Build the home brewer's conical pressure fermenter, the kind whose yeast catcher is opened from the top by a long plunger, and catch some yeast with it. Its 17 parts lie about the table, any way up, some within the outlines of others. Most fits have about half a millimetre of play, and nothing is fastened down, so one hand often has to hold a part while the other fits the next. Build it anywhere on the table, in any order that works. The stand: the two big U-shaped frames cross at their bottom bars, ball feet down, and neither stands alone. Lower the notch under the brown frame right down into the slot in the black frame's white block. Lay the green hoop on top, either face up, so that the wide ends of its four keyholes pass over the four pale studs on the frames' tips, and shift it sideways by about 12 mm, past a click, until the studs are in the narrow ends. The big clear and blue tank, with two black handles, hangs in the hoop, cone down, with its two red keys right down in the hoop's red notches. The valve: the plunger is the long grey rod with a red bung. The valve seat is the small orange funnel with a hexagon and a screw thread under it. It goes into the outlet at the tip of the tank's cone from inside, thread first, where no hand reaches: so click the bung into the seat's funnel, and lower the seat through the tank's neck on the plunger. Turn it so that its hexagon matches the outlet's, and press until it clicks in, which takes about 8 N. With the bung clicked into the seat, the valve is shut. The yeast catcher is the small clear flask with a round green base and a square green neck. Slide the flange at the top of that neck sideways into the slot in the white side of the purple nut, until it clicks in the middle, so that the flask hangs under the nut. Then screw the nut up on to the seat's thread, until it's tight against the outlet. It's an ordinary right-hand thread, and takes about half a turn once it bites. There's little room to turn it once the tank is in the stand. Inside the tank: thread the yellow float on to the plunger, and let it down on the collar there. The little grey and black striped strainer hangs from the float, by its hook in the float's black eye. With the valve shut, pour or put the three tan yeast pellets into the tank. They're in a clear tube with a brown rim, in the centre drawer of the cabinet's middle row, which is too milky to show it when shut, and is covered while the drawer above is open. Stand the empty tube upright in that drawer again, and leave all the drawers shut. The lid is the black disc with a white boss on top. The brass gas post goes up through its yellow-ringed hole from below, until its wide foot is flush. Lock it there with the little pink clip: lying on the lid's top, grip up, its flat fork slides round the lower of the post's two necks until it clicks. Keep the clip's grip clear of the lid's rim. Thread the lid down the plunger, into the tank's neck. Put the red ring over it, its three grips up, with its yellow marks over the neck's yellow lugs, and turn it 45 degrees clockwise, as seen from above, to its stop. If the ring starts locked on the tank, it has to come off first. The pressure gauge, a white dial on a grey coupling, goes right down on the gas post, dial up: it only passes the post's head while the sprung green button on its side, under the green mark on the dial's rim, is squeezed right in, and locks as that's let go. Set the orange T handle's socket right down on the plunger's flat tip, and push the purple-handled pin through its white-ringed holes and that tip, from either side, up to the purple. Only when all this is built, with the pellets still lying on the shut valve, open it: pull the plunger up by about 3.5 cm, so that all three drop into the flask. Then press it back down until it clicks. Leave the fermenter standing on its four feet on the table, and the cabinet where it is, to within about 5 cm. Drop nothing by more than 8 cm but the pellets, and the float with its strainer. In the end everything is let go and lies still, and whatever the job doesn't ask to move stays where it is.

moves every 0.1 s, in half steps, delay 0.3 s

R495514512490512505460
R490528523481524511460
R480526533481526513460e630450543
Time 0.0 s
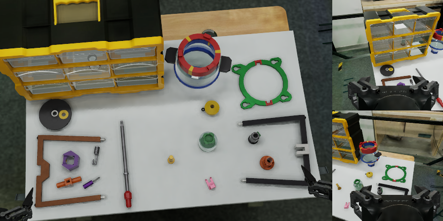C572 R589777315471559575593500536102e598733171 L419774300513559580598501482102e433726153

R478532527477524511465e682412566
R479546519471524510476e663430589
R479548519471526510488e614476600
R482540525475526508500
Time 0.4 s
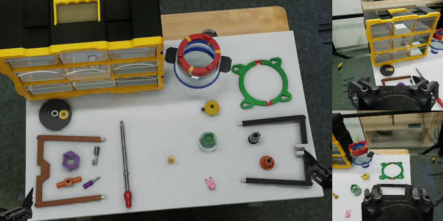C572 R588781321479565573598511518056e609732177 L419774300513559580598501482102e433726153

R484534529479526509500
R482530533481528509500e511558585
R484530533482530507500e506554589
R486530535484530507500
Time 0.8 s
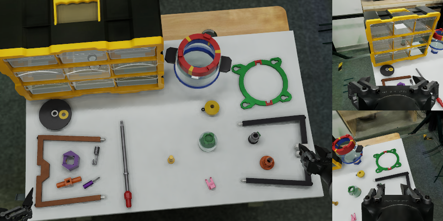C572 R586790324488577563598520495038e629729193 L419774300513559580598501482102e433726153

R484530535486530507500
R484532533484534507500e486548587
R482532533484534507500e492536594
R488532533486532503500
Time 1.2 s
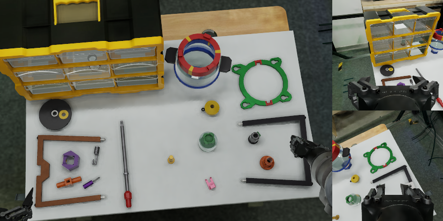C572 R583797330497585553593522470038e628741210 L419774300513559580598501482102e433726153

R484536533486534503500
R482536531486534503500e461538580
R482534533488534503500e484516589
R488534531488534499500
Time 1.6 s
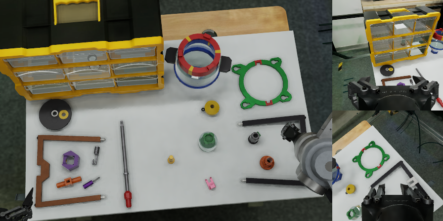C572 R581804336506590543581520445038e623750227 L419774300513559580598501482102e433726153

R488534531488536499500
R500532532488534495500e555414646
R502532532488534493500e527422636
R502530536491534491500
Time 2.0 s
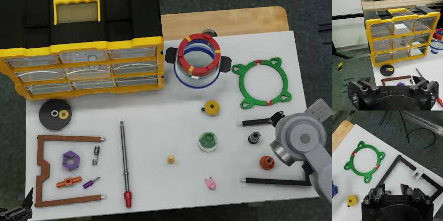C572 R577811341513594531563517424038e621751246 L419774300513559580598501482102e433726153

R498530536491536491500
R494530530493532491500e472460596
R500524528495526492500
R499520522494522494500
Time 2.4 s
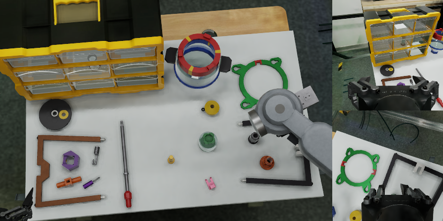C572 R575818347522596519541509409038e626738271 L419774300513559580598501482102e433726153

R499512512496514498500
R501508512498510498500
R499510510498512498500
R495510510496512498500
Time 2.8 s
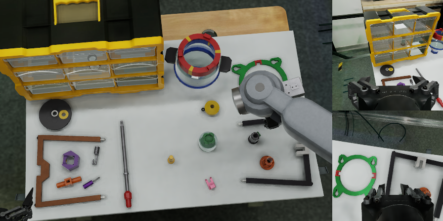C572 R574822351528595510524503403038e621733285 L419774300513559580598501482102e433726153

R497508508496510498500
R499508510498510496500
R499510508498510496500
R498508506498510498500
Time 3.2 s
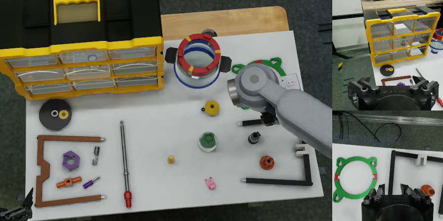C572 R573824353530595506517501401038e617733289 L419774300513559580598501482102e433726153

R500504504498506500500
hold
hold
hold
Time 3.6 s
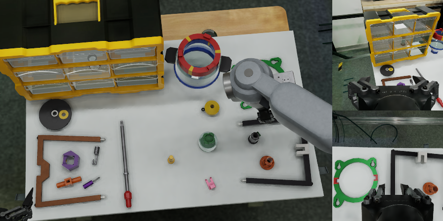C572 R573826354532595503510500401038e614732292 L419774300513559580598501482102e433726153

hold
R510522499
R518544497
R523556489
R521552491
R514540495
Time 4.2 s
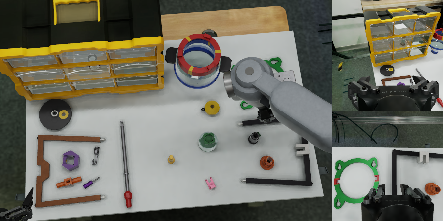C572 R574828355531595503510500401038e614733292 L419774300513559580598501482102e433726153

R512532495
R508528497
R508528497
R506518496500500500462
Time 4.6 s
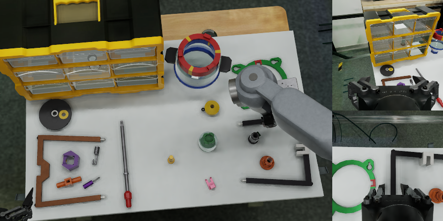C572 R577837354532595503510500401038e613736289 L419774300513559580598501482102e433726153

R502508496500500500462
R500502498500500500474
R500502500500500500488
R500502500500500500487
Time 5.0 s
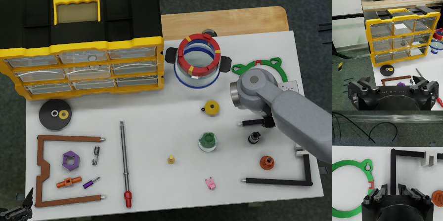C572 R579841354532595503510500401020e612738289 L419774300513559580598501482102e433726153

R502502500500500500487
R500484500
R500468498
R500450502
R500442504
R500462506e515474511
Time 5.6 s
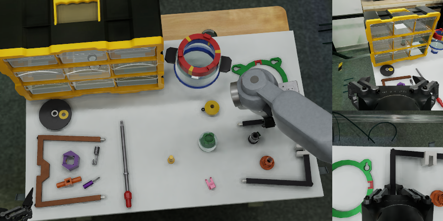C572 R579840353532595502510499400014e613737289 L419774300513559580598501482102e433726153

R500484506e507484509
hold
hold
hold
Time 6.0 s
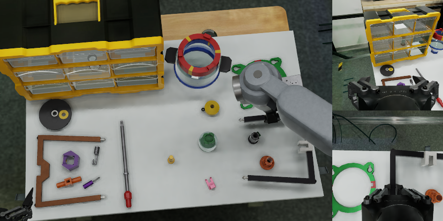C572 R578832354531595502510499400014e616733290 L419774300513559580598501482102e433726153

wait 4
R480458501504496506490
R458416503507490514490
R443390508511488519490
R443388508511486519490
R444392504509486519490
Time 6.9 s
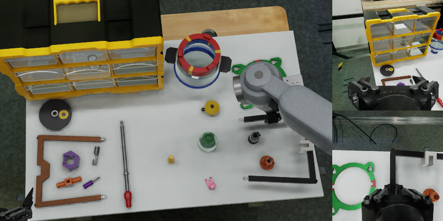C572 R576827353529596504512501401014e618730290 L419774300513559580598501482102e433726153

R445390506511488517490
R445392506511488517490
R446390504509486519490
R447390507509486517490
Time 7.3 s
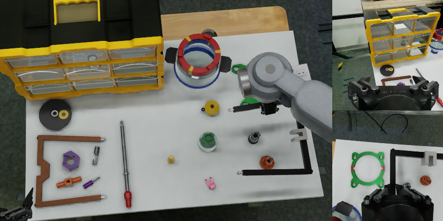C572 R566805355516598513520509402014e625723289 L419774300513559580598501482102e433726153

R449390509511488517490
R441412506509488523490
R435434506506488526490
R431464506504490532490
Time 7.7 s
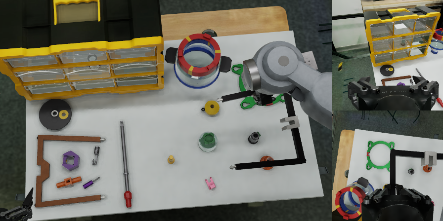C572 R555784355503598519526518405014e629716290 L419774300513559580598501482102e433726153

R426486503502490536490
R458500501501496522490e489554477
R460500503498498524490e482566475
R436496502498496536490
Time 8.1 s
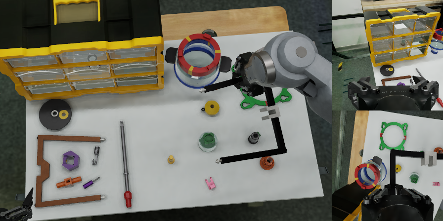C572 R541772357480595523529528409014e629716288 L419774300513559580598501482102e433726153

R440500504498500538490
R450504503496504538490e461594453
R456508501491510540490e447604444
R462510500489514539490
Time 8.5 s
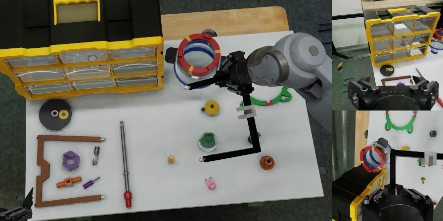C572 R530770357461589523526534410014e626728283 L419774300513559580598501482102e433726153

R466510502490514537490
R466508502490514537490e430586439
R470524502492516538490e422584429
R474540500492518538490
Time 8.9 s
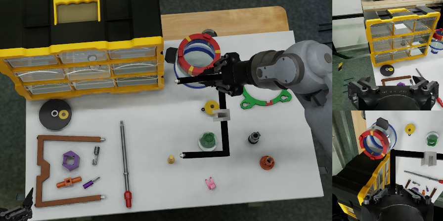C572 R521771358440577522511535407014e617745273 L419774300513559580598501482102e433726153

R484562501490520533490
R488572499492520530490e419558417
R492564497493516522490e418548431
R490564495493516522490
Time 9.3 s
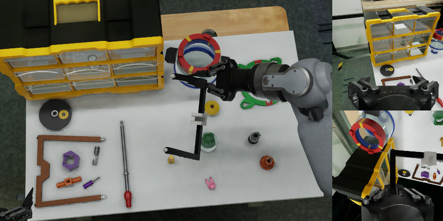C572 R515776359425560527491531405014e604760259 L419774300513559580598501482102e433726153

R494566502494518524490
R494570496493516522490e421524445
R494568496493516522490e411522450
R490560501494518526490
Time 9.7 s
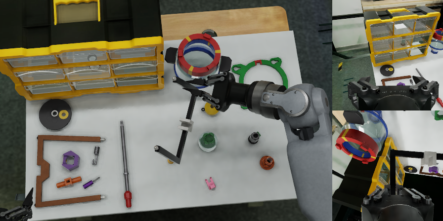C572 R514788360420549535476526407014e590768246 L419774300513559580598501482102e433726153

R494564498495516522490
R496542496495510512490
R496534498495508510490e463504488
R498528502497508512490e460502491
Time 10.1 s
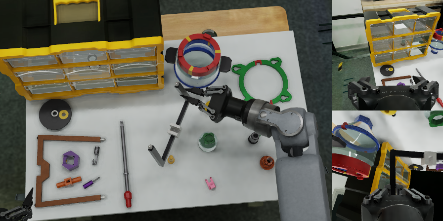C572 R512800361418537542462519409014e577771238 L419774300513559580598501482102e433726153

R494532496497508512490
R498528496497506510490
R496522498497506508490
R498518500498506506490
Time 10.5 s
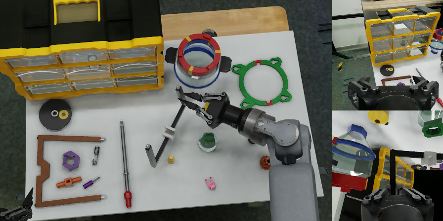C572 R512807361418532546456514411014e571772235 L419774300513559580598501482102e433726153

R496514498498504506490
R498514498498504506490
R498514498500504506490
R498514498500504506490
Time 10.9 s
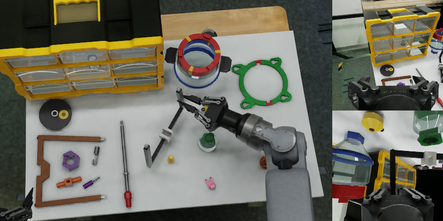C572 R511811361418529549452512413014e569772234 L419774300513559580598501482102e433726153

R500510496
R500504498
Re488500501
Re488500501
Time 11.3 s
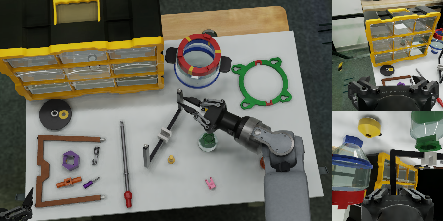C572 R511813361418527551450510414014e568772234 L419774300513559580598501482102e433726153

hold
hold
hold
R498508498
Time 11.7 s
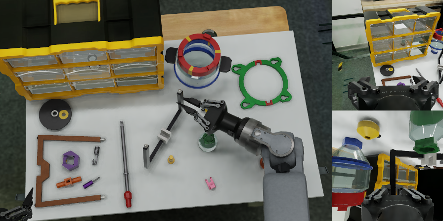C572 R511814361418527551449509414014e567772234 L419774300513559580598501482102e433726153

R500514498500500502490
R502518500
R502510502
R502508502498500502490
R502510502
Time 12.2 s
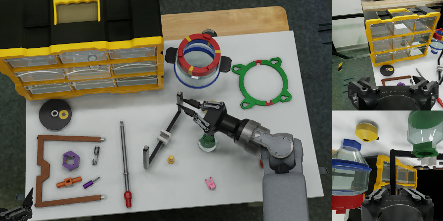C572 R511816360418526551450509414014e567772234 L419774300513559580598501482102e433726153

R502510500
R502510500
R502510502
R504506502
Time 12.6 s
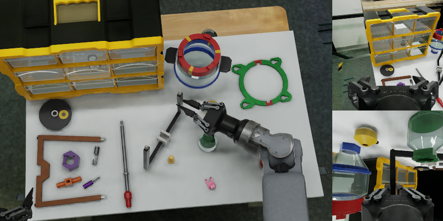C572 R511817360418526550450508414014e567772235 L419774300513559580598501482102e433726153

R504502502
R504502500
hold
hold
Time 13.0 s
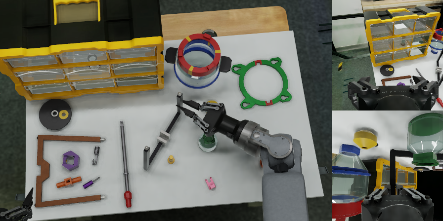C572 R511819360418526550450508414014e567772236 L419774300513559580598501482102e432726153

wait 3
L511518515493512508460
L520534527487526515460
L526540536487530517460
L526544534485530517464e376474564
L526544534485530517476e371464576
L524544532485530519487
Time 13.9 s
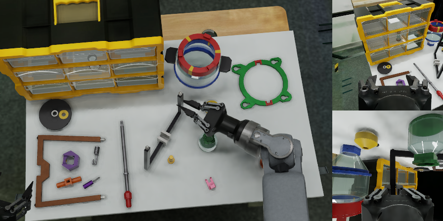C572 R511819361418526550450508414014e567772236 L421778304518565574595507471067e421726159

L524546532485530517500
L522544533485530517500
L520544531485530519500e402446624
L522544531485530519500e405428636
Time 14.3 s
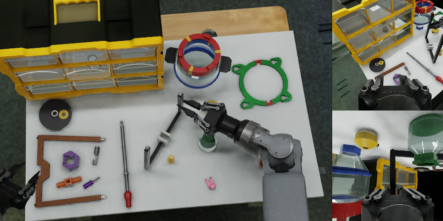C572 R511819361418526550450508414014e567772236 L427787311524575562585514450038e397720175

L520544531485530519500
L518546531485528519500
L516546533485528519500e474482629
L518544533485530519500e486486627
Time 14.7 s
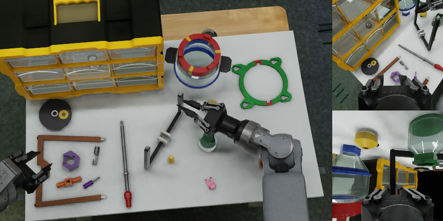C572 R511819361418526551450508414014e567772236 L433795318526584548570518431038e379711200

L516546535483530521500e493482634
L515550539482534523500e502472650
L513554543480538527500e515460673
L513556549480542531500e528460684
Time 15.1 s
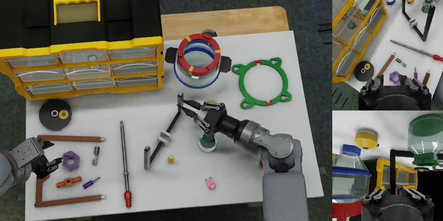C572 R511819361418526551450508414014e567772236 L438803323525590535554518417038e373707224

L507556553480544535500e542472679
L500552556480542533500e556484662
L494526538491518517500
L495526520493512512500
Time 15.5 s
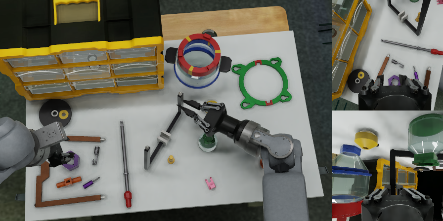C572 R511819361418526551450508414014e567772236 L444812329520596520533513406038e376704247

L507528518491518513500
L516524525491518511500
L501514516496508506500
L499512512496506506500
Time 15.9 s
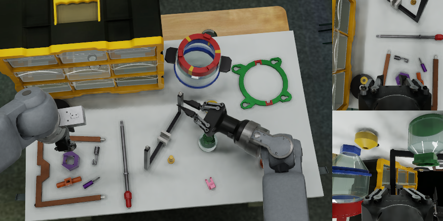C572 R511819361418526551450508414014e567772236 L445819335509599509514508401038e383703268

L501514510495508508500e524492536
L509512513496510506500
L501510510496508506500
L499510510498506504500
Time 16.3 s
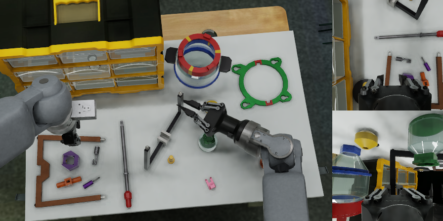C572 R511819361418526551450508414014e567772236 L447822338505600504505504400038e389704276

L501508508498506504500
L500508506498506504500
L505508508498506504500
L502506506
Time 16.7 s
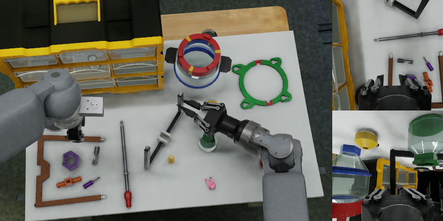C572 R511819361418526551450508414014e567772236 L448824340502600502500502400038e394703282

L500502504
L496500502e504490506
Le504490506
hold
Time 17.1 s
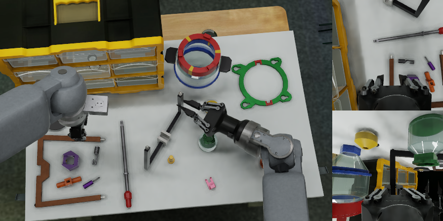C572 R511819361418526551450508414014e567772236 L449826341500600500497500400038e396704285

hold
hold
L506524500
L508548499
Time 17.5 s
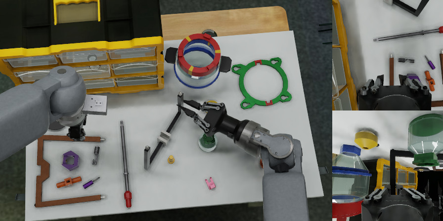C572 R511819361418526551450508414014e567772236 L448826341500600500497500400038e397703285

L509556493498502498500
L504550494
L500540498
L500532498
L498526500
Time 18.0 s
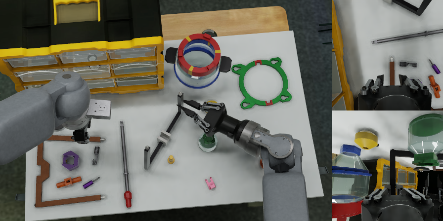C572 R511819361418526551450508414014e567772236 L450833341500600500495500400038e399706286

L498528498
L500518498500500500462
L498506498500500500462
L500500500500500500474
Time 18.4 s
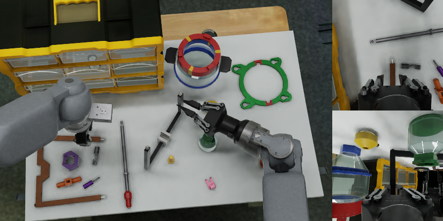C572 R511819361418526551450508414014e567772236 L450840341501600500495500400038e401710287

L500500498500500500486
L500500498500500500486
L500500500500500500486
L498484500
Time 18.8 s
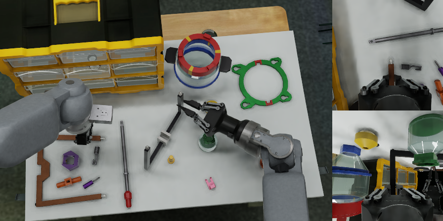C572 R511819361418526551450508414014e567772236 L450842341501600500495500400014e401711287

L498468500
L498450500
L500444500
L502464500
L502486500
hold
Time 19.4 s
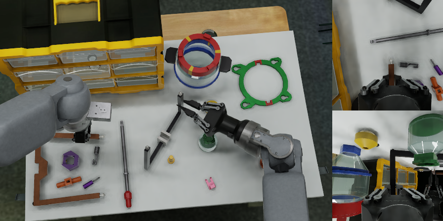C572 R511819361418526551450508414014e567772236 L450835341500600500496500400014e400708287

hold
hold
L500454506507492488490
L503410516514486477490
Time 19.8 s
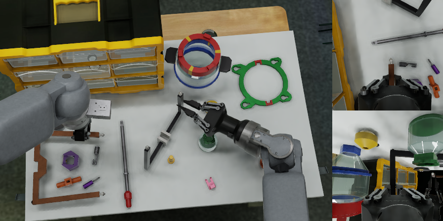C572 R511819361418526551450508414014e567772236 L451832341501600500495500400014e398706286

L506386526518484473490
L519386521518486471490
L517390519518486471490
L511390521518486471490
L513416521518486471490
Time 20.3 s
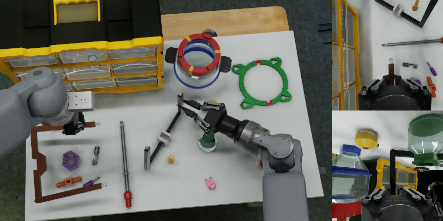C572 R511819361418526551450508414014e567772236 L450815344515598510506509401014e387700275

L511440523520486471490
L509474517518484471490
L507492516518484471490
L505500516516484471490
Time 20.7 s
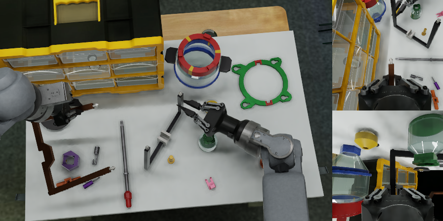C572 R511819361418526551450508414014e567772236 L452796349533591525520519404014e378696261

L503500516516484471490
L501498520518484471490e492520463
L501500520516482471490e496522468
L501500520516482471490
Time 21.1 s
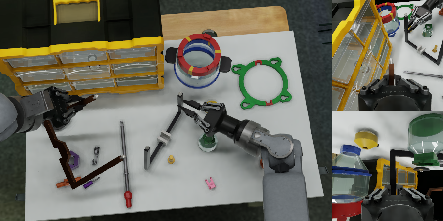C572 R511819361418526551450508414014e567772236 L454793353548578541535525410014e375698251

L501500520518482471490
L499502520518482473490
L499502520516484473490
L503502518516484471490
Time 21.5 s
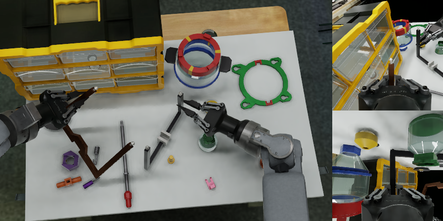C572 R511819361418526551450508414014e567772236 L455793357557560556552527419014e374701245

L503502518516482471490
L501504518516484471490
L503502520516484471490
L499504522516482471490
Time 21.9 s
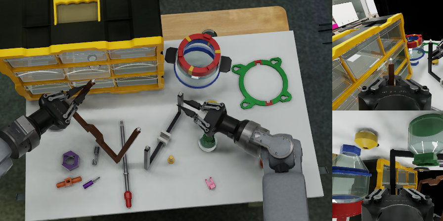C572 R511819361418526551450508414014e567772236 L455792361560540570566525429014e375706244

L501502520518482471490e526564500
L503502518518484473490e528570494
L505502514516484475490
L528504496509488483490
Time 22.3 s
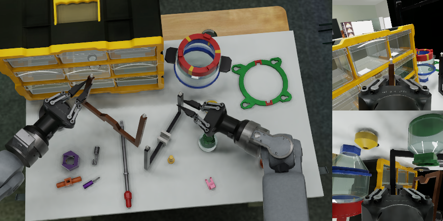C572 R511819361418526551450508414014e567772236 L457792365557518580578517440014e379715246

L552508475505494490490
L550502475502498494490e516538475
L552502473e516538469
L552500471
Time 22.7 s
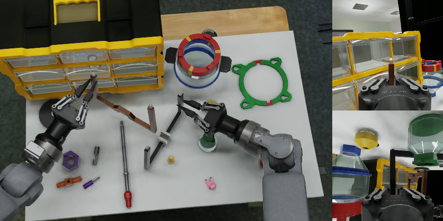C572 R511819361418526551450508414014e567772236 L460793366551503586586510449014e384727245

L562500468
L546498477
L535500480e514526477
L529502482e516528473
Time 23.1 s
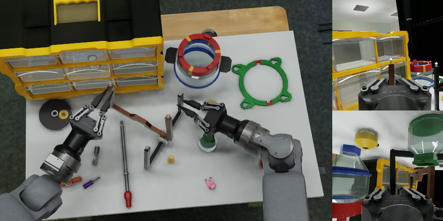C572 R511819361418526551450508414014e567772236 L469794361550502587586510450014e386732242

L533500482
L525496490
L521494491
L517496491
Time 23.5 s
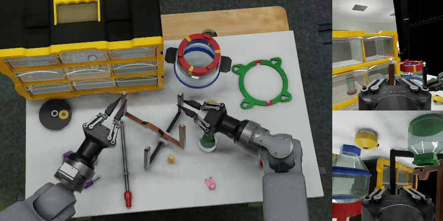C572 R511819361418526551450508414014e567772236 L478796355551502586586509449014e389737238

L514498493e511516481
L514498493e511518479
L510496495
L510494497
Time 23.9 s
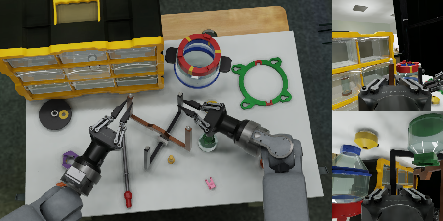C572 R511819361418526551450508414014e567772236 L482796354550502586586510450014e390739237

L510496497
L510496497
L506496498e507510488
L502496498e507508488
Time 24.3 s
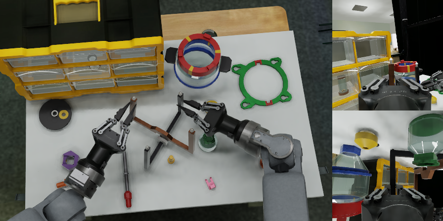C572 R511819361418526551450508414014e567772236 L484796352550502586586509450014e391741234

L502496500
L502494502
L502494502
L502494502
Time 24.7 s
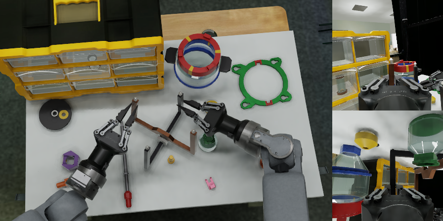C572 R511819361418526551450508414014e567772236 L484796352550502586586509450014e392742233

L502496502
L502494502
L502496500
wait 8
L498504498
L498510496500502498490
L496518498
L496522500
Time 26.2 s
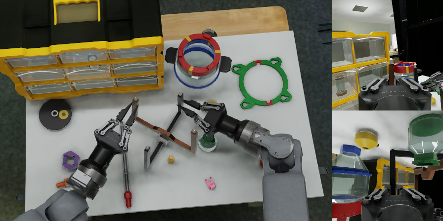C572 R511819361418526551450508414014e567772236 L485796352550501586586509450014e392742233

L498522500e513516487
L498522500e515518483
L496524500
L498522500
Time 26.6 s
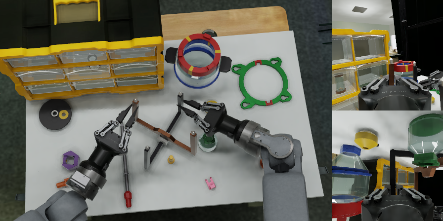C572 R511819361418526551450508414014e567772236 L485798352551500586586508449014e394743233

L498520500
L498518500
L498516498e513514485
L498516498e515516481
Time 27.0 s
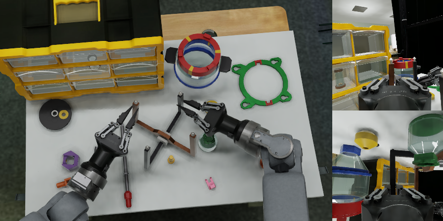C572 R511819361418526551450508414014e567772236 L484801352551501586586508449014e396746231

L496516500
L498518500
L498512500
L498508500
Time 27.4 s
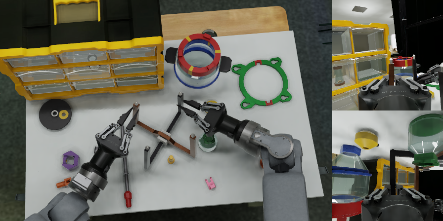C572 R511819361418526551450508414014e567772236 L484804352551500586586508449014e398748229

L498506500e505504490
L498506500e505504490
L498506500
L498506498
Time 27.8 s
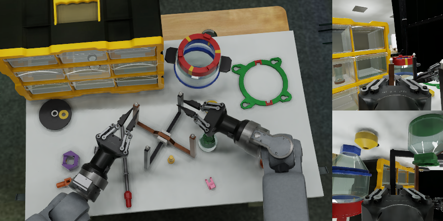C572 R511819361418526551450508414014e567772236 L484805352551500586586508449014e399749229

L498506498
L498506500
L498506500
L498506498
L498506498
L498506498
L498506498
L498506498
R498500500500500500524 L498506500
R500500500500500500524 L498506500
R500498500502500500520 L498504498
R498494504502500500506 L498504500
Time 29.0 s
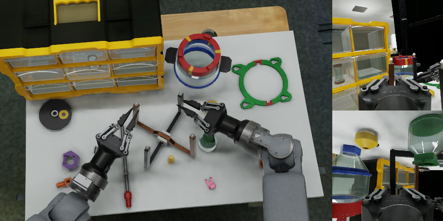C572 R511819361418526551450508414015e567772235 L484805352551500586586508449014e400750228

R498492504 L498504500
R498492506 L498504500
R498490506 L498504500
R516484493 L498504500
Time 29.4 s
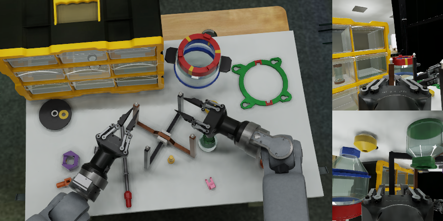C572 R512820360418527550450508414037e567772235 L484805352551500586586508449014e400750228

R537478480 L498504500
R558478476504498496500 L498504500
R562476478507496492500 L498504498
R554482496513488485500e522498505 L498504498
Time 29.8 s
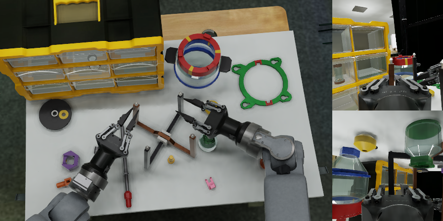C572 R514819358418527550450507414037e568772234 L484805352551500586586508449014e400750228

R542490509516482477500e528500528 L498504500
R538490525518482473500 L500504500
R535490522518480471500 L500504498
R533490520518478471500 L498504498
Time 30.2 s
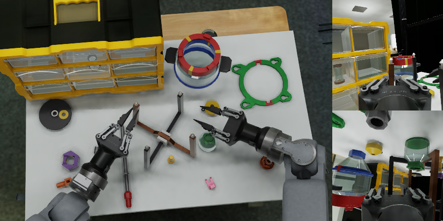C572 R525818353417533546457515411037e574772232 L484805352551500586586508449014e400750228

R533490520518478473500 L498504498
R533492520518478473500 L498504498
R533494520518478471500 L498504498
R531494520518478471500 L500504498
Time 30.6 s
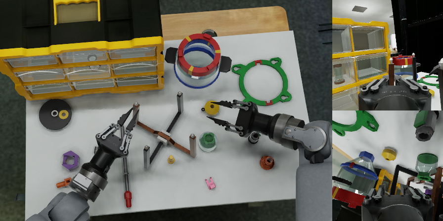C572 R533819356419546538475532408037e583771238 L484805352551500586586508449014e400750228

R531492518518478473500e554482530
R531492518518478473500e556478530
R533496518518478471500
R529494520518478473500
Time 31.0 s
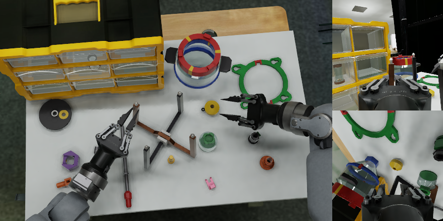C572 R540821359425559531497544410037e591768244 L484805352551500586586508449014e400750228

R529492520518478473500
R531492520518478473500e556470528
R527490520518478473500e564464528
R533496516516476471500
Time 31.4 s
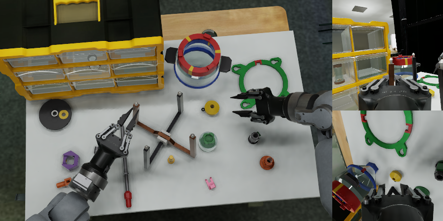C572 R549823361435571527521551417037e600764249 L484805352551500586586508449014e400750228

R527494516516476471500
R527494520516478473500
R525492520518478473500e551460523
R527492518518478473500e561452524
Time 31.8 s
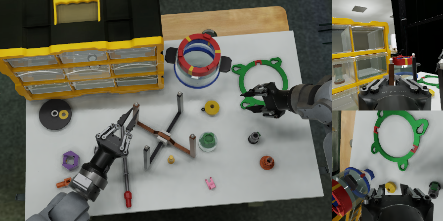C572 R557824363447581526544552427037e610759254 L484805352551500586586508449014e400750228

R533496512516476471500
R525496514514476473500
R523496516516476473500e535464522
R523494518516478473500e541456523
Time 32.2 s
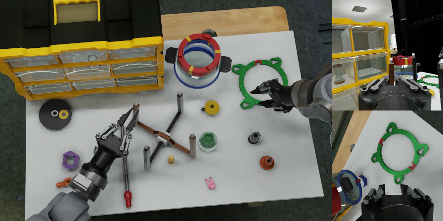C572 R565825366461588529564548441037e618752257 L484805352551500586586508449014e400750228

R529496514514478471500
R523496516516476473500
R523498514516476475500e529464516
R523498512514478475500e533456520
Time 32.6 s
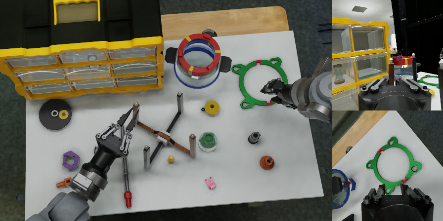C572 R573826369476591533582537456037e625746260 L484805352551500586586508449014e400750228

R529498514514478471500
R521498513512478475500
R513498509509482481500
R509496509509486485500e519466517
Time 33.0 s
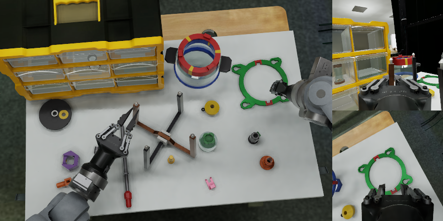C572 R581827372490591540593522472037e630739263 L484805352551500586586508449014e400750228

R498496506507490492500e519464519
R502496504505490492500
R502496506505492492500
R500496504504492494500
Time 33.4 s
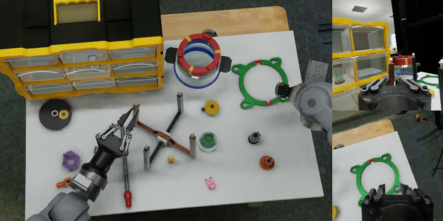C572 R585828373498589546598510484037e632736264 L484805352551500586586508449014e400750228

R500496506504492494500e509478515
R502496506505492492500e509476517
R504496506505492490500
R496496504502494496500
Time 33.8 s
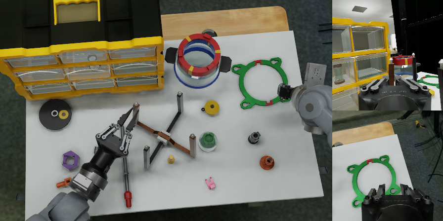C572 R588828374502588548599504489037e634733266 L484805352551500586586508449014e400750228

R490496501
R490494503
R492496501
R490496501
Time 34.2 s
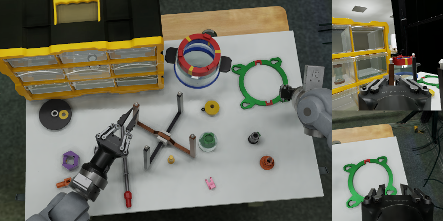C572 R590828375504586550600499492037e635730267 L484805352551500586586508449014e400750228

R492496501
R494496500
R494496500
R494498500
R492498499
R492498499
R492498499
R492498499
R492498499
R496498500
R498500502
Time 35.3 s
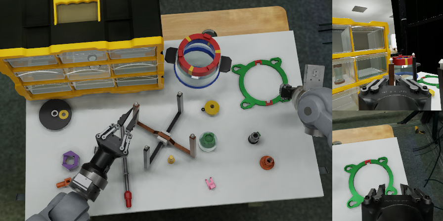C572 R589828375504586551600500493037e635730267 L484805352551500586586508449014e400750228

R498500502
hold
hold
hold
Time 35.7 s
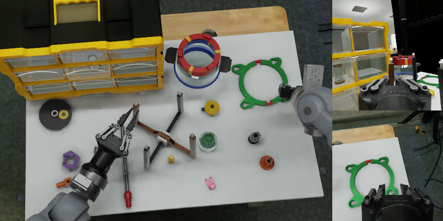C572 R589827375503586550600500493037e635730267 L484805352551500586586508449014e400750228

R503526514
R504554526
R507546518
R507534514
R507532522
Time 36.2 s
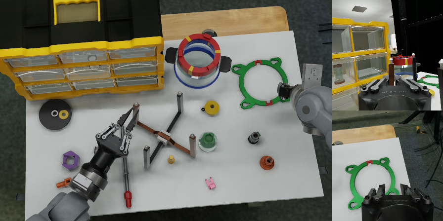C572 R588831377503586551600500494037e633731269 L484805352551500586586508449014e400750228

R503536520
R507532518e482502525
R505518512500502500463e493496520
R506504506500502498463
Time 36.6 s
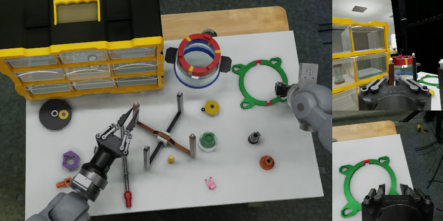C572 R589838380503586550600500494037e629735272 L484805352551500586586508449014e400750228

R502500500500500500475
R498500500500500500489
R500500500500500500488
R500500500500500500488
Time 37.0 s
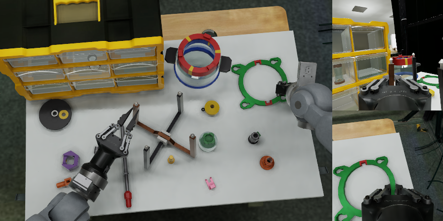C572 R589841382504586550600500493013e627735275 L484805352551500586586508449014e400750228

R500484500
R500468500
R500446506
R497436508
R497456508
R496480506
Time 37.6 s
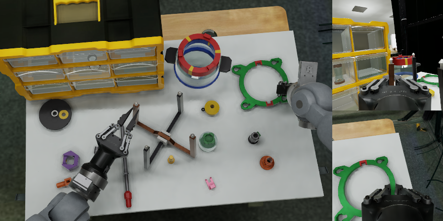C572 R590838381504587549600500493013e629733274 L484805352551500586586508449014e400750228

R498496502
R500496502
R500496502
R500496502
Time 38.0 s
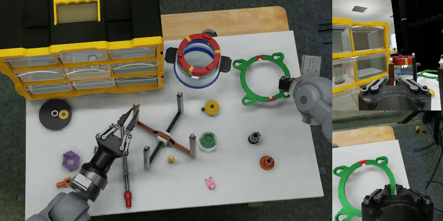C572 R589832382504587550600500493013e631731273 L484805352551500586586508449014e400750228

R500496502
R500496502
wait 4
R499460478
R497420454
R492398445
R486398441
R473406450502490500490
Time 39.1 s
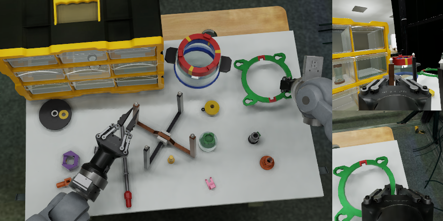C572 R590827379504587550600500492013e634729271 L484805352551500586586508449014e400750228

R462414461502482500490
R439428476500472502490
R430434491502464500490
R422440497502460500490e505466520
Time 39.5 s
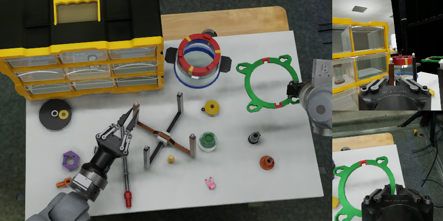C572 R587807369502586550600500496013e642719265 L484805352551500586586508449014e400750228

R424442497502460500490e506454530
R428454497502462500490
R430468497502462500490
R458484497500476498490
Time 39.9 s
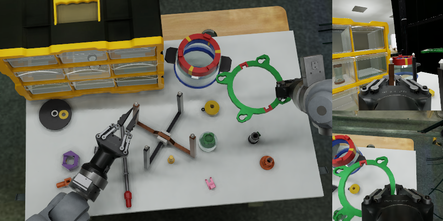C572 R573795366489586549598500521013e644712266 L484805352551500586586508449014e400750228

R458492499500476498490
R438500494500466500490
R458502497500478500490
R462502500500478498490e486472535
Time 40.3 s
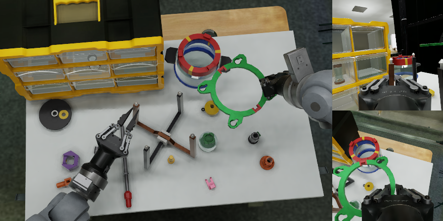C572 R561789365478586546591500543013e644703273 L484805352551500586586508449014e400750228

R442502496500468498490e479466547
R456498499500478500490
R460500501500478500490
R444502498500468498490
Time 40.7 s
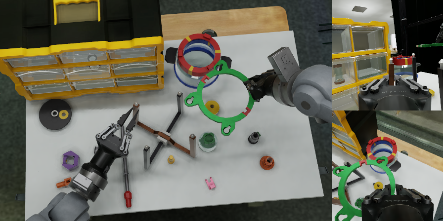C572 R550789364469586541580500560013e641698280 L484805352551500586586508449014e400750228

R456500499500478500490e475472538
R458500501500476500490e473468540
R448504499500466498490
R458500501500478498490
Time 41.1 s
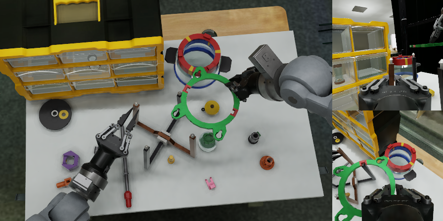C572 R539789363462586534567501574013e637695287 L484805352551500586586508449014e400750228

R460500501500480498490
R444502496500468500490e455464549
R456500499502478500490e461458542
R466502506502478496490
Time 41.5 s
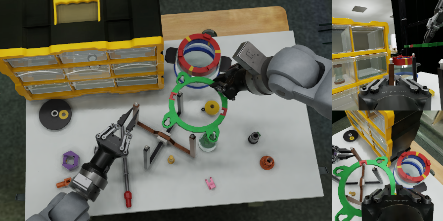C572 R530789362457586527553500585013e631690295 L484805352551500586586508449014e400750228

R446504498500468498490
R456500501500478500490
R466500504500482500490
R464504500500476500490e452472533
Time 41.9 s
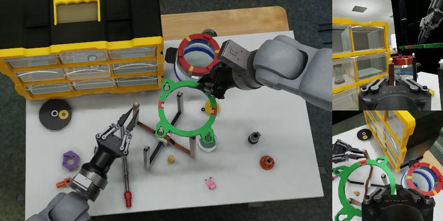C572 R520789360452586518535500594013e624685302 L484805352551500586586508449014e400750228

R456500499502476500490e444468536
R482500505502488496490
R486502505500490498490
R480502501500488498490
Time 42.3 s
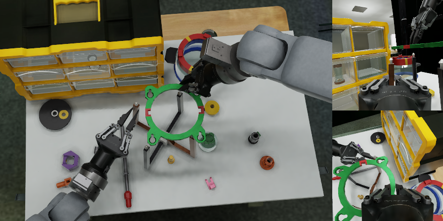C572 R510789359449585509518500598013e615682309 L484805352551500586586508449014e400750228

R478502503500488500490
R482502501500490500490
R490504505500492498490e477488511
R490504499500492498490e477486511
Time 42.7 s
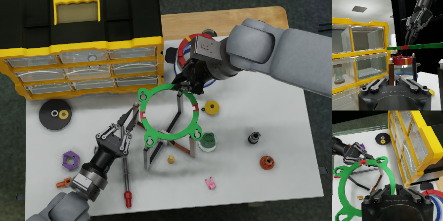C572 R506789359449586505510500600013e609679312 L484805352551500586586508449014e400750228

R492500501500494500490
R492500501500494500490
R490502503500494500490
R494502502
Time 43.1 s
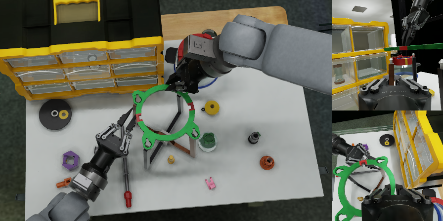C572 R503789359449586502504500600013e605678315 L484805352551500586586508449014e400750228

hold
hold
hold
hold
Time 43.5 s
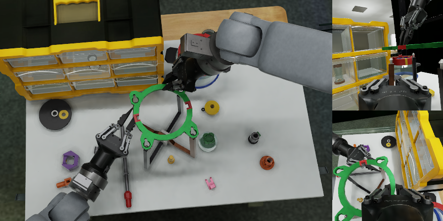C572 R501789359448586500501500600013e603678315 L484805352551500586586508449014e400750228

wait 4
R498506500502500498490
R498510500504500498490
R498512498504500498490
R498514496504500496490
R498514498
R496516496
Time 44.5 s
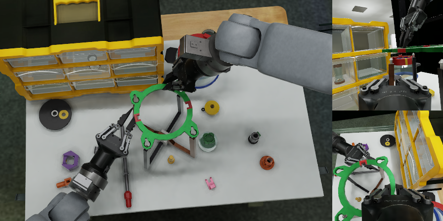C572 R501790360449586502501498600013e603678316 L484805352551500586586508449014e400750228

R500516498
R500516502
R500514502
R500514502
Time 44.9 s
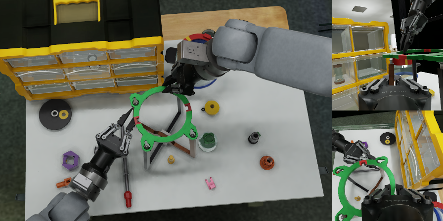C572 R501793359451587503501497600013e602679316 L484805352551500586586508449014e400750228

R500510502
R500510502
R500512500
R502512500
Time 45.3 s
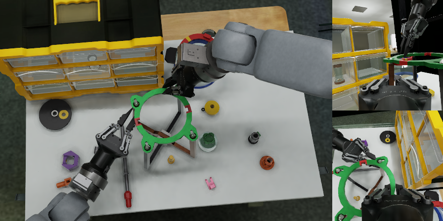C572 R501796359450587503501497600013e601681316 L484805352551500586586508449014e400750228

R502508500
R502506500
R502506500
R502504500
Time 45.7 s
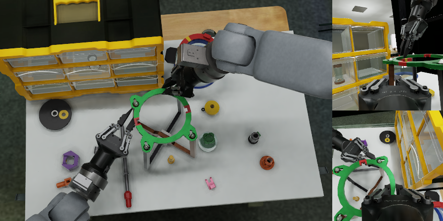C572 R501797360450587503501497600013e601682317 L484805352551500586586508449014e400750228

R502504500
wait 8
L500502500
L502502502496500502490
L502504504
L502502504496500502490
R502502494 L502502502
R503502490 Le509508487
R505502486 Le511510485
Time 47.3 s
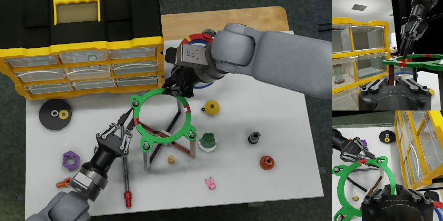C572 R501797360450587504501496600013e601682317 L485805352551502586586508449014e400750228

R505502482
R501502484498494500490
R495502484498486500490
R499502486498496500490
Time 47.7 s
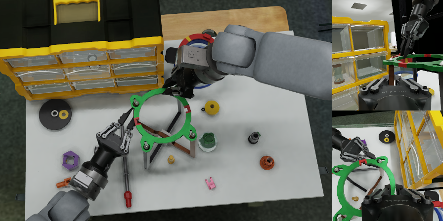C572 R501797360450587505501495600013e601682316 L485805352551503586585508449014e400750226

R505502484496508500490
R507502482496514500490 Le511508489
R507502484498514500490 Le513510487
R501502484498502500490
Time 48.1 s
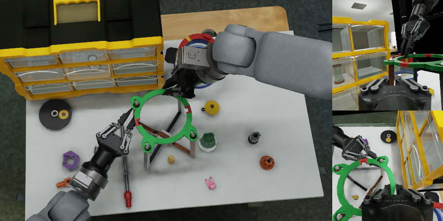C572 R501797359450587504499495600013e601682316 L485805352551503586586508449014e400750226

R495502484496490500490
R493502488496484500490
R493502490498484500490
R497502488498496500490
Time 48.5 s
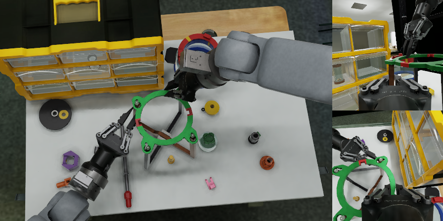C572 R502797358450587507504495600013e604682315 L485805352551503586586508449014e402751224

R501502486498508500490 Le511508489
R505502484498514500490 Le513510489
R507502484496514500490
R501502484496500502490
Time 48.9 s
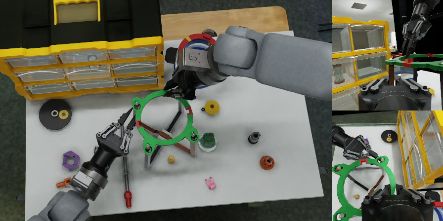C572 R502797358450587504499495600013e602681316 L485805352551503586585508449014e402751224

R495502484496488500490
R493502488496486500490
R493502490498484500490
R497502488498496500490
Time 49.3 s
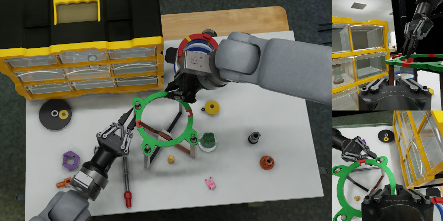C572 R502797358450586506504495600013e604682315 L485805352551503586585508449014e403752223

R501502484498508500490 Le511508489
R503502482498514500490 Le513510487
R505502482496514500490
R501502482496500500490
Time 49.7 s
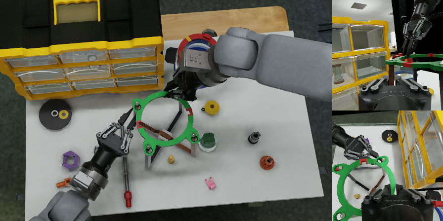C572 R502797358450587504498495600013e602681316 L485805352551503586585508449014e403752223

R497502484496488500490 L498502502
R497502488496492500490 L498502502
R497502490 L498502502
R497502488 L498502502
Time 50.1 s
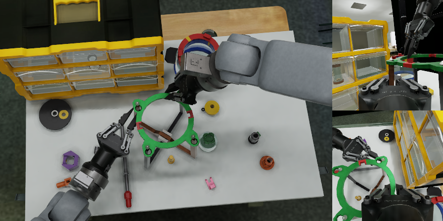C572 R502797357450587506504495600014e605682315 L485805352551503586585508448014e404753221

R497502488 L498502502
R497502488 L498502502
R499502488 L498502502
R497502488 L498502502
R497502488 L498502502
R497502488 L498502502
R499502488 L498502502
R499502488 L498502502
R497502488 L498502502
R497502488 L498502502
R499502488498498500526 L498502502500500500523
R499502488498498500526 L498502502500500500523
R497500490498498502522 L498498502500500500520
R494494498500500502506 L504486504502500498506
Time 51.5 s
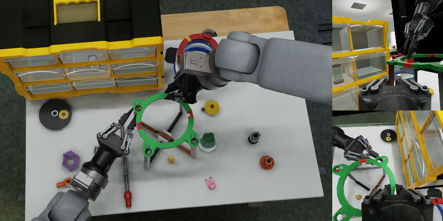C572 R502797356450587505502495600015e604682315 L485805352551503586585508449015e404753221

R496494500 L506484504
R496492500 L506484504
R496492500 L506484504
R496492500 L508482505
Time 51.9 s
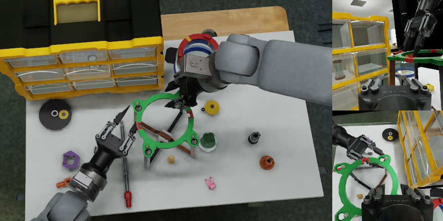C572 R503799355451587504501496600038e604682315 L484808352551506586585509449036e404753221

R506472498 L493486484
R518454497 L480486463
R528446504504500502494 L463490450
R530448504506498500494 L459486449
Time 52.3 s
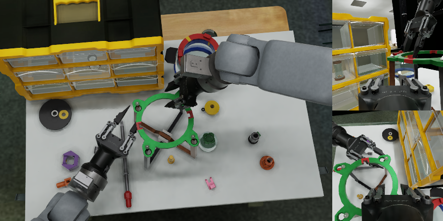C572 R503798355451587504501496600038e605681315 L484807351551505586586508449036e404753220

R526458500506498500500 L461486457e487480455
R522476505514498501500 L456488465e491482455
R524492508522498501500 L446484466
R524496506522498501500 L438488466
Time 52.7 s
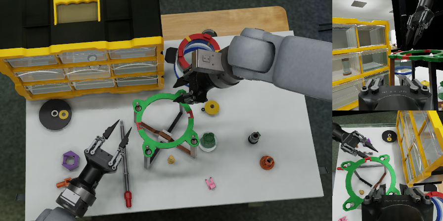C572 R508789355450587506501494600033e611676311 L477807341551505586585508449036e398747214

R512496501512500501500 L463490480
R512496503514500501500 L465490480e500490472
R517494509522498501500 L452486473e498484462
R524496506524498502500 L436490466
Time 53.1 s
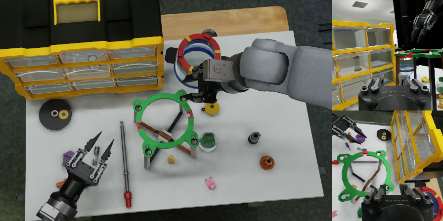C572 R513787357450585517500481598033e616675307 L467806334551505586586508449036e395742208

R514498501514498503500 L459492481
R518498503518498503500 L486494495e511506481
R529496514532498502500 L504490502e524516477
R538502506534498502500 L502490504
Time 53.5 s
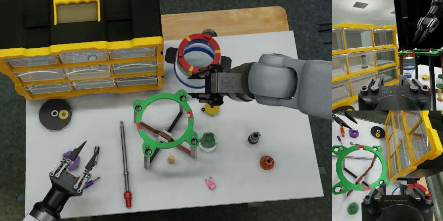C572 R517787359449581529500467594033e622675303 L456806327551505586586508449036e393738201

R536504504532498502500e543532463 L500488506
R536504506534498502500e539536462 L502490504
R536502508534498502500 L504490502e523516481
R536504506534498502500 L502490504e530520476
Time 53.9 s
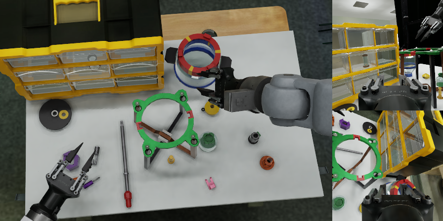C572 R523786363448572546499446584033e628677298 L455806327551505586586508449036e395739198

R537504510534498502500 L500490504
R540508507532498502500 L500490506
R541506513534500500500 L502492502
R543510513534500500500e513544481 L502492502e525516484
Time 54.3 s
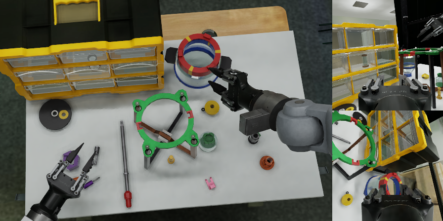C572 R530785366446556562498425566033e634683292 L456806327551505586586508449036e398741196

R541516513534498500500e509548485 L502492502e529518480
R545540517534500502500 L500490504
R541560517532500502500 L500490506
R528554508518500499500 L502490504
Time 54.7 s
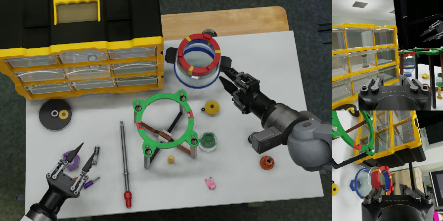C572 R537785369444537574498410544033e636690289 L456806327551505586585508449036e400742194

R523554510518500499500 L504490504e525516488
R521554513524498502500 L504490504e531518484
R525572510520498497500 L500490504
R519546509512500497500e482552495 L498490504
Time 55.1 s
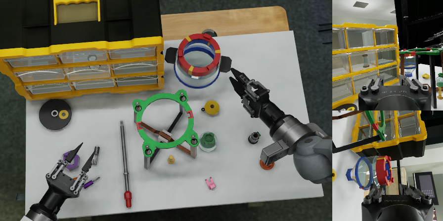C572 R543793371443523579499404528033e633700291 L455806327551505586586508449036e402743193

R513532509512500499500e487546491 L502492502
R515528509512500501500 L502492502e525514490
R514536507510500501500 L502492504e529516488
R511526509510500501500 L498490504
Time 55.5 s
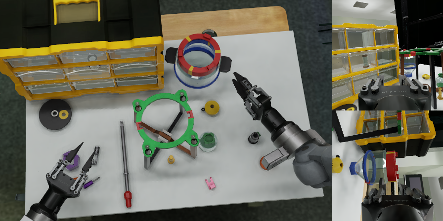C572 R547803373442510581499401512033e627714292 L455806327551505586586508449036e406745190

R510520507508500501500 L498490504
R508516505 L502492502
R506512504504500498500 L502492504e524514494
R504510504506500500500 L502492504e529516490
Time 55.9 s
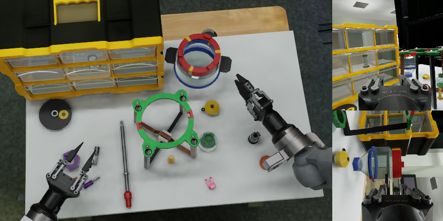C572 R549808374442504581500400505033e623721292 L455806327551505586586508449036e409747189

R504510504 L498494502
R504512504504500500500 L498494502
R506508506e497520488 L502494502
R502506504e501514488 L502494502e516508497
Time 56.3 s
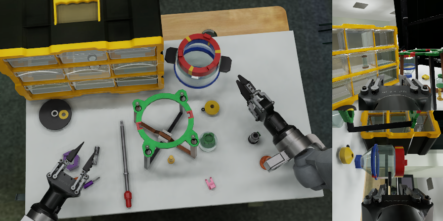C572 R550811374442501581500400502033e621725292 L456805327551504586586508449036e413749188

R506502502 L500494502e516508497
R504500502 L500494502
L500494502
L500496502
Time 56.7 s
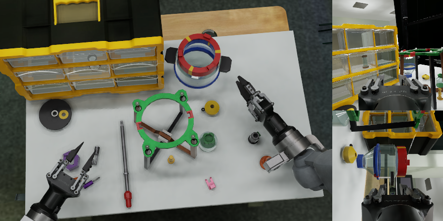C572 R551812375441500581500400500033e620728290 L456805327551504586585508449036e414749187

L500496502
L500494502
L502494502
L500494502
L500494502
L500494502
L500494502
L500494502
L500494502
L502496502
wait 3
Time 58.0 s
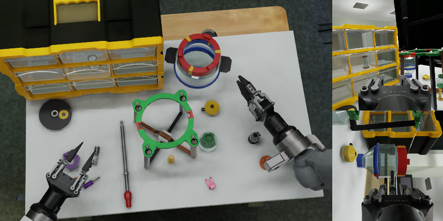C572 R551812375442500581500400500033e620728290 L456805327551504586586508449036e415750187

R485500521
R469500540
R461494548
R467492548
R475494538
R480494531
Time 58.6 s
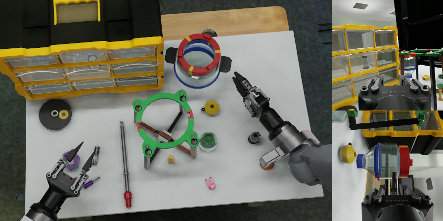C572 R547813379442501581500400501033e618729292 L456805327551504586586508449036e415750187

R484496525e488510501
R484496525e488510501
R491498515500500500468
R494500504500500500468
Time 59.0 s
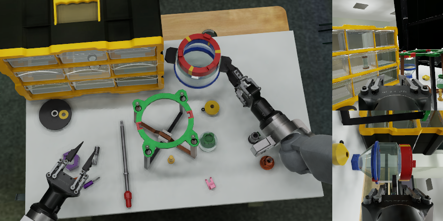C572 R543813386441500581500400500033e613730294 L456805327551504586586508449036e415750187

R500498502502500500479
R498502500500500500491
R500502500500500500491
R498502500500500500491
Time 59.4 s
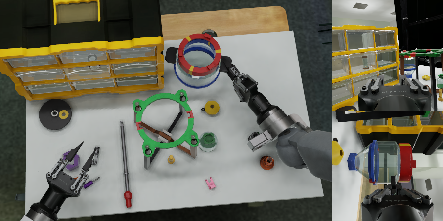C572 R541812389441500581500400500010e612731295 L456805327551504586586508449036e415750187

R498486500
R498470498
R498448500
R496430506
R493446508
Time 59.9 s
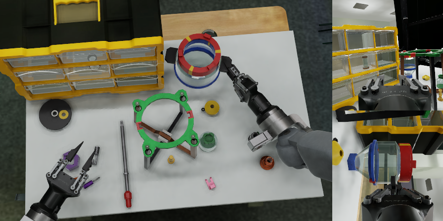C572 R541812388442501581499400500010e613730295 L456805327551504586586508449036e415750187

R494472504
R494488502
R496488504
R498490504
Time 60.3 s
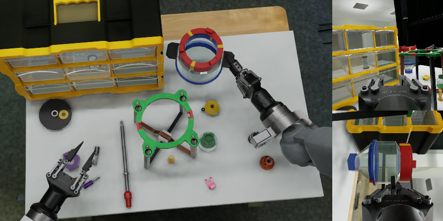C572 R542804388442501581499400500010e618724295 L456805327551504586586508449036e415750187

R498490504
R498490504
R498490504
R498490504
R498490504
R498492504
R498494502
R500496502
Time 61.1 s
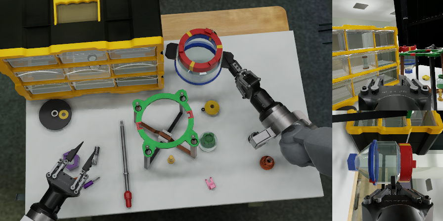C572 R541803388441501581499400500010e618724295 L456805327551504586586508449036e415750187

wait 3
R518498477
R535498452
R546506437
R527508454
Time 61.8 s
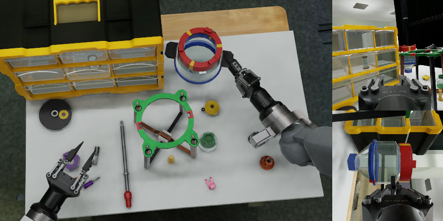C572 R541802388441500581500400499010e619723294 L456805327551504586586508449036e415750187

R521500453
R528486446
R532490446e543484461
R510454463498498500491e547466463
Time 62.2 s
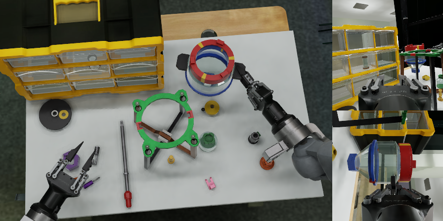C572 R549802378441500581500400499010e625721290 L456805327551504586586508449036e415750187

R492420471498496502491
R479386481500494504491
R475384484500492502491
R473382482500492502491
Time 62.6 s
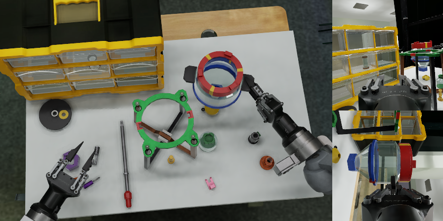C572 R553796369440501580499400500010e633715283 L456805327551504586586508449036e415750187

R473382482500494502491e544448439
R462394475502490502491e536462440
R456404473502488502491
R444446464500484502491
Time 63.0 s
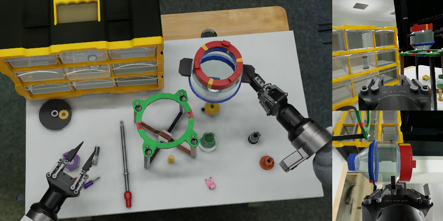C572 R549774366436501577499400500010e642702276 L456805327551504586586508449036e415750187

R436474460500482502491
R433498456498482500491
R456500471500488500491
R454500471500488500491
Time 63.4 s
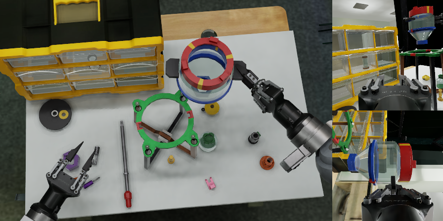C572 R540759360430500571499400499010e647696269 L456805327551504586586508449036e415750187

R446502464500484500491
R433502456498480502491e491520511
R454500471498488500491e496518504
R467526478498492500491
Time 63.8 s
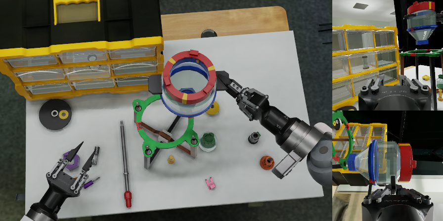C572 R530759354423500564499400499010e646697272 L456805327551504586586508449036e415750187

R469548478500492500491
R473550480498492500491
R489546491
R496542498
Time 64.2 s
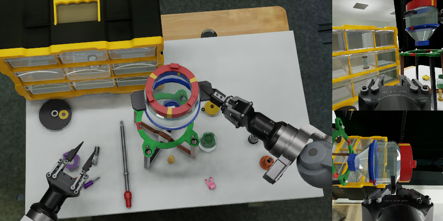C572 R521761348417500557499400498010e644701274 L456805327551504586586508449036e415750187

R498544496
R500536496
R500530496e494522498
R498524496e496520498
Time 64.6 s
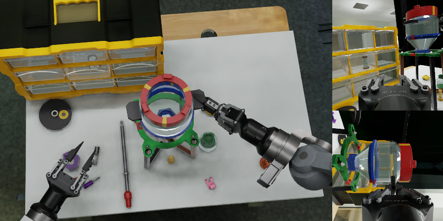C572 R518769347416500554499400499010e641705278 L456805327551504586586508449036e415750187

R498520498
R498516498
R498514498
R498514498
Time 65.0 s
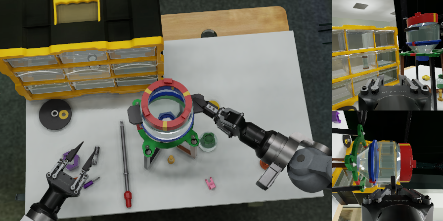C572 R518774347416500554499400499010e639709279 L456805327551504586586508449036e415750187

R496514498
R498510496
R498506496
R498504498
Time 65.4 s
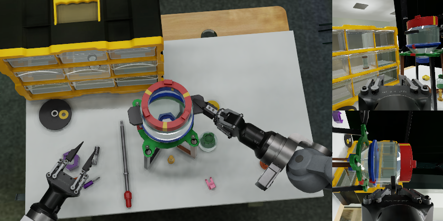C572 R518777347416500554499400499010e638710279 L456805327551504586586508449036e415750187

R498504498
R498502496
R498502496
R498502496
R498502496
R498502496
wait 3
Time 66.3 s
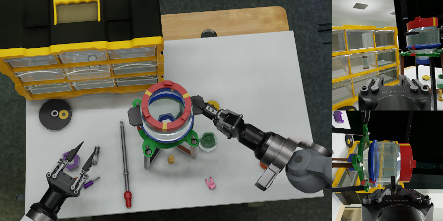C572 R518778347416500554499400499010e638710280 L456805327551504586586508449036e415750187

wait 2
R496504504500496498491
R492506505500492496491
R495512508502492496491
R501514508502496496491
R502514502500502498491
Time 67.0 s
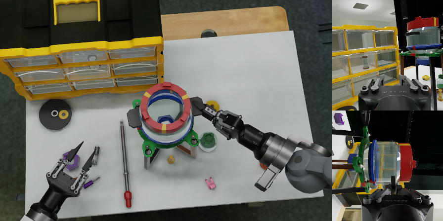C572 R518778346415501553499400500010e638711280 L456805327551504586586508449036e415750187

R500508496500508498491
R496506498500500500491
R496506504500490500491
R501508508502494500491
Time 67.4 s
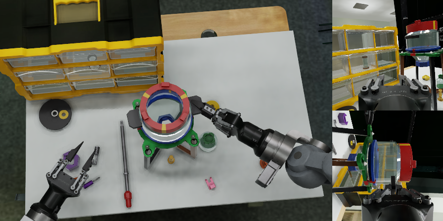C572 R517780347415502552497400498010e637711281 L456805327551504586586508449036e415750187

R504508504502504500491
R502510498
R502512498
R502508502
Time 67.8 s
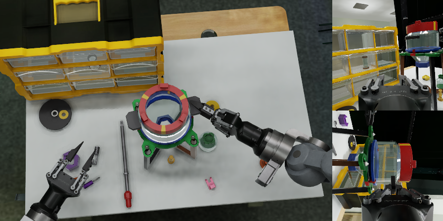C572 R517781347414501550498400498010e636712282 L456805327551504586586508449036e415750187

R502504502
R502504502
R502504502
R502504502
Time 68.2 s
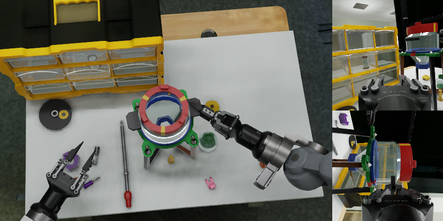C572 R517782347414501551498400498010e636713282 L456805327551504586586508449036e415750187

R502504502
R502504502
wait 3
R502502500498500500523 L508492501509500513496
R502502500498500500523 L516484503518500525500
R521502487500500500519 L520478503520500529500
R544502473500500500505 L518478503520500529500
R555506461500496494511 L520476503520500529500e537510482
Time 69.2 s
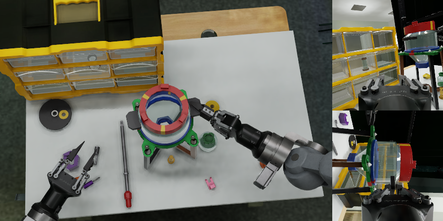C572 R517782347414501552498400498020e636712282 L457804327551503586585516449034e416750186

R551504457503494488511 L520476503520500529500e537510484
R524492473509490479508 L518474503520500529500
R499486484514484471500 L516476503520500529500
R488474493518482469500 L518476503520500529500
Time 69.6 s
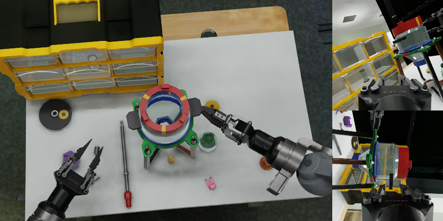C572 R525782342414501550496400496037e640709277 L462800328551502586577542453033e422752184

R490478493516484469500e520466477 L518478503520500529500
R489480489516484469500e518470475 L518476503522500530500e490494497
R489476491518484469500 L518478503522498530500e476488498
R488474493518482469500 L524482500518502529500
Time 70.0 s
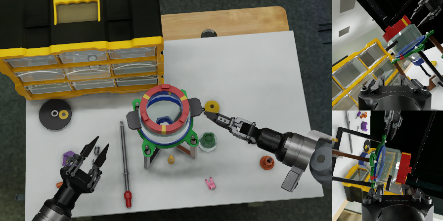C572 R526780339410515541476404485042e644701273 L466796329551501586565565460033e427753181

R489476491516482469500 L526480498518502529500
R488476493518484469500 L520478501520500529500
R487476491518482469500 L520478503520500529500e474490504
R487476491516482471500 L518480503520500529500e463486508
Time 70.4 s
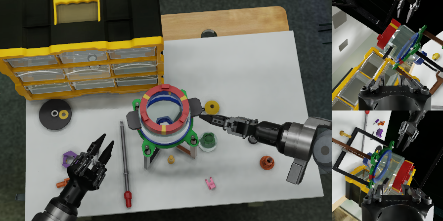C572 R524777337411532533458415470042e647695270 L470792329551500586548583472033e426752181

R488476493518482469500 L524480500520502531500
R489476491518482469500 L524480502520500529500
R487474491518482469500e498494504 L522476501520500529500
R485478489518482469500e495496512 L524480502520500529500
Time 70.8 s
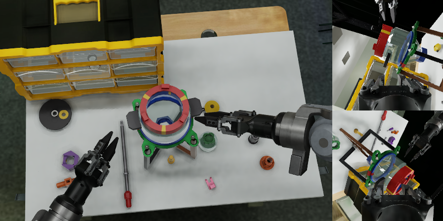C572 R522773336417549527445430454042e647691269 L474788330551499586528595485033e423751181

R485478489518482469500 L522478501520500529500
R485478487518482469500 L514488501511500517500
R485476491518482469500 L504492500
R487478489518482469500
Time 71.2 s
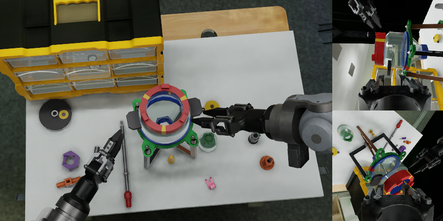C572 R521770335427564524437451440042e647688271 L479784330552498585505600500033e424751181

R487478491518480469500
R490486493511488483500
R490486495511490485500
R496490494511490479500
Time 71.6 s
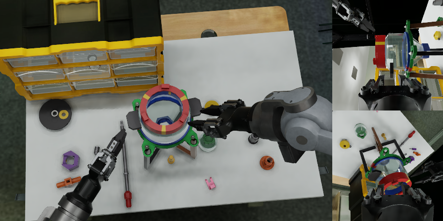C572 R519767333438575525436471429042e644685277 L480782330552497585501600503033e424751181

R489486491511488481500
R494492496507492488500e480460525
R496494496505494488500e478452525
R500494498509492485500
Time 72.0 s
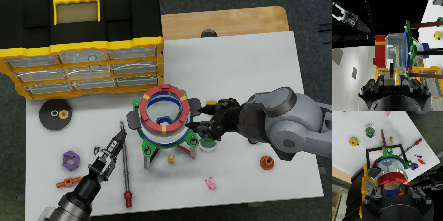C572 R517764332449582526440488421042e639682285 L480783330552497585501600503033e424751181

R496492496511490483500
R498492494509490483500e468450528
R498494496505494490500e477458517
hold
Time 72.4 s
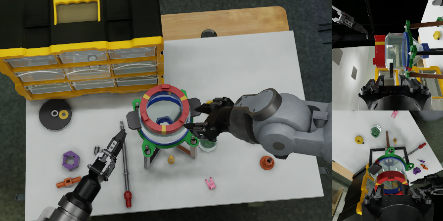C572 R516762332455585528443497418042e635675290 L480783330552497585501600503033e423751181

R504504500
hold
hold
hold
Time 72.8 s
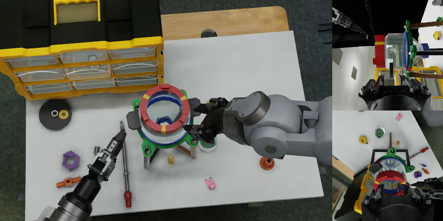C572 R515761331459586529446503416042e631669293 L480783330552497585501600503033e423751181

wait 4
L511500515
L520500525
L521498523
L517500519
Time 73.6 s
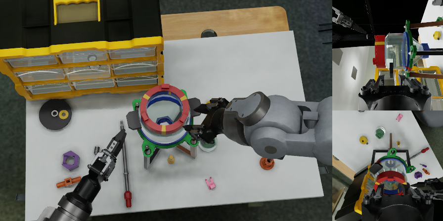C572 R516761331459587529446503416042e631669293 L480783331552498585500600503033e424752181

L513500517
L513498515
L511502513
L507500509
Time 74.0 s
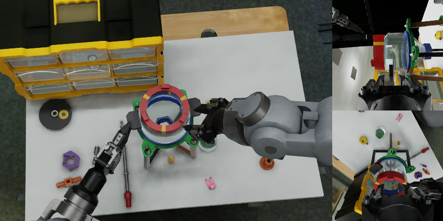C572 R516761331459587529446503416042e631669293 L483783335552497585500600503033e425754185

L506500506
L507500509
L509500511
L507500510
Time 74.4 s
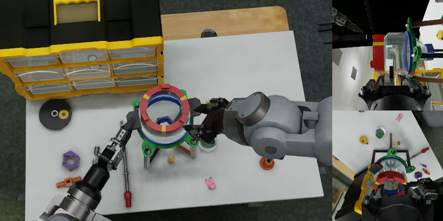C572 R516761331459587529446503416042e631669293 L485783337552497585500600503033e427756186

L505500508
L504500504500500500467
L504500500500500500467
L504500500500500500478
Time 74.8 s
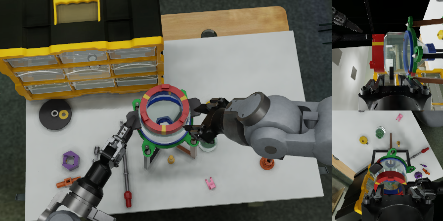C572 R516761331459587529446503416042e631669293 L486783339552497585500600503033e427757188

L502500500500502500490
L502500500500502500490
L502500500500500500490
hold
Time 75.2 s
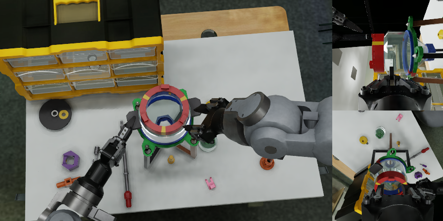C572 R516761331459587529446503416042e631669293 L486782339552497585500600503010e427757188

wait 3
R496516504
R493528508
R498532504
R496526504e481480515
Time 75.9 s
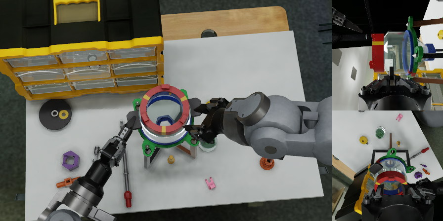C572 R516762331459586529446503416042e631669294 L486782339552497585500600503010e427757188

R496522504e477472517
R499518508
R500514506502500500500
R496512504
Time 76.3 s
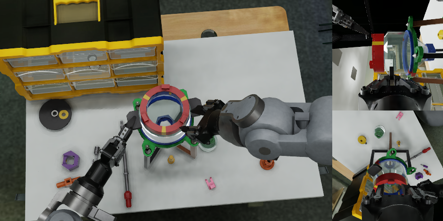C572 R514767332459586529446503416042e628669296 L486782339552497585500600503010e427757188

R496514500e483484513
R496514504e479480513
R498512506
R500508504500500500460
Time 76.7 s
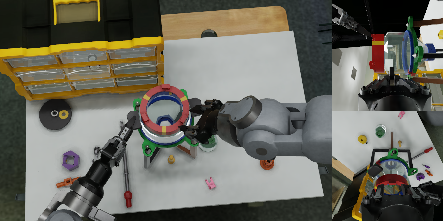C572 R513769333459586530446504416042e626667298 L486782339552497585500600503010e427757188

R500504502498500500460
R502504500498502500470
R502502500498502500484
R502502498500500500484
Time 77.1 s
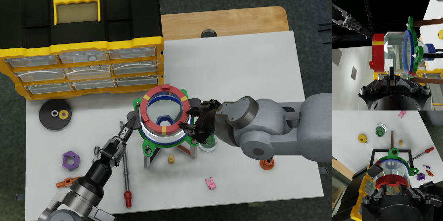C572 R513771334459586530447504416024e624665300 L486782339552497585500600503010e427757188

R502502500500500500484
hold
hold
hold
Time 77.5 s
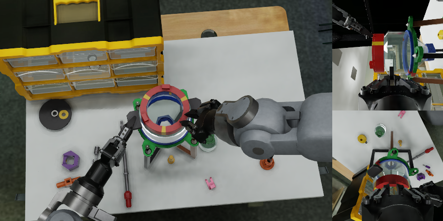C572 R513771334459586530446504416018e624665300 L486782339552497585500600503010e427757188

hold
R504502504498490498490
R505502508498478498490
R507502510498474500490
R507502510498474500490
R507502510500474498490e488466499
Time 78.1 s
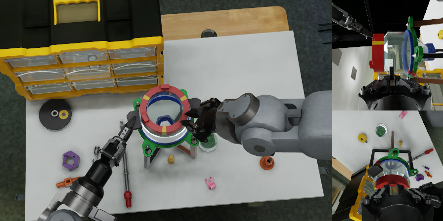C572 R513771334458586529449504414018e624665299 L486782339552497585500600503010e427757188

R505502510500474498490e482462503
R505502512500474498490
R505502512498474498490
R505502512498474498490
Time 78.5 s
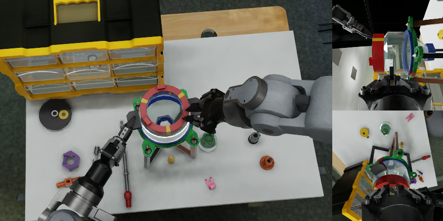C572 R514771336453586519469504405018e624661298 L486783339552497585500600503010e427757188

R503502512500474498490
R503502512500474498490
R501502512500472498490
R501502512498474498490
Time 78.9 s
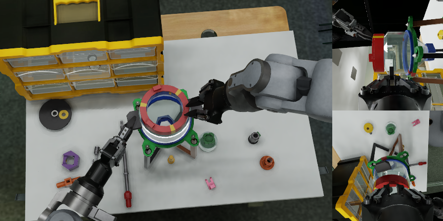C572 R514771339451587509488504401018e621658299 L486783339552498585500600503010e427757188

R499502512498474500490
R499502508500484500490
R500502506500490500490
R500502506500486498490
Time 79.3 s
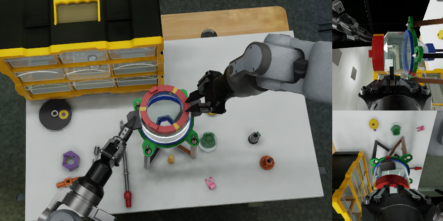C572 R515770341451587499508503400018e617656301 L486783339552498585500600503010e427757188

R498502506500486498490
R498502506500486500490
R498502506500486500490
R498502506498486500490
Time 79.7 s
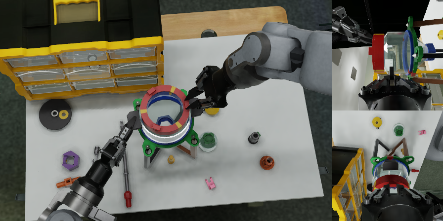C572 R514770342452587494518503402018e614655303 L486783339552498585500600503010e427757188

R498502504500492500490
hold
hold
hold
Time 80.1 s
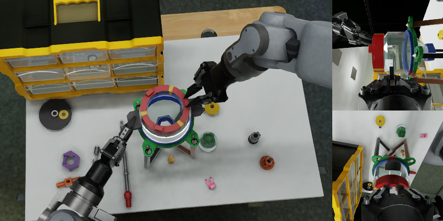C572 R514770343452587489527503404018e612655305 L486783339552498585500600503010e427757188

R500502498500506500490
R500502496500510500490
R501502492500512500490
R501500490500512500490
R501500492500508500490
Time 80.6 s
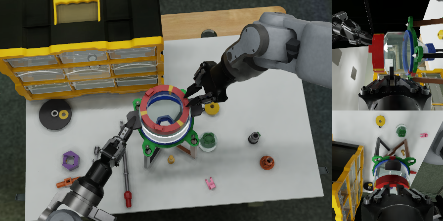C572 R514771343452587490525503403018e612655305 L486783339552498585500600503010e427757188

R500500494
hold
hold
hold
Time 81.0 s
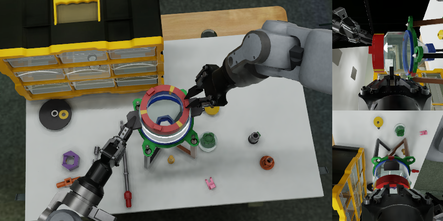C572 R514771343451587494518504402018e614655304 L486783339552498585500600503010e427757188

R500500500498494500490
R498500502498488500490
R498502506500486498490
R498502506500486498490
R498502504500492500490
hold
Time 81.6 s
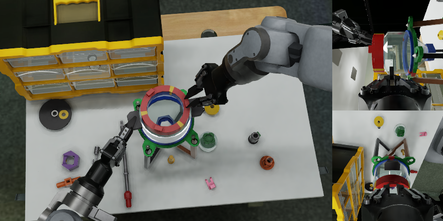C572 R514770343452587491523503403018e613655304 L486782339552497585500600503010e427757188

hold
hold
R500496500
R500492500
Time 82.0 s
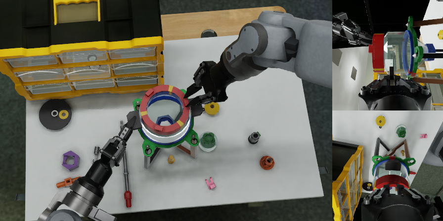C572 R514770343453588489528503404018e611655305 L486782339552497585500600503010e427757188

R500488500
R500484500
R500486502
R500490502
R498492502
R498494502
R500494502
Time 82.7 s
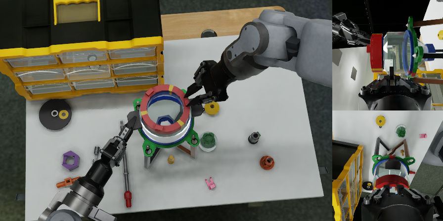C572 R514769343453588489528503404018e612654305 L486782339552497585500600503010e427757188

R500494502
R500494502
R498494502
R498494502
R500496502
R500496502
R500496502
R498496502
R498496502
R500496502
R500496502
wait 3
R500482502
R500466502
R498458502
R498460502
R498476500
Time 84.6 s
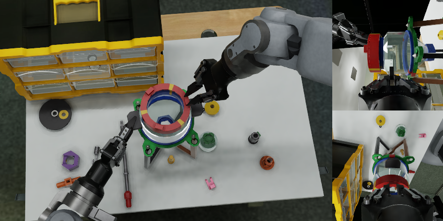C572 R515766343453587489528503404018e612653304 L486782339552497585500600503010e427757188

R498492500
hold
hold
hold
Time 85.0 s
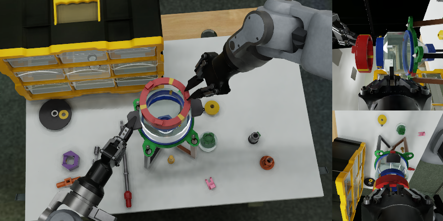C572 R514760344453587489528504404018e613650302 L486782339552497585500600503010e427757188

hold
R527502510500516500490 L500500500500500500522
R553502519498532500490 L500500500500500500522
R571500525498538500490 L489500481500500500519
R567498524500536502490 L479502461500500500506
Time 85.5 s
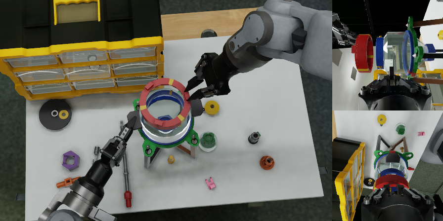C572 R515760344453587490526503404018e614650301 L486782339552497585500600503011e427757188

R561500522500534502490 L468504444
R555500518498530502490 L466500440
R543498513500524500490 L471500448
R541498515500522500490e534520468 L471500448
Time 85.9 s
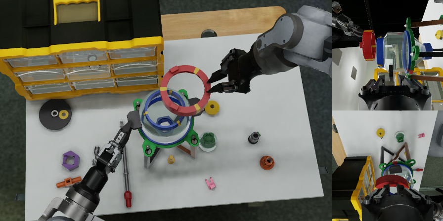C572 R528760349451587502501503400018e624652293 L483783334552497586500600503031e425754184

R541500513500522502490e534520468 L466498442
R543500517500524502490 L464500438
R545500515498526500490 L464500438
R545498517500526500490 L464500438
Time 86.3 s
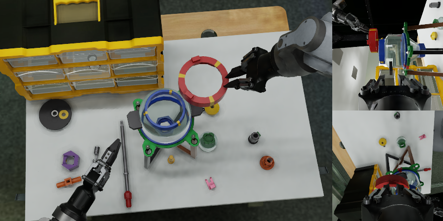C572 R537760352452587510483502402018e631655287 L476783323552497586500600503031e421746176

R545500517500524500490 L464500438
R553500517500530502490 L480500463e481468485
R563498524500536502490 L495500488e486488499
R559516520500532502490e518508473
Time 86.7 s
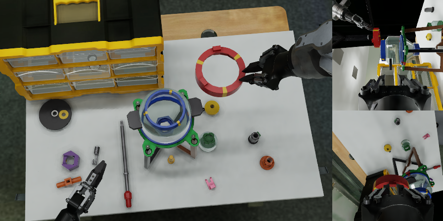C572 R546760356454587518465501406018e637658280 L468783310552497586500600503031e417737169

R551532519500528500490e509504487 L504500498
R539556511498520500490 L504500498
R526570506498512500490 L504498498
R522576501498510500490 L504498498
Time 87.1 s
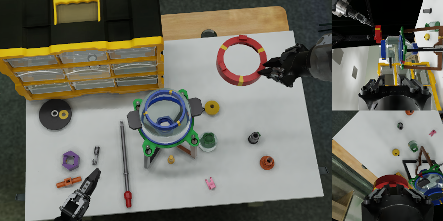C572 R557762360459586529444501417018e641661275 L466783307552498586500600503031e415733167

R518574503498510500490 L504500498
R518574503498510500490 L504500498
R520576503498508498490 L504500498
R520576503498508498490
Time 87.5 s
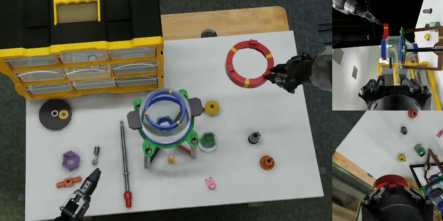C572 R562775362461586532436500423018e641664277 L466783307552498586500600503031e415733167

R520576505500508500490
R520576503500510500490
R522578503498510500490
R518576505498508500490
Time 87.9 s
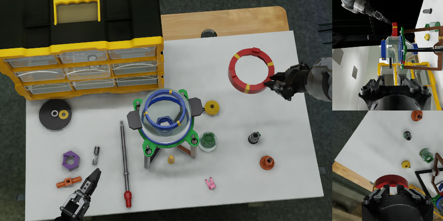C572 R565789363463587534432500427018e639669282 L466783307552498586500600503031e415733167

R522576507500508498490
R520574505500510498490e491546519
R520576505498510500490e491550517
R516568505500508500490
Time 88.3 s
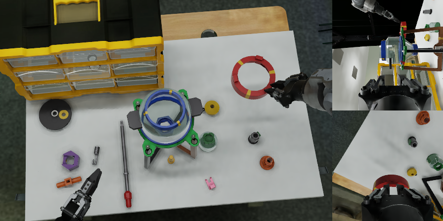C572 R569804364465587536427500431018e637675287 L466783307552498585500600503031e415733167

R514546505
R510536503500504500490
R510534507
R510536503500504500490
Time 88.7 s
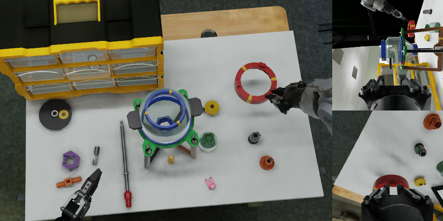C572 R572817365468587538424500435018e635683291 L466783307552498585500600503031e415733167

R508530503
R506522504500504500490
R506518504
R504514504
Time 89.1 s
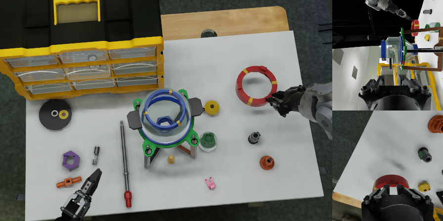C572 R573824365468587539422499437018e633687293 L466783307552498585500600503031e415733167

R504512502
R504512502
R504512502500502500490
R504512502
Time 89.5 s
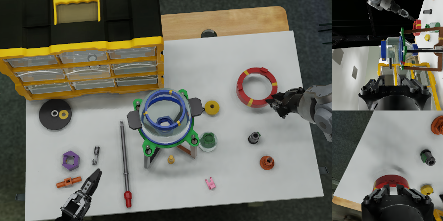C572 R574827366469587539421499439018e632689295 L466783307552498585500600503031e415733167

R502508504
R502504502
hold
hold
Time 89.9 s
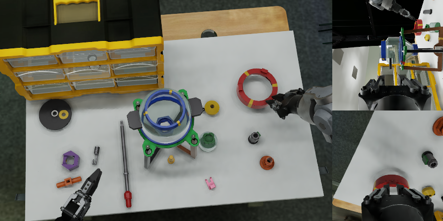C572 R575829366469587539420499439018e631690295 L466783307552498585500600503031e415733167

hold
R500508502
R502514502
R502516500
R500510500
R500510500498502500490
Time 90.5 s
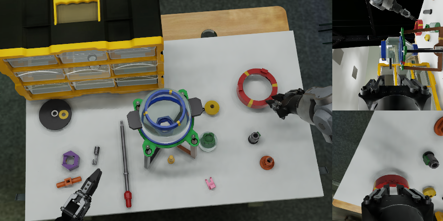C572 R575830366469587539420499439018e631691296 L466783307552498585500600503031e415733167

R500512502
R500508502
R500508500
R500508500
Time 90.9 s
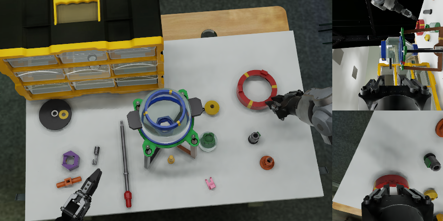C572 R575832366470587539420499440018e630692296 L466783307552498585500600503031e415733167

R500508500
hold
hold
hold
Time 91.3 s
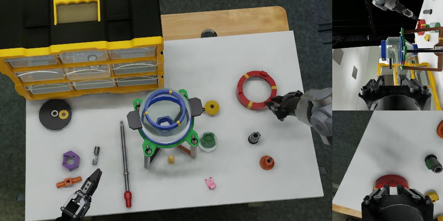C572 R575834366470587539420499440018e629693297 L466783307552498585500600503031e415733167

hold
R500502498500500500525 L471500488
R500502498500500500525 L443500476
R500500498500500500522 L433508476
R507484492500500500507 L435508476
R511468487 L432506473
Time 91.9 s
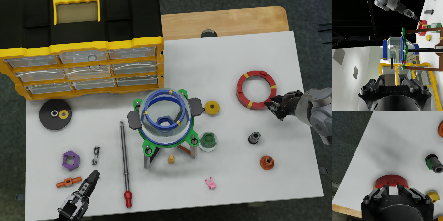C572 R575834366470587539420499440028e629693297 L463782306552497585501600503031e414731167

R513464487 L435506476
R503460478500500500477 L435508476
R498454468498502500477 L432506473
R496454468498502500484 L433508476
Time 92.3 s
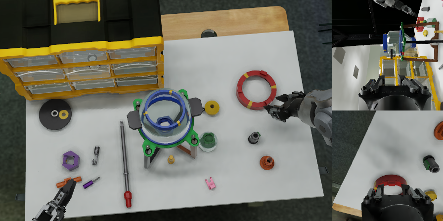C572 R576831364470587539420499440042e631691295 L450782301552497585501600503031e409725166

R474466462498506502500 L437508476e471472508
R457478451496508504500 L435506476e469472512
R442480442492508503500 L434506474
R464484468496504502500e509504487 L457506483
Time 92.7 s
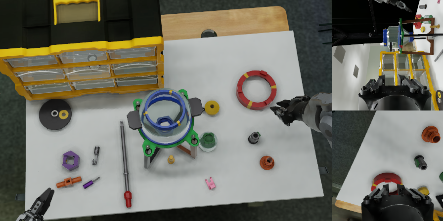C572 R576823358471588538418498442020e636686289 L438783296552497585501600503031e405721166

R460484469498504504500e509508487 L482506495
R461488455494508504500 L496502500
R444486440492508503500 Le488494507
R464488466 Le487492509
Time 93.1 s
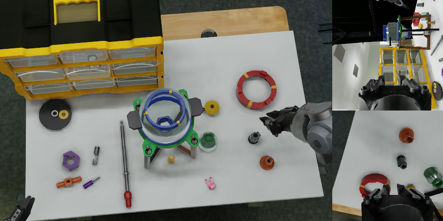C572 R568820350472588537416495447020e638686287 L429783292552497585500600503031e401716167

R460494461496504504500 L500504498
R457496455494508504500 L500504498
R442496440492506503500
R460496463
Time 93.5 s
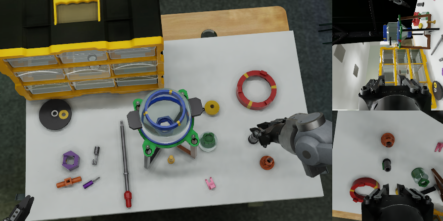C572 R561818342472589535413492452020e638687287 L429783292552497585500600503031e399716168

R460496463496504502500e496520504
R457498457496510502500e494526506
R440498440494508506500
R461498459494504504500
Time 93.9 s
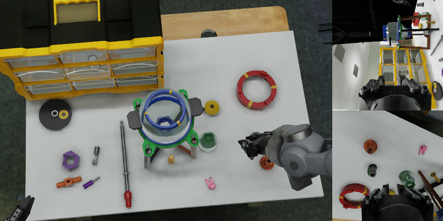C572 R553818333473591533411489456020e636689289 L429783292552497585500600503031e399715168

R464498462494504502500 Le492494505
R457498457496508502500 Le491494507
R442498440494506504500
R463498459494504504500
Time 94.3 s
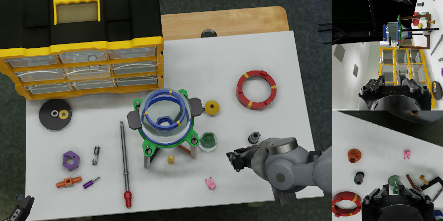C572 R545818325473591531408486462020e634693291 L428783292552497585500600503031e399715168

R462498463494504504500e488526507
R457498457496508502500
R444498440494508504500
R463498459494504504500
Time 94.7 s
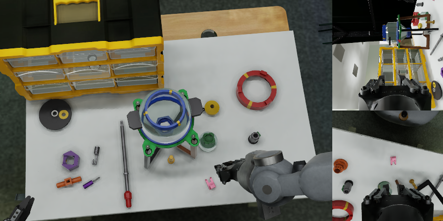C572 R537818317473592529407483468020e630698295 L428783292552498585500600503031e398715169

R464498464494504504500
R457498457494508502500
R444498440494508504500
R462498461496504504500e478534507
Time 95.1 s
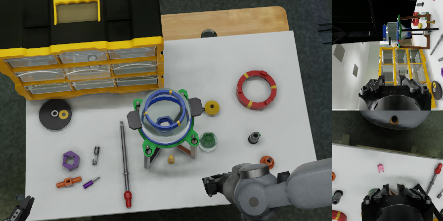C572 R529818308473593526406480473020e626704298 L428783292552498585500600503031e398715169

R465500460494504502500e478536503
R459498457494508502500
R444498442492508503500
R466498462496504502500
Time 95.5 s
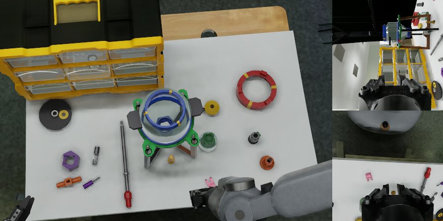C572 R521818300473593524405478479020e619711301 L428783292552498585500600503031e398715169

R460500469496504504500
R448502469494508502500
R448502469494506502500
R448506503e462536500
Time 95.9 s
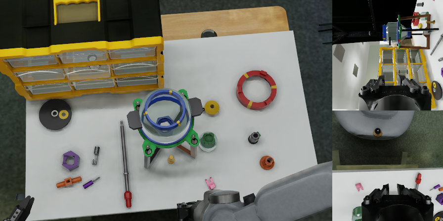C572 R512818291473594522404476485020e612719303 L428783292552498585500600503031e398715169

R448514533e464530502
R447514543
R449514547
R449516551
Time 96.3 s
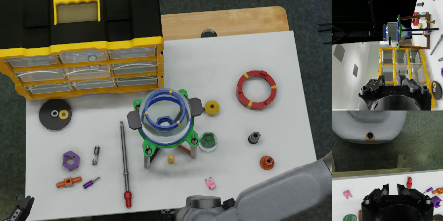C572 R502819289473594520404474489020e603725304 L428783292552498585500600503031e398715169

R450514553
R467508538
R474506532
R474508528
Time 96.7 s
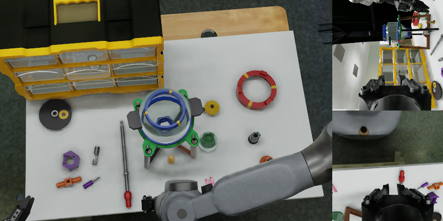C572 R493822296473594519404474489020e596728306 L428783292552498585500600503031e398715169

R474506530e482512499
R480504525e488512497
R485504519
R487504515
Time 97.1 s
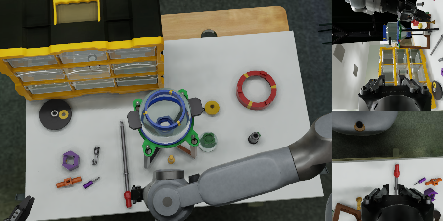C572 R486824303473594520404474489020e590729308 L428783292552498585500600503031e398715169

R489504511
R491502509
R493502510
R491502509
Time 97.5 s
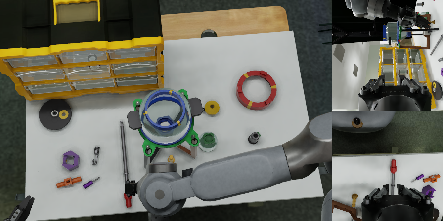C572 R482825306473594520404475489020e587731307 L428783292552498585500600503031e398715169

R491502509
R493500508e501510492
R498500504e505510492
hold
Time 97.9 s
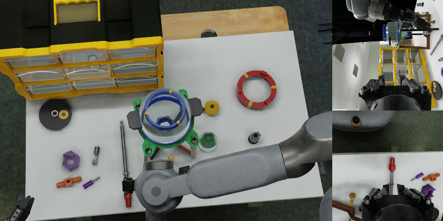C572 R481825308473594520404475489020e586731308 L428783292552498585500600503031e398715169

R504500502
R504500504
R504500504
R502500504
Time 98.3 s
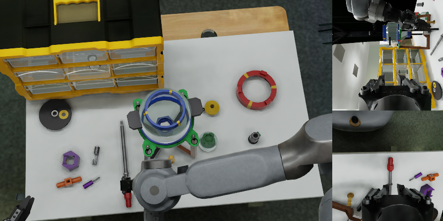C572 R480825308473594520404474489020e585733307 L428783292552498585500600503031e398715169

R502500502
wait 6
R494528506500502496506
R488556507501502490506
R490548503501502490500
R494538506
R491538509e485528481
R493542508e487532477
R492538503
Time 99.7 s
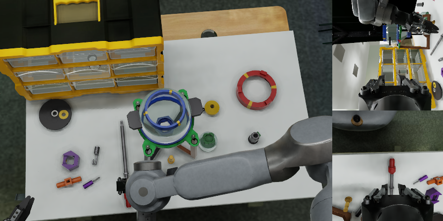C572 R478833309477595521403479490026e580736306 L428783292552498585500600503031e398715169

R496522506500500498475
R498508504500500498475
R500502500500500500485
R500500500500500500492
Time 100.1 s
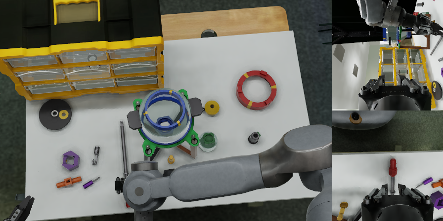C572 R477840310478595521403480490021e578740303 L428783292552498585500600503031e398715169

R500500500500500500492
R500500500500500500492
R500484500
R500468500
R496448504
R496440504e514494503
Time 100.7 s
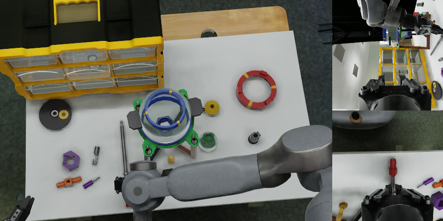C572 R477840310479595521402480490009e577740303 L428783292552498585500600503031e398715169

R496460504e510500497
R496486500
hold
hold
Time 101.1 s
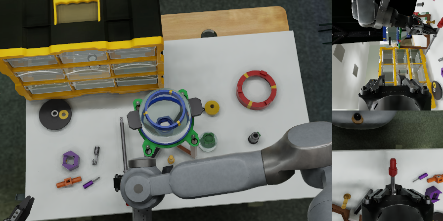C572 R477832311479595521402481490009e579738304 L428783292552498585500600503031e398715169

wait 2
R512474497503488510492
R526446494505478518492
R526456498505484512492
R522452495505484514492
R525442490507476520492
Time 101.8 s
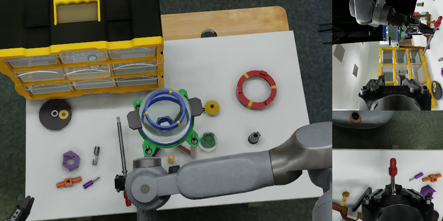C572 R478828310473594521404476485009e584737304 L428783292552498585500600503031e398715169

R528456500505484514492
R524456494505484514492e567474480
R525442492509478521492e584468469
R524458498505486514492
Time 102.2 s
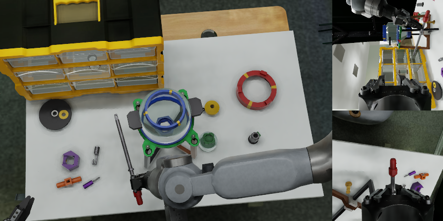C572 R483818309460589520411466471009e600730303 L428783292552498585500600503031e398715169

R524454496507486514492
R526440494511480521492
R528458496507488512492
R526456496509486515492 L531476510509510509500
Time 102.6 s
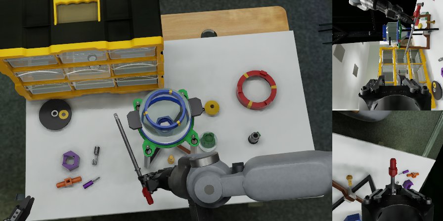C572 R487809308447583518419457459009e614724298 L428783292552498585500600503031e398715169

R527438492513478523492 L563452520519518517500
R544434495515480523492 L576432527525520518500
R540430495515480523492 L578432527525520518500
R541430491515480523492 L578436529523520520500
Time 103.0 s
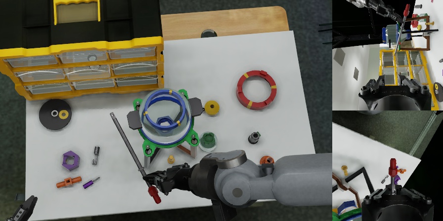C572 R492798306434574515432451446009e627716291 L432781293556497583496600507031e397714170

R540432497517482523492e557460420 L578434529525520522500
R540432495518484525492e549464419 L580432527525520520500
R540432495518484525492 L578434527525520520500e472498536
R540434495518484525492 L578434527525522520500e467496542
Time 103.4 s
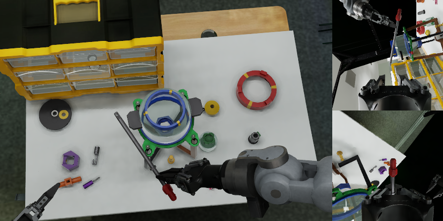C572 R499783304420559511451447431009e641705278 L448769298568493573484596524031e394714173

R540432499518486525492 L581436525525522520500
R542434501520488525492 L581436523525520520500
R540434501520486525492 L581434523523520520500
R526464504511492515492 L573440521521520517500
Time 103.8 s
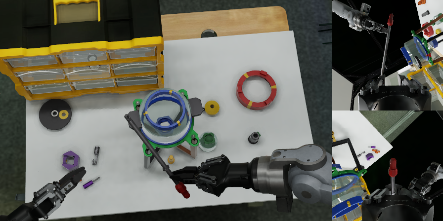C572 R506769302409541507471450419009e649698263 L464757303579493561475587543031e389714180

R511492511 L563448516519518515500
R502498504 L551462513515512513500
L532476506510508507500
L526480504508506505500e488496527
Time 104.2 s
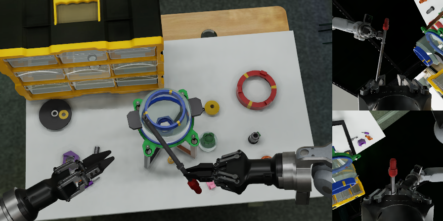C572 R512759301404528503484455412009e652693256 L478745308587495549471575559031e384715190

L526482508508506507500
L526478508508508507500
L520484505506506506500
L516488505504504504500
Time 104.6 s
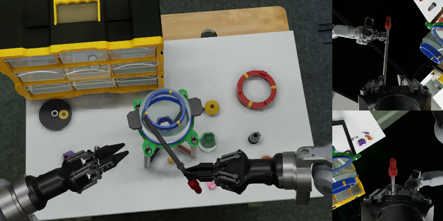C572 R512759301404528503484455412010e652693256 L485741310590497544470569566031e382716196

L514490503504504502500
L512492503
L510494503504502504500
L510494501
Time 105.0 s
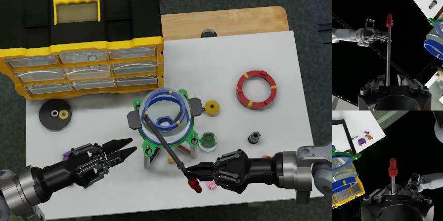C572 R512758301404528503484455412010e652693256 L489737311592499540471566570031e380716200

L510492503502502502500
L510494501502504502500
L506496502
hold
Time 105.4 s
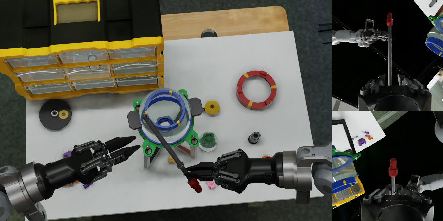C572 R512758301404528503484455412010e652693256 L490736312592500539470564571031e380716202

hold
hold
hold
L504500502509512493500
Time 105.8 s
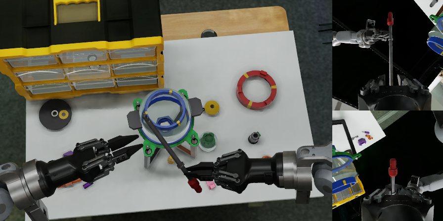C572 R512758301404528503484455412010e652693256 L491735312593500537471563572031e380718204

L508500505515522485500
L503508514515524483500
L503508514515526483500
L503506516517526483500
L503508516517526483500
L503508516515526483500
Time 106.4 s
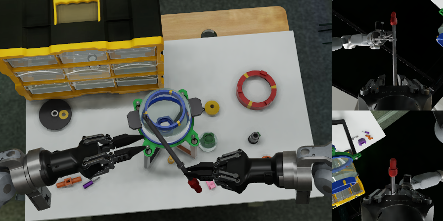C572 R512758301404528503484455412010e652693256 L494735311597487521490557582031e383728213

L503508518515526483500
L505506516517526483500
L505506516515524483500e525508602
L505506516515524483500e447374665
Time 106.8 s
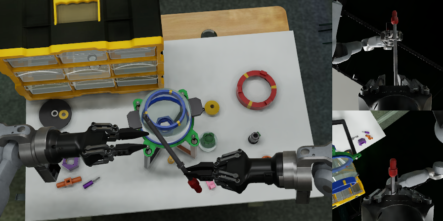C572 R512758301404528503484455412010e652693256 L495735312596474497515546588031e391741229

L503510510508512495500
L494518506e459412572
L494518504e482460529
L502506498
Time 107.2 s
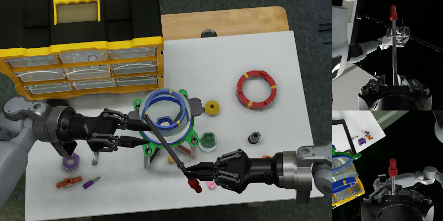C572 R512758301404528503484455412010e652693256 L497734314590463479534532588031e394740248

hold
hold
hold
L500498500500500498510
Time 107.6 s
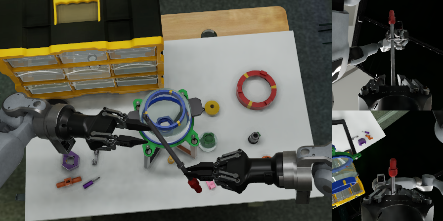C572 R512758301404528503484455412010e652693256 L496736314591465477535533588031e389730256

L500498500500500498510
L500500500500500500507
hold
hold
hold
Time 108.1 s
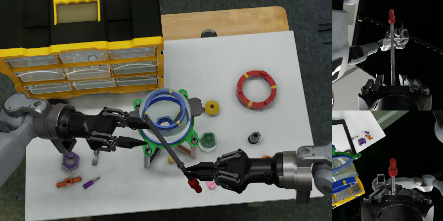C572 R512758301404528503484455412010e652693256 L496736314590464478535532588040e389729256

hold
L502502506504500500500
L502502504
L502500502e492458534
Le490464527
L500506498
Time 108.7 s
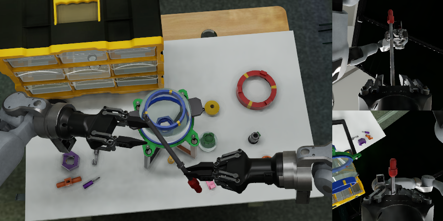C572 R512758301404528503484455412010e652693256 L496736315591465477534531589040e389728257

hold
hold
hold
L502504502502500502500
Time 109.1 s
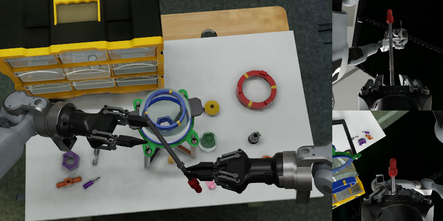C572 R512758301404528503484455412010e652693256 L496736315591464477535531589040e388724261

L502502502
hold
hold
hold
hold
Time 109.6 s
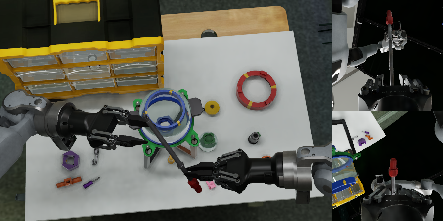C572 R512758301404528503484455412010e652693256 L496737315591465477534530589040e388724261

L502502504504500500500
L502502504
hold
hold
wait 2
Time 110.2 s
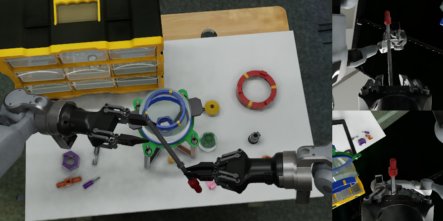C572 R512758301404528503484455412010e652693256 L497737316591466476534529589040e388723261

L494500498490490505493
L490500495481480511493
L487502485477478513494
L495496482479478513500
L499496482481478513500
L501492484481478513500
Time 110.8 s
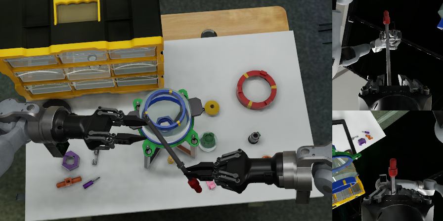C572 R512758301404528503484455412010e652693256 L495737317595470489523538590035e383719255

L503492482481476513500
L503492482483476515500
L507492480483478515500
L507488482483476515500
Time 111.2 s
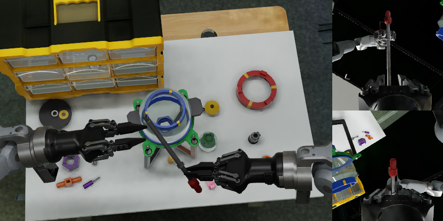C572 R512758301404528503484455412010e652693256 L494737316597480510502551586034e375708242

L507490482483476515500
L509490483483476513500
L509492485490488507500
L509494487
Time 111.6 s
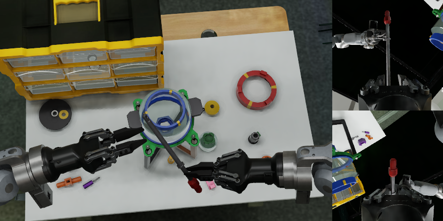C572 R512758301404528503484455412010e652693256 L493737315595494530479560577034e371696231

hold
hold
hold
L512498505
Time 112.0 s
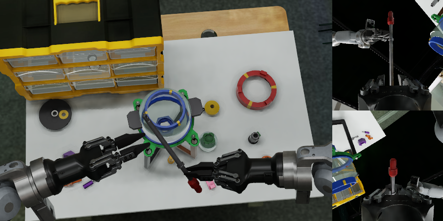C572 R512758301404528503484455412010e652693256 L495736313593500538471563572034e370690226

L519496509
L522494507502500500500
L516498507
L516498505
L514498503
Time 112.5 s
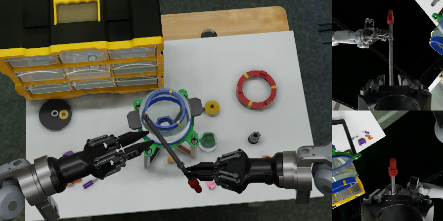C572 R512758301404528503484455412010e652693256 L497736314593501538470563572034e370692227

L508500501
L508500501
L510500503
L512500505
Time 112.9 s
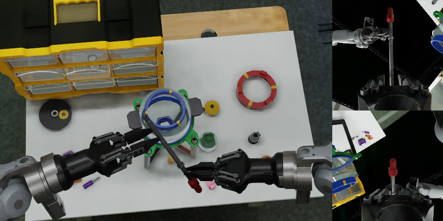C572 R512758301404528503484455412010e652693256 L499735315592501538470563572034e371694229

L510500503
L506500502500500500466
L502500500500500500466
L500498500500500500477
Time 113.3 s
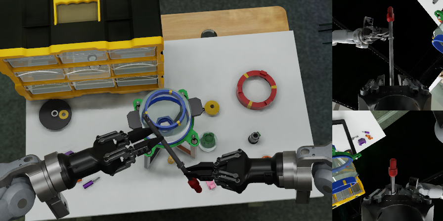C572 R512758301404528503484455412010e652693256 L501735316592501538470563572034e371695230

L500498500500500500491
L500498500500500500491
L500498500500500500491
hold
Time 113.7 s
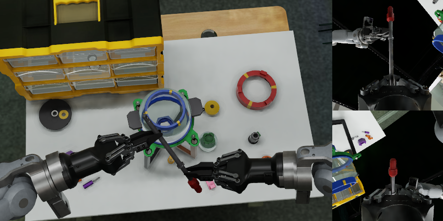C572 R512758301404527503484455412010e652693256 L502736316592501538470563572010e371695230

hold
hold
hold
R500502500500500500517
R500502500500500500517
R500502500500500500514
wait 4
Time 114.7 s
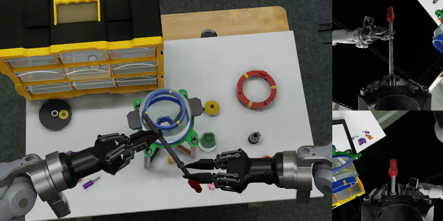C572 R512758302404527503484455412025e652693256 L502735316592501538470563572010e371695230

R518496497
R534490498
R528492502
R524492504
R524490502
R524492504
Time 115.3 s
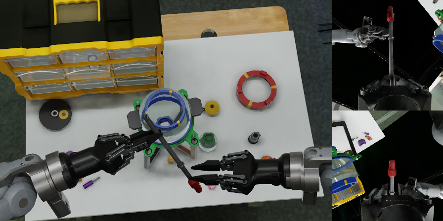C572 R516758301404527503484455412025e652691253 L502735316592501538470563572010e371695230

R518492503
R516492503
R514494503
R514494503
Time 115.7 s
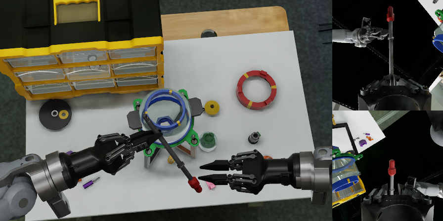C572 R520757301404527503484455412025e653689249 L502735316592501538470563572010e371695230

R514494503
R514494503
R508494505
R504496504
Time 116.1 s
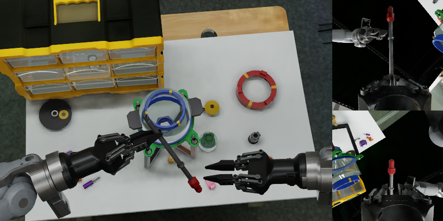C572 R522756300404527503484455412025e654688247 L502735316592501538470563572010e371695230

R502496502
hold
hold
hold
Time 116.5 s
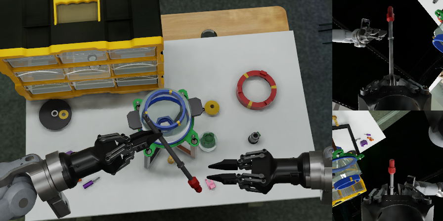C572 R524755301404528503484455412025e654687245 L502735316592501538470563572010e371695230

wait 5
R518522507504500494527
R535546514507498490527
R549560519507498488518
R533544512505498492500
R531542512505498492500
R537552512507498488500
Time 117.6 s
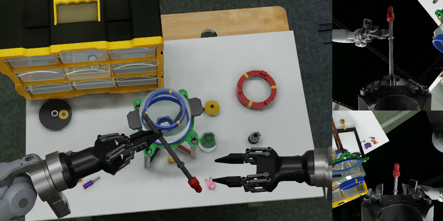C572 R529760303405531503484459410049e654687245 L502735316592501538470563572010e371695230

R549562517507498486500
R531542510505498492500
R531544512505500492500
R539554513505498490500
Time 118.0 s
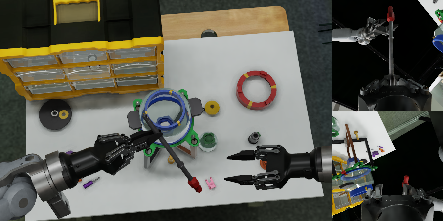C572 R536769306407538503483465408051e654688246 L502735316592501538470563572010e371695230

R549562515507498488500
R533542510505498492500
R532544508503498490500
R539552513507496488500
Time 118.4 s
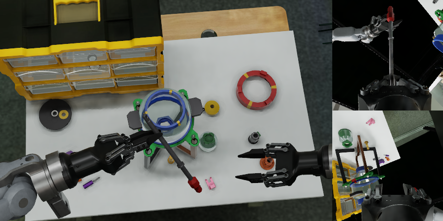C572 R543778308410543504482471406051e653689248 L502735316592501538470563572010e371695230

R547560515507498488500
R533544510505500492500
R534544508505498492500
R539552513507496490500
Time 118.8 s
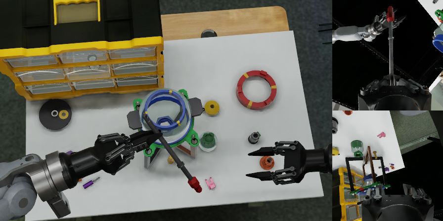C572 R551787311413549504482476404051e653690250 L502735316592501538470563572010e371695230

R549562515507498486500
R534544508503500490500e498516502
R532544508503498492500e498520504
R537552512507496490500
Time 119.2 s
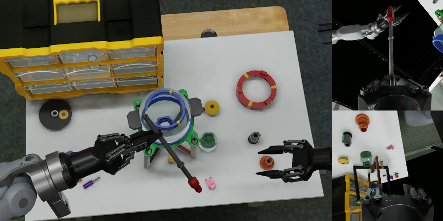C572 R558796314416555505483482403051e652692252 L502735316592501538470563572010e371695230

R547562515509498489500
R533542512505500492500
R534544508503498492500
R539552511507496488500
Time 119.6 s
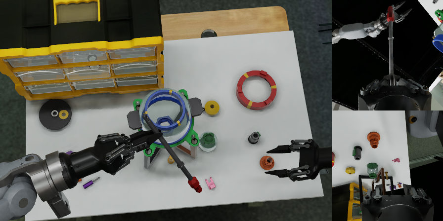C572 R565806317420560506484488402051e652695254 L502735316592501538470563572010e371695230

R547558511507498488500
R534542506505498492500
R528538506503498492500
R524534508503498492500
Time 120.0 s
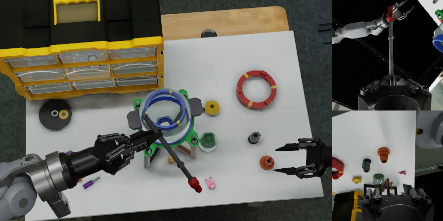C572 R573814320424565508485493401051e651698257 L502735316592501538470563572010e371695230

R524532506502500494500
R520528503502500496500
R516524499502498496500
R512520501
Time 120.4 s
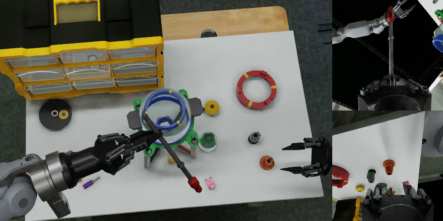C572 R578821322427568508486497401051e650700259 L502735316592501538470563572010e371695230

R510516499502500496500
R510516499e500510494
R508514497e498512494
R510514499
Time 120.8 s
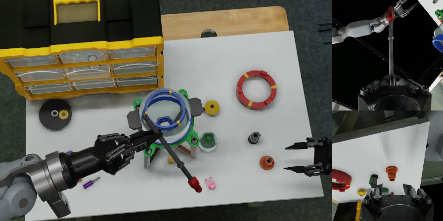C572 R581825323429570509486499401051e649702260 L502735316592501538470563572010e371695230

R508512499500498498500
R504508498
R500504498
hold
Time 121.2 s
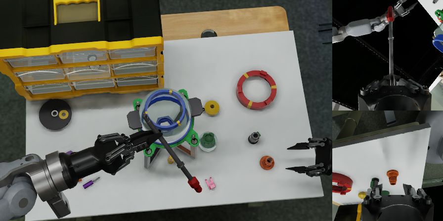C572 R583827323430571510486500401051e649703260 L502735316592501538470563572010e371695230

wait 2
R480524499500506500500
R462546498500512500500
R465538488498506500500
R471528490498502500500
R474528502
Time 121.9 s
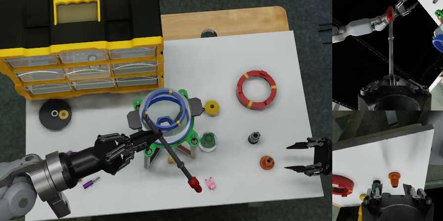C572 R581830324431571513483501401051e648705260 L502735316592501538470563572010e371695230

R470532498
R476530500
R490518501500502500460
R498508498500502500460
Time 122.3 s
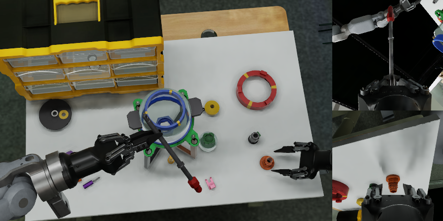C572 R575836324431571514481501402051e646709263 L502735316592501538470563572010e371695230

R504502496500502500460
R502500498500500500475
R502502498500500500475
R500500498500500500475
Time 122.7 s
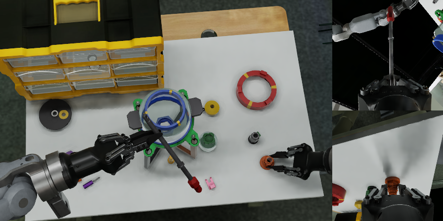C572 R572839324431571514481501402027e645712264 L502735316592501538470563572010e371695230

R500484498
R500468498
R500450502
R498440504
R496460504
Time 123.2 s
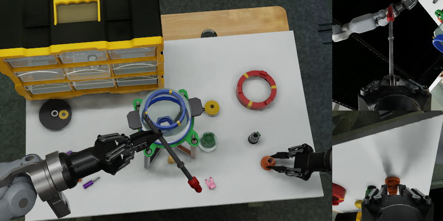C572 R573838323431571514481500402027e646710264 L502735316592501538470563572010e371695230

R496484504
R496496500
hold
hold
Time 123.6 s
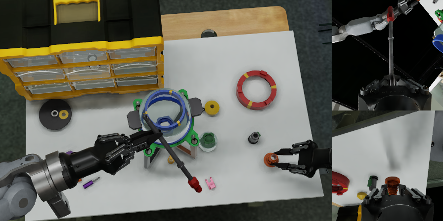C572 R573830324431571514481501402027e648705261 L502735316592501538470563572010e371695230

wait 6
R492492497490504503490 L526488494506496496490
R486486495482510507490 L553474485510492493490
R480480497482510507490 L572466475509494489490
R486486497488506505490 L547476481507498492490
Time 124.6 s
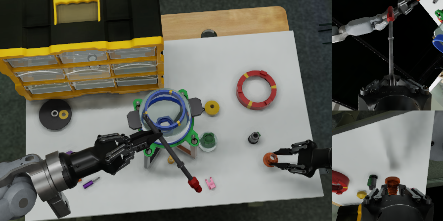C572 R572829323431571513480499402027e648705261 L502735316592500539469562572010e371696231

R484484499488506505490 L545476483506496494490
R484484495484510507490 L555474486509492493490
R480478497481510509490 L570464474511494489490
R488486497488506505490 L545476483507496492491
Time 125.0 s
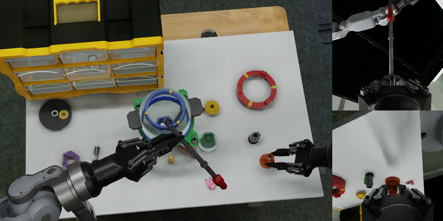C572 R569826322428569509474486404027e648705261 L512730314590493543468558575010e373703235

R486486501488506505490 L545480483507496492491e523560512
R480482495480510507490 L557480482511492491491e537586514
R478478497479510509490 L564472476511490487491
R474474494477512511490 L531484480511488485491
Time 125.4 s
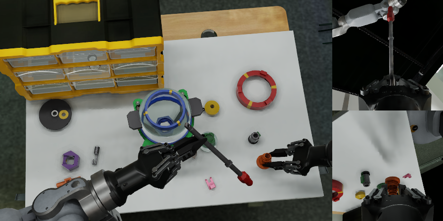C572 R567823321426567506469474409027e648705261 L523725311587486547468555577010e376712240

R472472492471516512490 L503496480509486483491
R474472492473514510490 L464510496501488488491e501516450
R478478497479510509490 L440506502495492492491e478480436
R478478497481510509490 L423500511496490496491
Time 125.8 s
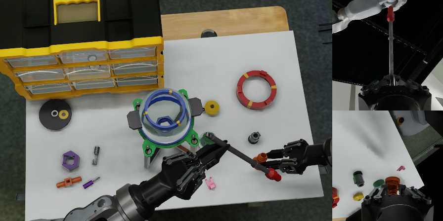C572 R562818320422562502463456418027e648705262 L531720307581473552466551579010e383726241

R486486497488506505490 L454496505498494498491
R486486497488506505490 L454500505496496498491
R482482497482508507490 L439504506494496496491e479460455
R480480495479510509490 L427510507496494496491e479454447
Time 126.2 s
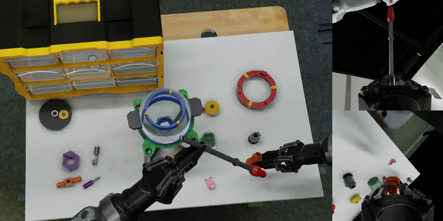C572 R558814318418558499460442429027e648705262 L520722307576470557464554576010e380723232

R486486497488506505490 L454508505
R486488495488506505490 L453512509496496500491
R482484495484510507490 L439512510494496498491
R480482493480510507490 L429516511494496500491e487450461
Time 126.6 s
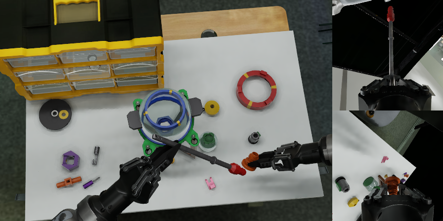C572 R555811318416554497459432440027e648705262 L509723308573469560464557573010e376715225

R486490493486506505490 L453512507
R488488495488506505490e501510492 L453512507496496500491
R484484493482508507490e501510490 L439512508494496498491
R480482493479510509490 L429518511494496500491
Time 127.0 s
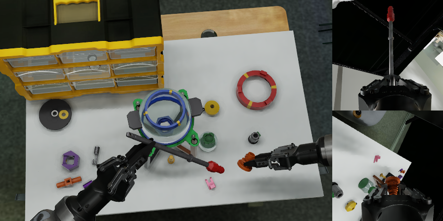C572 R552807317413549497458423451027e648705262 L497725310571470563463561570010e373706220

R486490495488508505490 L453512507
R486492493488508505490 L453514507498496500491
R485486491482508507490 L439514508496496498491
R483484491480510507490 L427520511494496500491
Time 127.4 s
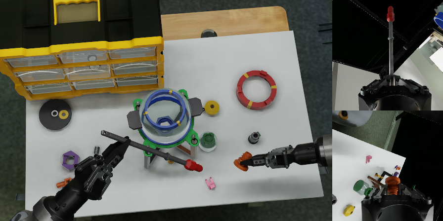C572 R549804316411545496460416463027e648706261 L486727311570472566462564567010e372698216

R486490495488506503490 L453512507
R483484491482508507490 L484506503
R477474490471516510490 Le504514474
R473474486467516512490 Le506520464
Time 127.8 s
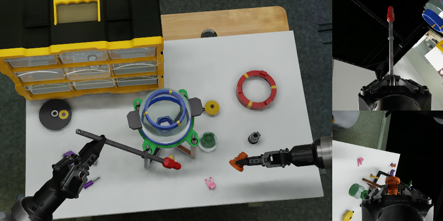C572 R546801315409540497461411476027e648707261 L474730313568473568462566564010e371692215

R471474484467516512490 L496500502
R471474486469516512490
R471472484469514512490 Le510524463
R471472484467516512490 Le515532451
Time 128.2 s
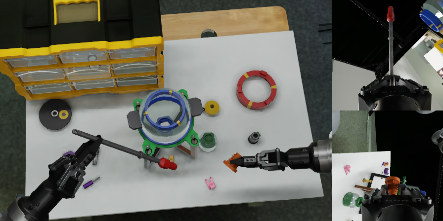C572 R542796314406534499466406495027e648706260 L473730313568473568461566564010e372693212

R471472484467516512490 L496498504
R471474480467514512490e502488500
R471474482467514512490e502488502 Le517528459
R471472484467516512490 Le524538445
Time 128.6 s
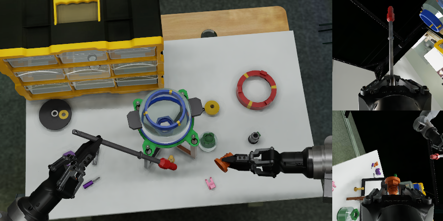C572 R535789312403524505477406524027e649706258 L473730313568473568461566564010e374697205

R469470484467516512490 L496498504
R469472484467514512490
R469472482467514512490 Le518526465
R471474484467516512490 Le525532458
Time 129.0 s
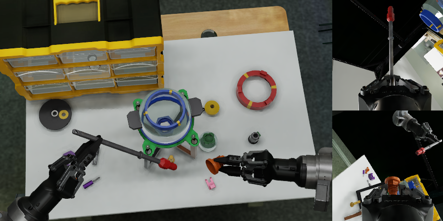C572 R530783310402518512491413548027e649704258 L473730313568473568461566564010e376702199

R471472482467516512490 L496498504
R469472482467516512490
R469472482467516512490
R469472480467514512490 Le516518477
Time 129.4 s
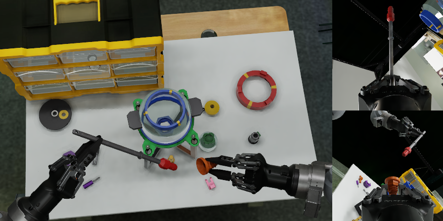C572 R524777309403513520503425566027e650703257 L473731313568473569462566564010e379706194

R469472480467514512490 Le518520473
R471474482469514510490 L496498502
R475478482475512508490 L498498502
R479482487479508509490
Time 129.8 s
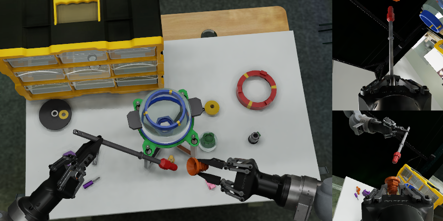C572 R518770307405510530520446582027e650702255 L473731313568473568462566564010e380708192

R489490491488504505490
R491494491492504503490 Le509508489
R490494493490506503490 Le509508487
R489494491488504503490
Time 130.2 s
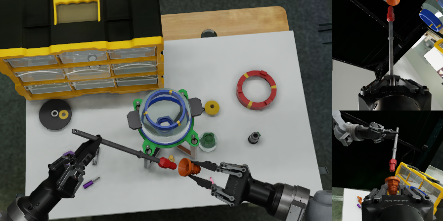C572 R514766305407510536530461587027e651701254 L473730313568473569461566564010e382709190

R490492493490504503490
R490494493492504503490
R490494493492504503490
R490496493490504503490
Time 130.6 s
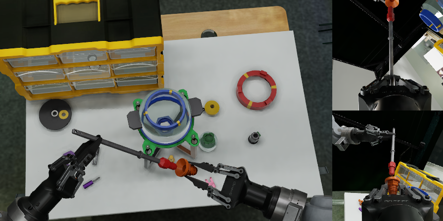C572 R512764305408510539534468588027e651702254 L473731313568473569461566564010e382710189

R494498494494502502490
R496500494
hold
hold
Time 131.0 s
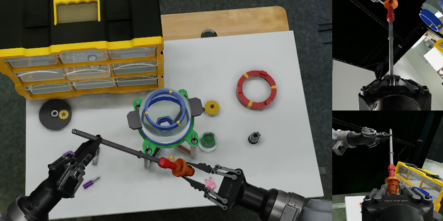C572 R511763304409510541537474589027e651702254 L473730313568473569461566564010e382710189

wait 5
R500496500
R498492500498502498490
R494488504
R488484505
R486484507
R484484505
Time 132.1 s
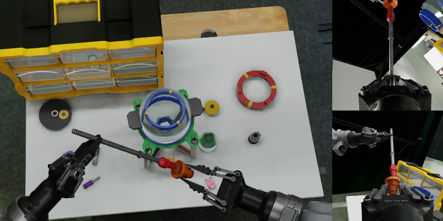C572 R510762303410512541538475589027e651702254 L473730313568473569461566564010e383710189

R484484507
R484484507
R484482507
R482478503
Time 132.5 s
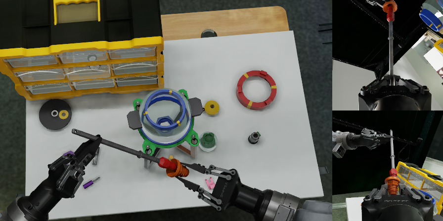C572 R508760304410512542538475589027e650702255 L473730313568473569461566564010e383710189

R482478503
R482482505
R486484503
R494490502
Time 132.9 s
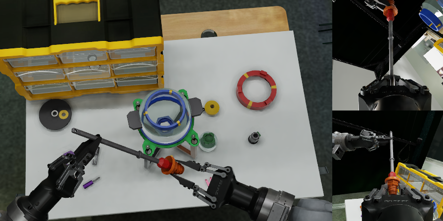C572 R505759305410513542538475589027e650703256 L473730313567473569461566564010e383710189

R498494502
R498494502
R498494502
R498494502
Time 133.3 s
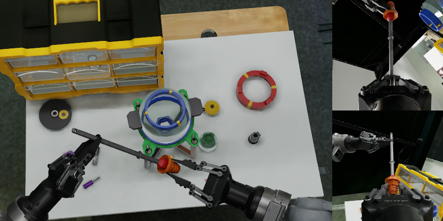C572 R503757305410512542538475589027e649704257 L473730313567473569461566564010e383710189

R498494502
R498494502
R498494502
R498494502
R500496500
R500496500
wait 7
R498498500500500500526
R498498500500500500526
R500500500500500500522
R500502498500500500507
R504514500 L496496504
R504514500 L496496504
R506516500 L498496502
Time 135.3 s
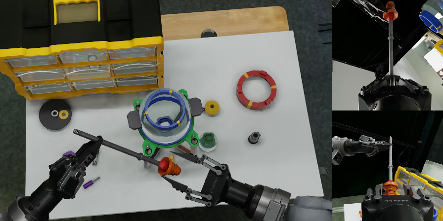C572 R502755305410510541538475589050e649704257 L473731313568473568462566564010e383710189

R506516500 L498496502
R522514493 L498496502
R537512486 L496496504
R533518488496500496500 L496496504
R527518488496500496500
R529516490
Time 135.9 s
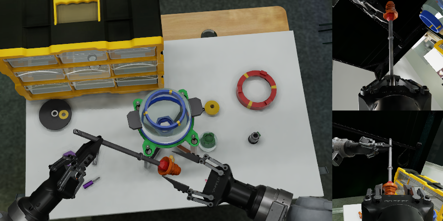C572 R504753304409509541538474589052e650703256 L473731313568473568461566564010e383710189

R529518488496502496500
R525518490496502496500
R521518489
R519518491
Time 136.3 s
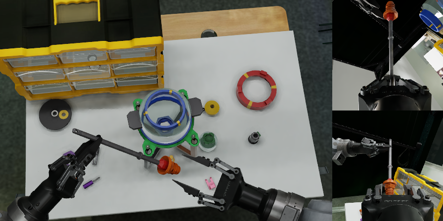C572 R509753303409509541538474589052e652698252 L473730313568473568461566564010e382710189

R517518491
R517516491
R517516491
R514518493
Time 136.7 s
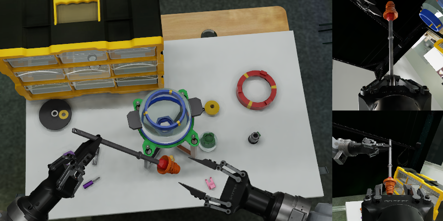C572 R512753301410510541538474589052e653695249 L473730313568473569461566564010e382710189

R510520497
R506520496
R506518496
R506518498
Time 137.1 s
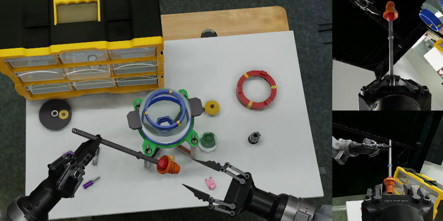C572 R513752300410510542538474589052e653693248 L473730313568473569461566564010e382710189

R506518498
R506520498
R506520498
R508518499
R508520499
R508520499
R506518498
R506518498
R506518498
R506518498 L517480513503502512491
R506518498 L534458526509506523490
R506516498 L535454520511508521491
R504510500 L537462522513510523491
R504506500 L544464531512510531490
R502504500 L548468537516510533491
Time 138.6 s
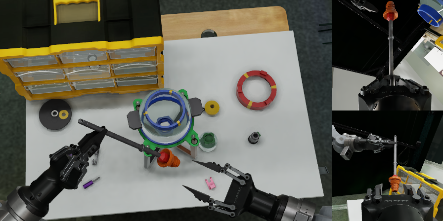C572 R514754300410511541538474589052e653693248 L476726317571478566456560567010e379707194

R502504500 L550482535516512533491
R502504500 L548498535514512535491
R502504500 L546504537514510535491
R498488526513498491500 L546504539514510533490
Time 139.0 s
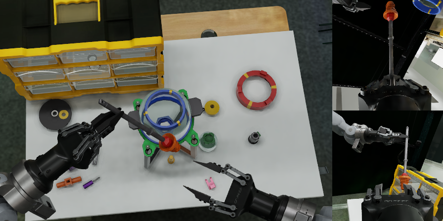C572 R514754300410511542538475589052e653693248 L485720323580488559450543575010e374703206

R495472552525498484500 L545498541514510531490
R495468542521498491500 L524494526509504517491
R493468540521498491500 L526494526511504517490
R492466554527498486500 L538506533512508529490
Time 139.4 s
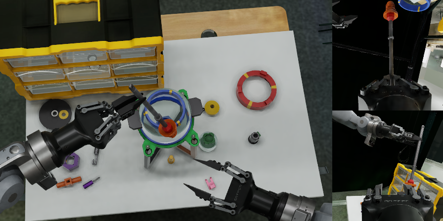C572 R514754303410514542536469588052e653693248 L495721331585504552449522583010e374709219

R493468540521498491500 L526494526509506519491
R491476540521496489500 L526496526509506519490
R493480552527496484500 L540506533510510529490
R492480568535498484500 L529496524509506517491
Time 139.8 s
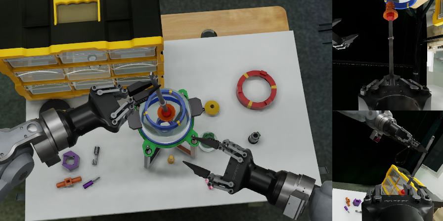C572 R513748312411515543532453582052e653693249 L501720337586514549450507586010e378720229

R492490568533498482500 L509496509
R493494570531498482500 L500506500
R493492570533496482500 L500504500
R493496570533498482500e488532527 L500504500
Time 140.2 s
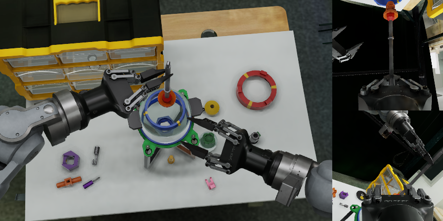C572 R511746322411516544523435572052e652695253 L506720341586522546454495589010e381725239

R493496570533498482500e486534527 L500504500
R494500566531498484500
R494500568531498484500
R494514568531498484500
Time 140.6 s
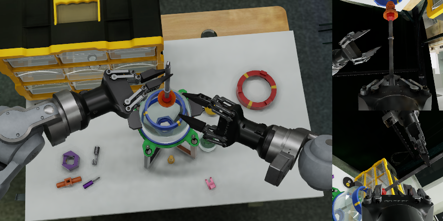C572 R510745335413518545512417555052e650700259 L506720341586522546454495588010e381725239

R494528568531498482500
R499524544517500489500
R500530538514500493500
R495544540519498489500
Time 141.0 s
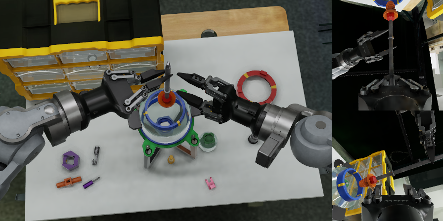C572 R508747348414518547499406534052e646705266 L506720341586522546454495588010e381725239

R495556542517498489500
R498536526510500495500e485530509
R501530520508500495500e488526503
R499526520510500495500
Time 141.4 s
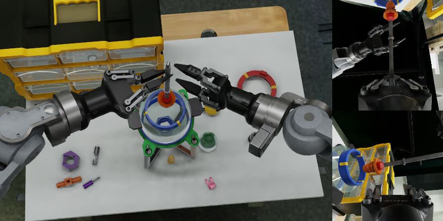C572 R508755356415518549492403522052e643710271 L506721341586522546454495588010e381725239

R499524522510500495500
R499522518506500496500
R499518514506500496500
R499516512504500496500
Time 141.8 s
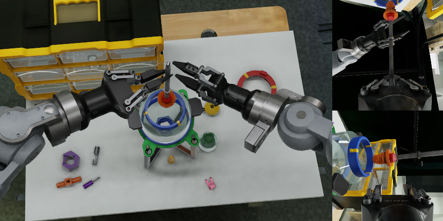C572 R507761360415518550488402514052e640714273 L506721341586522546454495588010e381725239

R499512510504500498500
R499510508
R500510506502500498500
R498510506504500496500
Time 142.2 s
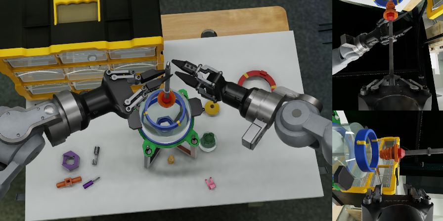C572 R507764363415518550485402510052e639716275 L506721341586522546454495588010e381725239

R497510508
R500506504
hold
hold
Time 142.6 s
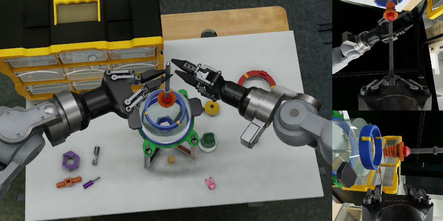C572 R507766364416518551484402508052e638717276 L506721341586522546454495588010e381725239

hold
L496520496498500500491
L494542494496498500490
L494564496
L496572498
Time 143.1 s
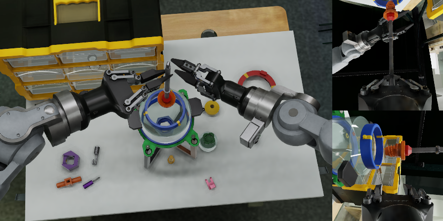C572 R507766365416518551483402508052e637717276 L506721341586522546453495588010e381725238

L498546500
L500546500
L500558502
L500552500
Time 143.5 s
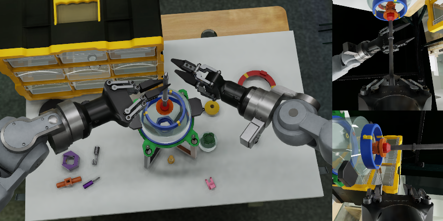C572 R507766365416518551483402508052e637717276 L505733340585523547453497588010e381726235

L500548502
L502558502
L502552498
L500546500
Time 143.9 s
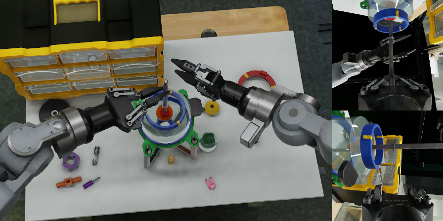C572 R507766365416518551483402508052e637717276 L505742341585523547453497588010e383729233

L500552502
L500544498
L498534502
L500534502
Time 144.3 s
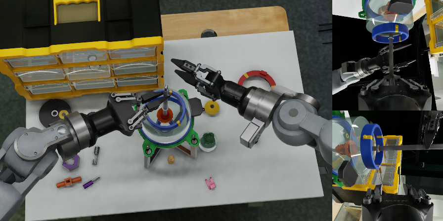C572 R507766365416518551483402508052e637717276 L505752341585523547453496588010e384731232

L500530500
L500524500
L500522500
L502518498
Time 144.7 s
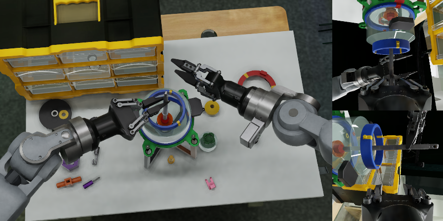C572 R507766365416518551483402508052e637717276 L505760341585523547453497588010e386734232

L500516500
L500518502
L498520502
L496524500
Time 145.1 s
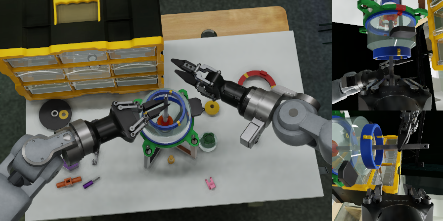C572 R507766365416518551483402508052e637717276 L505763341585523547453497588010e387735231

L496528498
L496530498
L494534498
L494538498494500504491
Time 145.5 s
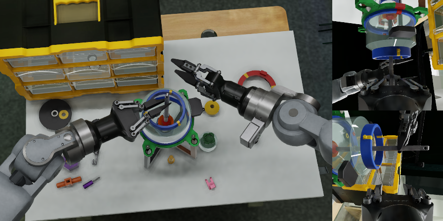C572 R507766365416518551483402508052e637717276 L506763342586521547453496588010e388736232

L492540497494500504491
L490540497494500506490
L490540497494498506491
L490540497494498506491
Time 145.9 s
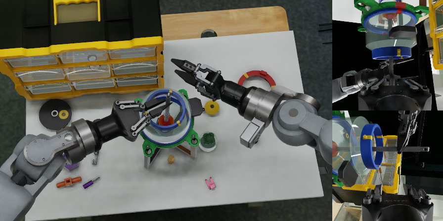C572 R507766365416518551483402508052e637717276 L507763342586519546453496588010e388737232

L490540495494498506491
L490540495493498508491
L490540495493498508491
L490540495491498507491
L490540495492498505491
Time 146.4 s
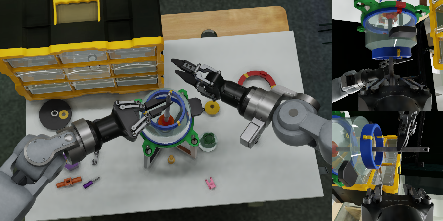C572 R507766365416518551483402508052e637717276 L507763342587518547453496588010e388737232

L490540495494500506491
L490540495494500506491
L488540497491498507491
L488540497491498507491
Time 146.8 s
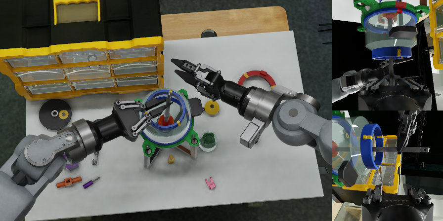C572 R507766365416518551483402508052e637717276 L507763342586519547453496588010e388737232

L488540497493498508491
L500500500500500500491
hold
L498504500
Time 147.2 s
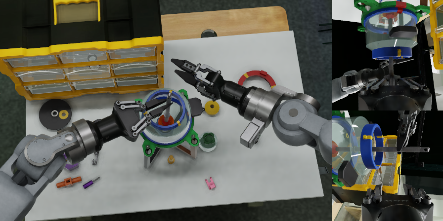C572 R507766365416518551483402508052e637717276 L507763342587519546453496588010e388737232

L498504500
L498500500
L498494500
L496492498500502498491
L494490498502506496491
L492492497502506496491
L490492501500506496491
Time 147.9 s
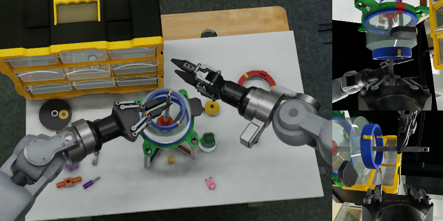C572 R507766365416518551483402508052e637717276 L507763341587519546454496589010e388737232

L494492502
L496494504
L500494502
L500494502
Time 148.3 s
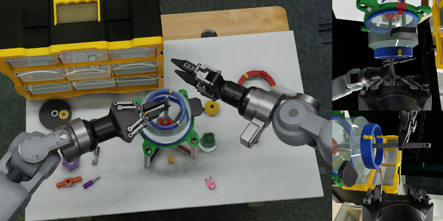C572 R507766365416518551483402508052e637717276 L505762340589517542458497591010e388737232

L500494502
L500492500
L502492500
L502494500
L500496502
L500496502
L502496502
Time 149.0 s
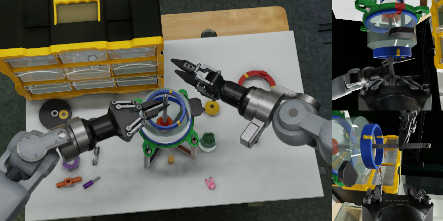C572 R507766365416518551483402508052e637717276 L505762341589517542458497591010e388737232

L502494500
L502494500
L504496502
L506500504
L504500504
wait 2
L502496500
L502496500
hold
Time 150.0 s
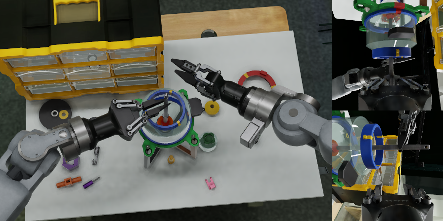C572 R507766365416518551483402508052e637717276 L506762341589517542458497591010e388737232

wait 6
L500500500498500500491
L500506500
L500510500
L500514500
L500514500
L500514500
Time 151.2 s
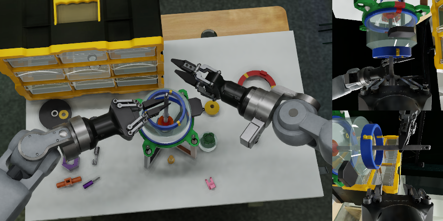C572 R507766365416518551483402508052e637717276 L506762341589517542458498591010e389737233

L498516500
L498516500
L496518500
L496524498
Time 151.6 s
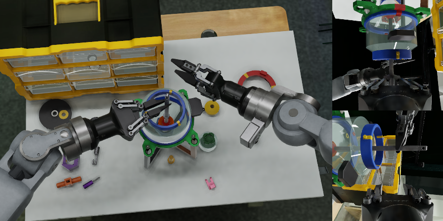C572 R507766365416518551483402508052e637717276 L506764341589516542458497591010e389738233

L496524498
L496522498
L498506500
L498506500
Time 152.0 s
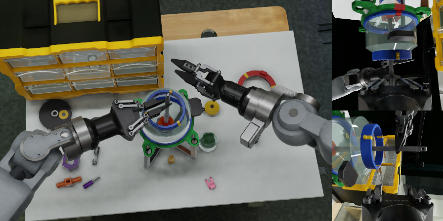C572 R507766365416518551483402508052e637717276 L506765341589516542458497591010e390739233

L498504500
L498504500
L498504500
L498504500
L498504500
L498504500
L498504500
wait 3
L498506502
L498510502
L498512502
L500514500
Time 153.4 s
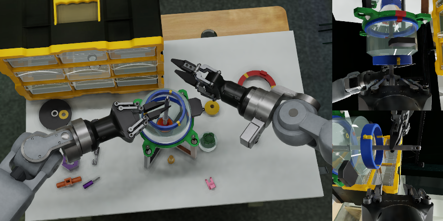C572 R507766365416518551483402508052e637717276 L506767341589517542458498591010e390739232

L500512500
L500512498
L498512498
L498512498
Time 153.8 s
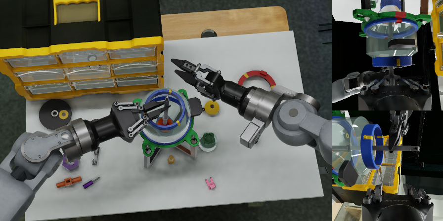C572 R507766365416518551483402508052e637717276 L506767341589516542458497591010e390739233

L498512498
L498512498
L498512498
L500512498
L500512498
L498512498
L498512498
L498512498
L498512498
L498516498
L498518498
L498522498
L498526498
L498520498
L498514496496500504490
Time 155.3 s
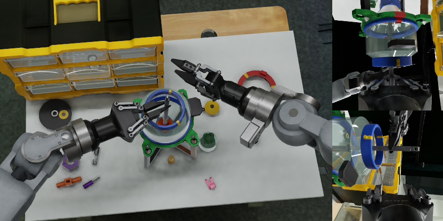C572 R507766365416518551483402508052e637717276 L506767342589515542458497591010e390740232

L498516496496500504490
L496516496
L496516498
L496516498
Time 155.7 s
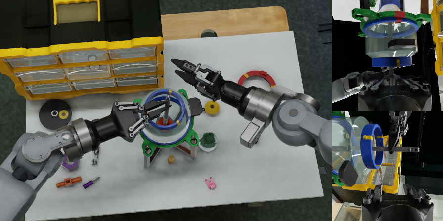C572 R507766365416518551483402508052e637717276 L506767342589515542458497591010e391740233

L496516498
L496516498
L496516498
L496516498
L496516498
L496516498
L496516498
L496516498
L496516498
L496508498
L496502498
L494498498
L494496500500500498491
L494496500502500494490
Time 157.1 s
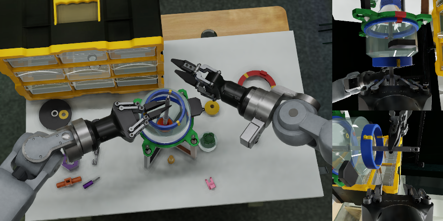C572 R507766365416518551483402508052e637717276 L506767341589515542458497591010e391740232

L494496500505500492491
L498498502
L500502504
L500504502
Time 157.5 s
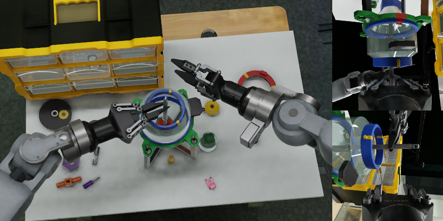C572 R507766365416518551483402508052e637717276 L505767341590514542458498591010e390740232

L500504502
L500504502500494500491
L500502502500490500491
L500502500500490500491
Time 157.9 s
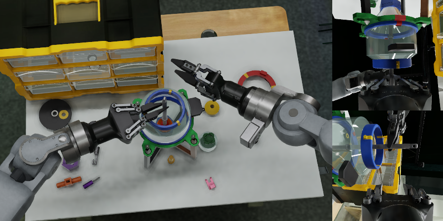C572 R507766365416518551483402508052e637717276 L505768341590512542458497591010e391740231

L500502500498490500491
L500502500498488500491
L500502498500488502491
L500504496500502502491
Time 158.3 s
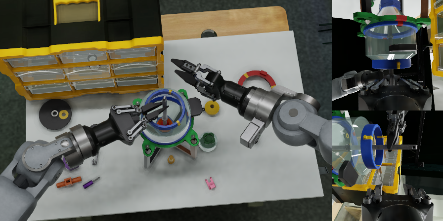C572 R507766365416518551483402508052e637717276 L505768342587511548452498588010e391741229

L500504496500514500491
L496504502500516500491
L498504504498514502491
L498504504498514502491
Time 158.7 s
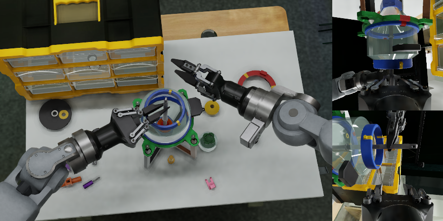C572 R507766365416518551483402508052e637717276 L505768341586512549451497587010e391741228

L498504502500516500491
L498504502500516500491
L500504504500516500491
L500504504500504500491
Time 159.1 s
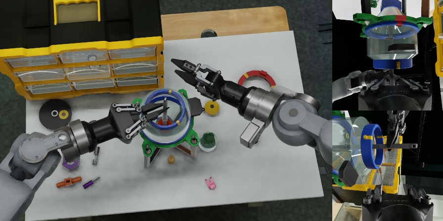C572 R507766365416518551483402508052e637717276 L505768341591512539461498592010e391741233

L498502506500492500491
L500498500500490500491
L500500500500490500491
L500500500500488500491
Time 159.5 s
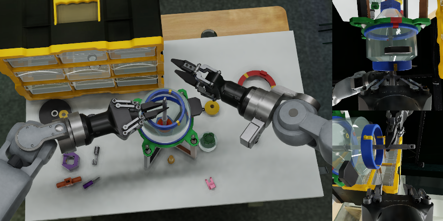C572 R507766365416518551483402508052e637717276 L505769341594512533467498594010e392741236

L500500500500488500491
hold
hold
hold
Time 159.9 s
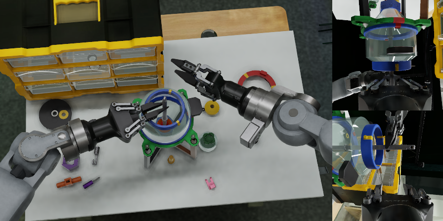C572 R507766365416518551483402508052e637717276 L505769341591512541459498591010e392741233

hold
L500504498
L500508498
L500512500
L500514500
L500508500
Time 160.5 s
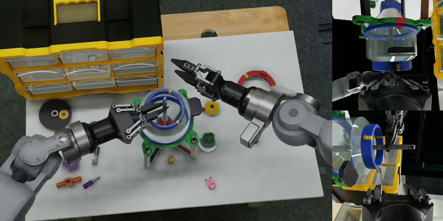C572 R507766365416518551483402508052e637717276 L505769341590512542458498591010e392741231

L500502498
hold
hold
hold
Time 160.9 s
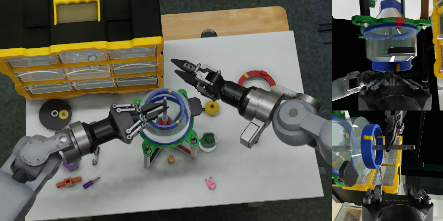C572 R507766365416518551483402508052e637717276 L505769341590511542458497591010e392742231

hold
R528498498 L498502500500500502524
R559496494 L498502500500500502524
R573498493 L500498500500500500520
R571496491 L490488495502500496506
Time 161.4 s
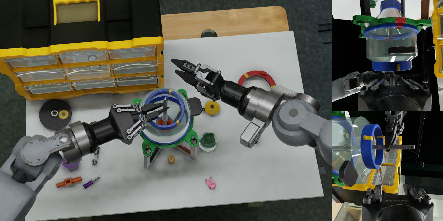C572 R508766364416518551484402508052e638717275 L505769341590512542458498591011e392741231

R571494491 L475484488
R569496492 L469484488
R569498492 L463486486502498498537
R573498493e521480459 L455492479500496500537
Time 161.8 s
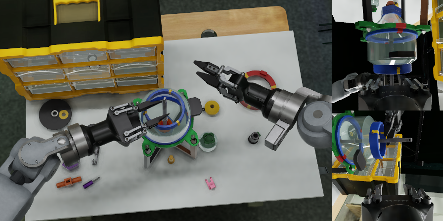C572 R521765363416518551484402508052e644711269 L503771340590513542458498591032e390740230

R572498495e519480459 L453496479500494500527
R572498495 L457510483498486500509
R575498493 L459530483494478502500
R575500493 L463534482494478502500
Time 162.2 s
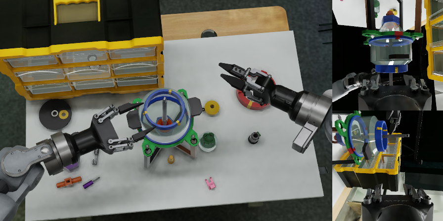C572 R535764361415518550484402508052e648705261 L493772336589515544456499590065e386734224

R544500497 L463532484496478502500
R514502501 L459536483496476504500
L463536484494478502500
L463534484494478502500
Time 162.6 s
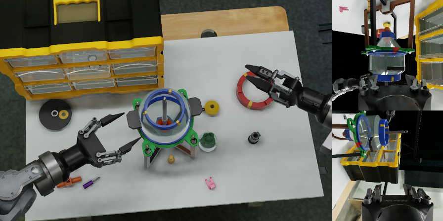C572 R549763360416518551484402507052e651701255 L484780332580520556443501582069e382728217

L459538485496476502500
L463536486496478502500
L463538488494478502500
L459538487494476504500
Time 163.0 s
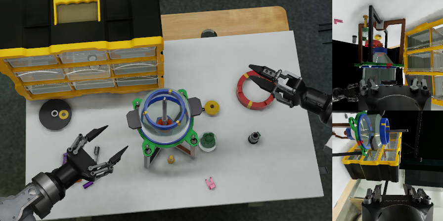C572 R550763360416518551483402508052e651700255 L474790329569526568429503571069e381724210

L463536486494478502500
L463536488496478502500
L457538489496474504500
L459540487494476502500
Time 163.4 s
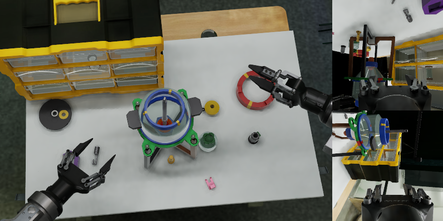C572 R549763360416518551483402508052e651700255 L465801325556533576419504558069e382722205

L461540487494476502500
L455542489494474504500
L461540487494476502500
L459540489496476502500
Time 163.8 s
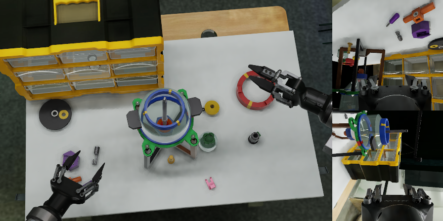C572 R549763360416518551483402508052e651700255 L456811321541538583410503543069e384724200

L457542489496476504500
L461540489494478504500
L476522496498486500500
L480514499500488500500
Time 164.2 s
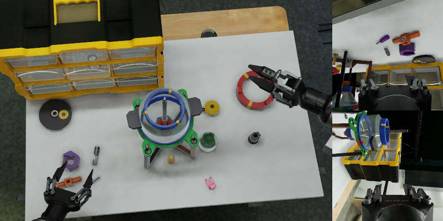C572 R549763360416518551483402508052e651700255 L447821317525544586404502527069e388727196

L478516499498486500500
L482516499498488500500
L484510501500490500500
L486508501500490500500
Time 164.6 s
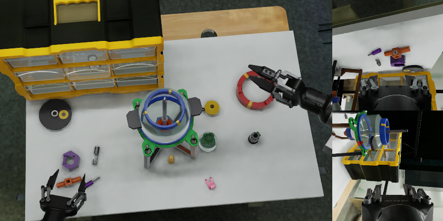C572 R549763360416518551483402508052e651700255 L441827315515548587402501517069e391730193

L490504503500492500500
L492502505
L492500505502494498500
L494500506502494498500
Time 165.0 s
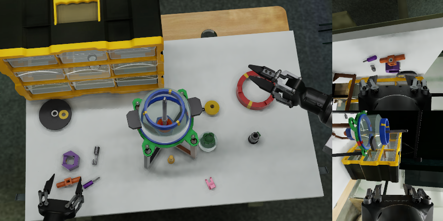C572 R549763360416518551483402508052e651700255 L438831313509550586401500511069e393732192

L494500506502494498500
L494500506500494500500
L495496508
L501492510
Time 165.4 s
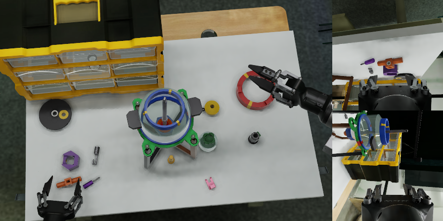C572 R549763360416518551483402508052e651700255 L437833313507550586400499508069e394733191

L501490510
L501490510
L501490510
L501490510
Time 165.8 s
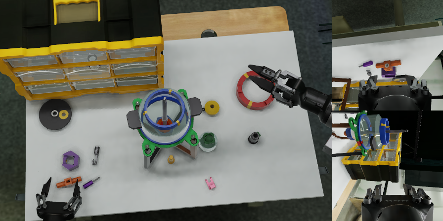C572 R549763360416518551483402508052e651700255 L436834312505551586400498507069e394734191

L501490510
L501494508
L502496504
hold
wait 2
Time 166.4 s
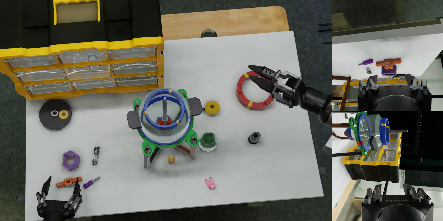C572 R549763360416518551483402508052e651700255 L436833313505550586400499506069e394734191

L503506514486500499500
L506514526472502500500
L509504541472502502500
L512506537474502502500
L510510533484502501500
L506512530492500499500
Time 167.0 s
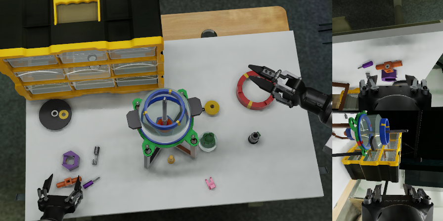C572 R549763360416518551483402508052e651700255 L436836315505562578400500506069e393735194

L505524520
L503524520
L499516510500502500460
L500508502500502500460
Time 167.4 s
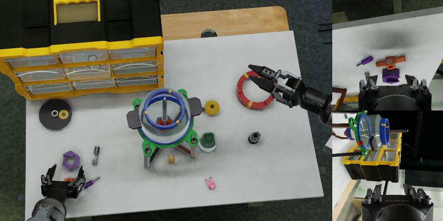C572 R549763360416518551483402508052e651700255 L438838322505570571400500507069e394738200

L500504498500500502460
L500502498500500502460
L502502498500500500460
L502502498500500500460
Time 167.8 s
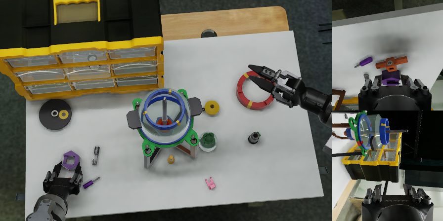C572 R549763360416518551483402508052e651700255 L438841324505570571400500507046e395741202

L502486498
L502470498
L500450500
L502442502
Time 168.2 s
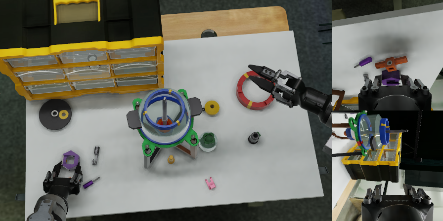C572 R549763360416518551483402508052e651700255 L438841324504570571400499507046e395741202

L504462502
L504486500
hold
hold
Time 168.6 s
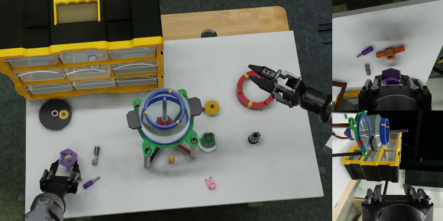C572 R549763360416518551483402508052e651700255 L438832324504570571400499507046e392737200

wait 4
L522474495495494486490
L545448491492488471490
L558428496496486468490
L559430494496486468490
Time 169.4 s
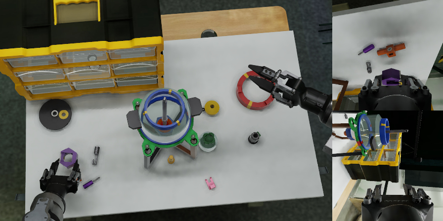C572 R549763360416518551483402508052e651700255 L439831323505571570400502506046e392736200

L561432492494486466490
L559432494494486466490
L559444492492486467490
L559458492490484467490
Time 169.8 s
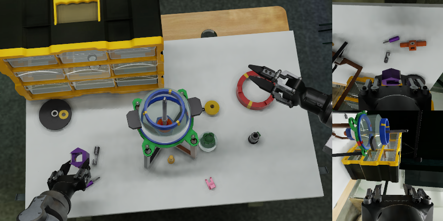C572 R549763360416518551483402508052e651700255 L449819321514572567403525494046e393735196

L559476492490484467490
L557488492490486469490
L555496490488486469490
L555496492486484469490
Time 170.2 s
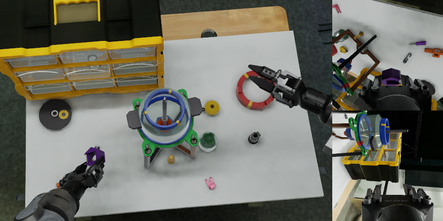C572 R549764360416518551483402508052e651700255 L461809319525572565413546481046e397738192

L555496494486484469490
L555494494488484469490
L553496493486484471490
L553500491482486471490
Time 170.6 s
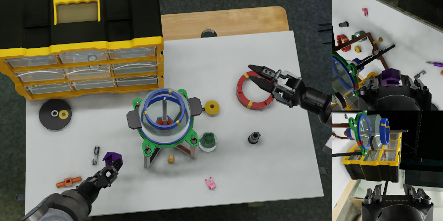C572 R549764360416518551483402508052e651700255 L473809316534572560429562467046e405744190

L555498494482486471490
L553500493482486473490
L555500492482486473490
L557502492482484471490
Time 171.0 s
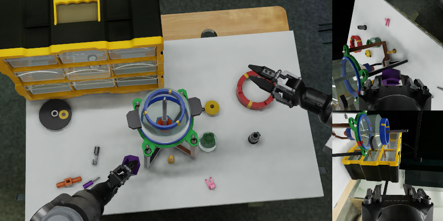C572 R549764360416518551483402508052e651700255 L484808314543570556448571452046e413750189

L557516490480486473490
L557528490480486473490
L553544491480488475490
L551554489479488477490
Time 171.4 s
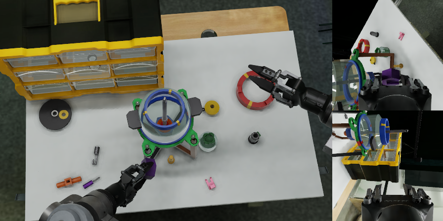C572 R549764360416518551483402508052e651700255 L495809312552568552469571437046e422755188

L532544494485492485490
L535544492485492485490
L536544496483492483490
L539544492483492485490e511512519
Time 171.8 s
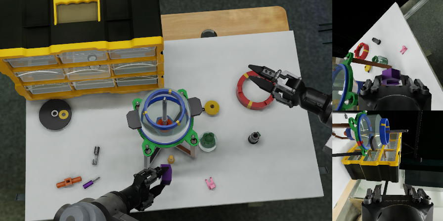C572 R549764360416518551483402508052e651700255 L505817310559566547487565426046e430759189

L520526497492496493490e491504515
L516522495494498494490
L518522497493496491490
L520522497493496491490
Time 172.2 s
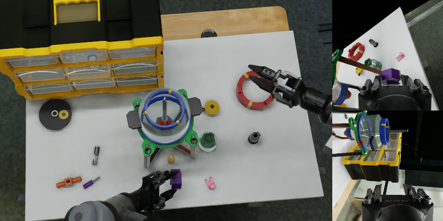C572 R549764360416518551483402508052e651700255 L512825309563564544497558419046e434761191

L518516499494498494490e493504514
L514512499494498494490e485502515
L510510499
L508510499498498496490
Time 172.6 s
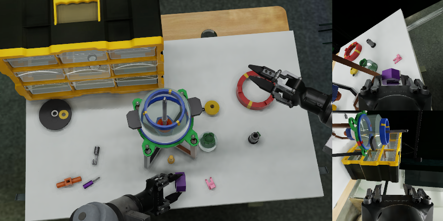C572 R549764360416518551483402508052e651700255 L515829308565563542502554416046e434762192

L510508501498498496490
L510508501496498496490e491502511
L510508501e487502515
L506506500
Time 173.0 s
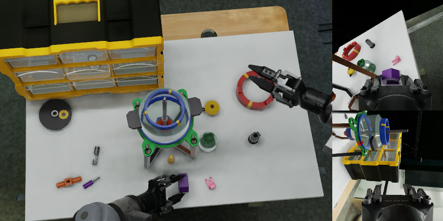C572 R549764360416518551483402508052e651700255 L516831307566562542505552415046e433762194

L504502498
hold
hold
hold
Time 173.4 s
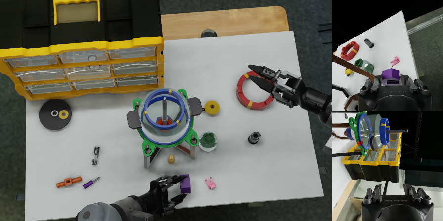C572 R549764360416518551483402508052e651700255 L518833307567562541507550414046e432762195

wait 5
L502508498
L502514498
L502518496
L502510498
L502510498e490500507
L502510500e487500509
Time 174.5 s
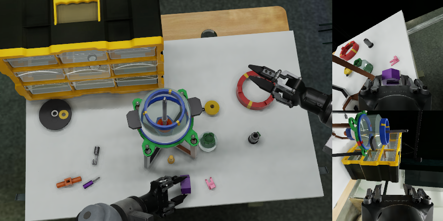C572 R549764360416518551483402508052e651700255 L518834307567561541507551414046e432762195

L500510498
L500510500
L498514498
L498512496
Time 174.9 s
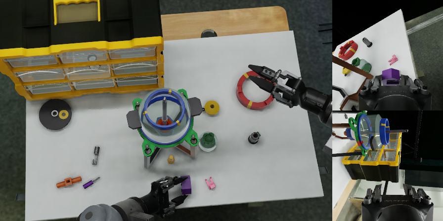C572 R549764360416518551483402508052e651700255 L518836307567561541507551414046e430762197

L496512494
L496512494
L496512494
L496512494
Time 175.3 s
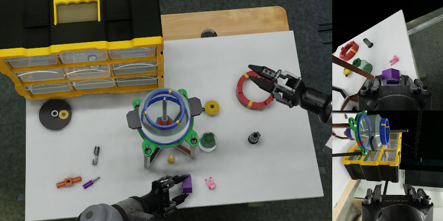C572 R549764360416518551483402508052e651700255 L519836308568560542507552415046e430762197

L496512494
L496512494
L496512494
L496512494
L496512494
L496512494
L496512494
L496512494
R499524492486502503522 L496512494498500504514
R497550484470502504522 L496512494498500504506
R496564476462502504515 L483500485498500504505
R495560480464504504500 L473480480
R495558480466504506500 L456466475
R495558480466504506500 L448460475
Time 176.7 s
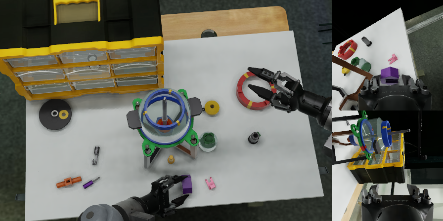C572 R549770358416523549486403522071e650701256 L518837307567562541506551414053e430762196

R499542486478504503500 L461470481
R497536486480502501500 L457478487
R497542484474502502500 L441480484
R497538486478502503500 L433486486
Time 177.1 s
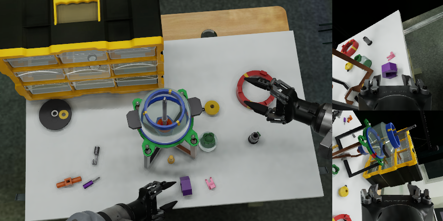C572 R548780354416532545490411544073e650703258 L510831302567562541506551414052e423757191

R499536490478504503500 L439486486
R499540488474504504500 L435484486
R497540488476502502500 L433488488
R499540490478502503500e492524505 L435486486
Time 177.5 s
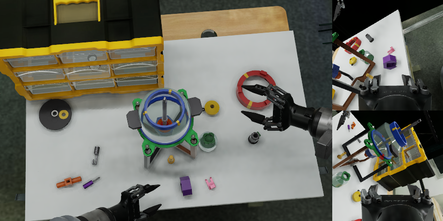C572 R548788351417537541493419559073e649705259 L499827299567562541506551414052e416751187

R497540488476502504500e492526505 L433486484
R499540488476504504500 L435488488
R499540488476504502500 L435486488
R499544486474504502500 L431486485
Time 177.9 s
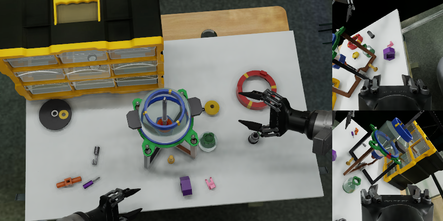C572 R547796349416542535496431573073e647709261 L486824296567562541506551414052e409744184

R499540488478502503500 L435488486
R499546488474504502500 L462496492
R499554484466504504500 L488500497
R497560482464504504500
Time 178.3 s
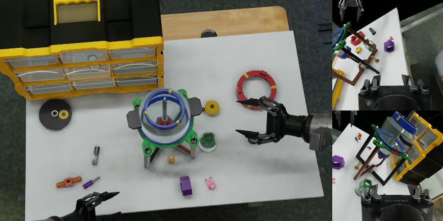C572 R546803346416545530500444583073e645712263 L475821294567562541506551414052e403737182

R499560486466504504500e475544512
R501538492480502503500e484532503
R502534494482504503500
R501536490478504503500
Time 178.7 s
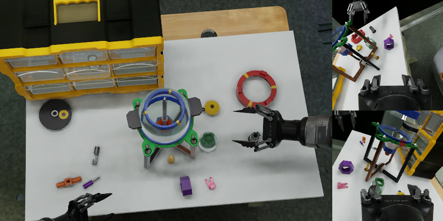C572 R545815342415549520503467595073e642718267 L470820293567562541506551414052e401734181

R499540488478504501500
R501526492486502499500
R502520494490502501500
R500520494488502501500
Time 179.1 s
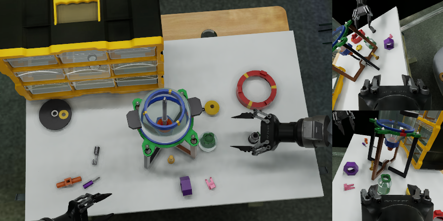C572 R545822340414549514506482598073e638723269 L470820293567562541506551414052e401734181

R501522492488502501500
R500518494490502501500e490520497
R502516494492500499500e492518495
R500514496494500500500
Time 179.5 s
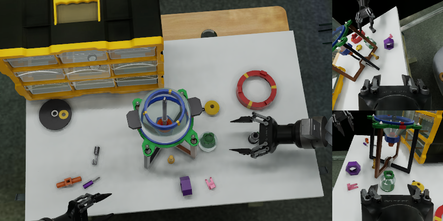C572 R545826338414550511508491599073e636726271 L470820293567562541506551414052e401734181

R500512498494502502500
R500512496492502501500
R502510496494502500500
R500506498
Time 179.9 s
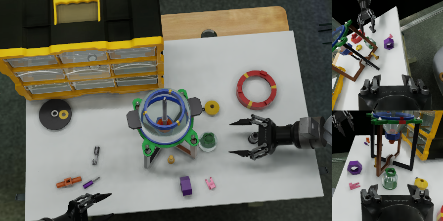C572 R544828337414550509508496600073e634729271 L470820293567562541506551414052e401734181

hold
hold
hold
hold
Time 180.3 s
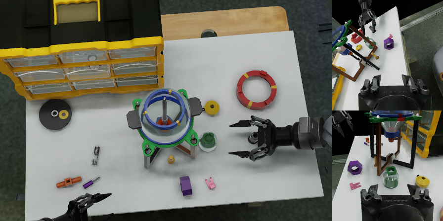C572 R545830337414550508509500600073e633730271 L470820293567562541506551414052e401734181

R478512501
R456524501500504500500
R448528497500506500500
R454526493
R464518498
R472514502
R480516503
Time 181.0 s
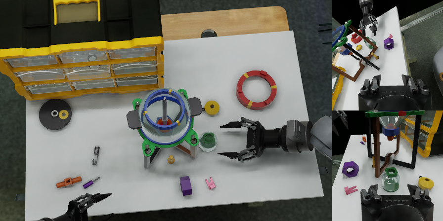C572 R537834337414550511512499599073e630733272 L470820293567562541506551414052e401734181

R480516503
R488510501498500500460
R498506500498500500460e494510494
R504502500500500500460e499506492
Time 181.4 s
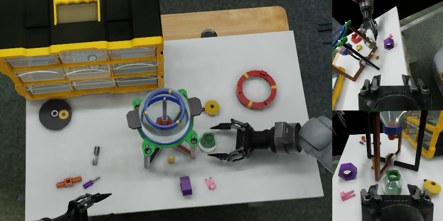C572 R531837338414550511512499599073e627736273 L470820293567562541506551414052e401734181

R502502502500502500460
R502502502500502500460
R502502500500500500460
R502484500
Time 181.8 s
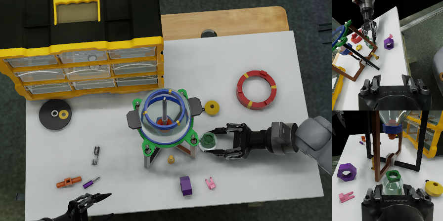C572 R530838338414550510512500599050e626738273 L470820293567562541506551414052e401734181

R502468500
R500448504
R497436508
R497456508
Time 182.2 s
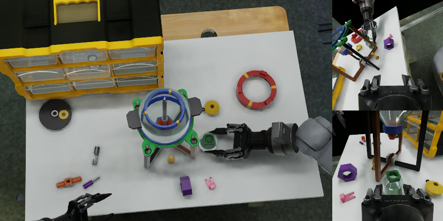C572 R530837337414550510512501599050e626738273 L470820293567562541506551414052e401734181

R498480506
R498494502
R500496504
R502496504
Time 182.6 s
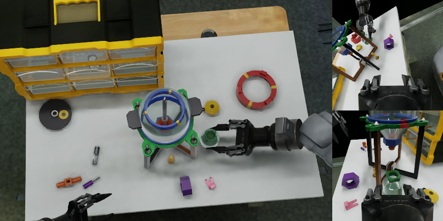C572 R530829337414550510512500599050e631733271 L470820293567562541506551414052e401734181

R502496504
R502496504
R500496504
R500496504
R500498504
R500498504
R500496504
R500496504
R504478494493504514490 L514474505511502489521
R509460487486510527490 L529448512524504477521
R521462481482512531490 L531442514528504476515
R521464479480510531490 L531444514528504476500
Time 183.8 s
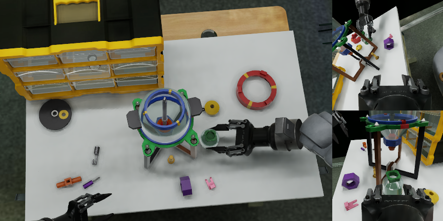C572 R530827337413548510513502599050e631733271 L471819293568560542506552415055e402734181

R519462483482510531490 L531442514528504476500e497504508
R519462483482510529490 L531442514528504476500e489504515
R517462481482510529490 L533444512528508476500
R515458481482510531490e498520464 L533444512526506476500
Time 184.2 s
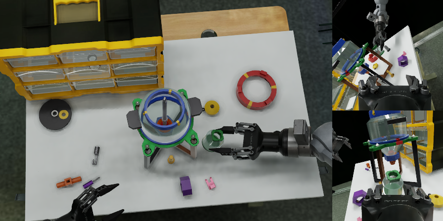C572 R532819334406531512517516597050e632734267 L477808296577541549513565425072e405735178

R510450475480508531490e501520460 L531444516526504476500
R506442472480508533490 L534444508528508476500e409464608
R498430468482506533490 L536446506528508476500e435482608
R494428462482504533490 L536450506526508478500
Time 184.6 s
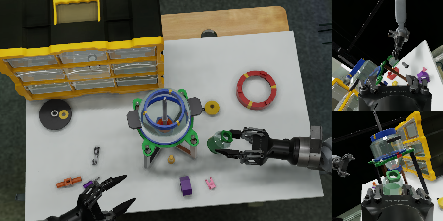C572 R535808330402508516518535592050e633737261 L485793300584512552526577441072e400736186

R479420459482502533490 L536448508526508476500
R467418458484500531490 L533444512526506476500e497522578
R447414454486500529490 L531446512526506478500
R435414456486500527490 L531444512528506476500
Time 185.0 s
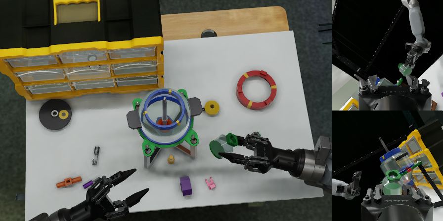C572 R534794324403487521512551585050e634737254 L492779302587485548538582456072e389734204

R434428460491498521490e496512470 L519468509515504485500e507518551
R440444468495498516490e492518473 L506498504e490494537
R447454479497500512490 L498506500
R463466484497500508490
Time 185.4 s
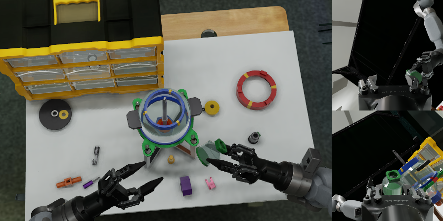C572 R524778316407472524502561579050e635737249 L498767305584462540551581470072e390739216

R469472486500500506490 Le488486525
R471478486500500506490 Le484482533
R469478486500500506490
R475482488
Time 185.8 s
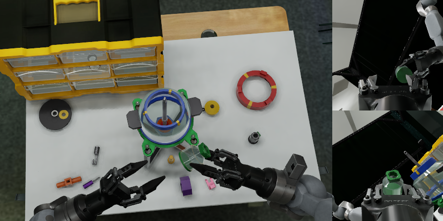C572 R515770312409466525498563578050e634740246 L499767305584462539551581470072e389738221

R481484491500498504490
R484488493 Le490486527
R486490493 Le488484531
R488490495500500502490
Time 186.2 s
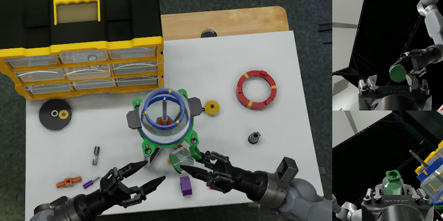C572 R510766310410463525496563577050e633741246 L499768305584462539551581470072e387736225

R490490495e495508492
R490492495
R490492497498500504490 Le495490522
R492494497 Le492486528
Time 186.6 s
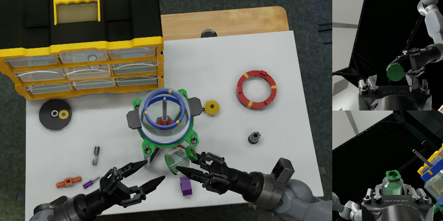C572 R508765309411462525495563577050e632742245 L499767305584462539551581470072e386734229

R496496498
hold
hold
hold
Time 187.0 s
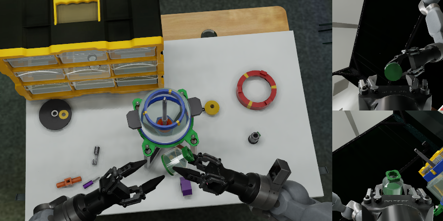C572 R506764309411461525494564577050e631743244 L499767305584462539551581470072e385733231

hold
L516496505
L529492510502500502500
L536488506
L528488506
L522490507e503500520
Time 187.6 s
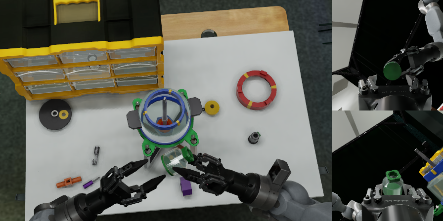C572 R506763309411461525494564577050e631743244 L500768306584463539550581470072e385733232

L518490507e500498524
L516492503
L514494501
L514494501
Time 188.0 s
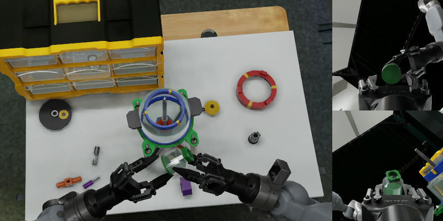C572 R506763309411461525493564577050e631743244 L505766307584463539550582471072e386734234

L512494503
L512494503e501498518
L512494503e501496520
L510496499500500500460
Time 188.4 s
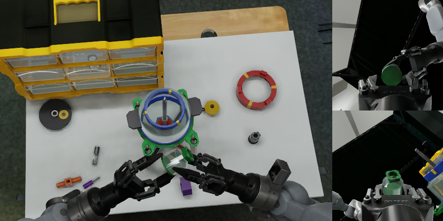C572 R506763309411461525493564577050e631743244 L507765308584463539550582471072e387734236

L504498498500500500460
L504498498500502500460
L502498498500500498460
L502498498500500498460
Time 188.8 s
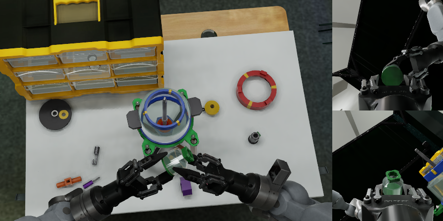C572 R506763309411461525493564577050e631743244 L509764309584463539550582471056e387734239

L502498498500500500460
hold
hold
hold
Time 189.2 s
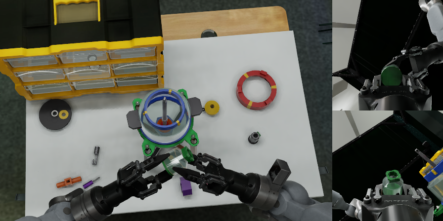C572 R506763309412461525493564577050e631743244 L509764309584463539550582471050e387734239

hold
R500502500500500498514
R500502500500500498511
R500500500500500500509
hold
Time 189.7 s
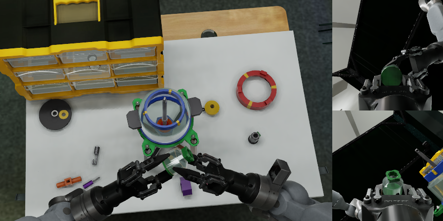C572 R506763309412461525493564577050e631743244 L509764309584463539550582471050e387734239

hold
hold
hold
R516508495
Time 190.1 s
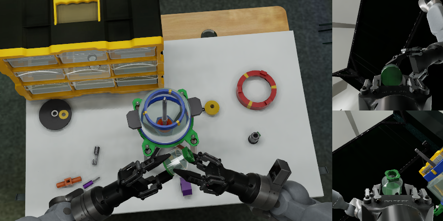C572 R506763309411461525494564577059e632743244 L509764309584463539550582471050e387734239

R531514492
R526516496
R522512497
R522510495
R524512496
R520510497
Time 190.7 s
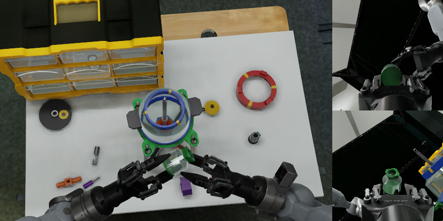C572 R510765307411461525493564576059e633742243 L509764309584463539550582471050e387734238

R516508499
R512506499
R512506499
R514506499
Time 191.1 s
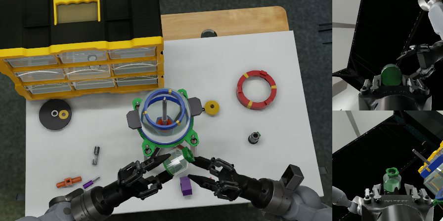C572 R514767306411461525493564576059e634740242 L509764309584463539550582471050e387734238

R514506499
R510504499
R504502500
hold
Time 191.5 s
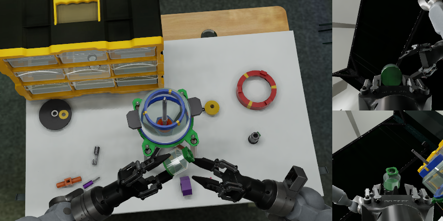C572 R516768306411461525493564576059e634740242 L509764309584463539550582471050e387734238

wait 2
R504520500513500487500
R506540498524498475500
R512548503526498470500
R510548503526498470500
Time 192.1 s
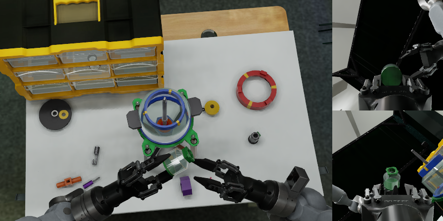C572 R517768305411461525493564576059e635740242 L509764309584463539550582471050e387734238

R510546501526498470500
R508546501526498472500e508488495
R508544499526498472500e507490490
R508542501526500472500
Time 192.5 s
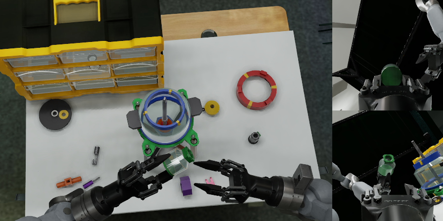C572 R518777304405475518503550587059e637736244 L509764309584463539550582471050e387734238

R508542499526498472500
R506540496524496471500
R506540500526498472500
R506540498526498472500e505492484
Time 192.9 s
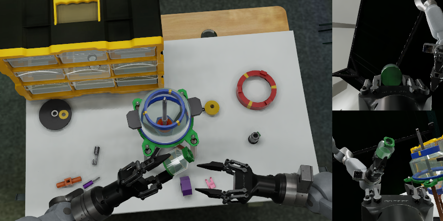C572 R520789304401497513511528595059e639733243 L509764309584463539550582471050e387734238

R506540496526496474500e503496482
R506540498526498474500
R506542498526498472500
R506540494524498471500
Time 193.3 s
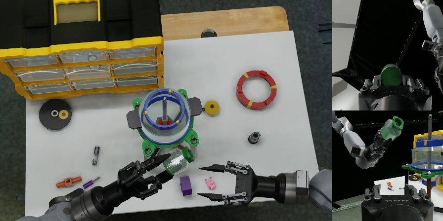C572 R522799304402516512513507599059e641730242 L509764309584463539550582471050e387734238

R504540494524498473500
R504540494524496473500
R504542494524496471500
R504542494526496472500
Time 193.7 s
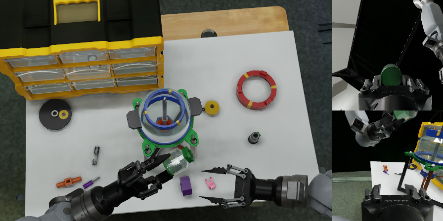C572 R524809303407534515511485598059e643728241 L509764309584463539550582471050e387734238

R503536492524498475500e497506482
R501530492517498479500e495508482
R498522494515498485500
R498510500509500493500
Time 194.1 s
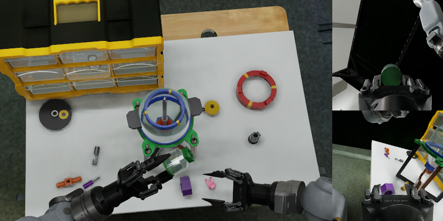C572 R526819303416550521503465594059e643727239 L509764309584463539550582471050e387734238

R498512496507500492500
R498512498509498491500
R496510494507498492500
R498510498506500494500
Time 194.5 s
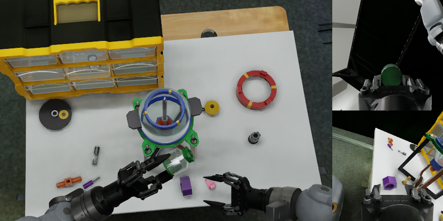C572 R527823303421556525498457590059e643728237 L509764309584463539550582471050e387734238

R498512496506500494500
R498512496507500492500
R498510496507498492500
R496502496
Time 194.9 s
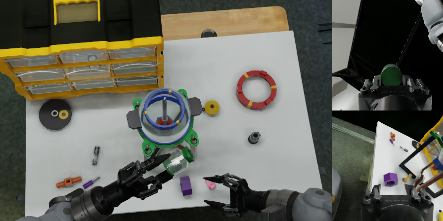C572 R527826303424559528495452588059e642729237 L509764309584463539550582471050e387734238

R496500498
hold
hold
hold
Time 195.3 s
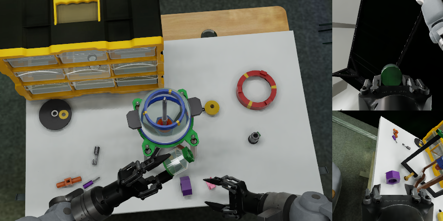C572 R527828302427561529492450586059e641730236 L509764309584463539550582471050e387734238

hold
R481514509500494500500
R465528520500486500500
R462532528500486502500
R468532528500490500500
R475528516
R477518511
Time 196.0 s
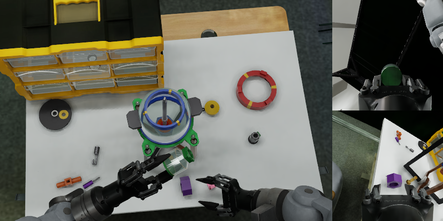C572 R522831304424561524487450586059e638735238 L509764309584463539550582471050e387734238

R482518507
R481518509
R490512505500500500460
R500504502500500500460
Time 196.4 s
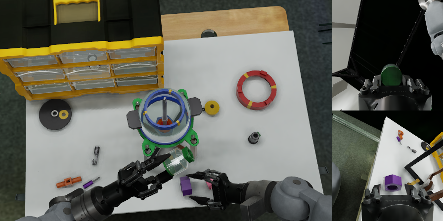C572 R517836307424561522484450585059e633741242 L509764309584463539550582471050e387734238

R504502502500498500460
R502502502500500500460
R502502502500500498460
R502502502500500498460
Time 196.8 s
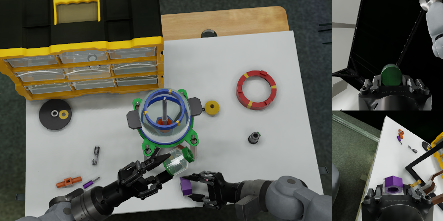C572 R515837307424561522484450585046e631744242 L509764309584463539550582471050e387734238

R502484500
R502468500
R500448502
R500442500
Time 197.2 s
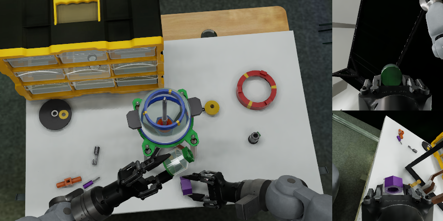C572 R515837308424561521484450585046e631743242 L509764309584463539550582471050e387734238

R500462500e511490489
R498486498e501500490
hold
hold
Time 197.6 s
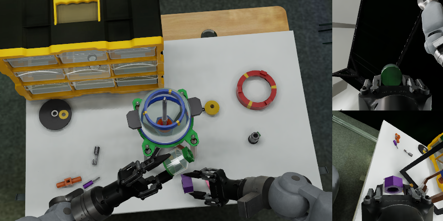C572 R515829308424561522484450585046e634740242 L509764309584463539550582471050e387734238

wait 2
L499528486496502502490
L496554474492504505490
L496568466490506507490
L496566468491506507490
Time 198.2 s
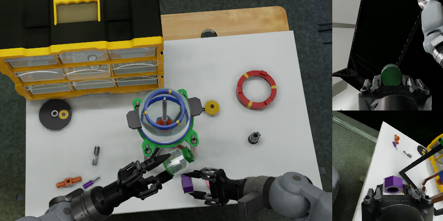C572 R515828308424561521484450585046e634740241 L509765308584463539550582471050e387734238

L496568468491504507490
L496566468491504507490
R500470500 L496564468490506507490
R500440500 L494564468490504507490e505504508
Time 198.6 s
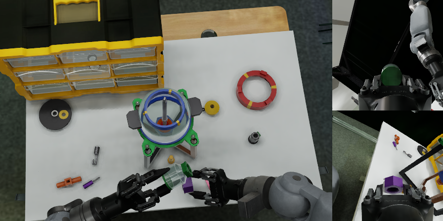C572 R515828308424561521484450585046e634740241 L508775303587468538545582465050e388735237

R500424502504498502490 L494568466491504509490e505506510
R498424498506498500490 L496566468491506509490
R498426494508496499490 L496564472491506507490
R495422492510494501490 L496566468491504507490
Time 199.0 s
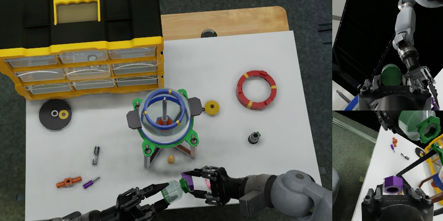C572 R515822307424562521484450585046e636738241 L508788296589475537540581458050e389737237

R496424494510496501490e519470491 L497542478494502506490
R496430494508496499490e515474489 L497516492
R494438494508496499490 Le499494520
R496454496508498501490 Le498494524
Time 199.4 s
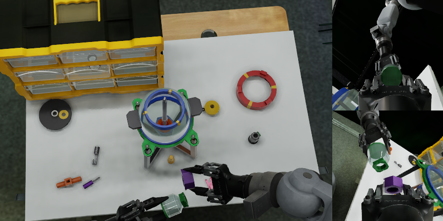C572 R515806307423560523481445581046e641730241 L507801289592482535534581452050e391739238

R495468488516494499490
R493478486522490497490
R493486484514492499490
R493494484516492499490
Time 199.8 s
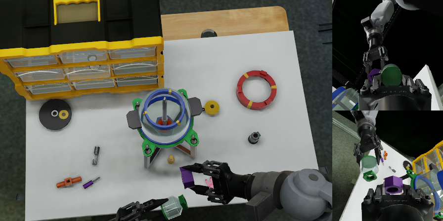C572 R514795306423559524479441578046e644726240 L507802289592483535533581451050e391739240

R493498484522490497490 Le501496520
R491502479518490499490 Le501494522
R495502486508494501490
R497502490508496499490
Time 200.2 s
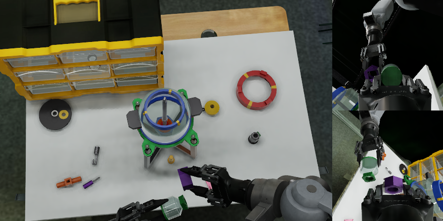C572 R512792304423556529473429565046e645723239 L507802289592483535533580451050e391739241

R497502492512494497490
R495500486512494499490
R495500488514494499490 Le503498518
R495502488512494499490 Le503496520
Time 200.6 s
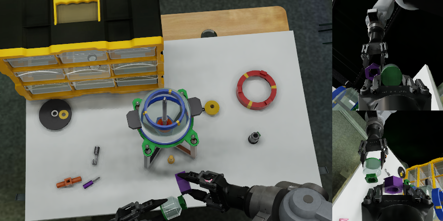C572 R511792302422554530469424557046e646723238 L507803289592483535533581451050e391738243

R497502492
R500502496
R500500498
hold
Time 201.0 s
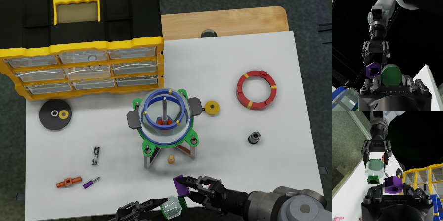C572 R510792300421552532466419549046e646722237 L507802289592483535533581451050e391737245

hold
R502508494498500500490
R505514490496500500490
R507516490
R507512492
R504510494
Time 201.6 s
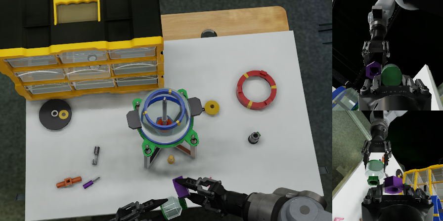C572 R510793299421552532466419549046e646722237 L507802289592483535533581451050e391737246

R504512494
R502510494
R500510494
R498510494
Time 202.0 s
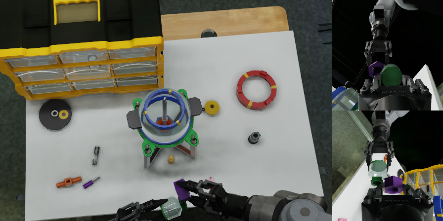C572 R511794298421552531467420549046e646722237 L507803289592483535533581451050e391737246

R496510494
R498510494
R500512494
R503510492
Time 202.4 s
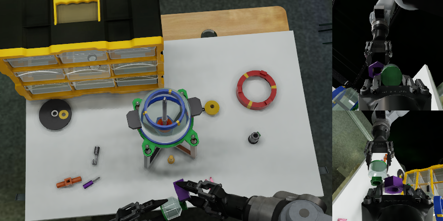C572 R511794298421552532467419549046e646722236 L507803289592484535533581451050e391737246

R503508490
R505508488
R505508486
R505512488
R505514490
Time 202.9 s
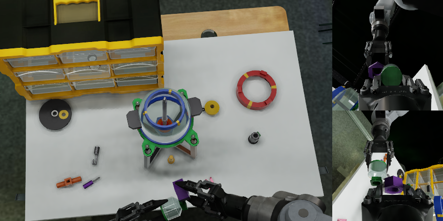C572 R510794298421552532467419549046e645723236 L507803289592484535533581451050e391737246

R505514490
R505514490
R505514490
R505514490
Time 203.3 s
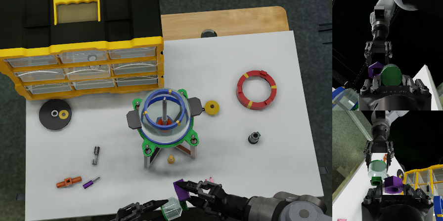C572 R511794298421551532467419549046e646722236 L507803288592484535533581451050e391737246

R505514490
R505514490
R505512492
R505512492
R505512490
R505512490
R505512492
R505512492
R505512490
R502508494
R500502498
R498496502
R496490504
R498494502
L502502496
L502504494
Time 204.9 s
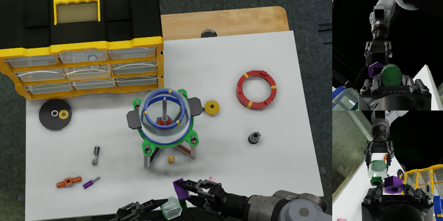C572 R510794298421552532467420549046e646723236 L507803289592483535533580451050e391737246

L502504494
L502504494
L502504494
L502504494
L502504494
L502502496
L500502496
L500502496
L500502496
L500502496
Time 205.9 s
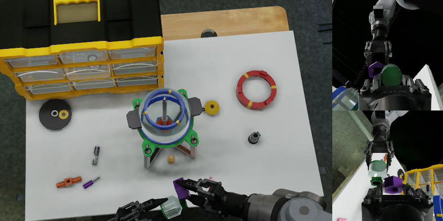C572 R510794298421553531466420550046e646723237 L507802289592483535533581451050e391737246

L500502496
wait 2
R504502506
R504502506
R503502508
R503504510
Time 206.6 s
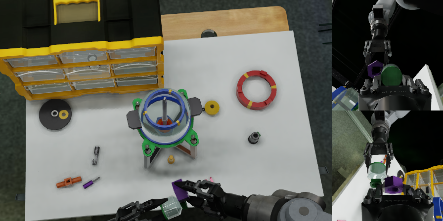C572 R510793298421553531466420550046e646723237 L507802289592483535533581451050e391737246

R503504510
R503502510
R503502508
R503500508
R503500508
R503500508
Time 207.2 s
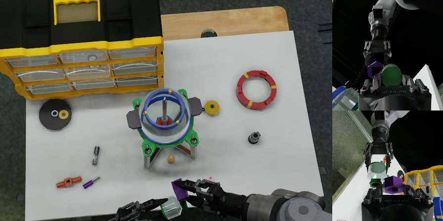C572 R510793298421553531466420550046e645723237 L507802289592483535533581451050e391737246

R503500508
R503500508
R504502506
R504502504
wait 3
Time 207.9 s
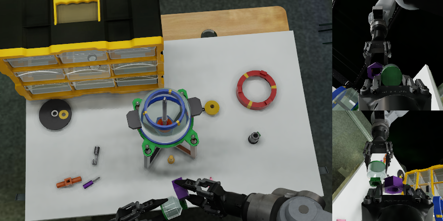C572 R510794299421553531466420550046e645723237 L507802289592483535533581451050e391737246

R504500500
R506502500
R506506496
R504510494
R505510492
R503510490
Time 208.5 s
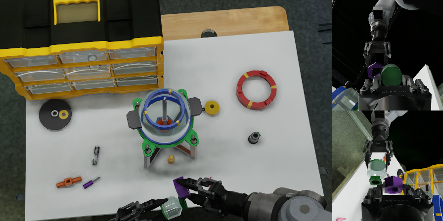C572 R511794299421553531466420550046e646722237 L507802289592483535533581451050e391737246

R499508490
R497508492
R497506492
R495506492
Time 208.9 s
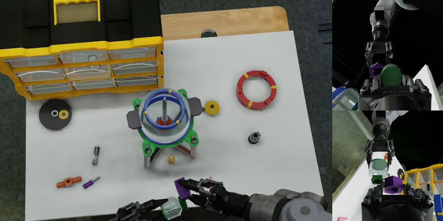C572 R511795299421552532467420549046e646722237 L507802289592483535533581451050e391737246

R497508492
R496508494
R499506492 L502496502
R501504488 L502496502
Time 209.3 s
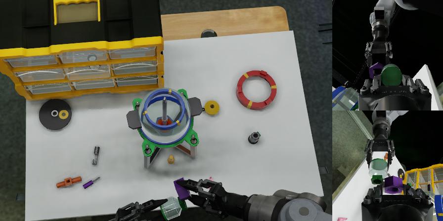C572 R511795299421552532466420549046e645723237 L506803289592484535533581451050e391737246

R501502486 L502496502
R501504484
R501508486
R501510488
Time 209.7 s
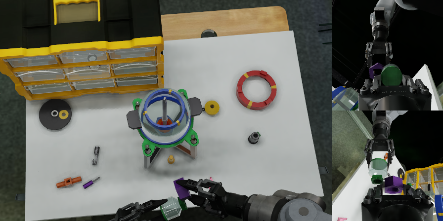C572 R511795299421552532467419549046e645723236 L507803289592484535533581451050e391737245

R501510488
R501510488
R501510488
R501510488
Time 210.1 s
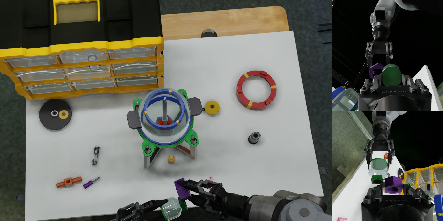C572 R511795299421552532467419549046e646723236 L507803289592484535533581451050e391737246

R501510488
R501508490
R501508490
R501508490
R501508490
R501508490
R501508490
R501508490
R501508490
R501508490
R498502494
R496496496
R494490500
R494486502
R494490500
R494492498 L500504496
R494494498 L500506496
R494494498 L500504496
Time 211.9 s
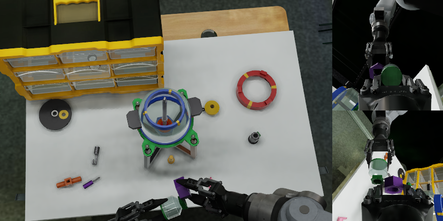C572 R511794299421553532466420550046e646723237 L507802289592483535534580451050e391737246

R494494498 L500504496
R494494498 L500506496
R494494496 L500506496
R494494496 L500504494
R496494496 L502504494
R496494496 L502506494
R496494496 L502506494
R496494498 L500506494
R494494498 L500506494
R496496498 L500506494
R496496498 L500506494
R494492496 L500506494
R492488495 L500506494
R492488497 L502504494
R492490497 L502504496
R492490499 L502504496
R492490499 L502504496
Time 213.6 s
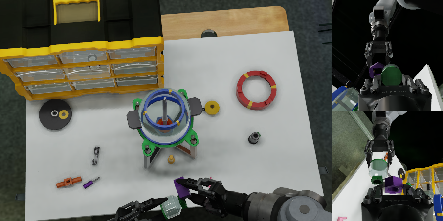C572 R511794299422554531466421550046e646723237 L507802290592483535534581451050e391737246

R492490499 L502504494
R492490499 L502504494
R492490499 L502504494
R492490499 L502504494
R492490499 L502504494
R492490499 L502504494
R492490499 L502504494
R492490499 L502504494
R492490499 L502504494
R494490500 L502504494
R494492500 L502504494
R496496498 L502504494
R496498496 L502504494
R499502492 L502504494
R499504492 L502504494
R497502492 L502502496
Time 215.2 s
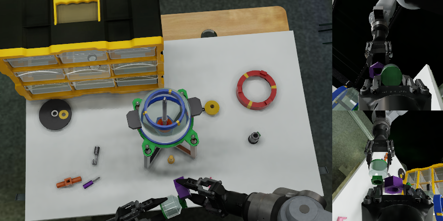C572 R511794299422554532466420550046e646723237 L507802290592483535534581451050e391737246

R495502492
R493500491
R491500491
R490502493
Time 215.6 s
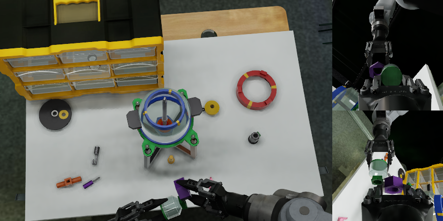C572 R511795299421553532466420549046e646723237 L507803289592483535533581451050e391737246

R492502495
R495500492 L502496498
R497498490 L504496496
R497496488 L504494496
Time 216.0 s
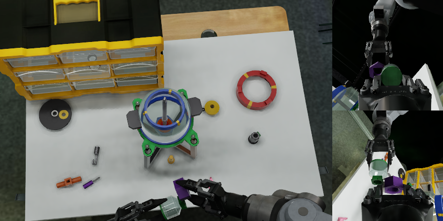C572 R511795299422553532466420549046e645723237 L506803289592484535533581451050e391737246

R497496488 L504494498
R497500490 L502496500
R499502492 L502496500
R498502494 L502496500
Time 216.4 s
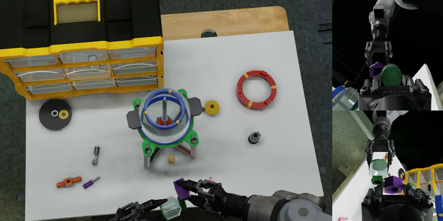C572 R511795298422553532466420549046e645723237 L506803289592484535533581451050e391737245

R496502494 L502496500
R496502494 L502496500
R496502494 L502496500
R496502494 L502496500
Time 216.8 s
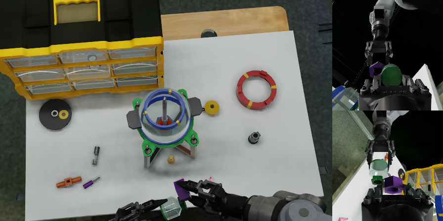C572 R511795298421553532466420549046e646723236 L506803289592484535533581451050e391737245

R496502494 L502496500
R498502494 L502494500
R498500494 L502494500
R498500494 L502494500
R496502494 L502494500
R496500494 L502494500
R496500494 L502496500
R496502494 L502496500
R494496494 L502494500
R490492495 L502494500
R492490493 L502496500
R494490494 L502496502
R496490494 L504496502
R498490496 L502496502
R500492500
R500496502
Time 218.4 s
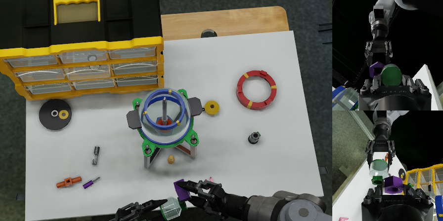C572 R511795298422554532466420550046e646723237 L506803289592484535533581451050e391737245

R498498506
R497500508
R495502508
R494504506
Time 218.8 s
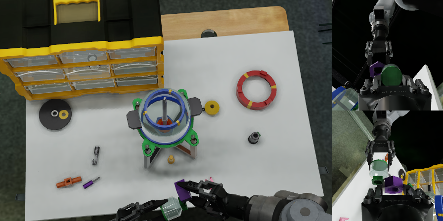C572 R511794298421553531466420550046e646722237 L507803289592483535533580451050e391737245

R492502503
R490500499 L504498496
R490498497 L506496496
R490496493 L506496496
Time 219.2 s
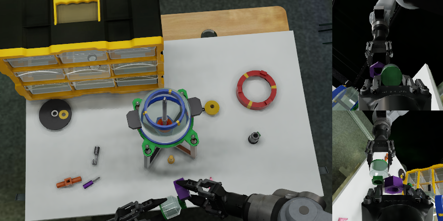C572 R511795299421553531466420550046e645723237 L506803289592484535533581451050e391737245

R493494490 L506496494
R493490488 L506494494
R495490488 L506494494
R497488488 L506496496
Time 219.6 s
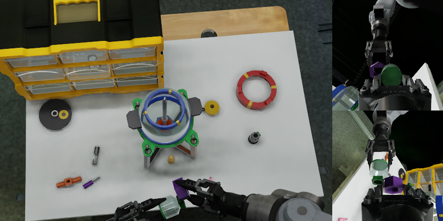C572 R510795299422553532466420550046e645724237 L506803290592484536533581451050e391737245

R496492494 L506496498
R496496500 L504498498
R496500498
R496500496
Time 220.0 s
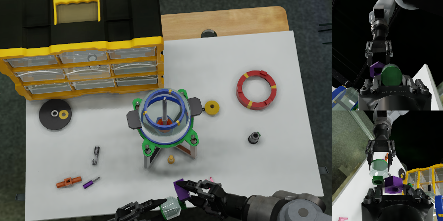C572 R511795298422554532466420550046e645723237 L506803289592484535533581451050e391737245

R498502496 L504498498
R498504494 L504498498
R498504494 L504498498
R498504494 L504498498
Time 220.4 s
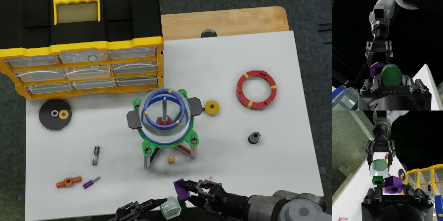C572 R511795298421553532466420550046e646723237 L506803289592484535533581451050e391737245

R498504494 L504498498
R498502494 L504498498
R498502494 L504496498
R498502494 L504496498
R498502494 L504496498
R498502494 L502496498
R498502494 L502496498
R496502494 L504496498
R496502494 L504496498
R498502494 L502496498
R498502494 L502496498
R494498494 L504496498
R490494493 L504496498
R493494491 L502496498
R495492492 L502496498
R497490492 L504496498
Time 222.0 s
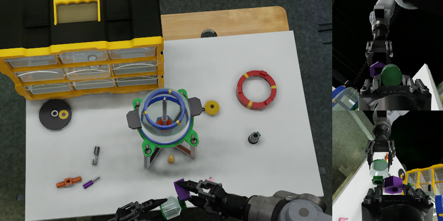C572 R511795298422553532466420550046e646723236 L506803289592484535533581451050e391737245

R499492492 L502498500
R500492496 L502498500
R500494498
R500496502
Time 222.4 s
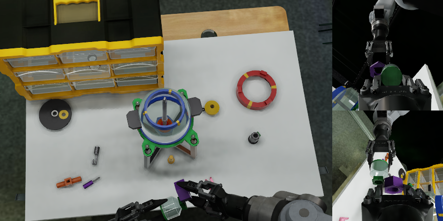C572 R511795298422554532466420550046e646722237 L507803289592484535533581451050e391737246

R500500506
R497502508
R497502510
R495504508
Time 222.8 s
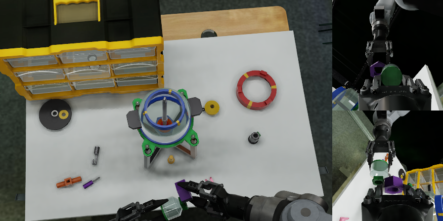C572 R512795298421553531466420550046e646721237 L507802289592483535533581451050e391737246

R493504508
R492502503 L502498496
R490502501 L504496494
R490500497 L506496494
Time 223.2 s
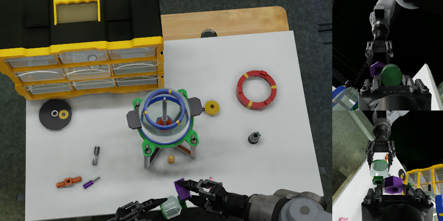C572 R511795298421553531466420550046e646723237 L506803290592484535533581451050e391737246

R490498495 L508494495
R493494491 L509494493
R493492490 L510492493
R495492488 L510494493
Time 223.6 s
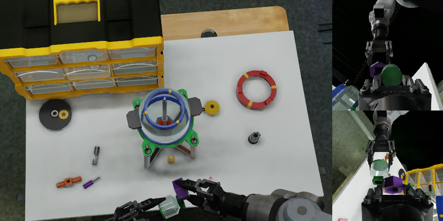C572 R510796299421553532466420550046e645724237 L505804290592485536533581451050e391737245

R495490486 L508494495
R497490486 L508494495
R499490488 L506496496
R496494494 L506498498
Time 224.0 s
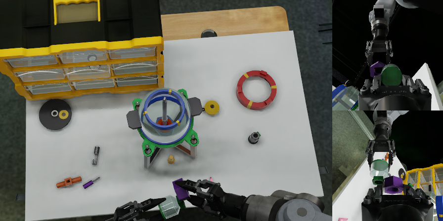C572 R510795298422554532466420550046e645724237 L506803290592484535533581451050e391737245

R496498500 L504498500
R494500502
R496500500
R496500496 L504498498
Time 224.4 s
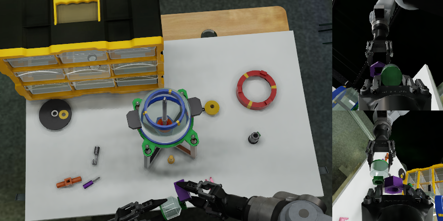C572 R511795298422553532466420550046e646722236 L506803289592484535533581451050e391737245

R498502496 L504498498
R498502494 L504498498
R498502494 L504498498
R498502494 L504498498
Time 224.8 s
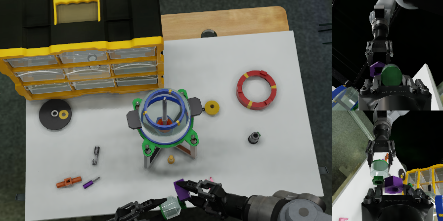C572 R511795298421553532466420550046e646723237 L506803289592484535533581451050e391737245

R498502494 L504498498
R498502494 L504498498
R498502494 L504496498
R498502494 L504496498
R498502494 L504498498
R498502494 L504498498
R498502494 L504496498
R498502494 L504496498
R498502494 L504496498
R498502494 L504496498
R498502494 L504498498
R492486503 L504498498
R485472513 L504496498
R499472518508496495490 L504496498
R513478519519492489490 L504500496
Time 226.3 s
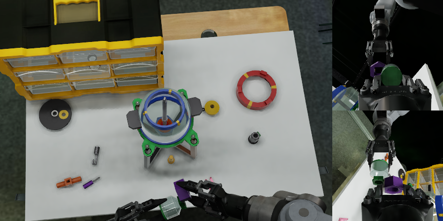C572 R511795298421553532466420549046e646723236 L506803289592484535533581451050e391737246

R533496516527492482490 L503504492
R551514517530492476490 L498508494
R555518512528492476490 L496508494
R555516514530492476490 L496508494
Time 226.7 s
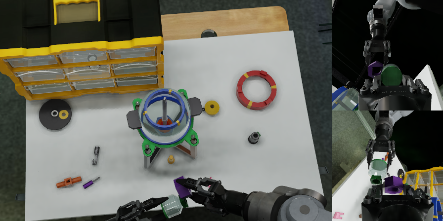C572 R512792300424556532459419542046e646721238 L507801290592482535534580451050e391737246

R555518512530490476490 L496508494
R555520512530490476490 L496508494
R559526514528490474490 L496508494
R561532514526490474490 L496506494
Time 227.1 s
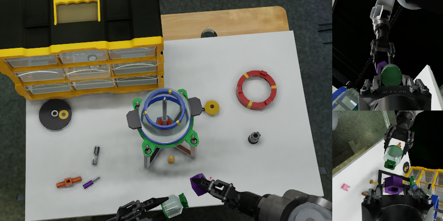C572 R523796302431561540442421522046e649713238 L507801290592482535534580451050e391737246

R567538518524490473490 L498506496
R567542518522490471490 L500504496
R547528515515496481490e501496492 L500502496
R539532517515496481490 L500502496
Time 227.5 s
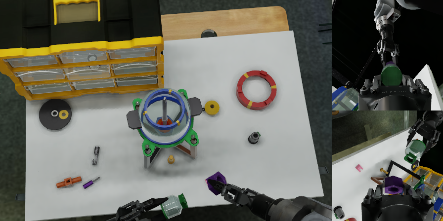C572 R534801304439564546428431501046e651708238 L507802290592483535534581451050e391737246

R545542523520492475490 L500502496
R542552525520490469490 L500502496
R534556524520490467490 L500502496
R520552527522492469490 L500502496
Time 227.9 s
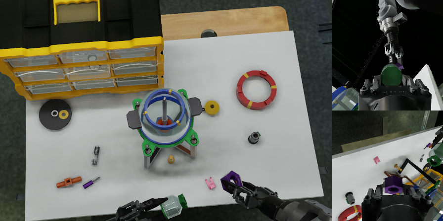C572 R543808306447568551418444489046e651708237 L507802290592483535533581451050e391737246

R516556529520492469490
R506554524516494471490
R502544526516496475490
R497536520513496481490
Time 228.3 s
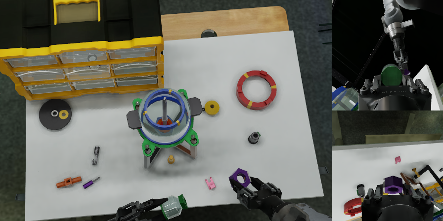C572 R549820309460571557409468476046e648716236 L507802289592483535533581451050e391737246

R501520516507498490490
R501516514507498492490
R503514518509498489490
R499518514507498488490
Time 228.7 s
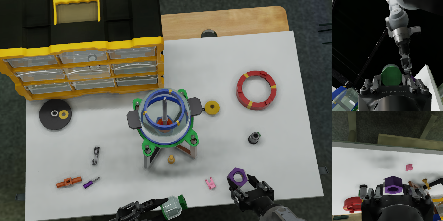C572 R549829312469572562406485470046e643728235 L507802289592483535533581451050e391737246

R499512516507500492490
R501510514504500494490
R501510512504498494490
R503508514507498492490
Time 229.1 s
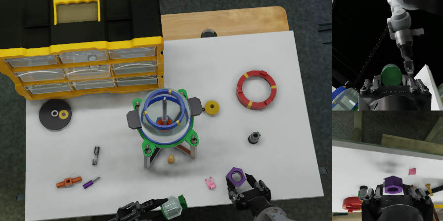C572 R549832313473572564405493468046e640732235 L507802289592483535533581451050e391737246

R503510514507500492490e486518493
R501506512504500496490e488514493
R503502508
R505500508
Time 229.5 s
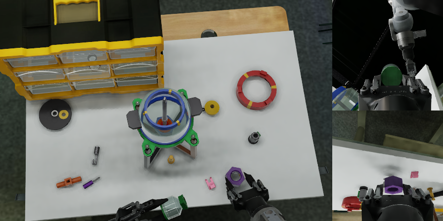C572 R549834314475571566406498467046e638735235 L507802289592483535533581451050e391737246

R503498508
R503498508
R501498508
R501498508
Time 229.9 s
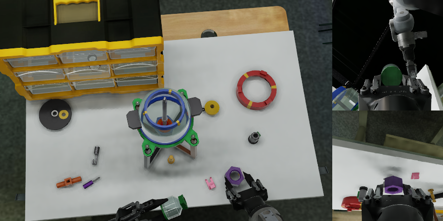C572 R548835315476571566406499467046e637736234 L507802289592483535533581451050e391737246

R503498508
R503498508
R503496508
R503496508
R503496508
R503496508
R503496508
R502498506
R502500504
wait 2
R502508502
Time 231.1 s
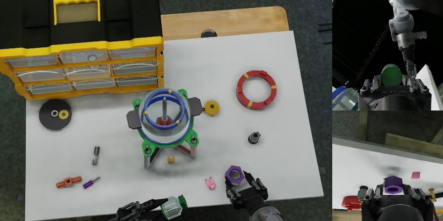C572 R549835315476571566406499467046e637736234 L507802289592483535533581451050e391737246

R502514502498500498490
R500516500
R498508502
R500510502
R500510502
R500508502
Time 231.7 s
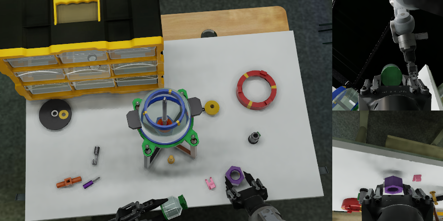C572 R549837315477572566406500467046e637737234 L507802289592483535533581451050e391737246

R498508502
R498508502
R498506502
hold
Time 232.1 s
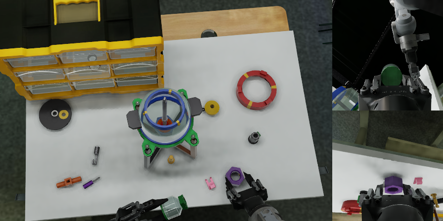C572 R549839315477572566406500467046e636738234 L507802289592483535533581451050e391737246

hold
hold
hold
hold
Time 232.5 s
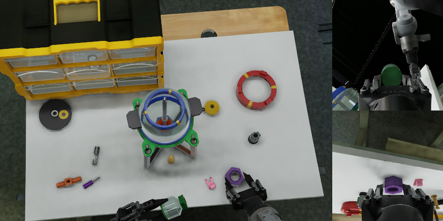C572 R549840315477572566406500467046e636739234 L507802289592483535533581451050e391737246

hold
hold
R500500500500500500520
R500500500500500500520
R500500500500500500518
R500500500500500500506
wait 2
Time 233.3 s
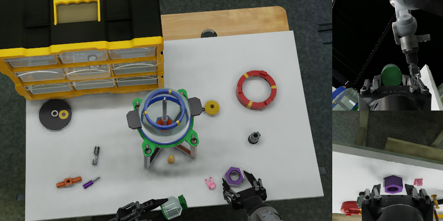C572 R549840315477572566406500467062e636739234 L507802289592483535533581451050e391737246

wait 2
R500498500500484500500
R500498500500470500500
R512498503500466498500
R508500503500466498500
R508500503500464498500
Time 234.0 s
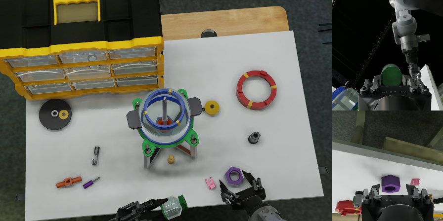C572 R547840315471571564409499460065e637737235 L507802289592483535533581451050e391737246

R508500503500464498500
R512500505500466496500
R510500505500466498500
R508502505502466498500
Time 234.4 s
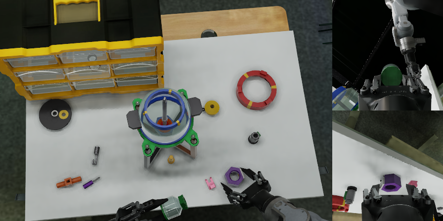C572 R547839315455571554422499437065e642729240 L507802289592483535533581451050e391737246

R510502505502466498500
R508502503500466498500
R510502507502466498500
R506502506502466500500
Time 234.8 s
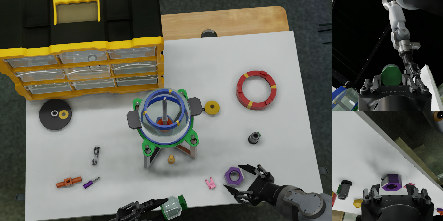C572 R547839314443571541442499419065e644724244 L507802289592483535533581451050e391737246

R506504506500466500500
R505504508502466500500
R505502508502466498500
R506502506500482498460
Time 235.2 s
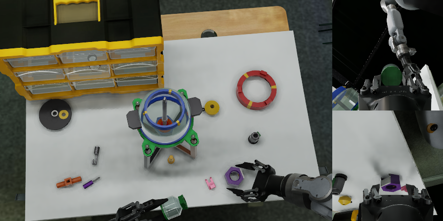C572 R547839314434571524465499406065e644723249 L507802289592483535533581451050e391737246

R501500510502496500460
R500502500500500500460
R500502498500500500460
R502502498498500500460
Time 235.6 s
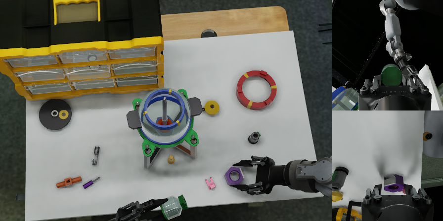C572 R547839315431571513482501402050e643725253 L507802289592483535533581451050e391737246

R502502498498500500460
R502486500
R502470500
R500450502
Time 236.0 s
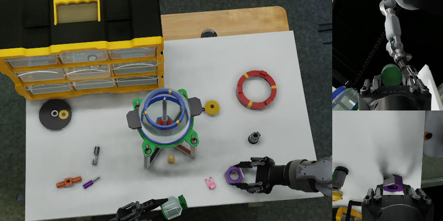C572 R547839315430571512483500401046e643724253 L507802289592483535533581451050e391737246

R498440502e520454501
R496460502e514468505
R498484502
hold
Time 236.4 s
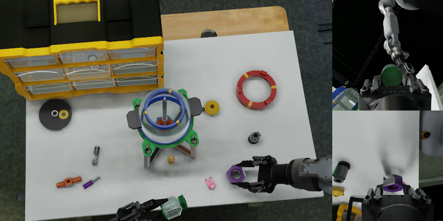C572 R548833314431571512482500402046e645721253 L507802289592483535533581451050e391737246

hold
hold
hold
R484478497491506511490 L497470510504500504490
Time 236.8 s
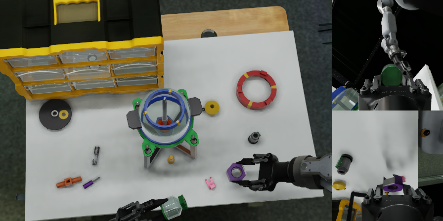C572 R547830315431571512483500401046e646718253 L507802289592483535533581451050e390736245

R470454494482510525490 L495440520505498508490
R466446494480510529490 L494416532508496507490
R470452496480510529490 L502412528506498504490
R468450496480510529490 L503444516
R468452494478510529490 L504474506
R466450494478510529490 L504496500
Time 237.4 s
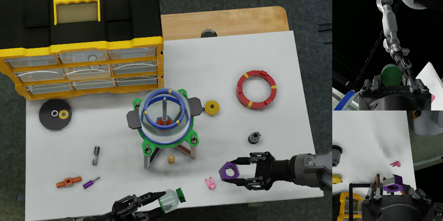C572 R541820314420559509478484404046e646717253 L505792293593488536529584454050e385729244

R468452494478510529490
R466450494480510529490
R466452494480512527490
R466450492478510529490
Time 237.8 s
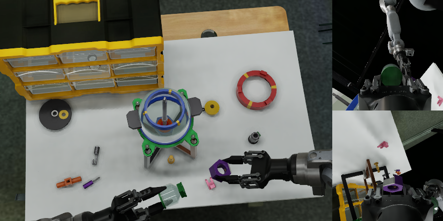C572 R534809313410542507476464410046e646719252 L506787294593488536528585455050e382725244

R463446490478510531490
R464450492478510529490
R465448490478510529490
R462446492478510531490e489526481
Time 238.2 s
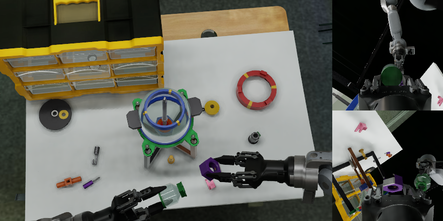C572 R528799312404526509478448417046e645721252 L506787294593488536529585455050e382725244

R463448490480510531490e489528479
R463448490480510531490
R465446490478510531490
R463446490478510529490
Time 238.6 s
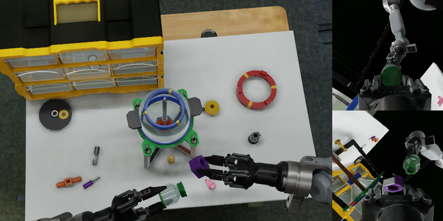C572 R520787311401504515486430430046e643725249 L506787294593488536529584455050e382725244

R463446490478510529490
R465448490480510531490 Le501496512
R469456490482508527490 Le501496512
R481474491487504517490
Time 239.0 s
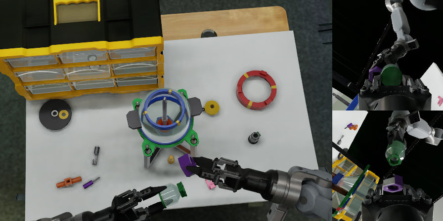C572 R513776310404487524497418442046e641730246 L506787294593488536529584455050e382725244

R495498488495502508490
R503518484
R505526484498502502490
R505522486
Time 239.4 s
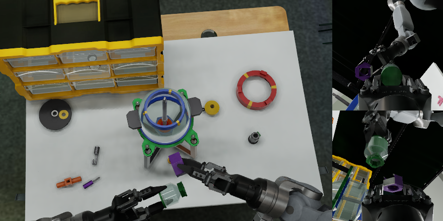C572 R508768309408475530508413451046e639734244 L506787294593488536528585455050e383724245

R505518488
R505516492
R503514492
R503514492
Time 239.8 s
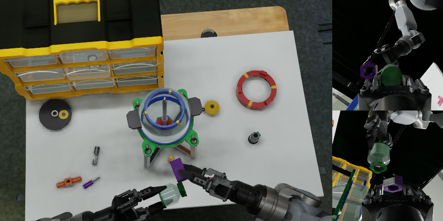C572 R509772306409474531509413452046e638735243 L506787294593488536529585455050e383724245

R503514490498500502490e495508486
R503512492e495508486
R502508496
R502504498
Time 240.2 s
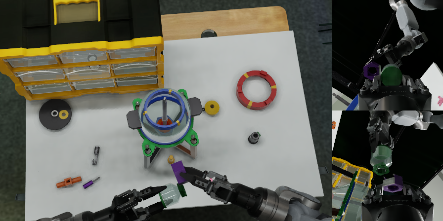C572 R510774305409474531509413452046e637736242 L506787294593488536529585455050e383724245

hold
hold
hold
hold
hold
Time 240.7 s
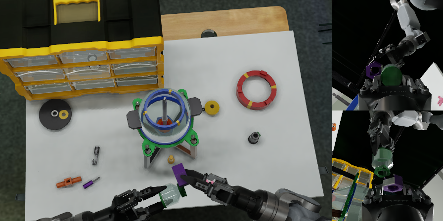C572 R510775304409473532509412453046e637737241 L506787294593488536529585455050e383724245

R502504500502498498490
R504508498504498494490
R504510500504498496490
R504508500
R502508498
R502508496
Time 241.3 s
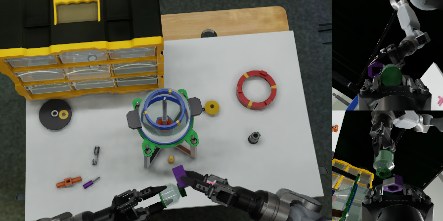C572 R510776304408474530508413451046e637737241 L506787294593488536529585455050e383724245

R498506496
R496504496
R494504496
R494504498
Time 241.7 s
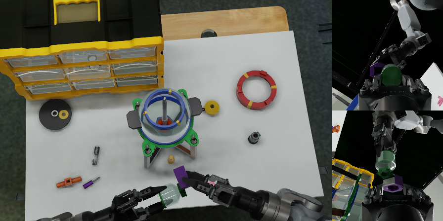C572 R511777303408474530508414450046e637737241 L506787294593488536529585455050e383724245

R496504500
R498506500
R498504498
R500504496
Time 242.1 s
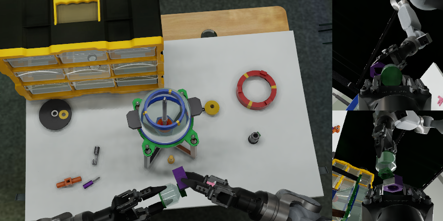C572 R510778303408474530508414450046e636738241 L506787294593488536529585455050e383724245

R501502492
R503502492
R503504492
R502508496
R502508496
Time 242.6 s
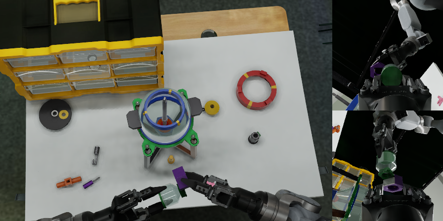C572 R510778303408474530508414450046e636738241 L506787294593488536528585455050e383724245

R500508498
R500508498
R500508498
R500508496
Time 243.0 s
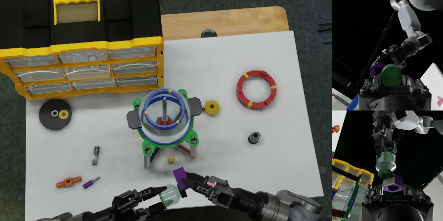C572 R511778303408474530509414450046e636738240 L506787294593488536528584455050e383724245

R500508496
R500508498
R500506498
R500506496
R500506496
R500506496
R500506496
R500506496
R498504498
R496502498
R498500496
R500498494
R502498496
R502500496
R502498498 L500506496
R502496500 L500506494
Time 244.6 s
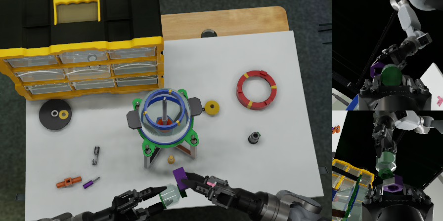C572 R511778303408474530508414450046e636737240 L506787294593488536528584455050e383724245

R502496504 L500506496
R502496506 L500506496
R499496508 L500506496
R497496510 L500506494
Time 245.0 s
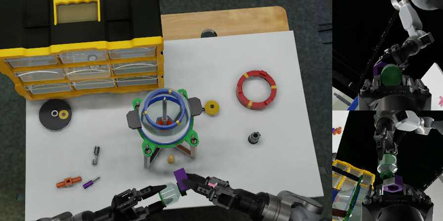C572 R511779302408475530507413451046e637737240 L506787295592487536529584455050e383724245

R493496508 L500508494
R494494506 L500506494
R494494504 L501504492
R492492501 L503504492
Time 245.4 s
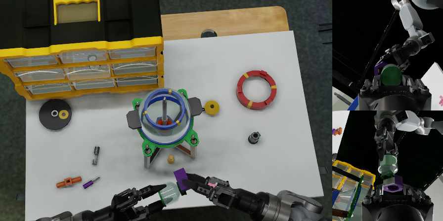C572 R511779303408475530508413451046e636737241 L505787295592487536529585455050e383724245

R492490499 L503504492
R494488496 L505502492
R496486496 L505502492
R498486494 L505502490
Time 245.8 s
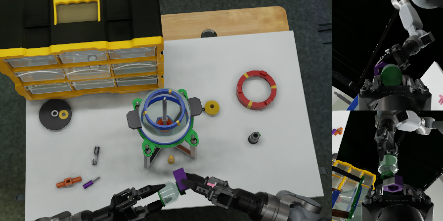C572 R511780303408476530507413451046e636738241 L505787295592488537529585455050e382724245

R498488498 L505504492
R500490502 L503504492
R500494502 L502504494
R500496500 L502504494
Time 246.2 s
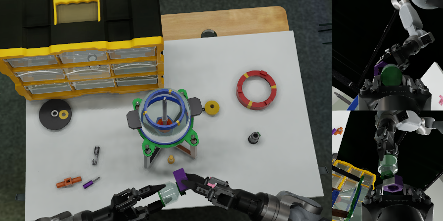C572 R511779302408476530507413451046e636737240 L505787295592487536529585455050e382724245

R498496500 L502504494
R498494502 L502504494
R498494502 L502504494
R498492502 L502504494
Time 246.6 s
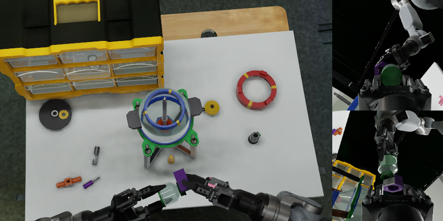C572 R511780302408475530507413451046e636738240 L505787295592487536529585455050e382724245

R498492502 L502502496
R498492502 L502502496
R498492502 L500502496
R498492502
R498492502
R498494502
R498494502
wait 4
R502504498
R504512494
R507520490
R509524489
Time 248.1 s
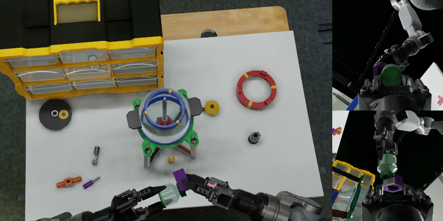C572 R511779302408475530508413451046e636738240 L505787294593488536529585455050e382724245

R509528489
R511532489 L500496506
R511536487 L500496506
R511538487496500494490 L497494508
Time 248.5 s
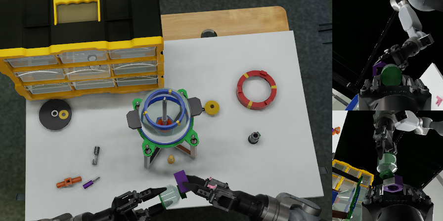C572 R511780301408472529510414450046e635739240 L506788293593488535528584454050e382724245

R511538487496500494490 L497492508
R511530489 L500494506
R511528489 L500494506
R511530489 L498494506
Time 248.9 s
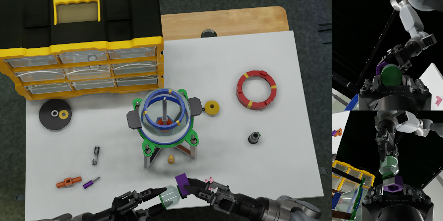C572 R512782300408473529510414450046e635740240 L506788293593488535528584454050e383725245

R511528491496500496490 L497492508
R509528491496500494490 L497492508
R509528491496500494490 L497492508
R509528491496500494490 L497492508
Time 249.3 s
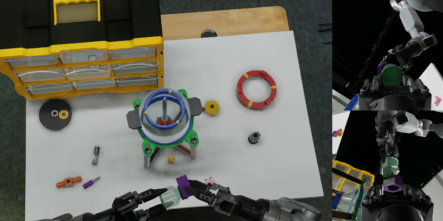C572 R513783299409472529510414449046e634740239 L506789293593489535527585454050e383725245

R509528493496500494490 L497492508
R509528493496500494490 L497492508
R509528493496500494490 L497492508
R509528493496500494490 L497492508
R509528493496500494490 L497494508
R510528493496500494490 L500494506
R511528491496500494490 L500494506
R511528491496500494490 L500494506
R509528491496500494490 L500494506
R509528493496500494490 L500494506
R509528491496500494490 L500496506
R509530491496500494490 L500496506
R509530491496500494490 L500496506
R511530491497500492490 L500496506
R511530491497498492490 L500496504
R509530491494498494490 L500496504
R509530491494498494490 L500498504
R509530491497500492490 L500498504
R509530491497500492490 L500498504
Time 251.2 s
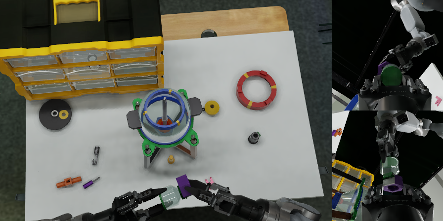C572 R512783299409471530510415449046e634741239 L506788293593489535528584454050e383724245

R511530489496500494490 L500498504
R511530489496498494490
R509532489496498494490
R509532489497500492490
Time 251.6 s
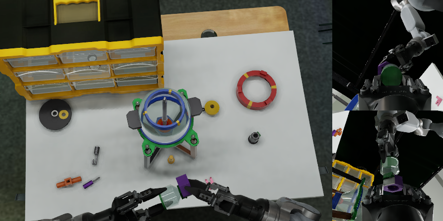C572 R512783300409471530510415449046e634741239 L506788293593488536528584454050e383724245

R509532489497500492490
R509530489495498492490
R509530489494498494490
R509530489496498494490
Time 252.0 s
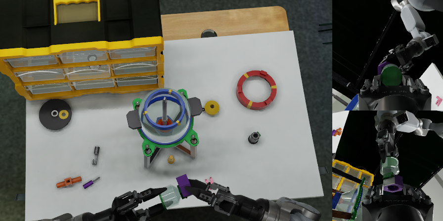C572 R512783300409471530510415449046e634741239 L506788293593488535528584454050e383725245

R509530489496500494490
R509530489497500492490
R509530489497498492490
R509530489496498494490
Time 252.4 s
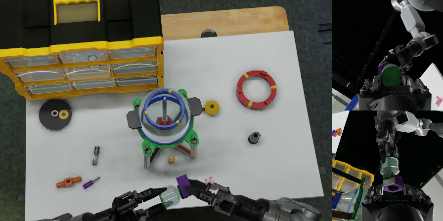C572 R513783300409471530511415449046e634741239 L506788293593488535528584454050e383725245

R509530489496498494490
R509530489496498494490
R509530489496500494490
R509530489495500492490
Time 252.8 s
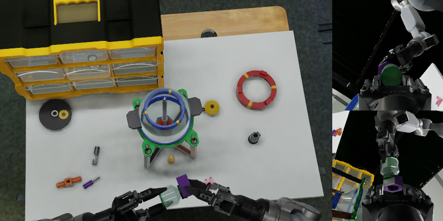C572 R513783300409471530510415449046e634740239 L506788293593488535528584454050e383725245

R507530488495498492490
R507530488496498494490
R507530486496498494490
R509528487496498494490
R511528487496498494490
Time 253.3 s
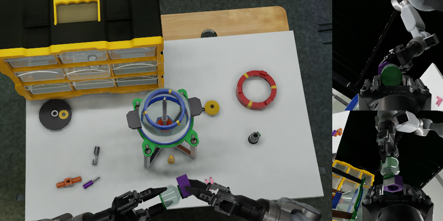C572 R513783300409471530510415449046e634740239 L506788294593488536528584454050e383725245

R511528489496500494490
R511530489496500494490
R513530491496498494490
R510530493496498494490
R509532493497498492490
R507532492497500492490
R505532492497500492490
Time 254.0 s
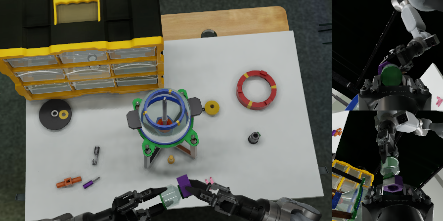C572 R513783300409471530511415449046e634741239 L506788293593488535528584454050e383725245

R505532490494500494490
R505530488494500494490
R507528486496500494490
R507528484496498494490
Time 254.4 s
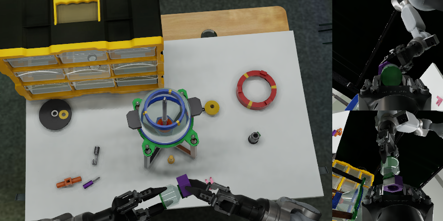C572 R513783300409471530510415449046e634741239 L506788294593488536528584454050e383725245

R509532483496498494490
R511536483496498494490
R511536485495498492490
R511536485495498492490
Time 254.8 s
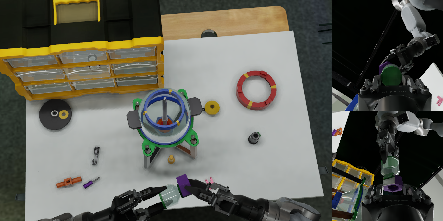C572 R513783300409471530510415449046e634741239 L506788294593488536528584455050e383725245

R511536485495498492490
R511536485495498492490
R509536485495498492490
R509536485495498492490
R511536485495498492490
R511536485495498492490
R509536485497498492490
R509534485497498492490
R509534487495498492490
R509534487495498492490
R509534487495498492490
R509534487497500492490
R509534487497500492490
R507530486494498494490
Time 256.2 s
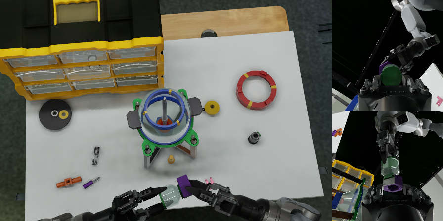C572 R513783300409471530511415449046e634741239 L506788294593488535528584455050e383725245

R505526488494498494490
R505526488494498494490
R507524486496500494490
R509524487496500494490
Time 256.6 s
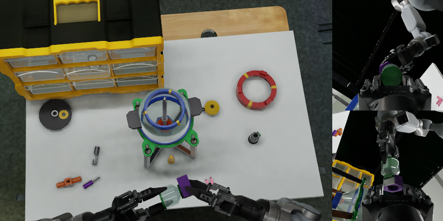C572 R513783299409471530510415449046e634741239 L506788294593488535528584455050e383725245

R511524487496498494490
R511524491496498494490
R509522493496498496490 L498508494
R504520496 L498508494
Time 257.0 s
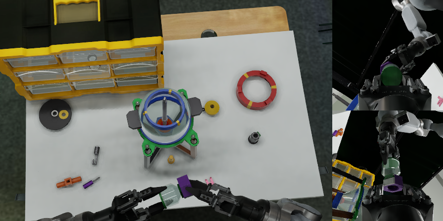C572 R513784299409472530510414449046e634740239 L506787294593487536529584455050e383725245

R504522498 L498508496
R502522496 L500508494
R500522494 L500506494
R501520490 L501506492
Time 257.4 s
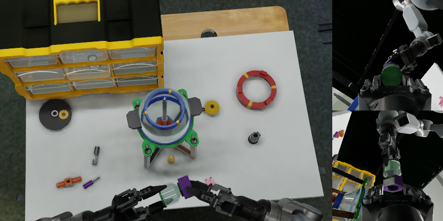C572 R513784299409472530510414450046e634740239 L506787295592487536529584455050e383724245

R501518488 L503506492
R503516486 L503506492
R503516484 L503504492
R505520484 L503504492
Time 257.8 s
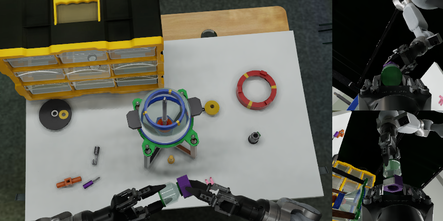C572 R513785300409472530510414450046e634741239 L505787295592487536529585455050e382724245

R507524484 L503506492
R509528483 L503506492
R511532483496498496490 L502506494
R509532485496498494490 L502504494
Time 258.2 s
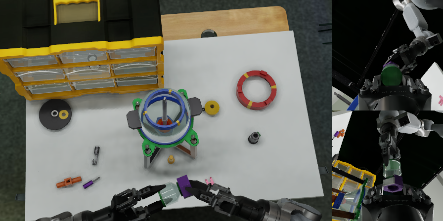C572 R513785299409472530509414449046e634741239 L505787295592487536529585455050e382724245

R507530486496500494490 L500504496
R507528486496500494490 L500504496
R507528486494498494490 L500504496
R507528486494498494490 L500502496
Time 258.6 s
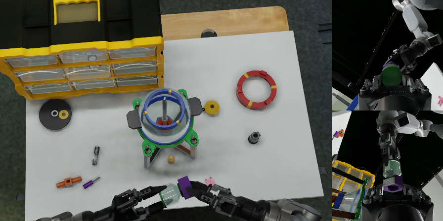C572 R513785299409471530510415449046e633741239 L506787294593488536529585455050e383724245

R507528486496498494490 L500502496
R507528486496498494490
R507528486496498494490
R507528486496498494490
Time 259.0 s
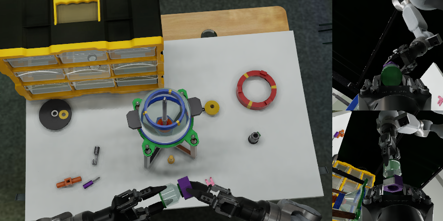C572 R513785299409472530510414449046e634741239 L506787294593488536528585455050e383724245

R507528486496498494490
R507528486496498494490
R507528486496498494490
R507528486496498494490
R505520490496498494490
R502514494496498494490
R500506498496500494490
R498500500 L500502496
R500504498498498498525 L502504494
R502506496498498498525 L502506494
R502508496498500498522 L502506494
R504506498500500498507 L503508492
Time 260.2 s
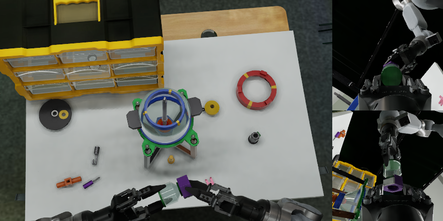C572 R513784299408474530508414450047e635740239 L505787295592487536529584455050e382724245

R504508498 L503508492
R504508498 L503508492
R504508500 L503508492
R502506500 L501506492
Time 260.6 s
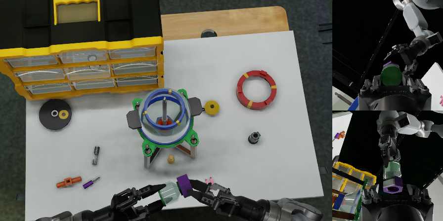C572 R513784299408474530509414450070e635740239 L505786295592487537530584455050e382724245

R522512493 L500506494
R543516487 L500504496
R561524492494502498463 L500504496
R566524500490504497463 L500504496
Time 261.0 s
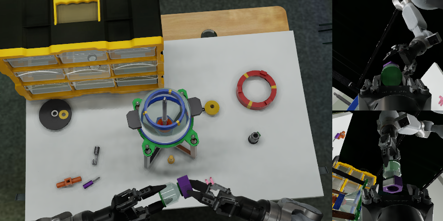C572 R513784299408474529509414450070e635739239 L506787295592487536529585455050e382724245

R550514531484506495473 L500504496
R530504558476508494491 L500504496
R514492559480508499500 L500502496
R512488559482508499500
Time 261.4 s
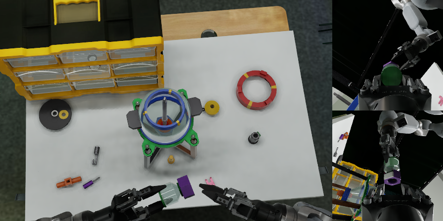C572 R524787299408476532508411454038e638736238 L506787295592487536529585455050e382724245

R514492567478508497500
R514488567480506497500
R512488565480506499500e508488503
R512490565478508499500e506490500
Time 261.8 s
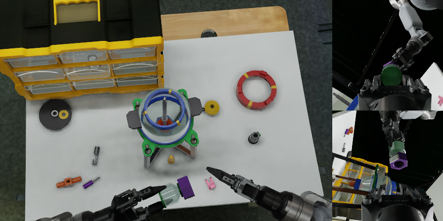C572 R527787311410483541504405469033e640732239 L506787294592488536529585455050e383724245

R514490559480508497500
R508494533490504497500
R506494530492504499500
R506498530488504499500
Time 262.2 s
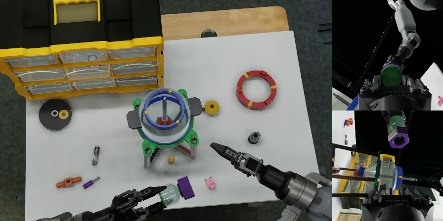C572 R529785323412490547502402483033e642730241 L506787294593488536529585455050e383724245

R508494533490502499500
R508496527492502497500
R507498522494504498500
R505496516
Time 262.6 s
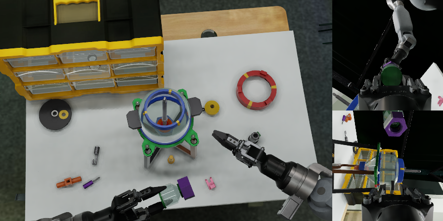C572 R530784330414495550501400492033e643728242 L506787294593488536529585455050e382724245

R503498512496502500500
R505500514
R503500512496500498500
R505500514494502498500
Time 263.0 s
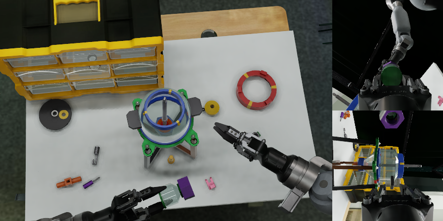C572 R531784334415498552500400496033e643727243 L506787294593488536529585455050e382724245

R505498510
R504498504
R504502502
R502502502
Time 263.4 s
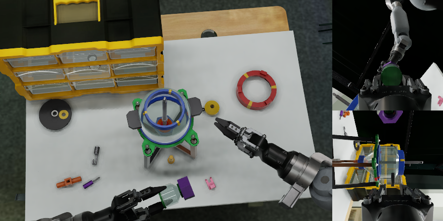C572 R532783337415500553500400499033e643727243 L506787294593488536529585455050e382724245

R502502502
R504502502
R504502502
R502502502
R502502502
R504502502
R504502502
R504502502
R502502502
R502502502
R504502502
R504502502
R504502502
R504504502
R504504502
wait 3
R479498513
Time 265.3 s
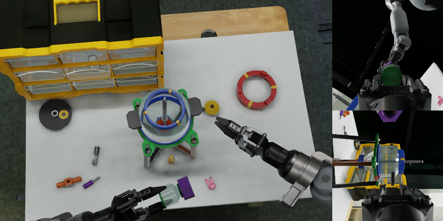C572 R532784337415500553499400500033e643727243 L506787294593488536529585455050e382724245

R458496527502500500500
R450492531
R456496529
R467498522
R473500516
R477502515
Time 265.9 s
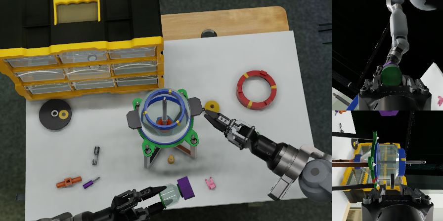C572 R525783342415500553500400499033e640732246 L506787294593488536529585455050e382724245

R477502515
R486502507502500500468
R496504502502500500468
R500504498500500500479
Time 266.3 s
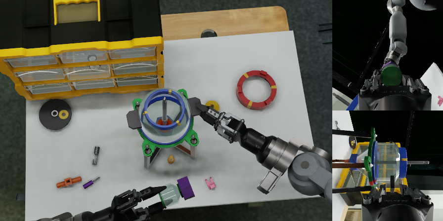C572 R519782346415500553500400499033e637736248 L506787294593488536529585455050e382724245

R500502500500500500491
R500502500500500500491
R500502500500500500491
R500480500
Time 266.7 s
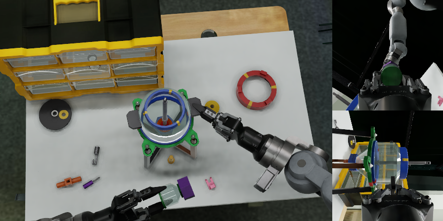C572 R518782346415499553500400498010e636737249 L506787294593488536529585455050e382724245

R500460500
R498434500
R496416500
R494412500
R494412500
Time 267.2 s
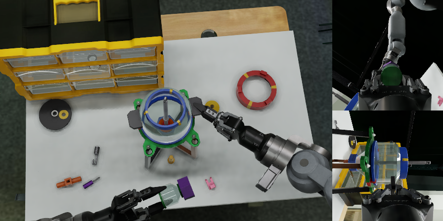C572 R519780346415501553498400499010e638735248 L506787294593488536529585455050e382724245

R494412500e517474489
R494412498e515476489
R494442496
R494472496
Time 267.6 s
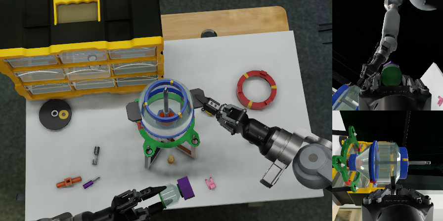C572 R519766347415501553498400499010e642728248 L506787294593488536529585455050e382724245

R496490498
R496490498
R498492498
R498496498
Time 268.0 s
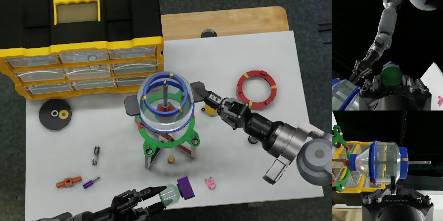C572 R519758347415500553499400498010e643726247 L506787294593488536529585455050e382724245

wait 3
R500498504491498507491 L498470502492498495490
R499498510485496515491 L496440504483498491490
R503498514483496519491 L496422506479500487490
R505498512491498511491 L502448502487500491490
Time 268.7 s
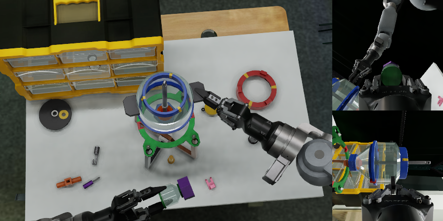C572 R518757346415499553501400500010e643726247 L505787294592488536529584454050e382724245

R503498512491498509491 L502450502487500491490
R501498514485496515491 L498436502481500489490
R501498516483496519491 L496420506479498487490
R501502512491498509491 L500450500489500491490
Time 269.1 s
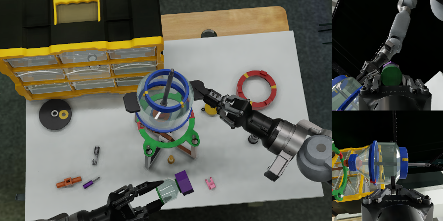C572 R518757347414496551511401510010e642728248 L504776295591487539535575444050e378717242

R501502510489496509491 L502448498489500491490
R501500510483494515491 L498438504481500489490
R501500514483494519491 L498420504479500485490
R501504514481494521491 L498422502475500482490
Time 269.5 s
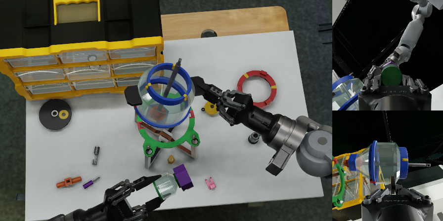C572 R518756350413492549520404520010e640731249 L503764296590486541540565436050e375710239

R501504516476492523491 L496422502471500482490
R501502512483494515491 L498446500483500487490
R501502514483492515491 L498450502483500485490
R501502514476488523491 L494446506471500480490
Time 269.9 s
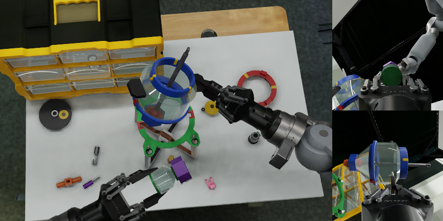C572 R518756352413486547533412534010e638733251 L502751297588484545546548426050e372702235

R503502520474488526491 L494436504469500478490
R503504520472488524491 L496438502469500478490
R501508520472486522491 L496448504469500478490
R501512518474486522491 L494454504471502476490
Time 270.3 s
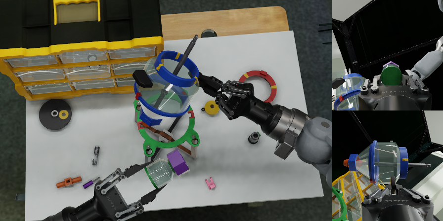C572 R518756354412480543542424550010e635737254 L501740298586482549552528419050e371696231

R505516518474486526491e329666415 L492470503472502474490
R520524525470488534491e355620452 L492482503474500472490
R528536530466488534491e400566495 L492492503474500472490e504532468
R516542527468488528491 L488496507470500470490e504528476
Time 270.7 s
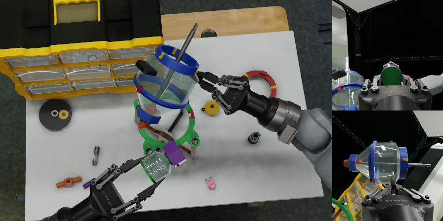C572 R516757356410476537544441568010e625747253 L499731299583482553554499416050e370691225

R505526516483492513491 L487500509472500474490
R501510508e470514502 L489500509473500476490
Re465520488 L491500507472502474490
L492502505472502474490
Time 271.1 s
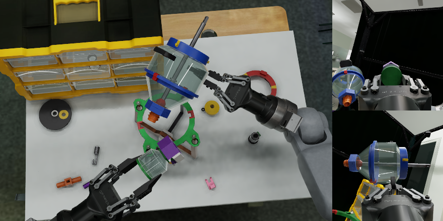C572 R519763360413466536547466582010e606761250 L497730300579478557551471419050e371695220

L492500505472502474490
L492500505472502474490
R498504498e467516490 L494500504474502474490e505520482
Re459518487 L494500504474502472490e505524478
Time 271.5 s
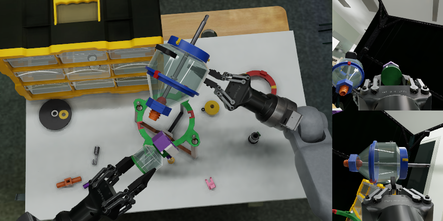C572 R519763361413466536547467582010e602763250 L496730302576476561544449426050e371697219

R502498504 L490498507474502470490
R504498504 L490500507476504472490
L491500507476504472490
Re474510492 L491500507476502472490
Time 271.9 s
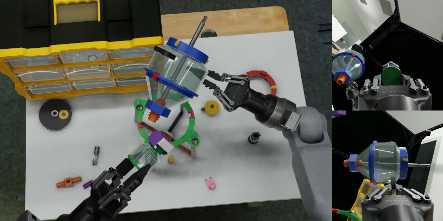C572 R519764361413466535546467582010e597766249 L494730303571474565528425440050e372700217

Re468512492 L491502507476502470490
L492506505476502470490e509528479
L492514505476504470490e512534475
L489518509478504469490
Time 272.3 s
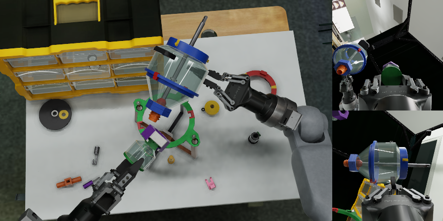C572 R519764361413466535546467583010e595767248 L492730305567472569510411455050e373703215

L487528511478502470490
Re482506495 L487536509478502470490
Re480506495 L490540505478504469490
L490546507478504469490
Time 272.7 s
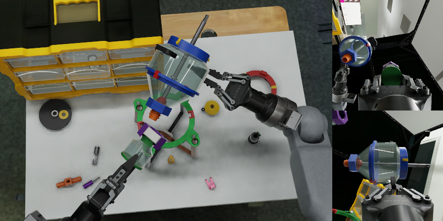C572 R519763361413466535546467582010e593767248 L490733306563470572488405471050e375710211

L489550509478502469490
L489554509478502469490
L490560507480504469490
L487564509482504469490
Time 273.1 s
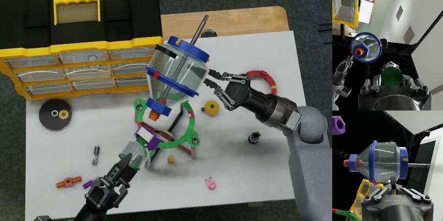C572 R519763361413466535546467582010e590768248 L489741307558468575465407488050e379719208

L487568509480504469490
L487570509480504469490e539550481
L489568511482504469490e541550483
L489564513484502473490
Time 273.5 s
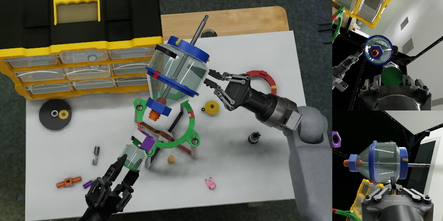C572 R519763361413466535546467582010e590768248 L487752308552466578444417502050e385729205

L493542510489502483490
L503516516495500492490
L510498525
L512492527
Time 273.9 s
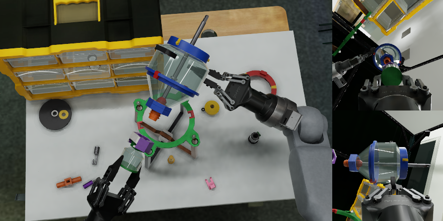C572 R519763361413466535546467582010e590768248 L485764310548466581428432514050e392737203

L509494523
L509494519500500498490
L507496514
L505496512
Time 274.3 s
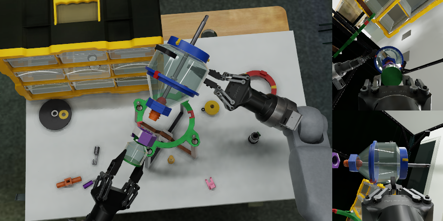C572 R519764361413466535546467582010e590768248 L487765314547466581427434515050e394740204

L503496512
L503496512498500498490
L505496512
L503494508
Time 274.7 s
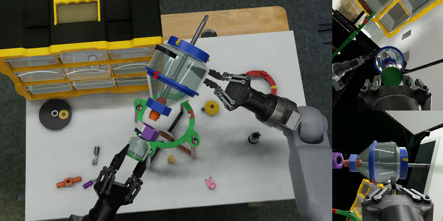C572 R519764361413466535546467582010e590768248 L488764316547466581426434515050e395742205

L502496506
hold
hold
hold
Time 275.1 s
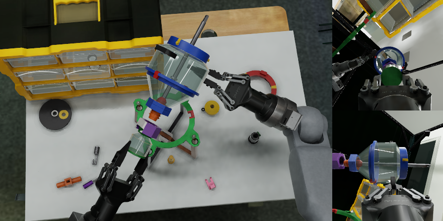C572 R519764361413466535546467582010e590768248 L489764318547466581426435516050e395742206

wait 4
L496504500496500502490
L496508500494498504490
L498504498
hold
hold
hold
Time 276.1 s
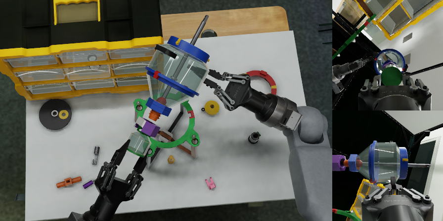C572 R519764361413466535546467582010e590768248 L489765318547469583426434517050e395741206

L502502504502500500506
L505502508504500498500
L507498512
L505498510
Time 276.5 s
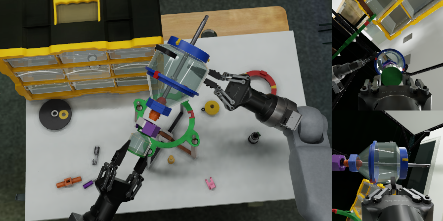C572 R519764361413466535546467582010e590768248 L489765318547469583426434517050e395742206

L505498508
L507496510
L506496506
L504496506
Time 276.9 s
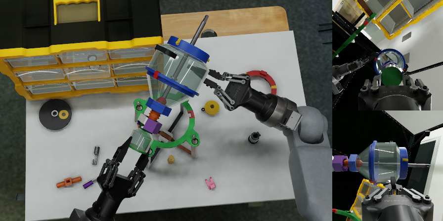C572 R519764361413466535546467582010e590768248 L490765320546467582426435516050e396744207

L506496506
L505496508
L505494510
L503496508
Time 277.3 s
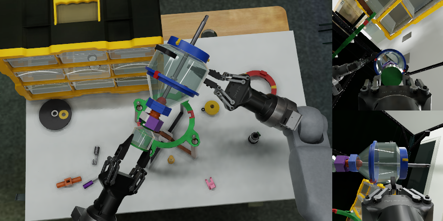C572 R519764361413466535546467582010e590768248 L491764322547467582426435516050e397744207

R496500498 L502496504
hold
hold
hold
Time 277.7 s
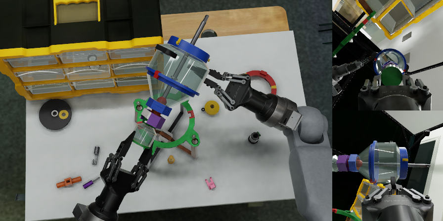C572 R519764361413466535546467582010e590768248 L492764323547467582426435516050e397745208

hold
L502498502
L504498506
L502498504507496512500
L502500502516490527500
L500500500518488533500
L500500500518488531500
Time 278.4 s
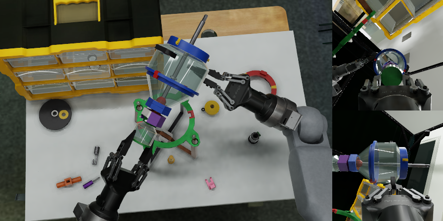C572 R519764361413466536547467582010e590768248 L492763323546467582427433515050e397745208

L500500500518488531500
L500502500518486531500e509506487
L500500500518486531500e511506487
L500502502518488531500
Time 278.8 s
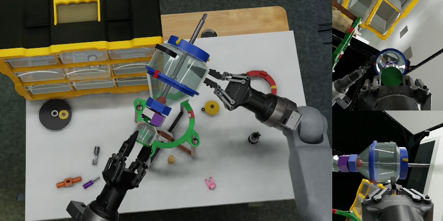C572 R519763361413466536547467582010e590768248 L492763324547467582444417499050e398745208

L500502502518488531500
L500502502518488531500
L500500502518488531500
L500502502518488533500
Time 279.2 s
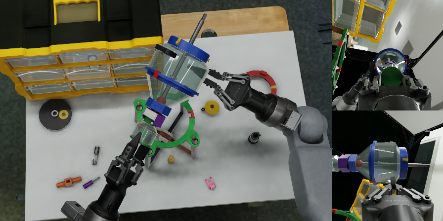C572 R519764361413466536547467582010e590768248 L492763324547467582465408483050e399746206

L500502502518488533500
L502500500518488531500e507502490
L502500500518488531500e507504488
L502502500518486531500
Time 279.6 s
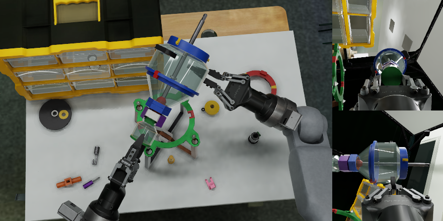C572 R519764361413466535547467582010e590768248 L492764324547467582490406468050e399746206

L500502502518488531500
L500502502516488531500
L500502502518488531500e513506481
L502502500518488531500e524510469
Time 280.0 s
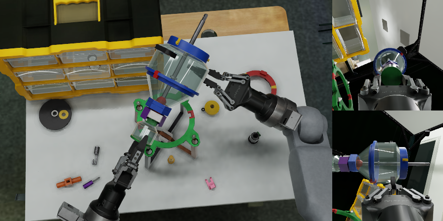C572 R519764361413466535547467582010e590768248 L492764324547467582515412455050e400746205

L500502500516486531500
L498502500516486531500
L500502500518488531500e528510468
L500502502518488531500e541516457
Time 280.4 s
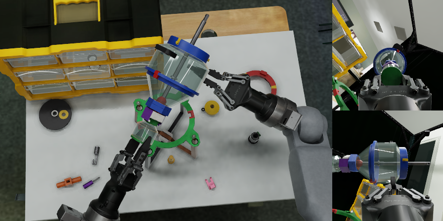C572 R519764361413466535547467582010e590768248 L492764324548467582539425447050e402747201

L498502502516486531500
L498502500518488531500
L498500500518488531500e547514461
L500502502518488531500e564518448
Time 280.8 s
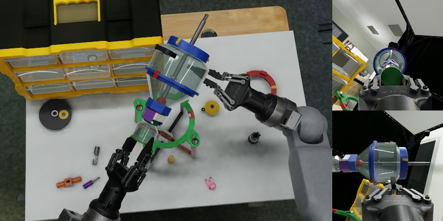C572 R519764361413466535546467582010e590768248 L492764324548467582560444443050e407749196

L498502502516486529500
L498502502518486531500
L500502500518486531500e554512465
L500502502516488531500e564512464
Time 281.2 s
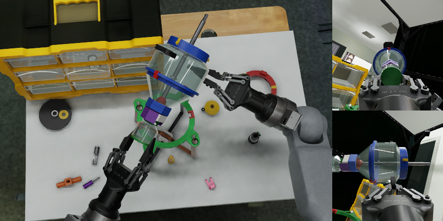C572 R519763361413466535547467582010e590768248 L492764325548467582576468443050e415751189

L500502502516488531500
L498502502518488531500
L500502500518486531500
L500502500518486531500e545506481
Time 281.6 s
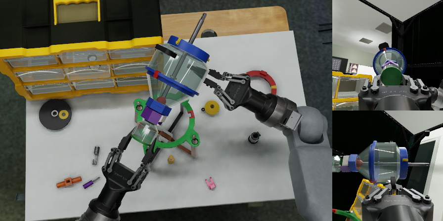C572 R519763361413466536547467582010e590768248 L492764325548468582585495448050e425754184

L500502500516488531500
L500502500516488531500
L500502500518488531500
L500502500518488531500e498500500
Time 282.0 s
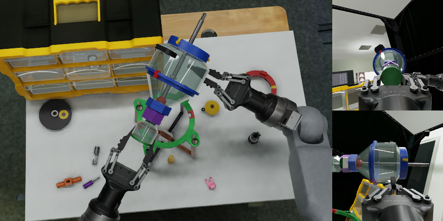C572 R519763361413466536547467582010e590768248 L492764325548468582588522458050e433755180

L500502500516488531500e482496503
L502502500516488531500
L502502500518488531500
L502502500518488531500e490498503
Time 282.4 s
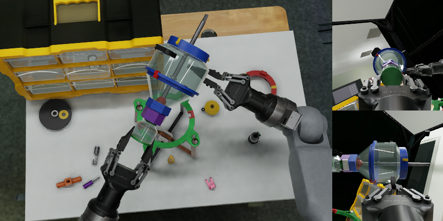C572 R519764361413466536547467582010e590768248 L492764325547468582583547470050e438755178

L502504500518488531500e467496508
L502502500518488533500
L502502500509492519500
Le488498503
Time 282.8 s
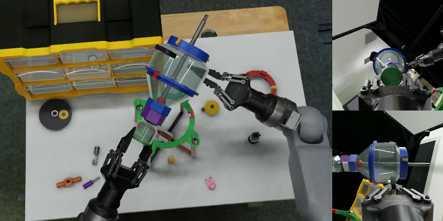C572 R519764361413466536547467582010e590768248 L492763325547468582574566484050e439755178

Le484498505
L502504500
hold
hold
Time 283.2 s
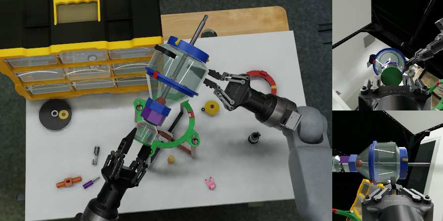C572 R519764361413466535546467582010e590768248 L492763325547468582564576493050e436755178

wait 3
L502502500507496514500
L500502500514492527500
L500500500516490529500e467496510
L500500500516488529500e463494512
L502500498518490531500
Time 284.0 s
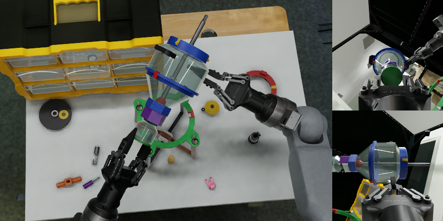C572 R519764361413466535546467582010e590768248 L492764325547468582559581497050e435755179

L504498496518490529500
L502500496516490529500
L502500496516488529500
L502500496516488529500
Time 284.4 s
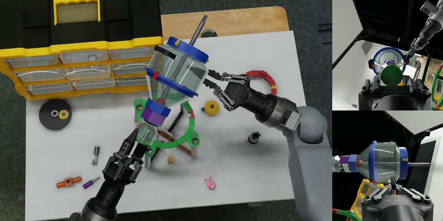C572 R519764361413466535546467582010e590768248 L491764325547468583542590511051e431754180

L502500496516490529500e488498503
L502502496516490529500e484496505
L504500496518490529500
L504502496516490529500
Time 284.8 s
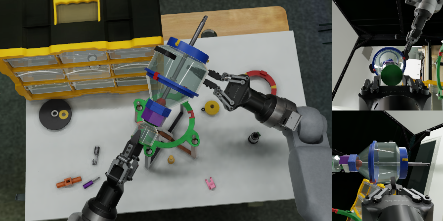C572 R519764361413466535546467582010e590768248 L491763325546468583516595527050e432754180

L504502496516490529500
L502502496516488531500
L502502496516488529500
L502502496516490529500e492498501
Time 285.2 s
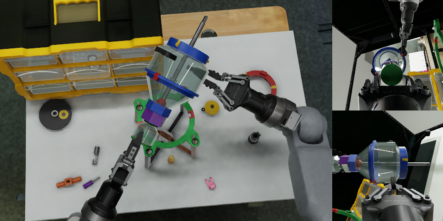C572 R519764361413466535546467582010e590768247 L491763325546468583493591540050e430754181

L502504496516490529500e488498503
L502504498516490531500
L502504498514488529500
L500504498507494516500
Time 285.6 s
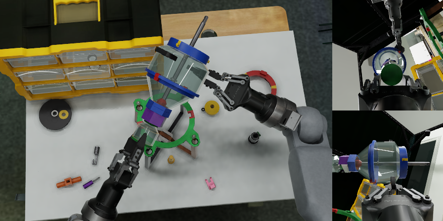C572 R519764361413466535546467582010e590768247 L491763325546467582469581549050e430754181

L500504498
L500504498
L500504498
L500504498
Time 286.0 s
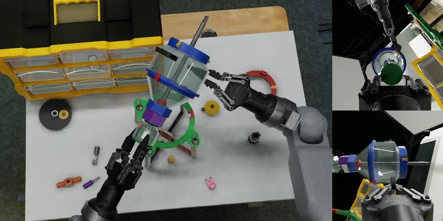C572 R519764361413466535546467582010e590768247 L492763325546468582454571554050e430754181

L500504498
L500504498
L500504498
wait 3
L498502498
L496504494
L496504494
R504498502 L496502494
R504496502 L496500496
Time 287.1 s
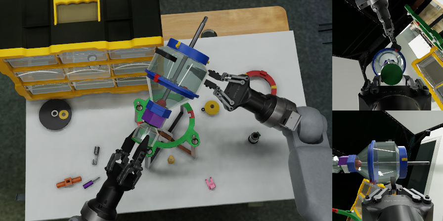C572 R519764361413466535546467583011e590768247 L491763324547468582454571553050e430754181

R506496504 L496500496
R506498504
R506498506
R506498506
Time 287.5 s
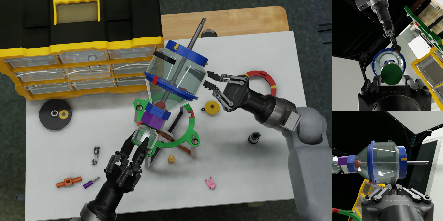C572 R518764360412466534545467583011e590768247 L491764323547468582454571553050e429753180

R508498507
R508498507
R508498507
R508498507
R508498507
R508498507
R508498507
R508498507
R508498507 L498498500502498500516
R508498507 L498498500502498500516
L498496502500500500512
R496506496 L500492502
R496504496 L498490502
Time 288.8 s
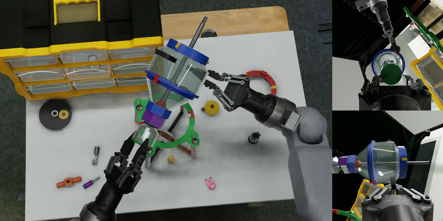C572 R518764361413466535546467582011e590768247 L491764323547469583454571553053e429753180

R496504496 L498492502
R498502498 L498492504
R498502498 L489498487
R498502498 L482502475
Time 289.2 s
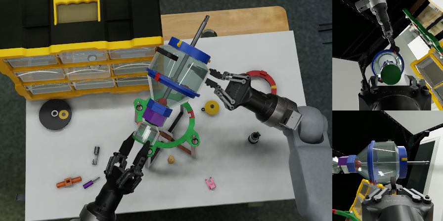C572 R519763361413465536547467582011e590768248 L491765323547469583454571553065e429753179

R498502498 L483504481
R498502498 L487500485
L485498483
L485502483
L487500487
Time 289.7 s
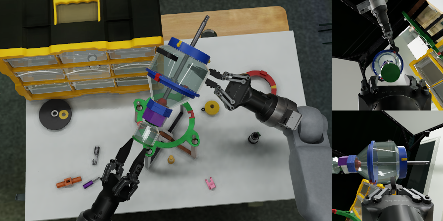C572 R519763361413465535547467582011e590768248 L489766319548469582454571553065e428751177

L491498491
L490496493
L490494493
L492496493e513498491
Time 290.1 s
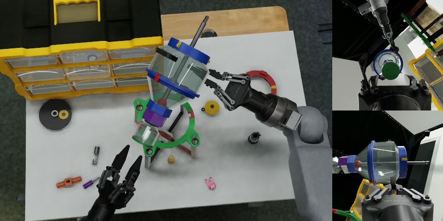C572 R519763361413466535546467582011e590768248 L487768315548469582454571553065e427749175

L492496493e515500491
L492496495
L494494500
L498492502
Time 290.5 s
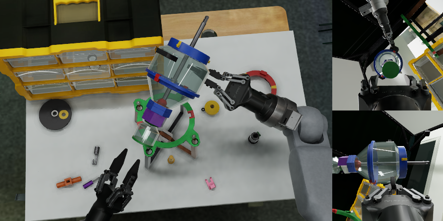C572 R519763361413466535546467582011e590768248 L486768313548469582454571553065e427748174

L498492502
L498492502
L498492504
L498492504
L498492504
L498490504
L498490504
L498492504
L498492502
L498492502
L498492504
R498470496506504494491 L479496491
R499442492515506489491 L459502479
R501416488519506487491 L452510473
R503444492512504493491 L469506484
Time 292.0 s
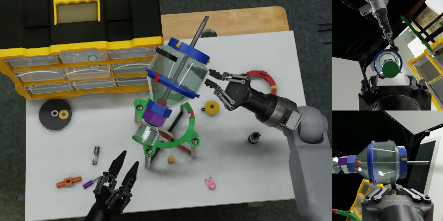C572 R519763361413467536546466582011e591768247 L485768312547469582454571553065e428747172

R503444492512504493491 L469504484
R501440492515508489491 L459502477
R503416490521508487491e505500486 L450510473
R501444492512504493491 L469506484
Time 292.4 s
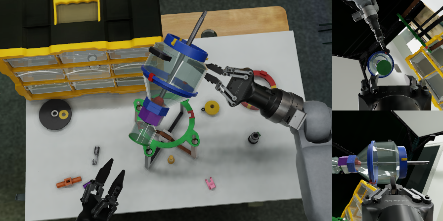C572 R518752359411470535546456577011e593768244 L477770308547469582454571553065e425744170

R503456492515506491491 L463506480
R501462490519508483491 L450506471e495484488
R503458490519506487491 L454512475e497486490
R501474488521508485491 L477506490
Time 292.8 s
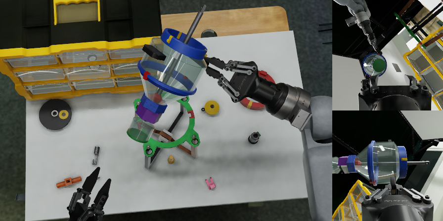C572 R518741358410474536544444570011e595767242 L470771303547469582454571553065e422740168

R501492486525510480491 L494498498
R501492482529510480491 L498496502
R501488484529512480491 L500496502
R499492482527512480491 L500494502
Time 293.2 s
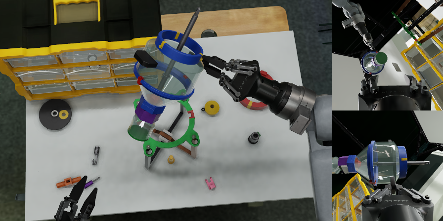C572 R518737356409481538539429559011e595767240 L463773299547469583454571553065e422738167

R499488482529510480491e514494473 L500494502
R499494482529510480491e522492471 L500494502
R497506480530510478491 L500496502
R495534480527510480491 L500496502
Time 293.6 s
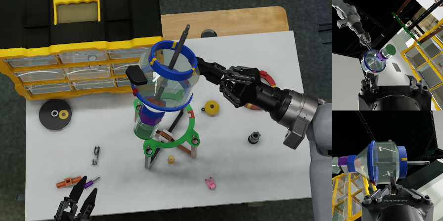C572 R518737353410488542530413540011e594768234 L463773299547469583454571553065e421738167

R499550482527510482491e525486454 L498496502
R501536488515506489491e556476472 L498496502
R497546484511502489491
R497556488517506487491
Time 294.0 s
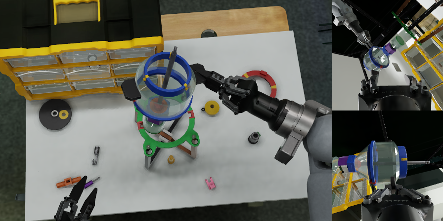C572 R518742350412494547516403518011e594767228 L463773299547469583454571553065e421738167

R497564486515506487491e520486471
R497564490510504493491e523486479
R499566492506502494491
R498570494504502496491
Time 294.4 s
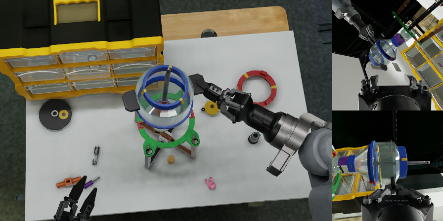C572 R518753348414498550506400506011e601764222 L463773299547469583454571553065e421738167

R500542496e532484502
R498532498e549478513
R500534496
R498534500
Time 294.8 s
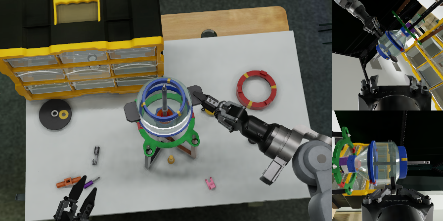C572 R518765347415499552502400500011e603762220 L463773299547469583454571553065e421738167

R500524502e535484518
R500516502e546476525
R500516498
R498512500
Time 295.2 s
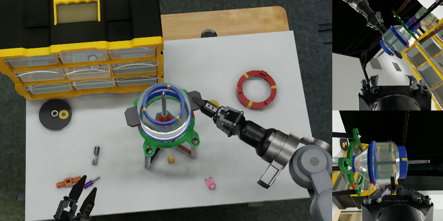C572 R517772346415499552502400501011e609760221 L463773299547469583454571553065e421738167

R500506502e529482520
R500504504e536478524
R500508500
R500508500
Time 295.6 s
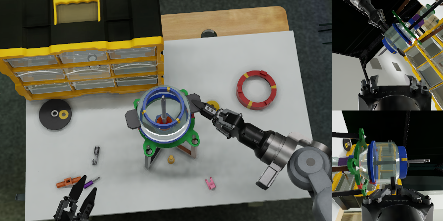C572 R517776346415499552502400501011e615757224 L463773299547469583454571553065e421738167

Re519488515
R500496502e519488515
R500494502
R498494502
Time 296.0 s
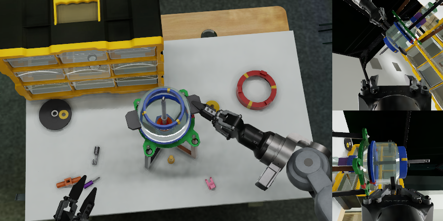C572 R518778346415499552502400501011e619754227 L463773299547469583454571553065e421738167

R500492502
R500492502
R500492502
R500492502
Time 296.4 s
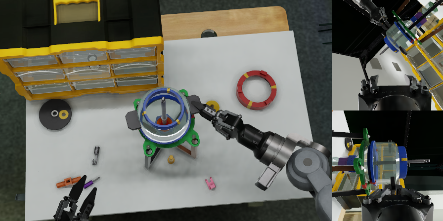C572 R517778346415499552502400501011e621753229 L463773299547469583454571553065e421738167

R500492502
R500494502
R500496502
hold
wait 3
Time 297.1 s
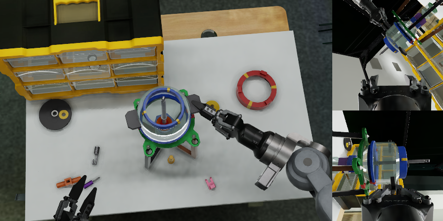C572 R517778346415498552502400500011e621753229 L463773299547469583454571553065e421738167

R504500498498506500491
R510502497496510502491
R509504491496510502491
R505504492498506500491
R500502494e508494497
Re508494503
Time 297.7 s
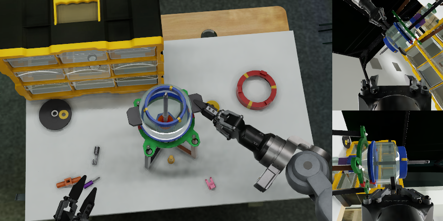C572 R519778347417498556503400501011e621753227 L463773299547469583454571553065e421738167

R498502496
hold
hold
hold
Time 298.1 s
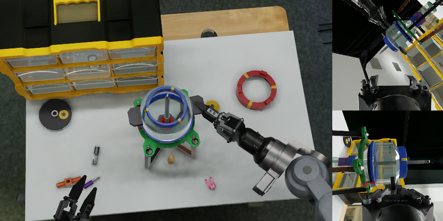C572 R519778346418499558503400502011e621752226 L463773299547469583454571553065e421738167

R498500500500498498491
R496502502500494496491
R496510502500494494491
R500518504502496494491
R500518498502502496491e508494505
R500510496500508496491e505494492
R498508498500498496491
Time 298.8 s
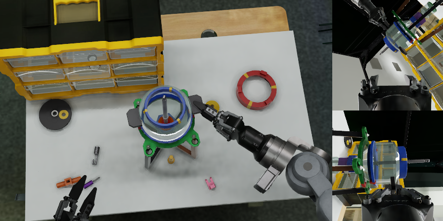C572 R518779346416500555501400501011e622752227 L463773299547469583454571553065e421738167

R498510502502490498491
R504510504502496498491
R504512500500504498491
R502516496
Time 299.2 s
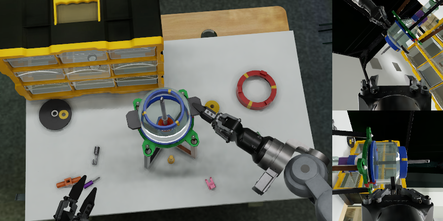C572 R518780346416501555499400499010e623751228 L463773299547469583454571553065e421738167

R502518498
R502516498
R502514498
R502512500
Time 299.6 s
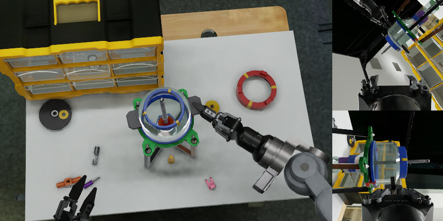C572 R518780346416500555499400498010e622752229 L463773299547469583454571553065e421738167

R504512500
R504512498
R504512498
R504512500
R504512500
R502510498
R502510498
R502510498
R502510498
R502510498
R502510498
R502508500
R502506500
hold
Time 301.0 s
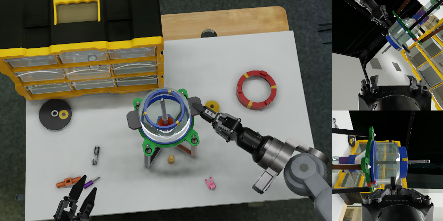C572 R518781346417500555499400498010e622752229 L463773299547469583454571553065e421738167

hold
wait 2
R500502500500500500523 L496510528495496492469
R500502500500500500523 L490518557487494485469
R500502498500500500519 L489522569483494483478
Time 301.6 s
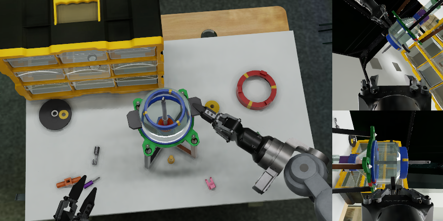C572 R518782346417501555498400498010e622752229 L463773299547469583454571553065e422738167

R500504498500500500505 L495514540491496489494
R513504491 L497514540491496489500
R525506482 L492524556485494485500
R532508476 L489520569485494483500
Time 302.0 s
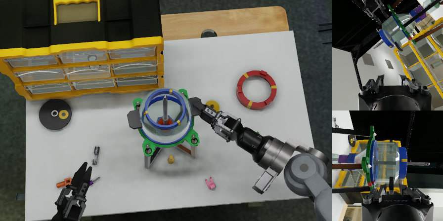C572 R518782346417500555499400498031e622752228 L461775310541471586459579546035e422743171

R519506483 L495514540491496489500
R526506478 L495516540491496489500
R538502466e535462484 L492524556485496483500
R549508459e543452479 L491522570485494483500e504528538
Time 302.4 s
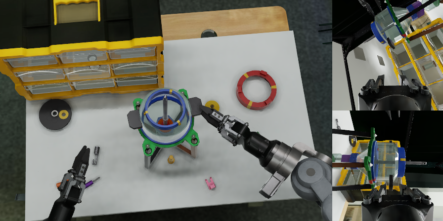C572 R523782344417500556499400498031e625749226 L459779320535475590465586537035e424748176

R530508472 L495514542491496489500
R530508466 L497516540491498489500
R539502452 L492524556485496485500
R548508443 L492522568485494483500
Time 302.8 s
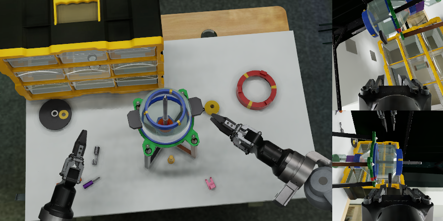C572 R530782338417500556499400498031e631742223 L457782331530480593473592528035e425752181

R528508464 L497514540491496489500
R528508464 L495516540491496489500
R539502452 L492524556485494485500
R546510445 L494520564485494485500
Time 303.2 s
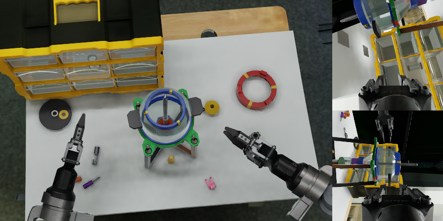C572 R537782330417500556499400498031e636735218 L455785342525486596481596520035e427757187

R529508462 L497514542491498489500
R511508483 L498512532493498491500
R502504494 L496518532491496491500
R500504498 L498512532493498491500e496508526
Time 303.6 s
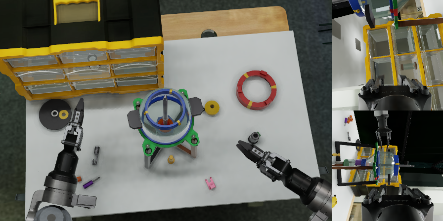C572 R544782322417500556499400498031e640727215 L453789352520492598489599510035e429760193

R500504498 L498510526494498494500e490506523
R500504498 L499512520494498496500
R500504498 L501510516494500496500
R500504498 L501508512496500496500
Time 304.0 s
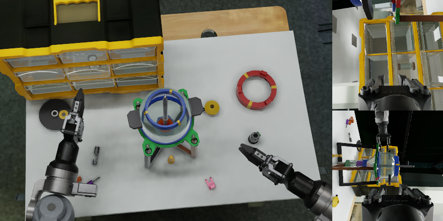C572 R545782321417500556499400498031e641726215 L452791358518495598495600506035e430762198

R500504498 L499506510
L499508510496498496500
L499508512496498496500
L501504512
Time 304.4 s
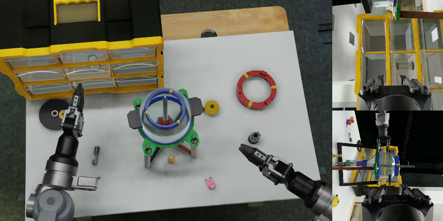C572 R545782321417500556499400498031e641726215 L451792362517498598498600503035e430763201

L500506506498500498500e490498507
L502506502e490498503
L504504500
L504504500
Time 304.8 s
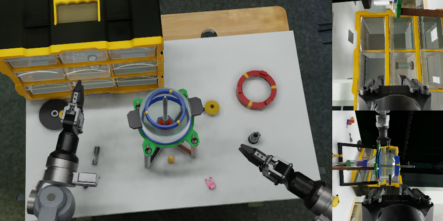C572 R545782321417500555499400498031e641726215 L451793364516499599500600501035e430764202

L502504498
L502504498
L502504498
L502504498
L502504498
L502502500
L502502500
hold
L509502513
L515502523
L514498525
L509500521
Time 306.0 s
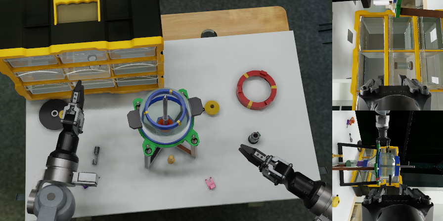C572 R545782321417500555499400498031e641726215 L451793365516499599500600501035e429764203

L507502518
L507502514
L505502510e489498511
L503500510e487498513
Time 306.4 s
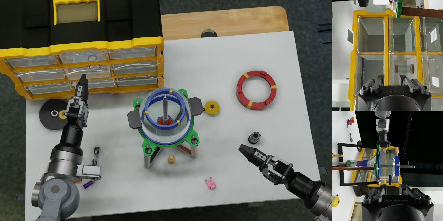C572 R545782321417500555499400498031e641726215 L453793369517499599500600501035e430765207

L501498512
L501498514
L501500512
L502500506498500500465
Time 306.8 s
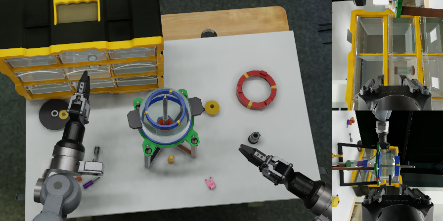C572 R545782321417500555499400498031e641726215 L454793371517499599500600501035e429765210

L502502502498500500465
L502498502500500500477
L500498500500500500489
L500498500500500500489
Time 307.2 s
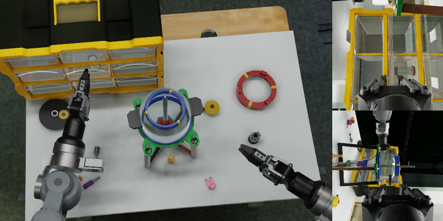C572 R545782321417500555499400498031e641726215 L454794373517500599500600500017e429766211

L500498500500500500489
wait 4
L501498490
L501498478
L504498466
L505498458
L505498454
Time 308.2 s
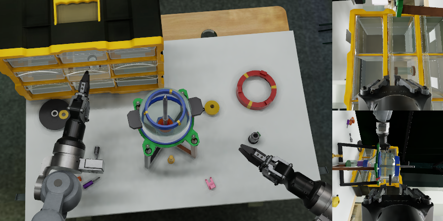C572 R545782321417500555499400498031e641726215 L455794371517500599500600500011e429765210

L505498452
L505498450
L505498450
L505498454
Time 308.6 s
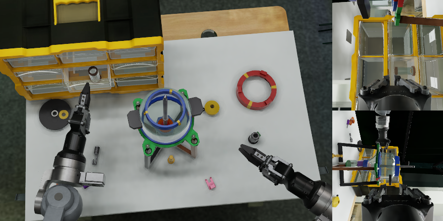C572 R545782321417500555499400498031e641726215 L455794363516500599500600500011e429763202

L504498462
L504498468
L503498482
L503498486
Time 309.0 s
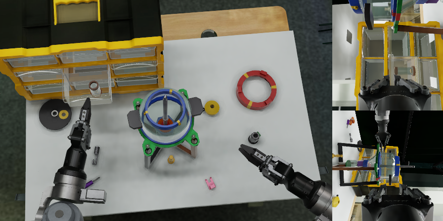C572 R545782321417500555499400498031e641726215 L456794354516500599500600500011e428760194

L503500486
L503498484
L503498486
L503498488
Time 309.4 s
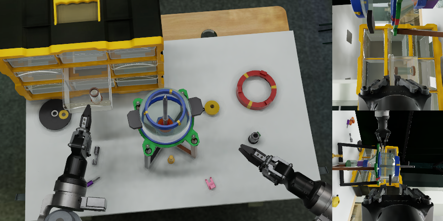C572 R545782321417500555499400498031e641726215 L457794349516500599500600499011e428759191

L503498488
L503500488
L503500490
L502498496e490496499
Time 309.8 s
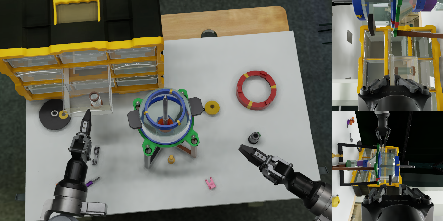C572 R545782321417500555499400498031e641726215 L457794347516500599500600499011e427758189

Le490498501
hold
hold
hold
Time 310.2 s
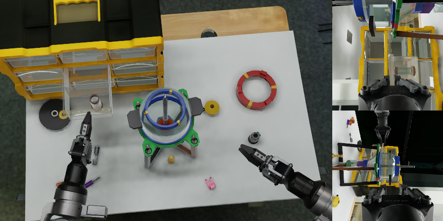C572 R545782321417500555499400498031e641726215 L457794345516500599500600499011e427757188

L502500500500500500524
L502500500500500500524
L500500500500500500520
L498500500500500500506
hold
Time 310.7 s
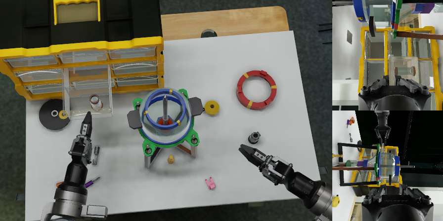C572 R545782321417500555499400498031e641726215 L457793345516500599500600500021e426757188

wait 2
L497502490
L493502480
L495504482
L495502486
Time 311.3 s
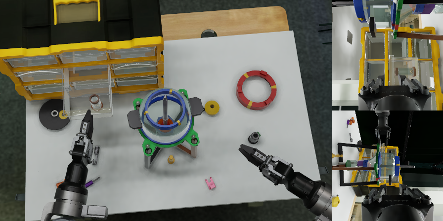C572 R545782321417500555499400498031e641726215 L457793345517500599500600500034e426757188

L497500486
L495502484
L497502486
L495502488
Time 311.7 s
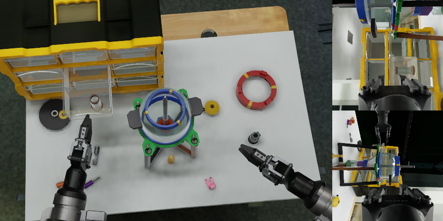C572 R545782321417500555499400498031e641726215 L457793342517500599500600500034e426755185

L497502488
L495502488
L497500492
L496500496
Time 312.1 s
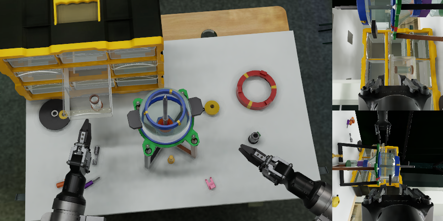C572 R545782321417500555499400498031e641726215 L456793339517500599500600500034e425754183

hold
L496504500
L496504500
hold
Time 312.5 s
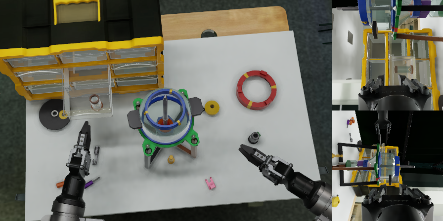C572 R545782321417500555499400498031e641726215 L456793338517500599500600500034e425753182

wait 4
L502486504491504513505
L505472508482508525505
L509452511484510529500
L513450511484510527500
L511458509482510527500
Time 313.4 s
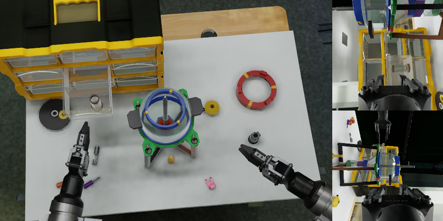C572 R545782321417500555499400498031e641726215 L456794338518507598494600494036e422751182

L509460511482510529500
L511468513482510529500
L511472513482512529500
L513482511482512529500
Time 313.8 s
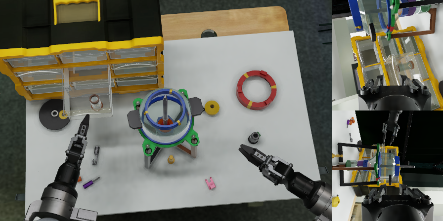C572 R545782321417500555499400498031e641726215 L457788340521526594472594480038e412746185

L513486511482510529500
L513492509482510527500
L511492511482512527500
L509494511480512529500
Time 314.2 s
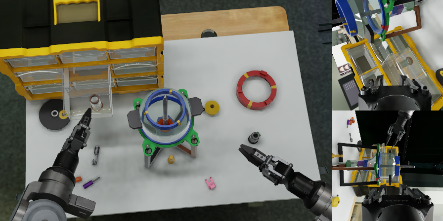C572 R545782321417500555499400498032e641726215 L457785342520544588451582470038e403745194

L511492513480510529500
L513494511482510529500
L513494511482512529500
L511496511480510529500
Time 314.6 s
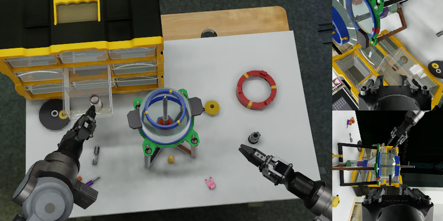C572 R545782321417500555499400498032e641726215 L458785344514561578433564463038e400747208

L509496513480510529500
L511500511480510527500
L507500512480510529500
L509500513480510529500e503482606
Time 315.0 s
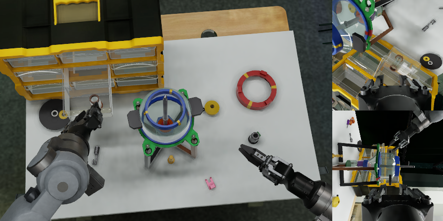C572 R545782321417500555499400498032e641726215 L459785345505574567419542460038e402751226

L507498512482510527500e419368665
L497500510489506519500
L481500511488506525500e441340630
L498506506482508529500
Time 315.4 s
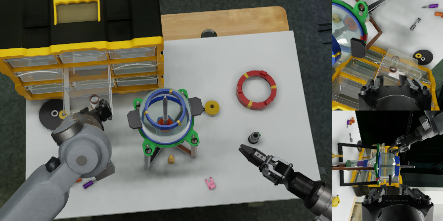C572 R545782321417500555499400498032e641726215 L461785347495582557411522461038e405752243

L489494513490506523500e493368604
L487496509497502510500
L496504498
hold
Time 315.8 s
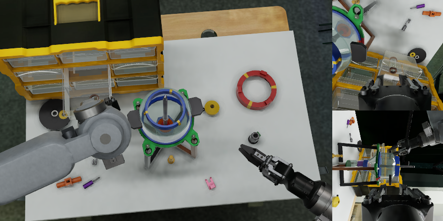C572 R545782321417500555499400498032e641726215 L462785349485586548406503465038e393720273

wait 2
L495528510500504502500
L491556519500508502500
L489548509
L490536507e500488506
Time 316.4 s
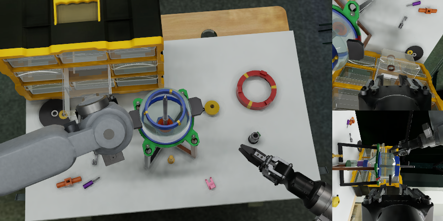C572 R545782321417500555499400498032e641726215 L461785349483587547406501465038e393714276

L495532516e501486510
L491534517
L493530518
L497520510500500500495
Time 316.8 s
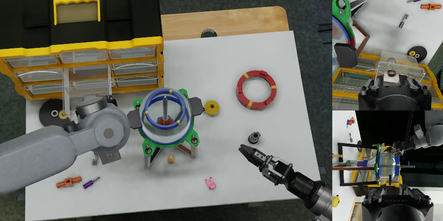C572 R545782321417500555499400498032e641726215 L460794352484586548405500468038e393714276

L500510500500500500495
L502504496500502500492
L502502496500502500492
L500502498500500500492
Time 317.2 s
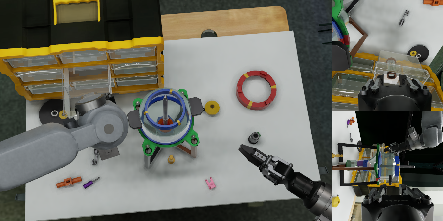C572 R545782321417500555499400498032e641726215 L459799355484586548405500468036e394714277

L502502498500500500492
L502502498500500500492
L502502498500500500492
L502502498500500500495
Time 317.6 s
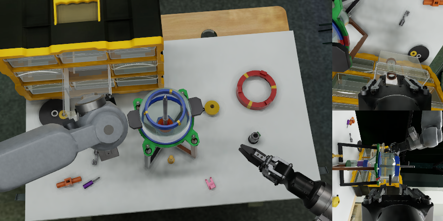C572 R545782321417500555499400498032e641726215 L459799355484586548405500469026e393714277

L502500498498500500495
L502478498498500500506
L500454500
L500428506e489458509
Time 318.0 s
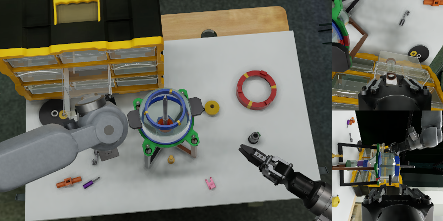C572 R545782321417500555499400498032e641726215 L459799355484586548405500468025e393714277

L500420506e489450511
L502418504
L500422502
L502448504
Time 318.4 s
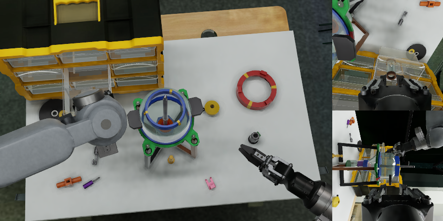C572 R545782321417500555499400498032e641726215 L459790354484587547405500468025e392710278

L500478506e496482504
Le498488502
L498496502
hold
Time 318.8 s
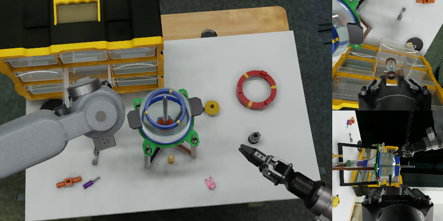C572 R545782321417500555499400498032e641726215 L459778355484587547405500468025e391704279

hold
R524500502 L505470490498496496500
R548500503 L509444481495492490500
R550504505 L511436487499492488500
R550504505 L509438485497490490500e490446501
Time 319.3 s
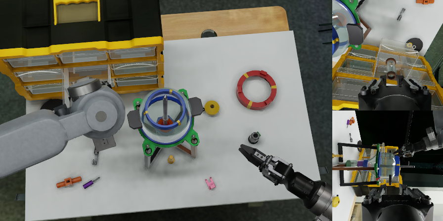C572 R546782320417500555499400498032e641725215 L459778354484587546405500468025e391702279

R554500504 L512434477495490490500e492436503
R552502505 L507434488499492492500
R526504502 L508444476495490488500
R508502501 L514440471493486484500
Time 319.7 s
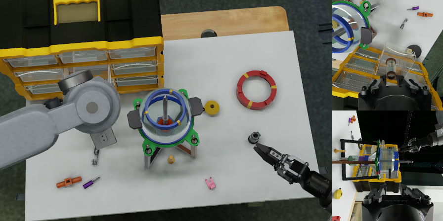C572 R555782321417500555499400498032e643722216 L462766349489590541408506461025e389696279

L509452485497490490500e493448491
L512476477495488486500
L517488457489482479500
L521488451488478475500e482480473
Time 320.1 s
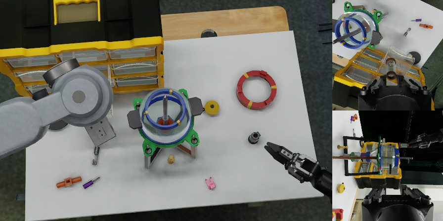C572 R560782322417500555498400498032e645720217 L464755344494593537412513454025e388687278

L525494450488478473500e480478471
L519498449488478475500
L522498445486478475500
L525496448486478473500
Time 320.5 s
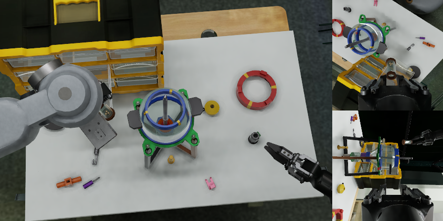C572 R560782322417500555498400498032e645720217 L468753336503595530421520443025e385683275

L525498450488478473500e477498456
Re505494508 L527500452488478475500e479494457
Re505494508 L525500454487480477500
L539504481491486481500
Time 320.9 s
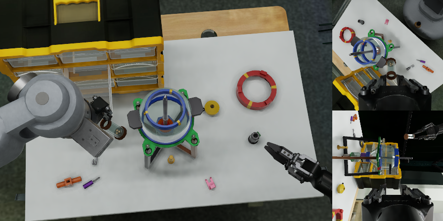C572 R560782322417500555498400498032e645719217 L473752324519596520438528426025e380684267

L552510505495490488500
L563512524498496494500
L560514536
L548512533
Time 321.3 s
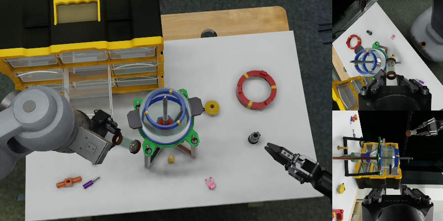C572 R560782321417500555499400499032e645719218 L480753317531594516453530417025e378684263

L546512535
L550512537
L548512533e541494553
L525508522e524488530
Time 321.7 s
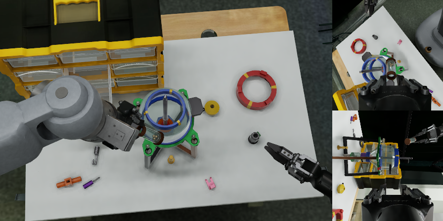C572 R560782322417500555499400498032e645719218 L492756323532593516454530416025e385686275

L519504517
L523504520
L525504518
L517506515
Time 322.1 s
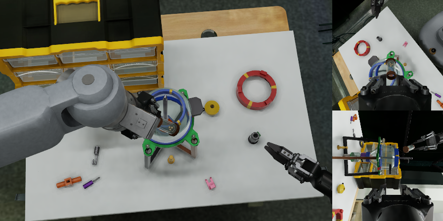C572 R560782322417500555499400498032e645719218 L499758328532593516454530416025e392685283

L515504511
L513504509
L511502509
L509502509e511486511
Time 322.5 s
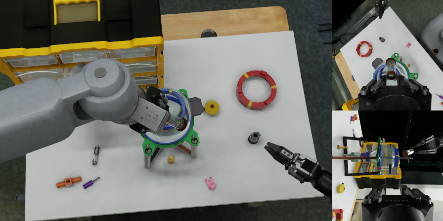C572 R560782322417500555499400498032e645719218 L504759331532593516454530416025e395685287

L509502509e511484511
L507502509
L508502507
L504500504
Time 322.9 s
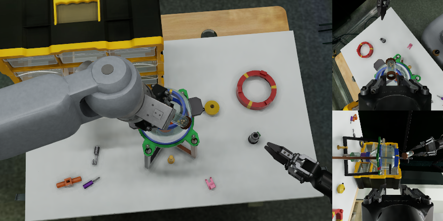C572 R560782322417500555499400498032e645719218 L506760332532593516454530416025e397684289

hold
hold
hold
L502504500497500486500
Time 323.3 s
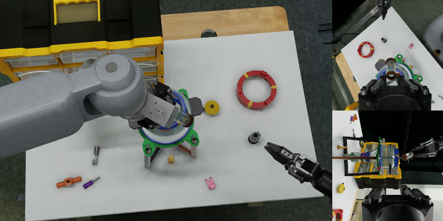C572 R560782322417500555499400498032e645719218 L507760333532593516454530416025e397685289

L500510500494500470500
L494516502492498463500
L496514504492498461500
L498512504492498461500
L494514506492498463500
L494516504492498463500
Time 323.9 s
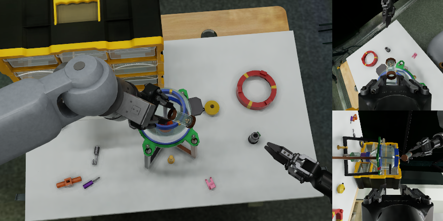C572 R560782322417500555499400498032e645719218 L507762333551585512461536415025e390692280

L492518505492498463500
L492518505492498463500
L491518507494498466500
L491514507495498480500e497530480
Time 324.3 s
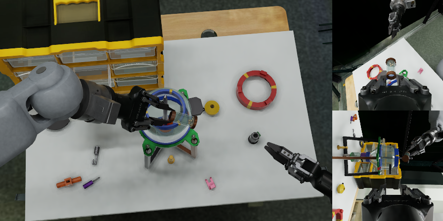C572 R560782322417500555499400498032e645719218 L507764333573568508471541413025e384699270

L493510508495498484500e501528484
L500502506498498476500
L496508504497498484500
L494510504497498486500
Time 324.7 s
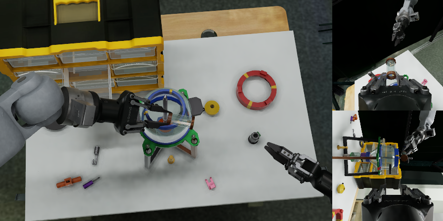C572 R560782322417500555499400498032e645719218 L506768333584553506480541411025e382705264

L498502504497500480500
L496510502495500480500
L496506504495500482500
L496506504495498482500
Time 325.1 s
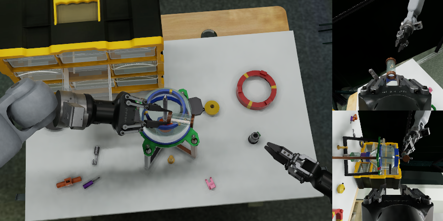C572 R560782322417500555499400498032e645719218 L506768334592539505486543411025e382709263

L496504504495498482500
L496504504497500482500
L498502504497500480500e514542493
L498502504495500480500e517548489
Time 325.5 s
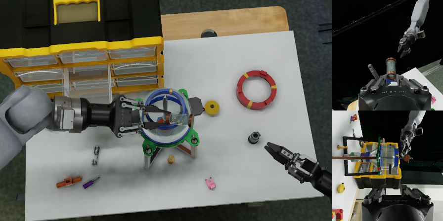C572 R560782322417500555499400498032e645719218 L506769333597526504493541409025e384714262

L496502504495498480500
L495500508499498490500
L498504504
hold
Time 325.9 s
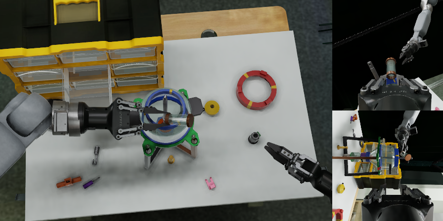C572 R560782322417500555499400498032e645719218 L506769333599511503498539408025e386720261

L500496502
L500496502
L500496502
L500496502
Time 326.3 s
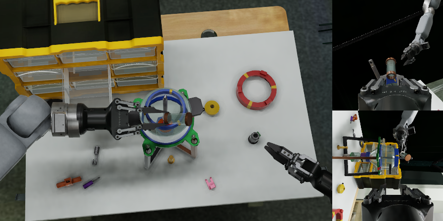C572 R560782322417500555499400498032e645719218 L505769334600509504500539408025e387722261

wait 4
L502500500503500516500
L504498500506500530500
L506484498508500535500
L510488493508502535500
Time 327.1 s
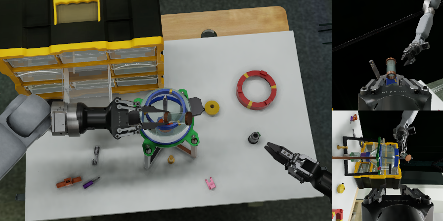C572 R560782322417500555499400498032e645719218 L505770334599512504499539408025e387721261

L510486493508502535500e490480499
L510486493508502535500e496484504
L509480493508502535500
L508480495508502535500
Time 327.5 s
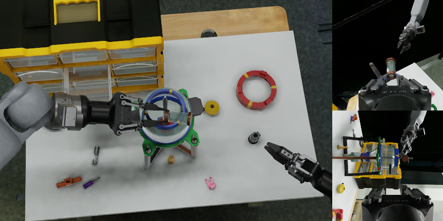C572 R560782322417500555499400498032e645719218 L505769335593537505489542410025e383714261

L508478495508502535500
L511480491508504537500
L513480491508504537500
L510480493508502535500
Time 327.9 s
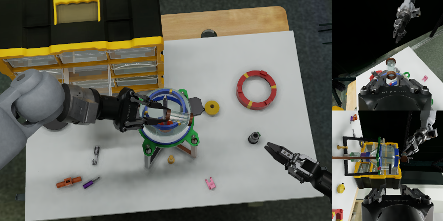C572 R560782322417500555499400498032e645719218 L505767335580560508478541412025e383709264

L508484495508502535500e531484554
L508486495508502537500e538480561
L510482495506502534500
L504482494506502534500
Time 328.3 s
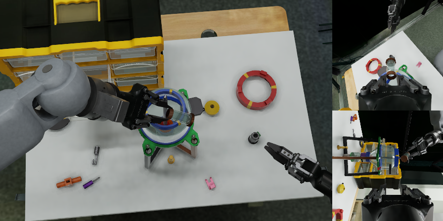C572 R560782322417500555499400498032e645719218 L506764334563577511468539414025e386704272

L483484485506502528500
L468482474505502522500
L450484467501500512500
L446482462
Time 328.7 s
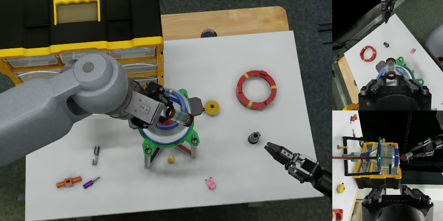C572 R560782322417500555499400498032e645719218 L506760333539591515457532415025e394698284

L442484462e451470445
L446482460502502502500e456466443
L442484462
L446486460
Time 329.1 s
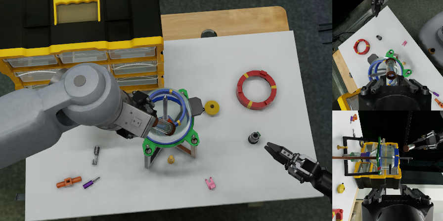C572 R560782322417500555499400498032e645719218 L497757328532593516455530416025e390693281

L451488487505508508500
L453490509509516517500
L460496529511520521500
L465502546512520525500e514460525
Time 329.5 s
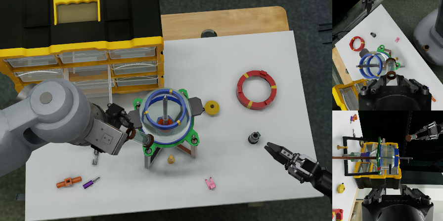C572 R560782322417500555499400498032e645719218 L484753320531594516453530417025e381687269

L471502550514522527500e520454533
L469502552514524527500
L469502550514522527500
L469502550514522527500
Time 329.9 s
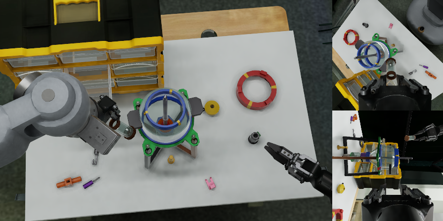C572 R560782322417500555499400498032e645719218 L476752327518596521437528428025e382682270

L471502548512522527500e519456519
L469502550512522527500e519450517
L469516552514522525500
L469536546513520523500
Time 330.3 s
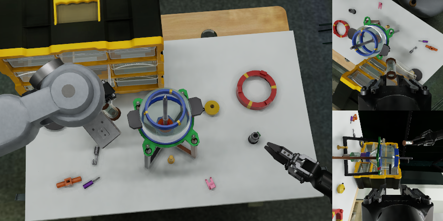C572 R560782322417500555499400498032e645719218 L470752337504595530421521442025e386676276

L476558532509516521500
L482568525507514516500e519494521
L487568517503512512500e519492521
L487540513503506508500
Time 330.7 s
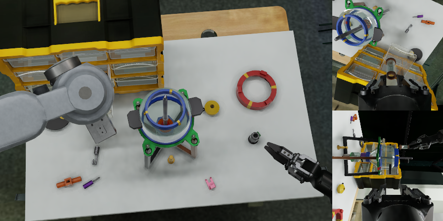C572 R560782322417500555499400498032e645719218 L463756348492591540411511457025e390671279

L491532511504504506500
L493536512503506508500
L493538508501506508500
L493530508500504504500
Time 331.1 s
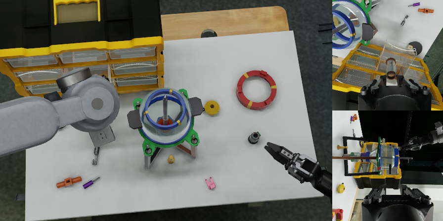C572 R560782322417500555499400498032e645719218 L461766352488589544407506463025e392671282

L493524508500502504500e509494509
L494520506502502504500e511490511
L498514506
L496514504502502502500
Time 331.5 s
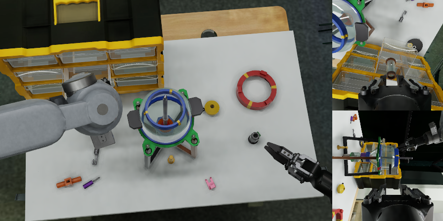C572 R560782322417500555499400498032e645719218 L460771353486588546406503467025e394673284

L498512506
L498516502500502502500
L498514504500504504500
L498512500
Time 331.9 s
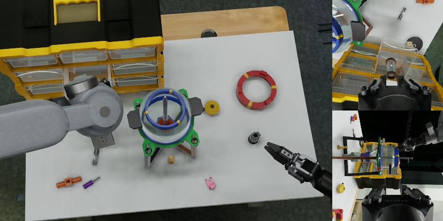C572 R560782322417500555499400498032e645719218 L459774355485587548405501468025e395672286

L500506500
L500504500
L500504500
L500504500
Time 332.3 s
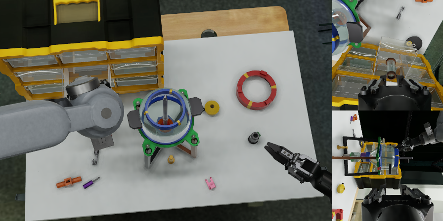C572 R560782322417500555499400498032e645719218 L459776355484586548405500469025e396672286

L500504500
L500504500
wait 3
L500524500500500500490
L500548500
L498562496
L498556498
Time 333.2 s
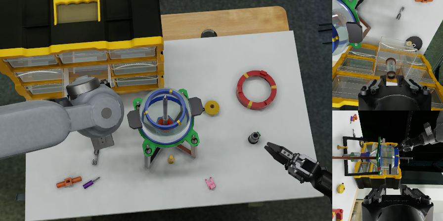C572 R560782322417500555499400498032e645719218 L459777355485586548405500470025e396673287

L498534500
L498528500
L500528502
L498532498e500528502
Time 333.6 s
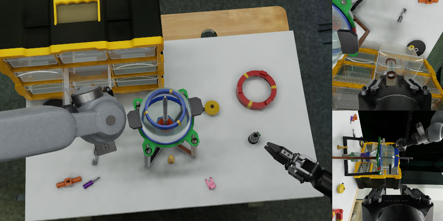C572 R560782322417500555499400498032e645719218 L459788355484587548405500470025e398678289

L498520500e498522500
L498514500
L498512504
L500514502
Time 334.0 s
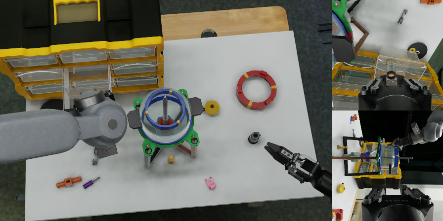C572 R560782322417500555499400498032e645719218 L459794355485587548405499470025e399681290

L500512500
L500508500
L500508500
L500510500
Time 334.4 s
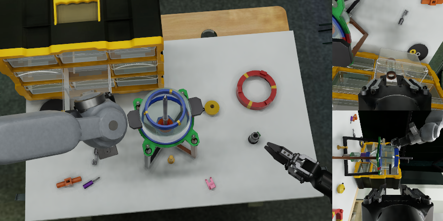C572 R560782322417500555499400498032e645719218 L459796355484587548405500470025e399683291

L498512500
L498506502
hold
hold
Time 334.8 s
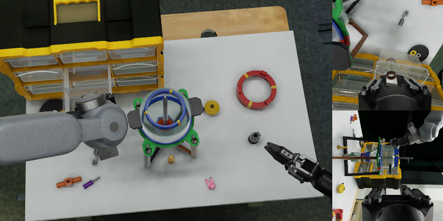C572 R560782322417500555499400498032e645719218 L459798355484587548405500470025e400684291

hold
hold
L500500500500500500515
L500500500500500500515
L500500500500500500512
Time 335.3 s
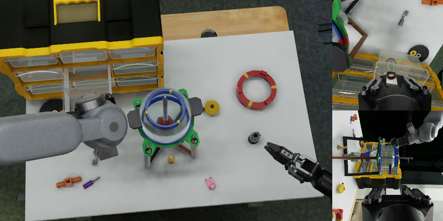C572 R560782322417500555499400498032e645719218 L459799355484586548405500470025e400685291

hold
hold
hold
hold
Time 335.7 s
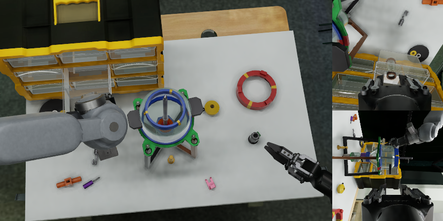C572 R560782322417500555499400498032e645719218 L459799355484586548405500470038e400684291

L503486492
L505472484
L508456476
L512446471
L514440467
L514438467
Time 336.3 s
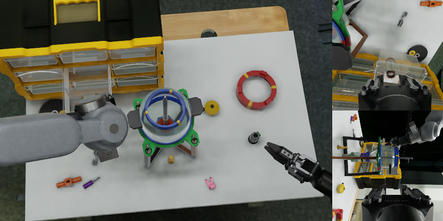C572 R560782322417500555499400498032e645719218 L459796354484586548405499470038e399683291

L509462481
L505486492
hold
hold
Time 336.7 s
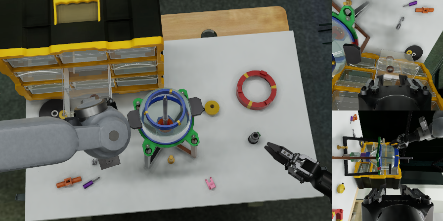C572 R560782322417500555499400498032e645719218 L461784347484586548405499470038e397678288

hold
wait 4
L497498492514506503461
L493498482530510504461
L494506462530514506473
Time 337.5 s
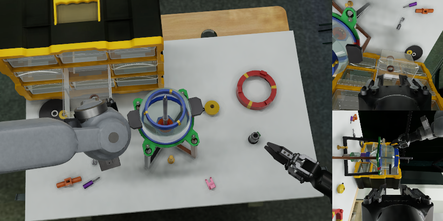C572 R560782322417500555499400498032e645719218 L461784347484586548405500470038e396678288

L495510458528516508493
L494508464528516508500
L494514462528514506500e489556489
L496542468524512506500e489584485
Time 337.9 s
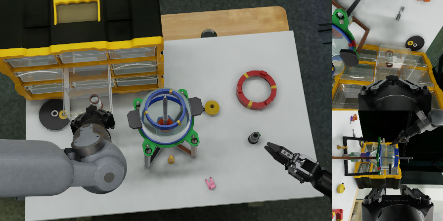C572 R560782322417500555499400498032e645719218 L460782345485574566403502477000e395680286

L490570469514506505500
L493558484510504505500
L497544492508504503500e490564475
L496540494506504502500e479566461
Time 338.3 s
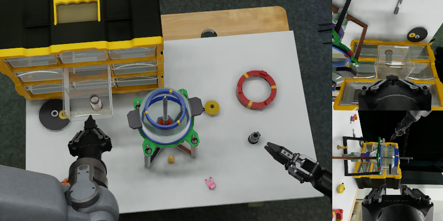C572 R560782322417500555499400498032e645719218 L459786339490558581401501486000e394690285

L490540493504500502500
L498528500504502500500
L500522500504502500500e488540469
L500518498e483544459
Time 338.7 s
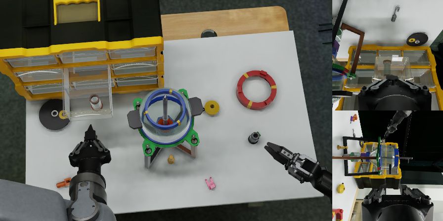C572 R560782322417500555499400498032e645719218 L458795337491554584401500489000e393702281

L496518496502500500500
L502510502
L500512500e490530469
L502512498502502500500e487536461
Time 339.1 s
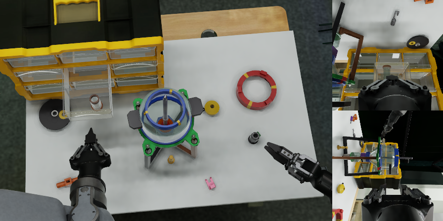C572 R560782322417500555499400498032e645719218 L458799337491552585401500490000e391709276

L496514498
L500508500
Le495518480
L504500500e495518480
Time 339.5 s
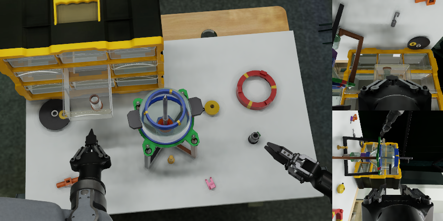C572 R560782322417500555499400498032e645719218 L457802336492550586400500491000e389714271

hold
hold
hold
hold
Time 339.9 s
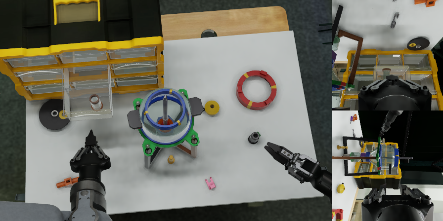C572 R560782322417500555499400498032e645719218 L457802336492550586400500490000e388716269

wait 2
L496502524
L493502546
L492496554e493506484
L495498544e491512477
L489502541
L491502551
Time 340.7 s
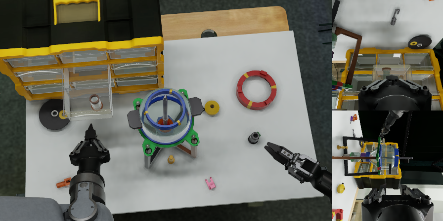C572 R560782322417500555499400498032e645719218 L457803342493550586400500491000e388715269

L494498564
L493496570e504506502
L491496572e504510500
L490500565
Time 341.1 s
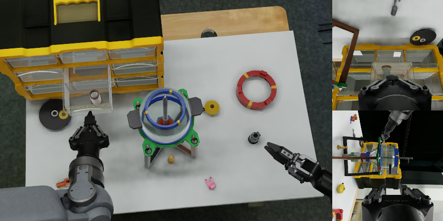C572 R560782322417500555499400498032e645719218 L456803351492551586400500491000e388717268

L493500542
L496496536
L498498536
L497496540
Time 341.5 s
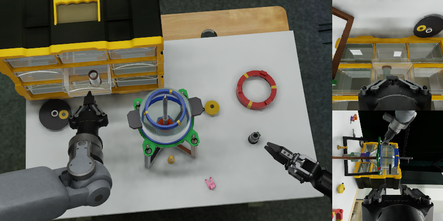C572 R560782322417500555499400498032e645719218 L455803364492550586400500491000e390718269

L496496526
L499498520
L499498518
L499498520
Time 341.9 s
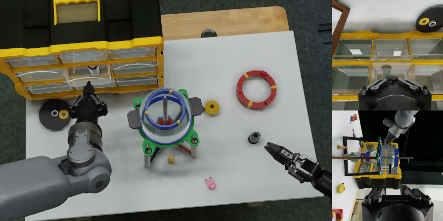C572 R560782322417500555499400498032e645719218 L454803370492550586400500491000e391718271

L499496518
L501498512
L501498510
L501498512
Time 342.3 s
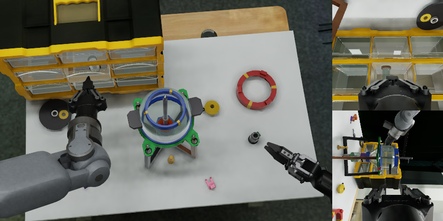C572 R560782322417500555499400498032e645719218 L454803373492550586400500491000e391718272

L501496514
L499496512
L499494512e498504496
L499492510
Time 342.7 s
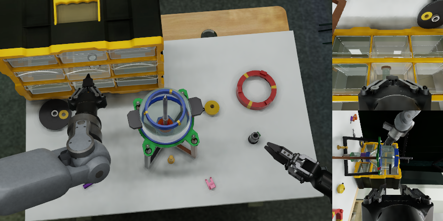C572 R560782322417500555499400498032e645719218 L454804374492551586400500491000e392718273

L499492508
L499492508
L499492508
L497492508
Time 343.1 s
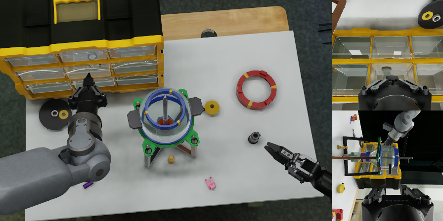C572 R560782322417500555499400498032e645719218 L454804375492551586400500491000e392719272

L500494506
L500494504
L500494504
L500494504
L500494504
L500494504
L500494504
L500496504
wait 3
R493518510507498486534 L502498472
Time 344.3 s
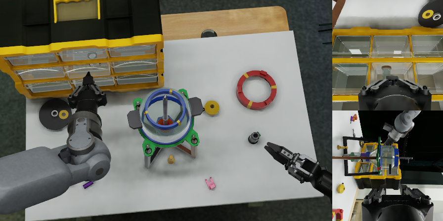C572 R560782322417500555499400498032e645719218 L454803376492551586400500491000e392719272

R489534521516496475534 L506498440
R491522521513498483524 L508512440
R493522520513498483507 L512516433492504499500
R489532521516496475500 L507500426
R491524521513498481500 L508506432
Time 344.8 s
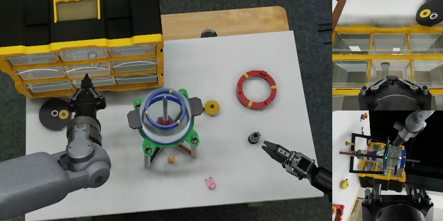C572 R559786324416506554488401492062e645721219 L454801371491548587400500490000e391718270

R491520517511498485500 L514498433e486504471
R491526515511498483500 L509482430e480502465
R491526521513498481500 L509478420
R493516516509500487500 L512486445
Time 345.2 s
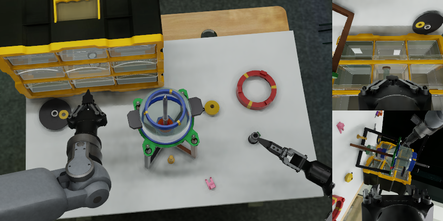C572 R557791327416513553474405482065e643724221 L455799361492549587400500491000e388717266

R491522519511498483500 L510504469
R484536523518496473500 L503512482
R482538531522496469500 L501514484
R482540529522496469500 L501514484
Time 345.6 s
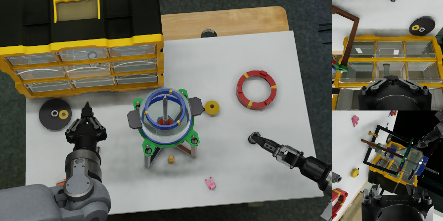C572 R556797331417519553463411475065e642727222 L456793352492549587400501491000e385716261

R484540531520496469500 L501514486
R484540531520496469500 L501516486
R482538533522496469500 L501516486
R482540531520496469500 L501514486
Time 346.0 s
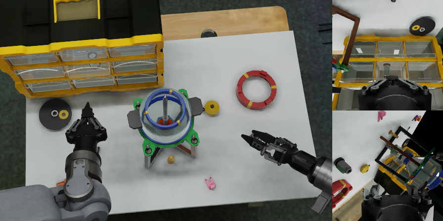C572 R553805336421530554445426461065e640731225 L456793351493549587400501491000e385716261

R482540529520496469500 L501514486
R482538531522496469500 L501514486
R480540529520496471500 L501514486
R480540529520494471500 L501514486
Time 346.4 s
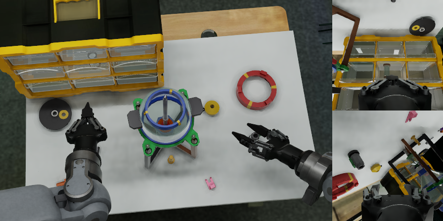C572 R550814342428540557431448449065e637737229 L456793351492549587400501491000e385716261

R482536529518496471500 L501510490
R486530525516498477500 L500506494
R485524517513496483500 L502504496e501510492
R493516510507498490500 L502504498e501510492
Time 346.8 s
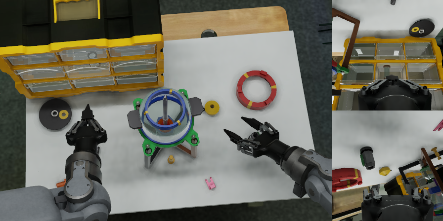C572 R547823348436547561424473440065e633742232 L456794350493550586400500491000e384717261

R493512510505500492500
R495512512507500488500 L500496502
R491512509507498490500
R493510508505498492500
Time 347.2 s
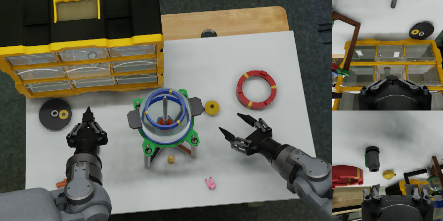C572 R545827351440549563423487438065e630745235 L456795349493551586400500491000e384717260

R497510508504500494500
R495510508504500494500
R495510508505500492500
R495508508504498494500
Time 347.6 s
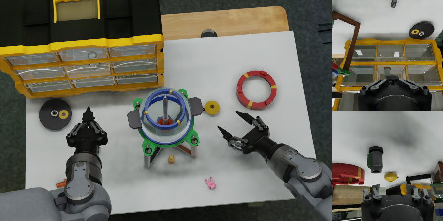C572 R544829352443550565423494436065e629747236 L456795349493551586400500492000e384717260

R496504504
Re503496510
Re505496508
hold
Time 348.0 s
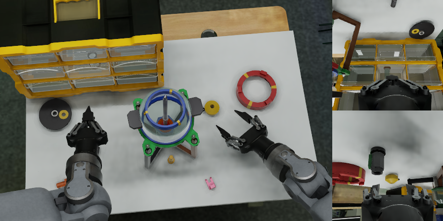C572 R544831354445551566423500436065e627748237 L456795349493551586400500492000e384717260

hold
hold
R483516519500508498500
R465532538500514498500
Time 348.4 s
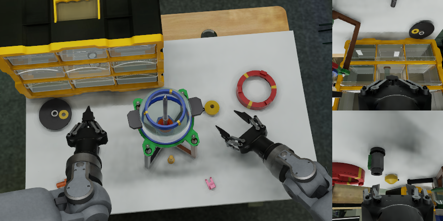C572 R544831353444551566424500436065e627748238 L456795349493551586400500491000e384717260

R464524524500510502500
R481518519
R486522523e484510529
R478518527e484510537
R480518525
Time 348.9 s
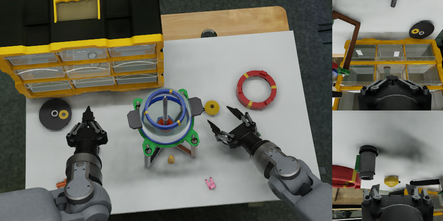C572 R539836359449551570419500441065e621753240 L456795349493551586400500491000e384717260

R489512515500502500460
R496504504500502500460
R498502500500500500460
R498502498500500500460
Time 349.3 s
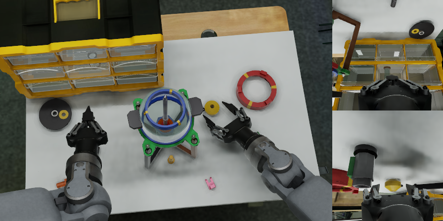C572 R536839363450551570419500442060e618755245 L456795349493551586400500491000e384717260

R498500498500500500460
R498500498500500500460
R496484498
R496468498
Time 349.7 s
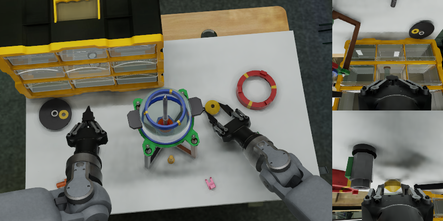C572 R536839364450550570418500442041e617756246 L456795349493551586400500491000e384717260

R498450498e530478502
R498442498e534474502
R494460498
R492480501
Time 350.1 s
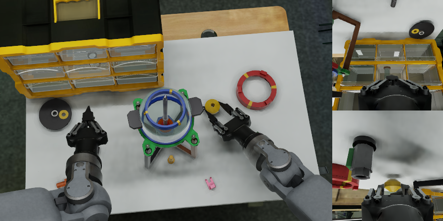C572 R536836364450551570418500442041e619754245 L456795349493551586400500491000e384717260

hold
hold
hold
L497524482496504500537
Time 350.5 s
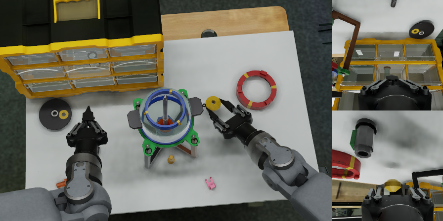C572 R535830363450551570419500442041e622752246 L456795349493551586400500491000e384717260

L496548464490508501537
L493562453488508501529
L495560456488508501510
L493562453488508501500
L495560456488508501500
L493560455488510501500e492506473
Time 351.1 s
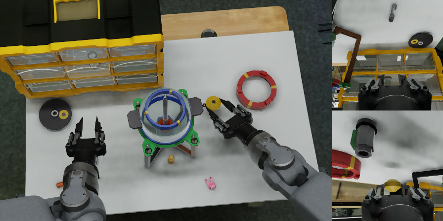C572 R536830363450551570418500442041e622752246 L456804343497556583400500497035e383717257

L493558457488510499500e492506473
L491554459490506499500
L496534476494504502500
L497530478494504502500
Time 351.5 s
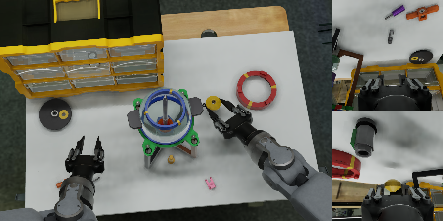C572 R535829364450551570418500442041e622752246 L455815334502563578400499504035e382718253

L499528480494506500500
L497530478494504500500
L495526482494502502500
L499520484
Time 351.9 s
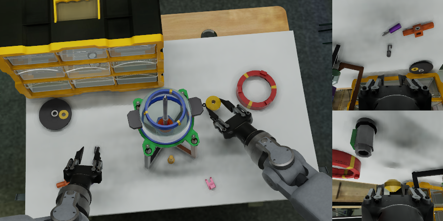C572 R535829364450551570418500442041e622752246 L454822329505566575400499507035e381718251

L503516486496504500500
L503514488
L499512492
L499512492498502500500
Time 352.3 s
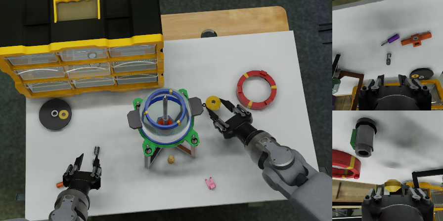C572 R535829364450551570418500442041e622752246 L454827325506569573400499509035e381718251

L501512492
L499512492
L498508494
L502504496
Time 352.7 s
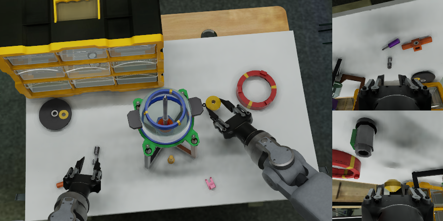C572 R535829364450551570418500442041e622752246 L454828324507569572401499511035e381719250

hold
hold
hold
hold
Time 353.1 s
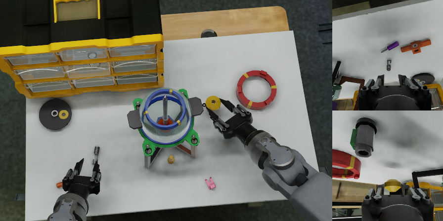C572 R535829364450551570418500442041e622752246 L453830323507570571401499511035e381719250

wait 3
L505526516497504492483
L510550533497506486483
L494534532500502494488
L492524524500500498500
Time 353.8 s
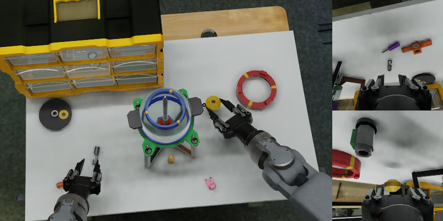C572 R535829364450551570418500442041e622752246 L454830323507570571401499511035e381719250

L501524522
L500526528
L500524526
L499514516500500500480
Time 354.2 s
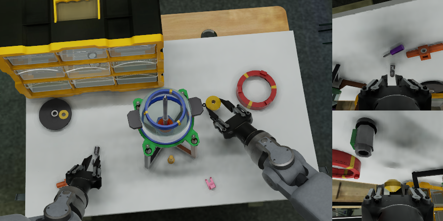C572 R535829364450551570418500442041e622752246 L456838328515570570401507514020e383721253

L498506506500500500480
L496502500500498500488
L496502500500498500488
L496502500498498500488
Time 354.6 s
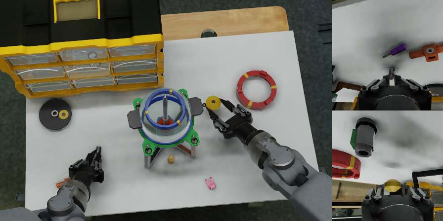C572 R535829364450551570418500442041e622752246 L457841332515570570401507515012e385724255

L496484500
L496468500
L498450502
L502442502
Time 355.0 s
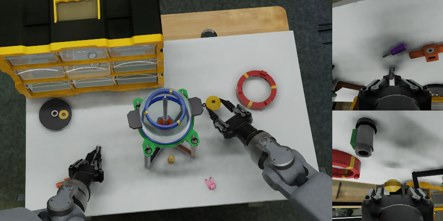C572 R535829364450551570418500442041e622752246 L456841332515570570401507514012e385723255

L502462502e487486481
L504484502e495500486
hold
hold
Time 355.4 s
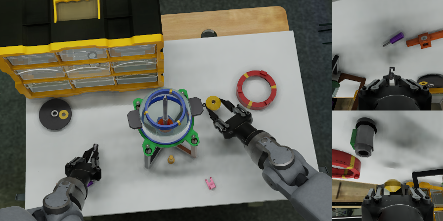C572 R535829364450551570418500442041e622752246 L456832332515570570401507514012e382719253

hold
hold
hold
hold
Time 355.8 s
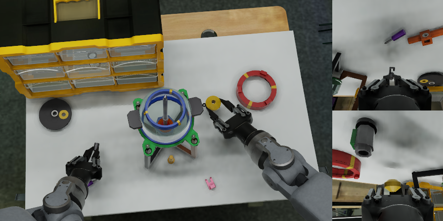C572 R535829364450551570418500442041e623751245 L456831332515570570401508514012e381718250

R518476469 L490466467
R534452438500498500490 L484434435
R519432425500494498490 L493428419498500496490
R493418429500492500490 L509432426499498492490
R476424436500490502490 L515456455495492486490
R478444440500490502490 L526480476493488482490
R481460449500492500490 L524488494495488482490
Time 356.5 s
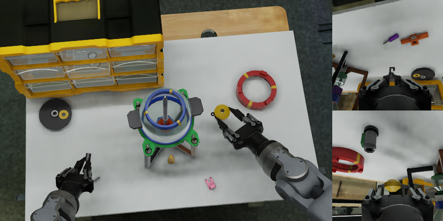C572 R540819353449551569420501440041e632743239 L453820321514570570401508513012e376711243

R482478441500492500490 L524494494493486482490
R478492430500490500490 L526494498493486480490
R477502424498490500490 L530496500495486480490
R477502426498490500490 L528496500495486480490e505516492
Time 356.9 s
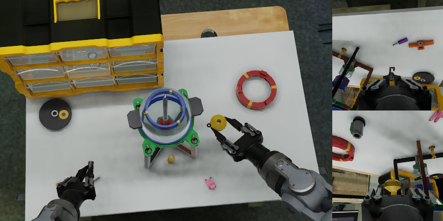C572 R536808342445550566424501435041e638735236 L456815316517571568402520503012e375708240

R475502424500488500490 L530498498493486478490e505516490
R477504424500488500490 L526498500493484480490
R477504424498490502490 L526496500493486480490
R477502424498490502490 L528496500493486480490
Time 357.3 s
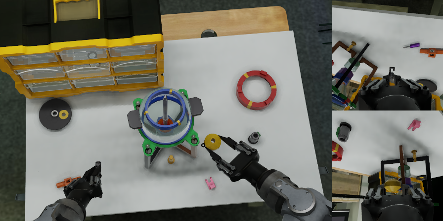C572 R531807329440550562429501430041e641730233 L461815315520572567406534492012e375710240

R477502422498490500490 L524498500493484480490
R487502453 L534498498490482475490
R495502482 L536498498488480473490
L540494503490478471490e509530485
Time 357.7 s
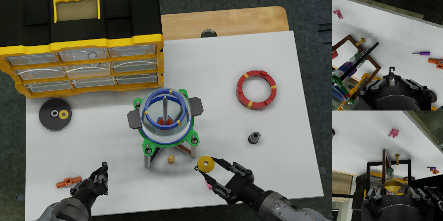C572 R527807316436550558434501425041e643727230 L465815315522572566412544481012e376712240

L538496498488476471490e509534479
Re503494514 L538498498486476471490
Re505494516 L540496501488478471490
L538498500488478471490
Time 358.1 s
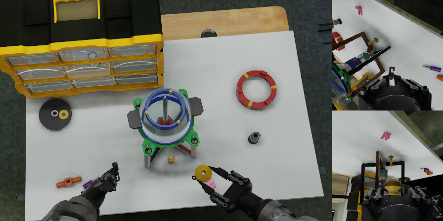C572 R526808310434551556435500424041e644725230 L473814315527573563428559462012e377716239

L536500498486476471490
L534498502486476473490e516538473
L536498500486478473490e518542467
L534502498484476473490
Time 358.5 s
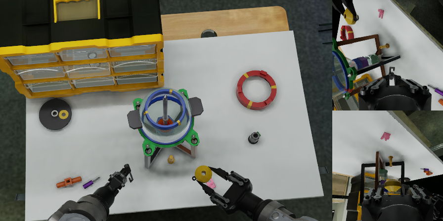C572 R526808310434551556436500424041e644725232 L480814314532573560450567445012e379722237

L534500500484476473490
L536498502484476473490
Re503496514 L534500502484476475490e526544470
Re503494516 L534500500484476475490e530548464
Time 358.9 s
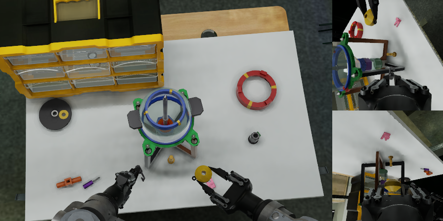C572 R526808310434551556435500424041e645725232 L488814313536573557474567431012e383729232

L534502498482476475490
L532500502482476475490
L534500502482476475490
L532502500481476477490e541544463
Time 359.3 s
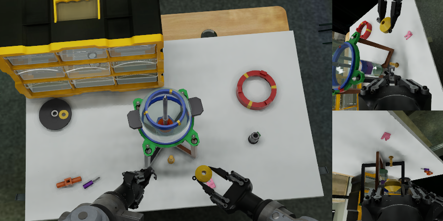C572 R526808310434551556435500424041e645724233 L495814313541573555499560420012e388737227

L534500498481476477490e547548457
L534502496480476475490
L532502500479476477490
L530502502479476477490
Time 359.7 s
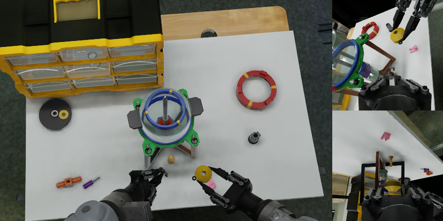C572 R526808310434551556435500424041e645724234 L502814313545573552523547415012e395745222

Re503496512 L534500500477476476490
Re503496514 L530502500479478481490e607556421
L526502500483482483490e647560399
L518504495483482483490e615534429
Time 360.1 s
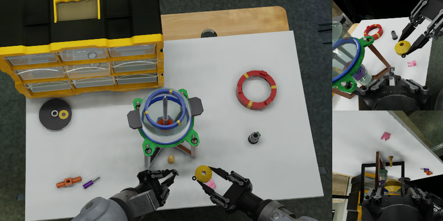C572 R526808310434551556435500424042e645724234 L509814312549572549541530414012e403752216

L504504502490490493490
L510500499492492493490
L510500501493492491490
L514502499493492491490
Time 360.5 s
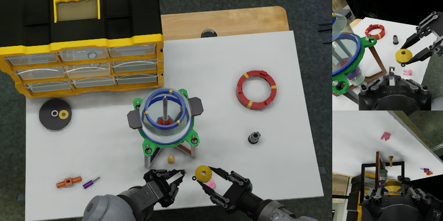C572 R526808310434551556435500424042e645723235 L514814312552572546555513418012e428762199

L510502501492492493490
L514502497493492491490
L512502499493492491490
L506502498494494496490
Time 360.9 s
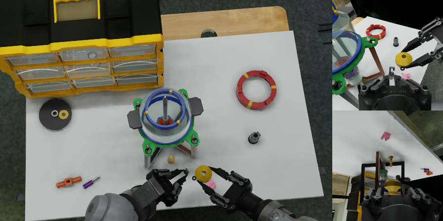C572 R526808310434551556435500424042e645723235 L516814312553571546560506420012e437764196

Re501496510
Re501496510
hold
hold
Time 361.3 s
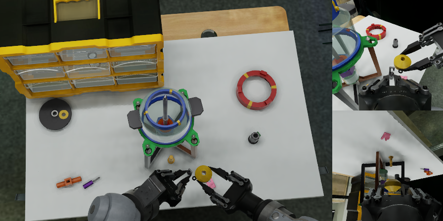C572 R526808310434551556435500424042e645723235 L518814312554571545563501423012e446764193

hold
Re500500500 Le494500504
hold
hold
hold
hold
Re500500500 Le492500503
hold
hold
hold
hold
Re500500500 Le492500503
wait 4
R482500499 L484498499
R466500496 L466496496500500498490
R470498496 L470498498
R474496496 L474500498
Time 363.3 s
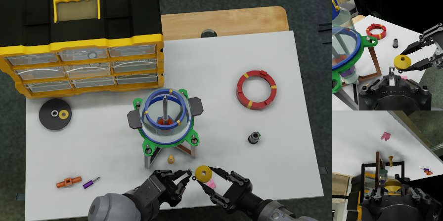C572 R525808310434551556435501424042e645723237 L518814311554571545564500423012e446764192

R474498498 L476496496
R470496496 L470498496498500500490
R480496499 L484498497
R484496499 L486500499
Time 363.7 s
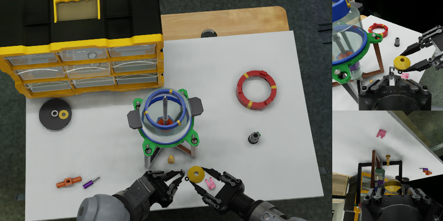C572 R520808310435551556435501424042e643727236 L513813311555571545564499423012e444763191

R484498499e495506514 L486500497
R484498497e495506516 L484500497
R484498497 L486498497
R486498497 L488498497
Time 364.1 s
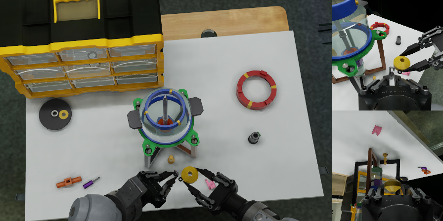C572 R517808310435551556435500424042e641730236 L509813310555571544564498423012e442763190

R486498499 L488500499500502498490
R488498499 L488500499
R490498499 L488502499
R496498498 L496502500
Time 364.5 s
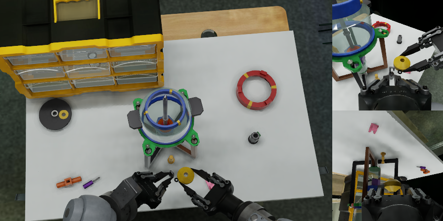C572 R514808309434551556435500424042e640732238 L507812310555571544564498423012e440762190

hold
hold
L502500494500500502490
L505500490498500504490
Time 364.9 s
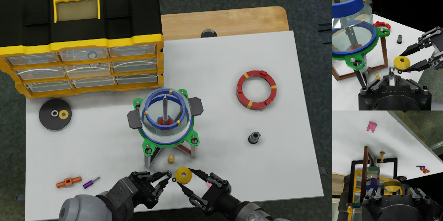C572 R513808309434551556435500424042e640733238 L505812310556570544564498423012e439762190

L507500490
L506498494
L507500492
L506500494
L506500494
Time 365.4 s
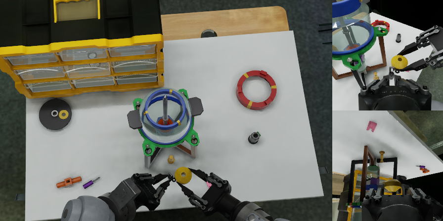C572 R513808309434550556435500424042e640733238 L506813309555572543564498423012e439762189

L507500492
L507500492
L504500498
hold
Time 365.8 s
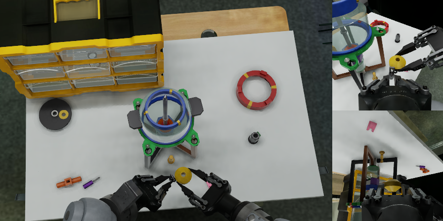C572 R513808309434551556435500424042e640733238 L507813307555572543564498423012e440761188

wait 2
L500502500
L500504500
L500508500
L500510500
L498510500
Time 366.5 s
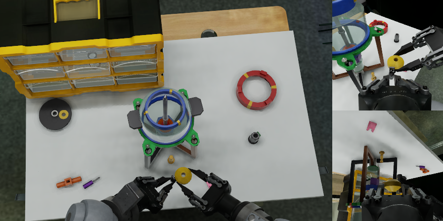C572 R513808309434551556435500424042e640733238 L508813307555572543564498423012e440761188

L498510500
L498508500
hold
hold
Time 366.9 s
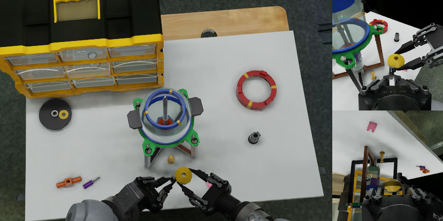C572 R513808309434551556435500424042e640733238 L508814307555572543563498423012e440761188

hold
L500504500
L500506500
L500506500
hold
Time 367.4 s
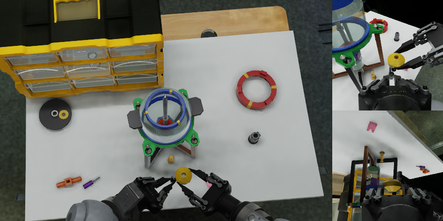C572 R513808309434551556435500424042e640733238 L508815307555572543563498423012e440761188

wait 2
R498470500 L498500500500500502525
R498440500 L498500500500500502525
R496420504 L498502500500500502521
R502424506 L494490494502500500506
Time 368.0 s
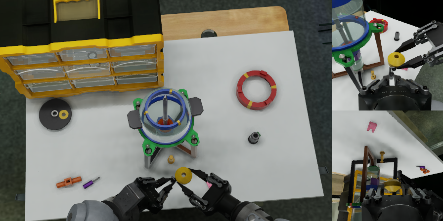C572 R514807309435551556435500424042e640732238 L508816307555572543563498423014e441761188

R503422508 L487480489
R503422510502498500490 L481476487
R505422514502494500490 L475470482
R509422519502490500490 L469464478
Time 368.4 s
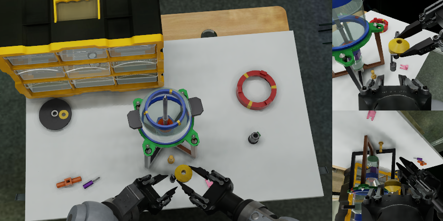C572 R513794308434551555436500424042e644726239 L507815306554572544564499423036e440760187

R511424523504490500490 L467464480
R512426525504490498490 L457476487
R513426523502488498490 L443488490e489486483
R512426527504488498490 L436496492e491486483
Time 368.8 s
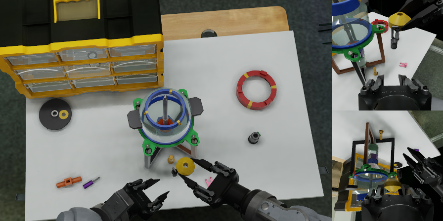C572 R514779310431551551440499420042e648717242 L502809303554572544564499423036e437757183

R514426527504488498490 L436498494
R514426527504486498490 L434498494
R514426527504488498490 L432500494
R516432535504486498490 L430502491
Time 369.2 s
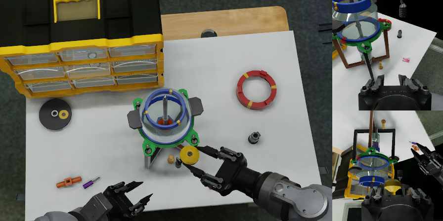C572 R515766313427551545447498415042e651706244 L491807301554571544564499423036e434754179

R513436539504484498490 L426502493e488490493
R519448545504488498490 L434504494e494494496
R508468561504486498490 L464502498
R501486578504484498490 L490502497
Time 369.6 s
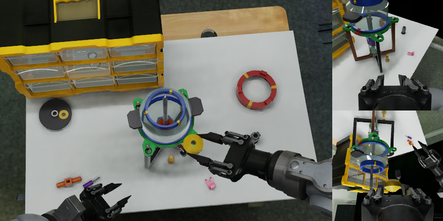C572 R517752316422551535458498409042e653697245 L477806300555571544564499423036e429751177

R499490570504492500490
R482496563502506500490e471574538
R462502554500514500490e465580544
R455498547502514502490 Le512508503
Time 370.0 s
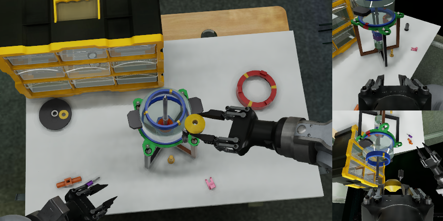C572 R517747326418551527469500405042e650705250 L471807299554572544564499423036e429750176

R474500530502508500490 Le514508503
R478502523500510500490
R478504523500514500490e484514529
R473500514500510500490e486506531
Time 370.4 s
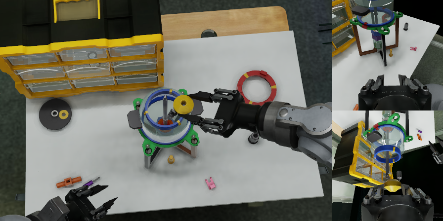C572 R511747335421551532462501407042e645718258 L471807299554572544564499423036e430750176

R481500513500508500490
R485500511500508500490
R487502509
R488502505500504500490e499486522
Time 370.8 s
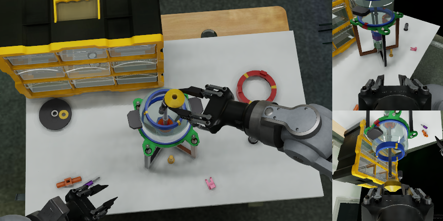C572 R507748338423552538456500410042e642721262 L471807299554572544564499423036e430751176

R491500509e502476524
R495502512502506498490
R493500512502506498490 Le510506503
R494500504e499488516 Le510506503
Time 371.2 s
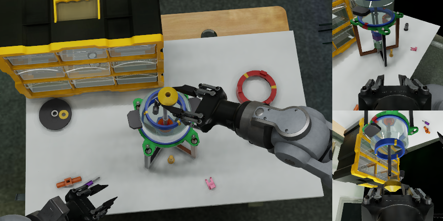C572 R503749339425551541452500412042e639723266 L471807299554572544564499423036e431751176

Re503482512
R504498506
R502498506
R504498506
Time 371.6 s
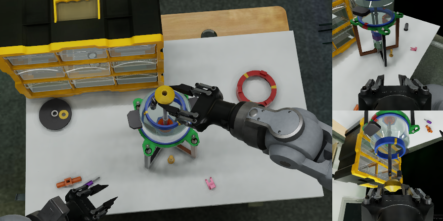C572 R502749340426552543450500413042e639722269 L471807299554572544564499423036e432751176

R504500504
R504500504
R504500504
R504500504
R502500504
R502498504
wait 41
R498502504498500500490
R495504510496500500490
R497502508
Re501486508
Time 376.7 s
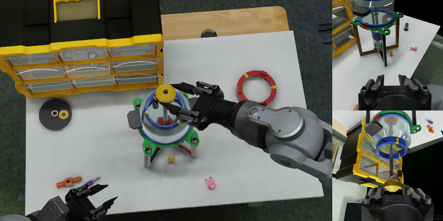C572 R502749341426552543450501414042e639720270 L471807299554572544564499423036e432751176

Re504486506
hold
hold
hold
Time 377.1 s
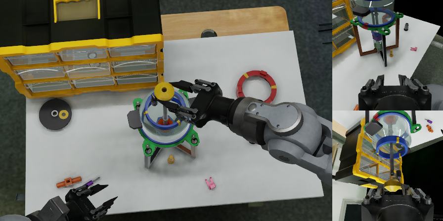C572 R502749342426552543450499414042e639720271 L471807299554572544564499423036e432751176

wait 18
R498504500
R498506500
R498510500
R500514500e503480510
R500516498e505476512
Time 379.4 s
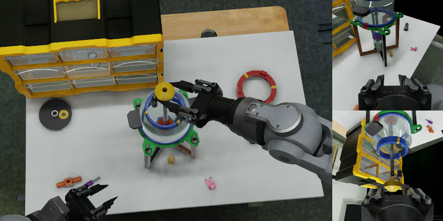C572 R502749342426553543450500414042e639719271 L471807299554572544564499423036e432751176

R504514502
R502514502
R502514502
R500512498e502490506
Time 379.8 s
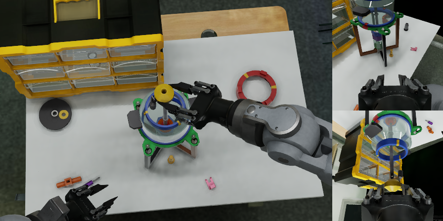C572 R502751342426552543450500413042e640717272 L471807299554572544564499423036e432751176

R500508496e502490506
hold
hold
hold
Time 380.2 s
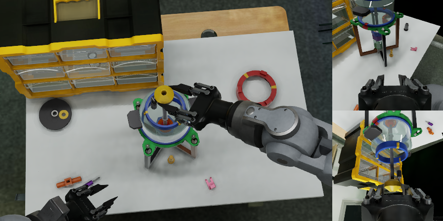C572 R502753342426552542450500413042e640716273 L471807299554572544564499423036e432751176

hold
R500506500
R500512500
R500516500
R500518500
R498514498e499490508
R498514498e499488508
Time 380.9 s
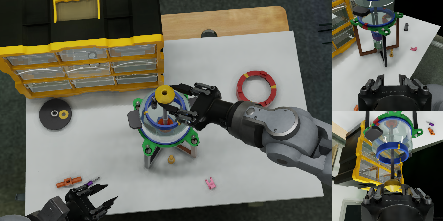C572 R502754342426552543450500414042e640715273 L471807299554572544564499423036e432751176

R502512500
R502510502
R502506500
hold
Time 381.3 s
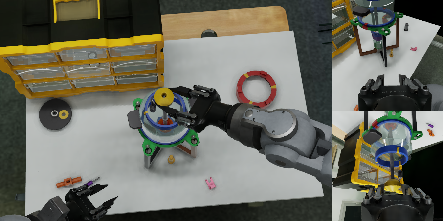C572 R502757342426552542450500413042e640714273 L471807299554572544564499423036e432751176

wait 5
R500518500
R500532500
R500530498
R500522500
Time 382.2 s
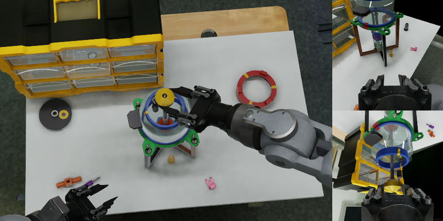C572 R502758342426552543450500414042e640714273 L471807299554572544564499423036e432751176

R498520500
R500522500
R500518498
R500512500
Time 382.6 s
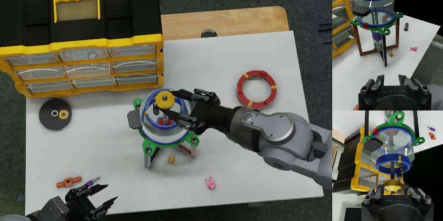C572 R502763342426552543450500414042e640715273 L471807299554572544564499423036e432751176

R498512500
R498512500
R498514500
R498512500
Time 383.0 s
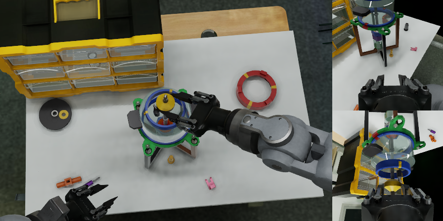C572 R502766342426553543450500414042e640716273 L471807299554572544564499423036e432751176

R498508500
hold
hold
hold
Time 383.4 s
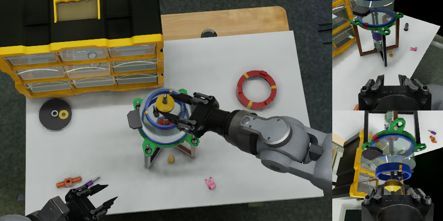C572 R502769342426553543450500414042e639717273 L471807299554572544564499423036e432751176

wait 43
R500500500498500498525
R500500500498500498525
R500496502500500500522
R502496502502500500507
R502496502
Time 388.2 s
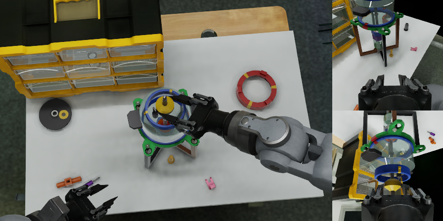C572 R502770342427554542450499413051e639717273 L471807299554572544564499423036e432751176

hold
hold
hold
R519484489
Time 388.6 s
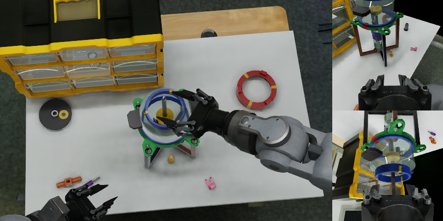C572 R502769342427553542450500413065e639717273 L471807299554572544564499423036e432751176

R535472480
R552476473498504500470
R560486468494508500470
R546498473494506500479
R537520478492510499494
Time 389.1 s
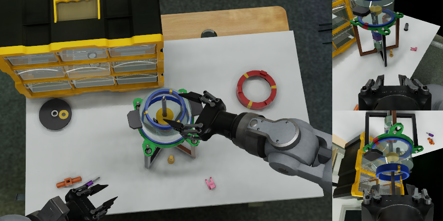C572 R507766339427553542450499414061e643713269 L471807299554572544564499423036e432751176

R542544477488514499500
R548558473484516497500
R531538482488510497500
R523540481492508497500
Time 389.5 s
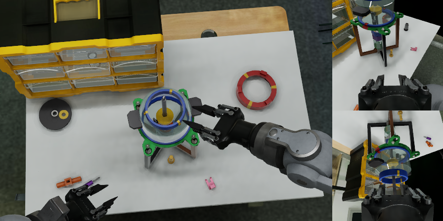C572 R516767335430555545444495417036e648706261 L471807299554572544564499423036e432751176

R528554478492510497500
R534570470488512497500
R523546481492508497500
R513550483494508496500
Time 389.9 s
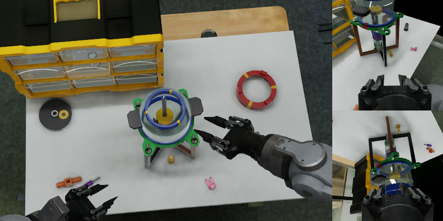C572 R523776331434559546438491422035e649705257 L471807299554572544564499423036e432751176

R507562482496510496500
R504578472492510495500e488544495
R503550482494504498500e492530493
R495548486496504496500
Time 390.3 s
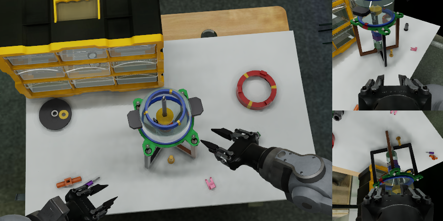C572 R527786328438563548432489427035e649706256 L471807299554572544564499423036e432751176

R487558489501508492500
R477574476497508492500
R485552481496506496500
R483548487498506494500
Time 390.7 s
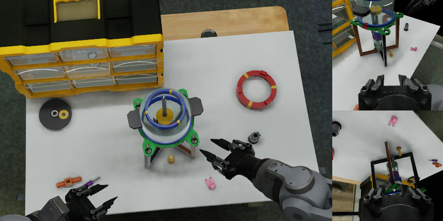C572 R526797325443566549429490431035e647713256 L471807299554572544564499423036e432751176

R475558488503506492500
R465566480501506492500
R479550485498504494500
R481538489498504496500
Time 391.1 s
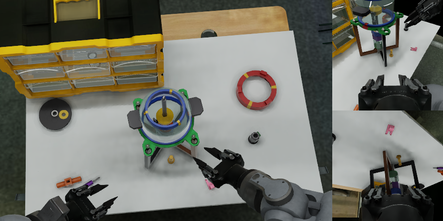C572 R522808322448568552425493434035e642724258 L471807299554572544564499423036e432751176

R484536493500504494500e472542492
R481536489500502496500e473540490
R486530493500504496500
R492524497
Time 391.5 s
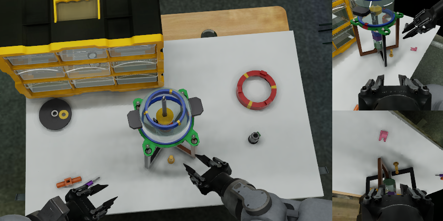C572 R518817320453570554423496437035e636733259 L471807299554572544564499423036e432751176

R490520493
R496518496500502496500
R496514496
R492514493
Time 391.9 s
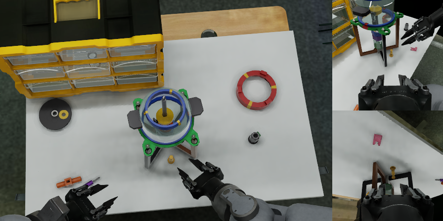C572 R515821319455570555422498438035e631739259 L471807299554572544564499423036e432751176

R496516496
R496516496500502498500
R498510496
R498506496
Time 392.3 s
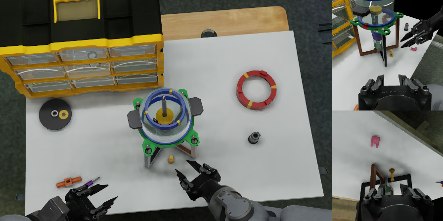C572 R513824319456571556421499439035e629741259 L471807299554572544564499423036e432751176

hold
hold
R489526513
R478548529500498498500
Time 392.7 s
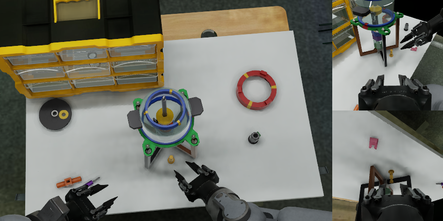C572 R513825318457571556421500439035e628743259 L471807299554572544564499423036e432751176

R484538525
R490528523
R487528521
R484528525
R486526523
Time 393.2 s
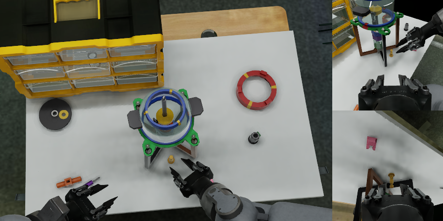C572 R510832322457571556421500438035e624746261 L471807299554572544564499423036e432751176

R491514515500500500465
R497506508500500500465
R502500504500500500477
R500500502500500500491
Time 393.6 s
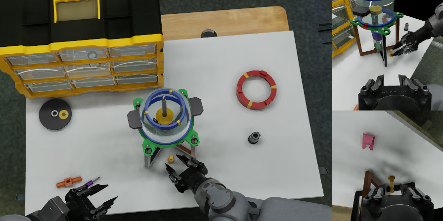C572 R507837325457571555421500438030e620749262 L471807299554572544564499423036e432751176

R500500502500500500491
R502500502500500500491
R502484502
R502466502
R498446506
R498438506
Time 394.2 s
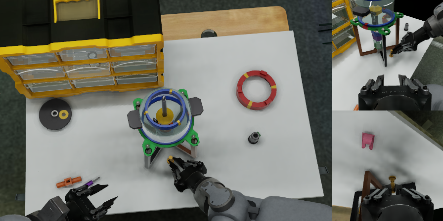C572 R506837326457571555421500438010e620749263 L471807299554572544564499423036e432751176

R498460504
R498482504
hold
hold
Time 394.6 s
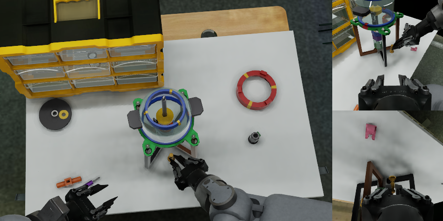C572 R506828326457571555421500438010e622747263 L471807299554572544564499423036e432751176

hold
R502498504
hold
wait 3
R521474479
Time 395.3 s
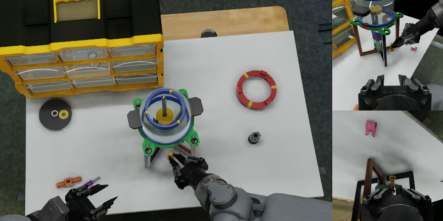C572 R506827326457571555421500438010e623746263 L471807299554572544564499423036e432751176

R543450459500504500491
R561462462500514500491
R564482476498520502491
R559496486498518502491
R563498490500520500491
R569502490500524500491
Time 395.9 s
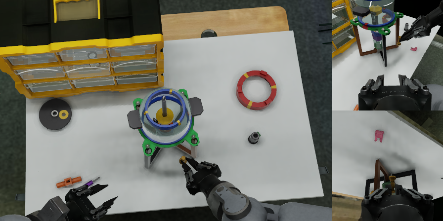C572 R516820322461571559417501444010e629741258 L471807299554572544564499423036e432751176

R565502490498522500491
R565502490498522500491
R569500492500524500491e518486465
R565504490500522500491e516488465
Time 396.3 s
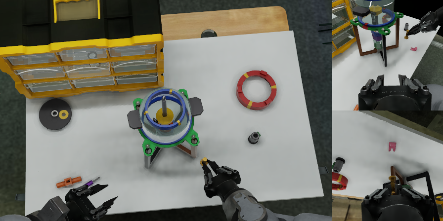C572 R530820320470571564410501457010e634737253 L471807299554572544564499423036e432751176

R563518490498522500491
R561528492498522500491
R557532494500518500491
R545534493500514500491
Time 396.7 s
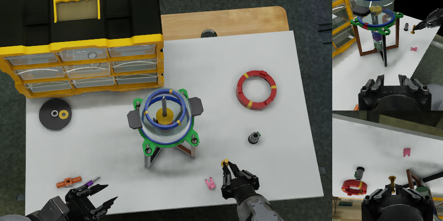C572 R543820320481571568404501473010e638735247 L471807299554572544564499423036e432751176

R534532494498510498491
R524528496498508500491
R518520497500508500491
R514518495
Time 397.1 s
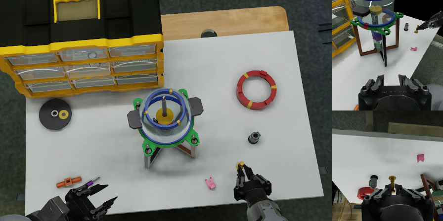C572 R553825319489571570401500484010e639734244 L471807299554572544564499423036e432751176

R510516495500504500491
R510514497
R508512497500504500491
R508512497
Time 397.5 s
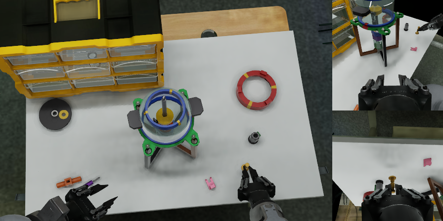C572 R557829319492571570401500489010e638734244 L471807299554572544564499423036e432751176

R508512495
R508510497498502500491
R504506496
R502504498
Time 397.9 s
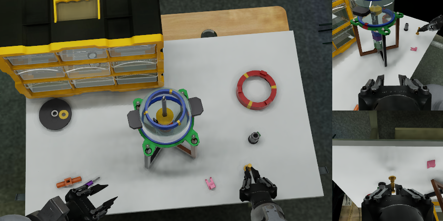C572 R558831319494571570400500491010e638735243 L471807299554572544564499423036e432751176

R500504498
R500504498
hold
hold
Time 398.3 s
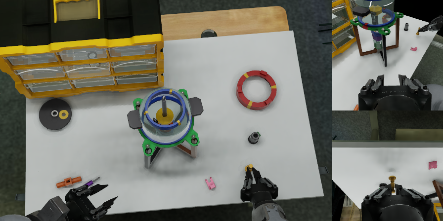C572 R559832319494571570400500492010e638735243 L471807299554572544564499423036e432751176

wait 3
R500508496
R500514496
R500516496
R500510496
R500510496
R498512498
R498510498
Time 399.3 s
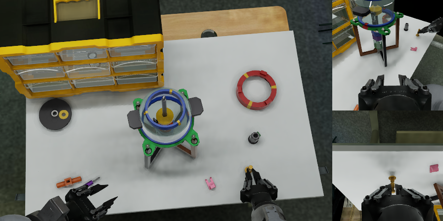C572 R559834318495571570400500492010e637736243 L471807299554572544564499423036e432751176

R498508498
R498508498
R500506498
hold
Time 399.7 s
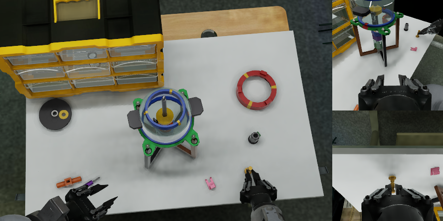C572 R559836318495571570400500492010e637737243 L471807299554572544564499423036e432751176

hold
hold
R500500498500500498526 L481510521502490498540
R500502498500500498526 L461522540504480498540
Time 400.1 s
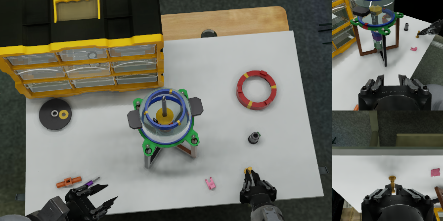C572 R559837318495571570400500492010e636737242 L471807299554572544564499423036e432752176

R498502500500500500521 L449530549506476496540
R500500500500500500506 L468520532504484496536
R501492492 L464522534504484498524e500504506
R501482482 L457524545506480498513e499506510
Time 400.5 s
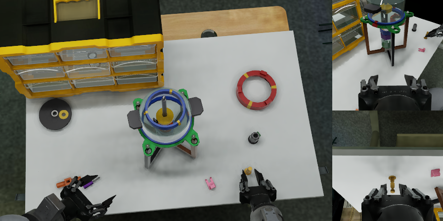C572 R559837318495571570400501492032e636737242 L466809304551570550570500429071e435753177

R500478476 L451532547506478498500
R497484484 L470520530504484496500
R497480480 L468520532504484496500
R502470472 L457524545506478496500e495508514
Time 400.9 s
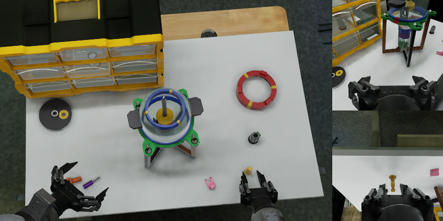C572 R560835316495571570400501492035e637736242 L458814313545567560579502439101e437755179

R500464462 L449530549506476496500e491508517
R500474474 L468526526502486498500
R497490488 L470522530504484496500
L459524543506478496500e499510520
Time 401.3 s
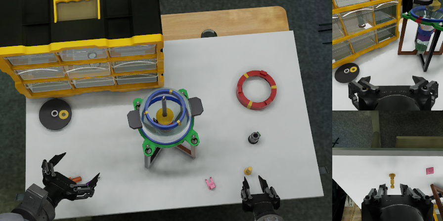C572 R560830312495571570400501492035e639734241 L450817321537563568587502451101e440757181

L451530549506476496500e490512525
L468524530504486498500
L470524530504486498500
L461526542506480496500e498512526
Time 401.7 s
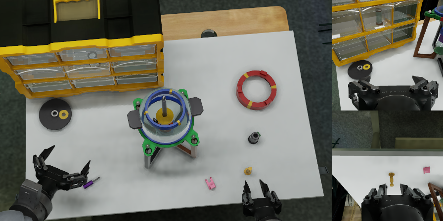C572 R560828309495571570400501492035e640732240 L442822329528559576593502463101e440760185

L453528547506476496500e492512530
L468524528502486498500
L478520525502488498500
L476516527504488498500
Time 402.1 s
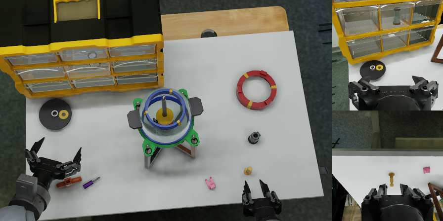C572 R560828309495571570400501492035e640732240 L434826337519555581597502476101e440762190

L478516525504488496500e481502517
L477514519502490498500e471498512
L485514513500494500500
L491508511502494498500
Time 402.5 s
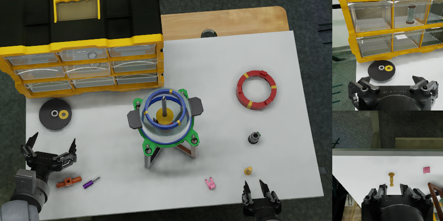C572 R560828309495571570400501492035e640732240 L429829343512553584599501485101e441764194

L491506509
L490508507500496500500e476496504
L489504509502496500500e472494504
L493506508502498500500
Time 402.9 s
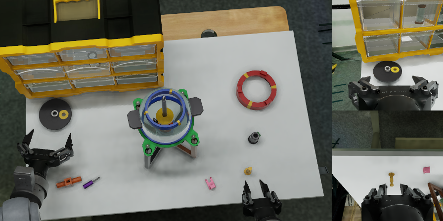C572 R560828309495571570400501492035e640732240 L426831346509551585599500490101e438764196

L495508508500496498500
L494504506
Le486496501
Le486496499
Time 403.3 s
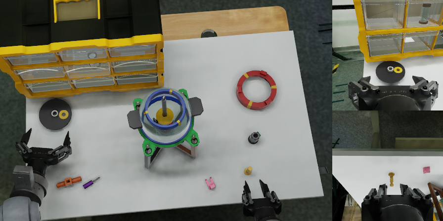C572 R560828309495571570400501492035e640732240 L424832347506551586600500492101e435764197

hold
L502504498
L502504498
L502502498
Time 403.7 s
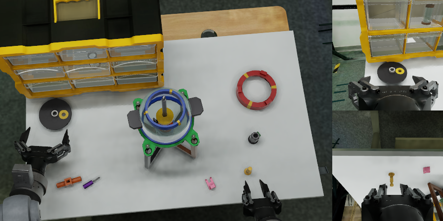C572 R560828309495571570400501492035e640732240 L423832348506550586600500494101e434764198

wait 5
L506518524500498500500
L509534551
L507526541
L498522528
L498524528500498502500e486504533
L502520536e484504537
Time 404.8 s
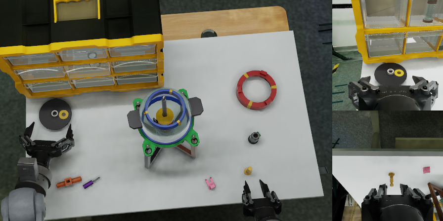C572 R560828309495571570400501492035e640732240 L425836354505550586600500494101e435766203

L500522530
L497512518500500500460
L498504506500498500460
L498502500498500500460
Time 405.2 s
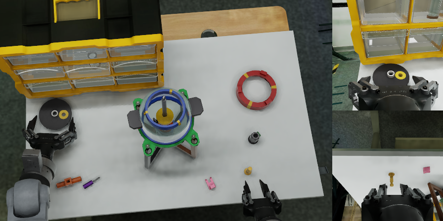C572 R560828309495571570400501492035e640732240 L425840360504550586600500495101e433767210

L500502500498500500460
L500502500500500500460
hold
L500486500
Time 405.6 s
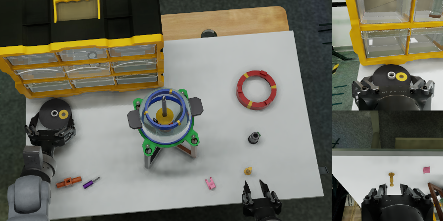C572 R560828309495571570400501492035e640732240 L425841361504550586600500495092e433767212

L498468500
L496448502
L492436505e477490482
L496456506e481492491
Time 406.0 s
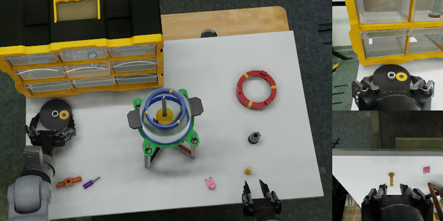C572 R560828309495571570400501492035e640732240 L426840361504551586600500495092e433767211

L500480504
hold
hold
hold
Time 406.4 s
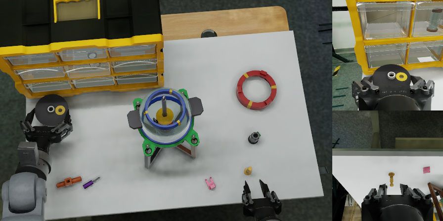C572 R560828309495571570400501492035e640732240 L425831361504550586600500495092e430766209

hold
R526490494
R555480486
R571478481
R569478482
R567476482
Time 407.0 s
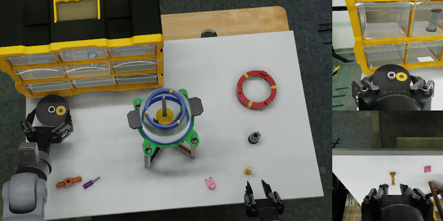C572 R563827308495571570400501492035e642728240 L425831361504550586600500495092e430765209

R563478484
R541486489
R533490490
R531490490
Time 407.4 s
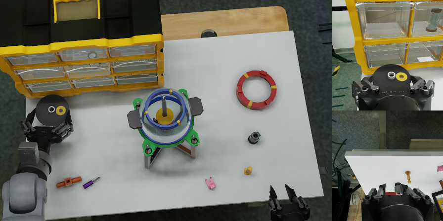C572 R575823305495571570400501492035e649715239 L425831361504550586600500495092e430765209

R535490490
R527492492
R520494493
R516496493
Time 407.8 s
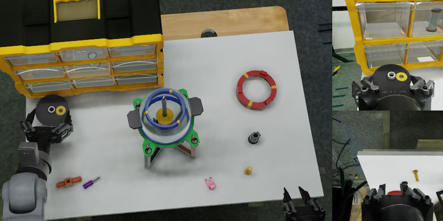C572 R584819303495571570400501492035e652705240 L425831361504550586600500495092e430765209

R514496495
R512498495
R510496497
R510496495
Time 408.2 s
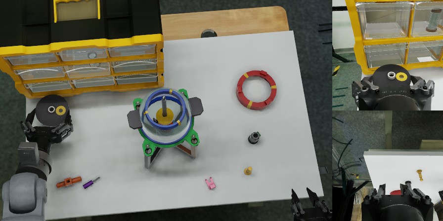C572 R588818302495571570400501492035e653700240 L425831361504550586600500495092e430765209

R510498497
R506500496
hold
hold
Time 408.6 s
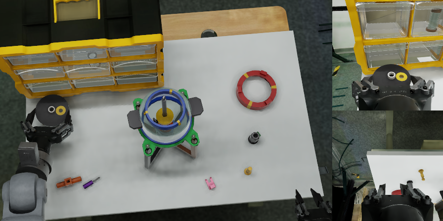C572 R590817301495571570400501492035e653698240 L425831361504550586600500495092e430765209

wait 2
Le472490502
Le444480504
Le433474508
L506502498e435472510
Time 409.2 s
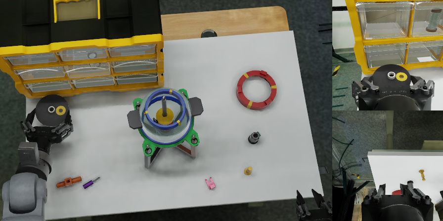C572 R590817301495571570400501492035e653697240 L425831361504550586600500496092e429765209

L506502498e437470514
L504502500e439468518
L504502500e440466522
L504502498e442464526
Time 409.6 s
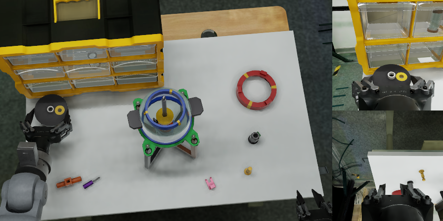C572 R590817301495571570400501492035e653697240 L424831361503550586600500496092e416760210

L504504498e446464529
L504502498e450462533
Le452460535
L502502498e455460537
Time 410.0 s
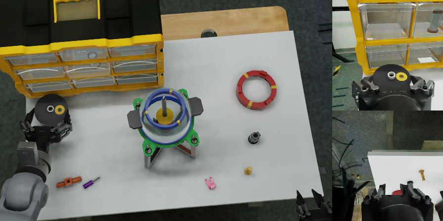C572 R590817301495571570400501492035e653697240 L424831361503550586600500496092e404752215

L504502498e459460541
L504502498e461458546
L504502498e465458548
L504502500e469458550
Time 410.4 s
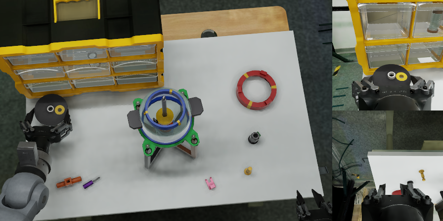C572 R590817301495571570400501492035e653697240 L424831361503550586600500496092e394744222

L504502500e473458552
Le477458553
Le480458555
Le484458557
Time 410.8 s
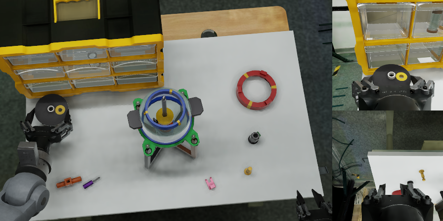C572 R590817301495571570400501492035e653697240 L425831361504550586600500496092e387735232

Le488458557
Le493466548
hold
hold
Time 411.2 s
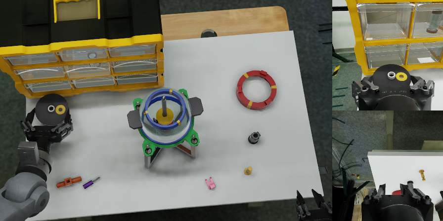C572 R590817301495571570400501492035e653697240 L425831361504550586600500496092e384727243

hold
hold
hold
hold
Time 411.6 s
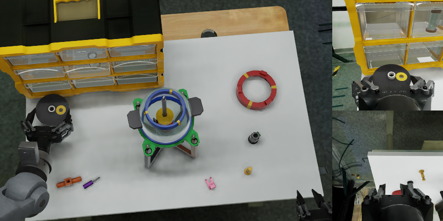C572 R590817301495571570400501492035e653697240 L425831361504550586600500495092e383723248

hold
L526478472500504500490
L554456445500506500490
L570464434498512498490
L572482435498518496490
L554490437498516498490
L535496460498510498490
L537494462500510498490
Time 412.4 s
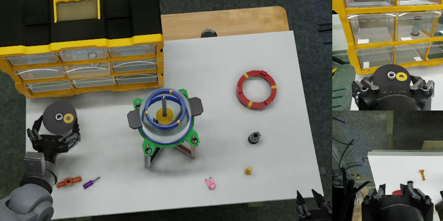C572 R590817301495571570400501492035e653697240 L433824352508550586599501490092e380719245

L543490451500514500490
L552494435498516500490
L537494460500510500490
L537496462500510498490
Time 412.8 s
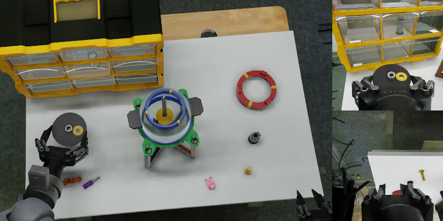C572 R590817301495571570400501492035e653697240 L440823345515550585599500483092e378717242

L545492453500514498490
L554494439498516500490
L537496462498510500490
L540500467498510498490
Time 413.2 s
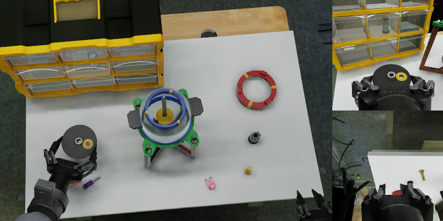C572 R590817301495571570400501492035e653697240 L448821334523550584596501473092e377715240

L553502459500514500490
L566506448498516500490
L544504467498510498490
L542502471500510498490
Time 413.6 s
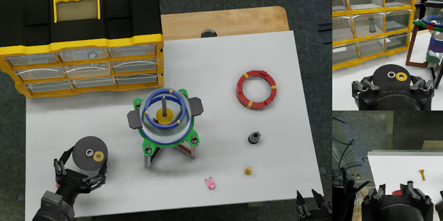C572 R590817301495571570400501492035e653697240 L455820328529550582594501466092e377715239

L555502461500516500490
L567506450498518498490
L544502469498510498490
L546504471498510500490
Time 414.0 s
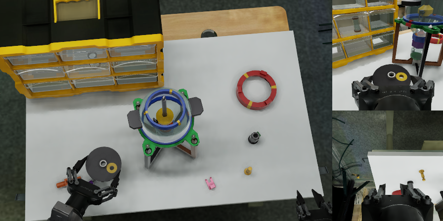C572 R590817301495571570400501492035e653697240 L466821319537550578590501457092e377716239

L560502468500514500490
L575500461500518498490
L574498471498516498490
L577498481498516500490
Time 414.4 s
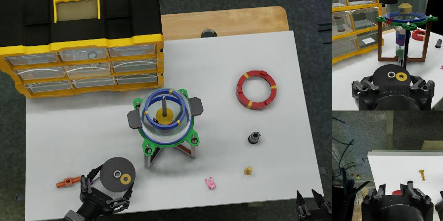C572 R590817301495571570400501492035e653697240 L475822313543551574586501449092e379719240

L583492487500518498490
L551494491500510498490
L549496491500510500490
L565496490500514500490
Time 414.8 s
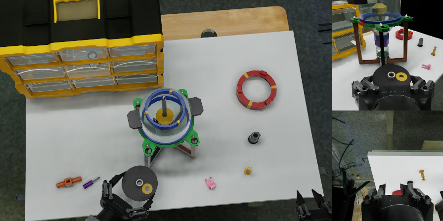C572 R590817301495571570400501492035e653697240 L490822308552551569580501440092e381723243

L583492489500516498490
L551496493500510498490
L550502499500510498490
L562510506500512500490
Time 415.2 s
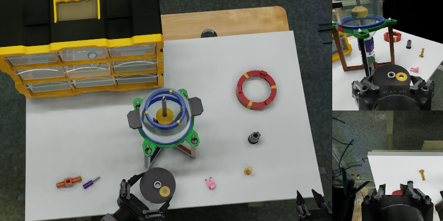C572 R590817301495571570400501492035e653697240 L500821307557551565575500434092e384727246

L578508507500514500490
L544504505500508500490
L543508511502506500490
L557516512500510500490
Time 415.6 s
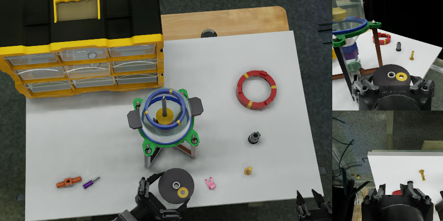C572 R590817301495571570400501492035e653697240 L514822306563551559569500427092e390733251

L571512515500512498490
L541510515502506500490
L535510510500506500490
L536510508500506500490
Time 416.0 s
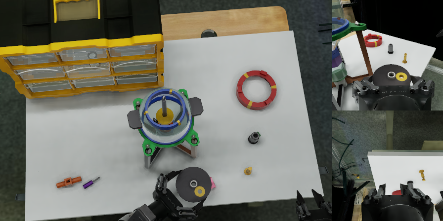C572 R590817301495571570400501492035e653697240 L525824308566551555564500423092e396738256

L538506508500506500490
L530506506
L524504506500504500490
L520502505
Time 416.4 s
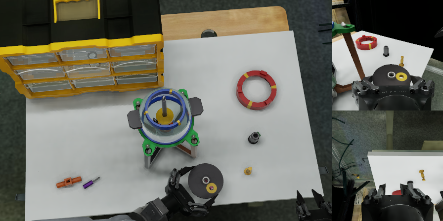C572 R590817301495571570400501492035e653697240 L532826310569551552560500420092e401741260

L516502505
L516500503500504498490
L514500503
L512502505
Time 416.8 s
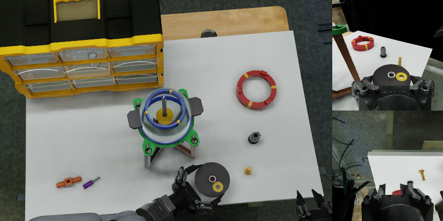C572 R590817301495571570400501492035e653697240 L536827311570551551559500419092e404743262

L516500501
L512500501
L506500500
hold
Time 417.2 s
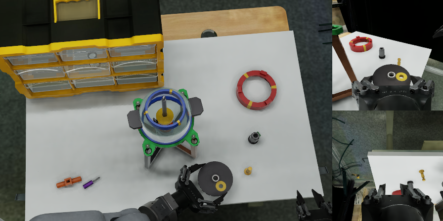C572 R590817301495571570400501492035e653697240 L538828311571550550557500418092e405743263

L504498498
L504498498
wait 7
L515500509
L529500520
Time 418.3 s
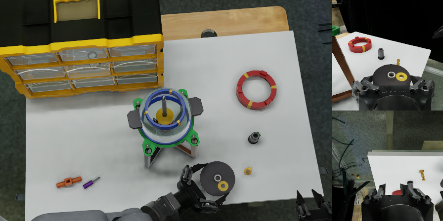C572 R590817301495571570400501492035e653697240 L539828311571550550557500418092e407744264

L534498526
L530500528
L532502526
L532502526
L530500528502500500490
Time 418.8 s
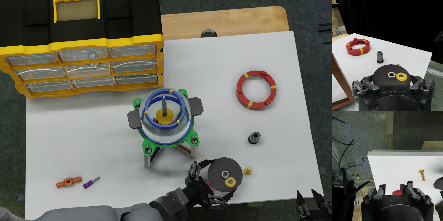C572 R590817301495571570400501492035e653697240 L545828315571550549557500418092e411746266

L530500528
L530502526
L529502524
L519502517
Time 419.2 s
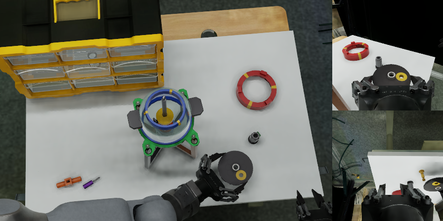C572 R590817301495571570400501492035e653697240 L552828319571550550557500418092e417748269

L511504515502500500490
L509510513
L505512508
L502510504
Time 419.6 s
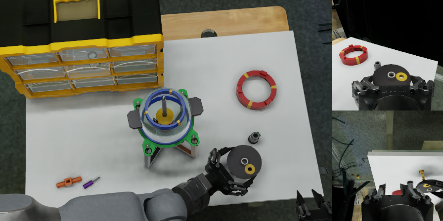C572 R590817301495571570400501492035e653697240 L557828323571550550557500418092e422750271

L498512502
L500512500
L500512498
L500512496
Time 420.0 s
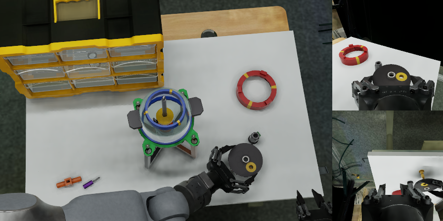C572 R590817301495571570400501492035e653697240 L558830324571549550558500418092e424750271

L498514496
L496518496
L494518496
L492516495
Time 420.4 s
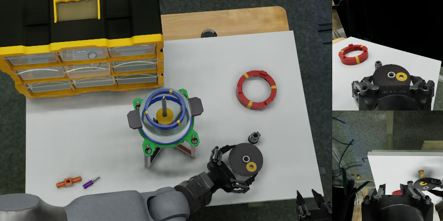C572 R590817301495571570400501492035e653697240 L559831325571549551558500418092e424751271

L492516493
L492516493
L490516493
L490516493
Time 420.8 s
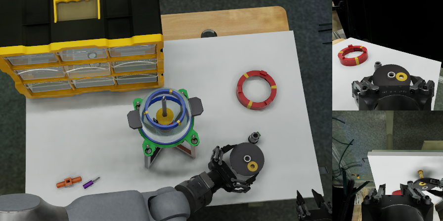C572 R590817301495571570400501492035e653697240 L559831325572548551558500418092e425751271

L490516493
L490516493
L490516493
L492516493
L492516493
L492516493
L492516493
L492506493
L492496493
L492486495
L496478500
L500480504
L502488504
L500494506
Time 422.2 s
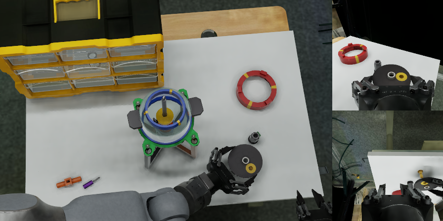C572 R590817301495571570400501492035e653697240 L558830324571550550557501418092e424751271

L502494504
L502494504
L502494504
L502494504
L502494504
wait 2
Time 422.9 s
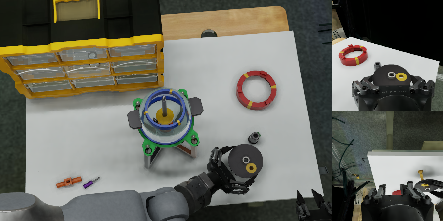C572 R590817301495571570400501492035e653697240 L558828324571550550557500418092e423750272

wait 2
L502504502
L504508502
L504512502
L502514498
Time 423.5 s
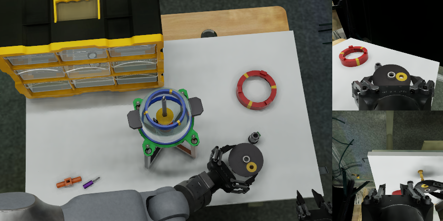C572 R590817301495571570400501492035e653697240 L558828324571549550557501418092e423750272

L500514496
L500514494
L502514494
L503514492
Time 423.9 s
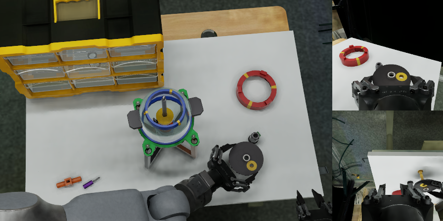C572 R590817301495571570400501492035e653697240 L559829325571549551558501418092e424750272

L500514494
L499518492
L497518492
L497518492
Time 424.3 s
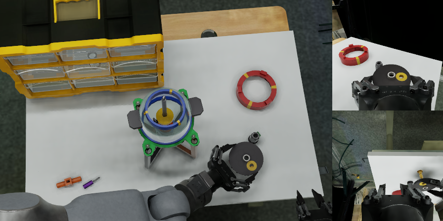C572 R590817301495571570400501492035e653697240 L559831325571549551558500418092e425751272

L495518490
L493518490
L493516490
L493516490
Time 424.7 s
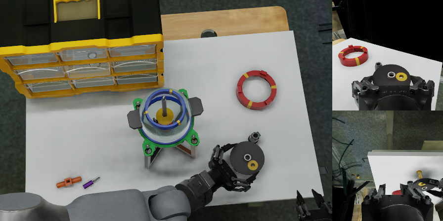C572 R590817301495571570400501492035e653697240 L560831326572548551558500418092e425751272

L493518490
L493518490
L493516490
L493516490
L493518490
L493518490
L493516490
L493506490
L493498490
L494488494
L498480496
L502484498
L500494498
hold
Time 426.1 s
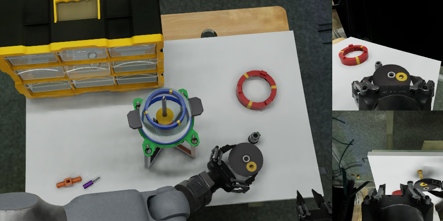C572 R590817301495571570400501492035e653697240 L559829325571549550558501418092e424750272

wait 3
L502508500
L506514500
L506514498
L504514496
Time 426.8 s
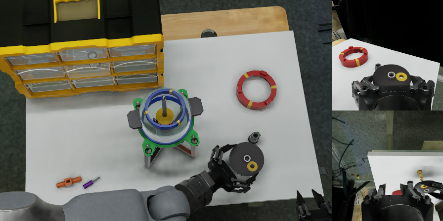C572 R590817301495571570400501492035e653697240 L559828325571549550557501418092e424750272

L502514496
L502512494
L498516494
L496520494
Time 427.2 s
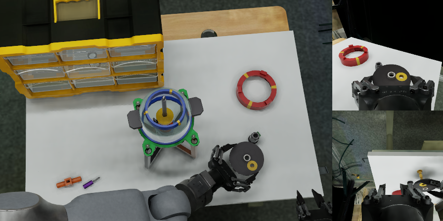C572 R590817301495571570400501492035e653697240 L559830325571549551558501418092e425751272

L496524494
L498520494
L495520492
L493520491
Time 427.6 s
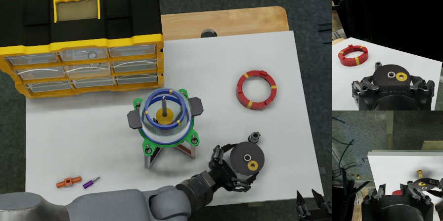C572 R590817301495571570400501492035e653697240 L560831326571548551558500418092e425751272

L493520491
L493520491
L493520490
L493520490
L493520490
L493520491
L493520491
L493520490
L493520490
L493520490
L493520490
L494516494
L496510496
L498506498
L498502500
L498498500
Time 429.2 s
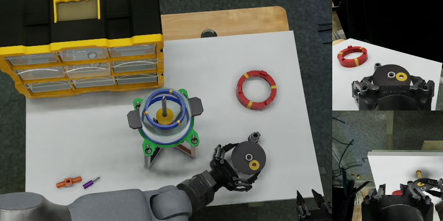C572 R590817301495571570400501492035e653697240 L561831326572548551558500418092e426751272

L498496498
L500496498
L500496496
hold
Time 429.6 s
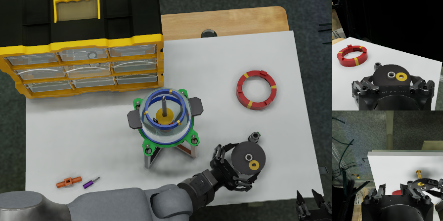C572 R590817301495571570400501492035e653697240 L560831326571549550557501418092e426751272

hold
hold
hold
L502502498
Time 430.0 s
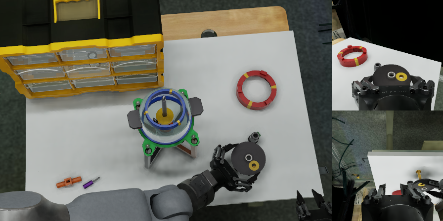C572 R590817301495571570400501492035e653697240 L560830325571549550557501418092e426751272

L506502496
L506502496
L504504496
L500506496
L502504496
L504502494
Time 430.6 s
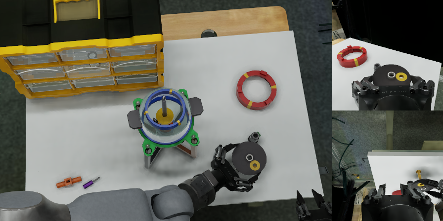C572 R590817301495571570400501492035e653697240 L561830325571549550558501418092e426751272

L504500496
L504500496
L502500496
L502500496
L502500496
L502500496
L502500496
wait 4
L502500500
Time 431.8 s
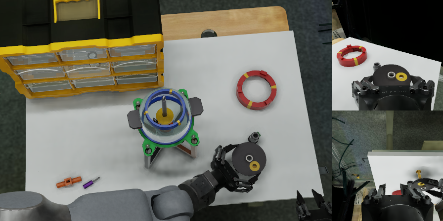C572 R590817301495571570400501492035e653697240 L561830325571549550558501418092e426751272

L504500498
L504504498
L500508500
L498512502
L500510502
L500506500
hold
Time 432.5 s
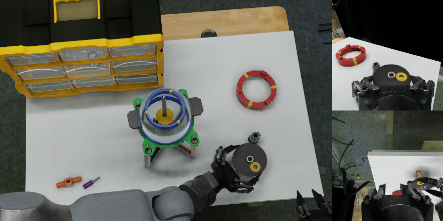C572 R590817301495571570400501492035e653697240 L561831325571549550557500418092e427751272

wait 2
L500508500
L500516500
L500520500
L500520500
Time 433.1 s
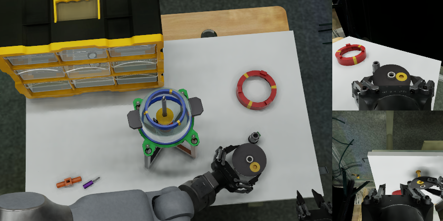C572 R590817301495571570400501492035e653697240 L561832325571549550557501418092e427752272

L500518502
L500518500
L498516502
L498516500
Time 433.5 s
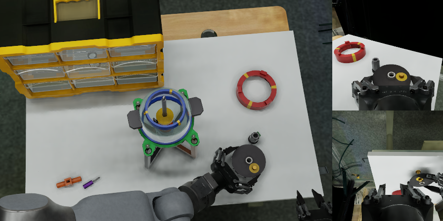C572 R590817301495571570400501492035e653697240 L561836325571549550557500418092e429753271

L500512502
L502512500
L500512500
L500512500
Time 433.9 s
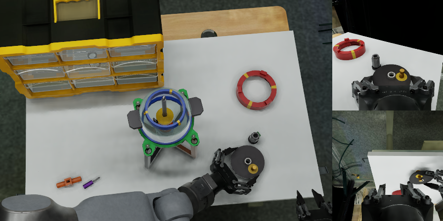C572 R590817301495571570400501492035e653697240 L561839325571549550557501418092e430753271

L500508500
L500504500
L498504500
L498504500
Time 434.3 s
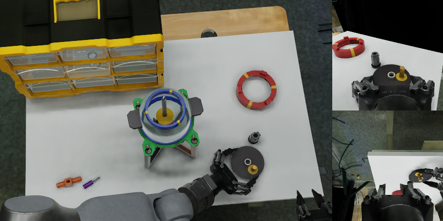C572 R590817301495571570400501492035e653697240 L561840325571549550557500418092e431754271

L498504500
L498504500
L498504500
L498504500
L498504500
L496504500
L496504500
L496504500
L496504500
L496504500
L496502500500500500514
L498502500500500500510
L498502500500500500509
L502496500
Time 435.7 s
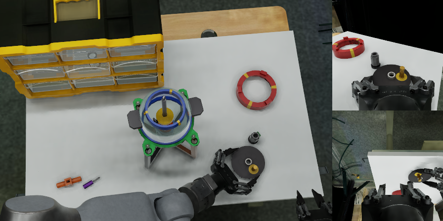C572 R590817301495571570400501492035e653697240 L562840325571549550557500418092e431754271

L504494500
L504494500
L504492502
L487482489
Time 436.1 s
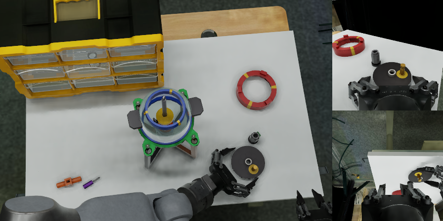C572 R590817301495571570400501492035e653697240 L561842325571550550557500418101e430754270

L469470478
L458462469
L460454465
L464456466
L462458465
L460454465
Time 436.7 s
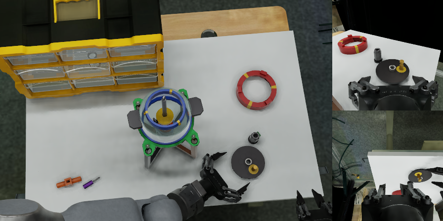C572 R590817301495571570400501492035e653697240 L553838320571550550558501418101e422751268

L454454465
L477466476
L463458478
L438442472
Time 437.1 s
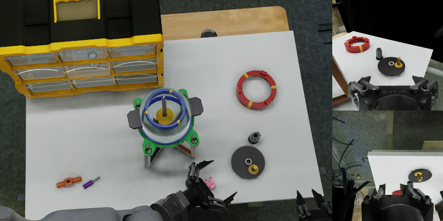C572 R590817301495571570400501492035e653697240 L544832314571550550557501418101e412747266

L413434480
L419424489
L426440497
L436460496
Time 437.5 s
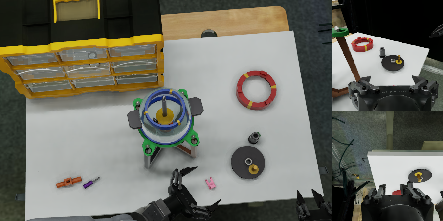C572 R590817301495571570400501492035e653697240 L531824307571550550557501418101e399739261

L442472496
L436480502
L434488502
L430494501
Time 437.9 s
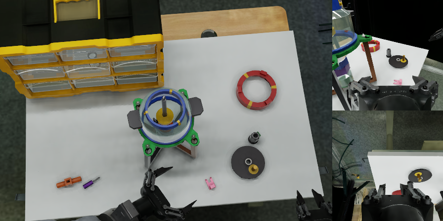C572 R590817301495571570400501492035e653697240 L515815306571550550557500418101e386726254

L458496501
L456496503
L446492500
L424498503
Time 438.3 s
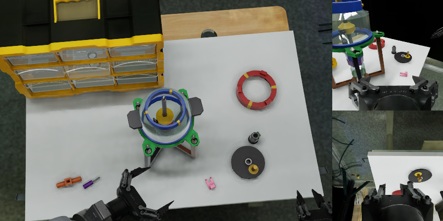C572 R590817301495571570400501492035e653697240 L502813306571550550557500418101e379717248

L456496503
L456496503
L446492500
L428500503
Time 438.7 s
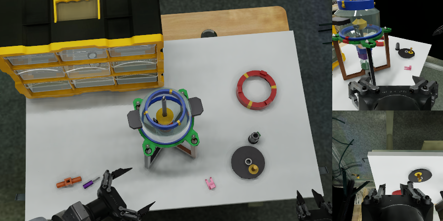C572 R590817301495571570400501492035e653697240 L490813305571550550557500418101e376710243

L456498505
L466498506
L468494504
L464496504
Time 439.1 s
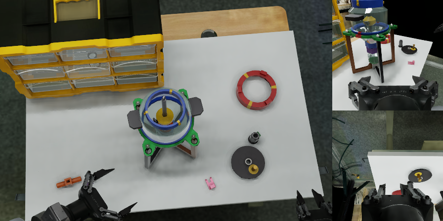C572 R590817301495571570400501492035e653697240 L479813305571549550557500418101e374705238

L474496504
L480496505
L484496505
L486496505
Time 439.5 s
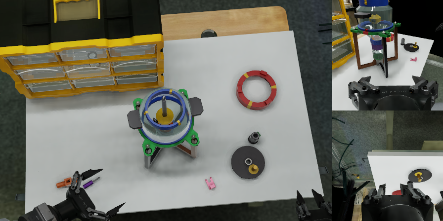C572 R590817301495571570400501492035e653697240 L473813304571549550557500418101e373702236

L490494505
L490494505
L492494505
L490496505
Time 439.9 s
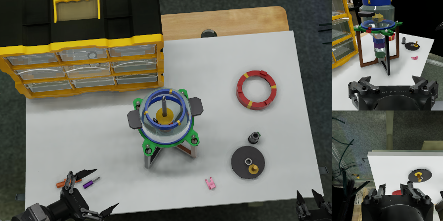C572 R590817301495571570400501492035e653697240 L469813304571550550557500418101e372701235

L494494506
L498494504
L502494504
L504494504
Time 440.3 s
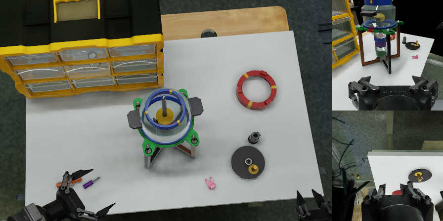C572 R590817301495571570400501492035e653697240 L467813304571550550557500418101e372700234

L504494504
L504494504
L504494504
L504496504
L502498502
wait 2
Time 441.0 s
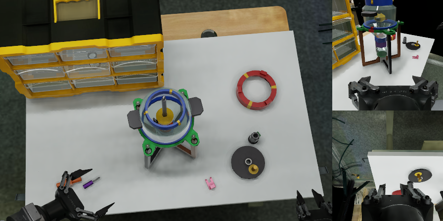C572 R590817301495571570400501492035e653697241 L467813304571549550557500418101e372700234

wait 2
Re499500520
Re497498540
R502498504e499500510
R500498506e499500512
Re501502492
Re499502508
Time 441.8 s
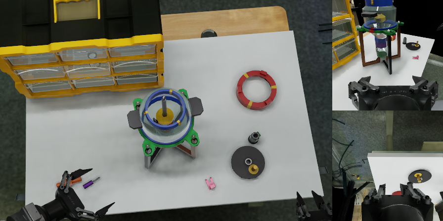C572 R590817301495571570400501492035e653697244 L467813305571549550557500418101e372700234

Re501502492
Re499500508
Re501502492
Re499500508
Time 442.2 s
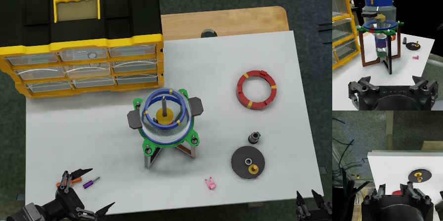C572 R590817301495571570400501492035e653697244 L467813305571549550557500418101e372700234

Re501502492
Re499500508
Re501502492
Re499500510
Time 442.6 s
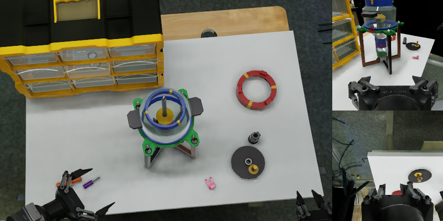C572 R590817301495571570400501492035e653697244 L467813305571549550557500418101e372700234

Re501502492
Re499500508
Re501502492
Re499500508
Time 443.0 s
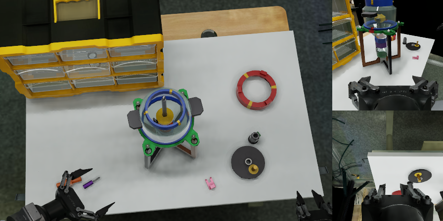C572 R590817301495571570400501492035e653697244 L467813305571549550557500418101e372700234

Re501502492
Re499500508
Re501502492
Re499500508
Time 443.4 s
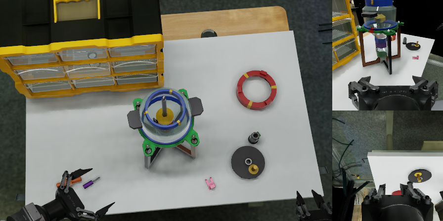C572 R590817301495571570400501492035e653697244 L467813305571549550557500418101e372700234

Re501502492
Re499500508
Re501502492
Re499500508
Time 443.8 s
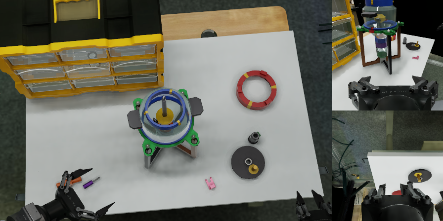C572 R590817301495571570400501492035e653697244 L467813305571549550557500418101e372700234

Re501502492
Re499500508
Re501502492
Re499500510
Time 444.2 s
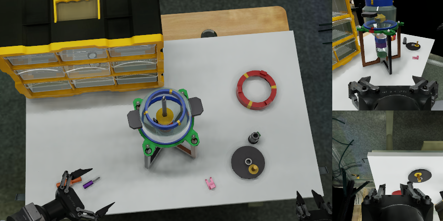C572 R590817301495571570400501492035e653697244 L467813305571549550557500418101e372700234

Re501502492
Re499500508
Re501502492
Re499500508
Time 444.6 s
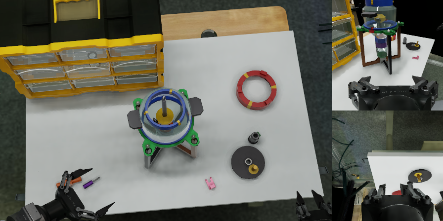C572 R590817301495571570400501492035e653697244 L467813305571549550557500418101e372700234

Re501502492
Re499500508
Re501502492
Re499500508
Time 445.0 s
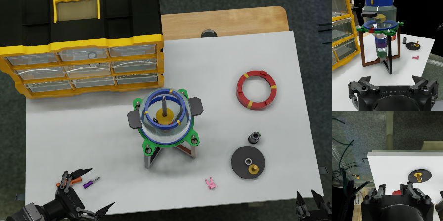C572 R590817301495571570400501492035e653697244 L467813305571549550557500418101e372700234

Re501502492
Re499500508
Re501502492
Re499500508
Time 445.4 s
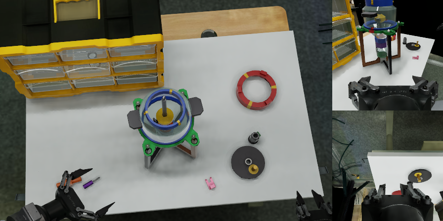C572 R590817301495571570400501492035e653697244 L467813305571549550557500418101e372700234

Re501502492
Re499500510
Re501502492
Re499500508
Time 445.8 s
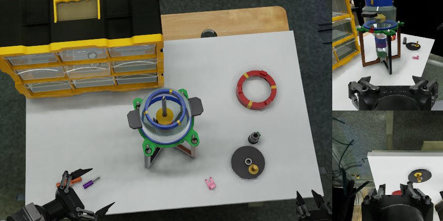C572 R590817301495571570400501492035e653697244 L467813305571549550557500418101e372700234

Re501502492
Re499500508
Re501502492
Re499500508
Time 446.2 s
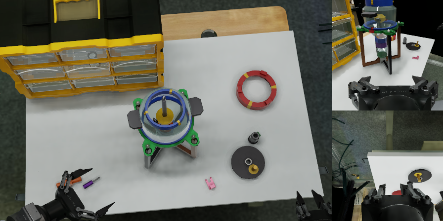C572 R590817301495571570400501492035e653697244 L467813305571549550557500418101e372700234

Re501502492
Re499500508
Re501502492
Re499500508
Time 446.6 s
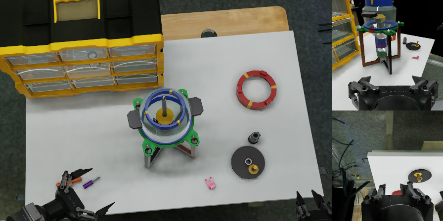C572 R590817301495571570400501492035e653697244 L467813305571549550557500418101e372700234

Re501502492
Re499500508
Re501502492
Re499500510
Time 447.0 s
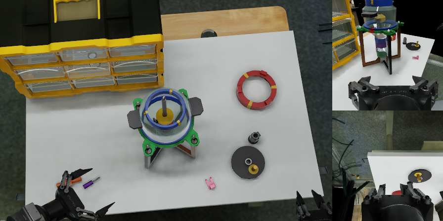C572 R590817301495571570400501492035e653697244 L467813305571549550557500418101e372700234

Re501502492
Re499500508
hold
hold
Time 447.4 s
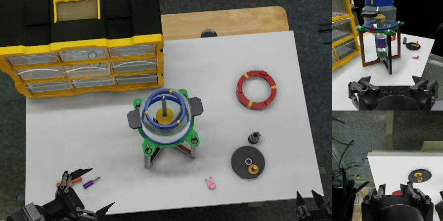C572 R590817301495571570400501492035e653697244 L467813305571549550557500418101e372700234

hold
hold
hold
R488504503490508507500
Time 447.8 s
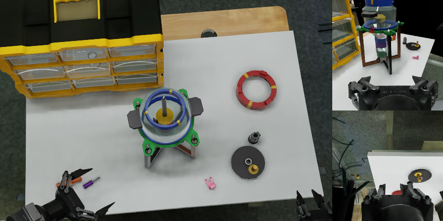C572 R590817301495571570400501492035e653696245 L467813305571549550557500418101e372700234

R476508506477516515500
R461498517475516518500
R461496521477516517500
R461498519477518517500
R459500519477518519500
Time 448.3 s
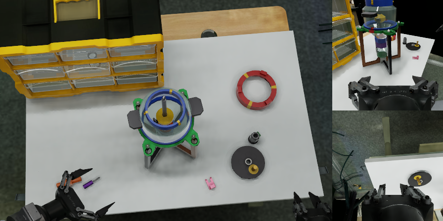C572 R589820300496578563400496499035e653696245 L467813305571549550557500418101e372700234

R461498521477516519500
R463500520477516517500
R465502522477518517500
R467504520477518517500
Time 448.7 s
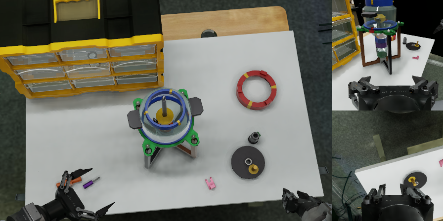C572 R581821302493589545403484517035e653698248 L467813305571549550557500418101e372700234

R470502522477518517500
R471504520475518516500
R470504522477518515500
R470506522477518515500
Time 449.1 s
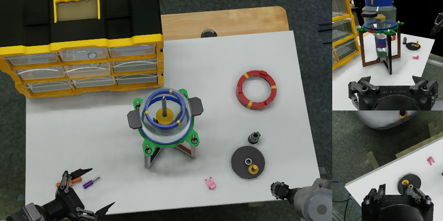C572 R574823303486595528409477533035e651701251 L467813305571549550557500418101e372700234

R471506520475518516500
R472506522475518516500
R473506520475518516500
R473508518475518514500
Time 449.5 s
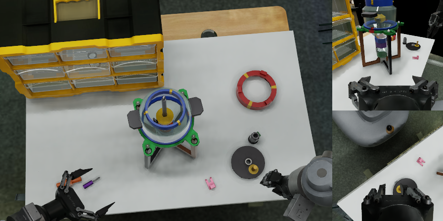C572 R567824305477597511417475550035e649706256 L467813305571549550557500418101e372700234

R475508518475520514500
R471508518475520516500
R473508518475518516500
R473508518475518514500
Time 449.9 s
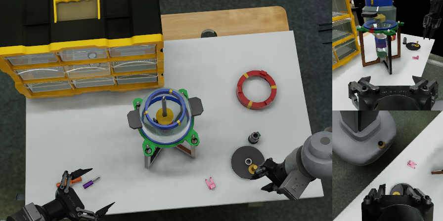C572 R560825306466594496428477565035e647711260 L467813305571549550557500418101e372700234

R475510518475520514500
R473510518473520516500
R487508513485512509500
R489508511488510507500
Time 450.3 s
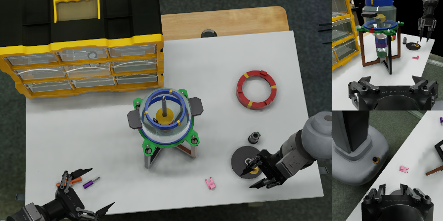C572 R554826308454587483440484578035e643716265 L467813305571549550557500418101e372700234

R482504507483510509500
R484508507483510509500
R492506505492506505500
R494506504494506504500
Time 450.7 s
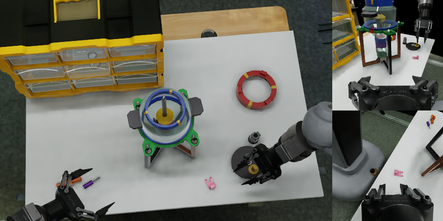C572 R549827310445580476449490586035e640721268 L467813305571549550557500418101e372700234

R490504501492508505500
R488504501490508507500
R490506501490506505500
R490506503490506505500
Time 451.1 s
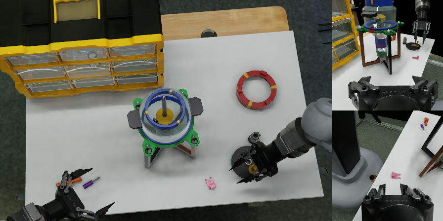C572 R547828311440576474454495589035e637724270 L467813305571549550557500418101e372700234

R492504503492506505500
hold
hold
hold
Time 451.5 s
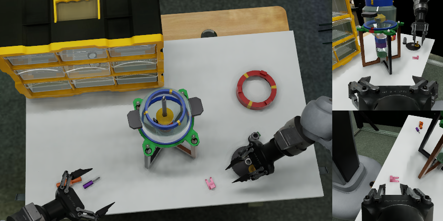C572 R544828312436571471459499591035e635726271 L467813305571549550557500418101e372700234

hold
R485516489
R469534482
R462540475
R467538478
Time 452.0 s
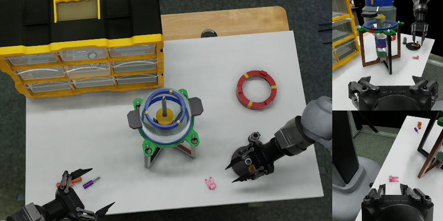C572 R544829312435570471460500591035e634727272 L467813305571549550557500418101e372700234

R475530484
R481524489
R485522491
R485522491
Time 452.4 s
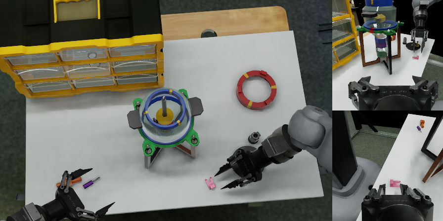C572 R537836308435570471459500591035e631732272 L467813305571549550557500418101e372700234

R492514493500502498465
R498506498500502498465
R500502498500500500477
R500500498500500500493
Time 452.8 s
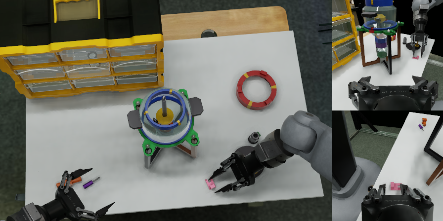C572 R534840307435570471460500592030e629734272 L467813305571549550557500418101e372700234

R500502498500500500493
R500502500500500500493
R500484500
R502468500
R500450502
R498440504
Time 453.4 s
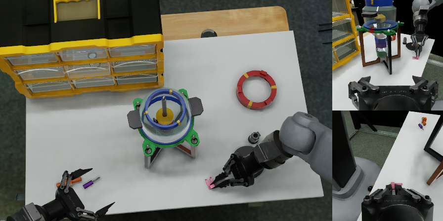C572 R533840306435570471460500592008e629734272 L467813305571549550557500418101e372700234

R498460504
R500484504
hold
hold
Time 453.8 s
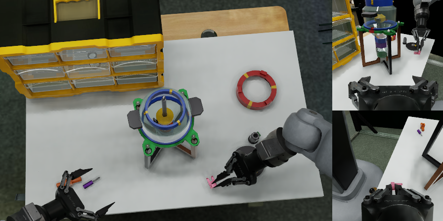C572 R534831306435570471460501592008e632731271 L467813305571549550557500418101e372700234

R506500504500516500493
R511502509500532500493
R518506501500538498493
R514504499500538500493
R512502499500538500493
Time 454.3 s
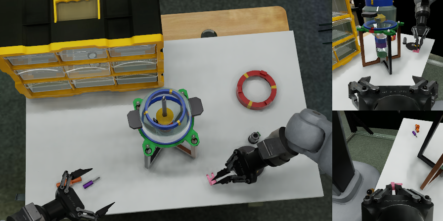C572 R534830308432570477468500595008e635729269 L467813305571549550557500418101e372700234

R516506499498538500493
R514504499498538500493
R516506499498538500493
R514504497500538500493
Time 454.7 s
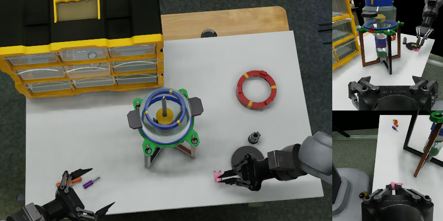C572 R537831310429570498496499600008e641725260 L467813305571549550557500418101e372700234

R514504499500538500493
R512504497498538500493
R514504499498538500493
R514504497498538500493
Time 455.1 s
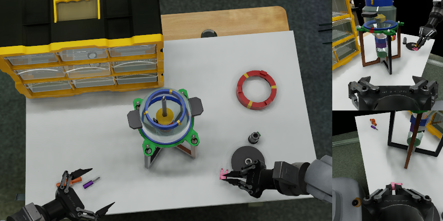C572 R540832312431570518525499597008e644722252 L467813305571549550557500418101e372700234

R514504499498538500493
R512504499500538502493
R512504499500538502493
R510506497498538500493
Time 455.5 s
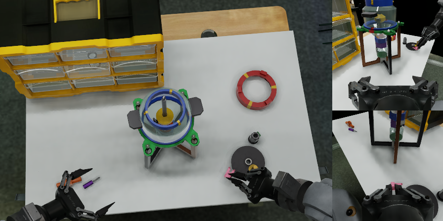C572 R544833313439571537552500586008e646721247 L467813305571549550557500418101e372700234

R508502501498538500493
R508502501500538502493
R510504501500538502493
R508504499498534502493
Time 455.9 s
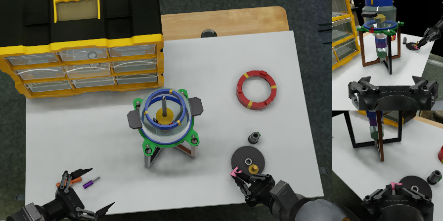C572 R548834315453571552574500567008e645723242 L467813305571549550557500418101e372700234

R506502500500530502493
R506500502500524500493
R506504500498524500493
R508502505500528500493
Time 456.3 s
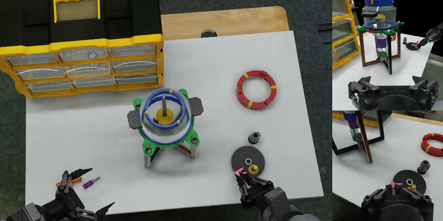C572 R551834316467571563589500546008e643728238 L467813305571549550557500418101e372700234

R504502500500526502493
R498502496500514502493
R498500498
hold
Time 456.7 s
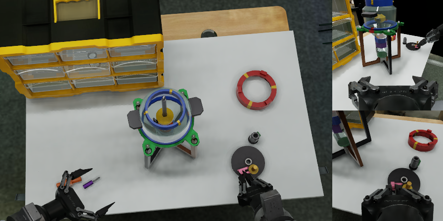C572 R553835317480571568596500528008e640733236 L467813305571549550557500418101e372700234

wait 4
R504502504500498504493
R508504507499498510493
R516508507500500506493
R514510505
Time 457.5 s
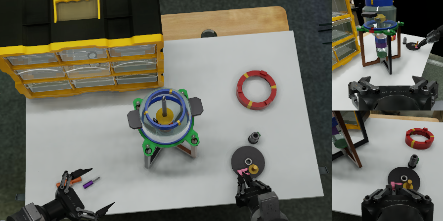C572 R552835316481570568597501525008e638735234 L467813305571549550557500418101e372700234

R506510500
R506512500
R508508501
R510504503
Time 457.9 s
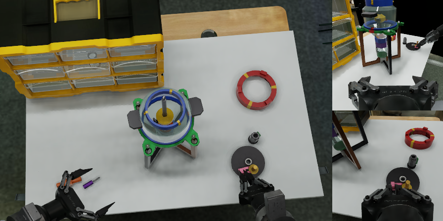C572 R554836318479570568597505525008e639733235 L467813305571549550557500418101e372700234

R514504501
R516504501
R516506501500500496493
R516506503501500492493
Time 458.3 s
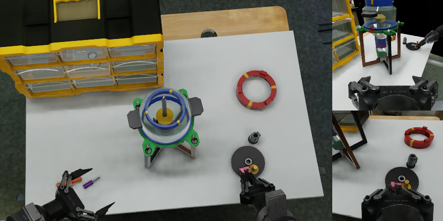C572 R554836318478570569597505525008e640733235 L467813305571549550557500418101e372700234

R512506501
R506504498
R504504498
R504504498
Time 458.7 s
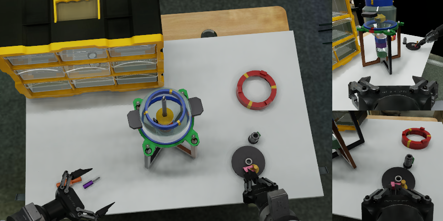C572 R557837319480570569597503525008e640733235 L467813305571549550557500418101e372700234

R504504498
R504504498
R504504498
R504504498
R504504498
R504504498
R504504498
R504504498
R504504498
R502502498500500500514
R502502498500500500512
R502502500500500500510
R496498500
R496498500
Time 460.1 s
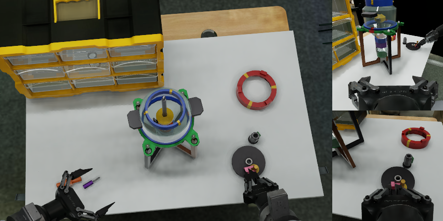C572 R557837318481570569597502525013e640733235 L467813305571549550557500418101e372700234

R496498500
R496498500
R499486490
R501476478
R506464474494498500533
R508458476490496497533
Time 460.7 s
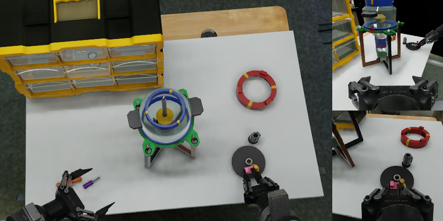C572 R558837318481570569597501525019e640732235 L467813305571549550557500418101e372700234

R510458493484496495523
R510464499476496492507
R503468516490496495500
R493476520
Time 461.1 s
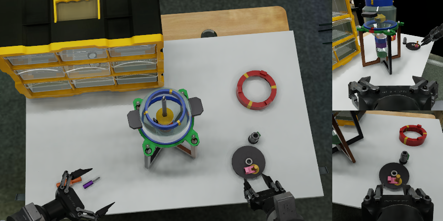C572 R561833312482576563596500527049e644726235 L467813305571549550557500418101e372700234

R492492505
R492492503
R492492503
R492492503
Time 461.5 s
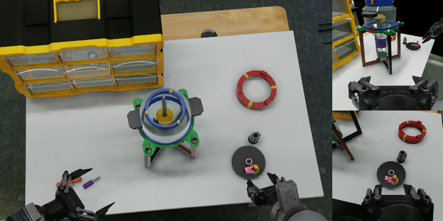C572 R563830313484581557596499528053e646722237 L467813305571549550557500418101e372700234

R492492503
R492492503
R496496504
R498496504
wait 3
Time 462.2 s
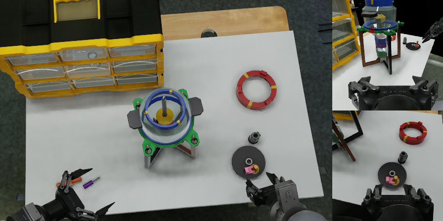C572 R562829313484581557596499528053e646722237 L467813305571549550557500418101e372700234

R495508510
R491518517500502500500
R495518514
R497516512
R499516510
R497516510
R500510504
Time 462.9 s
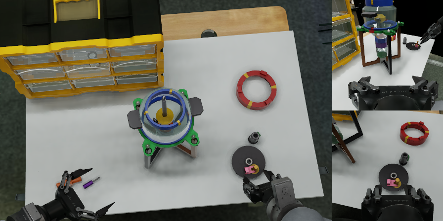C572 R561831315484580557596500528053e644725238 L467813305571549550557500418101e372700234

R500510504
R500512506
R500512506
R500512506
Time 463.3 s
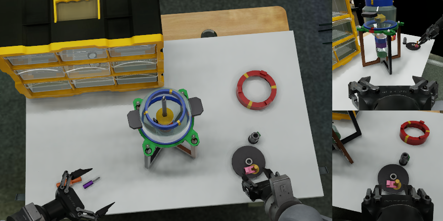C572 R561833317484580557596500528053e643727238 L467813305571549550557500418101e372700234

R498510504
R500508502498500500460
R500504500498500500460
R500502500500500500460
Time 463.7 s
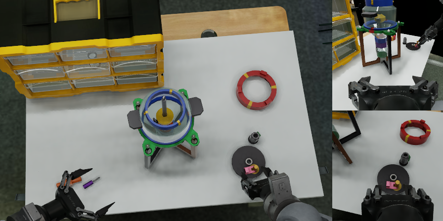C572 R560835318484580557596500528053e642729238 L467813305571549550557500418101e372700234

R500502498500500500476
R500502498500500500476
R500504498500500500476
hold
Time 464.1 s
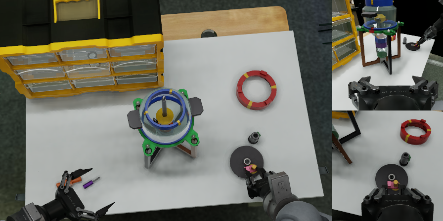C572 R560835319484581557596500528026e642729239 L467813305571549550557500418101e372700234

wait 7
R500502498498500500528
R500502498498500500528
R500500500500500500524
R500496502502500500507
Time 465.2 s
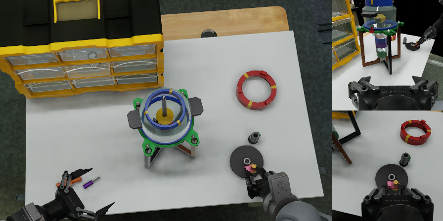C572 R560836319484580557596500528027e642729238 L467813305571549550557500418101e372700234

R500496502
R500496504
R500496504
R500496504
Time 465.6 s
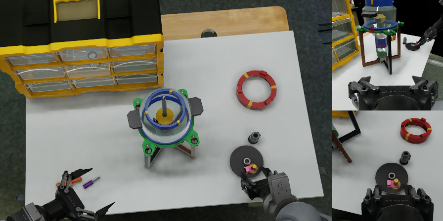C572 R560836318484581557596500528052e642729238 L467813305571549550557500418101e372700234

R502482494
R505466484
R505454482498498500540
R503448484496496500540
R500464504494494498539
R497482516494492498520
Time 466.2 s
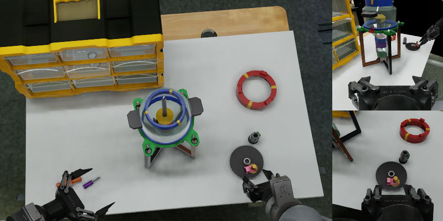C572 R561833315484581556596500528058e644726238 L467813305571549550557500418101e372700234

R496488528496494500509
R498490524496494498500
R498492524496494498500
R496492524496494500500
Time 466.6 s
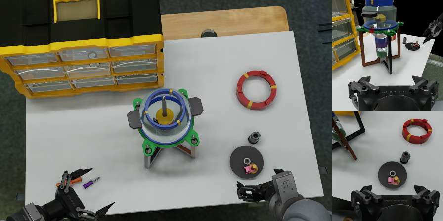C572 R561829314482585550595500532101e646722239 L467813305571549550557500418101e372700234

R499492522
R501492518
R499492510
R499492508
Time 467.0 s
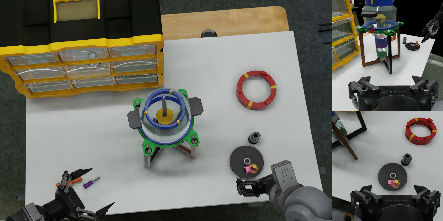C572 R561829316481587546593501536102e645722241 L467813305571549550557500418101e372700234

R499492508
R499492508
R499492508
R500494506
R500498504
hold
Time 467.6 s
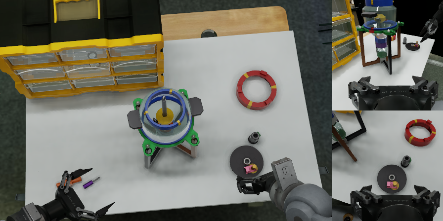C572 R561828318481587546593501536102e645723242 L467813305571549550557500418101e372700234

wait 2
R495520512500498498500
R492542524500494498500
R490550523
R497548522
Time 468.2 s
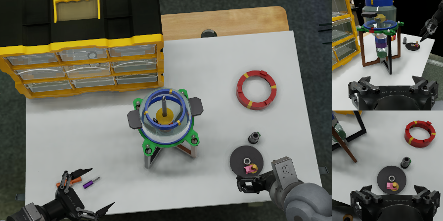C572 R561828319481587547593500537102e645723242 L467813305571549550557500418101e372700234

R493538516e486520523
R495530514e490512523
R497526514
R495526512
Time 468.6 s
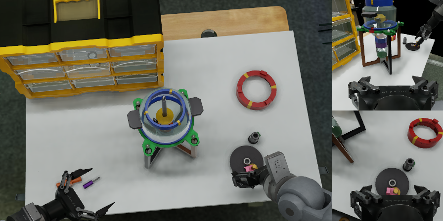C572 R559837323481587546592500539102e641730244 L467813305571549550557500418101e372700234

R498516506498498500460
R500506502500498500460
R500502500500500500460
R500502498500500500460
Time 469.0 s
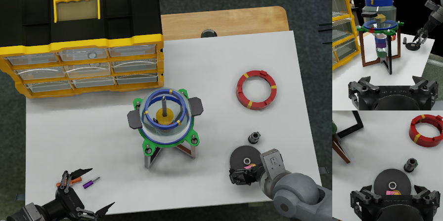C572 R558841326481587546592500539097e639732247 L467813305571549550557500418101e372700234

R500502498500500500460
R500502498500500500460
R500486498
R500468498
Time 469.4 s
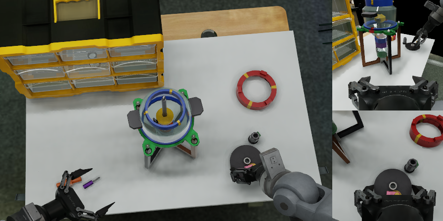C572 R558842326480587546592500539092e639732248 L467813305571549550557500418101e372700234

R498450500
R498442500e519464511
R496460502e513472513
R496482504
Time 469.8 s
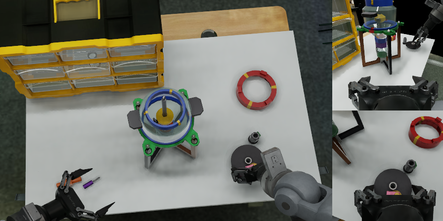C572 R558838326481587545592500539092e640731248 L467813305571549550557500418101e372700234

R496498500
hold
hold
hold
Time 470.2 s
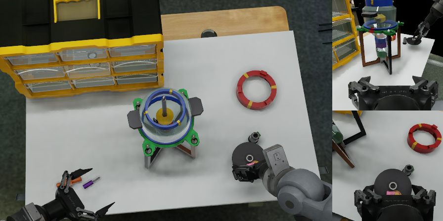C572 R558832326481587546592500539092e642727249 L467813305571549550557500418101e372699234

R498474500 L507454512500506498500
R498450500 L517408523500512498500
R490418507502494500490 L520380537504514496500
R483402509502490500490 L526380530504516494500
R477388513502488502490e521444519 L522386530502514496500
R477386511502488500490e519442523 L522388531502514496500
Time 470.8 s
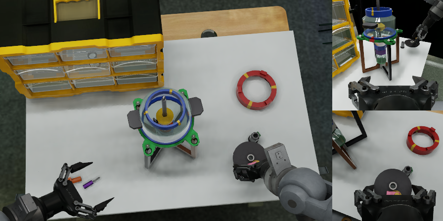C572 R558826325481587545592500540092e644723249 L468802307574549546553499415101e371694231

R481398511504490498490 L526420534504518496500
R480414507502490500490 L526456538504520496500
R484422507502490502490 L523476542500520496500
R491450509504496500490e507468512 L510486531500510498500
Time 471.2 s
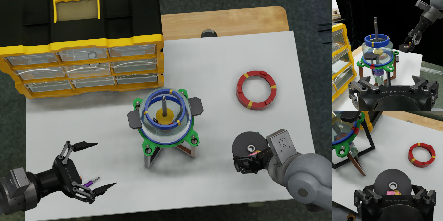C572 R554806326478587543589500546092e648714252 L473780313581546537543499410101e370689227

R492450505502496500490e505468516 L512496535502512498500
R488438501500492500490 L524502538500522496500
R485422509504492500490 L529496554502524494500
R491454507502494500490 L510500539502512498500
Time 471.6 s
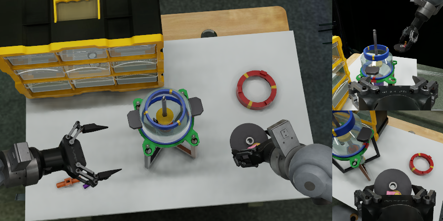C572 R551793327475587542587500550092e649708254 L478776319586544527531498405101e371693234

R493452508502494498490e503450522 L510502537502512498500
R492440503500494498490 L521500541502520496500
R487420511504492498490 L530496556502524494500
R493450510504494498490 L510500539502512498500
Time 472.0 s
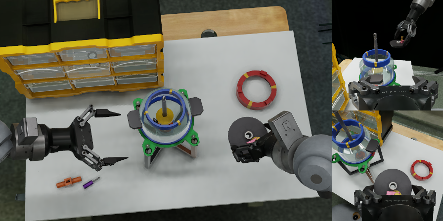C572 R549782327473587541584501554092e650700258 L483776326590541515517498401101e374700247

R493452508504494500490 L510502539502512498500
R490442501500494500490 L519502541500520496500
R487422509502492498490 L532498556502524494500
R493450510504494498490 L509502541502512498500
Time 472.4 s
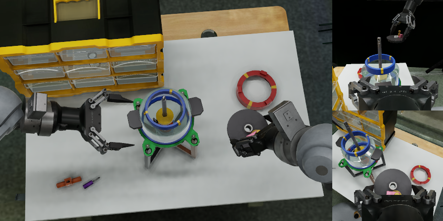C572 R547771328471587540582500557092e650688262 L488775332592538502503499400101e380705260

R489452511504492498490 L495502522
R478444505500486500490e481406511 L492502505
R483442515504488500490
R475466520502482498490
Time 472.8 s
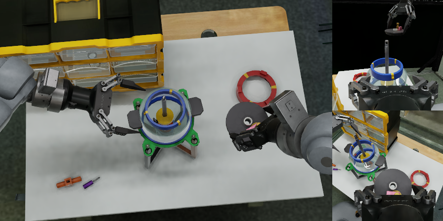C572 R545760329470587539579500561092e649675265 L493775339593536491490500400101e388709272

R451484517500470498490e461436548
R442492524502466498490
R440498524502466500490
R436502522500464500490e438446564
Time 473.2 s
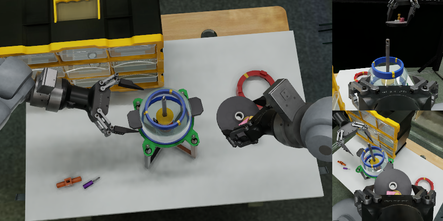C572 R538751330464587534570501571092e644661269 L492775340593536491491500400101e388709272

R434502522500464498490e428438565
R440502526502464496490
R438502526500464498490
R463502518500480500490e444462532
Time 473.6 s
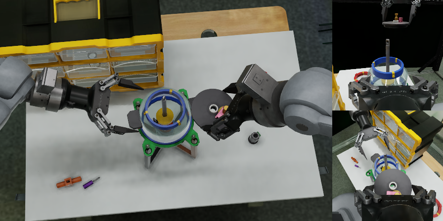C572 R524751333456586524549500587092e634651281 L492775340593536491491500400101e388709272

R467500518500482500490e440456526
R467500514500478498490
R463498520502478500490
R477502511500488500490e455474515
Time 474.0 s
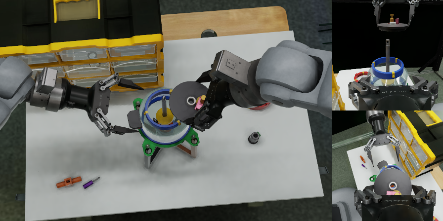C572 R514751336452587515529500596092e621643291 L492775340593536491491500400101e388709272

R481502509500490500490e453470511
R483500509500488498490
R481500513500490498490
R483500509500492500490
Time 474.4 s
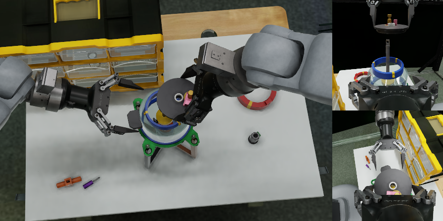C572 R508751338451586509518500598092e613639295 L492775340593536491491500400101e388709272

R486500505500492500490
R488500505500494500490e474486506
R486500505500494500490e472486504
R492500505502494500490
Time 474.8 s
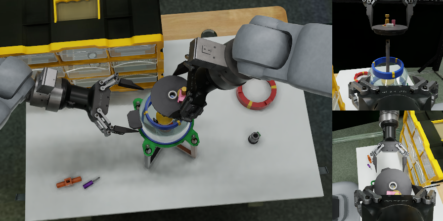C572 R505751340451587505509500600092e606636297 L492775340593536491491500400101e388709272

R490500507502494500490
R494502502
R496500502
hold
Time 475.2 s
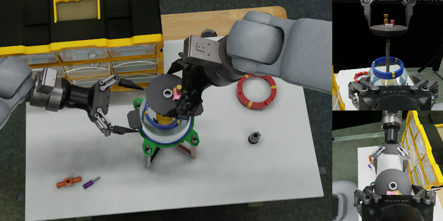C572 R502751340451587503505499600092e602634298 L492775340593536491491500400101e388709272

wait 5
R498508500
R496514502500500504490
R498514502
R502512502
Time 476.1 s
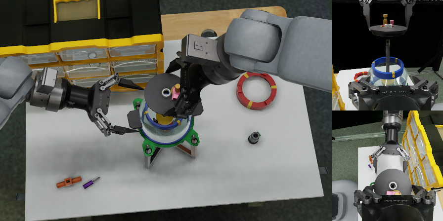C572 R502751341451587503504499600092e601635299 L492775340593536491491500400101e388709272

R502510502
R502512502
R502512502
R502512502
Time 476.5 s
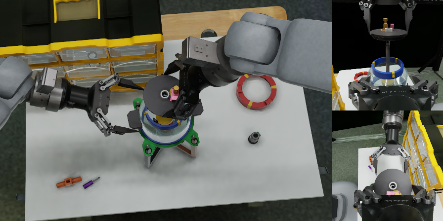C572 R501753340449586503504499600092e602636300 L492775340593536491491500400101e388709272

R502512502
R502512502
R502508502
R502504502
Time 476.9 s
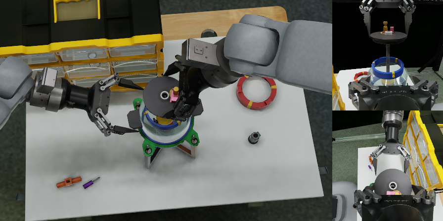C572 R501755341449586503504499600092e601637301 L492775340593536491491500400101e388709272

hold
hold
hold
hold
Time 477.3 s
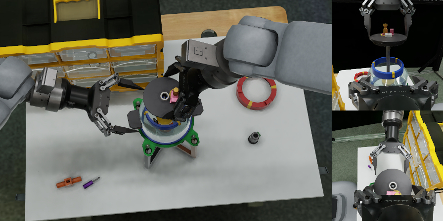C572 R501756341449586503504499600092e601638302 L492775340593536491491500400101e388709272

R502506500
R502512500
R500516500
R500514500
R500510500
R500510500
R500512500
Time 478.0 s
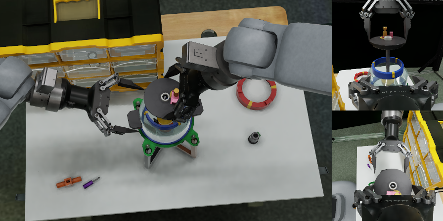C572 R501758341449586503504499600092e601639302 L492775340593536491491500400101e388709272

R500510498
R500504500
hold
hold
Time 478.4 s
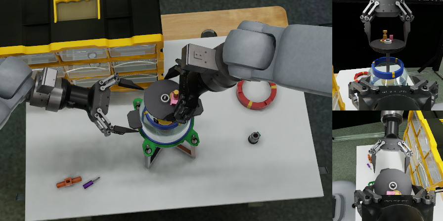C572 R501761341449586503504499600092e600640303 L492775340593536491491500400101e388709272

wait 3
R500516498
R500530498500500498490
R502524498
R500520500
R500520502
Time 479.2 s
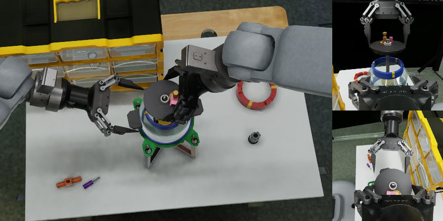C572 R501763341449586503504499600092e600641304 L492775340593536491491500400101e388709272

R500524498
R500514500
R502510500
R500510502
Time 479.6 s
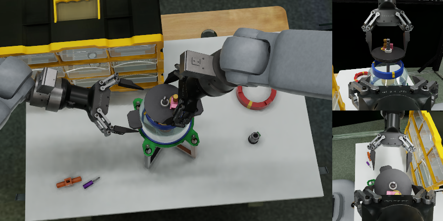C572 R501767341450587503504499600092e599643306 L492775340593536491491500400101e388709272

R500514500
R500514500
R502514500500500498490
R502512502
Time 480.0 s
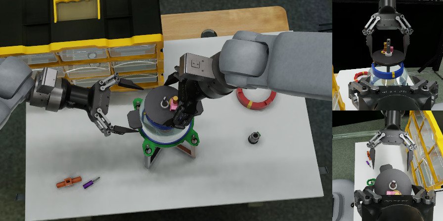C572 R501770341450587503504499600092e598644307 L492775340593536491491500400101e388709272

R500506502e506512504
Re510510503
hold
hold
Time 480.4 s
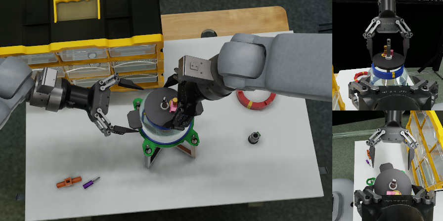C572 R501772341451587503504499600092e597646308 L492775340593536491491500400101e388709272

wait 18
R498500500502500502490
R498500498502500506490
R496502494501500508490
R496504496501500508490
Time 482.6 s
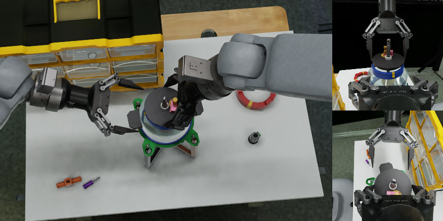C572 R501772341451587503504499600092e598647308 L492775340593536491491500400101e388709272

R498508496
R500512496
R506512494
R512512495
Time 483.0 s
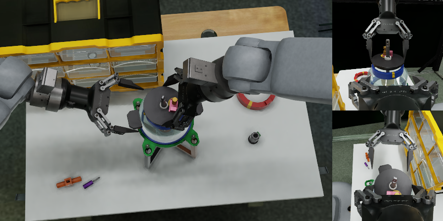C572 R500772341446584505504497600092e601648308 L492775340593536491491500400101e388709272

R510514495498500494490
R507514492497500488490
R505516492497500488490
R498508498499500492490
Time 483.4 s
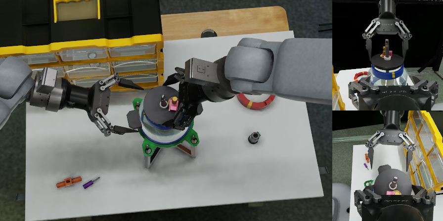C572 R500772342445584505504496600092e601649308 L492775340593536491491500400101e388709272

R498504498
hold
hold
hold
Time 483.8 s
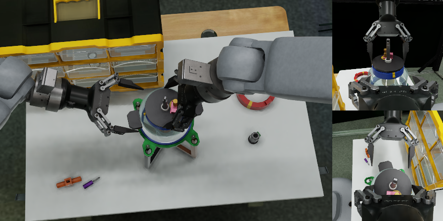C572 R501774341451587504504497600092e598648309 L492775340593536491491500400101e388709272

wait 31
R500500500500500500514 L475500482
R500500500500500500511 L452500463
R500500500500500500510 L454502463
R512482505 L463500459
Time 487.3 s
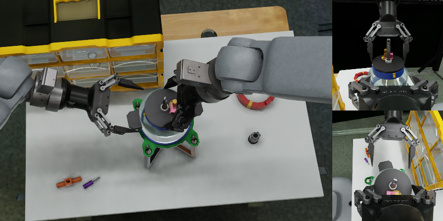C572 R501774341452588504504498600092e597648309 L491775339593536491491500400101e387709271

R522464503 L457498455
R522464505 L458502463
R536472506500506500460 L460502461
R554472506500510500460 L455500455
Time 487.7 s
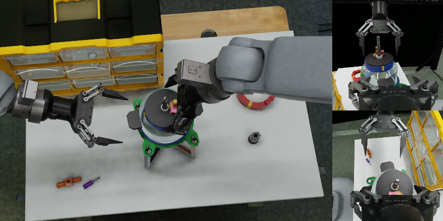C572 R501772340451587503504498600102e599647308 L482775332593536491491500400101e382706264

R550478507500510500460e552496469 L456504463
R554500506498514500470e554514475 L466502466
R562518508496522502482 L464498464
R574530509494526502491 L456502461
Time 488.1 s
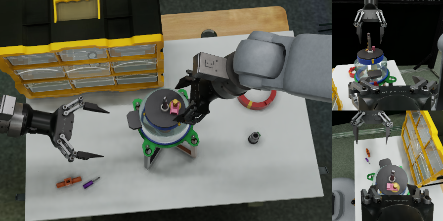C572 R509766340451587505508498600067e606643302 L472775325593536492491500400101e378703256

R550522503494518500500 L473502476
R550522505496518500500 L495500490
R559524510496522502500 L504498496
R576530509494526502500
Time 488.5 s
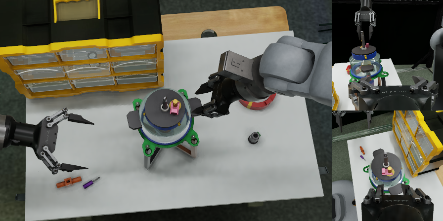C572 R520768342451587509521501598043e616646297 L464775318593536492491500400101e375701250

R550520507496518500500
R548522507498514500500
R559526512498518500500
R573536513496522502500
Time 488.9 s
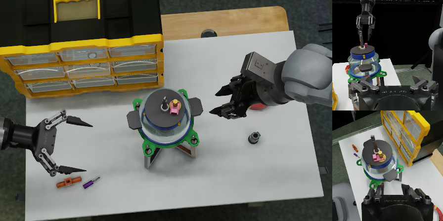C572 R531773343452587513535505594043e623650293 L464775317593536491491500400101e375701249

R550524509498514502500
R551528511498512500500
R559534514498514500500
R573542515496518500500e536536474
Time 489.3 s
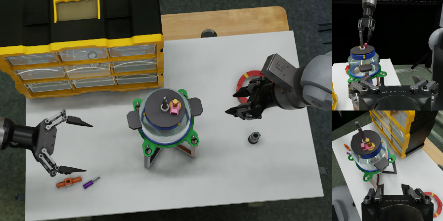C572 R541777344452586517545507589043e629653289 L464775317593536491491500400101e375701249

R550530509498512500500e527530480
R545532511498514500500 Le500492506
R553540515500516500500 Le500490506
R567550516498518498500
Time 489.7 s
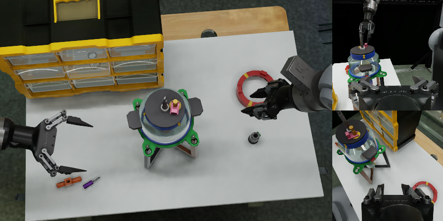C572 R551783346453586520552509585043e634658285 L464775317593536491491500400101e375701249

R548536509498512498500
R541538513500514498500e512528493
R547550517502516498500
R555562516500518496500
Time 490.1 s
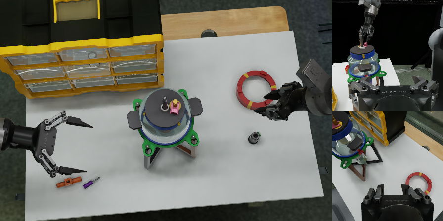C572 R560790349455586523560510579043e637662283 L464775317593536491491499400101e375700250

R541542513500512496500
R533544514502514496500
R537556520504518496500
R539568513502516496500
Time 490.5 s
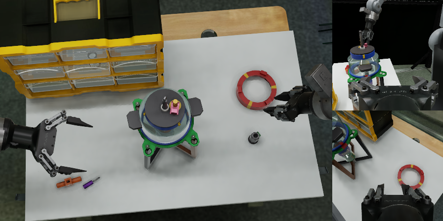C572 R568798352459587528568508573043e638668283 L464775317593536491491499400101e375699250

R529548510502510496500
R523540510502510494500e500530506
R519538513502510496500e500530506
R520538507500510496500
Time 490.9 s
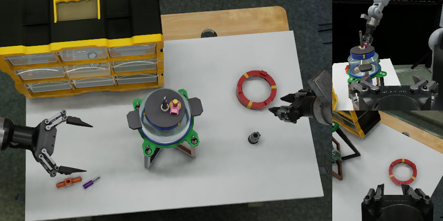C572 R573808355463586534575506566043e638673286 L464775317593536491491499400101e375699250

R519532509502508496500
R511524509502506498500
R514522505
R512516505502504496500
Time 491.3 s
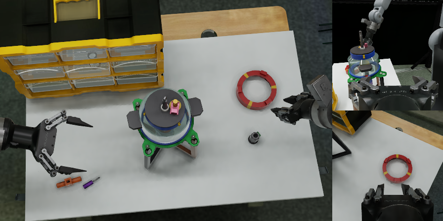C572 R576815357467586538579503561043e637677287 L464775317593536491491499400101e375699250

R512514505
R508514501
R510514503500504498500
R510514505
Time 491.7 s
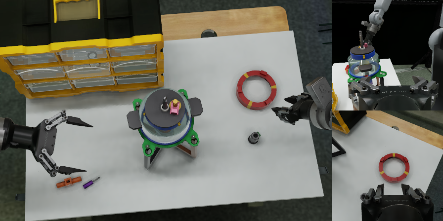C572 R577818358469586540581501559043e636679289 L464775317593536491491499400101e375699250

R508512503
R508508503
R508504501
R506502500
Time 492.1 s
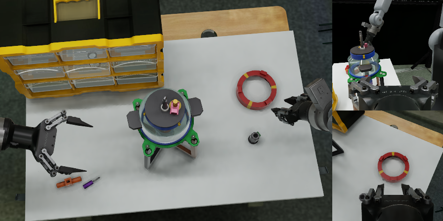C572 R578820359470586541581501558043e636680290 L464775317593536491491499400101e375699250

R506502500
R506502500
R506502500
R506502500
R506502500
R504502500
R504502500
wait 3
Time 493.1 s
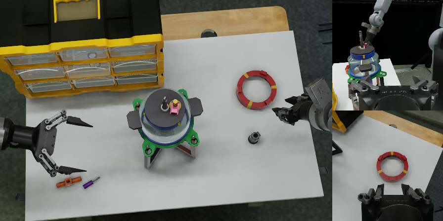C572 R579820359471586541582500558043e635681291 L464775317593536491491499400101e375699250

hold
R495522510
R488542523
R484548527
R486544525
R489536519
R489528515
R489522513e490524507
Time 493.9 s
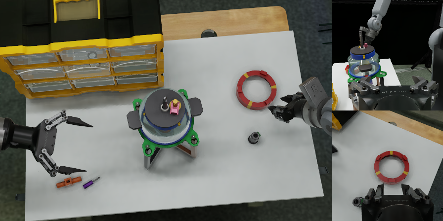C572 R577828363471587541582500558043e631686296 L464775317593536491491499400101e375699250

R489522511e492526505
R494514506500500500460
R496504504500498500460
R496502500500498500470
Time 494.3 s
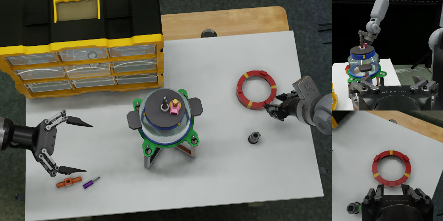C572 R575834366471586541582500558043e627691299 L464775317593536491491499400101e375699250

R498500500500500500484
R498500498500500500484
R498500500500500500483
R498484500
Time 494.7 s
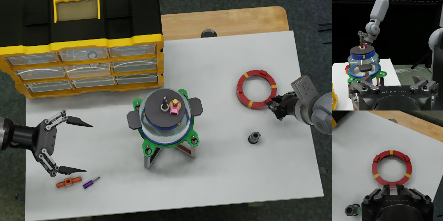C572 R575835367471586541581500558018e627692299 L464775317593536491491499400101e375699250

R498468500
R496448504
R494438504
R494458504
R496484504
hold
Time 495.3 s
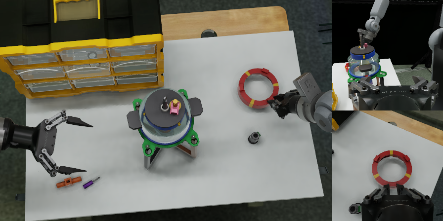C572 R575828366471587541582500558018e629688297 L464775317593536491491499400101e375699250

hold
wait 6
R492468497500496500490 L502492504510498501460
R488440495500494500490 L505482508520498499460
R484422499502494502490 L507476509526498500460
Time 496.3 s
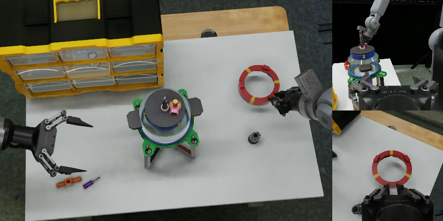C572 R575825366471587541582500558018e631685296 L464775317593536491491499400101e375699250

R488448497 L506482504518498501460
R488450497500494500490 L506482502516498501472
R486440493500492500490 L508480507522498499484
R484424499502492502490e529480460 L508476507524498500500
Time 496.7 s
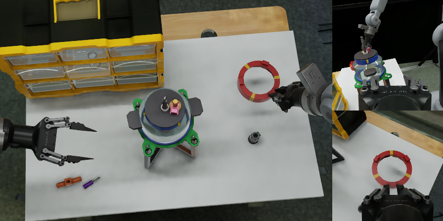C572 R573814366470586540579500561018e634679292 L465772319593537498492513401054e374697246

R488450497e522492469 L506486500514500499500
R486448501500496502490 L506490500516500499500
R486436497500494500490 L506490506522498501500
R484422501502494500490 L508486507524496502500
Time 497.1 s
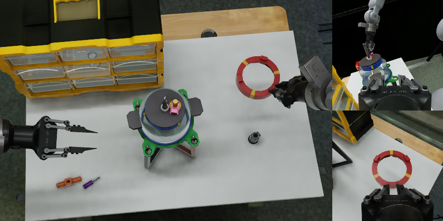C572 R571804364468587538576500565018e637675287 L466769321593537504494526404033e372695242

R488448497 L508490503516498499500
R488448497502494500490 L506494498514500499500
R488438495500492500490 L506496504520498501500
R484424499502492502490 L506494506524496502500
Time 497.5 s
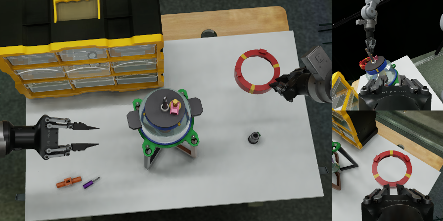C572 R568791364466587537574500567018e640671282 L467766322593536511495541409033e372694239

R488446501 L506496500516498499500e499506484
R488446499502496500490e497468490 L506498500516498499500e499508486
R486436495500494500490e495458490 L506500506520498499500
R484424499500492500490 L508500507522498499500
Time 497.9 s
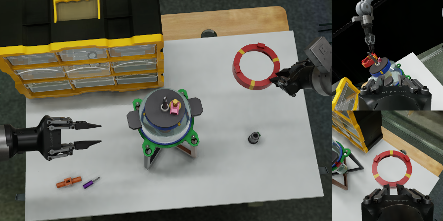C572 R566780363464586536571500571018e642666277 L469765324592534518497553415033e371693236

R492450499 L504502504516498501500
R490450499502496500490 L504500502516498501500
R486438495500494500490e489454489 L506498506522498501500
R484422497502492500490e483442487 L508500505522498499500
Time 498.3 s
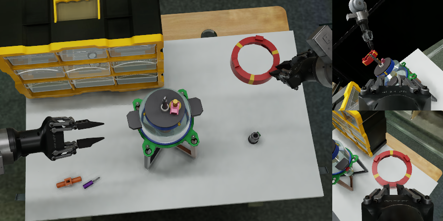C572 R564768362463586534568500574018e641660274 L470765325592531524498565424033e371694234

R494446502502494498490 L504500502514498499500
R488452497500492498490 L504502502516498501500
R481444491498490500490e480452495 L508500507526498502500
R480434499502490500490e474442492 L508500507524496500500
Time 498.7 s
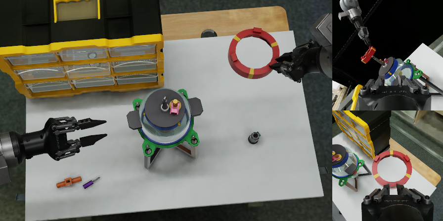C572 R561756361461586533564500576018e640652272 L471765327592527529499575434033e371695233

R466458494502480498490 L509506509528496500500
R447480485502468498490 L511510511536496500500
R433492478500464498490 L513524511536496500500
R431498477500464500490e447460541 L509536511534496500500
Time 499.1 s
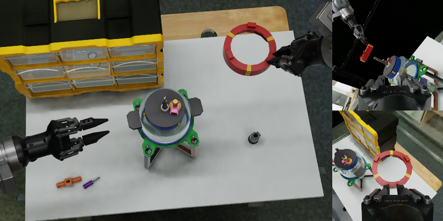C572 R557746359459586529558500582018e636644271 L473765328591522536500586448033e371696233

R457502487500476500490e454462527 L504528506520496499500
R463504486500478498490 L502542506520496501500
R447502481500470498490 L505556512532496502500
R455500485500476500490 L506548506520498501500
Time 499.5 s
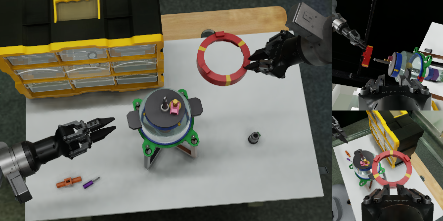C572 R544743355453586519536499593018e628638277 L476768330590512542501596471033e373702236

R455502487500476500490 L500552506520496501500
R443502482500468500490 L503556514534494500500
R453500485500476500490 L506552504520496501500
R459500489500480498490 L494528502
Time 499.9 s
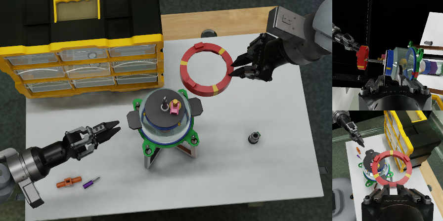C572 R536744351451587511521499598018e622635282 L477776332589505545501599486033e375709240

R457500487500476498490 L492504503
R453500485500476500490e476510532
R474502494500488500490e493514520
R476502494500490502490
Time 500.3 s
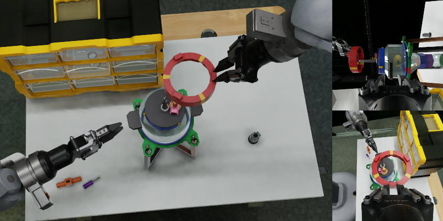C572 R528744348451587502503499600018e616634288 L478783333588499547501600501033e379717243

R476500494500488500490
R474500492500488500490
R478500497500490500490
R484502497500492500490
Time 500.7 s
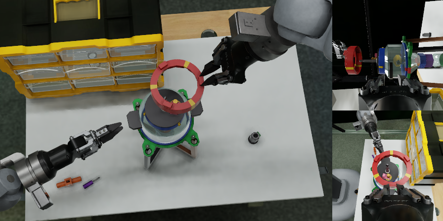C572 R520744345451587496489499599018e612635292 L478783333588499547501600501033e378717243

R486500497500492500490
R488500497500494500490
R486500499500494500490
R486500497
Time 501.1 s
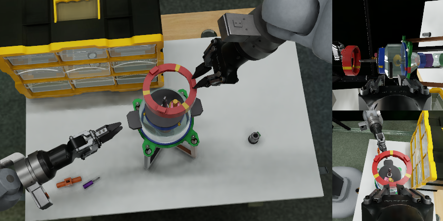C572 R517744344452587492482499598018e609635294 L478783333588499547501600501033e378717243

R488500497500496502490
R494502500
hold
hold
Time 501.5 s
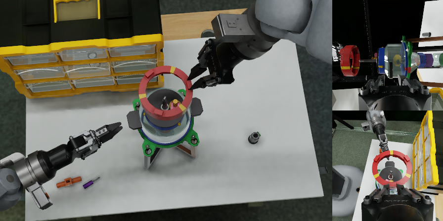C572 R515744343452587491478499598018e607635296 L478783333588499547501600501033e378717243

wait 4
R500514498498500498490 L518500505
R502532494498502498490 L533498512
R504546494 L541494513
R504552494 L533492514
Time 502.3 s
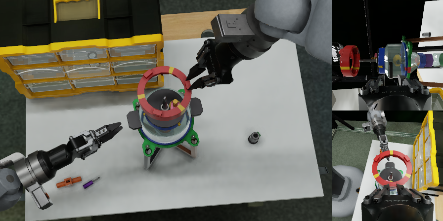C572 R514744343451587490478499597018e607635296 L478783334588499548500600501033e379717243

R502548496 L525496512
R502540496e505528516 L519496511
R502532498e507526512 L513498509
R500518498 L508496507
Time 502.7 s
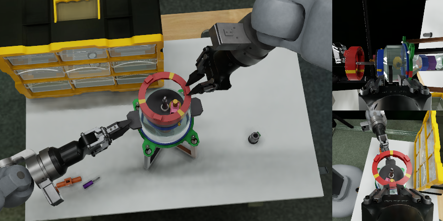C572 R514752343452587490478499598018e606638299 L484783336588499547500600501033e380720245

R500514500 L504498504500500500467
R500514502 L502498504500500498467
R500516500 L502498502500500498478
R500514502 L502500502500500500490
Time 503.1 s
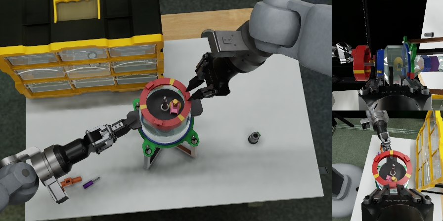C572 R515758342452587490478500598018e607642301 L487783337588499547500600501027e381721246

R502514502 L502498502500500500490
R502514502 L502498502500500500490
R502514500
R502512500
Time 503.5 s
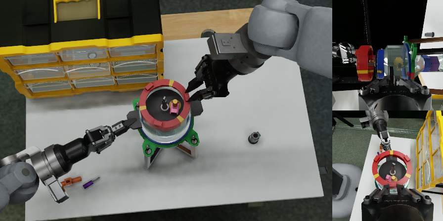C572 R514760342452587490478500598018e606644302 L487783337588499547501600501010e381721246

R502506500
hold
hold
hold
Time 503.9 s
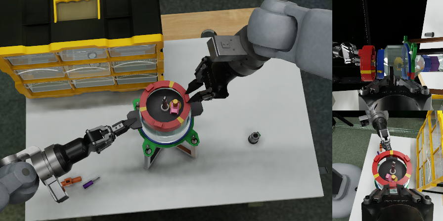C572 R514762342452587490478500598018e606645303 L487783337588499547501600501010e381721246

R500506504
R498512506
R498514502
R500514500
R500514500
R502514500
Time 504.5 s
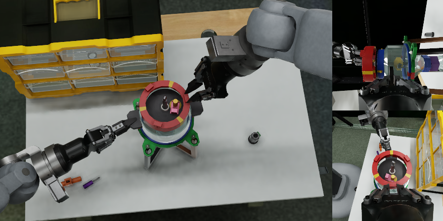C572 R514764343452587490478500598018e606645304 L487783337588499547501600501010e381721246

R502514498
R500514498
R500514498
R500514498
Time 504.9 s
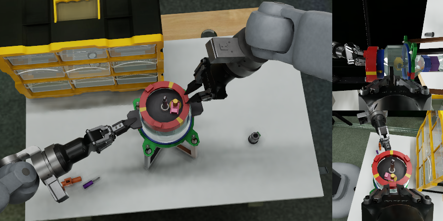C572 R514766343452587490479499598018e605646305 L487783337588499547501600501010e381721246

R498510496
R498504496
hold
hold
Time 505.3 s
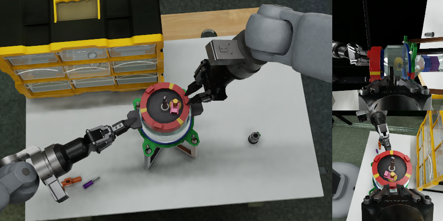C572 R514768344452587490479499598018e605648306 L487783337588499547501600501010e381721246

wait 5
R500504498
R500508498
R500510498
R500510498
R500506498
hold
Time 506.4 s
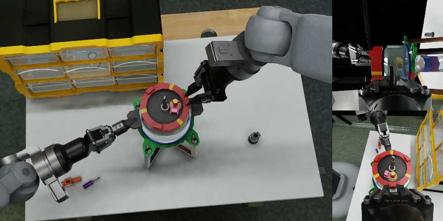C572 R514769343452587490479499598018e605648306 L487783337588499547501600501010e381721246

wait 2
R500502494500512500490
R501502488500524500490
R503500482500526500490
R503500482500526500490
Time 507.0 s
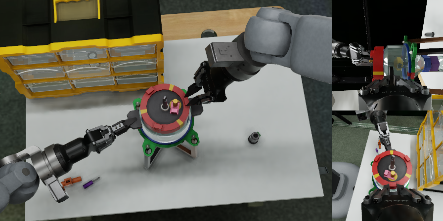C572 R514770343452587491480499598018e605648306 L487783337588499547501600501010e381721246

R501500482500528500490
R501500480500528500490e537512482
R501500480500526500490e533514484
R499500480500528502490
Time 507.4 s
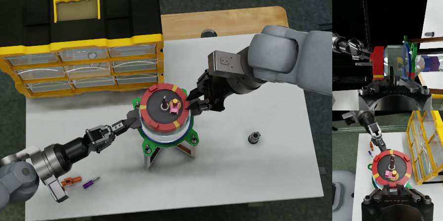C572 R515771341451587501500499600018e610648303 L487783337588499547501600501010e381721246

R499500482500528500490
R497500482500526500490
R497500482500526500490
R497500482500526500490e496490498
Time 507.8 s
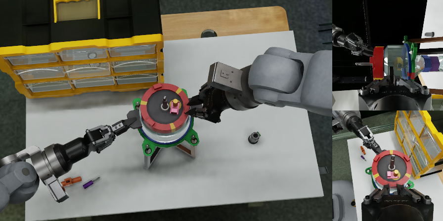C572 R514771339452587512521498598018e616650300 L487783337588499547501600501010e381721246

R495500482500526500490e488486501
R495500482500524500490
R497500486500514500490
R497500490500510500490
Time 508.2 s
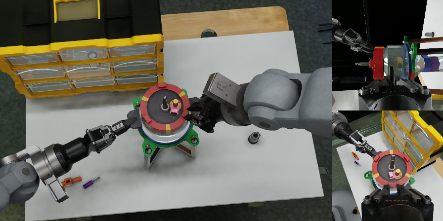C572 R514771336455587522541498591018e617651299 L487783337588499547501600501010e381721246

R497500490500514500490
R497500490500514500490e486494507
R495500490498512500490e486494507
R497500490498512500490
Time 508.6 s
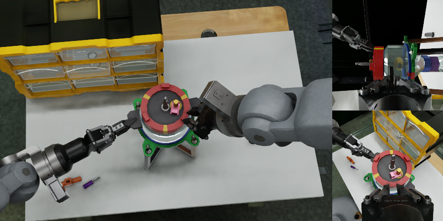C572 R513771335458586528553498585018e615650300 L487783337588499547501600501010e381721246

R495500490500514500490
R497500492500508500490
R496500494
R496500496
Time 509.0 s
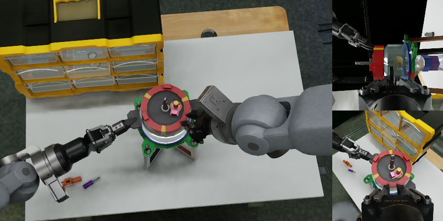C572 R513771333461586532561498579018e614650301 L487783337588499547501600501010e381721246

R496500496
R496500496
R496500496
R496500496
R496500496
R496500496
R496500496
R496500496
R496500496
R496500496
R496500496498498500525
R496500496498498500525
R498500496500498500521
R504502502500500500506
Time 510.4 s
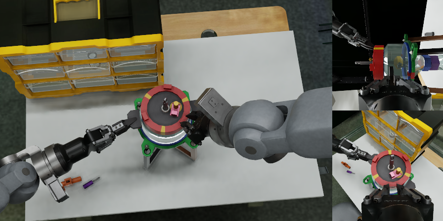C572 R513771333462586533563497578019e613650302 L487783337588499547501600501010e381721246

R504502504
R506500506
R506500506
R514480499
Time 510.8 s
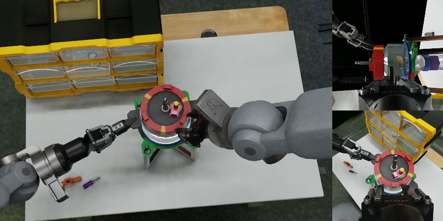C572 R511771332461586532562499579042e613650302 L487783337588499547501600501010e381721246

R523462491
R533454488504502502510
R543462487508502505510
R549502491510504507507
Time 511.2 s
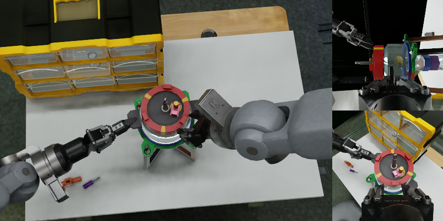C572 R512770331462587531562499578042e614650301 L487783337588499547501600501010e381721246

R548538497511506511500
R550560497509506511500
R552564495507506510500
R552564499507508510500e554570465
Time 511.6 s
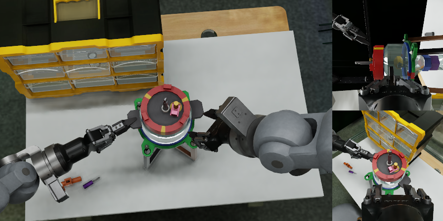C572 R520765329458582538563497578051e625650291 L487783337588499547501600501010e381721246

R554564500509508511500e550572463
R538542502506506506500
R538544500504506506500
R542548509509506511500
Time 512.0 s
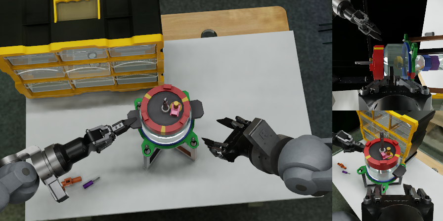C572 R528776329452575546565496576052e635662286 L487783337588499547501600501010e381721246

R558570502509508509500
R542546503506506504500
R542546501504506504500e515534481
R544548507511504509500
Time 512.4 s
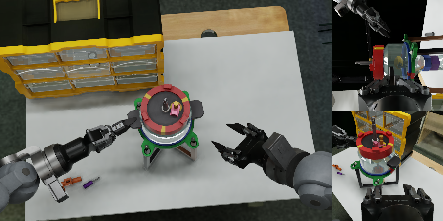C572 R534783329448569551568497574052e640670282 L487783337588499547501600501010e381721246

R558568504511508509500
R542548503506506504500
R542548503504504502500
R544550507511504509500
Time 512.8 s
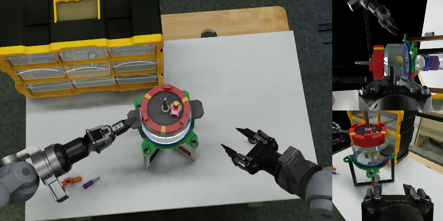C572 R541793329444560557570497571052e643679279 L487783337588499547501600501010e381721246

R558570504511506509500e502560494
R542550503506504502500e507542486
R542546505506504502500
R542548509511504509500
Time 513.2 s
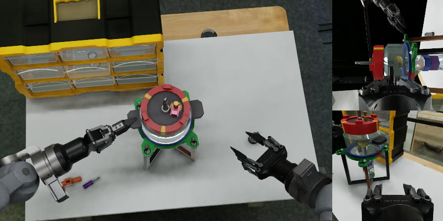C572 R548802330442552563572498569052e643686280 L487783337588499547501600501010e381721246

R558568504511506509500e495568490
R540548503506504502500e508548472
R544546503508504503500
R544548507511504509500
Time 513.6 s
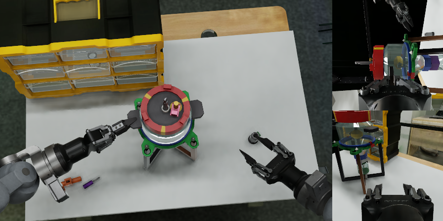C572 R555811330441544567575499567052e642696279 L487783337588499547501600501010e381721246

R556566502510506507500
R552544505508508503500e519564399
R548538507508506503500e508556406
R540536507506504502500
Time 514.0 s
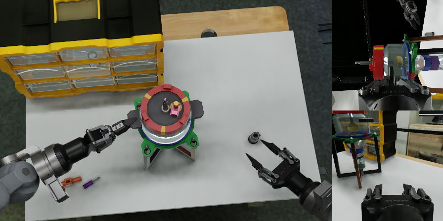C572 R560819330439536570575500566052e643709271 L487783337588499547501600501010e381721246

R542536505506506502500
R532526504506504502500e491546429
R530524504504506500500
R526520504
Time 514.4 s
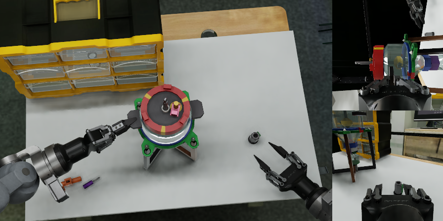C572 R566826330439530574577500564052e644721253 L487783337588499547501600501010e381721246

R518516503502502500500
R518514503e488524463
R518514503502502500500
R520514503
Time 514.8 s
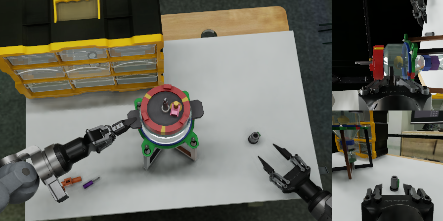C572 R570830330440527576578500562052e642728243 L487783337588499547501600501010e381721246

R516514503502502500500
R514510503e489516477
R510508501
R510504503
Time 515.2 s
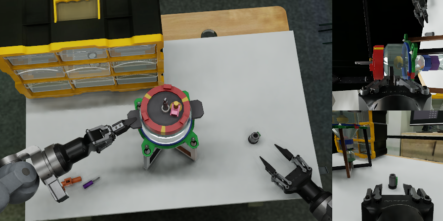C572 R571831330440525576579500562052e640732238 L487783337588499547501600501010e381721246

R508504503
R506504500
R506504500
R506504502
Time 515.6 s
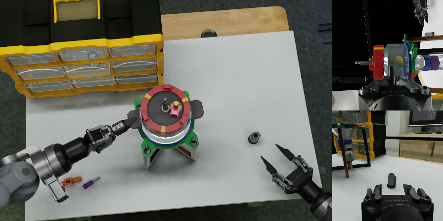C572 R572832331441524577579500561052e639734235 L487783337588499547501600501010e381721246

R506504502
R506504502
R506504502
R506504502
R506502502
R504500504
R504500504
R504500502
R502500502
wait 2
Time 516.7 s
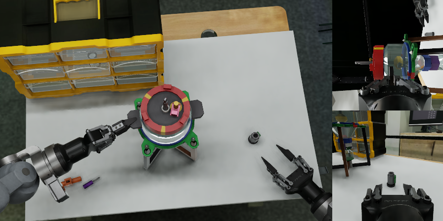C572 R572833330441525577579500561052e639734235 L487783337588499547501600501010e381721246

R485504519500504500500
R469510538500510500500
R461508544502512500500
R463508540502510500500e467542484
R474506532e471536482
R484506523
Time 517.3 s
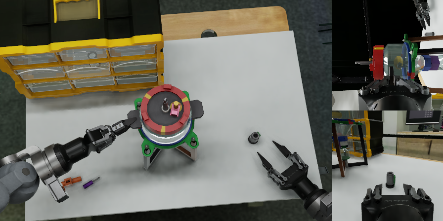C572 R569835335445526579582499557052e636737235 L487783337588499547501600501010e381721246

R491510519
R486508523
R491502515500498500460
R498500504500498500460e493508490
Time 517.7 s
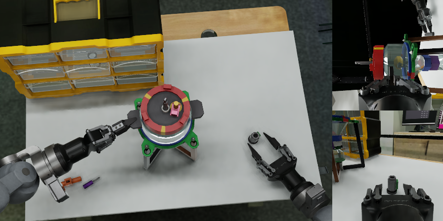C572 R564836341447525581584499555052e632743234 L487783337588499547501600501010e381721246

R502502500500500500460e493506488
R504504498498502500479
R500502498498500500479
R502502496500500500479
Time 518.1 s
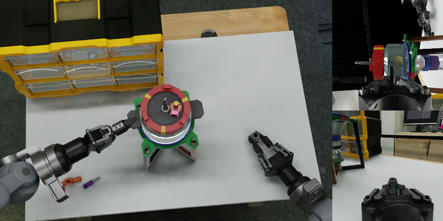C572 R563836344447525581583499555022e630745235 L487783337588499547501600501010e381721246

R502486496
R500470496
R500450500
R498442500
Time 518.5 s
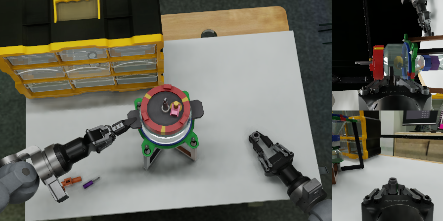C572 R563836343447525581584499555023e630745234 L487783337588499547501600501010e381721246

R498462498e513484479
R496486498e499498482
R498500496
hold
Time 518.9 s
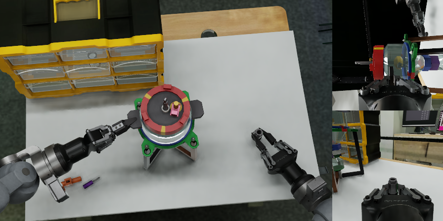C572 R563827344447525581584499555023e634740232 L487783337588499547501600501010e381721246

hold
R488486497509490491490
R478472497519482481490
R478462503526480478490
R476462502525480480490
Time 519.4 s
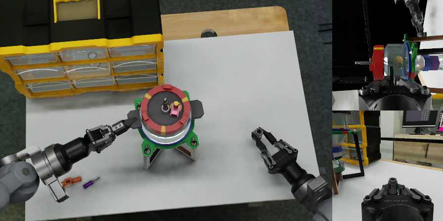C572 R562826343446525581583497556023e634740231 L487783337588499547501600501010e381721246

R476462502525480480490e502496498
R476462502525480480490e502498498
R478462503527482480490
R478462501527482480490
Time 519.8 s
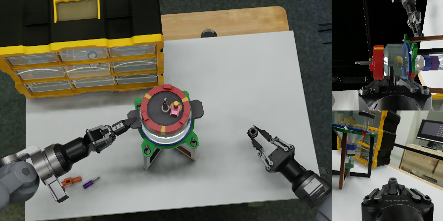C572 R558820343438521576571474565023e636738232 L487783337588499547501600501010e381721246

R478460505527482482490
R478458507529480482490
R478460505531482482490
R478460505531484482490
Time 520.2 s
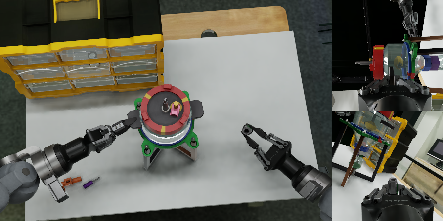C572 R553814342431517570556451567023e637737232 L487783337588499547501600501010e381721246

R476460502531482484490
R478458505531482484490
R480460507531484484490
R478460505533484486490
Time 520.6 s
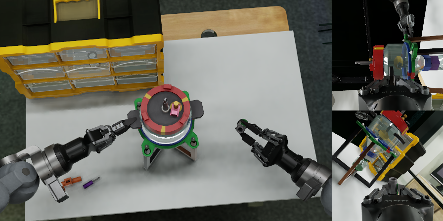C572 R548808342424513564541433562023e637737234 L487783337588499547501600501010e381721246

R478460505535484486490e508490527
R478460505533486488490e510486531
R478464501533486486490
R474464500535484488490
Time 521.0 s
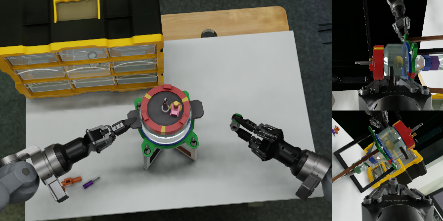C572 R543799342417508555522414546023e637736236 L487783337588499547501600501010e381721246

R476462502535486488490
R478462505535488490490e504490530
R476460502537486490490e506488534
R476464500537486490490
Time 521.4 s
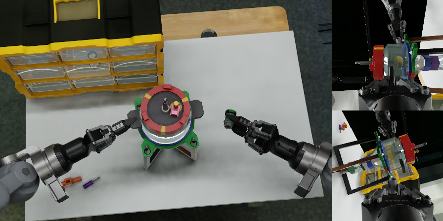C572 R538792341412504547509404525023e638735241 L487783337588499547501600501010e381721246

R478464503537488492490
R478466501535488492490
R478464503537488492490
R476462502538488494490e498496528
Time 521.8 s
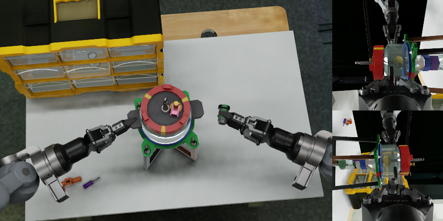C572 R533785341408499539501400499023e638734246 L487783337588499547501600501010e381721246

R476464502536490496490e496498528
R478468501536490494490
R478466503538490496490
R476462502538490498490
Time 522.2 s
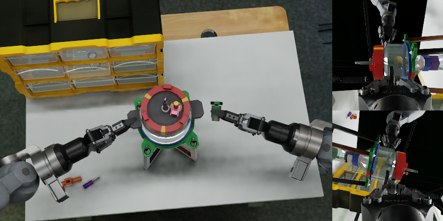C572 R528778341405494530497404472023e637735250 L487783337588499547501600501010e381721246

R476464502538492498490
R478464503538492498490
R478464501538492500490
R476464502538492500490
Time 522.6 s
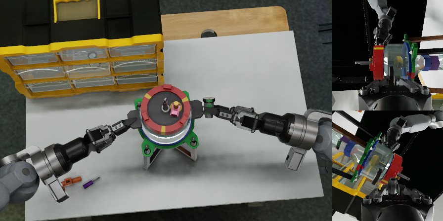C572 R524771341403490520497416446023e635736254 L487783337588499547501600501010e381721246

R476466502538492502490
R478464503540492503490
R478466503538494502490
R478462503538494504490
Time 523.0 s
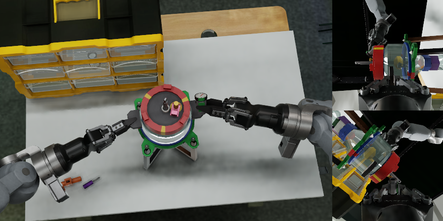C572 R519764340402486511501434425023e633738258 L487783337588499547501600501010e381721246

R476462502540494507490
R478464505540494507490
R478464503538494506490
R478464505538496506490e482500533
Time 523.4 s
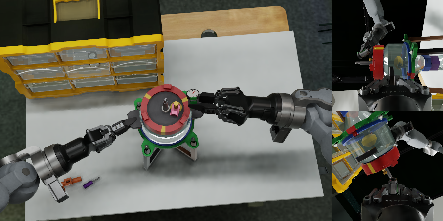C572 R514757340402482501507458410023e629740263 L487783337588499547501600501010e381721246

R478466503538496508490e482498535
R478470501538494508490
R486500501524496504490
R494520504508500501490
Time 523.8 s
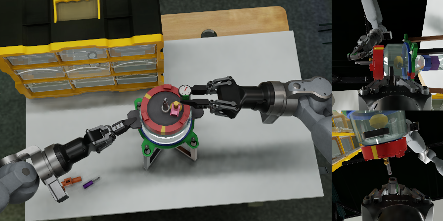C572 R509750340403478492511485402023e625742269 L487783337588499547501600501010e381721246

R500530502
R498526498500500500490
R498522498
R500518500502498500490
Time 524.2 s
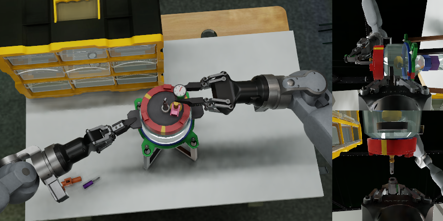C572 R507749340404477487513500401023e621743272 L487783337588499547501600501010e381721246

R500516498
R498514502
R498512500
R500512500
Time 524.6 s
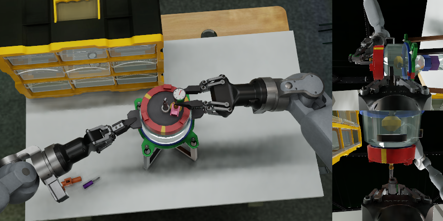C572 R507753340404476486514500401023e619744273 L487783337588499547501600501010e381721246

R500508500
R500504500
hold
hold
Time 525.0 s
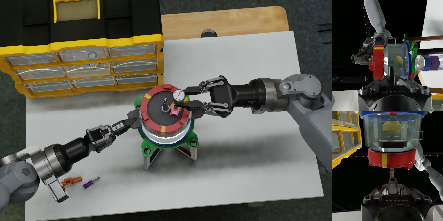C572 R507755340404476486514501401023e618745273 L487783337588499547501600501010e381721246

R496506500502502500490
R494508502
R492510501
R492510501498502500490
R496512502
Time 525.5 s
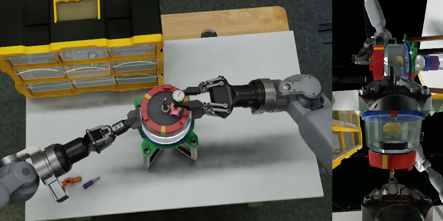C572 R506756340404477486514502401023e618745273 L487783337588499547501600501010e381721246

R498514500
R500514500
R500514498
R500514498
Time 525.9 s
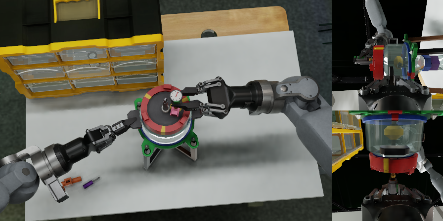C572 R505758341404476487513501401023e617746273 L487783337588499547501600501010e381721246

R498516498
R500510500
R500506498
hold
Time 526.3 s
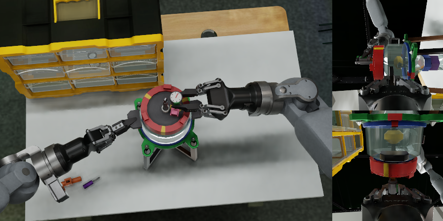C572 R505760341404476488513501401023e616747273 L487783337588499547501600501010e381721246

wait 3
R500506500
R500510500
R500514500
R500514500
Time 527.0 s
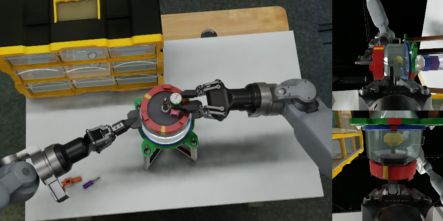C572 R505761341404476488513501401023e616747273 L487783337588499547501600501010e381721246

R500510500
R500510500
R500512500
R500510500
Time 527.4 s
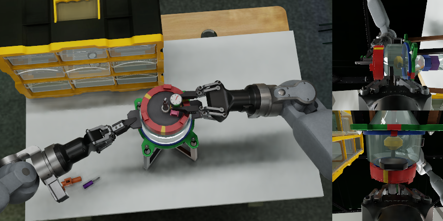C572 R505763341404476488512501401023e615748274 L487783337588499547501600501010e381721246

R500504500
R500504500
R500504500
R500504500
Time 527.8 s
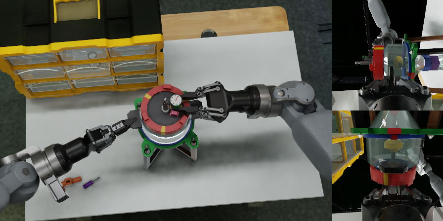C572 R505764341404476488512501401023e614748274 L487783337588499547501600501010e381721246

R500504500
R500504500
R500504500
R500504500
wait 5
R500504498500500500530 L500500500500500500522
R500504498500500500530 L500500500500500500522
R500502498500500500525 L500502500500500500519
R498498496500500500508 L496508500498500502506
R498498496 L496508500
R498498496 L496508502
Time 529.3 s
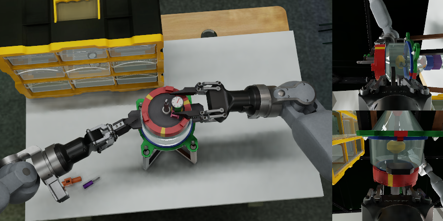C572 R506765341404476488512501401047e614748274 L487782337588498547502600501028e381721246

R498498496 L496508502
R520504499 L475508490
R542510503 L453506479
R564514506500504498500 L438512470496498502490
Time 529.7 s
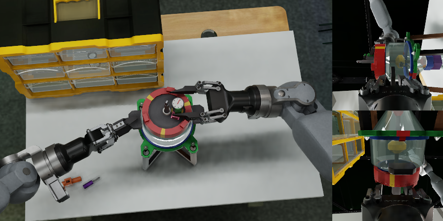C572 R506765341403477488512501401050e614748273 L487782337588498547502600501031e381720246

R574514509498508494500 L440518466492496503490
R558508506498506494500 L456516473492496503493
R553500491499510490500 L469518480484494501500
R558494476497516484500 L473524484474490502500
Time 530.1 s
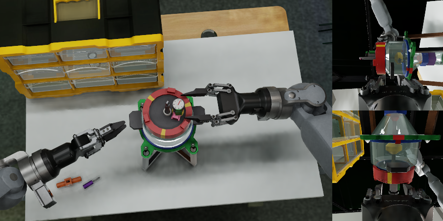C572 R514767340403478488512500401051e617746271 L478783333588499548501600499026e378717243

R558496474495514484500 L475526482476492504500
R552490469497512484500 L477522480478492503500
R556490468497516480500 L473528482474490502500
R554494471495514482500 L475528480478492505500
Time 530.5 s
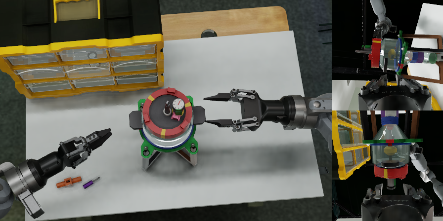C572 R526769338401487497503497400051e629739263 L471787330585508552499599486022e376712238

R550492469495514484500 L477524482478492505500
R556492468495518482500 L473528482472490504500
R552494471497514482500 L475524482476492502500
R548492469497512482500 L477522482478492503500
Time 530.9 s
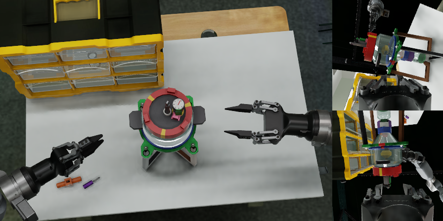C572 R535769333400499507493495400051e641728253 L466791328581517555499596472022e374707235

R556492470495516480500e532386466 L471526482474490504500
R552494471495514484500 L475522484478492505500
R548492469495514484500 L477522484478492503500
R556494468495518480500 L473526484474490502500
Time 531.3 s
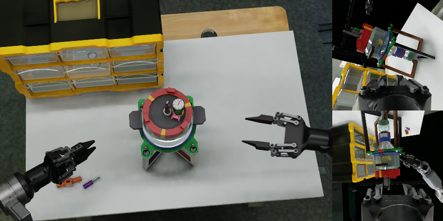C572 R548769327403514519479493402051e651706245 L460797325576531557500588453022e372702232

R550496469495514482500 L473524484478492505500
R548498467493512482500 L475522486478492505500
R558498468493516480500 L471526484474490504500
R552498471495514482500 L473522486480490505500
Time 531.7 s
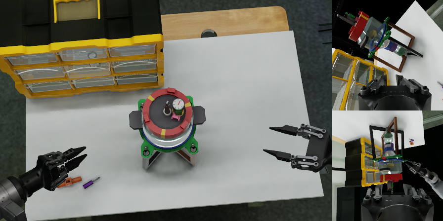C572 R559768321409528530467494406051e654681242 L454802322572542556502579438022e371698230

R550498469493514484500e479422485 L473522486478490505500
R556496468493518480500e476424472 L471526482474490504500
R552494477497516482500 L473522488480492503500
R550492475497514484500 L473520488478492503500
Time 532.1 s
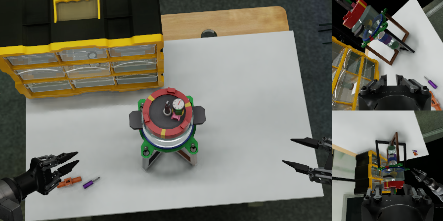C572 R570769314417541537457495410051e650660244 L449806320566553553505567426022e371695228

R558494474497518480500 L467526486474488504500
R552494475497516482500e477452454 L468520492480490505500
R521494487499508492500e496490446 L469526486476490504500
R504492506 L459532485468486506500
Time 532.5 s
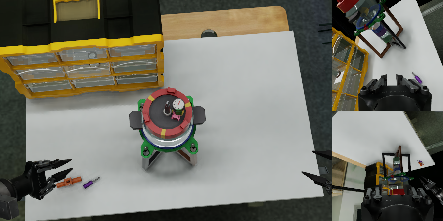C572 R581769308428553544447498416051e646647239 L444811316562563546509553416022e371693228

R499492508 L455534483466486506500
R500496506e506514470 L457532485466486506500
R500496506e508520462 L472520492480492505500
R499492510 L476516496484494503500
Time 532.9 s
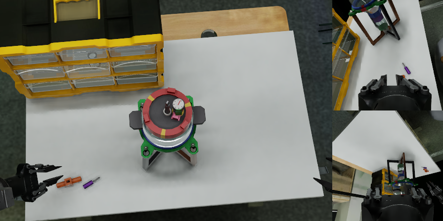C572 R586769306434558547442500418051e644643233 L437817313556574537516535407022e371693228

R499494508 L475522488478490503500
R500496506 L470522492480490505500
R500496506e506516472 L482512495490496503500
R500496504e506520466 L486510497492496501500
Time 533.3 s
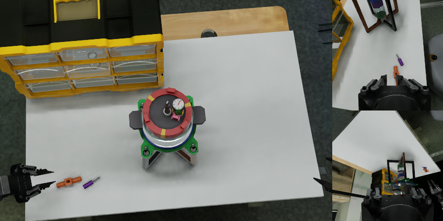C572 R586769306434558547442500418051e644645228 L431822310552581527521518404022e371695229

R499494510 L484512493488494501500
R499496508 L484512495488496503500
R500496506 L486510497492496503500
R502496504e503514478 L490508499494496502500
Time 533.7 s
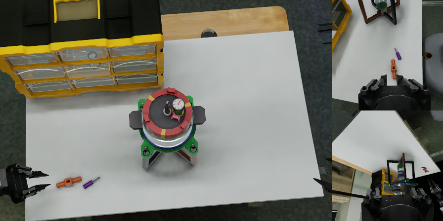C572 R586769305434558547442500418051e645647225 L428825309550584521525509404022e371696231

R502496504e504518474 L488508495492496501500
R499494510 L488508495492496501500
R499494508 L490508497492498501500
R500496506 L494504498
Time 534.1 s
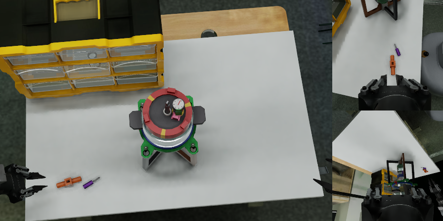C572 R586769305434559547442500418051e645648223 L426827308548586517528504404022e371697232

R500496506e503510486 L496502502
R500496506e503510486
R500494506
R500496504
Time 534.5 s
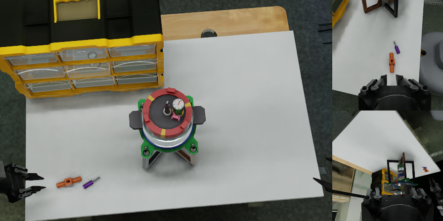C572 R586769305434558547442500418051e645649221 L424828307547587514529500404022e372698233

R500496506
R500496506
R500496506
R500496506
R500494506
R500494506
R500496504
R502496504
R502496504
R502496504 L514520501
R502496506 L528540504
R502496506 L534548500
R502498504 L524546500
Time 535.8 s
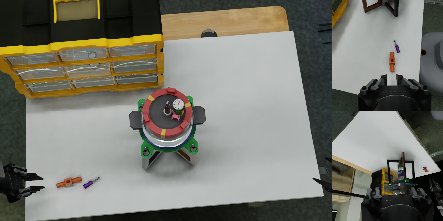C572 R586769306434558547442500418051e646650220 L424828307547587514529500404022e372698233

L516538501
L512530501
L508526503
L508526501
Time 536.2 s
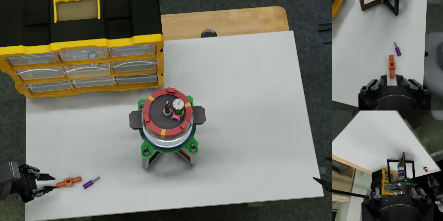C572 R586769306434558547442500418051e646650220 L431836309548587514529500404022e373705238

L504516498500498500477
L498506498500498500477
L496502498500500500487
L496502498500500500488
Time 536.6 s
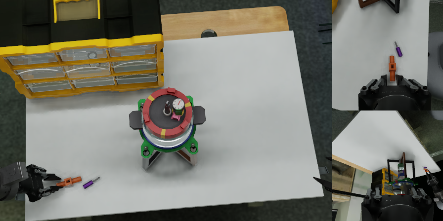C572 R586769306434558547442501418051e646650220 L433841309548587514529500404022e375708241

L498502498500500500488
L498502498500500502488
L498486498
L498468498
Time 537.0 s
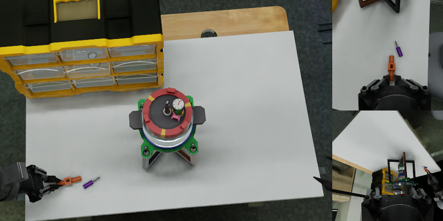C572 R586768306434558548442501418051e646650220 L433841309548587515530500404013e375708241

L498450500
L502442502
L504462502
L504486502
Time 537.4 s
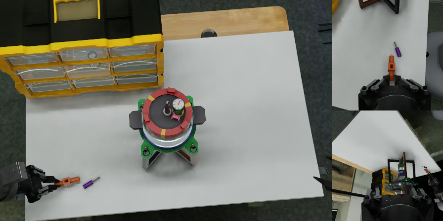C572 R586768306434558548442501418051e646650220 L432838309547587514530500405013e374706239

hold
hold
hold
R470508496499496514540 L520488495489494489490
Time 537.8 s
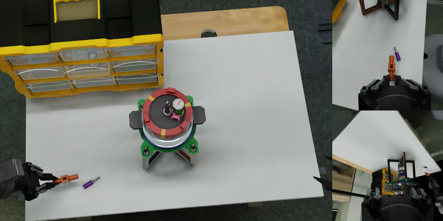C572 R586768306434558548442501418051e646651220 L433832309547587515530500405013e373703237

R442518492500494528540 L541476493479488481490
R454520491499496522530 L528482504487490487490
R457522487497496522511 L526484502485490489490
R443522488498496528500e522570530 L538478494477488482490
R455522487497496520500e517558519 L532482502485492487490
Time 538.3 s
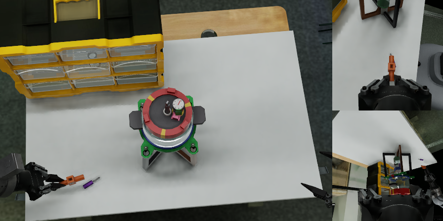C572 R579770306426549546444495417085e649657224 L438829308554584510534489407013e373704238

R454518491499496522500 L526484502485490487490
R442520492500496528500 L538478496477486482490
R453522487499496520500 L528486500485490487490
R457522487497494522500 L528484500485490487490
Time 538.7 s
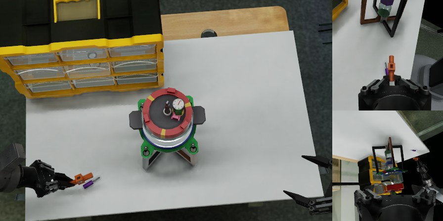C572 R569773305418537544448486416092e652668229 L445825307562579503539473412013e374706241

R444518494493492522500 L538478494477488482490
R454512497497494518500e501560512 L528486498487492489490
R480508495507498512500e498562466 L504500502
R496506498507502510500e496562438 L498500500498498500490
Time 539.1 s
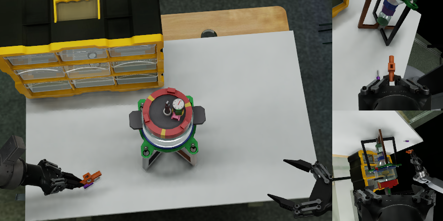C572 R560776303412524541454476415092e654679234 L452821306570571498542456420013e375708243

R460512497506500524500e481634397 L520488495487494489490
R424518493504496536500e454700369 L540478495477488480490
R414516496504494536500e447696386 L530486498485490487490
R388516499503492544500e424716411 L526486496485490487490
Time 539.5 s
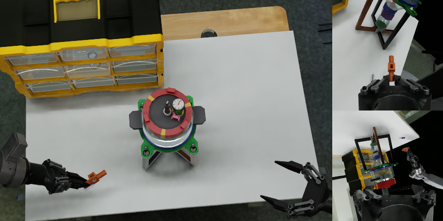C572 R558778302410520540456474414092e653689232 L455819306574567496542450425013e376709244

R388514503503492546500e400708431 L538478494477486482490
R437512506502498528500 L530488494483492487490
R458516505501500522500 L530486496485492487490
R444520494500494528500e402612472 L538478496477486482490
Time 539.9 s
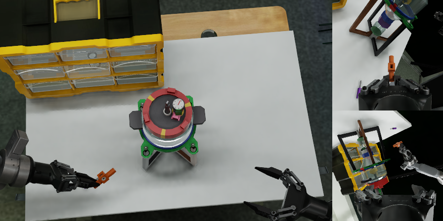C572 R545781299407500536466466412092e644717214 L463815305582557494541435436012e377712245

R452518495499496522500e408592470 L530486494483490487490
R484508507499502508500 L530486494483490487490
R502502506 L540478495475486480490
Re468518476 L553474489471486476490
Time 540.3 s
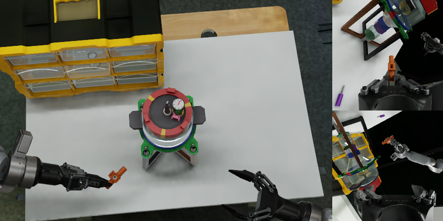C572 R533784299407482533476461411092e628740207 L470811304588547493537422449012e379715247

Re456522469 L551476491473486478490e509512511
L549474491473484478490e507508510
L549476489471486478490
Re465514478 L553476487471486478490
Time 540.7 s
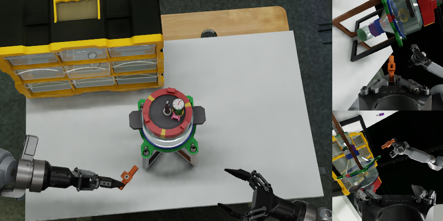C572 R532785299408481533476461411092e621745204 L479805303595532496529410467012e380719247

R498502496e458518475 L553476487473486478490
L551474487471486478490
L553472489471486478490e510514507
L555474490473486478490e509512511
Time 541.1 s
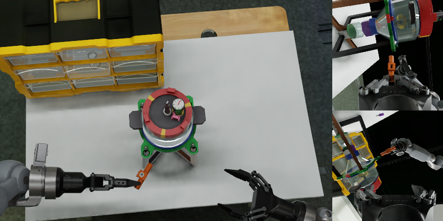C572 R532785299408481533476461411092e616748201 L490799302599516502516402489012e382722248

Re481508489 L555476486473486478490
Re477508488 L553474485471486476490
L553474483471486476490
L555474486471486478490
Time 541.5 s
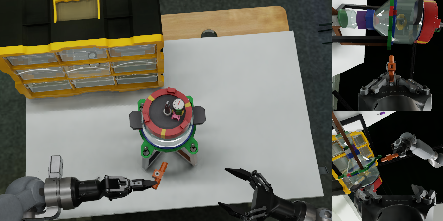C572 R533784300408480534476461411092e613749199 L499794301599502511502400508012e384725248

L555472486471486478490e516520505
L551472487475488478490e515518509
L543476487479490481490
L533482490483490485490
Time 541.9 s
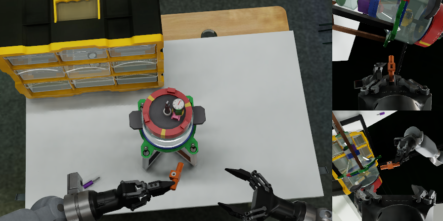C572 R532785300408480534476461411092e611750198 L510788300596488526481406529012e387731247

Re488504493 L521492489490496493490
Re488504493 L516492493492498493490
L516492497490496493490
L518490493491496491490e507506510
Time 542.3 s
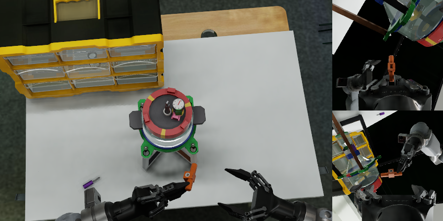C572 R532785299408480533476461411092e610750198 L518783299592481535467414539012e389735247

L514492495492496493490e507504512
L512494495494498496490
L512494495496498496490
L512494495494498496490
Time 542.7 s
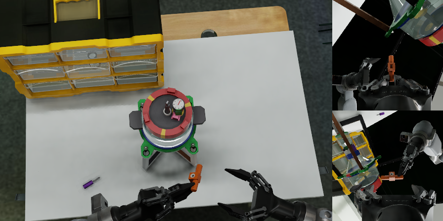C572 R532785300408480534476461411092e609751197 L521782299590479539462419543012e391736247

L512494495494498496490
L508496497
L506500496
hold
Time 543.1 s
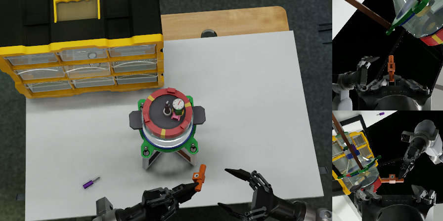C572 R532785300408480534476461411092e609751197 L523780298588477542458421545012e392737248

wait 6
R484494505
R469490510500502502500
R467486510
R473488510
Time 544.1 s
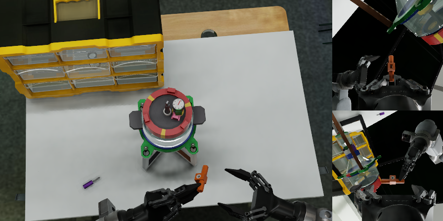C572 R532785300408481534476461411092e609751197 L524780298588477542458422546012e392738248

R479492511
R481494509e476512496
R486496505e474512494
R490492507
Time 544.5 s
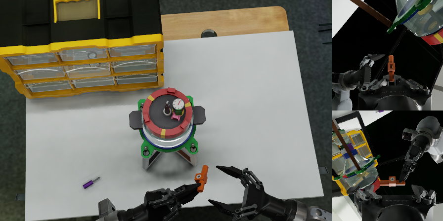C572 R527783301408480534475461411092e607752197 L524780298588477542458422546012e392738248

R491494507
R489496509
R488496507
R490496505
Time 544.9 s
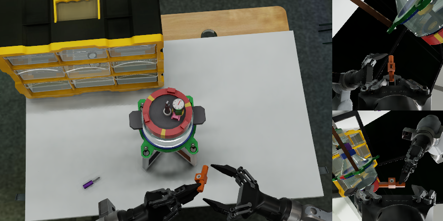C572 R524782302408480534476460411092e603754196 L524780298588477542458422546012e392738248

R494498504500502500460e484506497
R498498504500502500460e484506497
R500498502500500502460
R500500500500500500460
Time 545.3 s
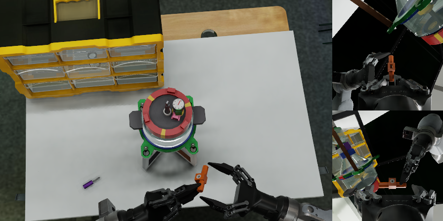C572 R522782303408480535475461411087e602754197 L524780298588477542458422546012e392738248

R500500502502500500460
R500500502502500500460
hold
hold
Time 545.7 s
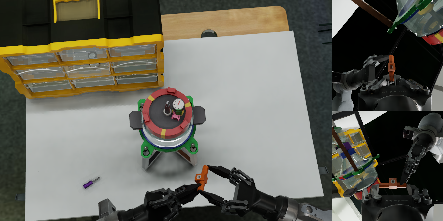C572 R522782303409480535475460412067e601755196 L524780298588477542458422546012e392738248

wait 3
L500498500498498500514
L500498500498498500510
L500500498500500500508
hold
hold
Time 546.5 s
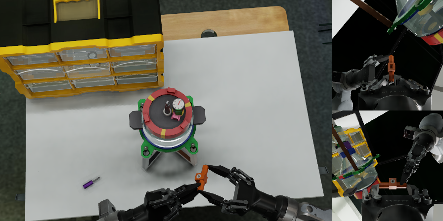C572 R522781303409479535475461411067e601755197 L524780298588477542457422546017e392738248

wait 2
L482502493
L469506486
L475512488
L481510489
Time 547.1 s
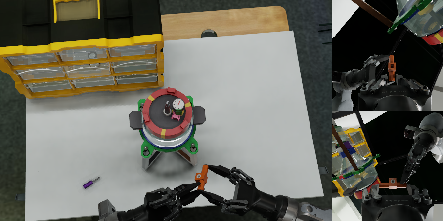C572 R522781303409479535475461411067e601755197 L524780298588477542458422546021e392738248

L479506489
L477508488
L483506491
L486506493e497492510
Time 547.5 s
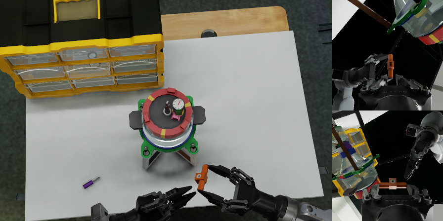C572 R522781303409479535475461411067e601755197 L518781295588477542457422546021e390736246

L488506493e499494514
L490504495
L490504497
L488504497
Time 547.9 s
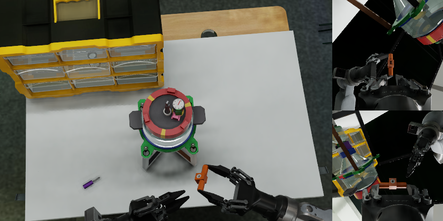C572 R522781303409479535475461411067e601755197 L515782293588477542457422546021e389734246

L490504495
L494504496
hold
hold
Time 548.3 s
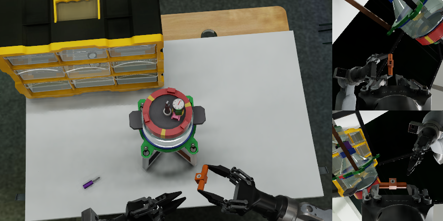C572 R522781303409479535475461411067e601755196 L513783293588477542457422546021e388733246

hold
R502470502498500496490 L488508501508502507500
R504440506499500492490 L478516503515506513500
R504418506503498488490 L469520510519506517500
R500446502505498492490 L481510509511502511500
R500446500504498494490 L481510509511502511500
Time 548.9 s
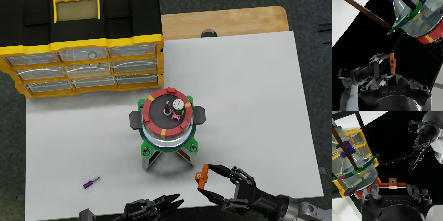C572 R522779304408482536474460412067e602754195 L512784292589478540460419544021e388732246

R502436504501500490490 L478514505515506515500
R504418506503498488490 L469520510519506519500
R502442502504498494490 L481512509513502513500
R502446502504498494490 L481510509511502511500e495484514
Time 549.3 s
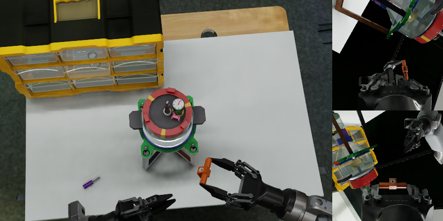C572 R523768305407488535472462412067e607749193 L507787292592483535470412537021e386729247

R502438504501500490490 L478514505515506515500e493480514
R502418506503498488490 L469518508519506517500
R500444500502498494490 L482512507511502511500
R502446502504498494490 L482512507511502511500
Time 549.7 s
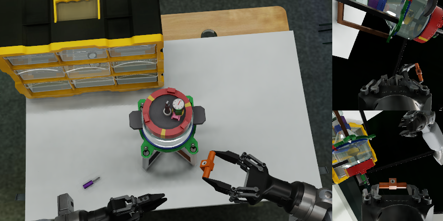C572 R524756306406494534470464412067e611746192 L503790293595489530480406529021e384725248

R502438504501500490490 L478516505517506515500
R502420506503498488490e541478519 L469520510521506519500
R503428508503496480490e552476535 L463524512523506522500
R507444512504496472490 L459526511527508524500
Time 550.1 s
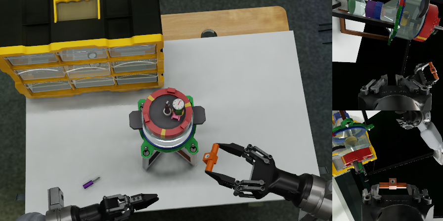C572 R524745307406499534468465412067e616743193 L498793293596495526490402519021e382722248

R509462519506496466490 L455528513528508526500
R509484523506496462490 L455526513528508528500
R510492525504496462490e589432584 L455526513528508528500
R511490523504496462490e596408590 L457524513528510526500
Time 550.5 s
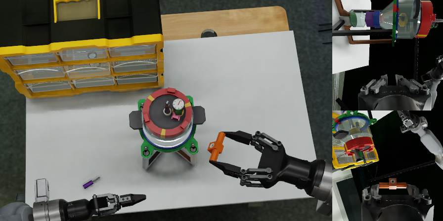C572 R526734310407514533464470412067e626738200 L491798294598507520506400502021e380717247

R513500519503494458490 L459524513529510524500
R511496521503494460490 L457524515528508526500
R510494525502496462490e564376600 L455526513528508526500
R511494523503496460490e562330598 L457522511528508526500
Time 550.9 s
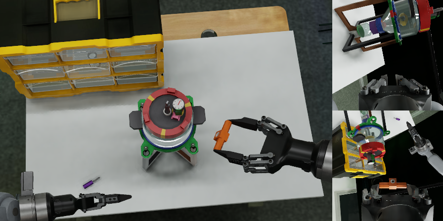C572 R529734315413539531459481411067e641725216 L481804296596522516525405481021e377711246

R511502523503494458490 L459524511528508526500
R510502525503494460490 L459522511529510524500
R488510535502498470490 L461522511529510524500
R459518539503498480490e433284610 L459522511527508524500
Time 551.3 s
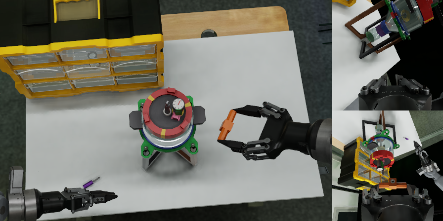C572 R531733320426561529458492410067e651699236 L472811297591537516541418460021e375707243

R467522522501498488490 L476512506517504515500
R461518519 L482510507513504511500
R446514529 L480512507517506515500
R436518530 L473514510519506517500
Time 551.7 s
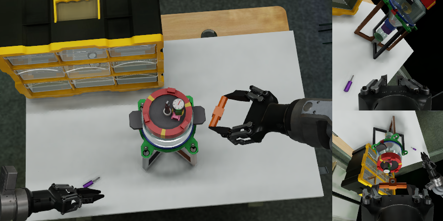C572 R527735326437572530458501409067e646654256 L463816299585549518550434443021e374703241

R459512517 L486506505511502509500
R459510519 L486508505511502509500
R446510529 L478514505515506515500
R436516534 L474516506519506517500
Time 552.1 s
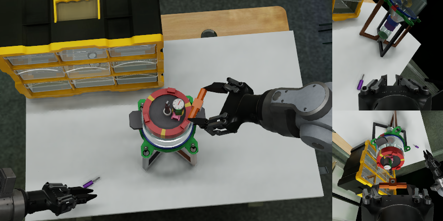C572 R517738332438573530458501409067e635644271 L459819300580556521554446435021e373701239

R459510521 L486506507513502509500
R473530514 L484510505513504511500
R475548512 L476516504517506517500
R478554507e475528548 L476514506517506515500
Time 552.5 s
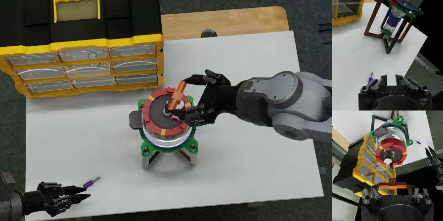C572 R507740337438573529458501409067e626641283 L454821301576561524556459428021e372699238

R488528503e490522525 L476514506519506515500
R494506502 L472516506519506517500
R496498502 L474514502515506515500
L490506503510502507500
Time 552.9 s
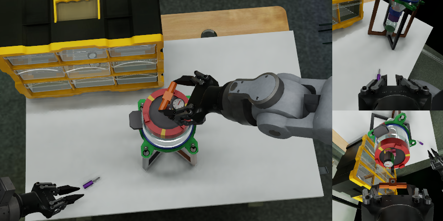C572 R503748339438573529458501409067e621643291 L449825302570566529557474422021e372698236

L492506503508502505500
L490508501509504509500
L486508503509502509500
L492504501506502504500
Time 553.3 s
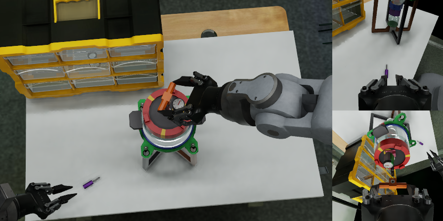C572 R503749339438573529458501409067e620644292 L444827302565569533556487418021e372697235

L492504501506502504500
L492504505508500507500
L492506501506500506500
L496504500504502504500
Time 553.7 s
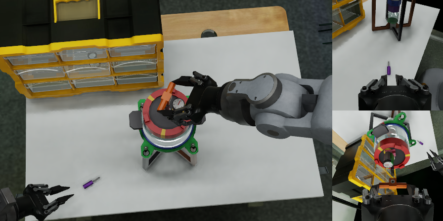C572 R502749339438573529458501409067e620644292 L442829303562570535554494416021e371697234

L496502502
hold
hold
hold
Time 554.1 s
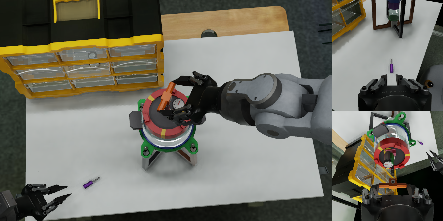C572 R502749339438573529458501409067e620644292 L440830303559571537554499416021e371697234

hold
L517516509
L533534516
L541538517
L533536516500498500500
L523528514
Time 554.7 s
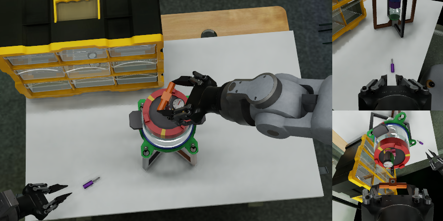C572 R502749339438573529458501409067e620644292 L442832304559571538554500416021e372699236

L519522509
L513520511
L515520511
L510512507500500500478
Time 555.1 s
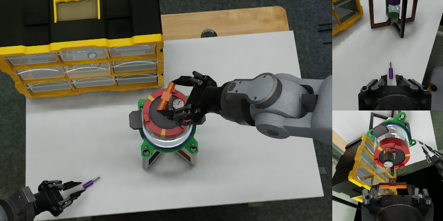C572 R502749339438573529458501409067e620644292 L448838307559571538554500416021e374705242

L504504502500500500478
L500500502500498500487
L500500502500500500490
L502500500500500500490
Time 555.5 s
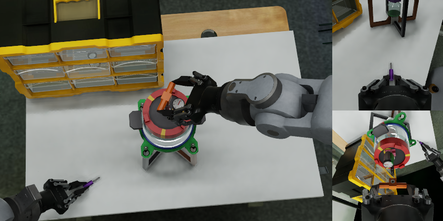C572 R502749339438573529458501409067e620644292 L450841309559571538554500416012e376708244

L502500500500500500490
L500484502
L500468500
L502448504
L508440505
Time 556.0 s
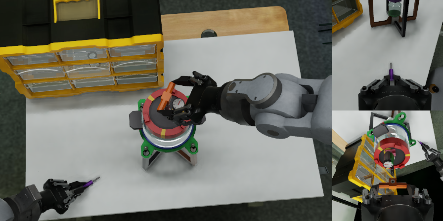C572 R502749339438573529458501409067e620644292 L450841309559571538554500416010e375707243

L510458507
L510482505
L506496502
L502496502
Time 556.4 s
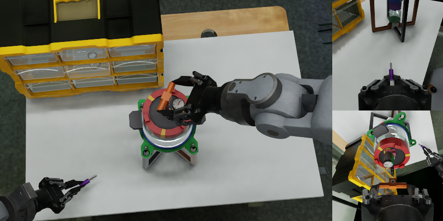C572 R502749339438573529458501409067e620644292 L450833308558572538555500416010e373702240

L502496502
L502498502
L504498504
L504498504
L504498504
L502498504
L502498504
L502498502
L502496502
L502496502
L495464520505512508490
L484430537513524517490
L484406555517528519490
L489410545515530519490
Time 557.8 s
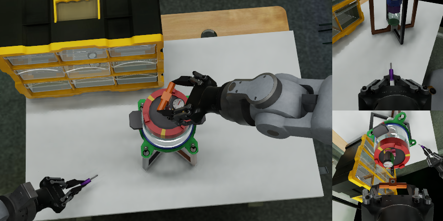C572 R502749339438573529458501409067e620644292 L450831308559572537553501415010e373701239

L499406548511532519490
L505402550509532517490
L520396557507534514490
L523398554503534514490
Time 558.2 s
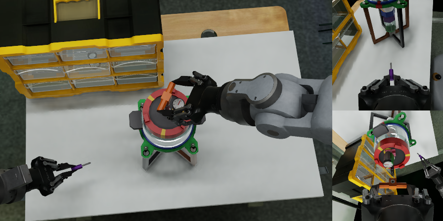C572 R502749339438573529458501409067e620644292 L446815316555578531532515407010e371694236

L543398555500534506490
L553406552496532502490
L559412552492530499490
L565412552490528495490
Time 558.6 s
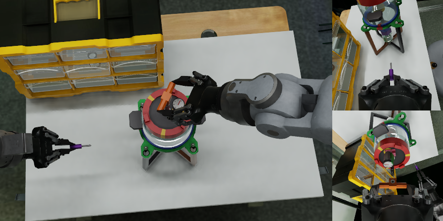C572 R502749339438573529458501409067e620644292 L450796325553583519506519402010e372692240

L569418551488528493490
L573424547489526491490
L577428545487524487490
L579430543485524485490
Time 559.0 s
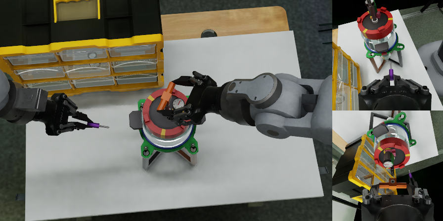C572 R502749339438573529458501409067e620644292 L463778334557582500484511402010e377693258

L581432545485524485490
L581432545487524485490
L544460533493512490490e550478557
L509488519e515478517
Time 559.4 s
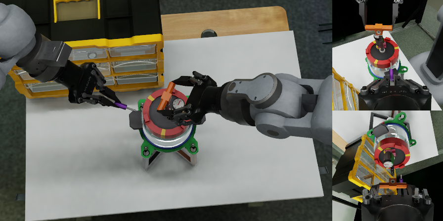C572 R502749339438573529458501409067e620644292 L478765340562577482467504406010e387693277

L488506505
hold
hold
hold
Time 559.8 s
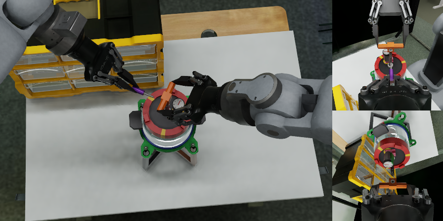C572 R502749339438573529458501409067e620644292 L488757345565570471458501409010e398690289

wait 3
R502506500502502502490
R504512500504504504490
R507518492
R503518492
R500516496
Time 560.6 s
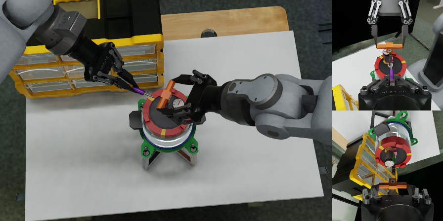C572 R502749340437571531457502410067e620645292 L488757345565570471458501409010e398690289

R502516496
R502516498
R502514500
R502510500
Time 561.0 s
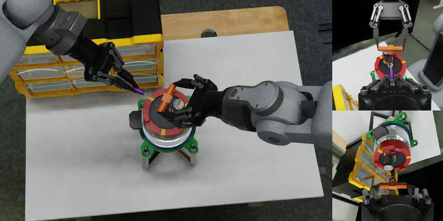C572 R502752339437571532457502410067e621647293 L488757345565570471458501409010e398690289

R502506500
hold
hold
hold
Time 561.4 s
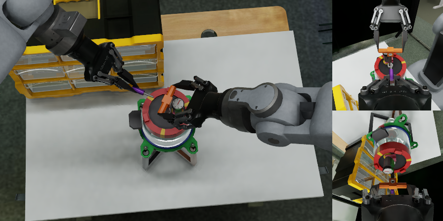C572 R503754339437571532457502410067e620647294 L488757345565570471458501409010e398690289

hold
R500506500
R500510500
R500510498
R500508500
R500510500
R500508500
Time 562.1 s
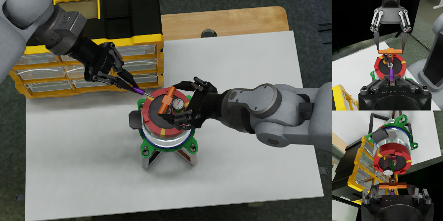C572 R503755339437571532457502410067e620648295 L488757345565570471458501409010e398690289

R500504498
R502504498
R502504498
R502504498
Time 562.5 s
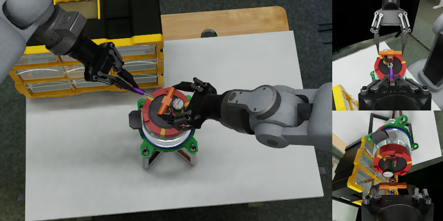C572 R502756339437571532457502410067e620649296 L488757345565570471458501409010e398690289

R502504498
R502504498
R502504498
R502504498
R502504498
R502504498
R502504498
R502504498
R502504498
R502504498 L506500498
R502504498 L510500497502500502490
R502504498 L512500495
R502504498 L510500495e504474506
R502504498 L510502497e506468506
R502504498 L508502497
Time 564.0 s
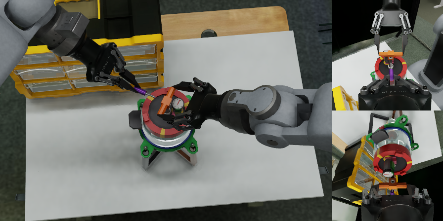C572 R502756339437571532457502410067e620649296 L490757345564571471458501409010e398689289

R502504498 L506502494
R502504498 L504500496
R502504498 Le504490502
R502504498 Le504490502
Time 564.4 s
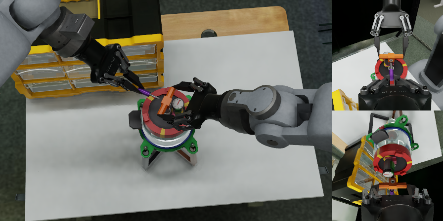C572 R502756339437571532457502410067e620649296 L492757344564571472458501409010e398686290

R502504498
R502504498
R502504498
R502504498
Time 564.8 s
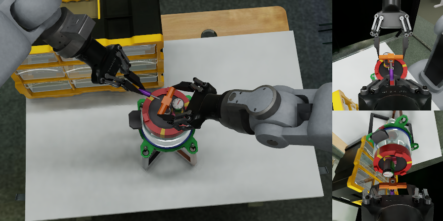C572 R502756339437571532457502410067e620649296 L492757344564571472458501409010e398684290

R502504498
R502504498
R502504498
R502504498
R502504498
R502504498
R502504498 L504500498500502500490
R502504498 L506500496
R502504498 L508500497
R502504498 L508500497
R502504498 L510500495e506478504
R502504498 L508500495e506472504
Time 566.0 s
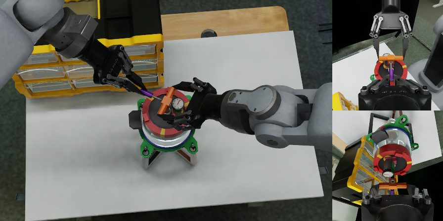C572 R502756339437571532457502410067e620649296 L493757343564571471457501410010e399684291

R502504498 L504500496
R502504498 L504500498
R502504498
R502504498
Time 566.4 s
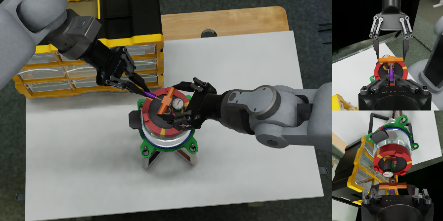C572 R502756339437571532457502410067e620649296 L494757343564571471458501409010e400681291

R502504498
R502504498
R502504498
R502504498
R502504498
R502504498
R502504498
R502504498
R502504498
R502504498 L504500498
R502504498 L508500495
R502504498 L512498493
R502504498 L512498495
R502504498 L510498495e508482505
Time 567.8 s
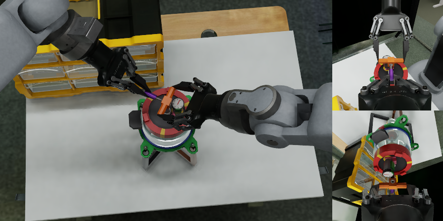C572 R502756339437571532457502410067e620649296 L495757343564571471457501410010e400681291

R502504498 L510498495e508478505
R502504498 L506500496
R502504498 L506500496
R502504498 L508498497
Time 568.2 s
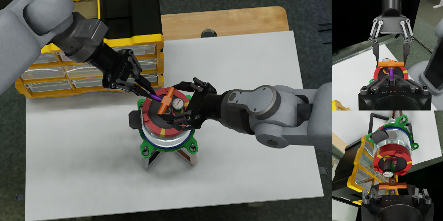C572 R502756339437571532457502410067e620649296 L498757341564571471458501409010e400680292

R502504498 L506498496
R502504498 L506498496
R502504498 L506500496e506488502
R502504498 L506500496e506488502
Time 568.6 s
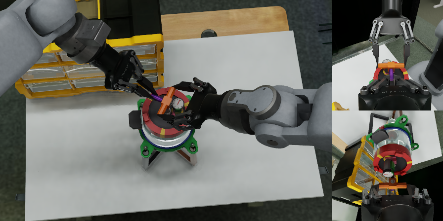C572 R502756339437571532457502410067e620649296 L499757341564571471458501409010e401678292

R502504498 L506498496
R502504498 L506498496
R502504498 L506498496
R502504498 L506498496
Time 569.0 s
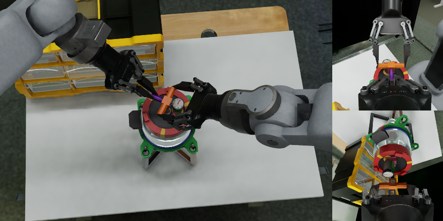C572 R502756339437571532457502410067e620649296 L499757341564572471458501409010e401677292

R502504498 L506498496
R502504498 L504498496
R502504498 L504498496
R502504498 L506498496
R502504498 L506498496
R502504498 L504498496
R502504498 L504498496500502498525
R502504498 L506498496500502498525
R502504498 L502500496500502500521
R502504498 L496502502500500502506
R502504498 L496502502
R502504498 L494502502
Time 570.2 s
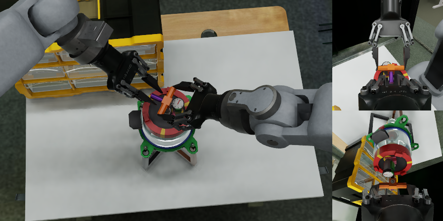C572 R502756340437571532457502410067e620649296 L500756340564571471457502410031e402677292

R502504498 L494502502
R502504498 L479486509
R502504498 L465470516
R502504498 L457474507516494497500
R502504498 L459490489530490494500
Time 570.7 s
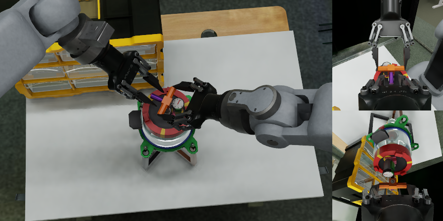C572 R502756340437571532457502410067e620649296 L500756340564571470456501410034e401676291

R502504498 L462500461532492494500
R502504498 L471500454532494494500e426494401
R502504498 L471500454534492494500
R502504498 L471502456534492494500
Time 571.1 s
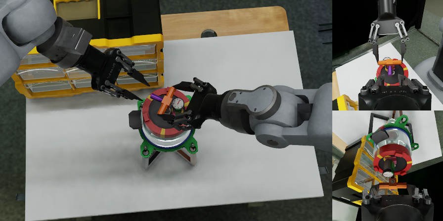C572 R502756340437571532457502410067e620649296 L492752341567572484462515409034e392675282

R502504498 L473502454534494494500
R502504498 L473500456534492494500
R502504498 L473500456534492494500
R502504498 L475500456534492494500
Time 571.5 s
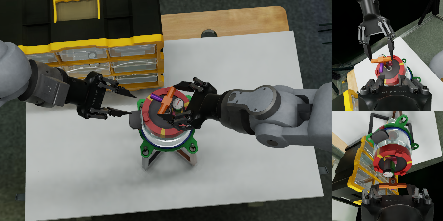C572 R502756340437571532457502410067e620649296 L486752335570571508469540414034e378676260

R502504498 L475502456533492492500
R502504498 L473502456533492492500
R502504498 L471504460532490494500
R502504498 L473502460532490494500
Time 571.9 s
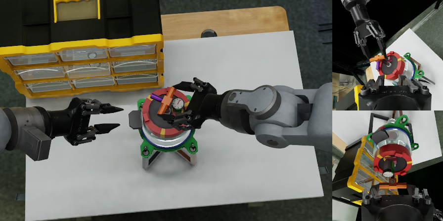C572 R502756340437571532457502410067e620649296 L480752328572562530476563426034e371682235

R502504498 L473504458533492492500
R502504498 L471504460533490492500
R502504498 L468514462533488492500
R502504498 L470522462533490492500
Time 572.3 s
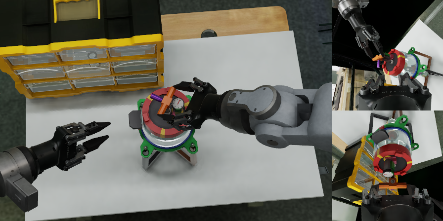C572 R502756340437571532457502410067e620649296 L474751321572548550484582444034e372686210

R502504498 L468546464528490494500
R502504498 L464564470528490496500
R502504498 L471558476516492497500e486488537
R502504498 L473562476514492499500e477490571
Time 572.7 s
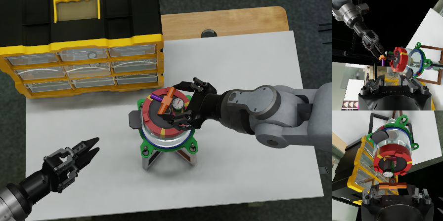C572 R502756340437571532457502410067e620649296 L469752314571528565493594467034e375686196

R502504498 L474564474524492498500
R502504498 L474572470518494499500
R502504498 L479576481518496501500
R502504498 L487574489522496499500
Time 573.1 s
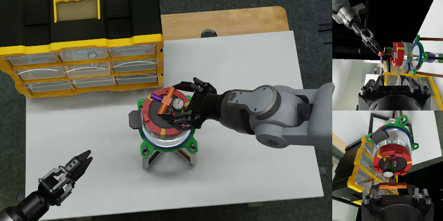C572 R502756340437571532457502410067e620649296 L464761310567512573499599485034e373685208

R502504498 L520568507512502503500
R502504498 L532550534
R502504498 L535520546504500500500e516538531
R502504498 L535518546e513534521
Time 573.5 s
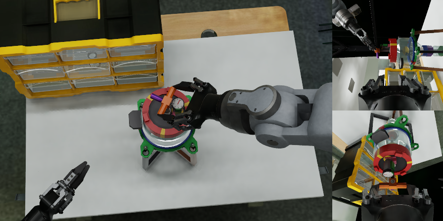C572 R502756340437571532457502410067e620649296 L461773308564500577501600499034e373691246

R502504498 L537520550
R502504498 L541514553
R502504498 L524510534
R502504498 L516510527
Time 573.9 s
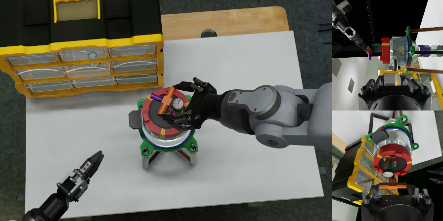C572 R502756340437571532457502410067e620649296 L469779317564499577501600500034e377699256

R502504498 L516512527e506516504
R502504498 L520510525e506518502
R502504498 L513508521
R502504498 L509508517
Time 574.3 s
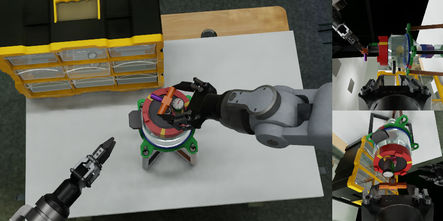C572 R502756340437571532457502410067e620649296 L475780325564499577501600500034e380702262

R502504498 L507506514
R502504498 L505508510
R502504498 L503506510
R502504498 L503506510
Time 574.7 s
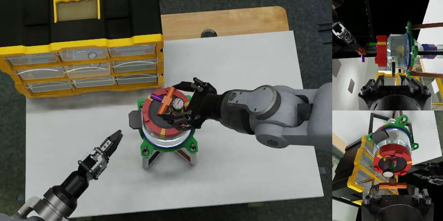C572 R502756340437571532457502410067e620649296 L478781329564499577502600501034e382705264

R502504498 L503506510
R502504498 L503506508
R502504498 L502506506
R502504498 L498504502e497504492
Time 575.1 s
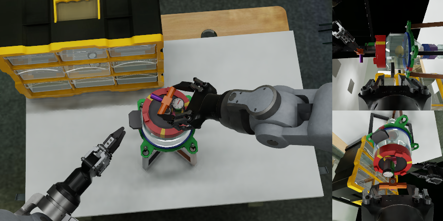C572 R502756340437571532457502410067e620649296 L480782331564499577502600501034e383706265

R502504498 L496504502e495504490
R502504498 L494504500
R502504498 L496504500
R502504498 L496504500
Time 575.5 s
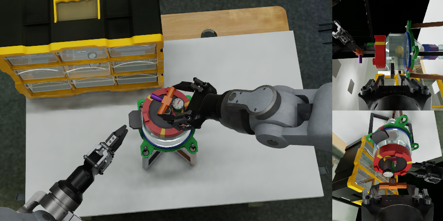C572 R502756340437571532457502410067e620649296 L481782332564499577501600501034e383707266

R502504498 L496502500
R502504498 L496502500
R502504498 L496502500
R502504498 L496502500
R502504498 L496502500
R502504498
R502504498
R502504498
R502504498 L500502504500516500500
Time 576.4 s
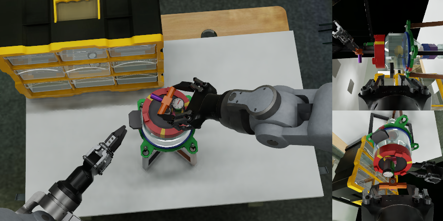C572 R502756340437571532457502410067e620649296 L480782332564499577501600501034e383706265

R502504498 L499502508500532500500
R502504498 L491502517502534502500
R502504498 L491504515502534502500
R502504498 L495504514500536502500
R502504498 L493504516500536502500
R502504498 L497502516502532500500
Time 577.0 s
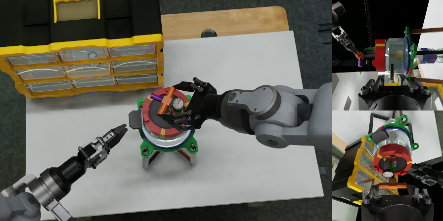C572 R502756340437571532457502410067e620649296 L481782332579499561502600500034e383702268

R502504498 L501504516502530500500
R502504498 L511504515500516502500
R502504498 L515502517e504508504
R502504498 L520500507e500510496
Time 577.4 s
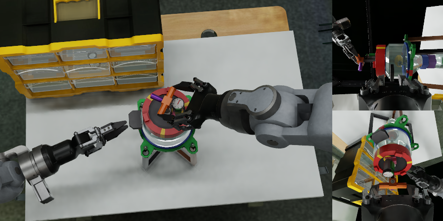C572 R502756340437571532457502410067e620649296 L481782334592498539502600499034e387701274

R502504498 L518498505
R502504498 L512500501
R502504498 L512500501
R502504498 L512500503
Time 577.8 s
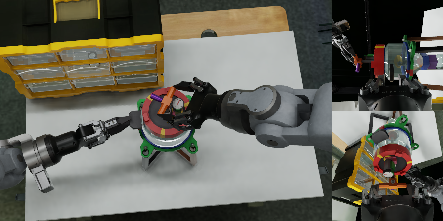C572 R502756340437571532457502410067e620649296 L484783337593499536501600499034e388701276

R502504498 L514498503
R502504498 L514498503
R502504498 L514500503
R502504498 L510500503500502498466
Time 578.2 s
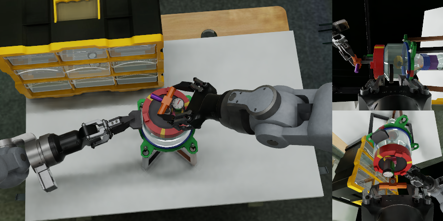C572 R502756340437571532457502410067e620649296 L486783337593499536501600499034e389702277

R502504498 L504500500500502500466e498508494
R502504498 L500500500500500500477e495504492
R502504498 L500500500500500500490
R502504498 L500500500500500498490
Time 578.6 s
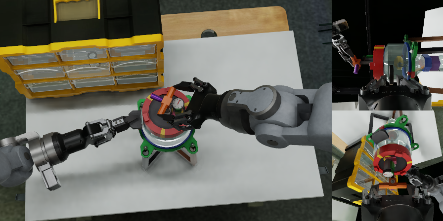C572 R502756340437571532457502410067e620649296 L488783338594499535501600500017e390702278

R502504498 L500500500500500498490
R502504498
R502504498
R502504498
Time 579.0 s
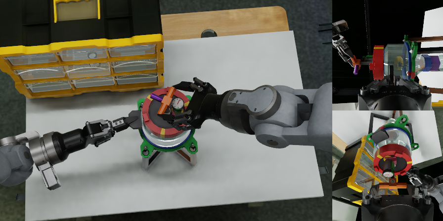C572 R502756340437570532457502410067e620649296 L488783338594499535501600500010e389703277

R502504498
R502504498
R502504498
R502504498
R502504498
R502504498
R502504498
R502504498
R502504498
R502504498
R502498498
R502492498
R502486498
R500480500
R498472502
R496466504 L496500502
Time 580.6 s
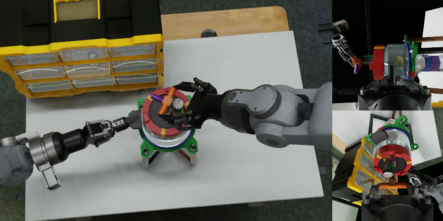C572 R503756339437571531457501410067e620648295 L488783338594498534502600500010e390703277

R494462506 L496500504
R494466504 L496500502
R494466504 L496500502
R494466504
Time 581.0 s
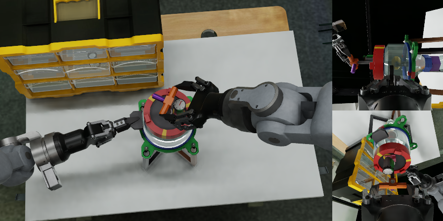C572 R503753339438572531457501410067e621647293 L488783337594498534502600500011e390703277

R494474504
R494482502
R494488500
R494488500
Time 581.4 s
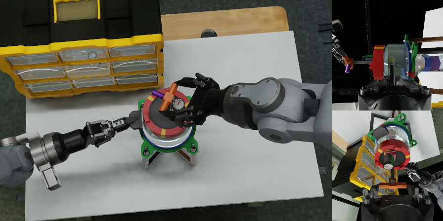C572 R503749339438572531456501410067e622645292 L488783338594498535502600500010e390703277

R494488502
R494488502
R494488502
R494488502
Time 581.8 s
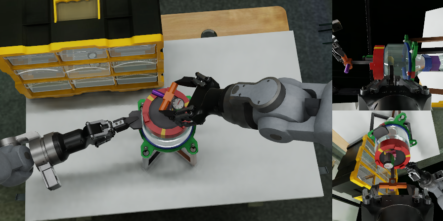C572 R503749339438572531456501410067e622645291 L488783338594498535502600500010e390703277

R494488502
R496492500
R498496500
hold
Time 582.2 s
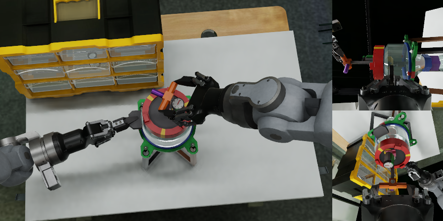C572 R503748339438571531457502410067e622645291 L488783338594498535502600500010e390703277

hold
hold
hold
hold
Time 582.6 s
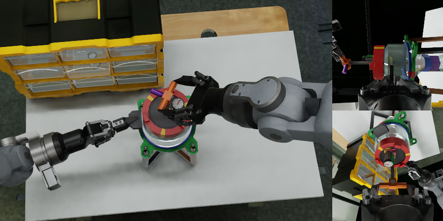C572 R503748339437571532457502410067e622644291 L488783338594498535502600500010e390703277

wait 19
R500510500
R500520500
R502530498
R504532500
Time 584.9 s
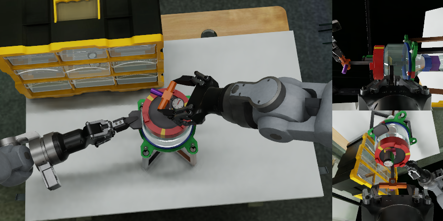C572 R502747339437571532457502410067e622645291 L488783338594498535502600500010e390703277

R504530502
R504528502
R504524500
R504522500
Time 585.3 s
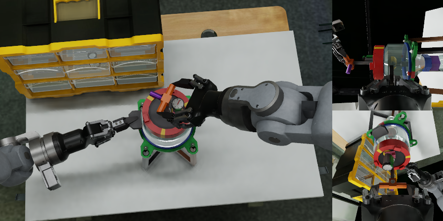C572 R502751339437571532457502410067e621646293 L488783338594498535502600500010e390703277

R506524500
R506522500
R504520500
R504520500
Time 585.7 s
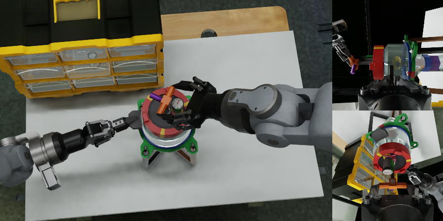C572 R502755339436570532457502410067e620648295 L488783338594498535502600500010e390703277

R506518498
R508510499
R508504499
R508504499
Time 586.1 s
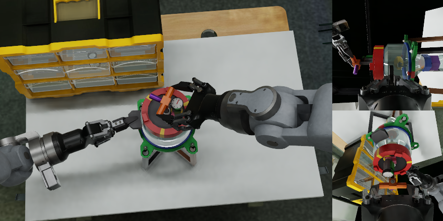C572 R502756339436570532457502410067e620649296 L487783338594498535502600500010e390703277

R506506498
R504506498
R504506498
R504506498
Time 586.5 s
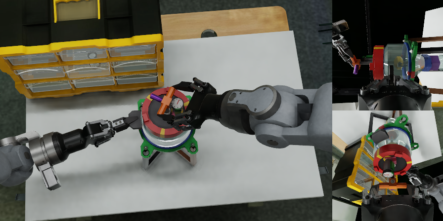C572 R502756339437570532457502410067e620649296 L488783338594498535502600500010e390703277

R504506498
R504506498
R504504498
R502504498
R502504500
R502504500
R502504500
R502504500
R502502500 L500500500500500500522
R502500498 L500500500500500500522
R500500500500500500526 L480500493500500502518
R500500500500500500526 L461502485500500502506
R510486493500500500523 L441504478
R521470489500500500507 L434506474
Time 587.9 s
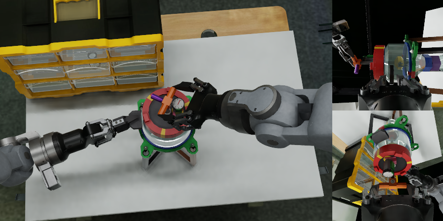C572 R503756339437571532457502410068e620648295 L487782338594498535502600500028e389703277

R517470491 L449506483
R521462489 L451506485e480502467
R529456484 L451502481e478504465
R527454486 L445506484
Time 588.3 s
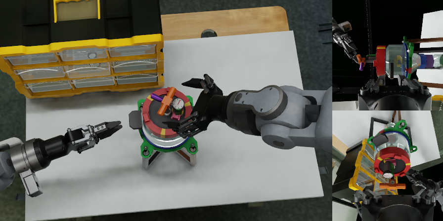C572 R506754338438572531456502410092e623647291 L476783333594499535502600500031e385701272

R515472491 L473502490
R510476493 L490502495
R512474493 L498504496
R512472495 L500504498e495508486
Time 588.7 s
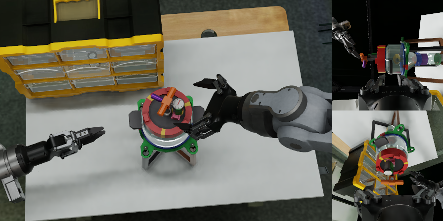C572 R512748335438572531456501410092e630646283 L467783330594499535502600500031e382701267

R508476495e524510473 L500504498e493510484
R506480494e520512477
R502482496
R502484498 L500504498
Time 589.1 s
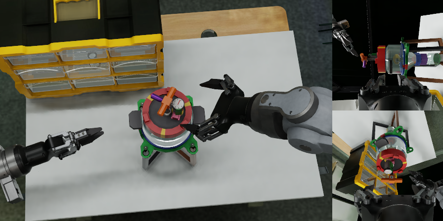C572 R515745333438572531456501410092e633646277 L467783330594499535502600500031e382702265

R504486498 L500504496
R504484498
R502484496
R500488498 Le495508486
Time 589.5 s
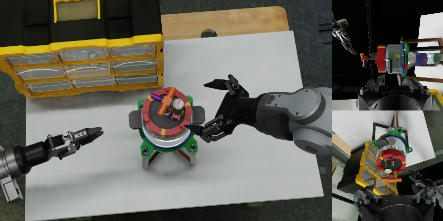C572 R516743333438572531456501410092e636647274 L467783330594499535501600500031e381702264

R498492500 Le495508486
R496494502
R496494502
R496494502
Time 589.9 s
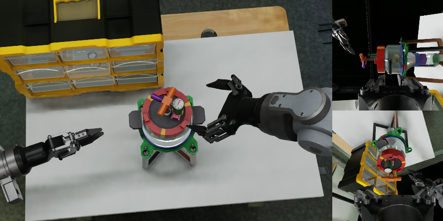C572 R517741332438572531456501410092e638648272 L467783330594499535501600500031e381703263

R496494502
R496494502
R496494502
R498496500
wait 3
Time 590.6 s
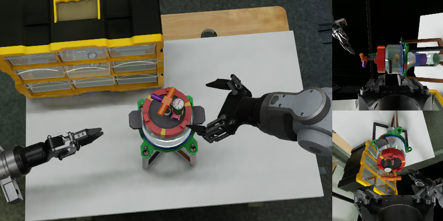C572 R517741332438571531456502410092e638648272 L467783330594499535501600500031e381703262

hold
hold
hold
hold
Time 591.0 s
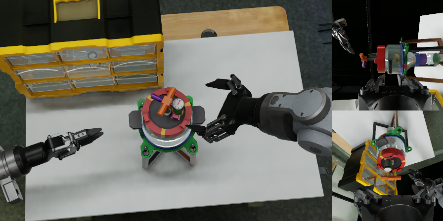C572 R517740332437571531457502410092e638648272 L467783330594499535501600500031e381703262

hold
hold
hold
hold
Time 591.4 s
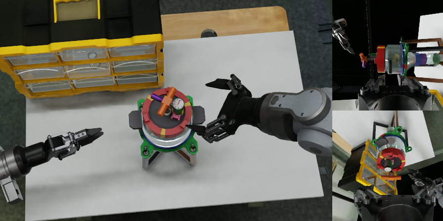C572 R517740332437571532457502410092e638648272 L467783330594499535501600500031e381703262

hold
hold
hold
hold
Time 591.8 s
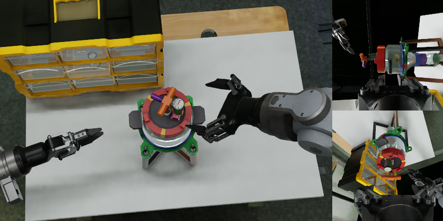C572 R517740332437571532457502410092e638648272 L467783330594499535501600500031e381703262

done
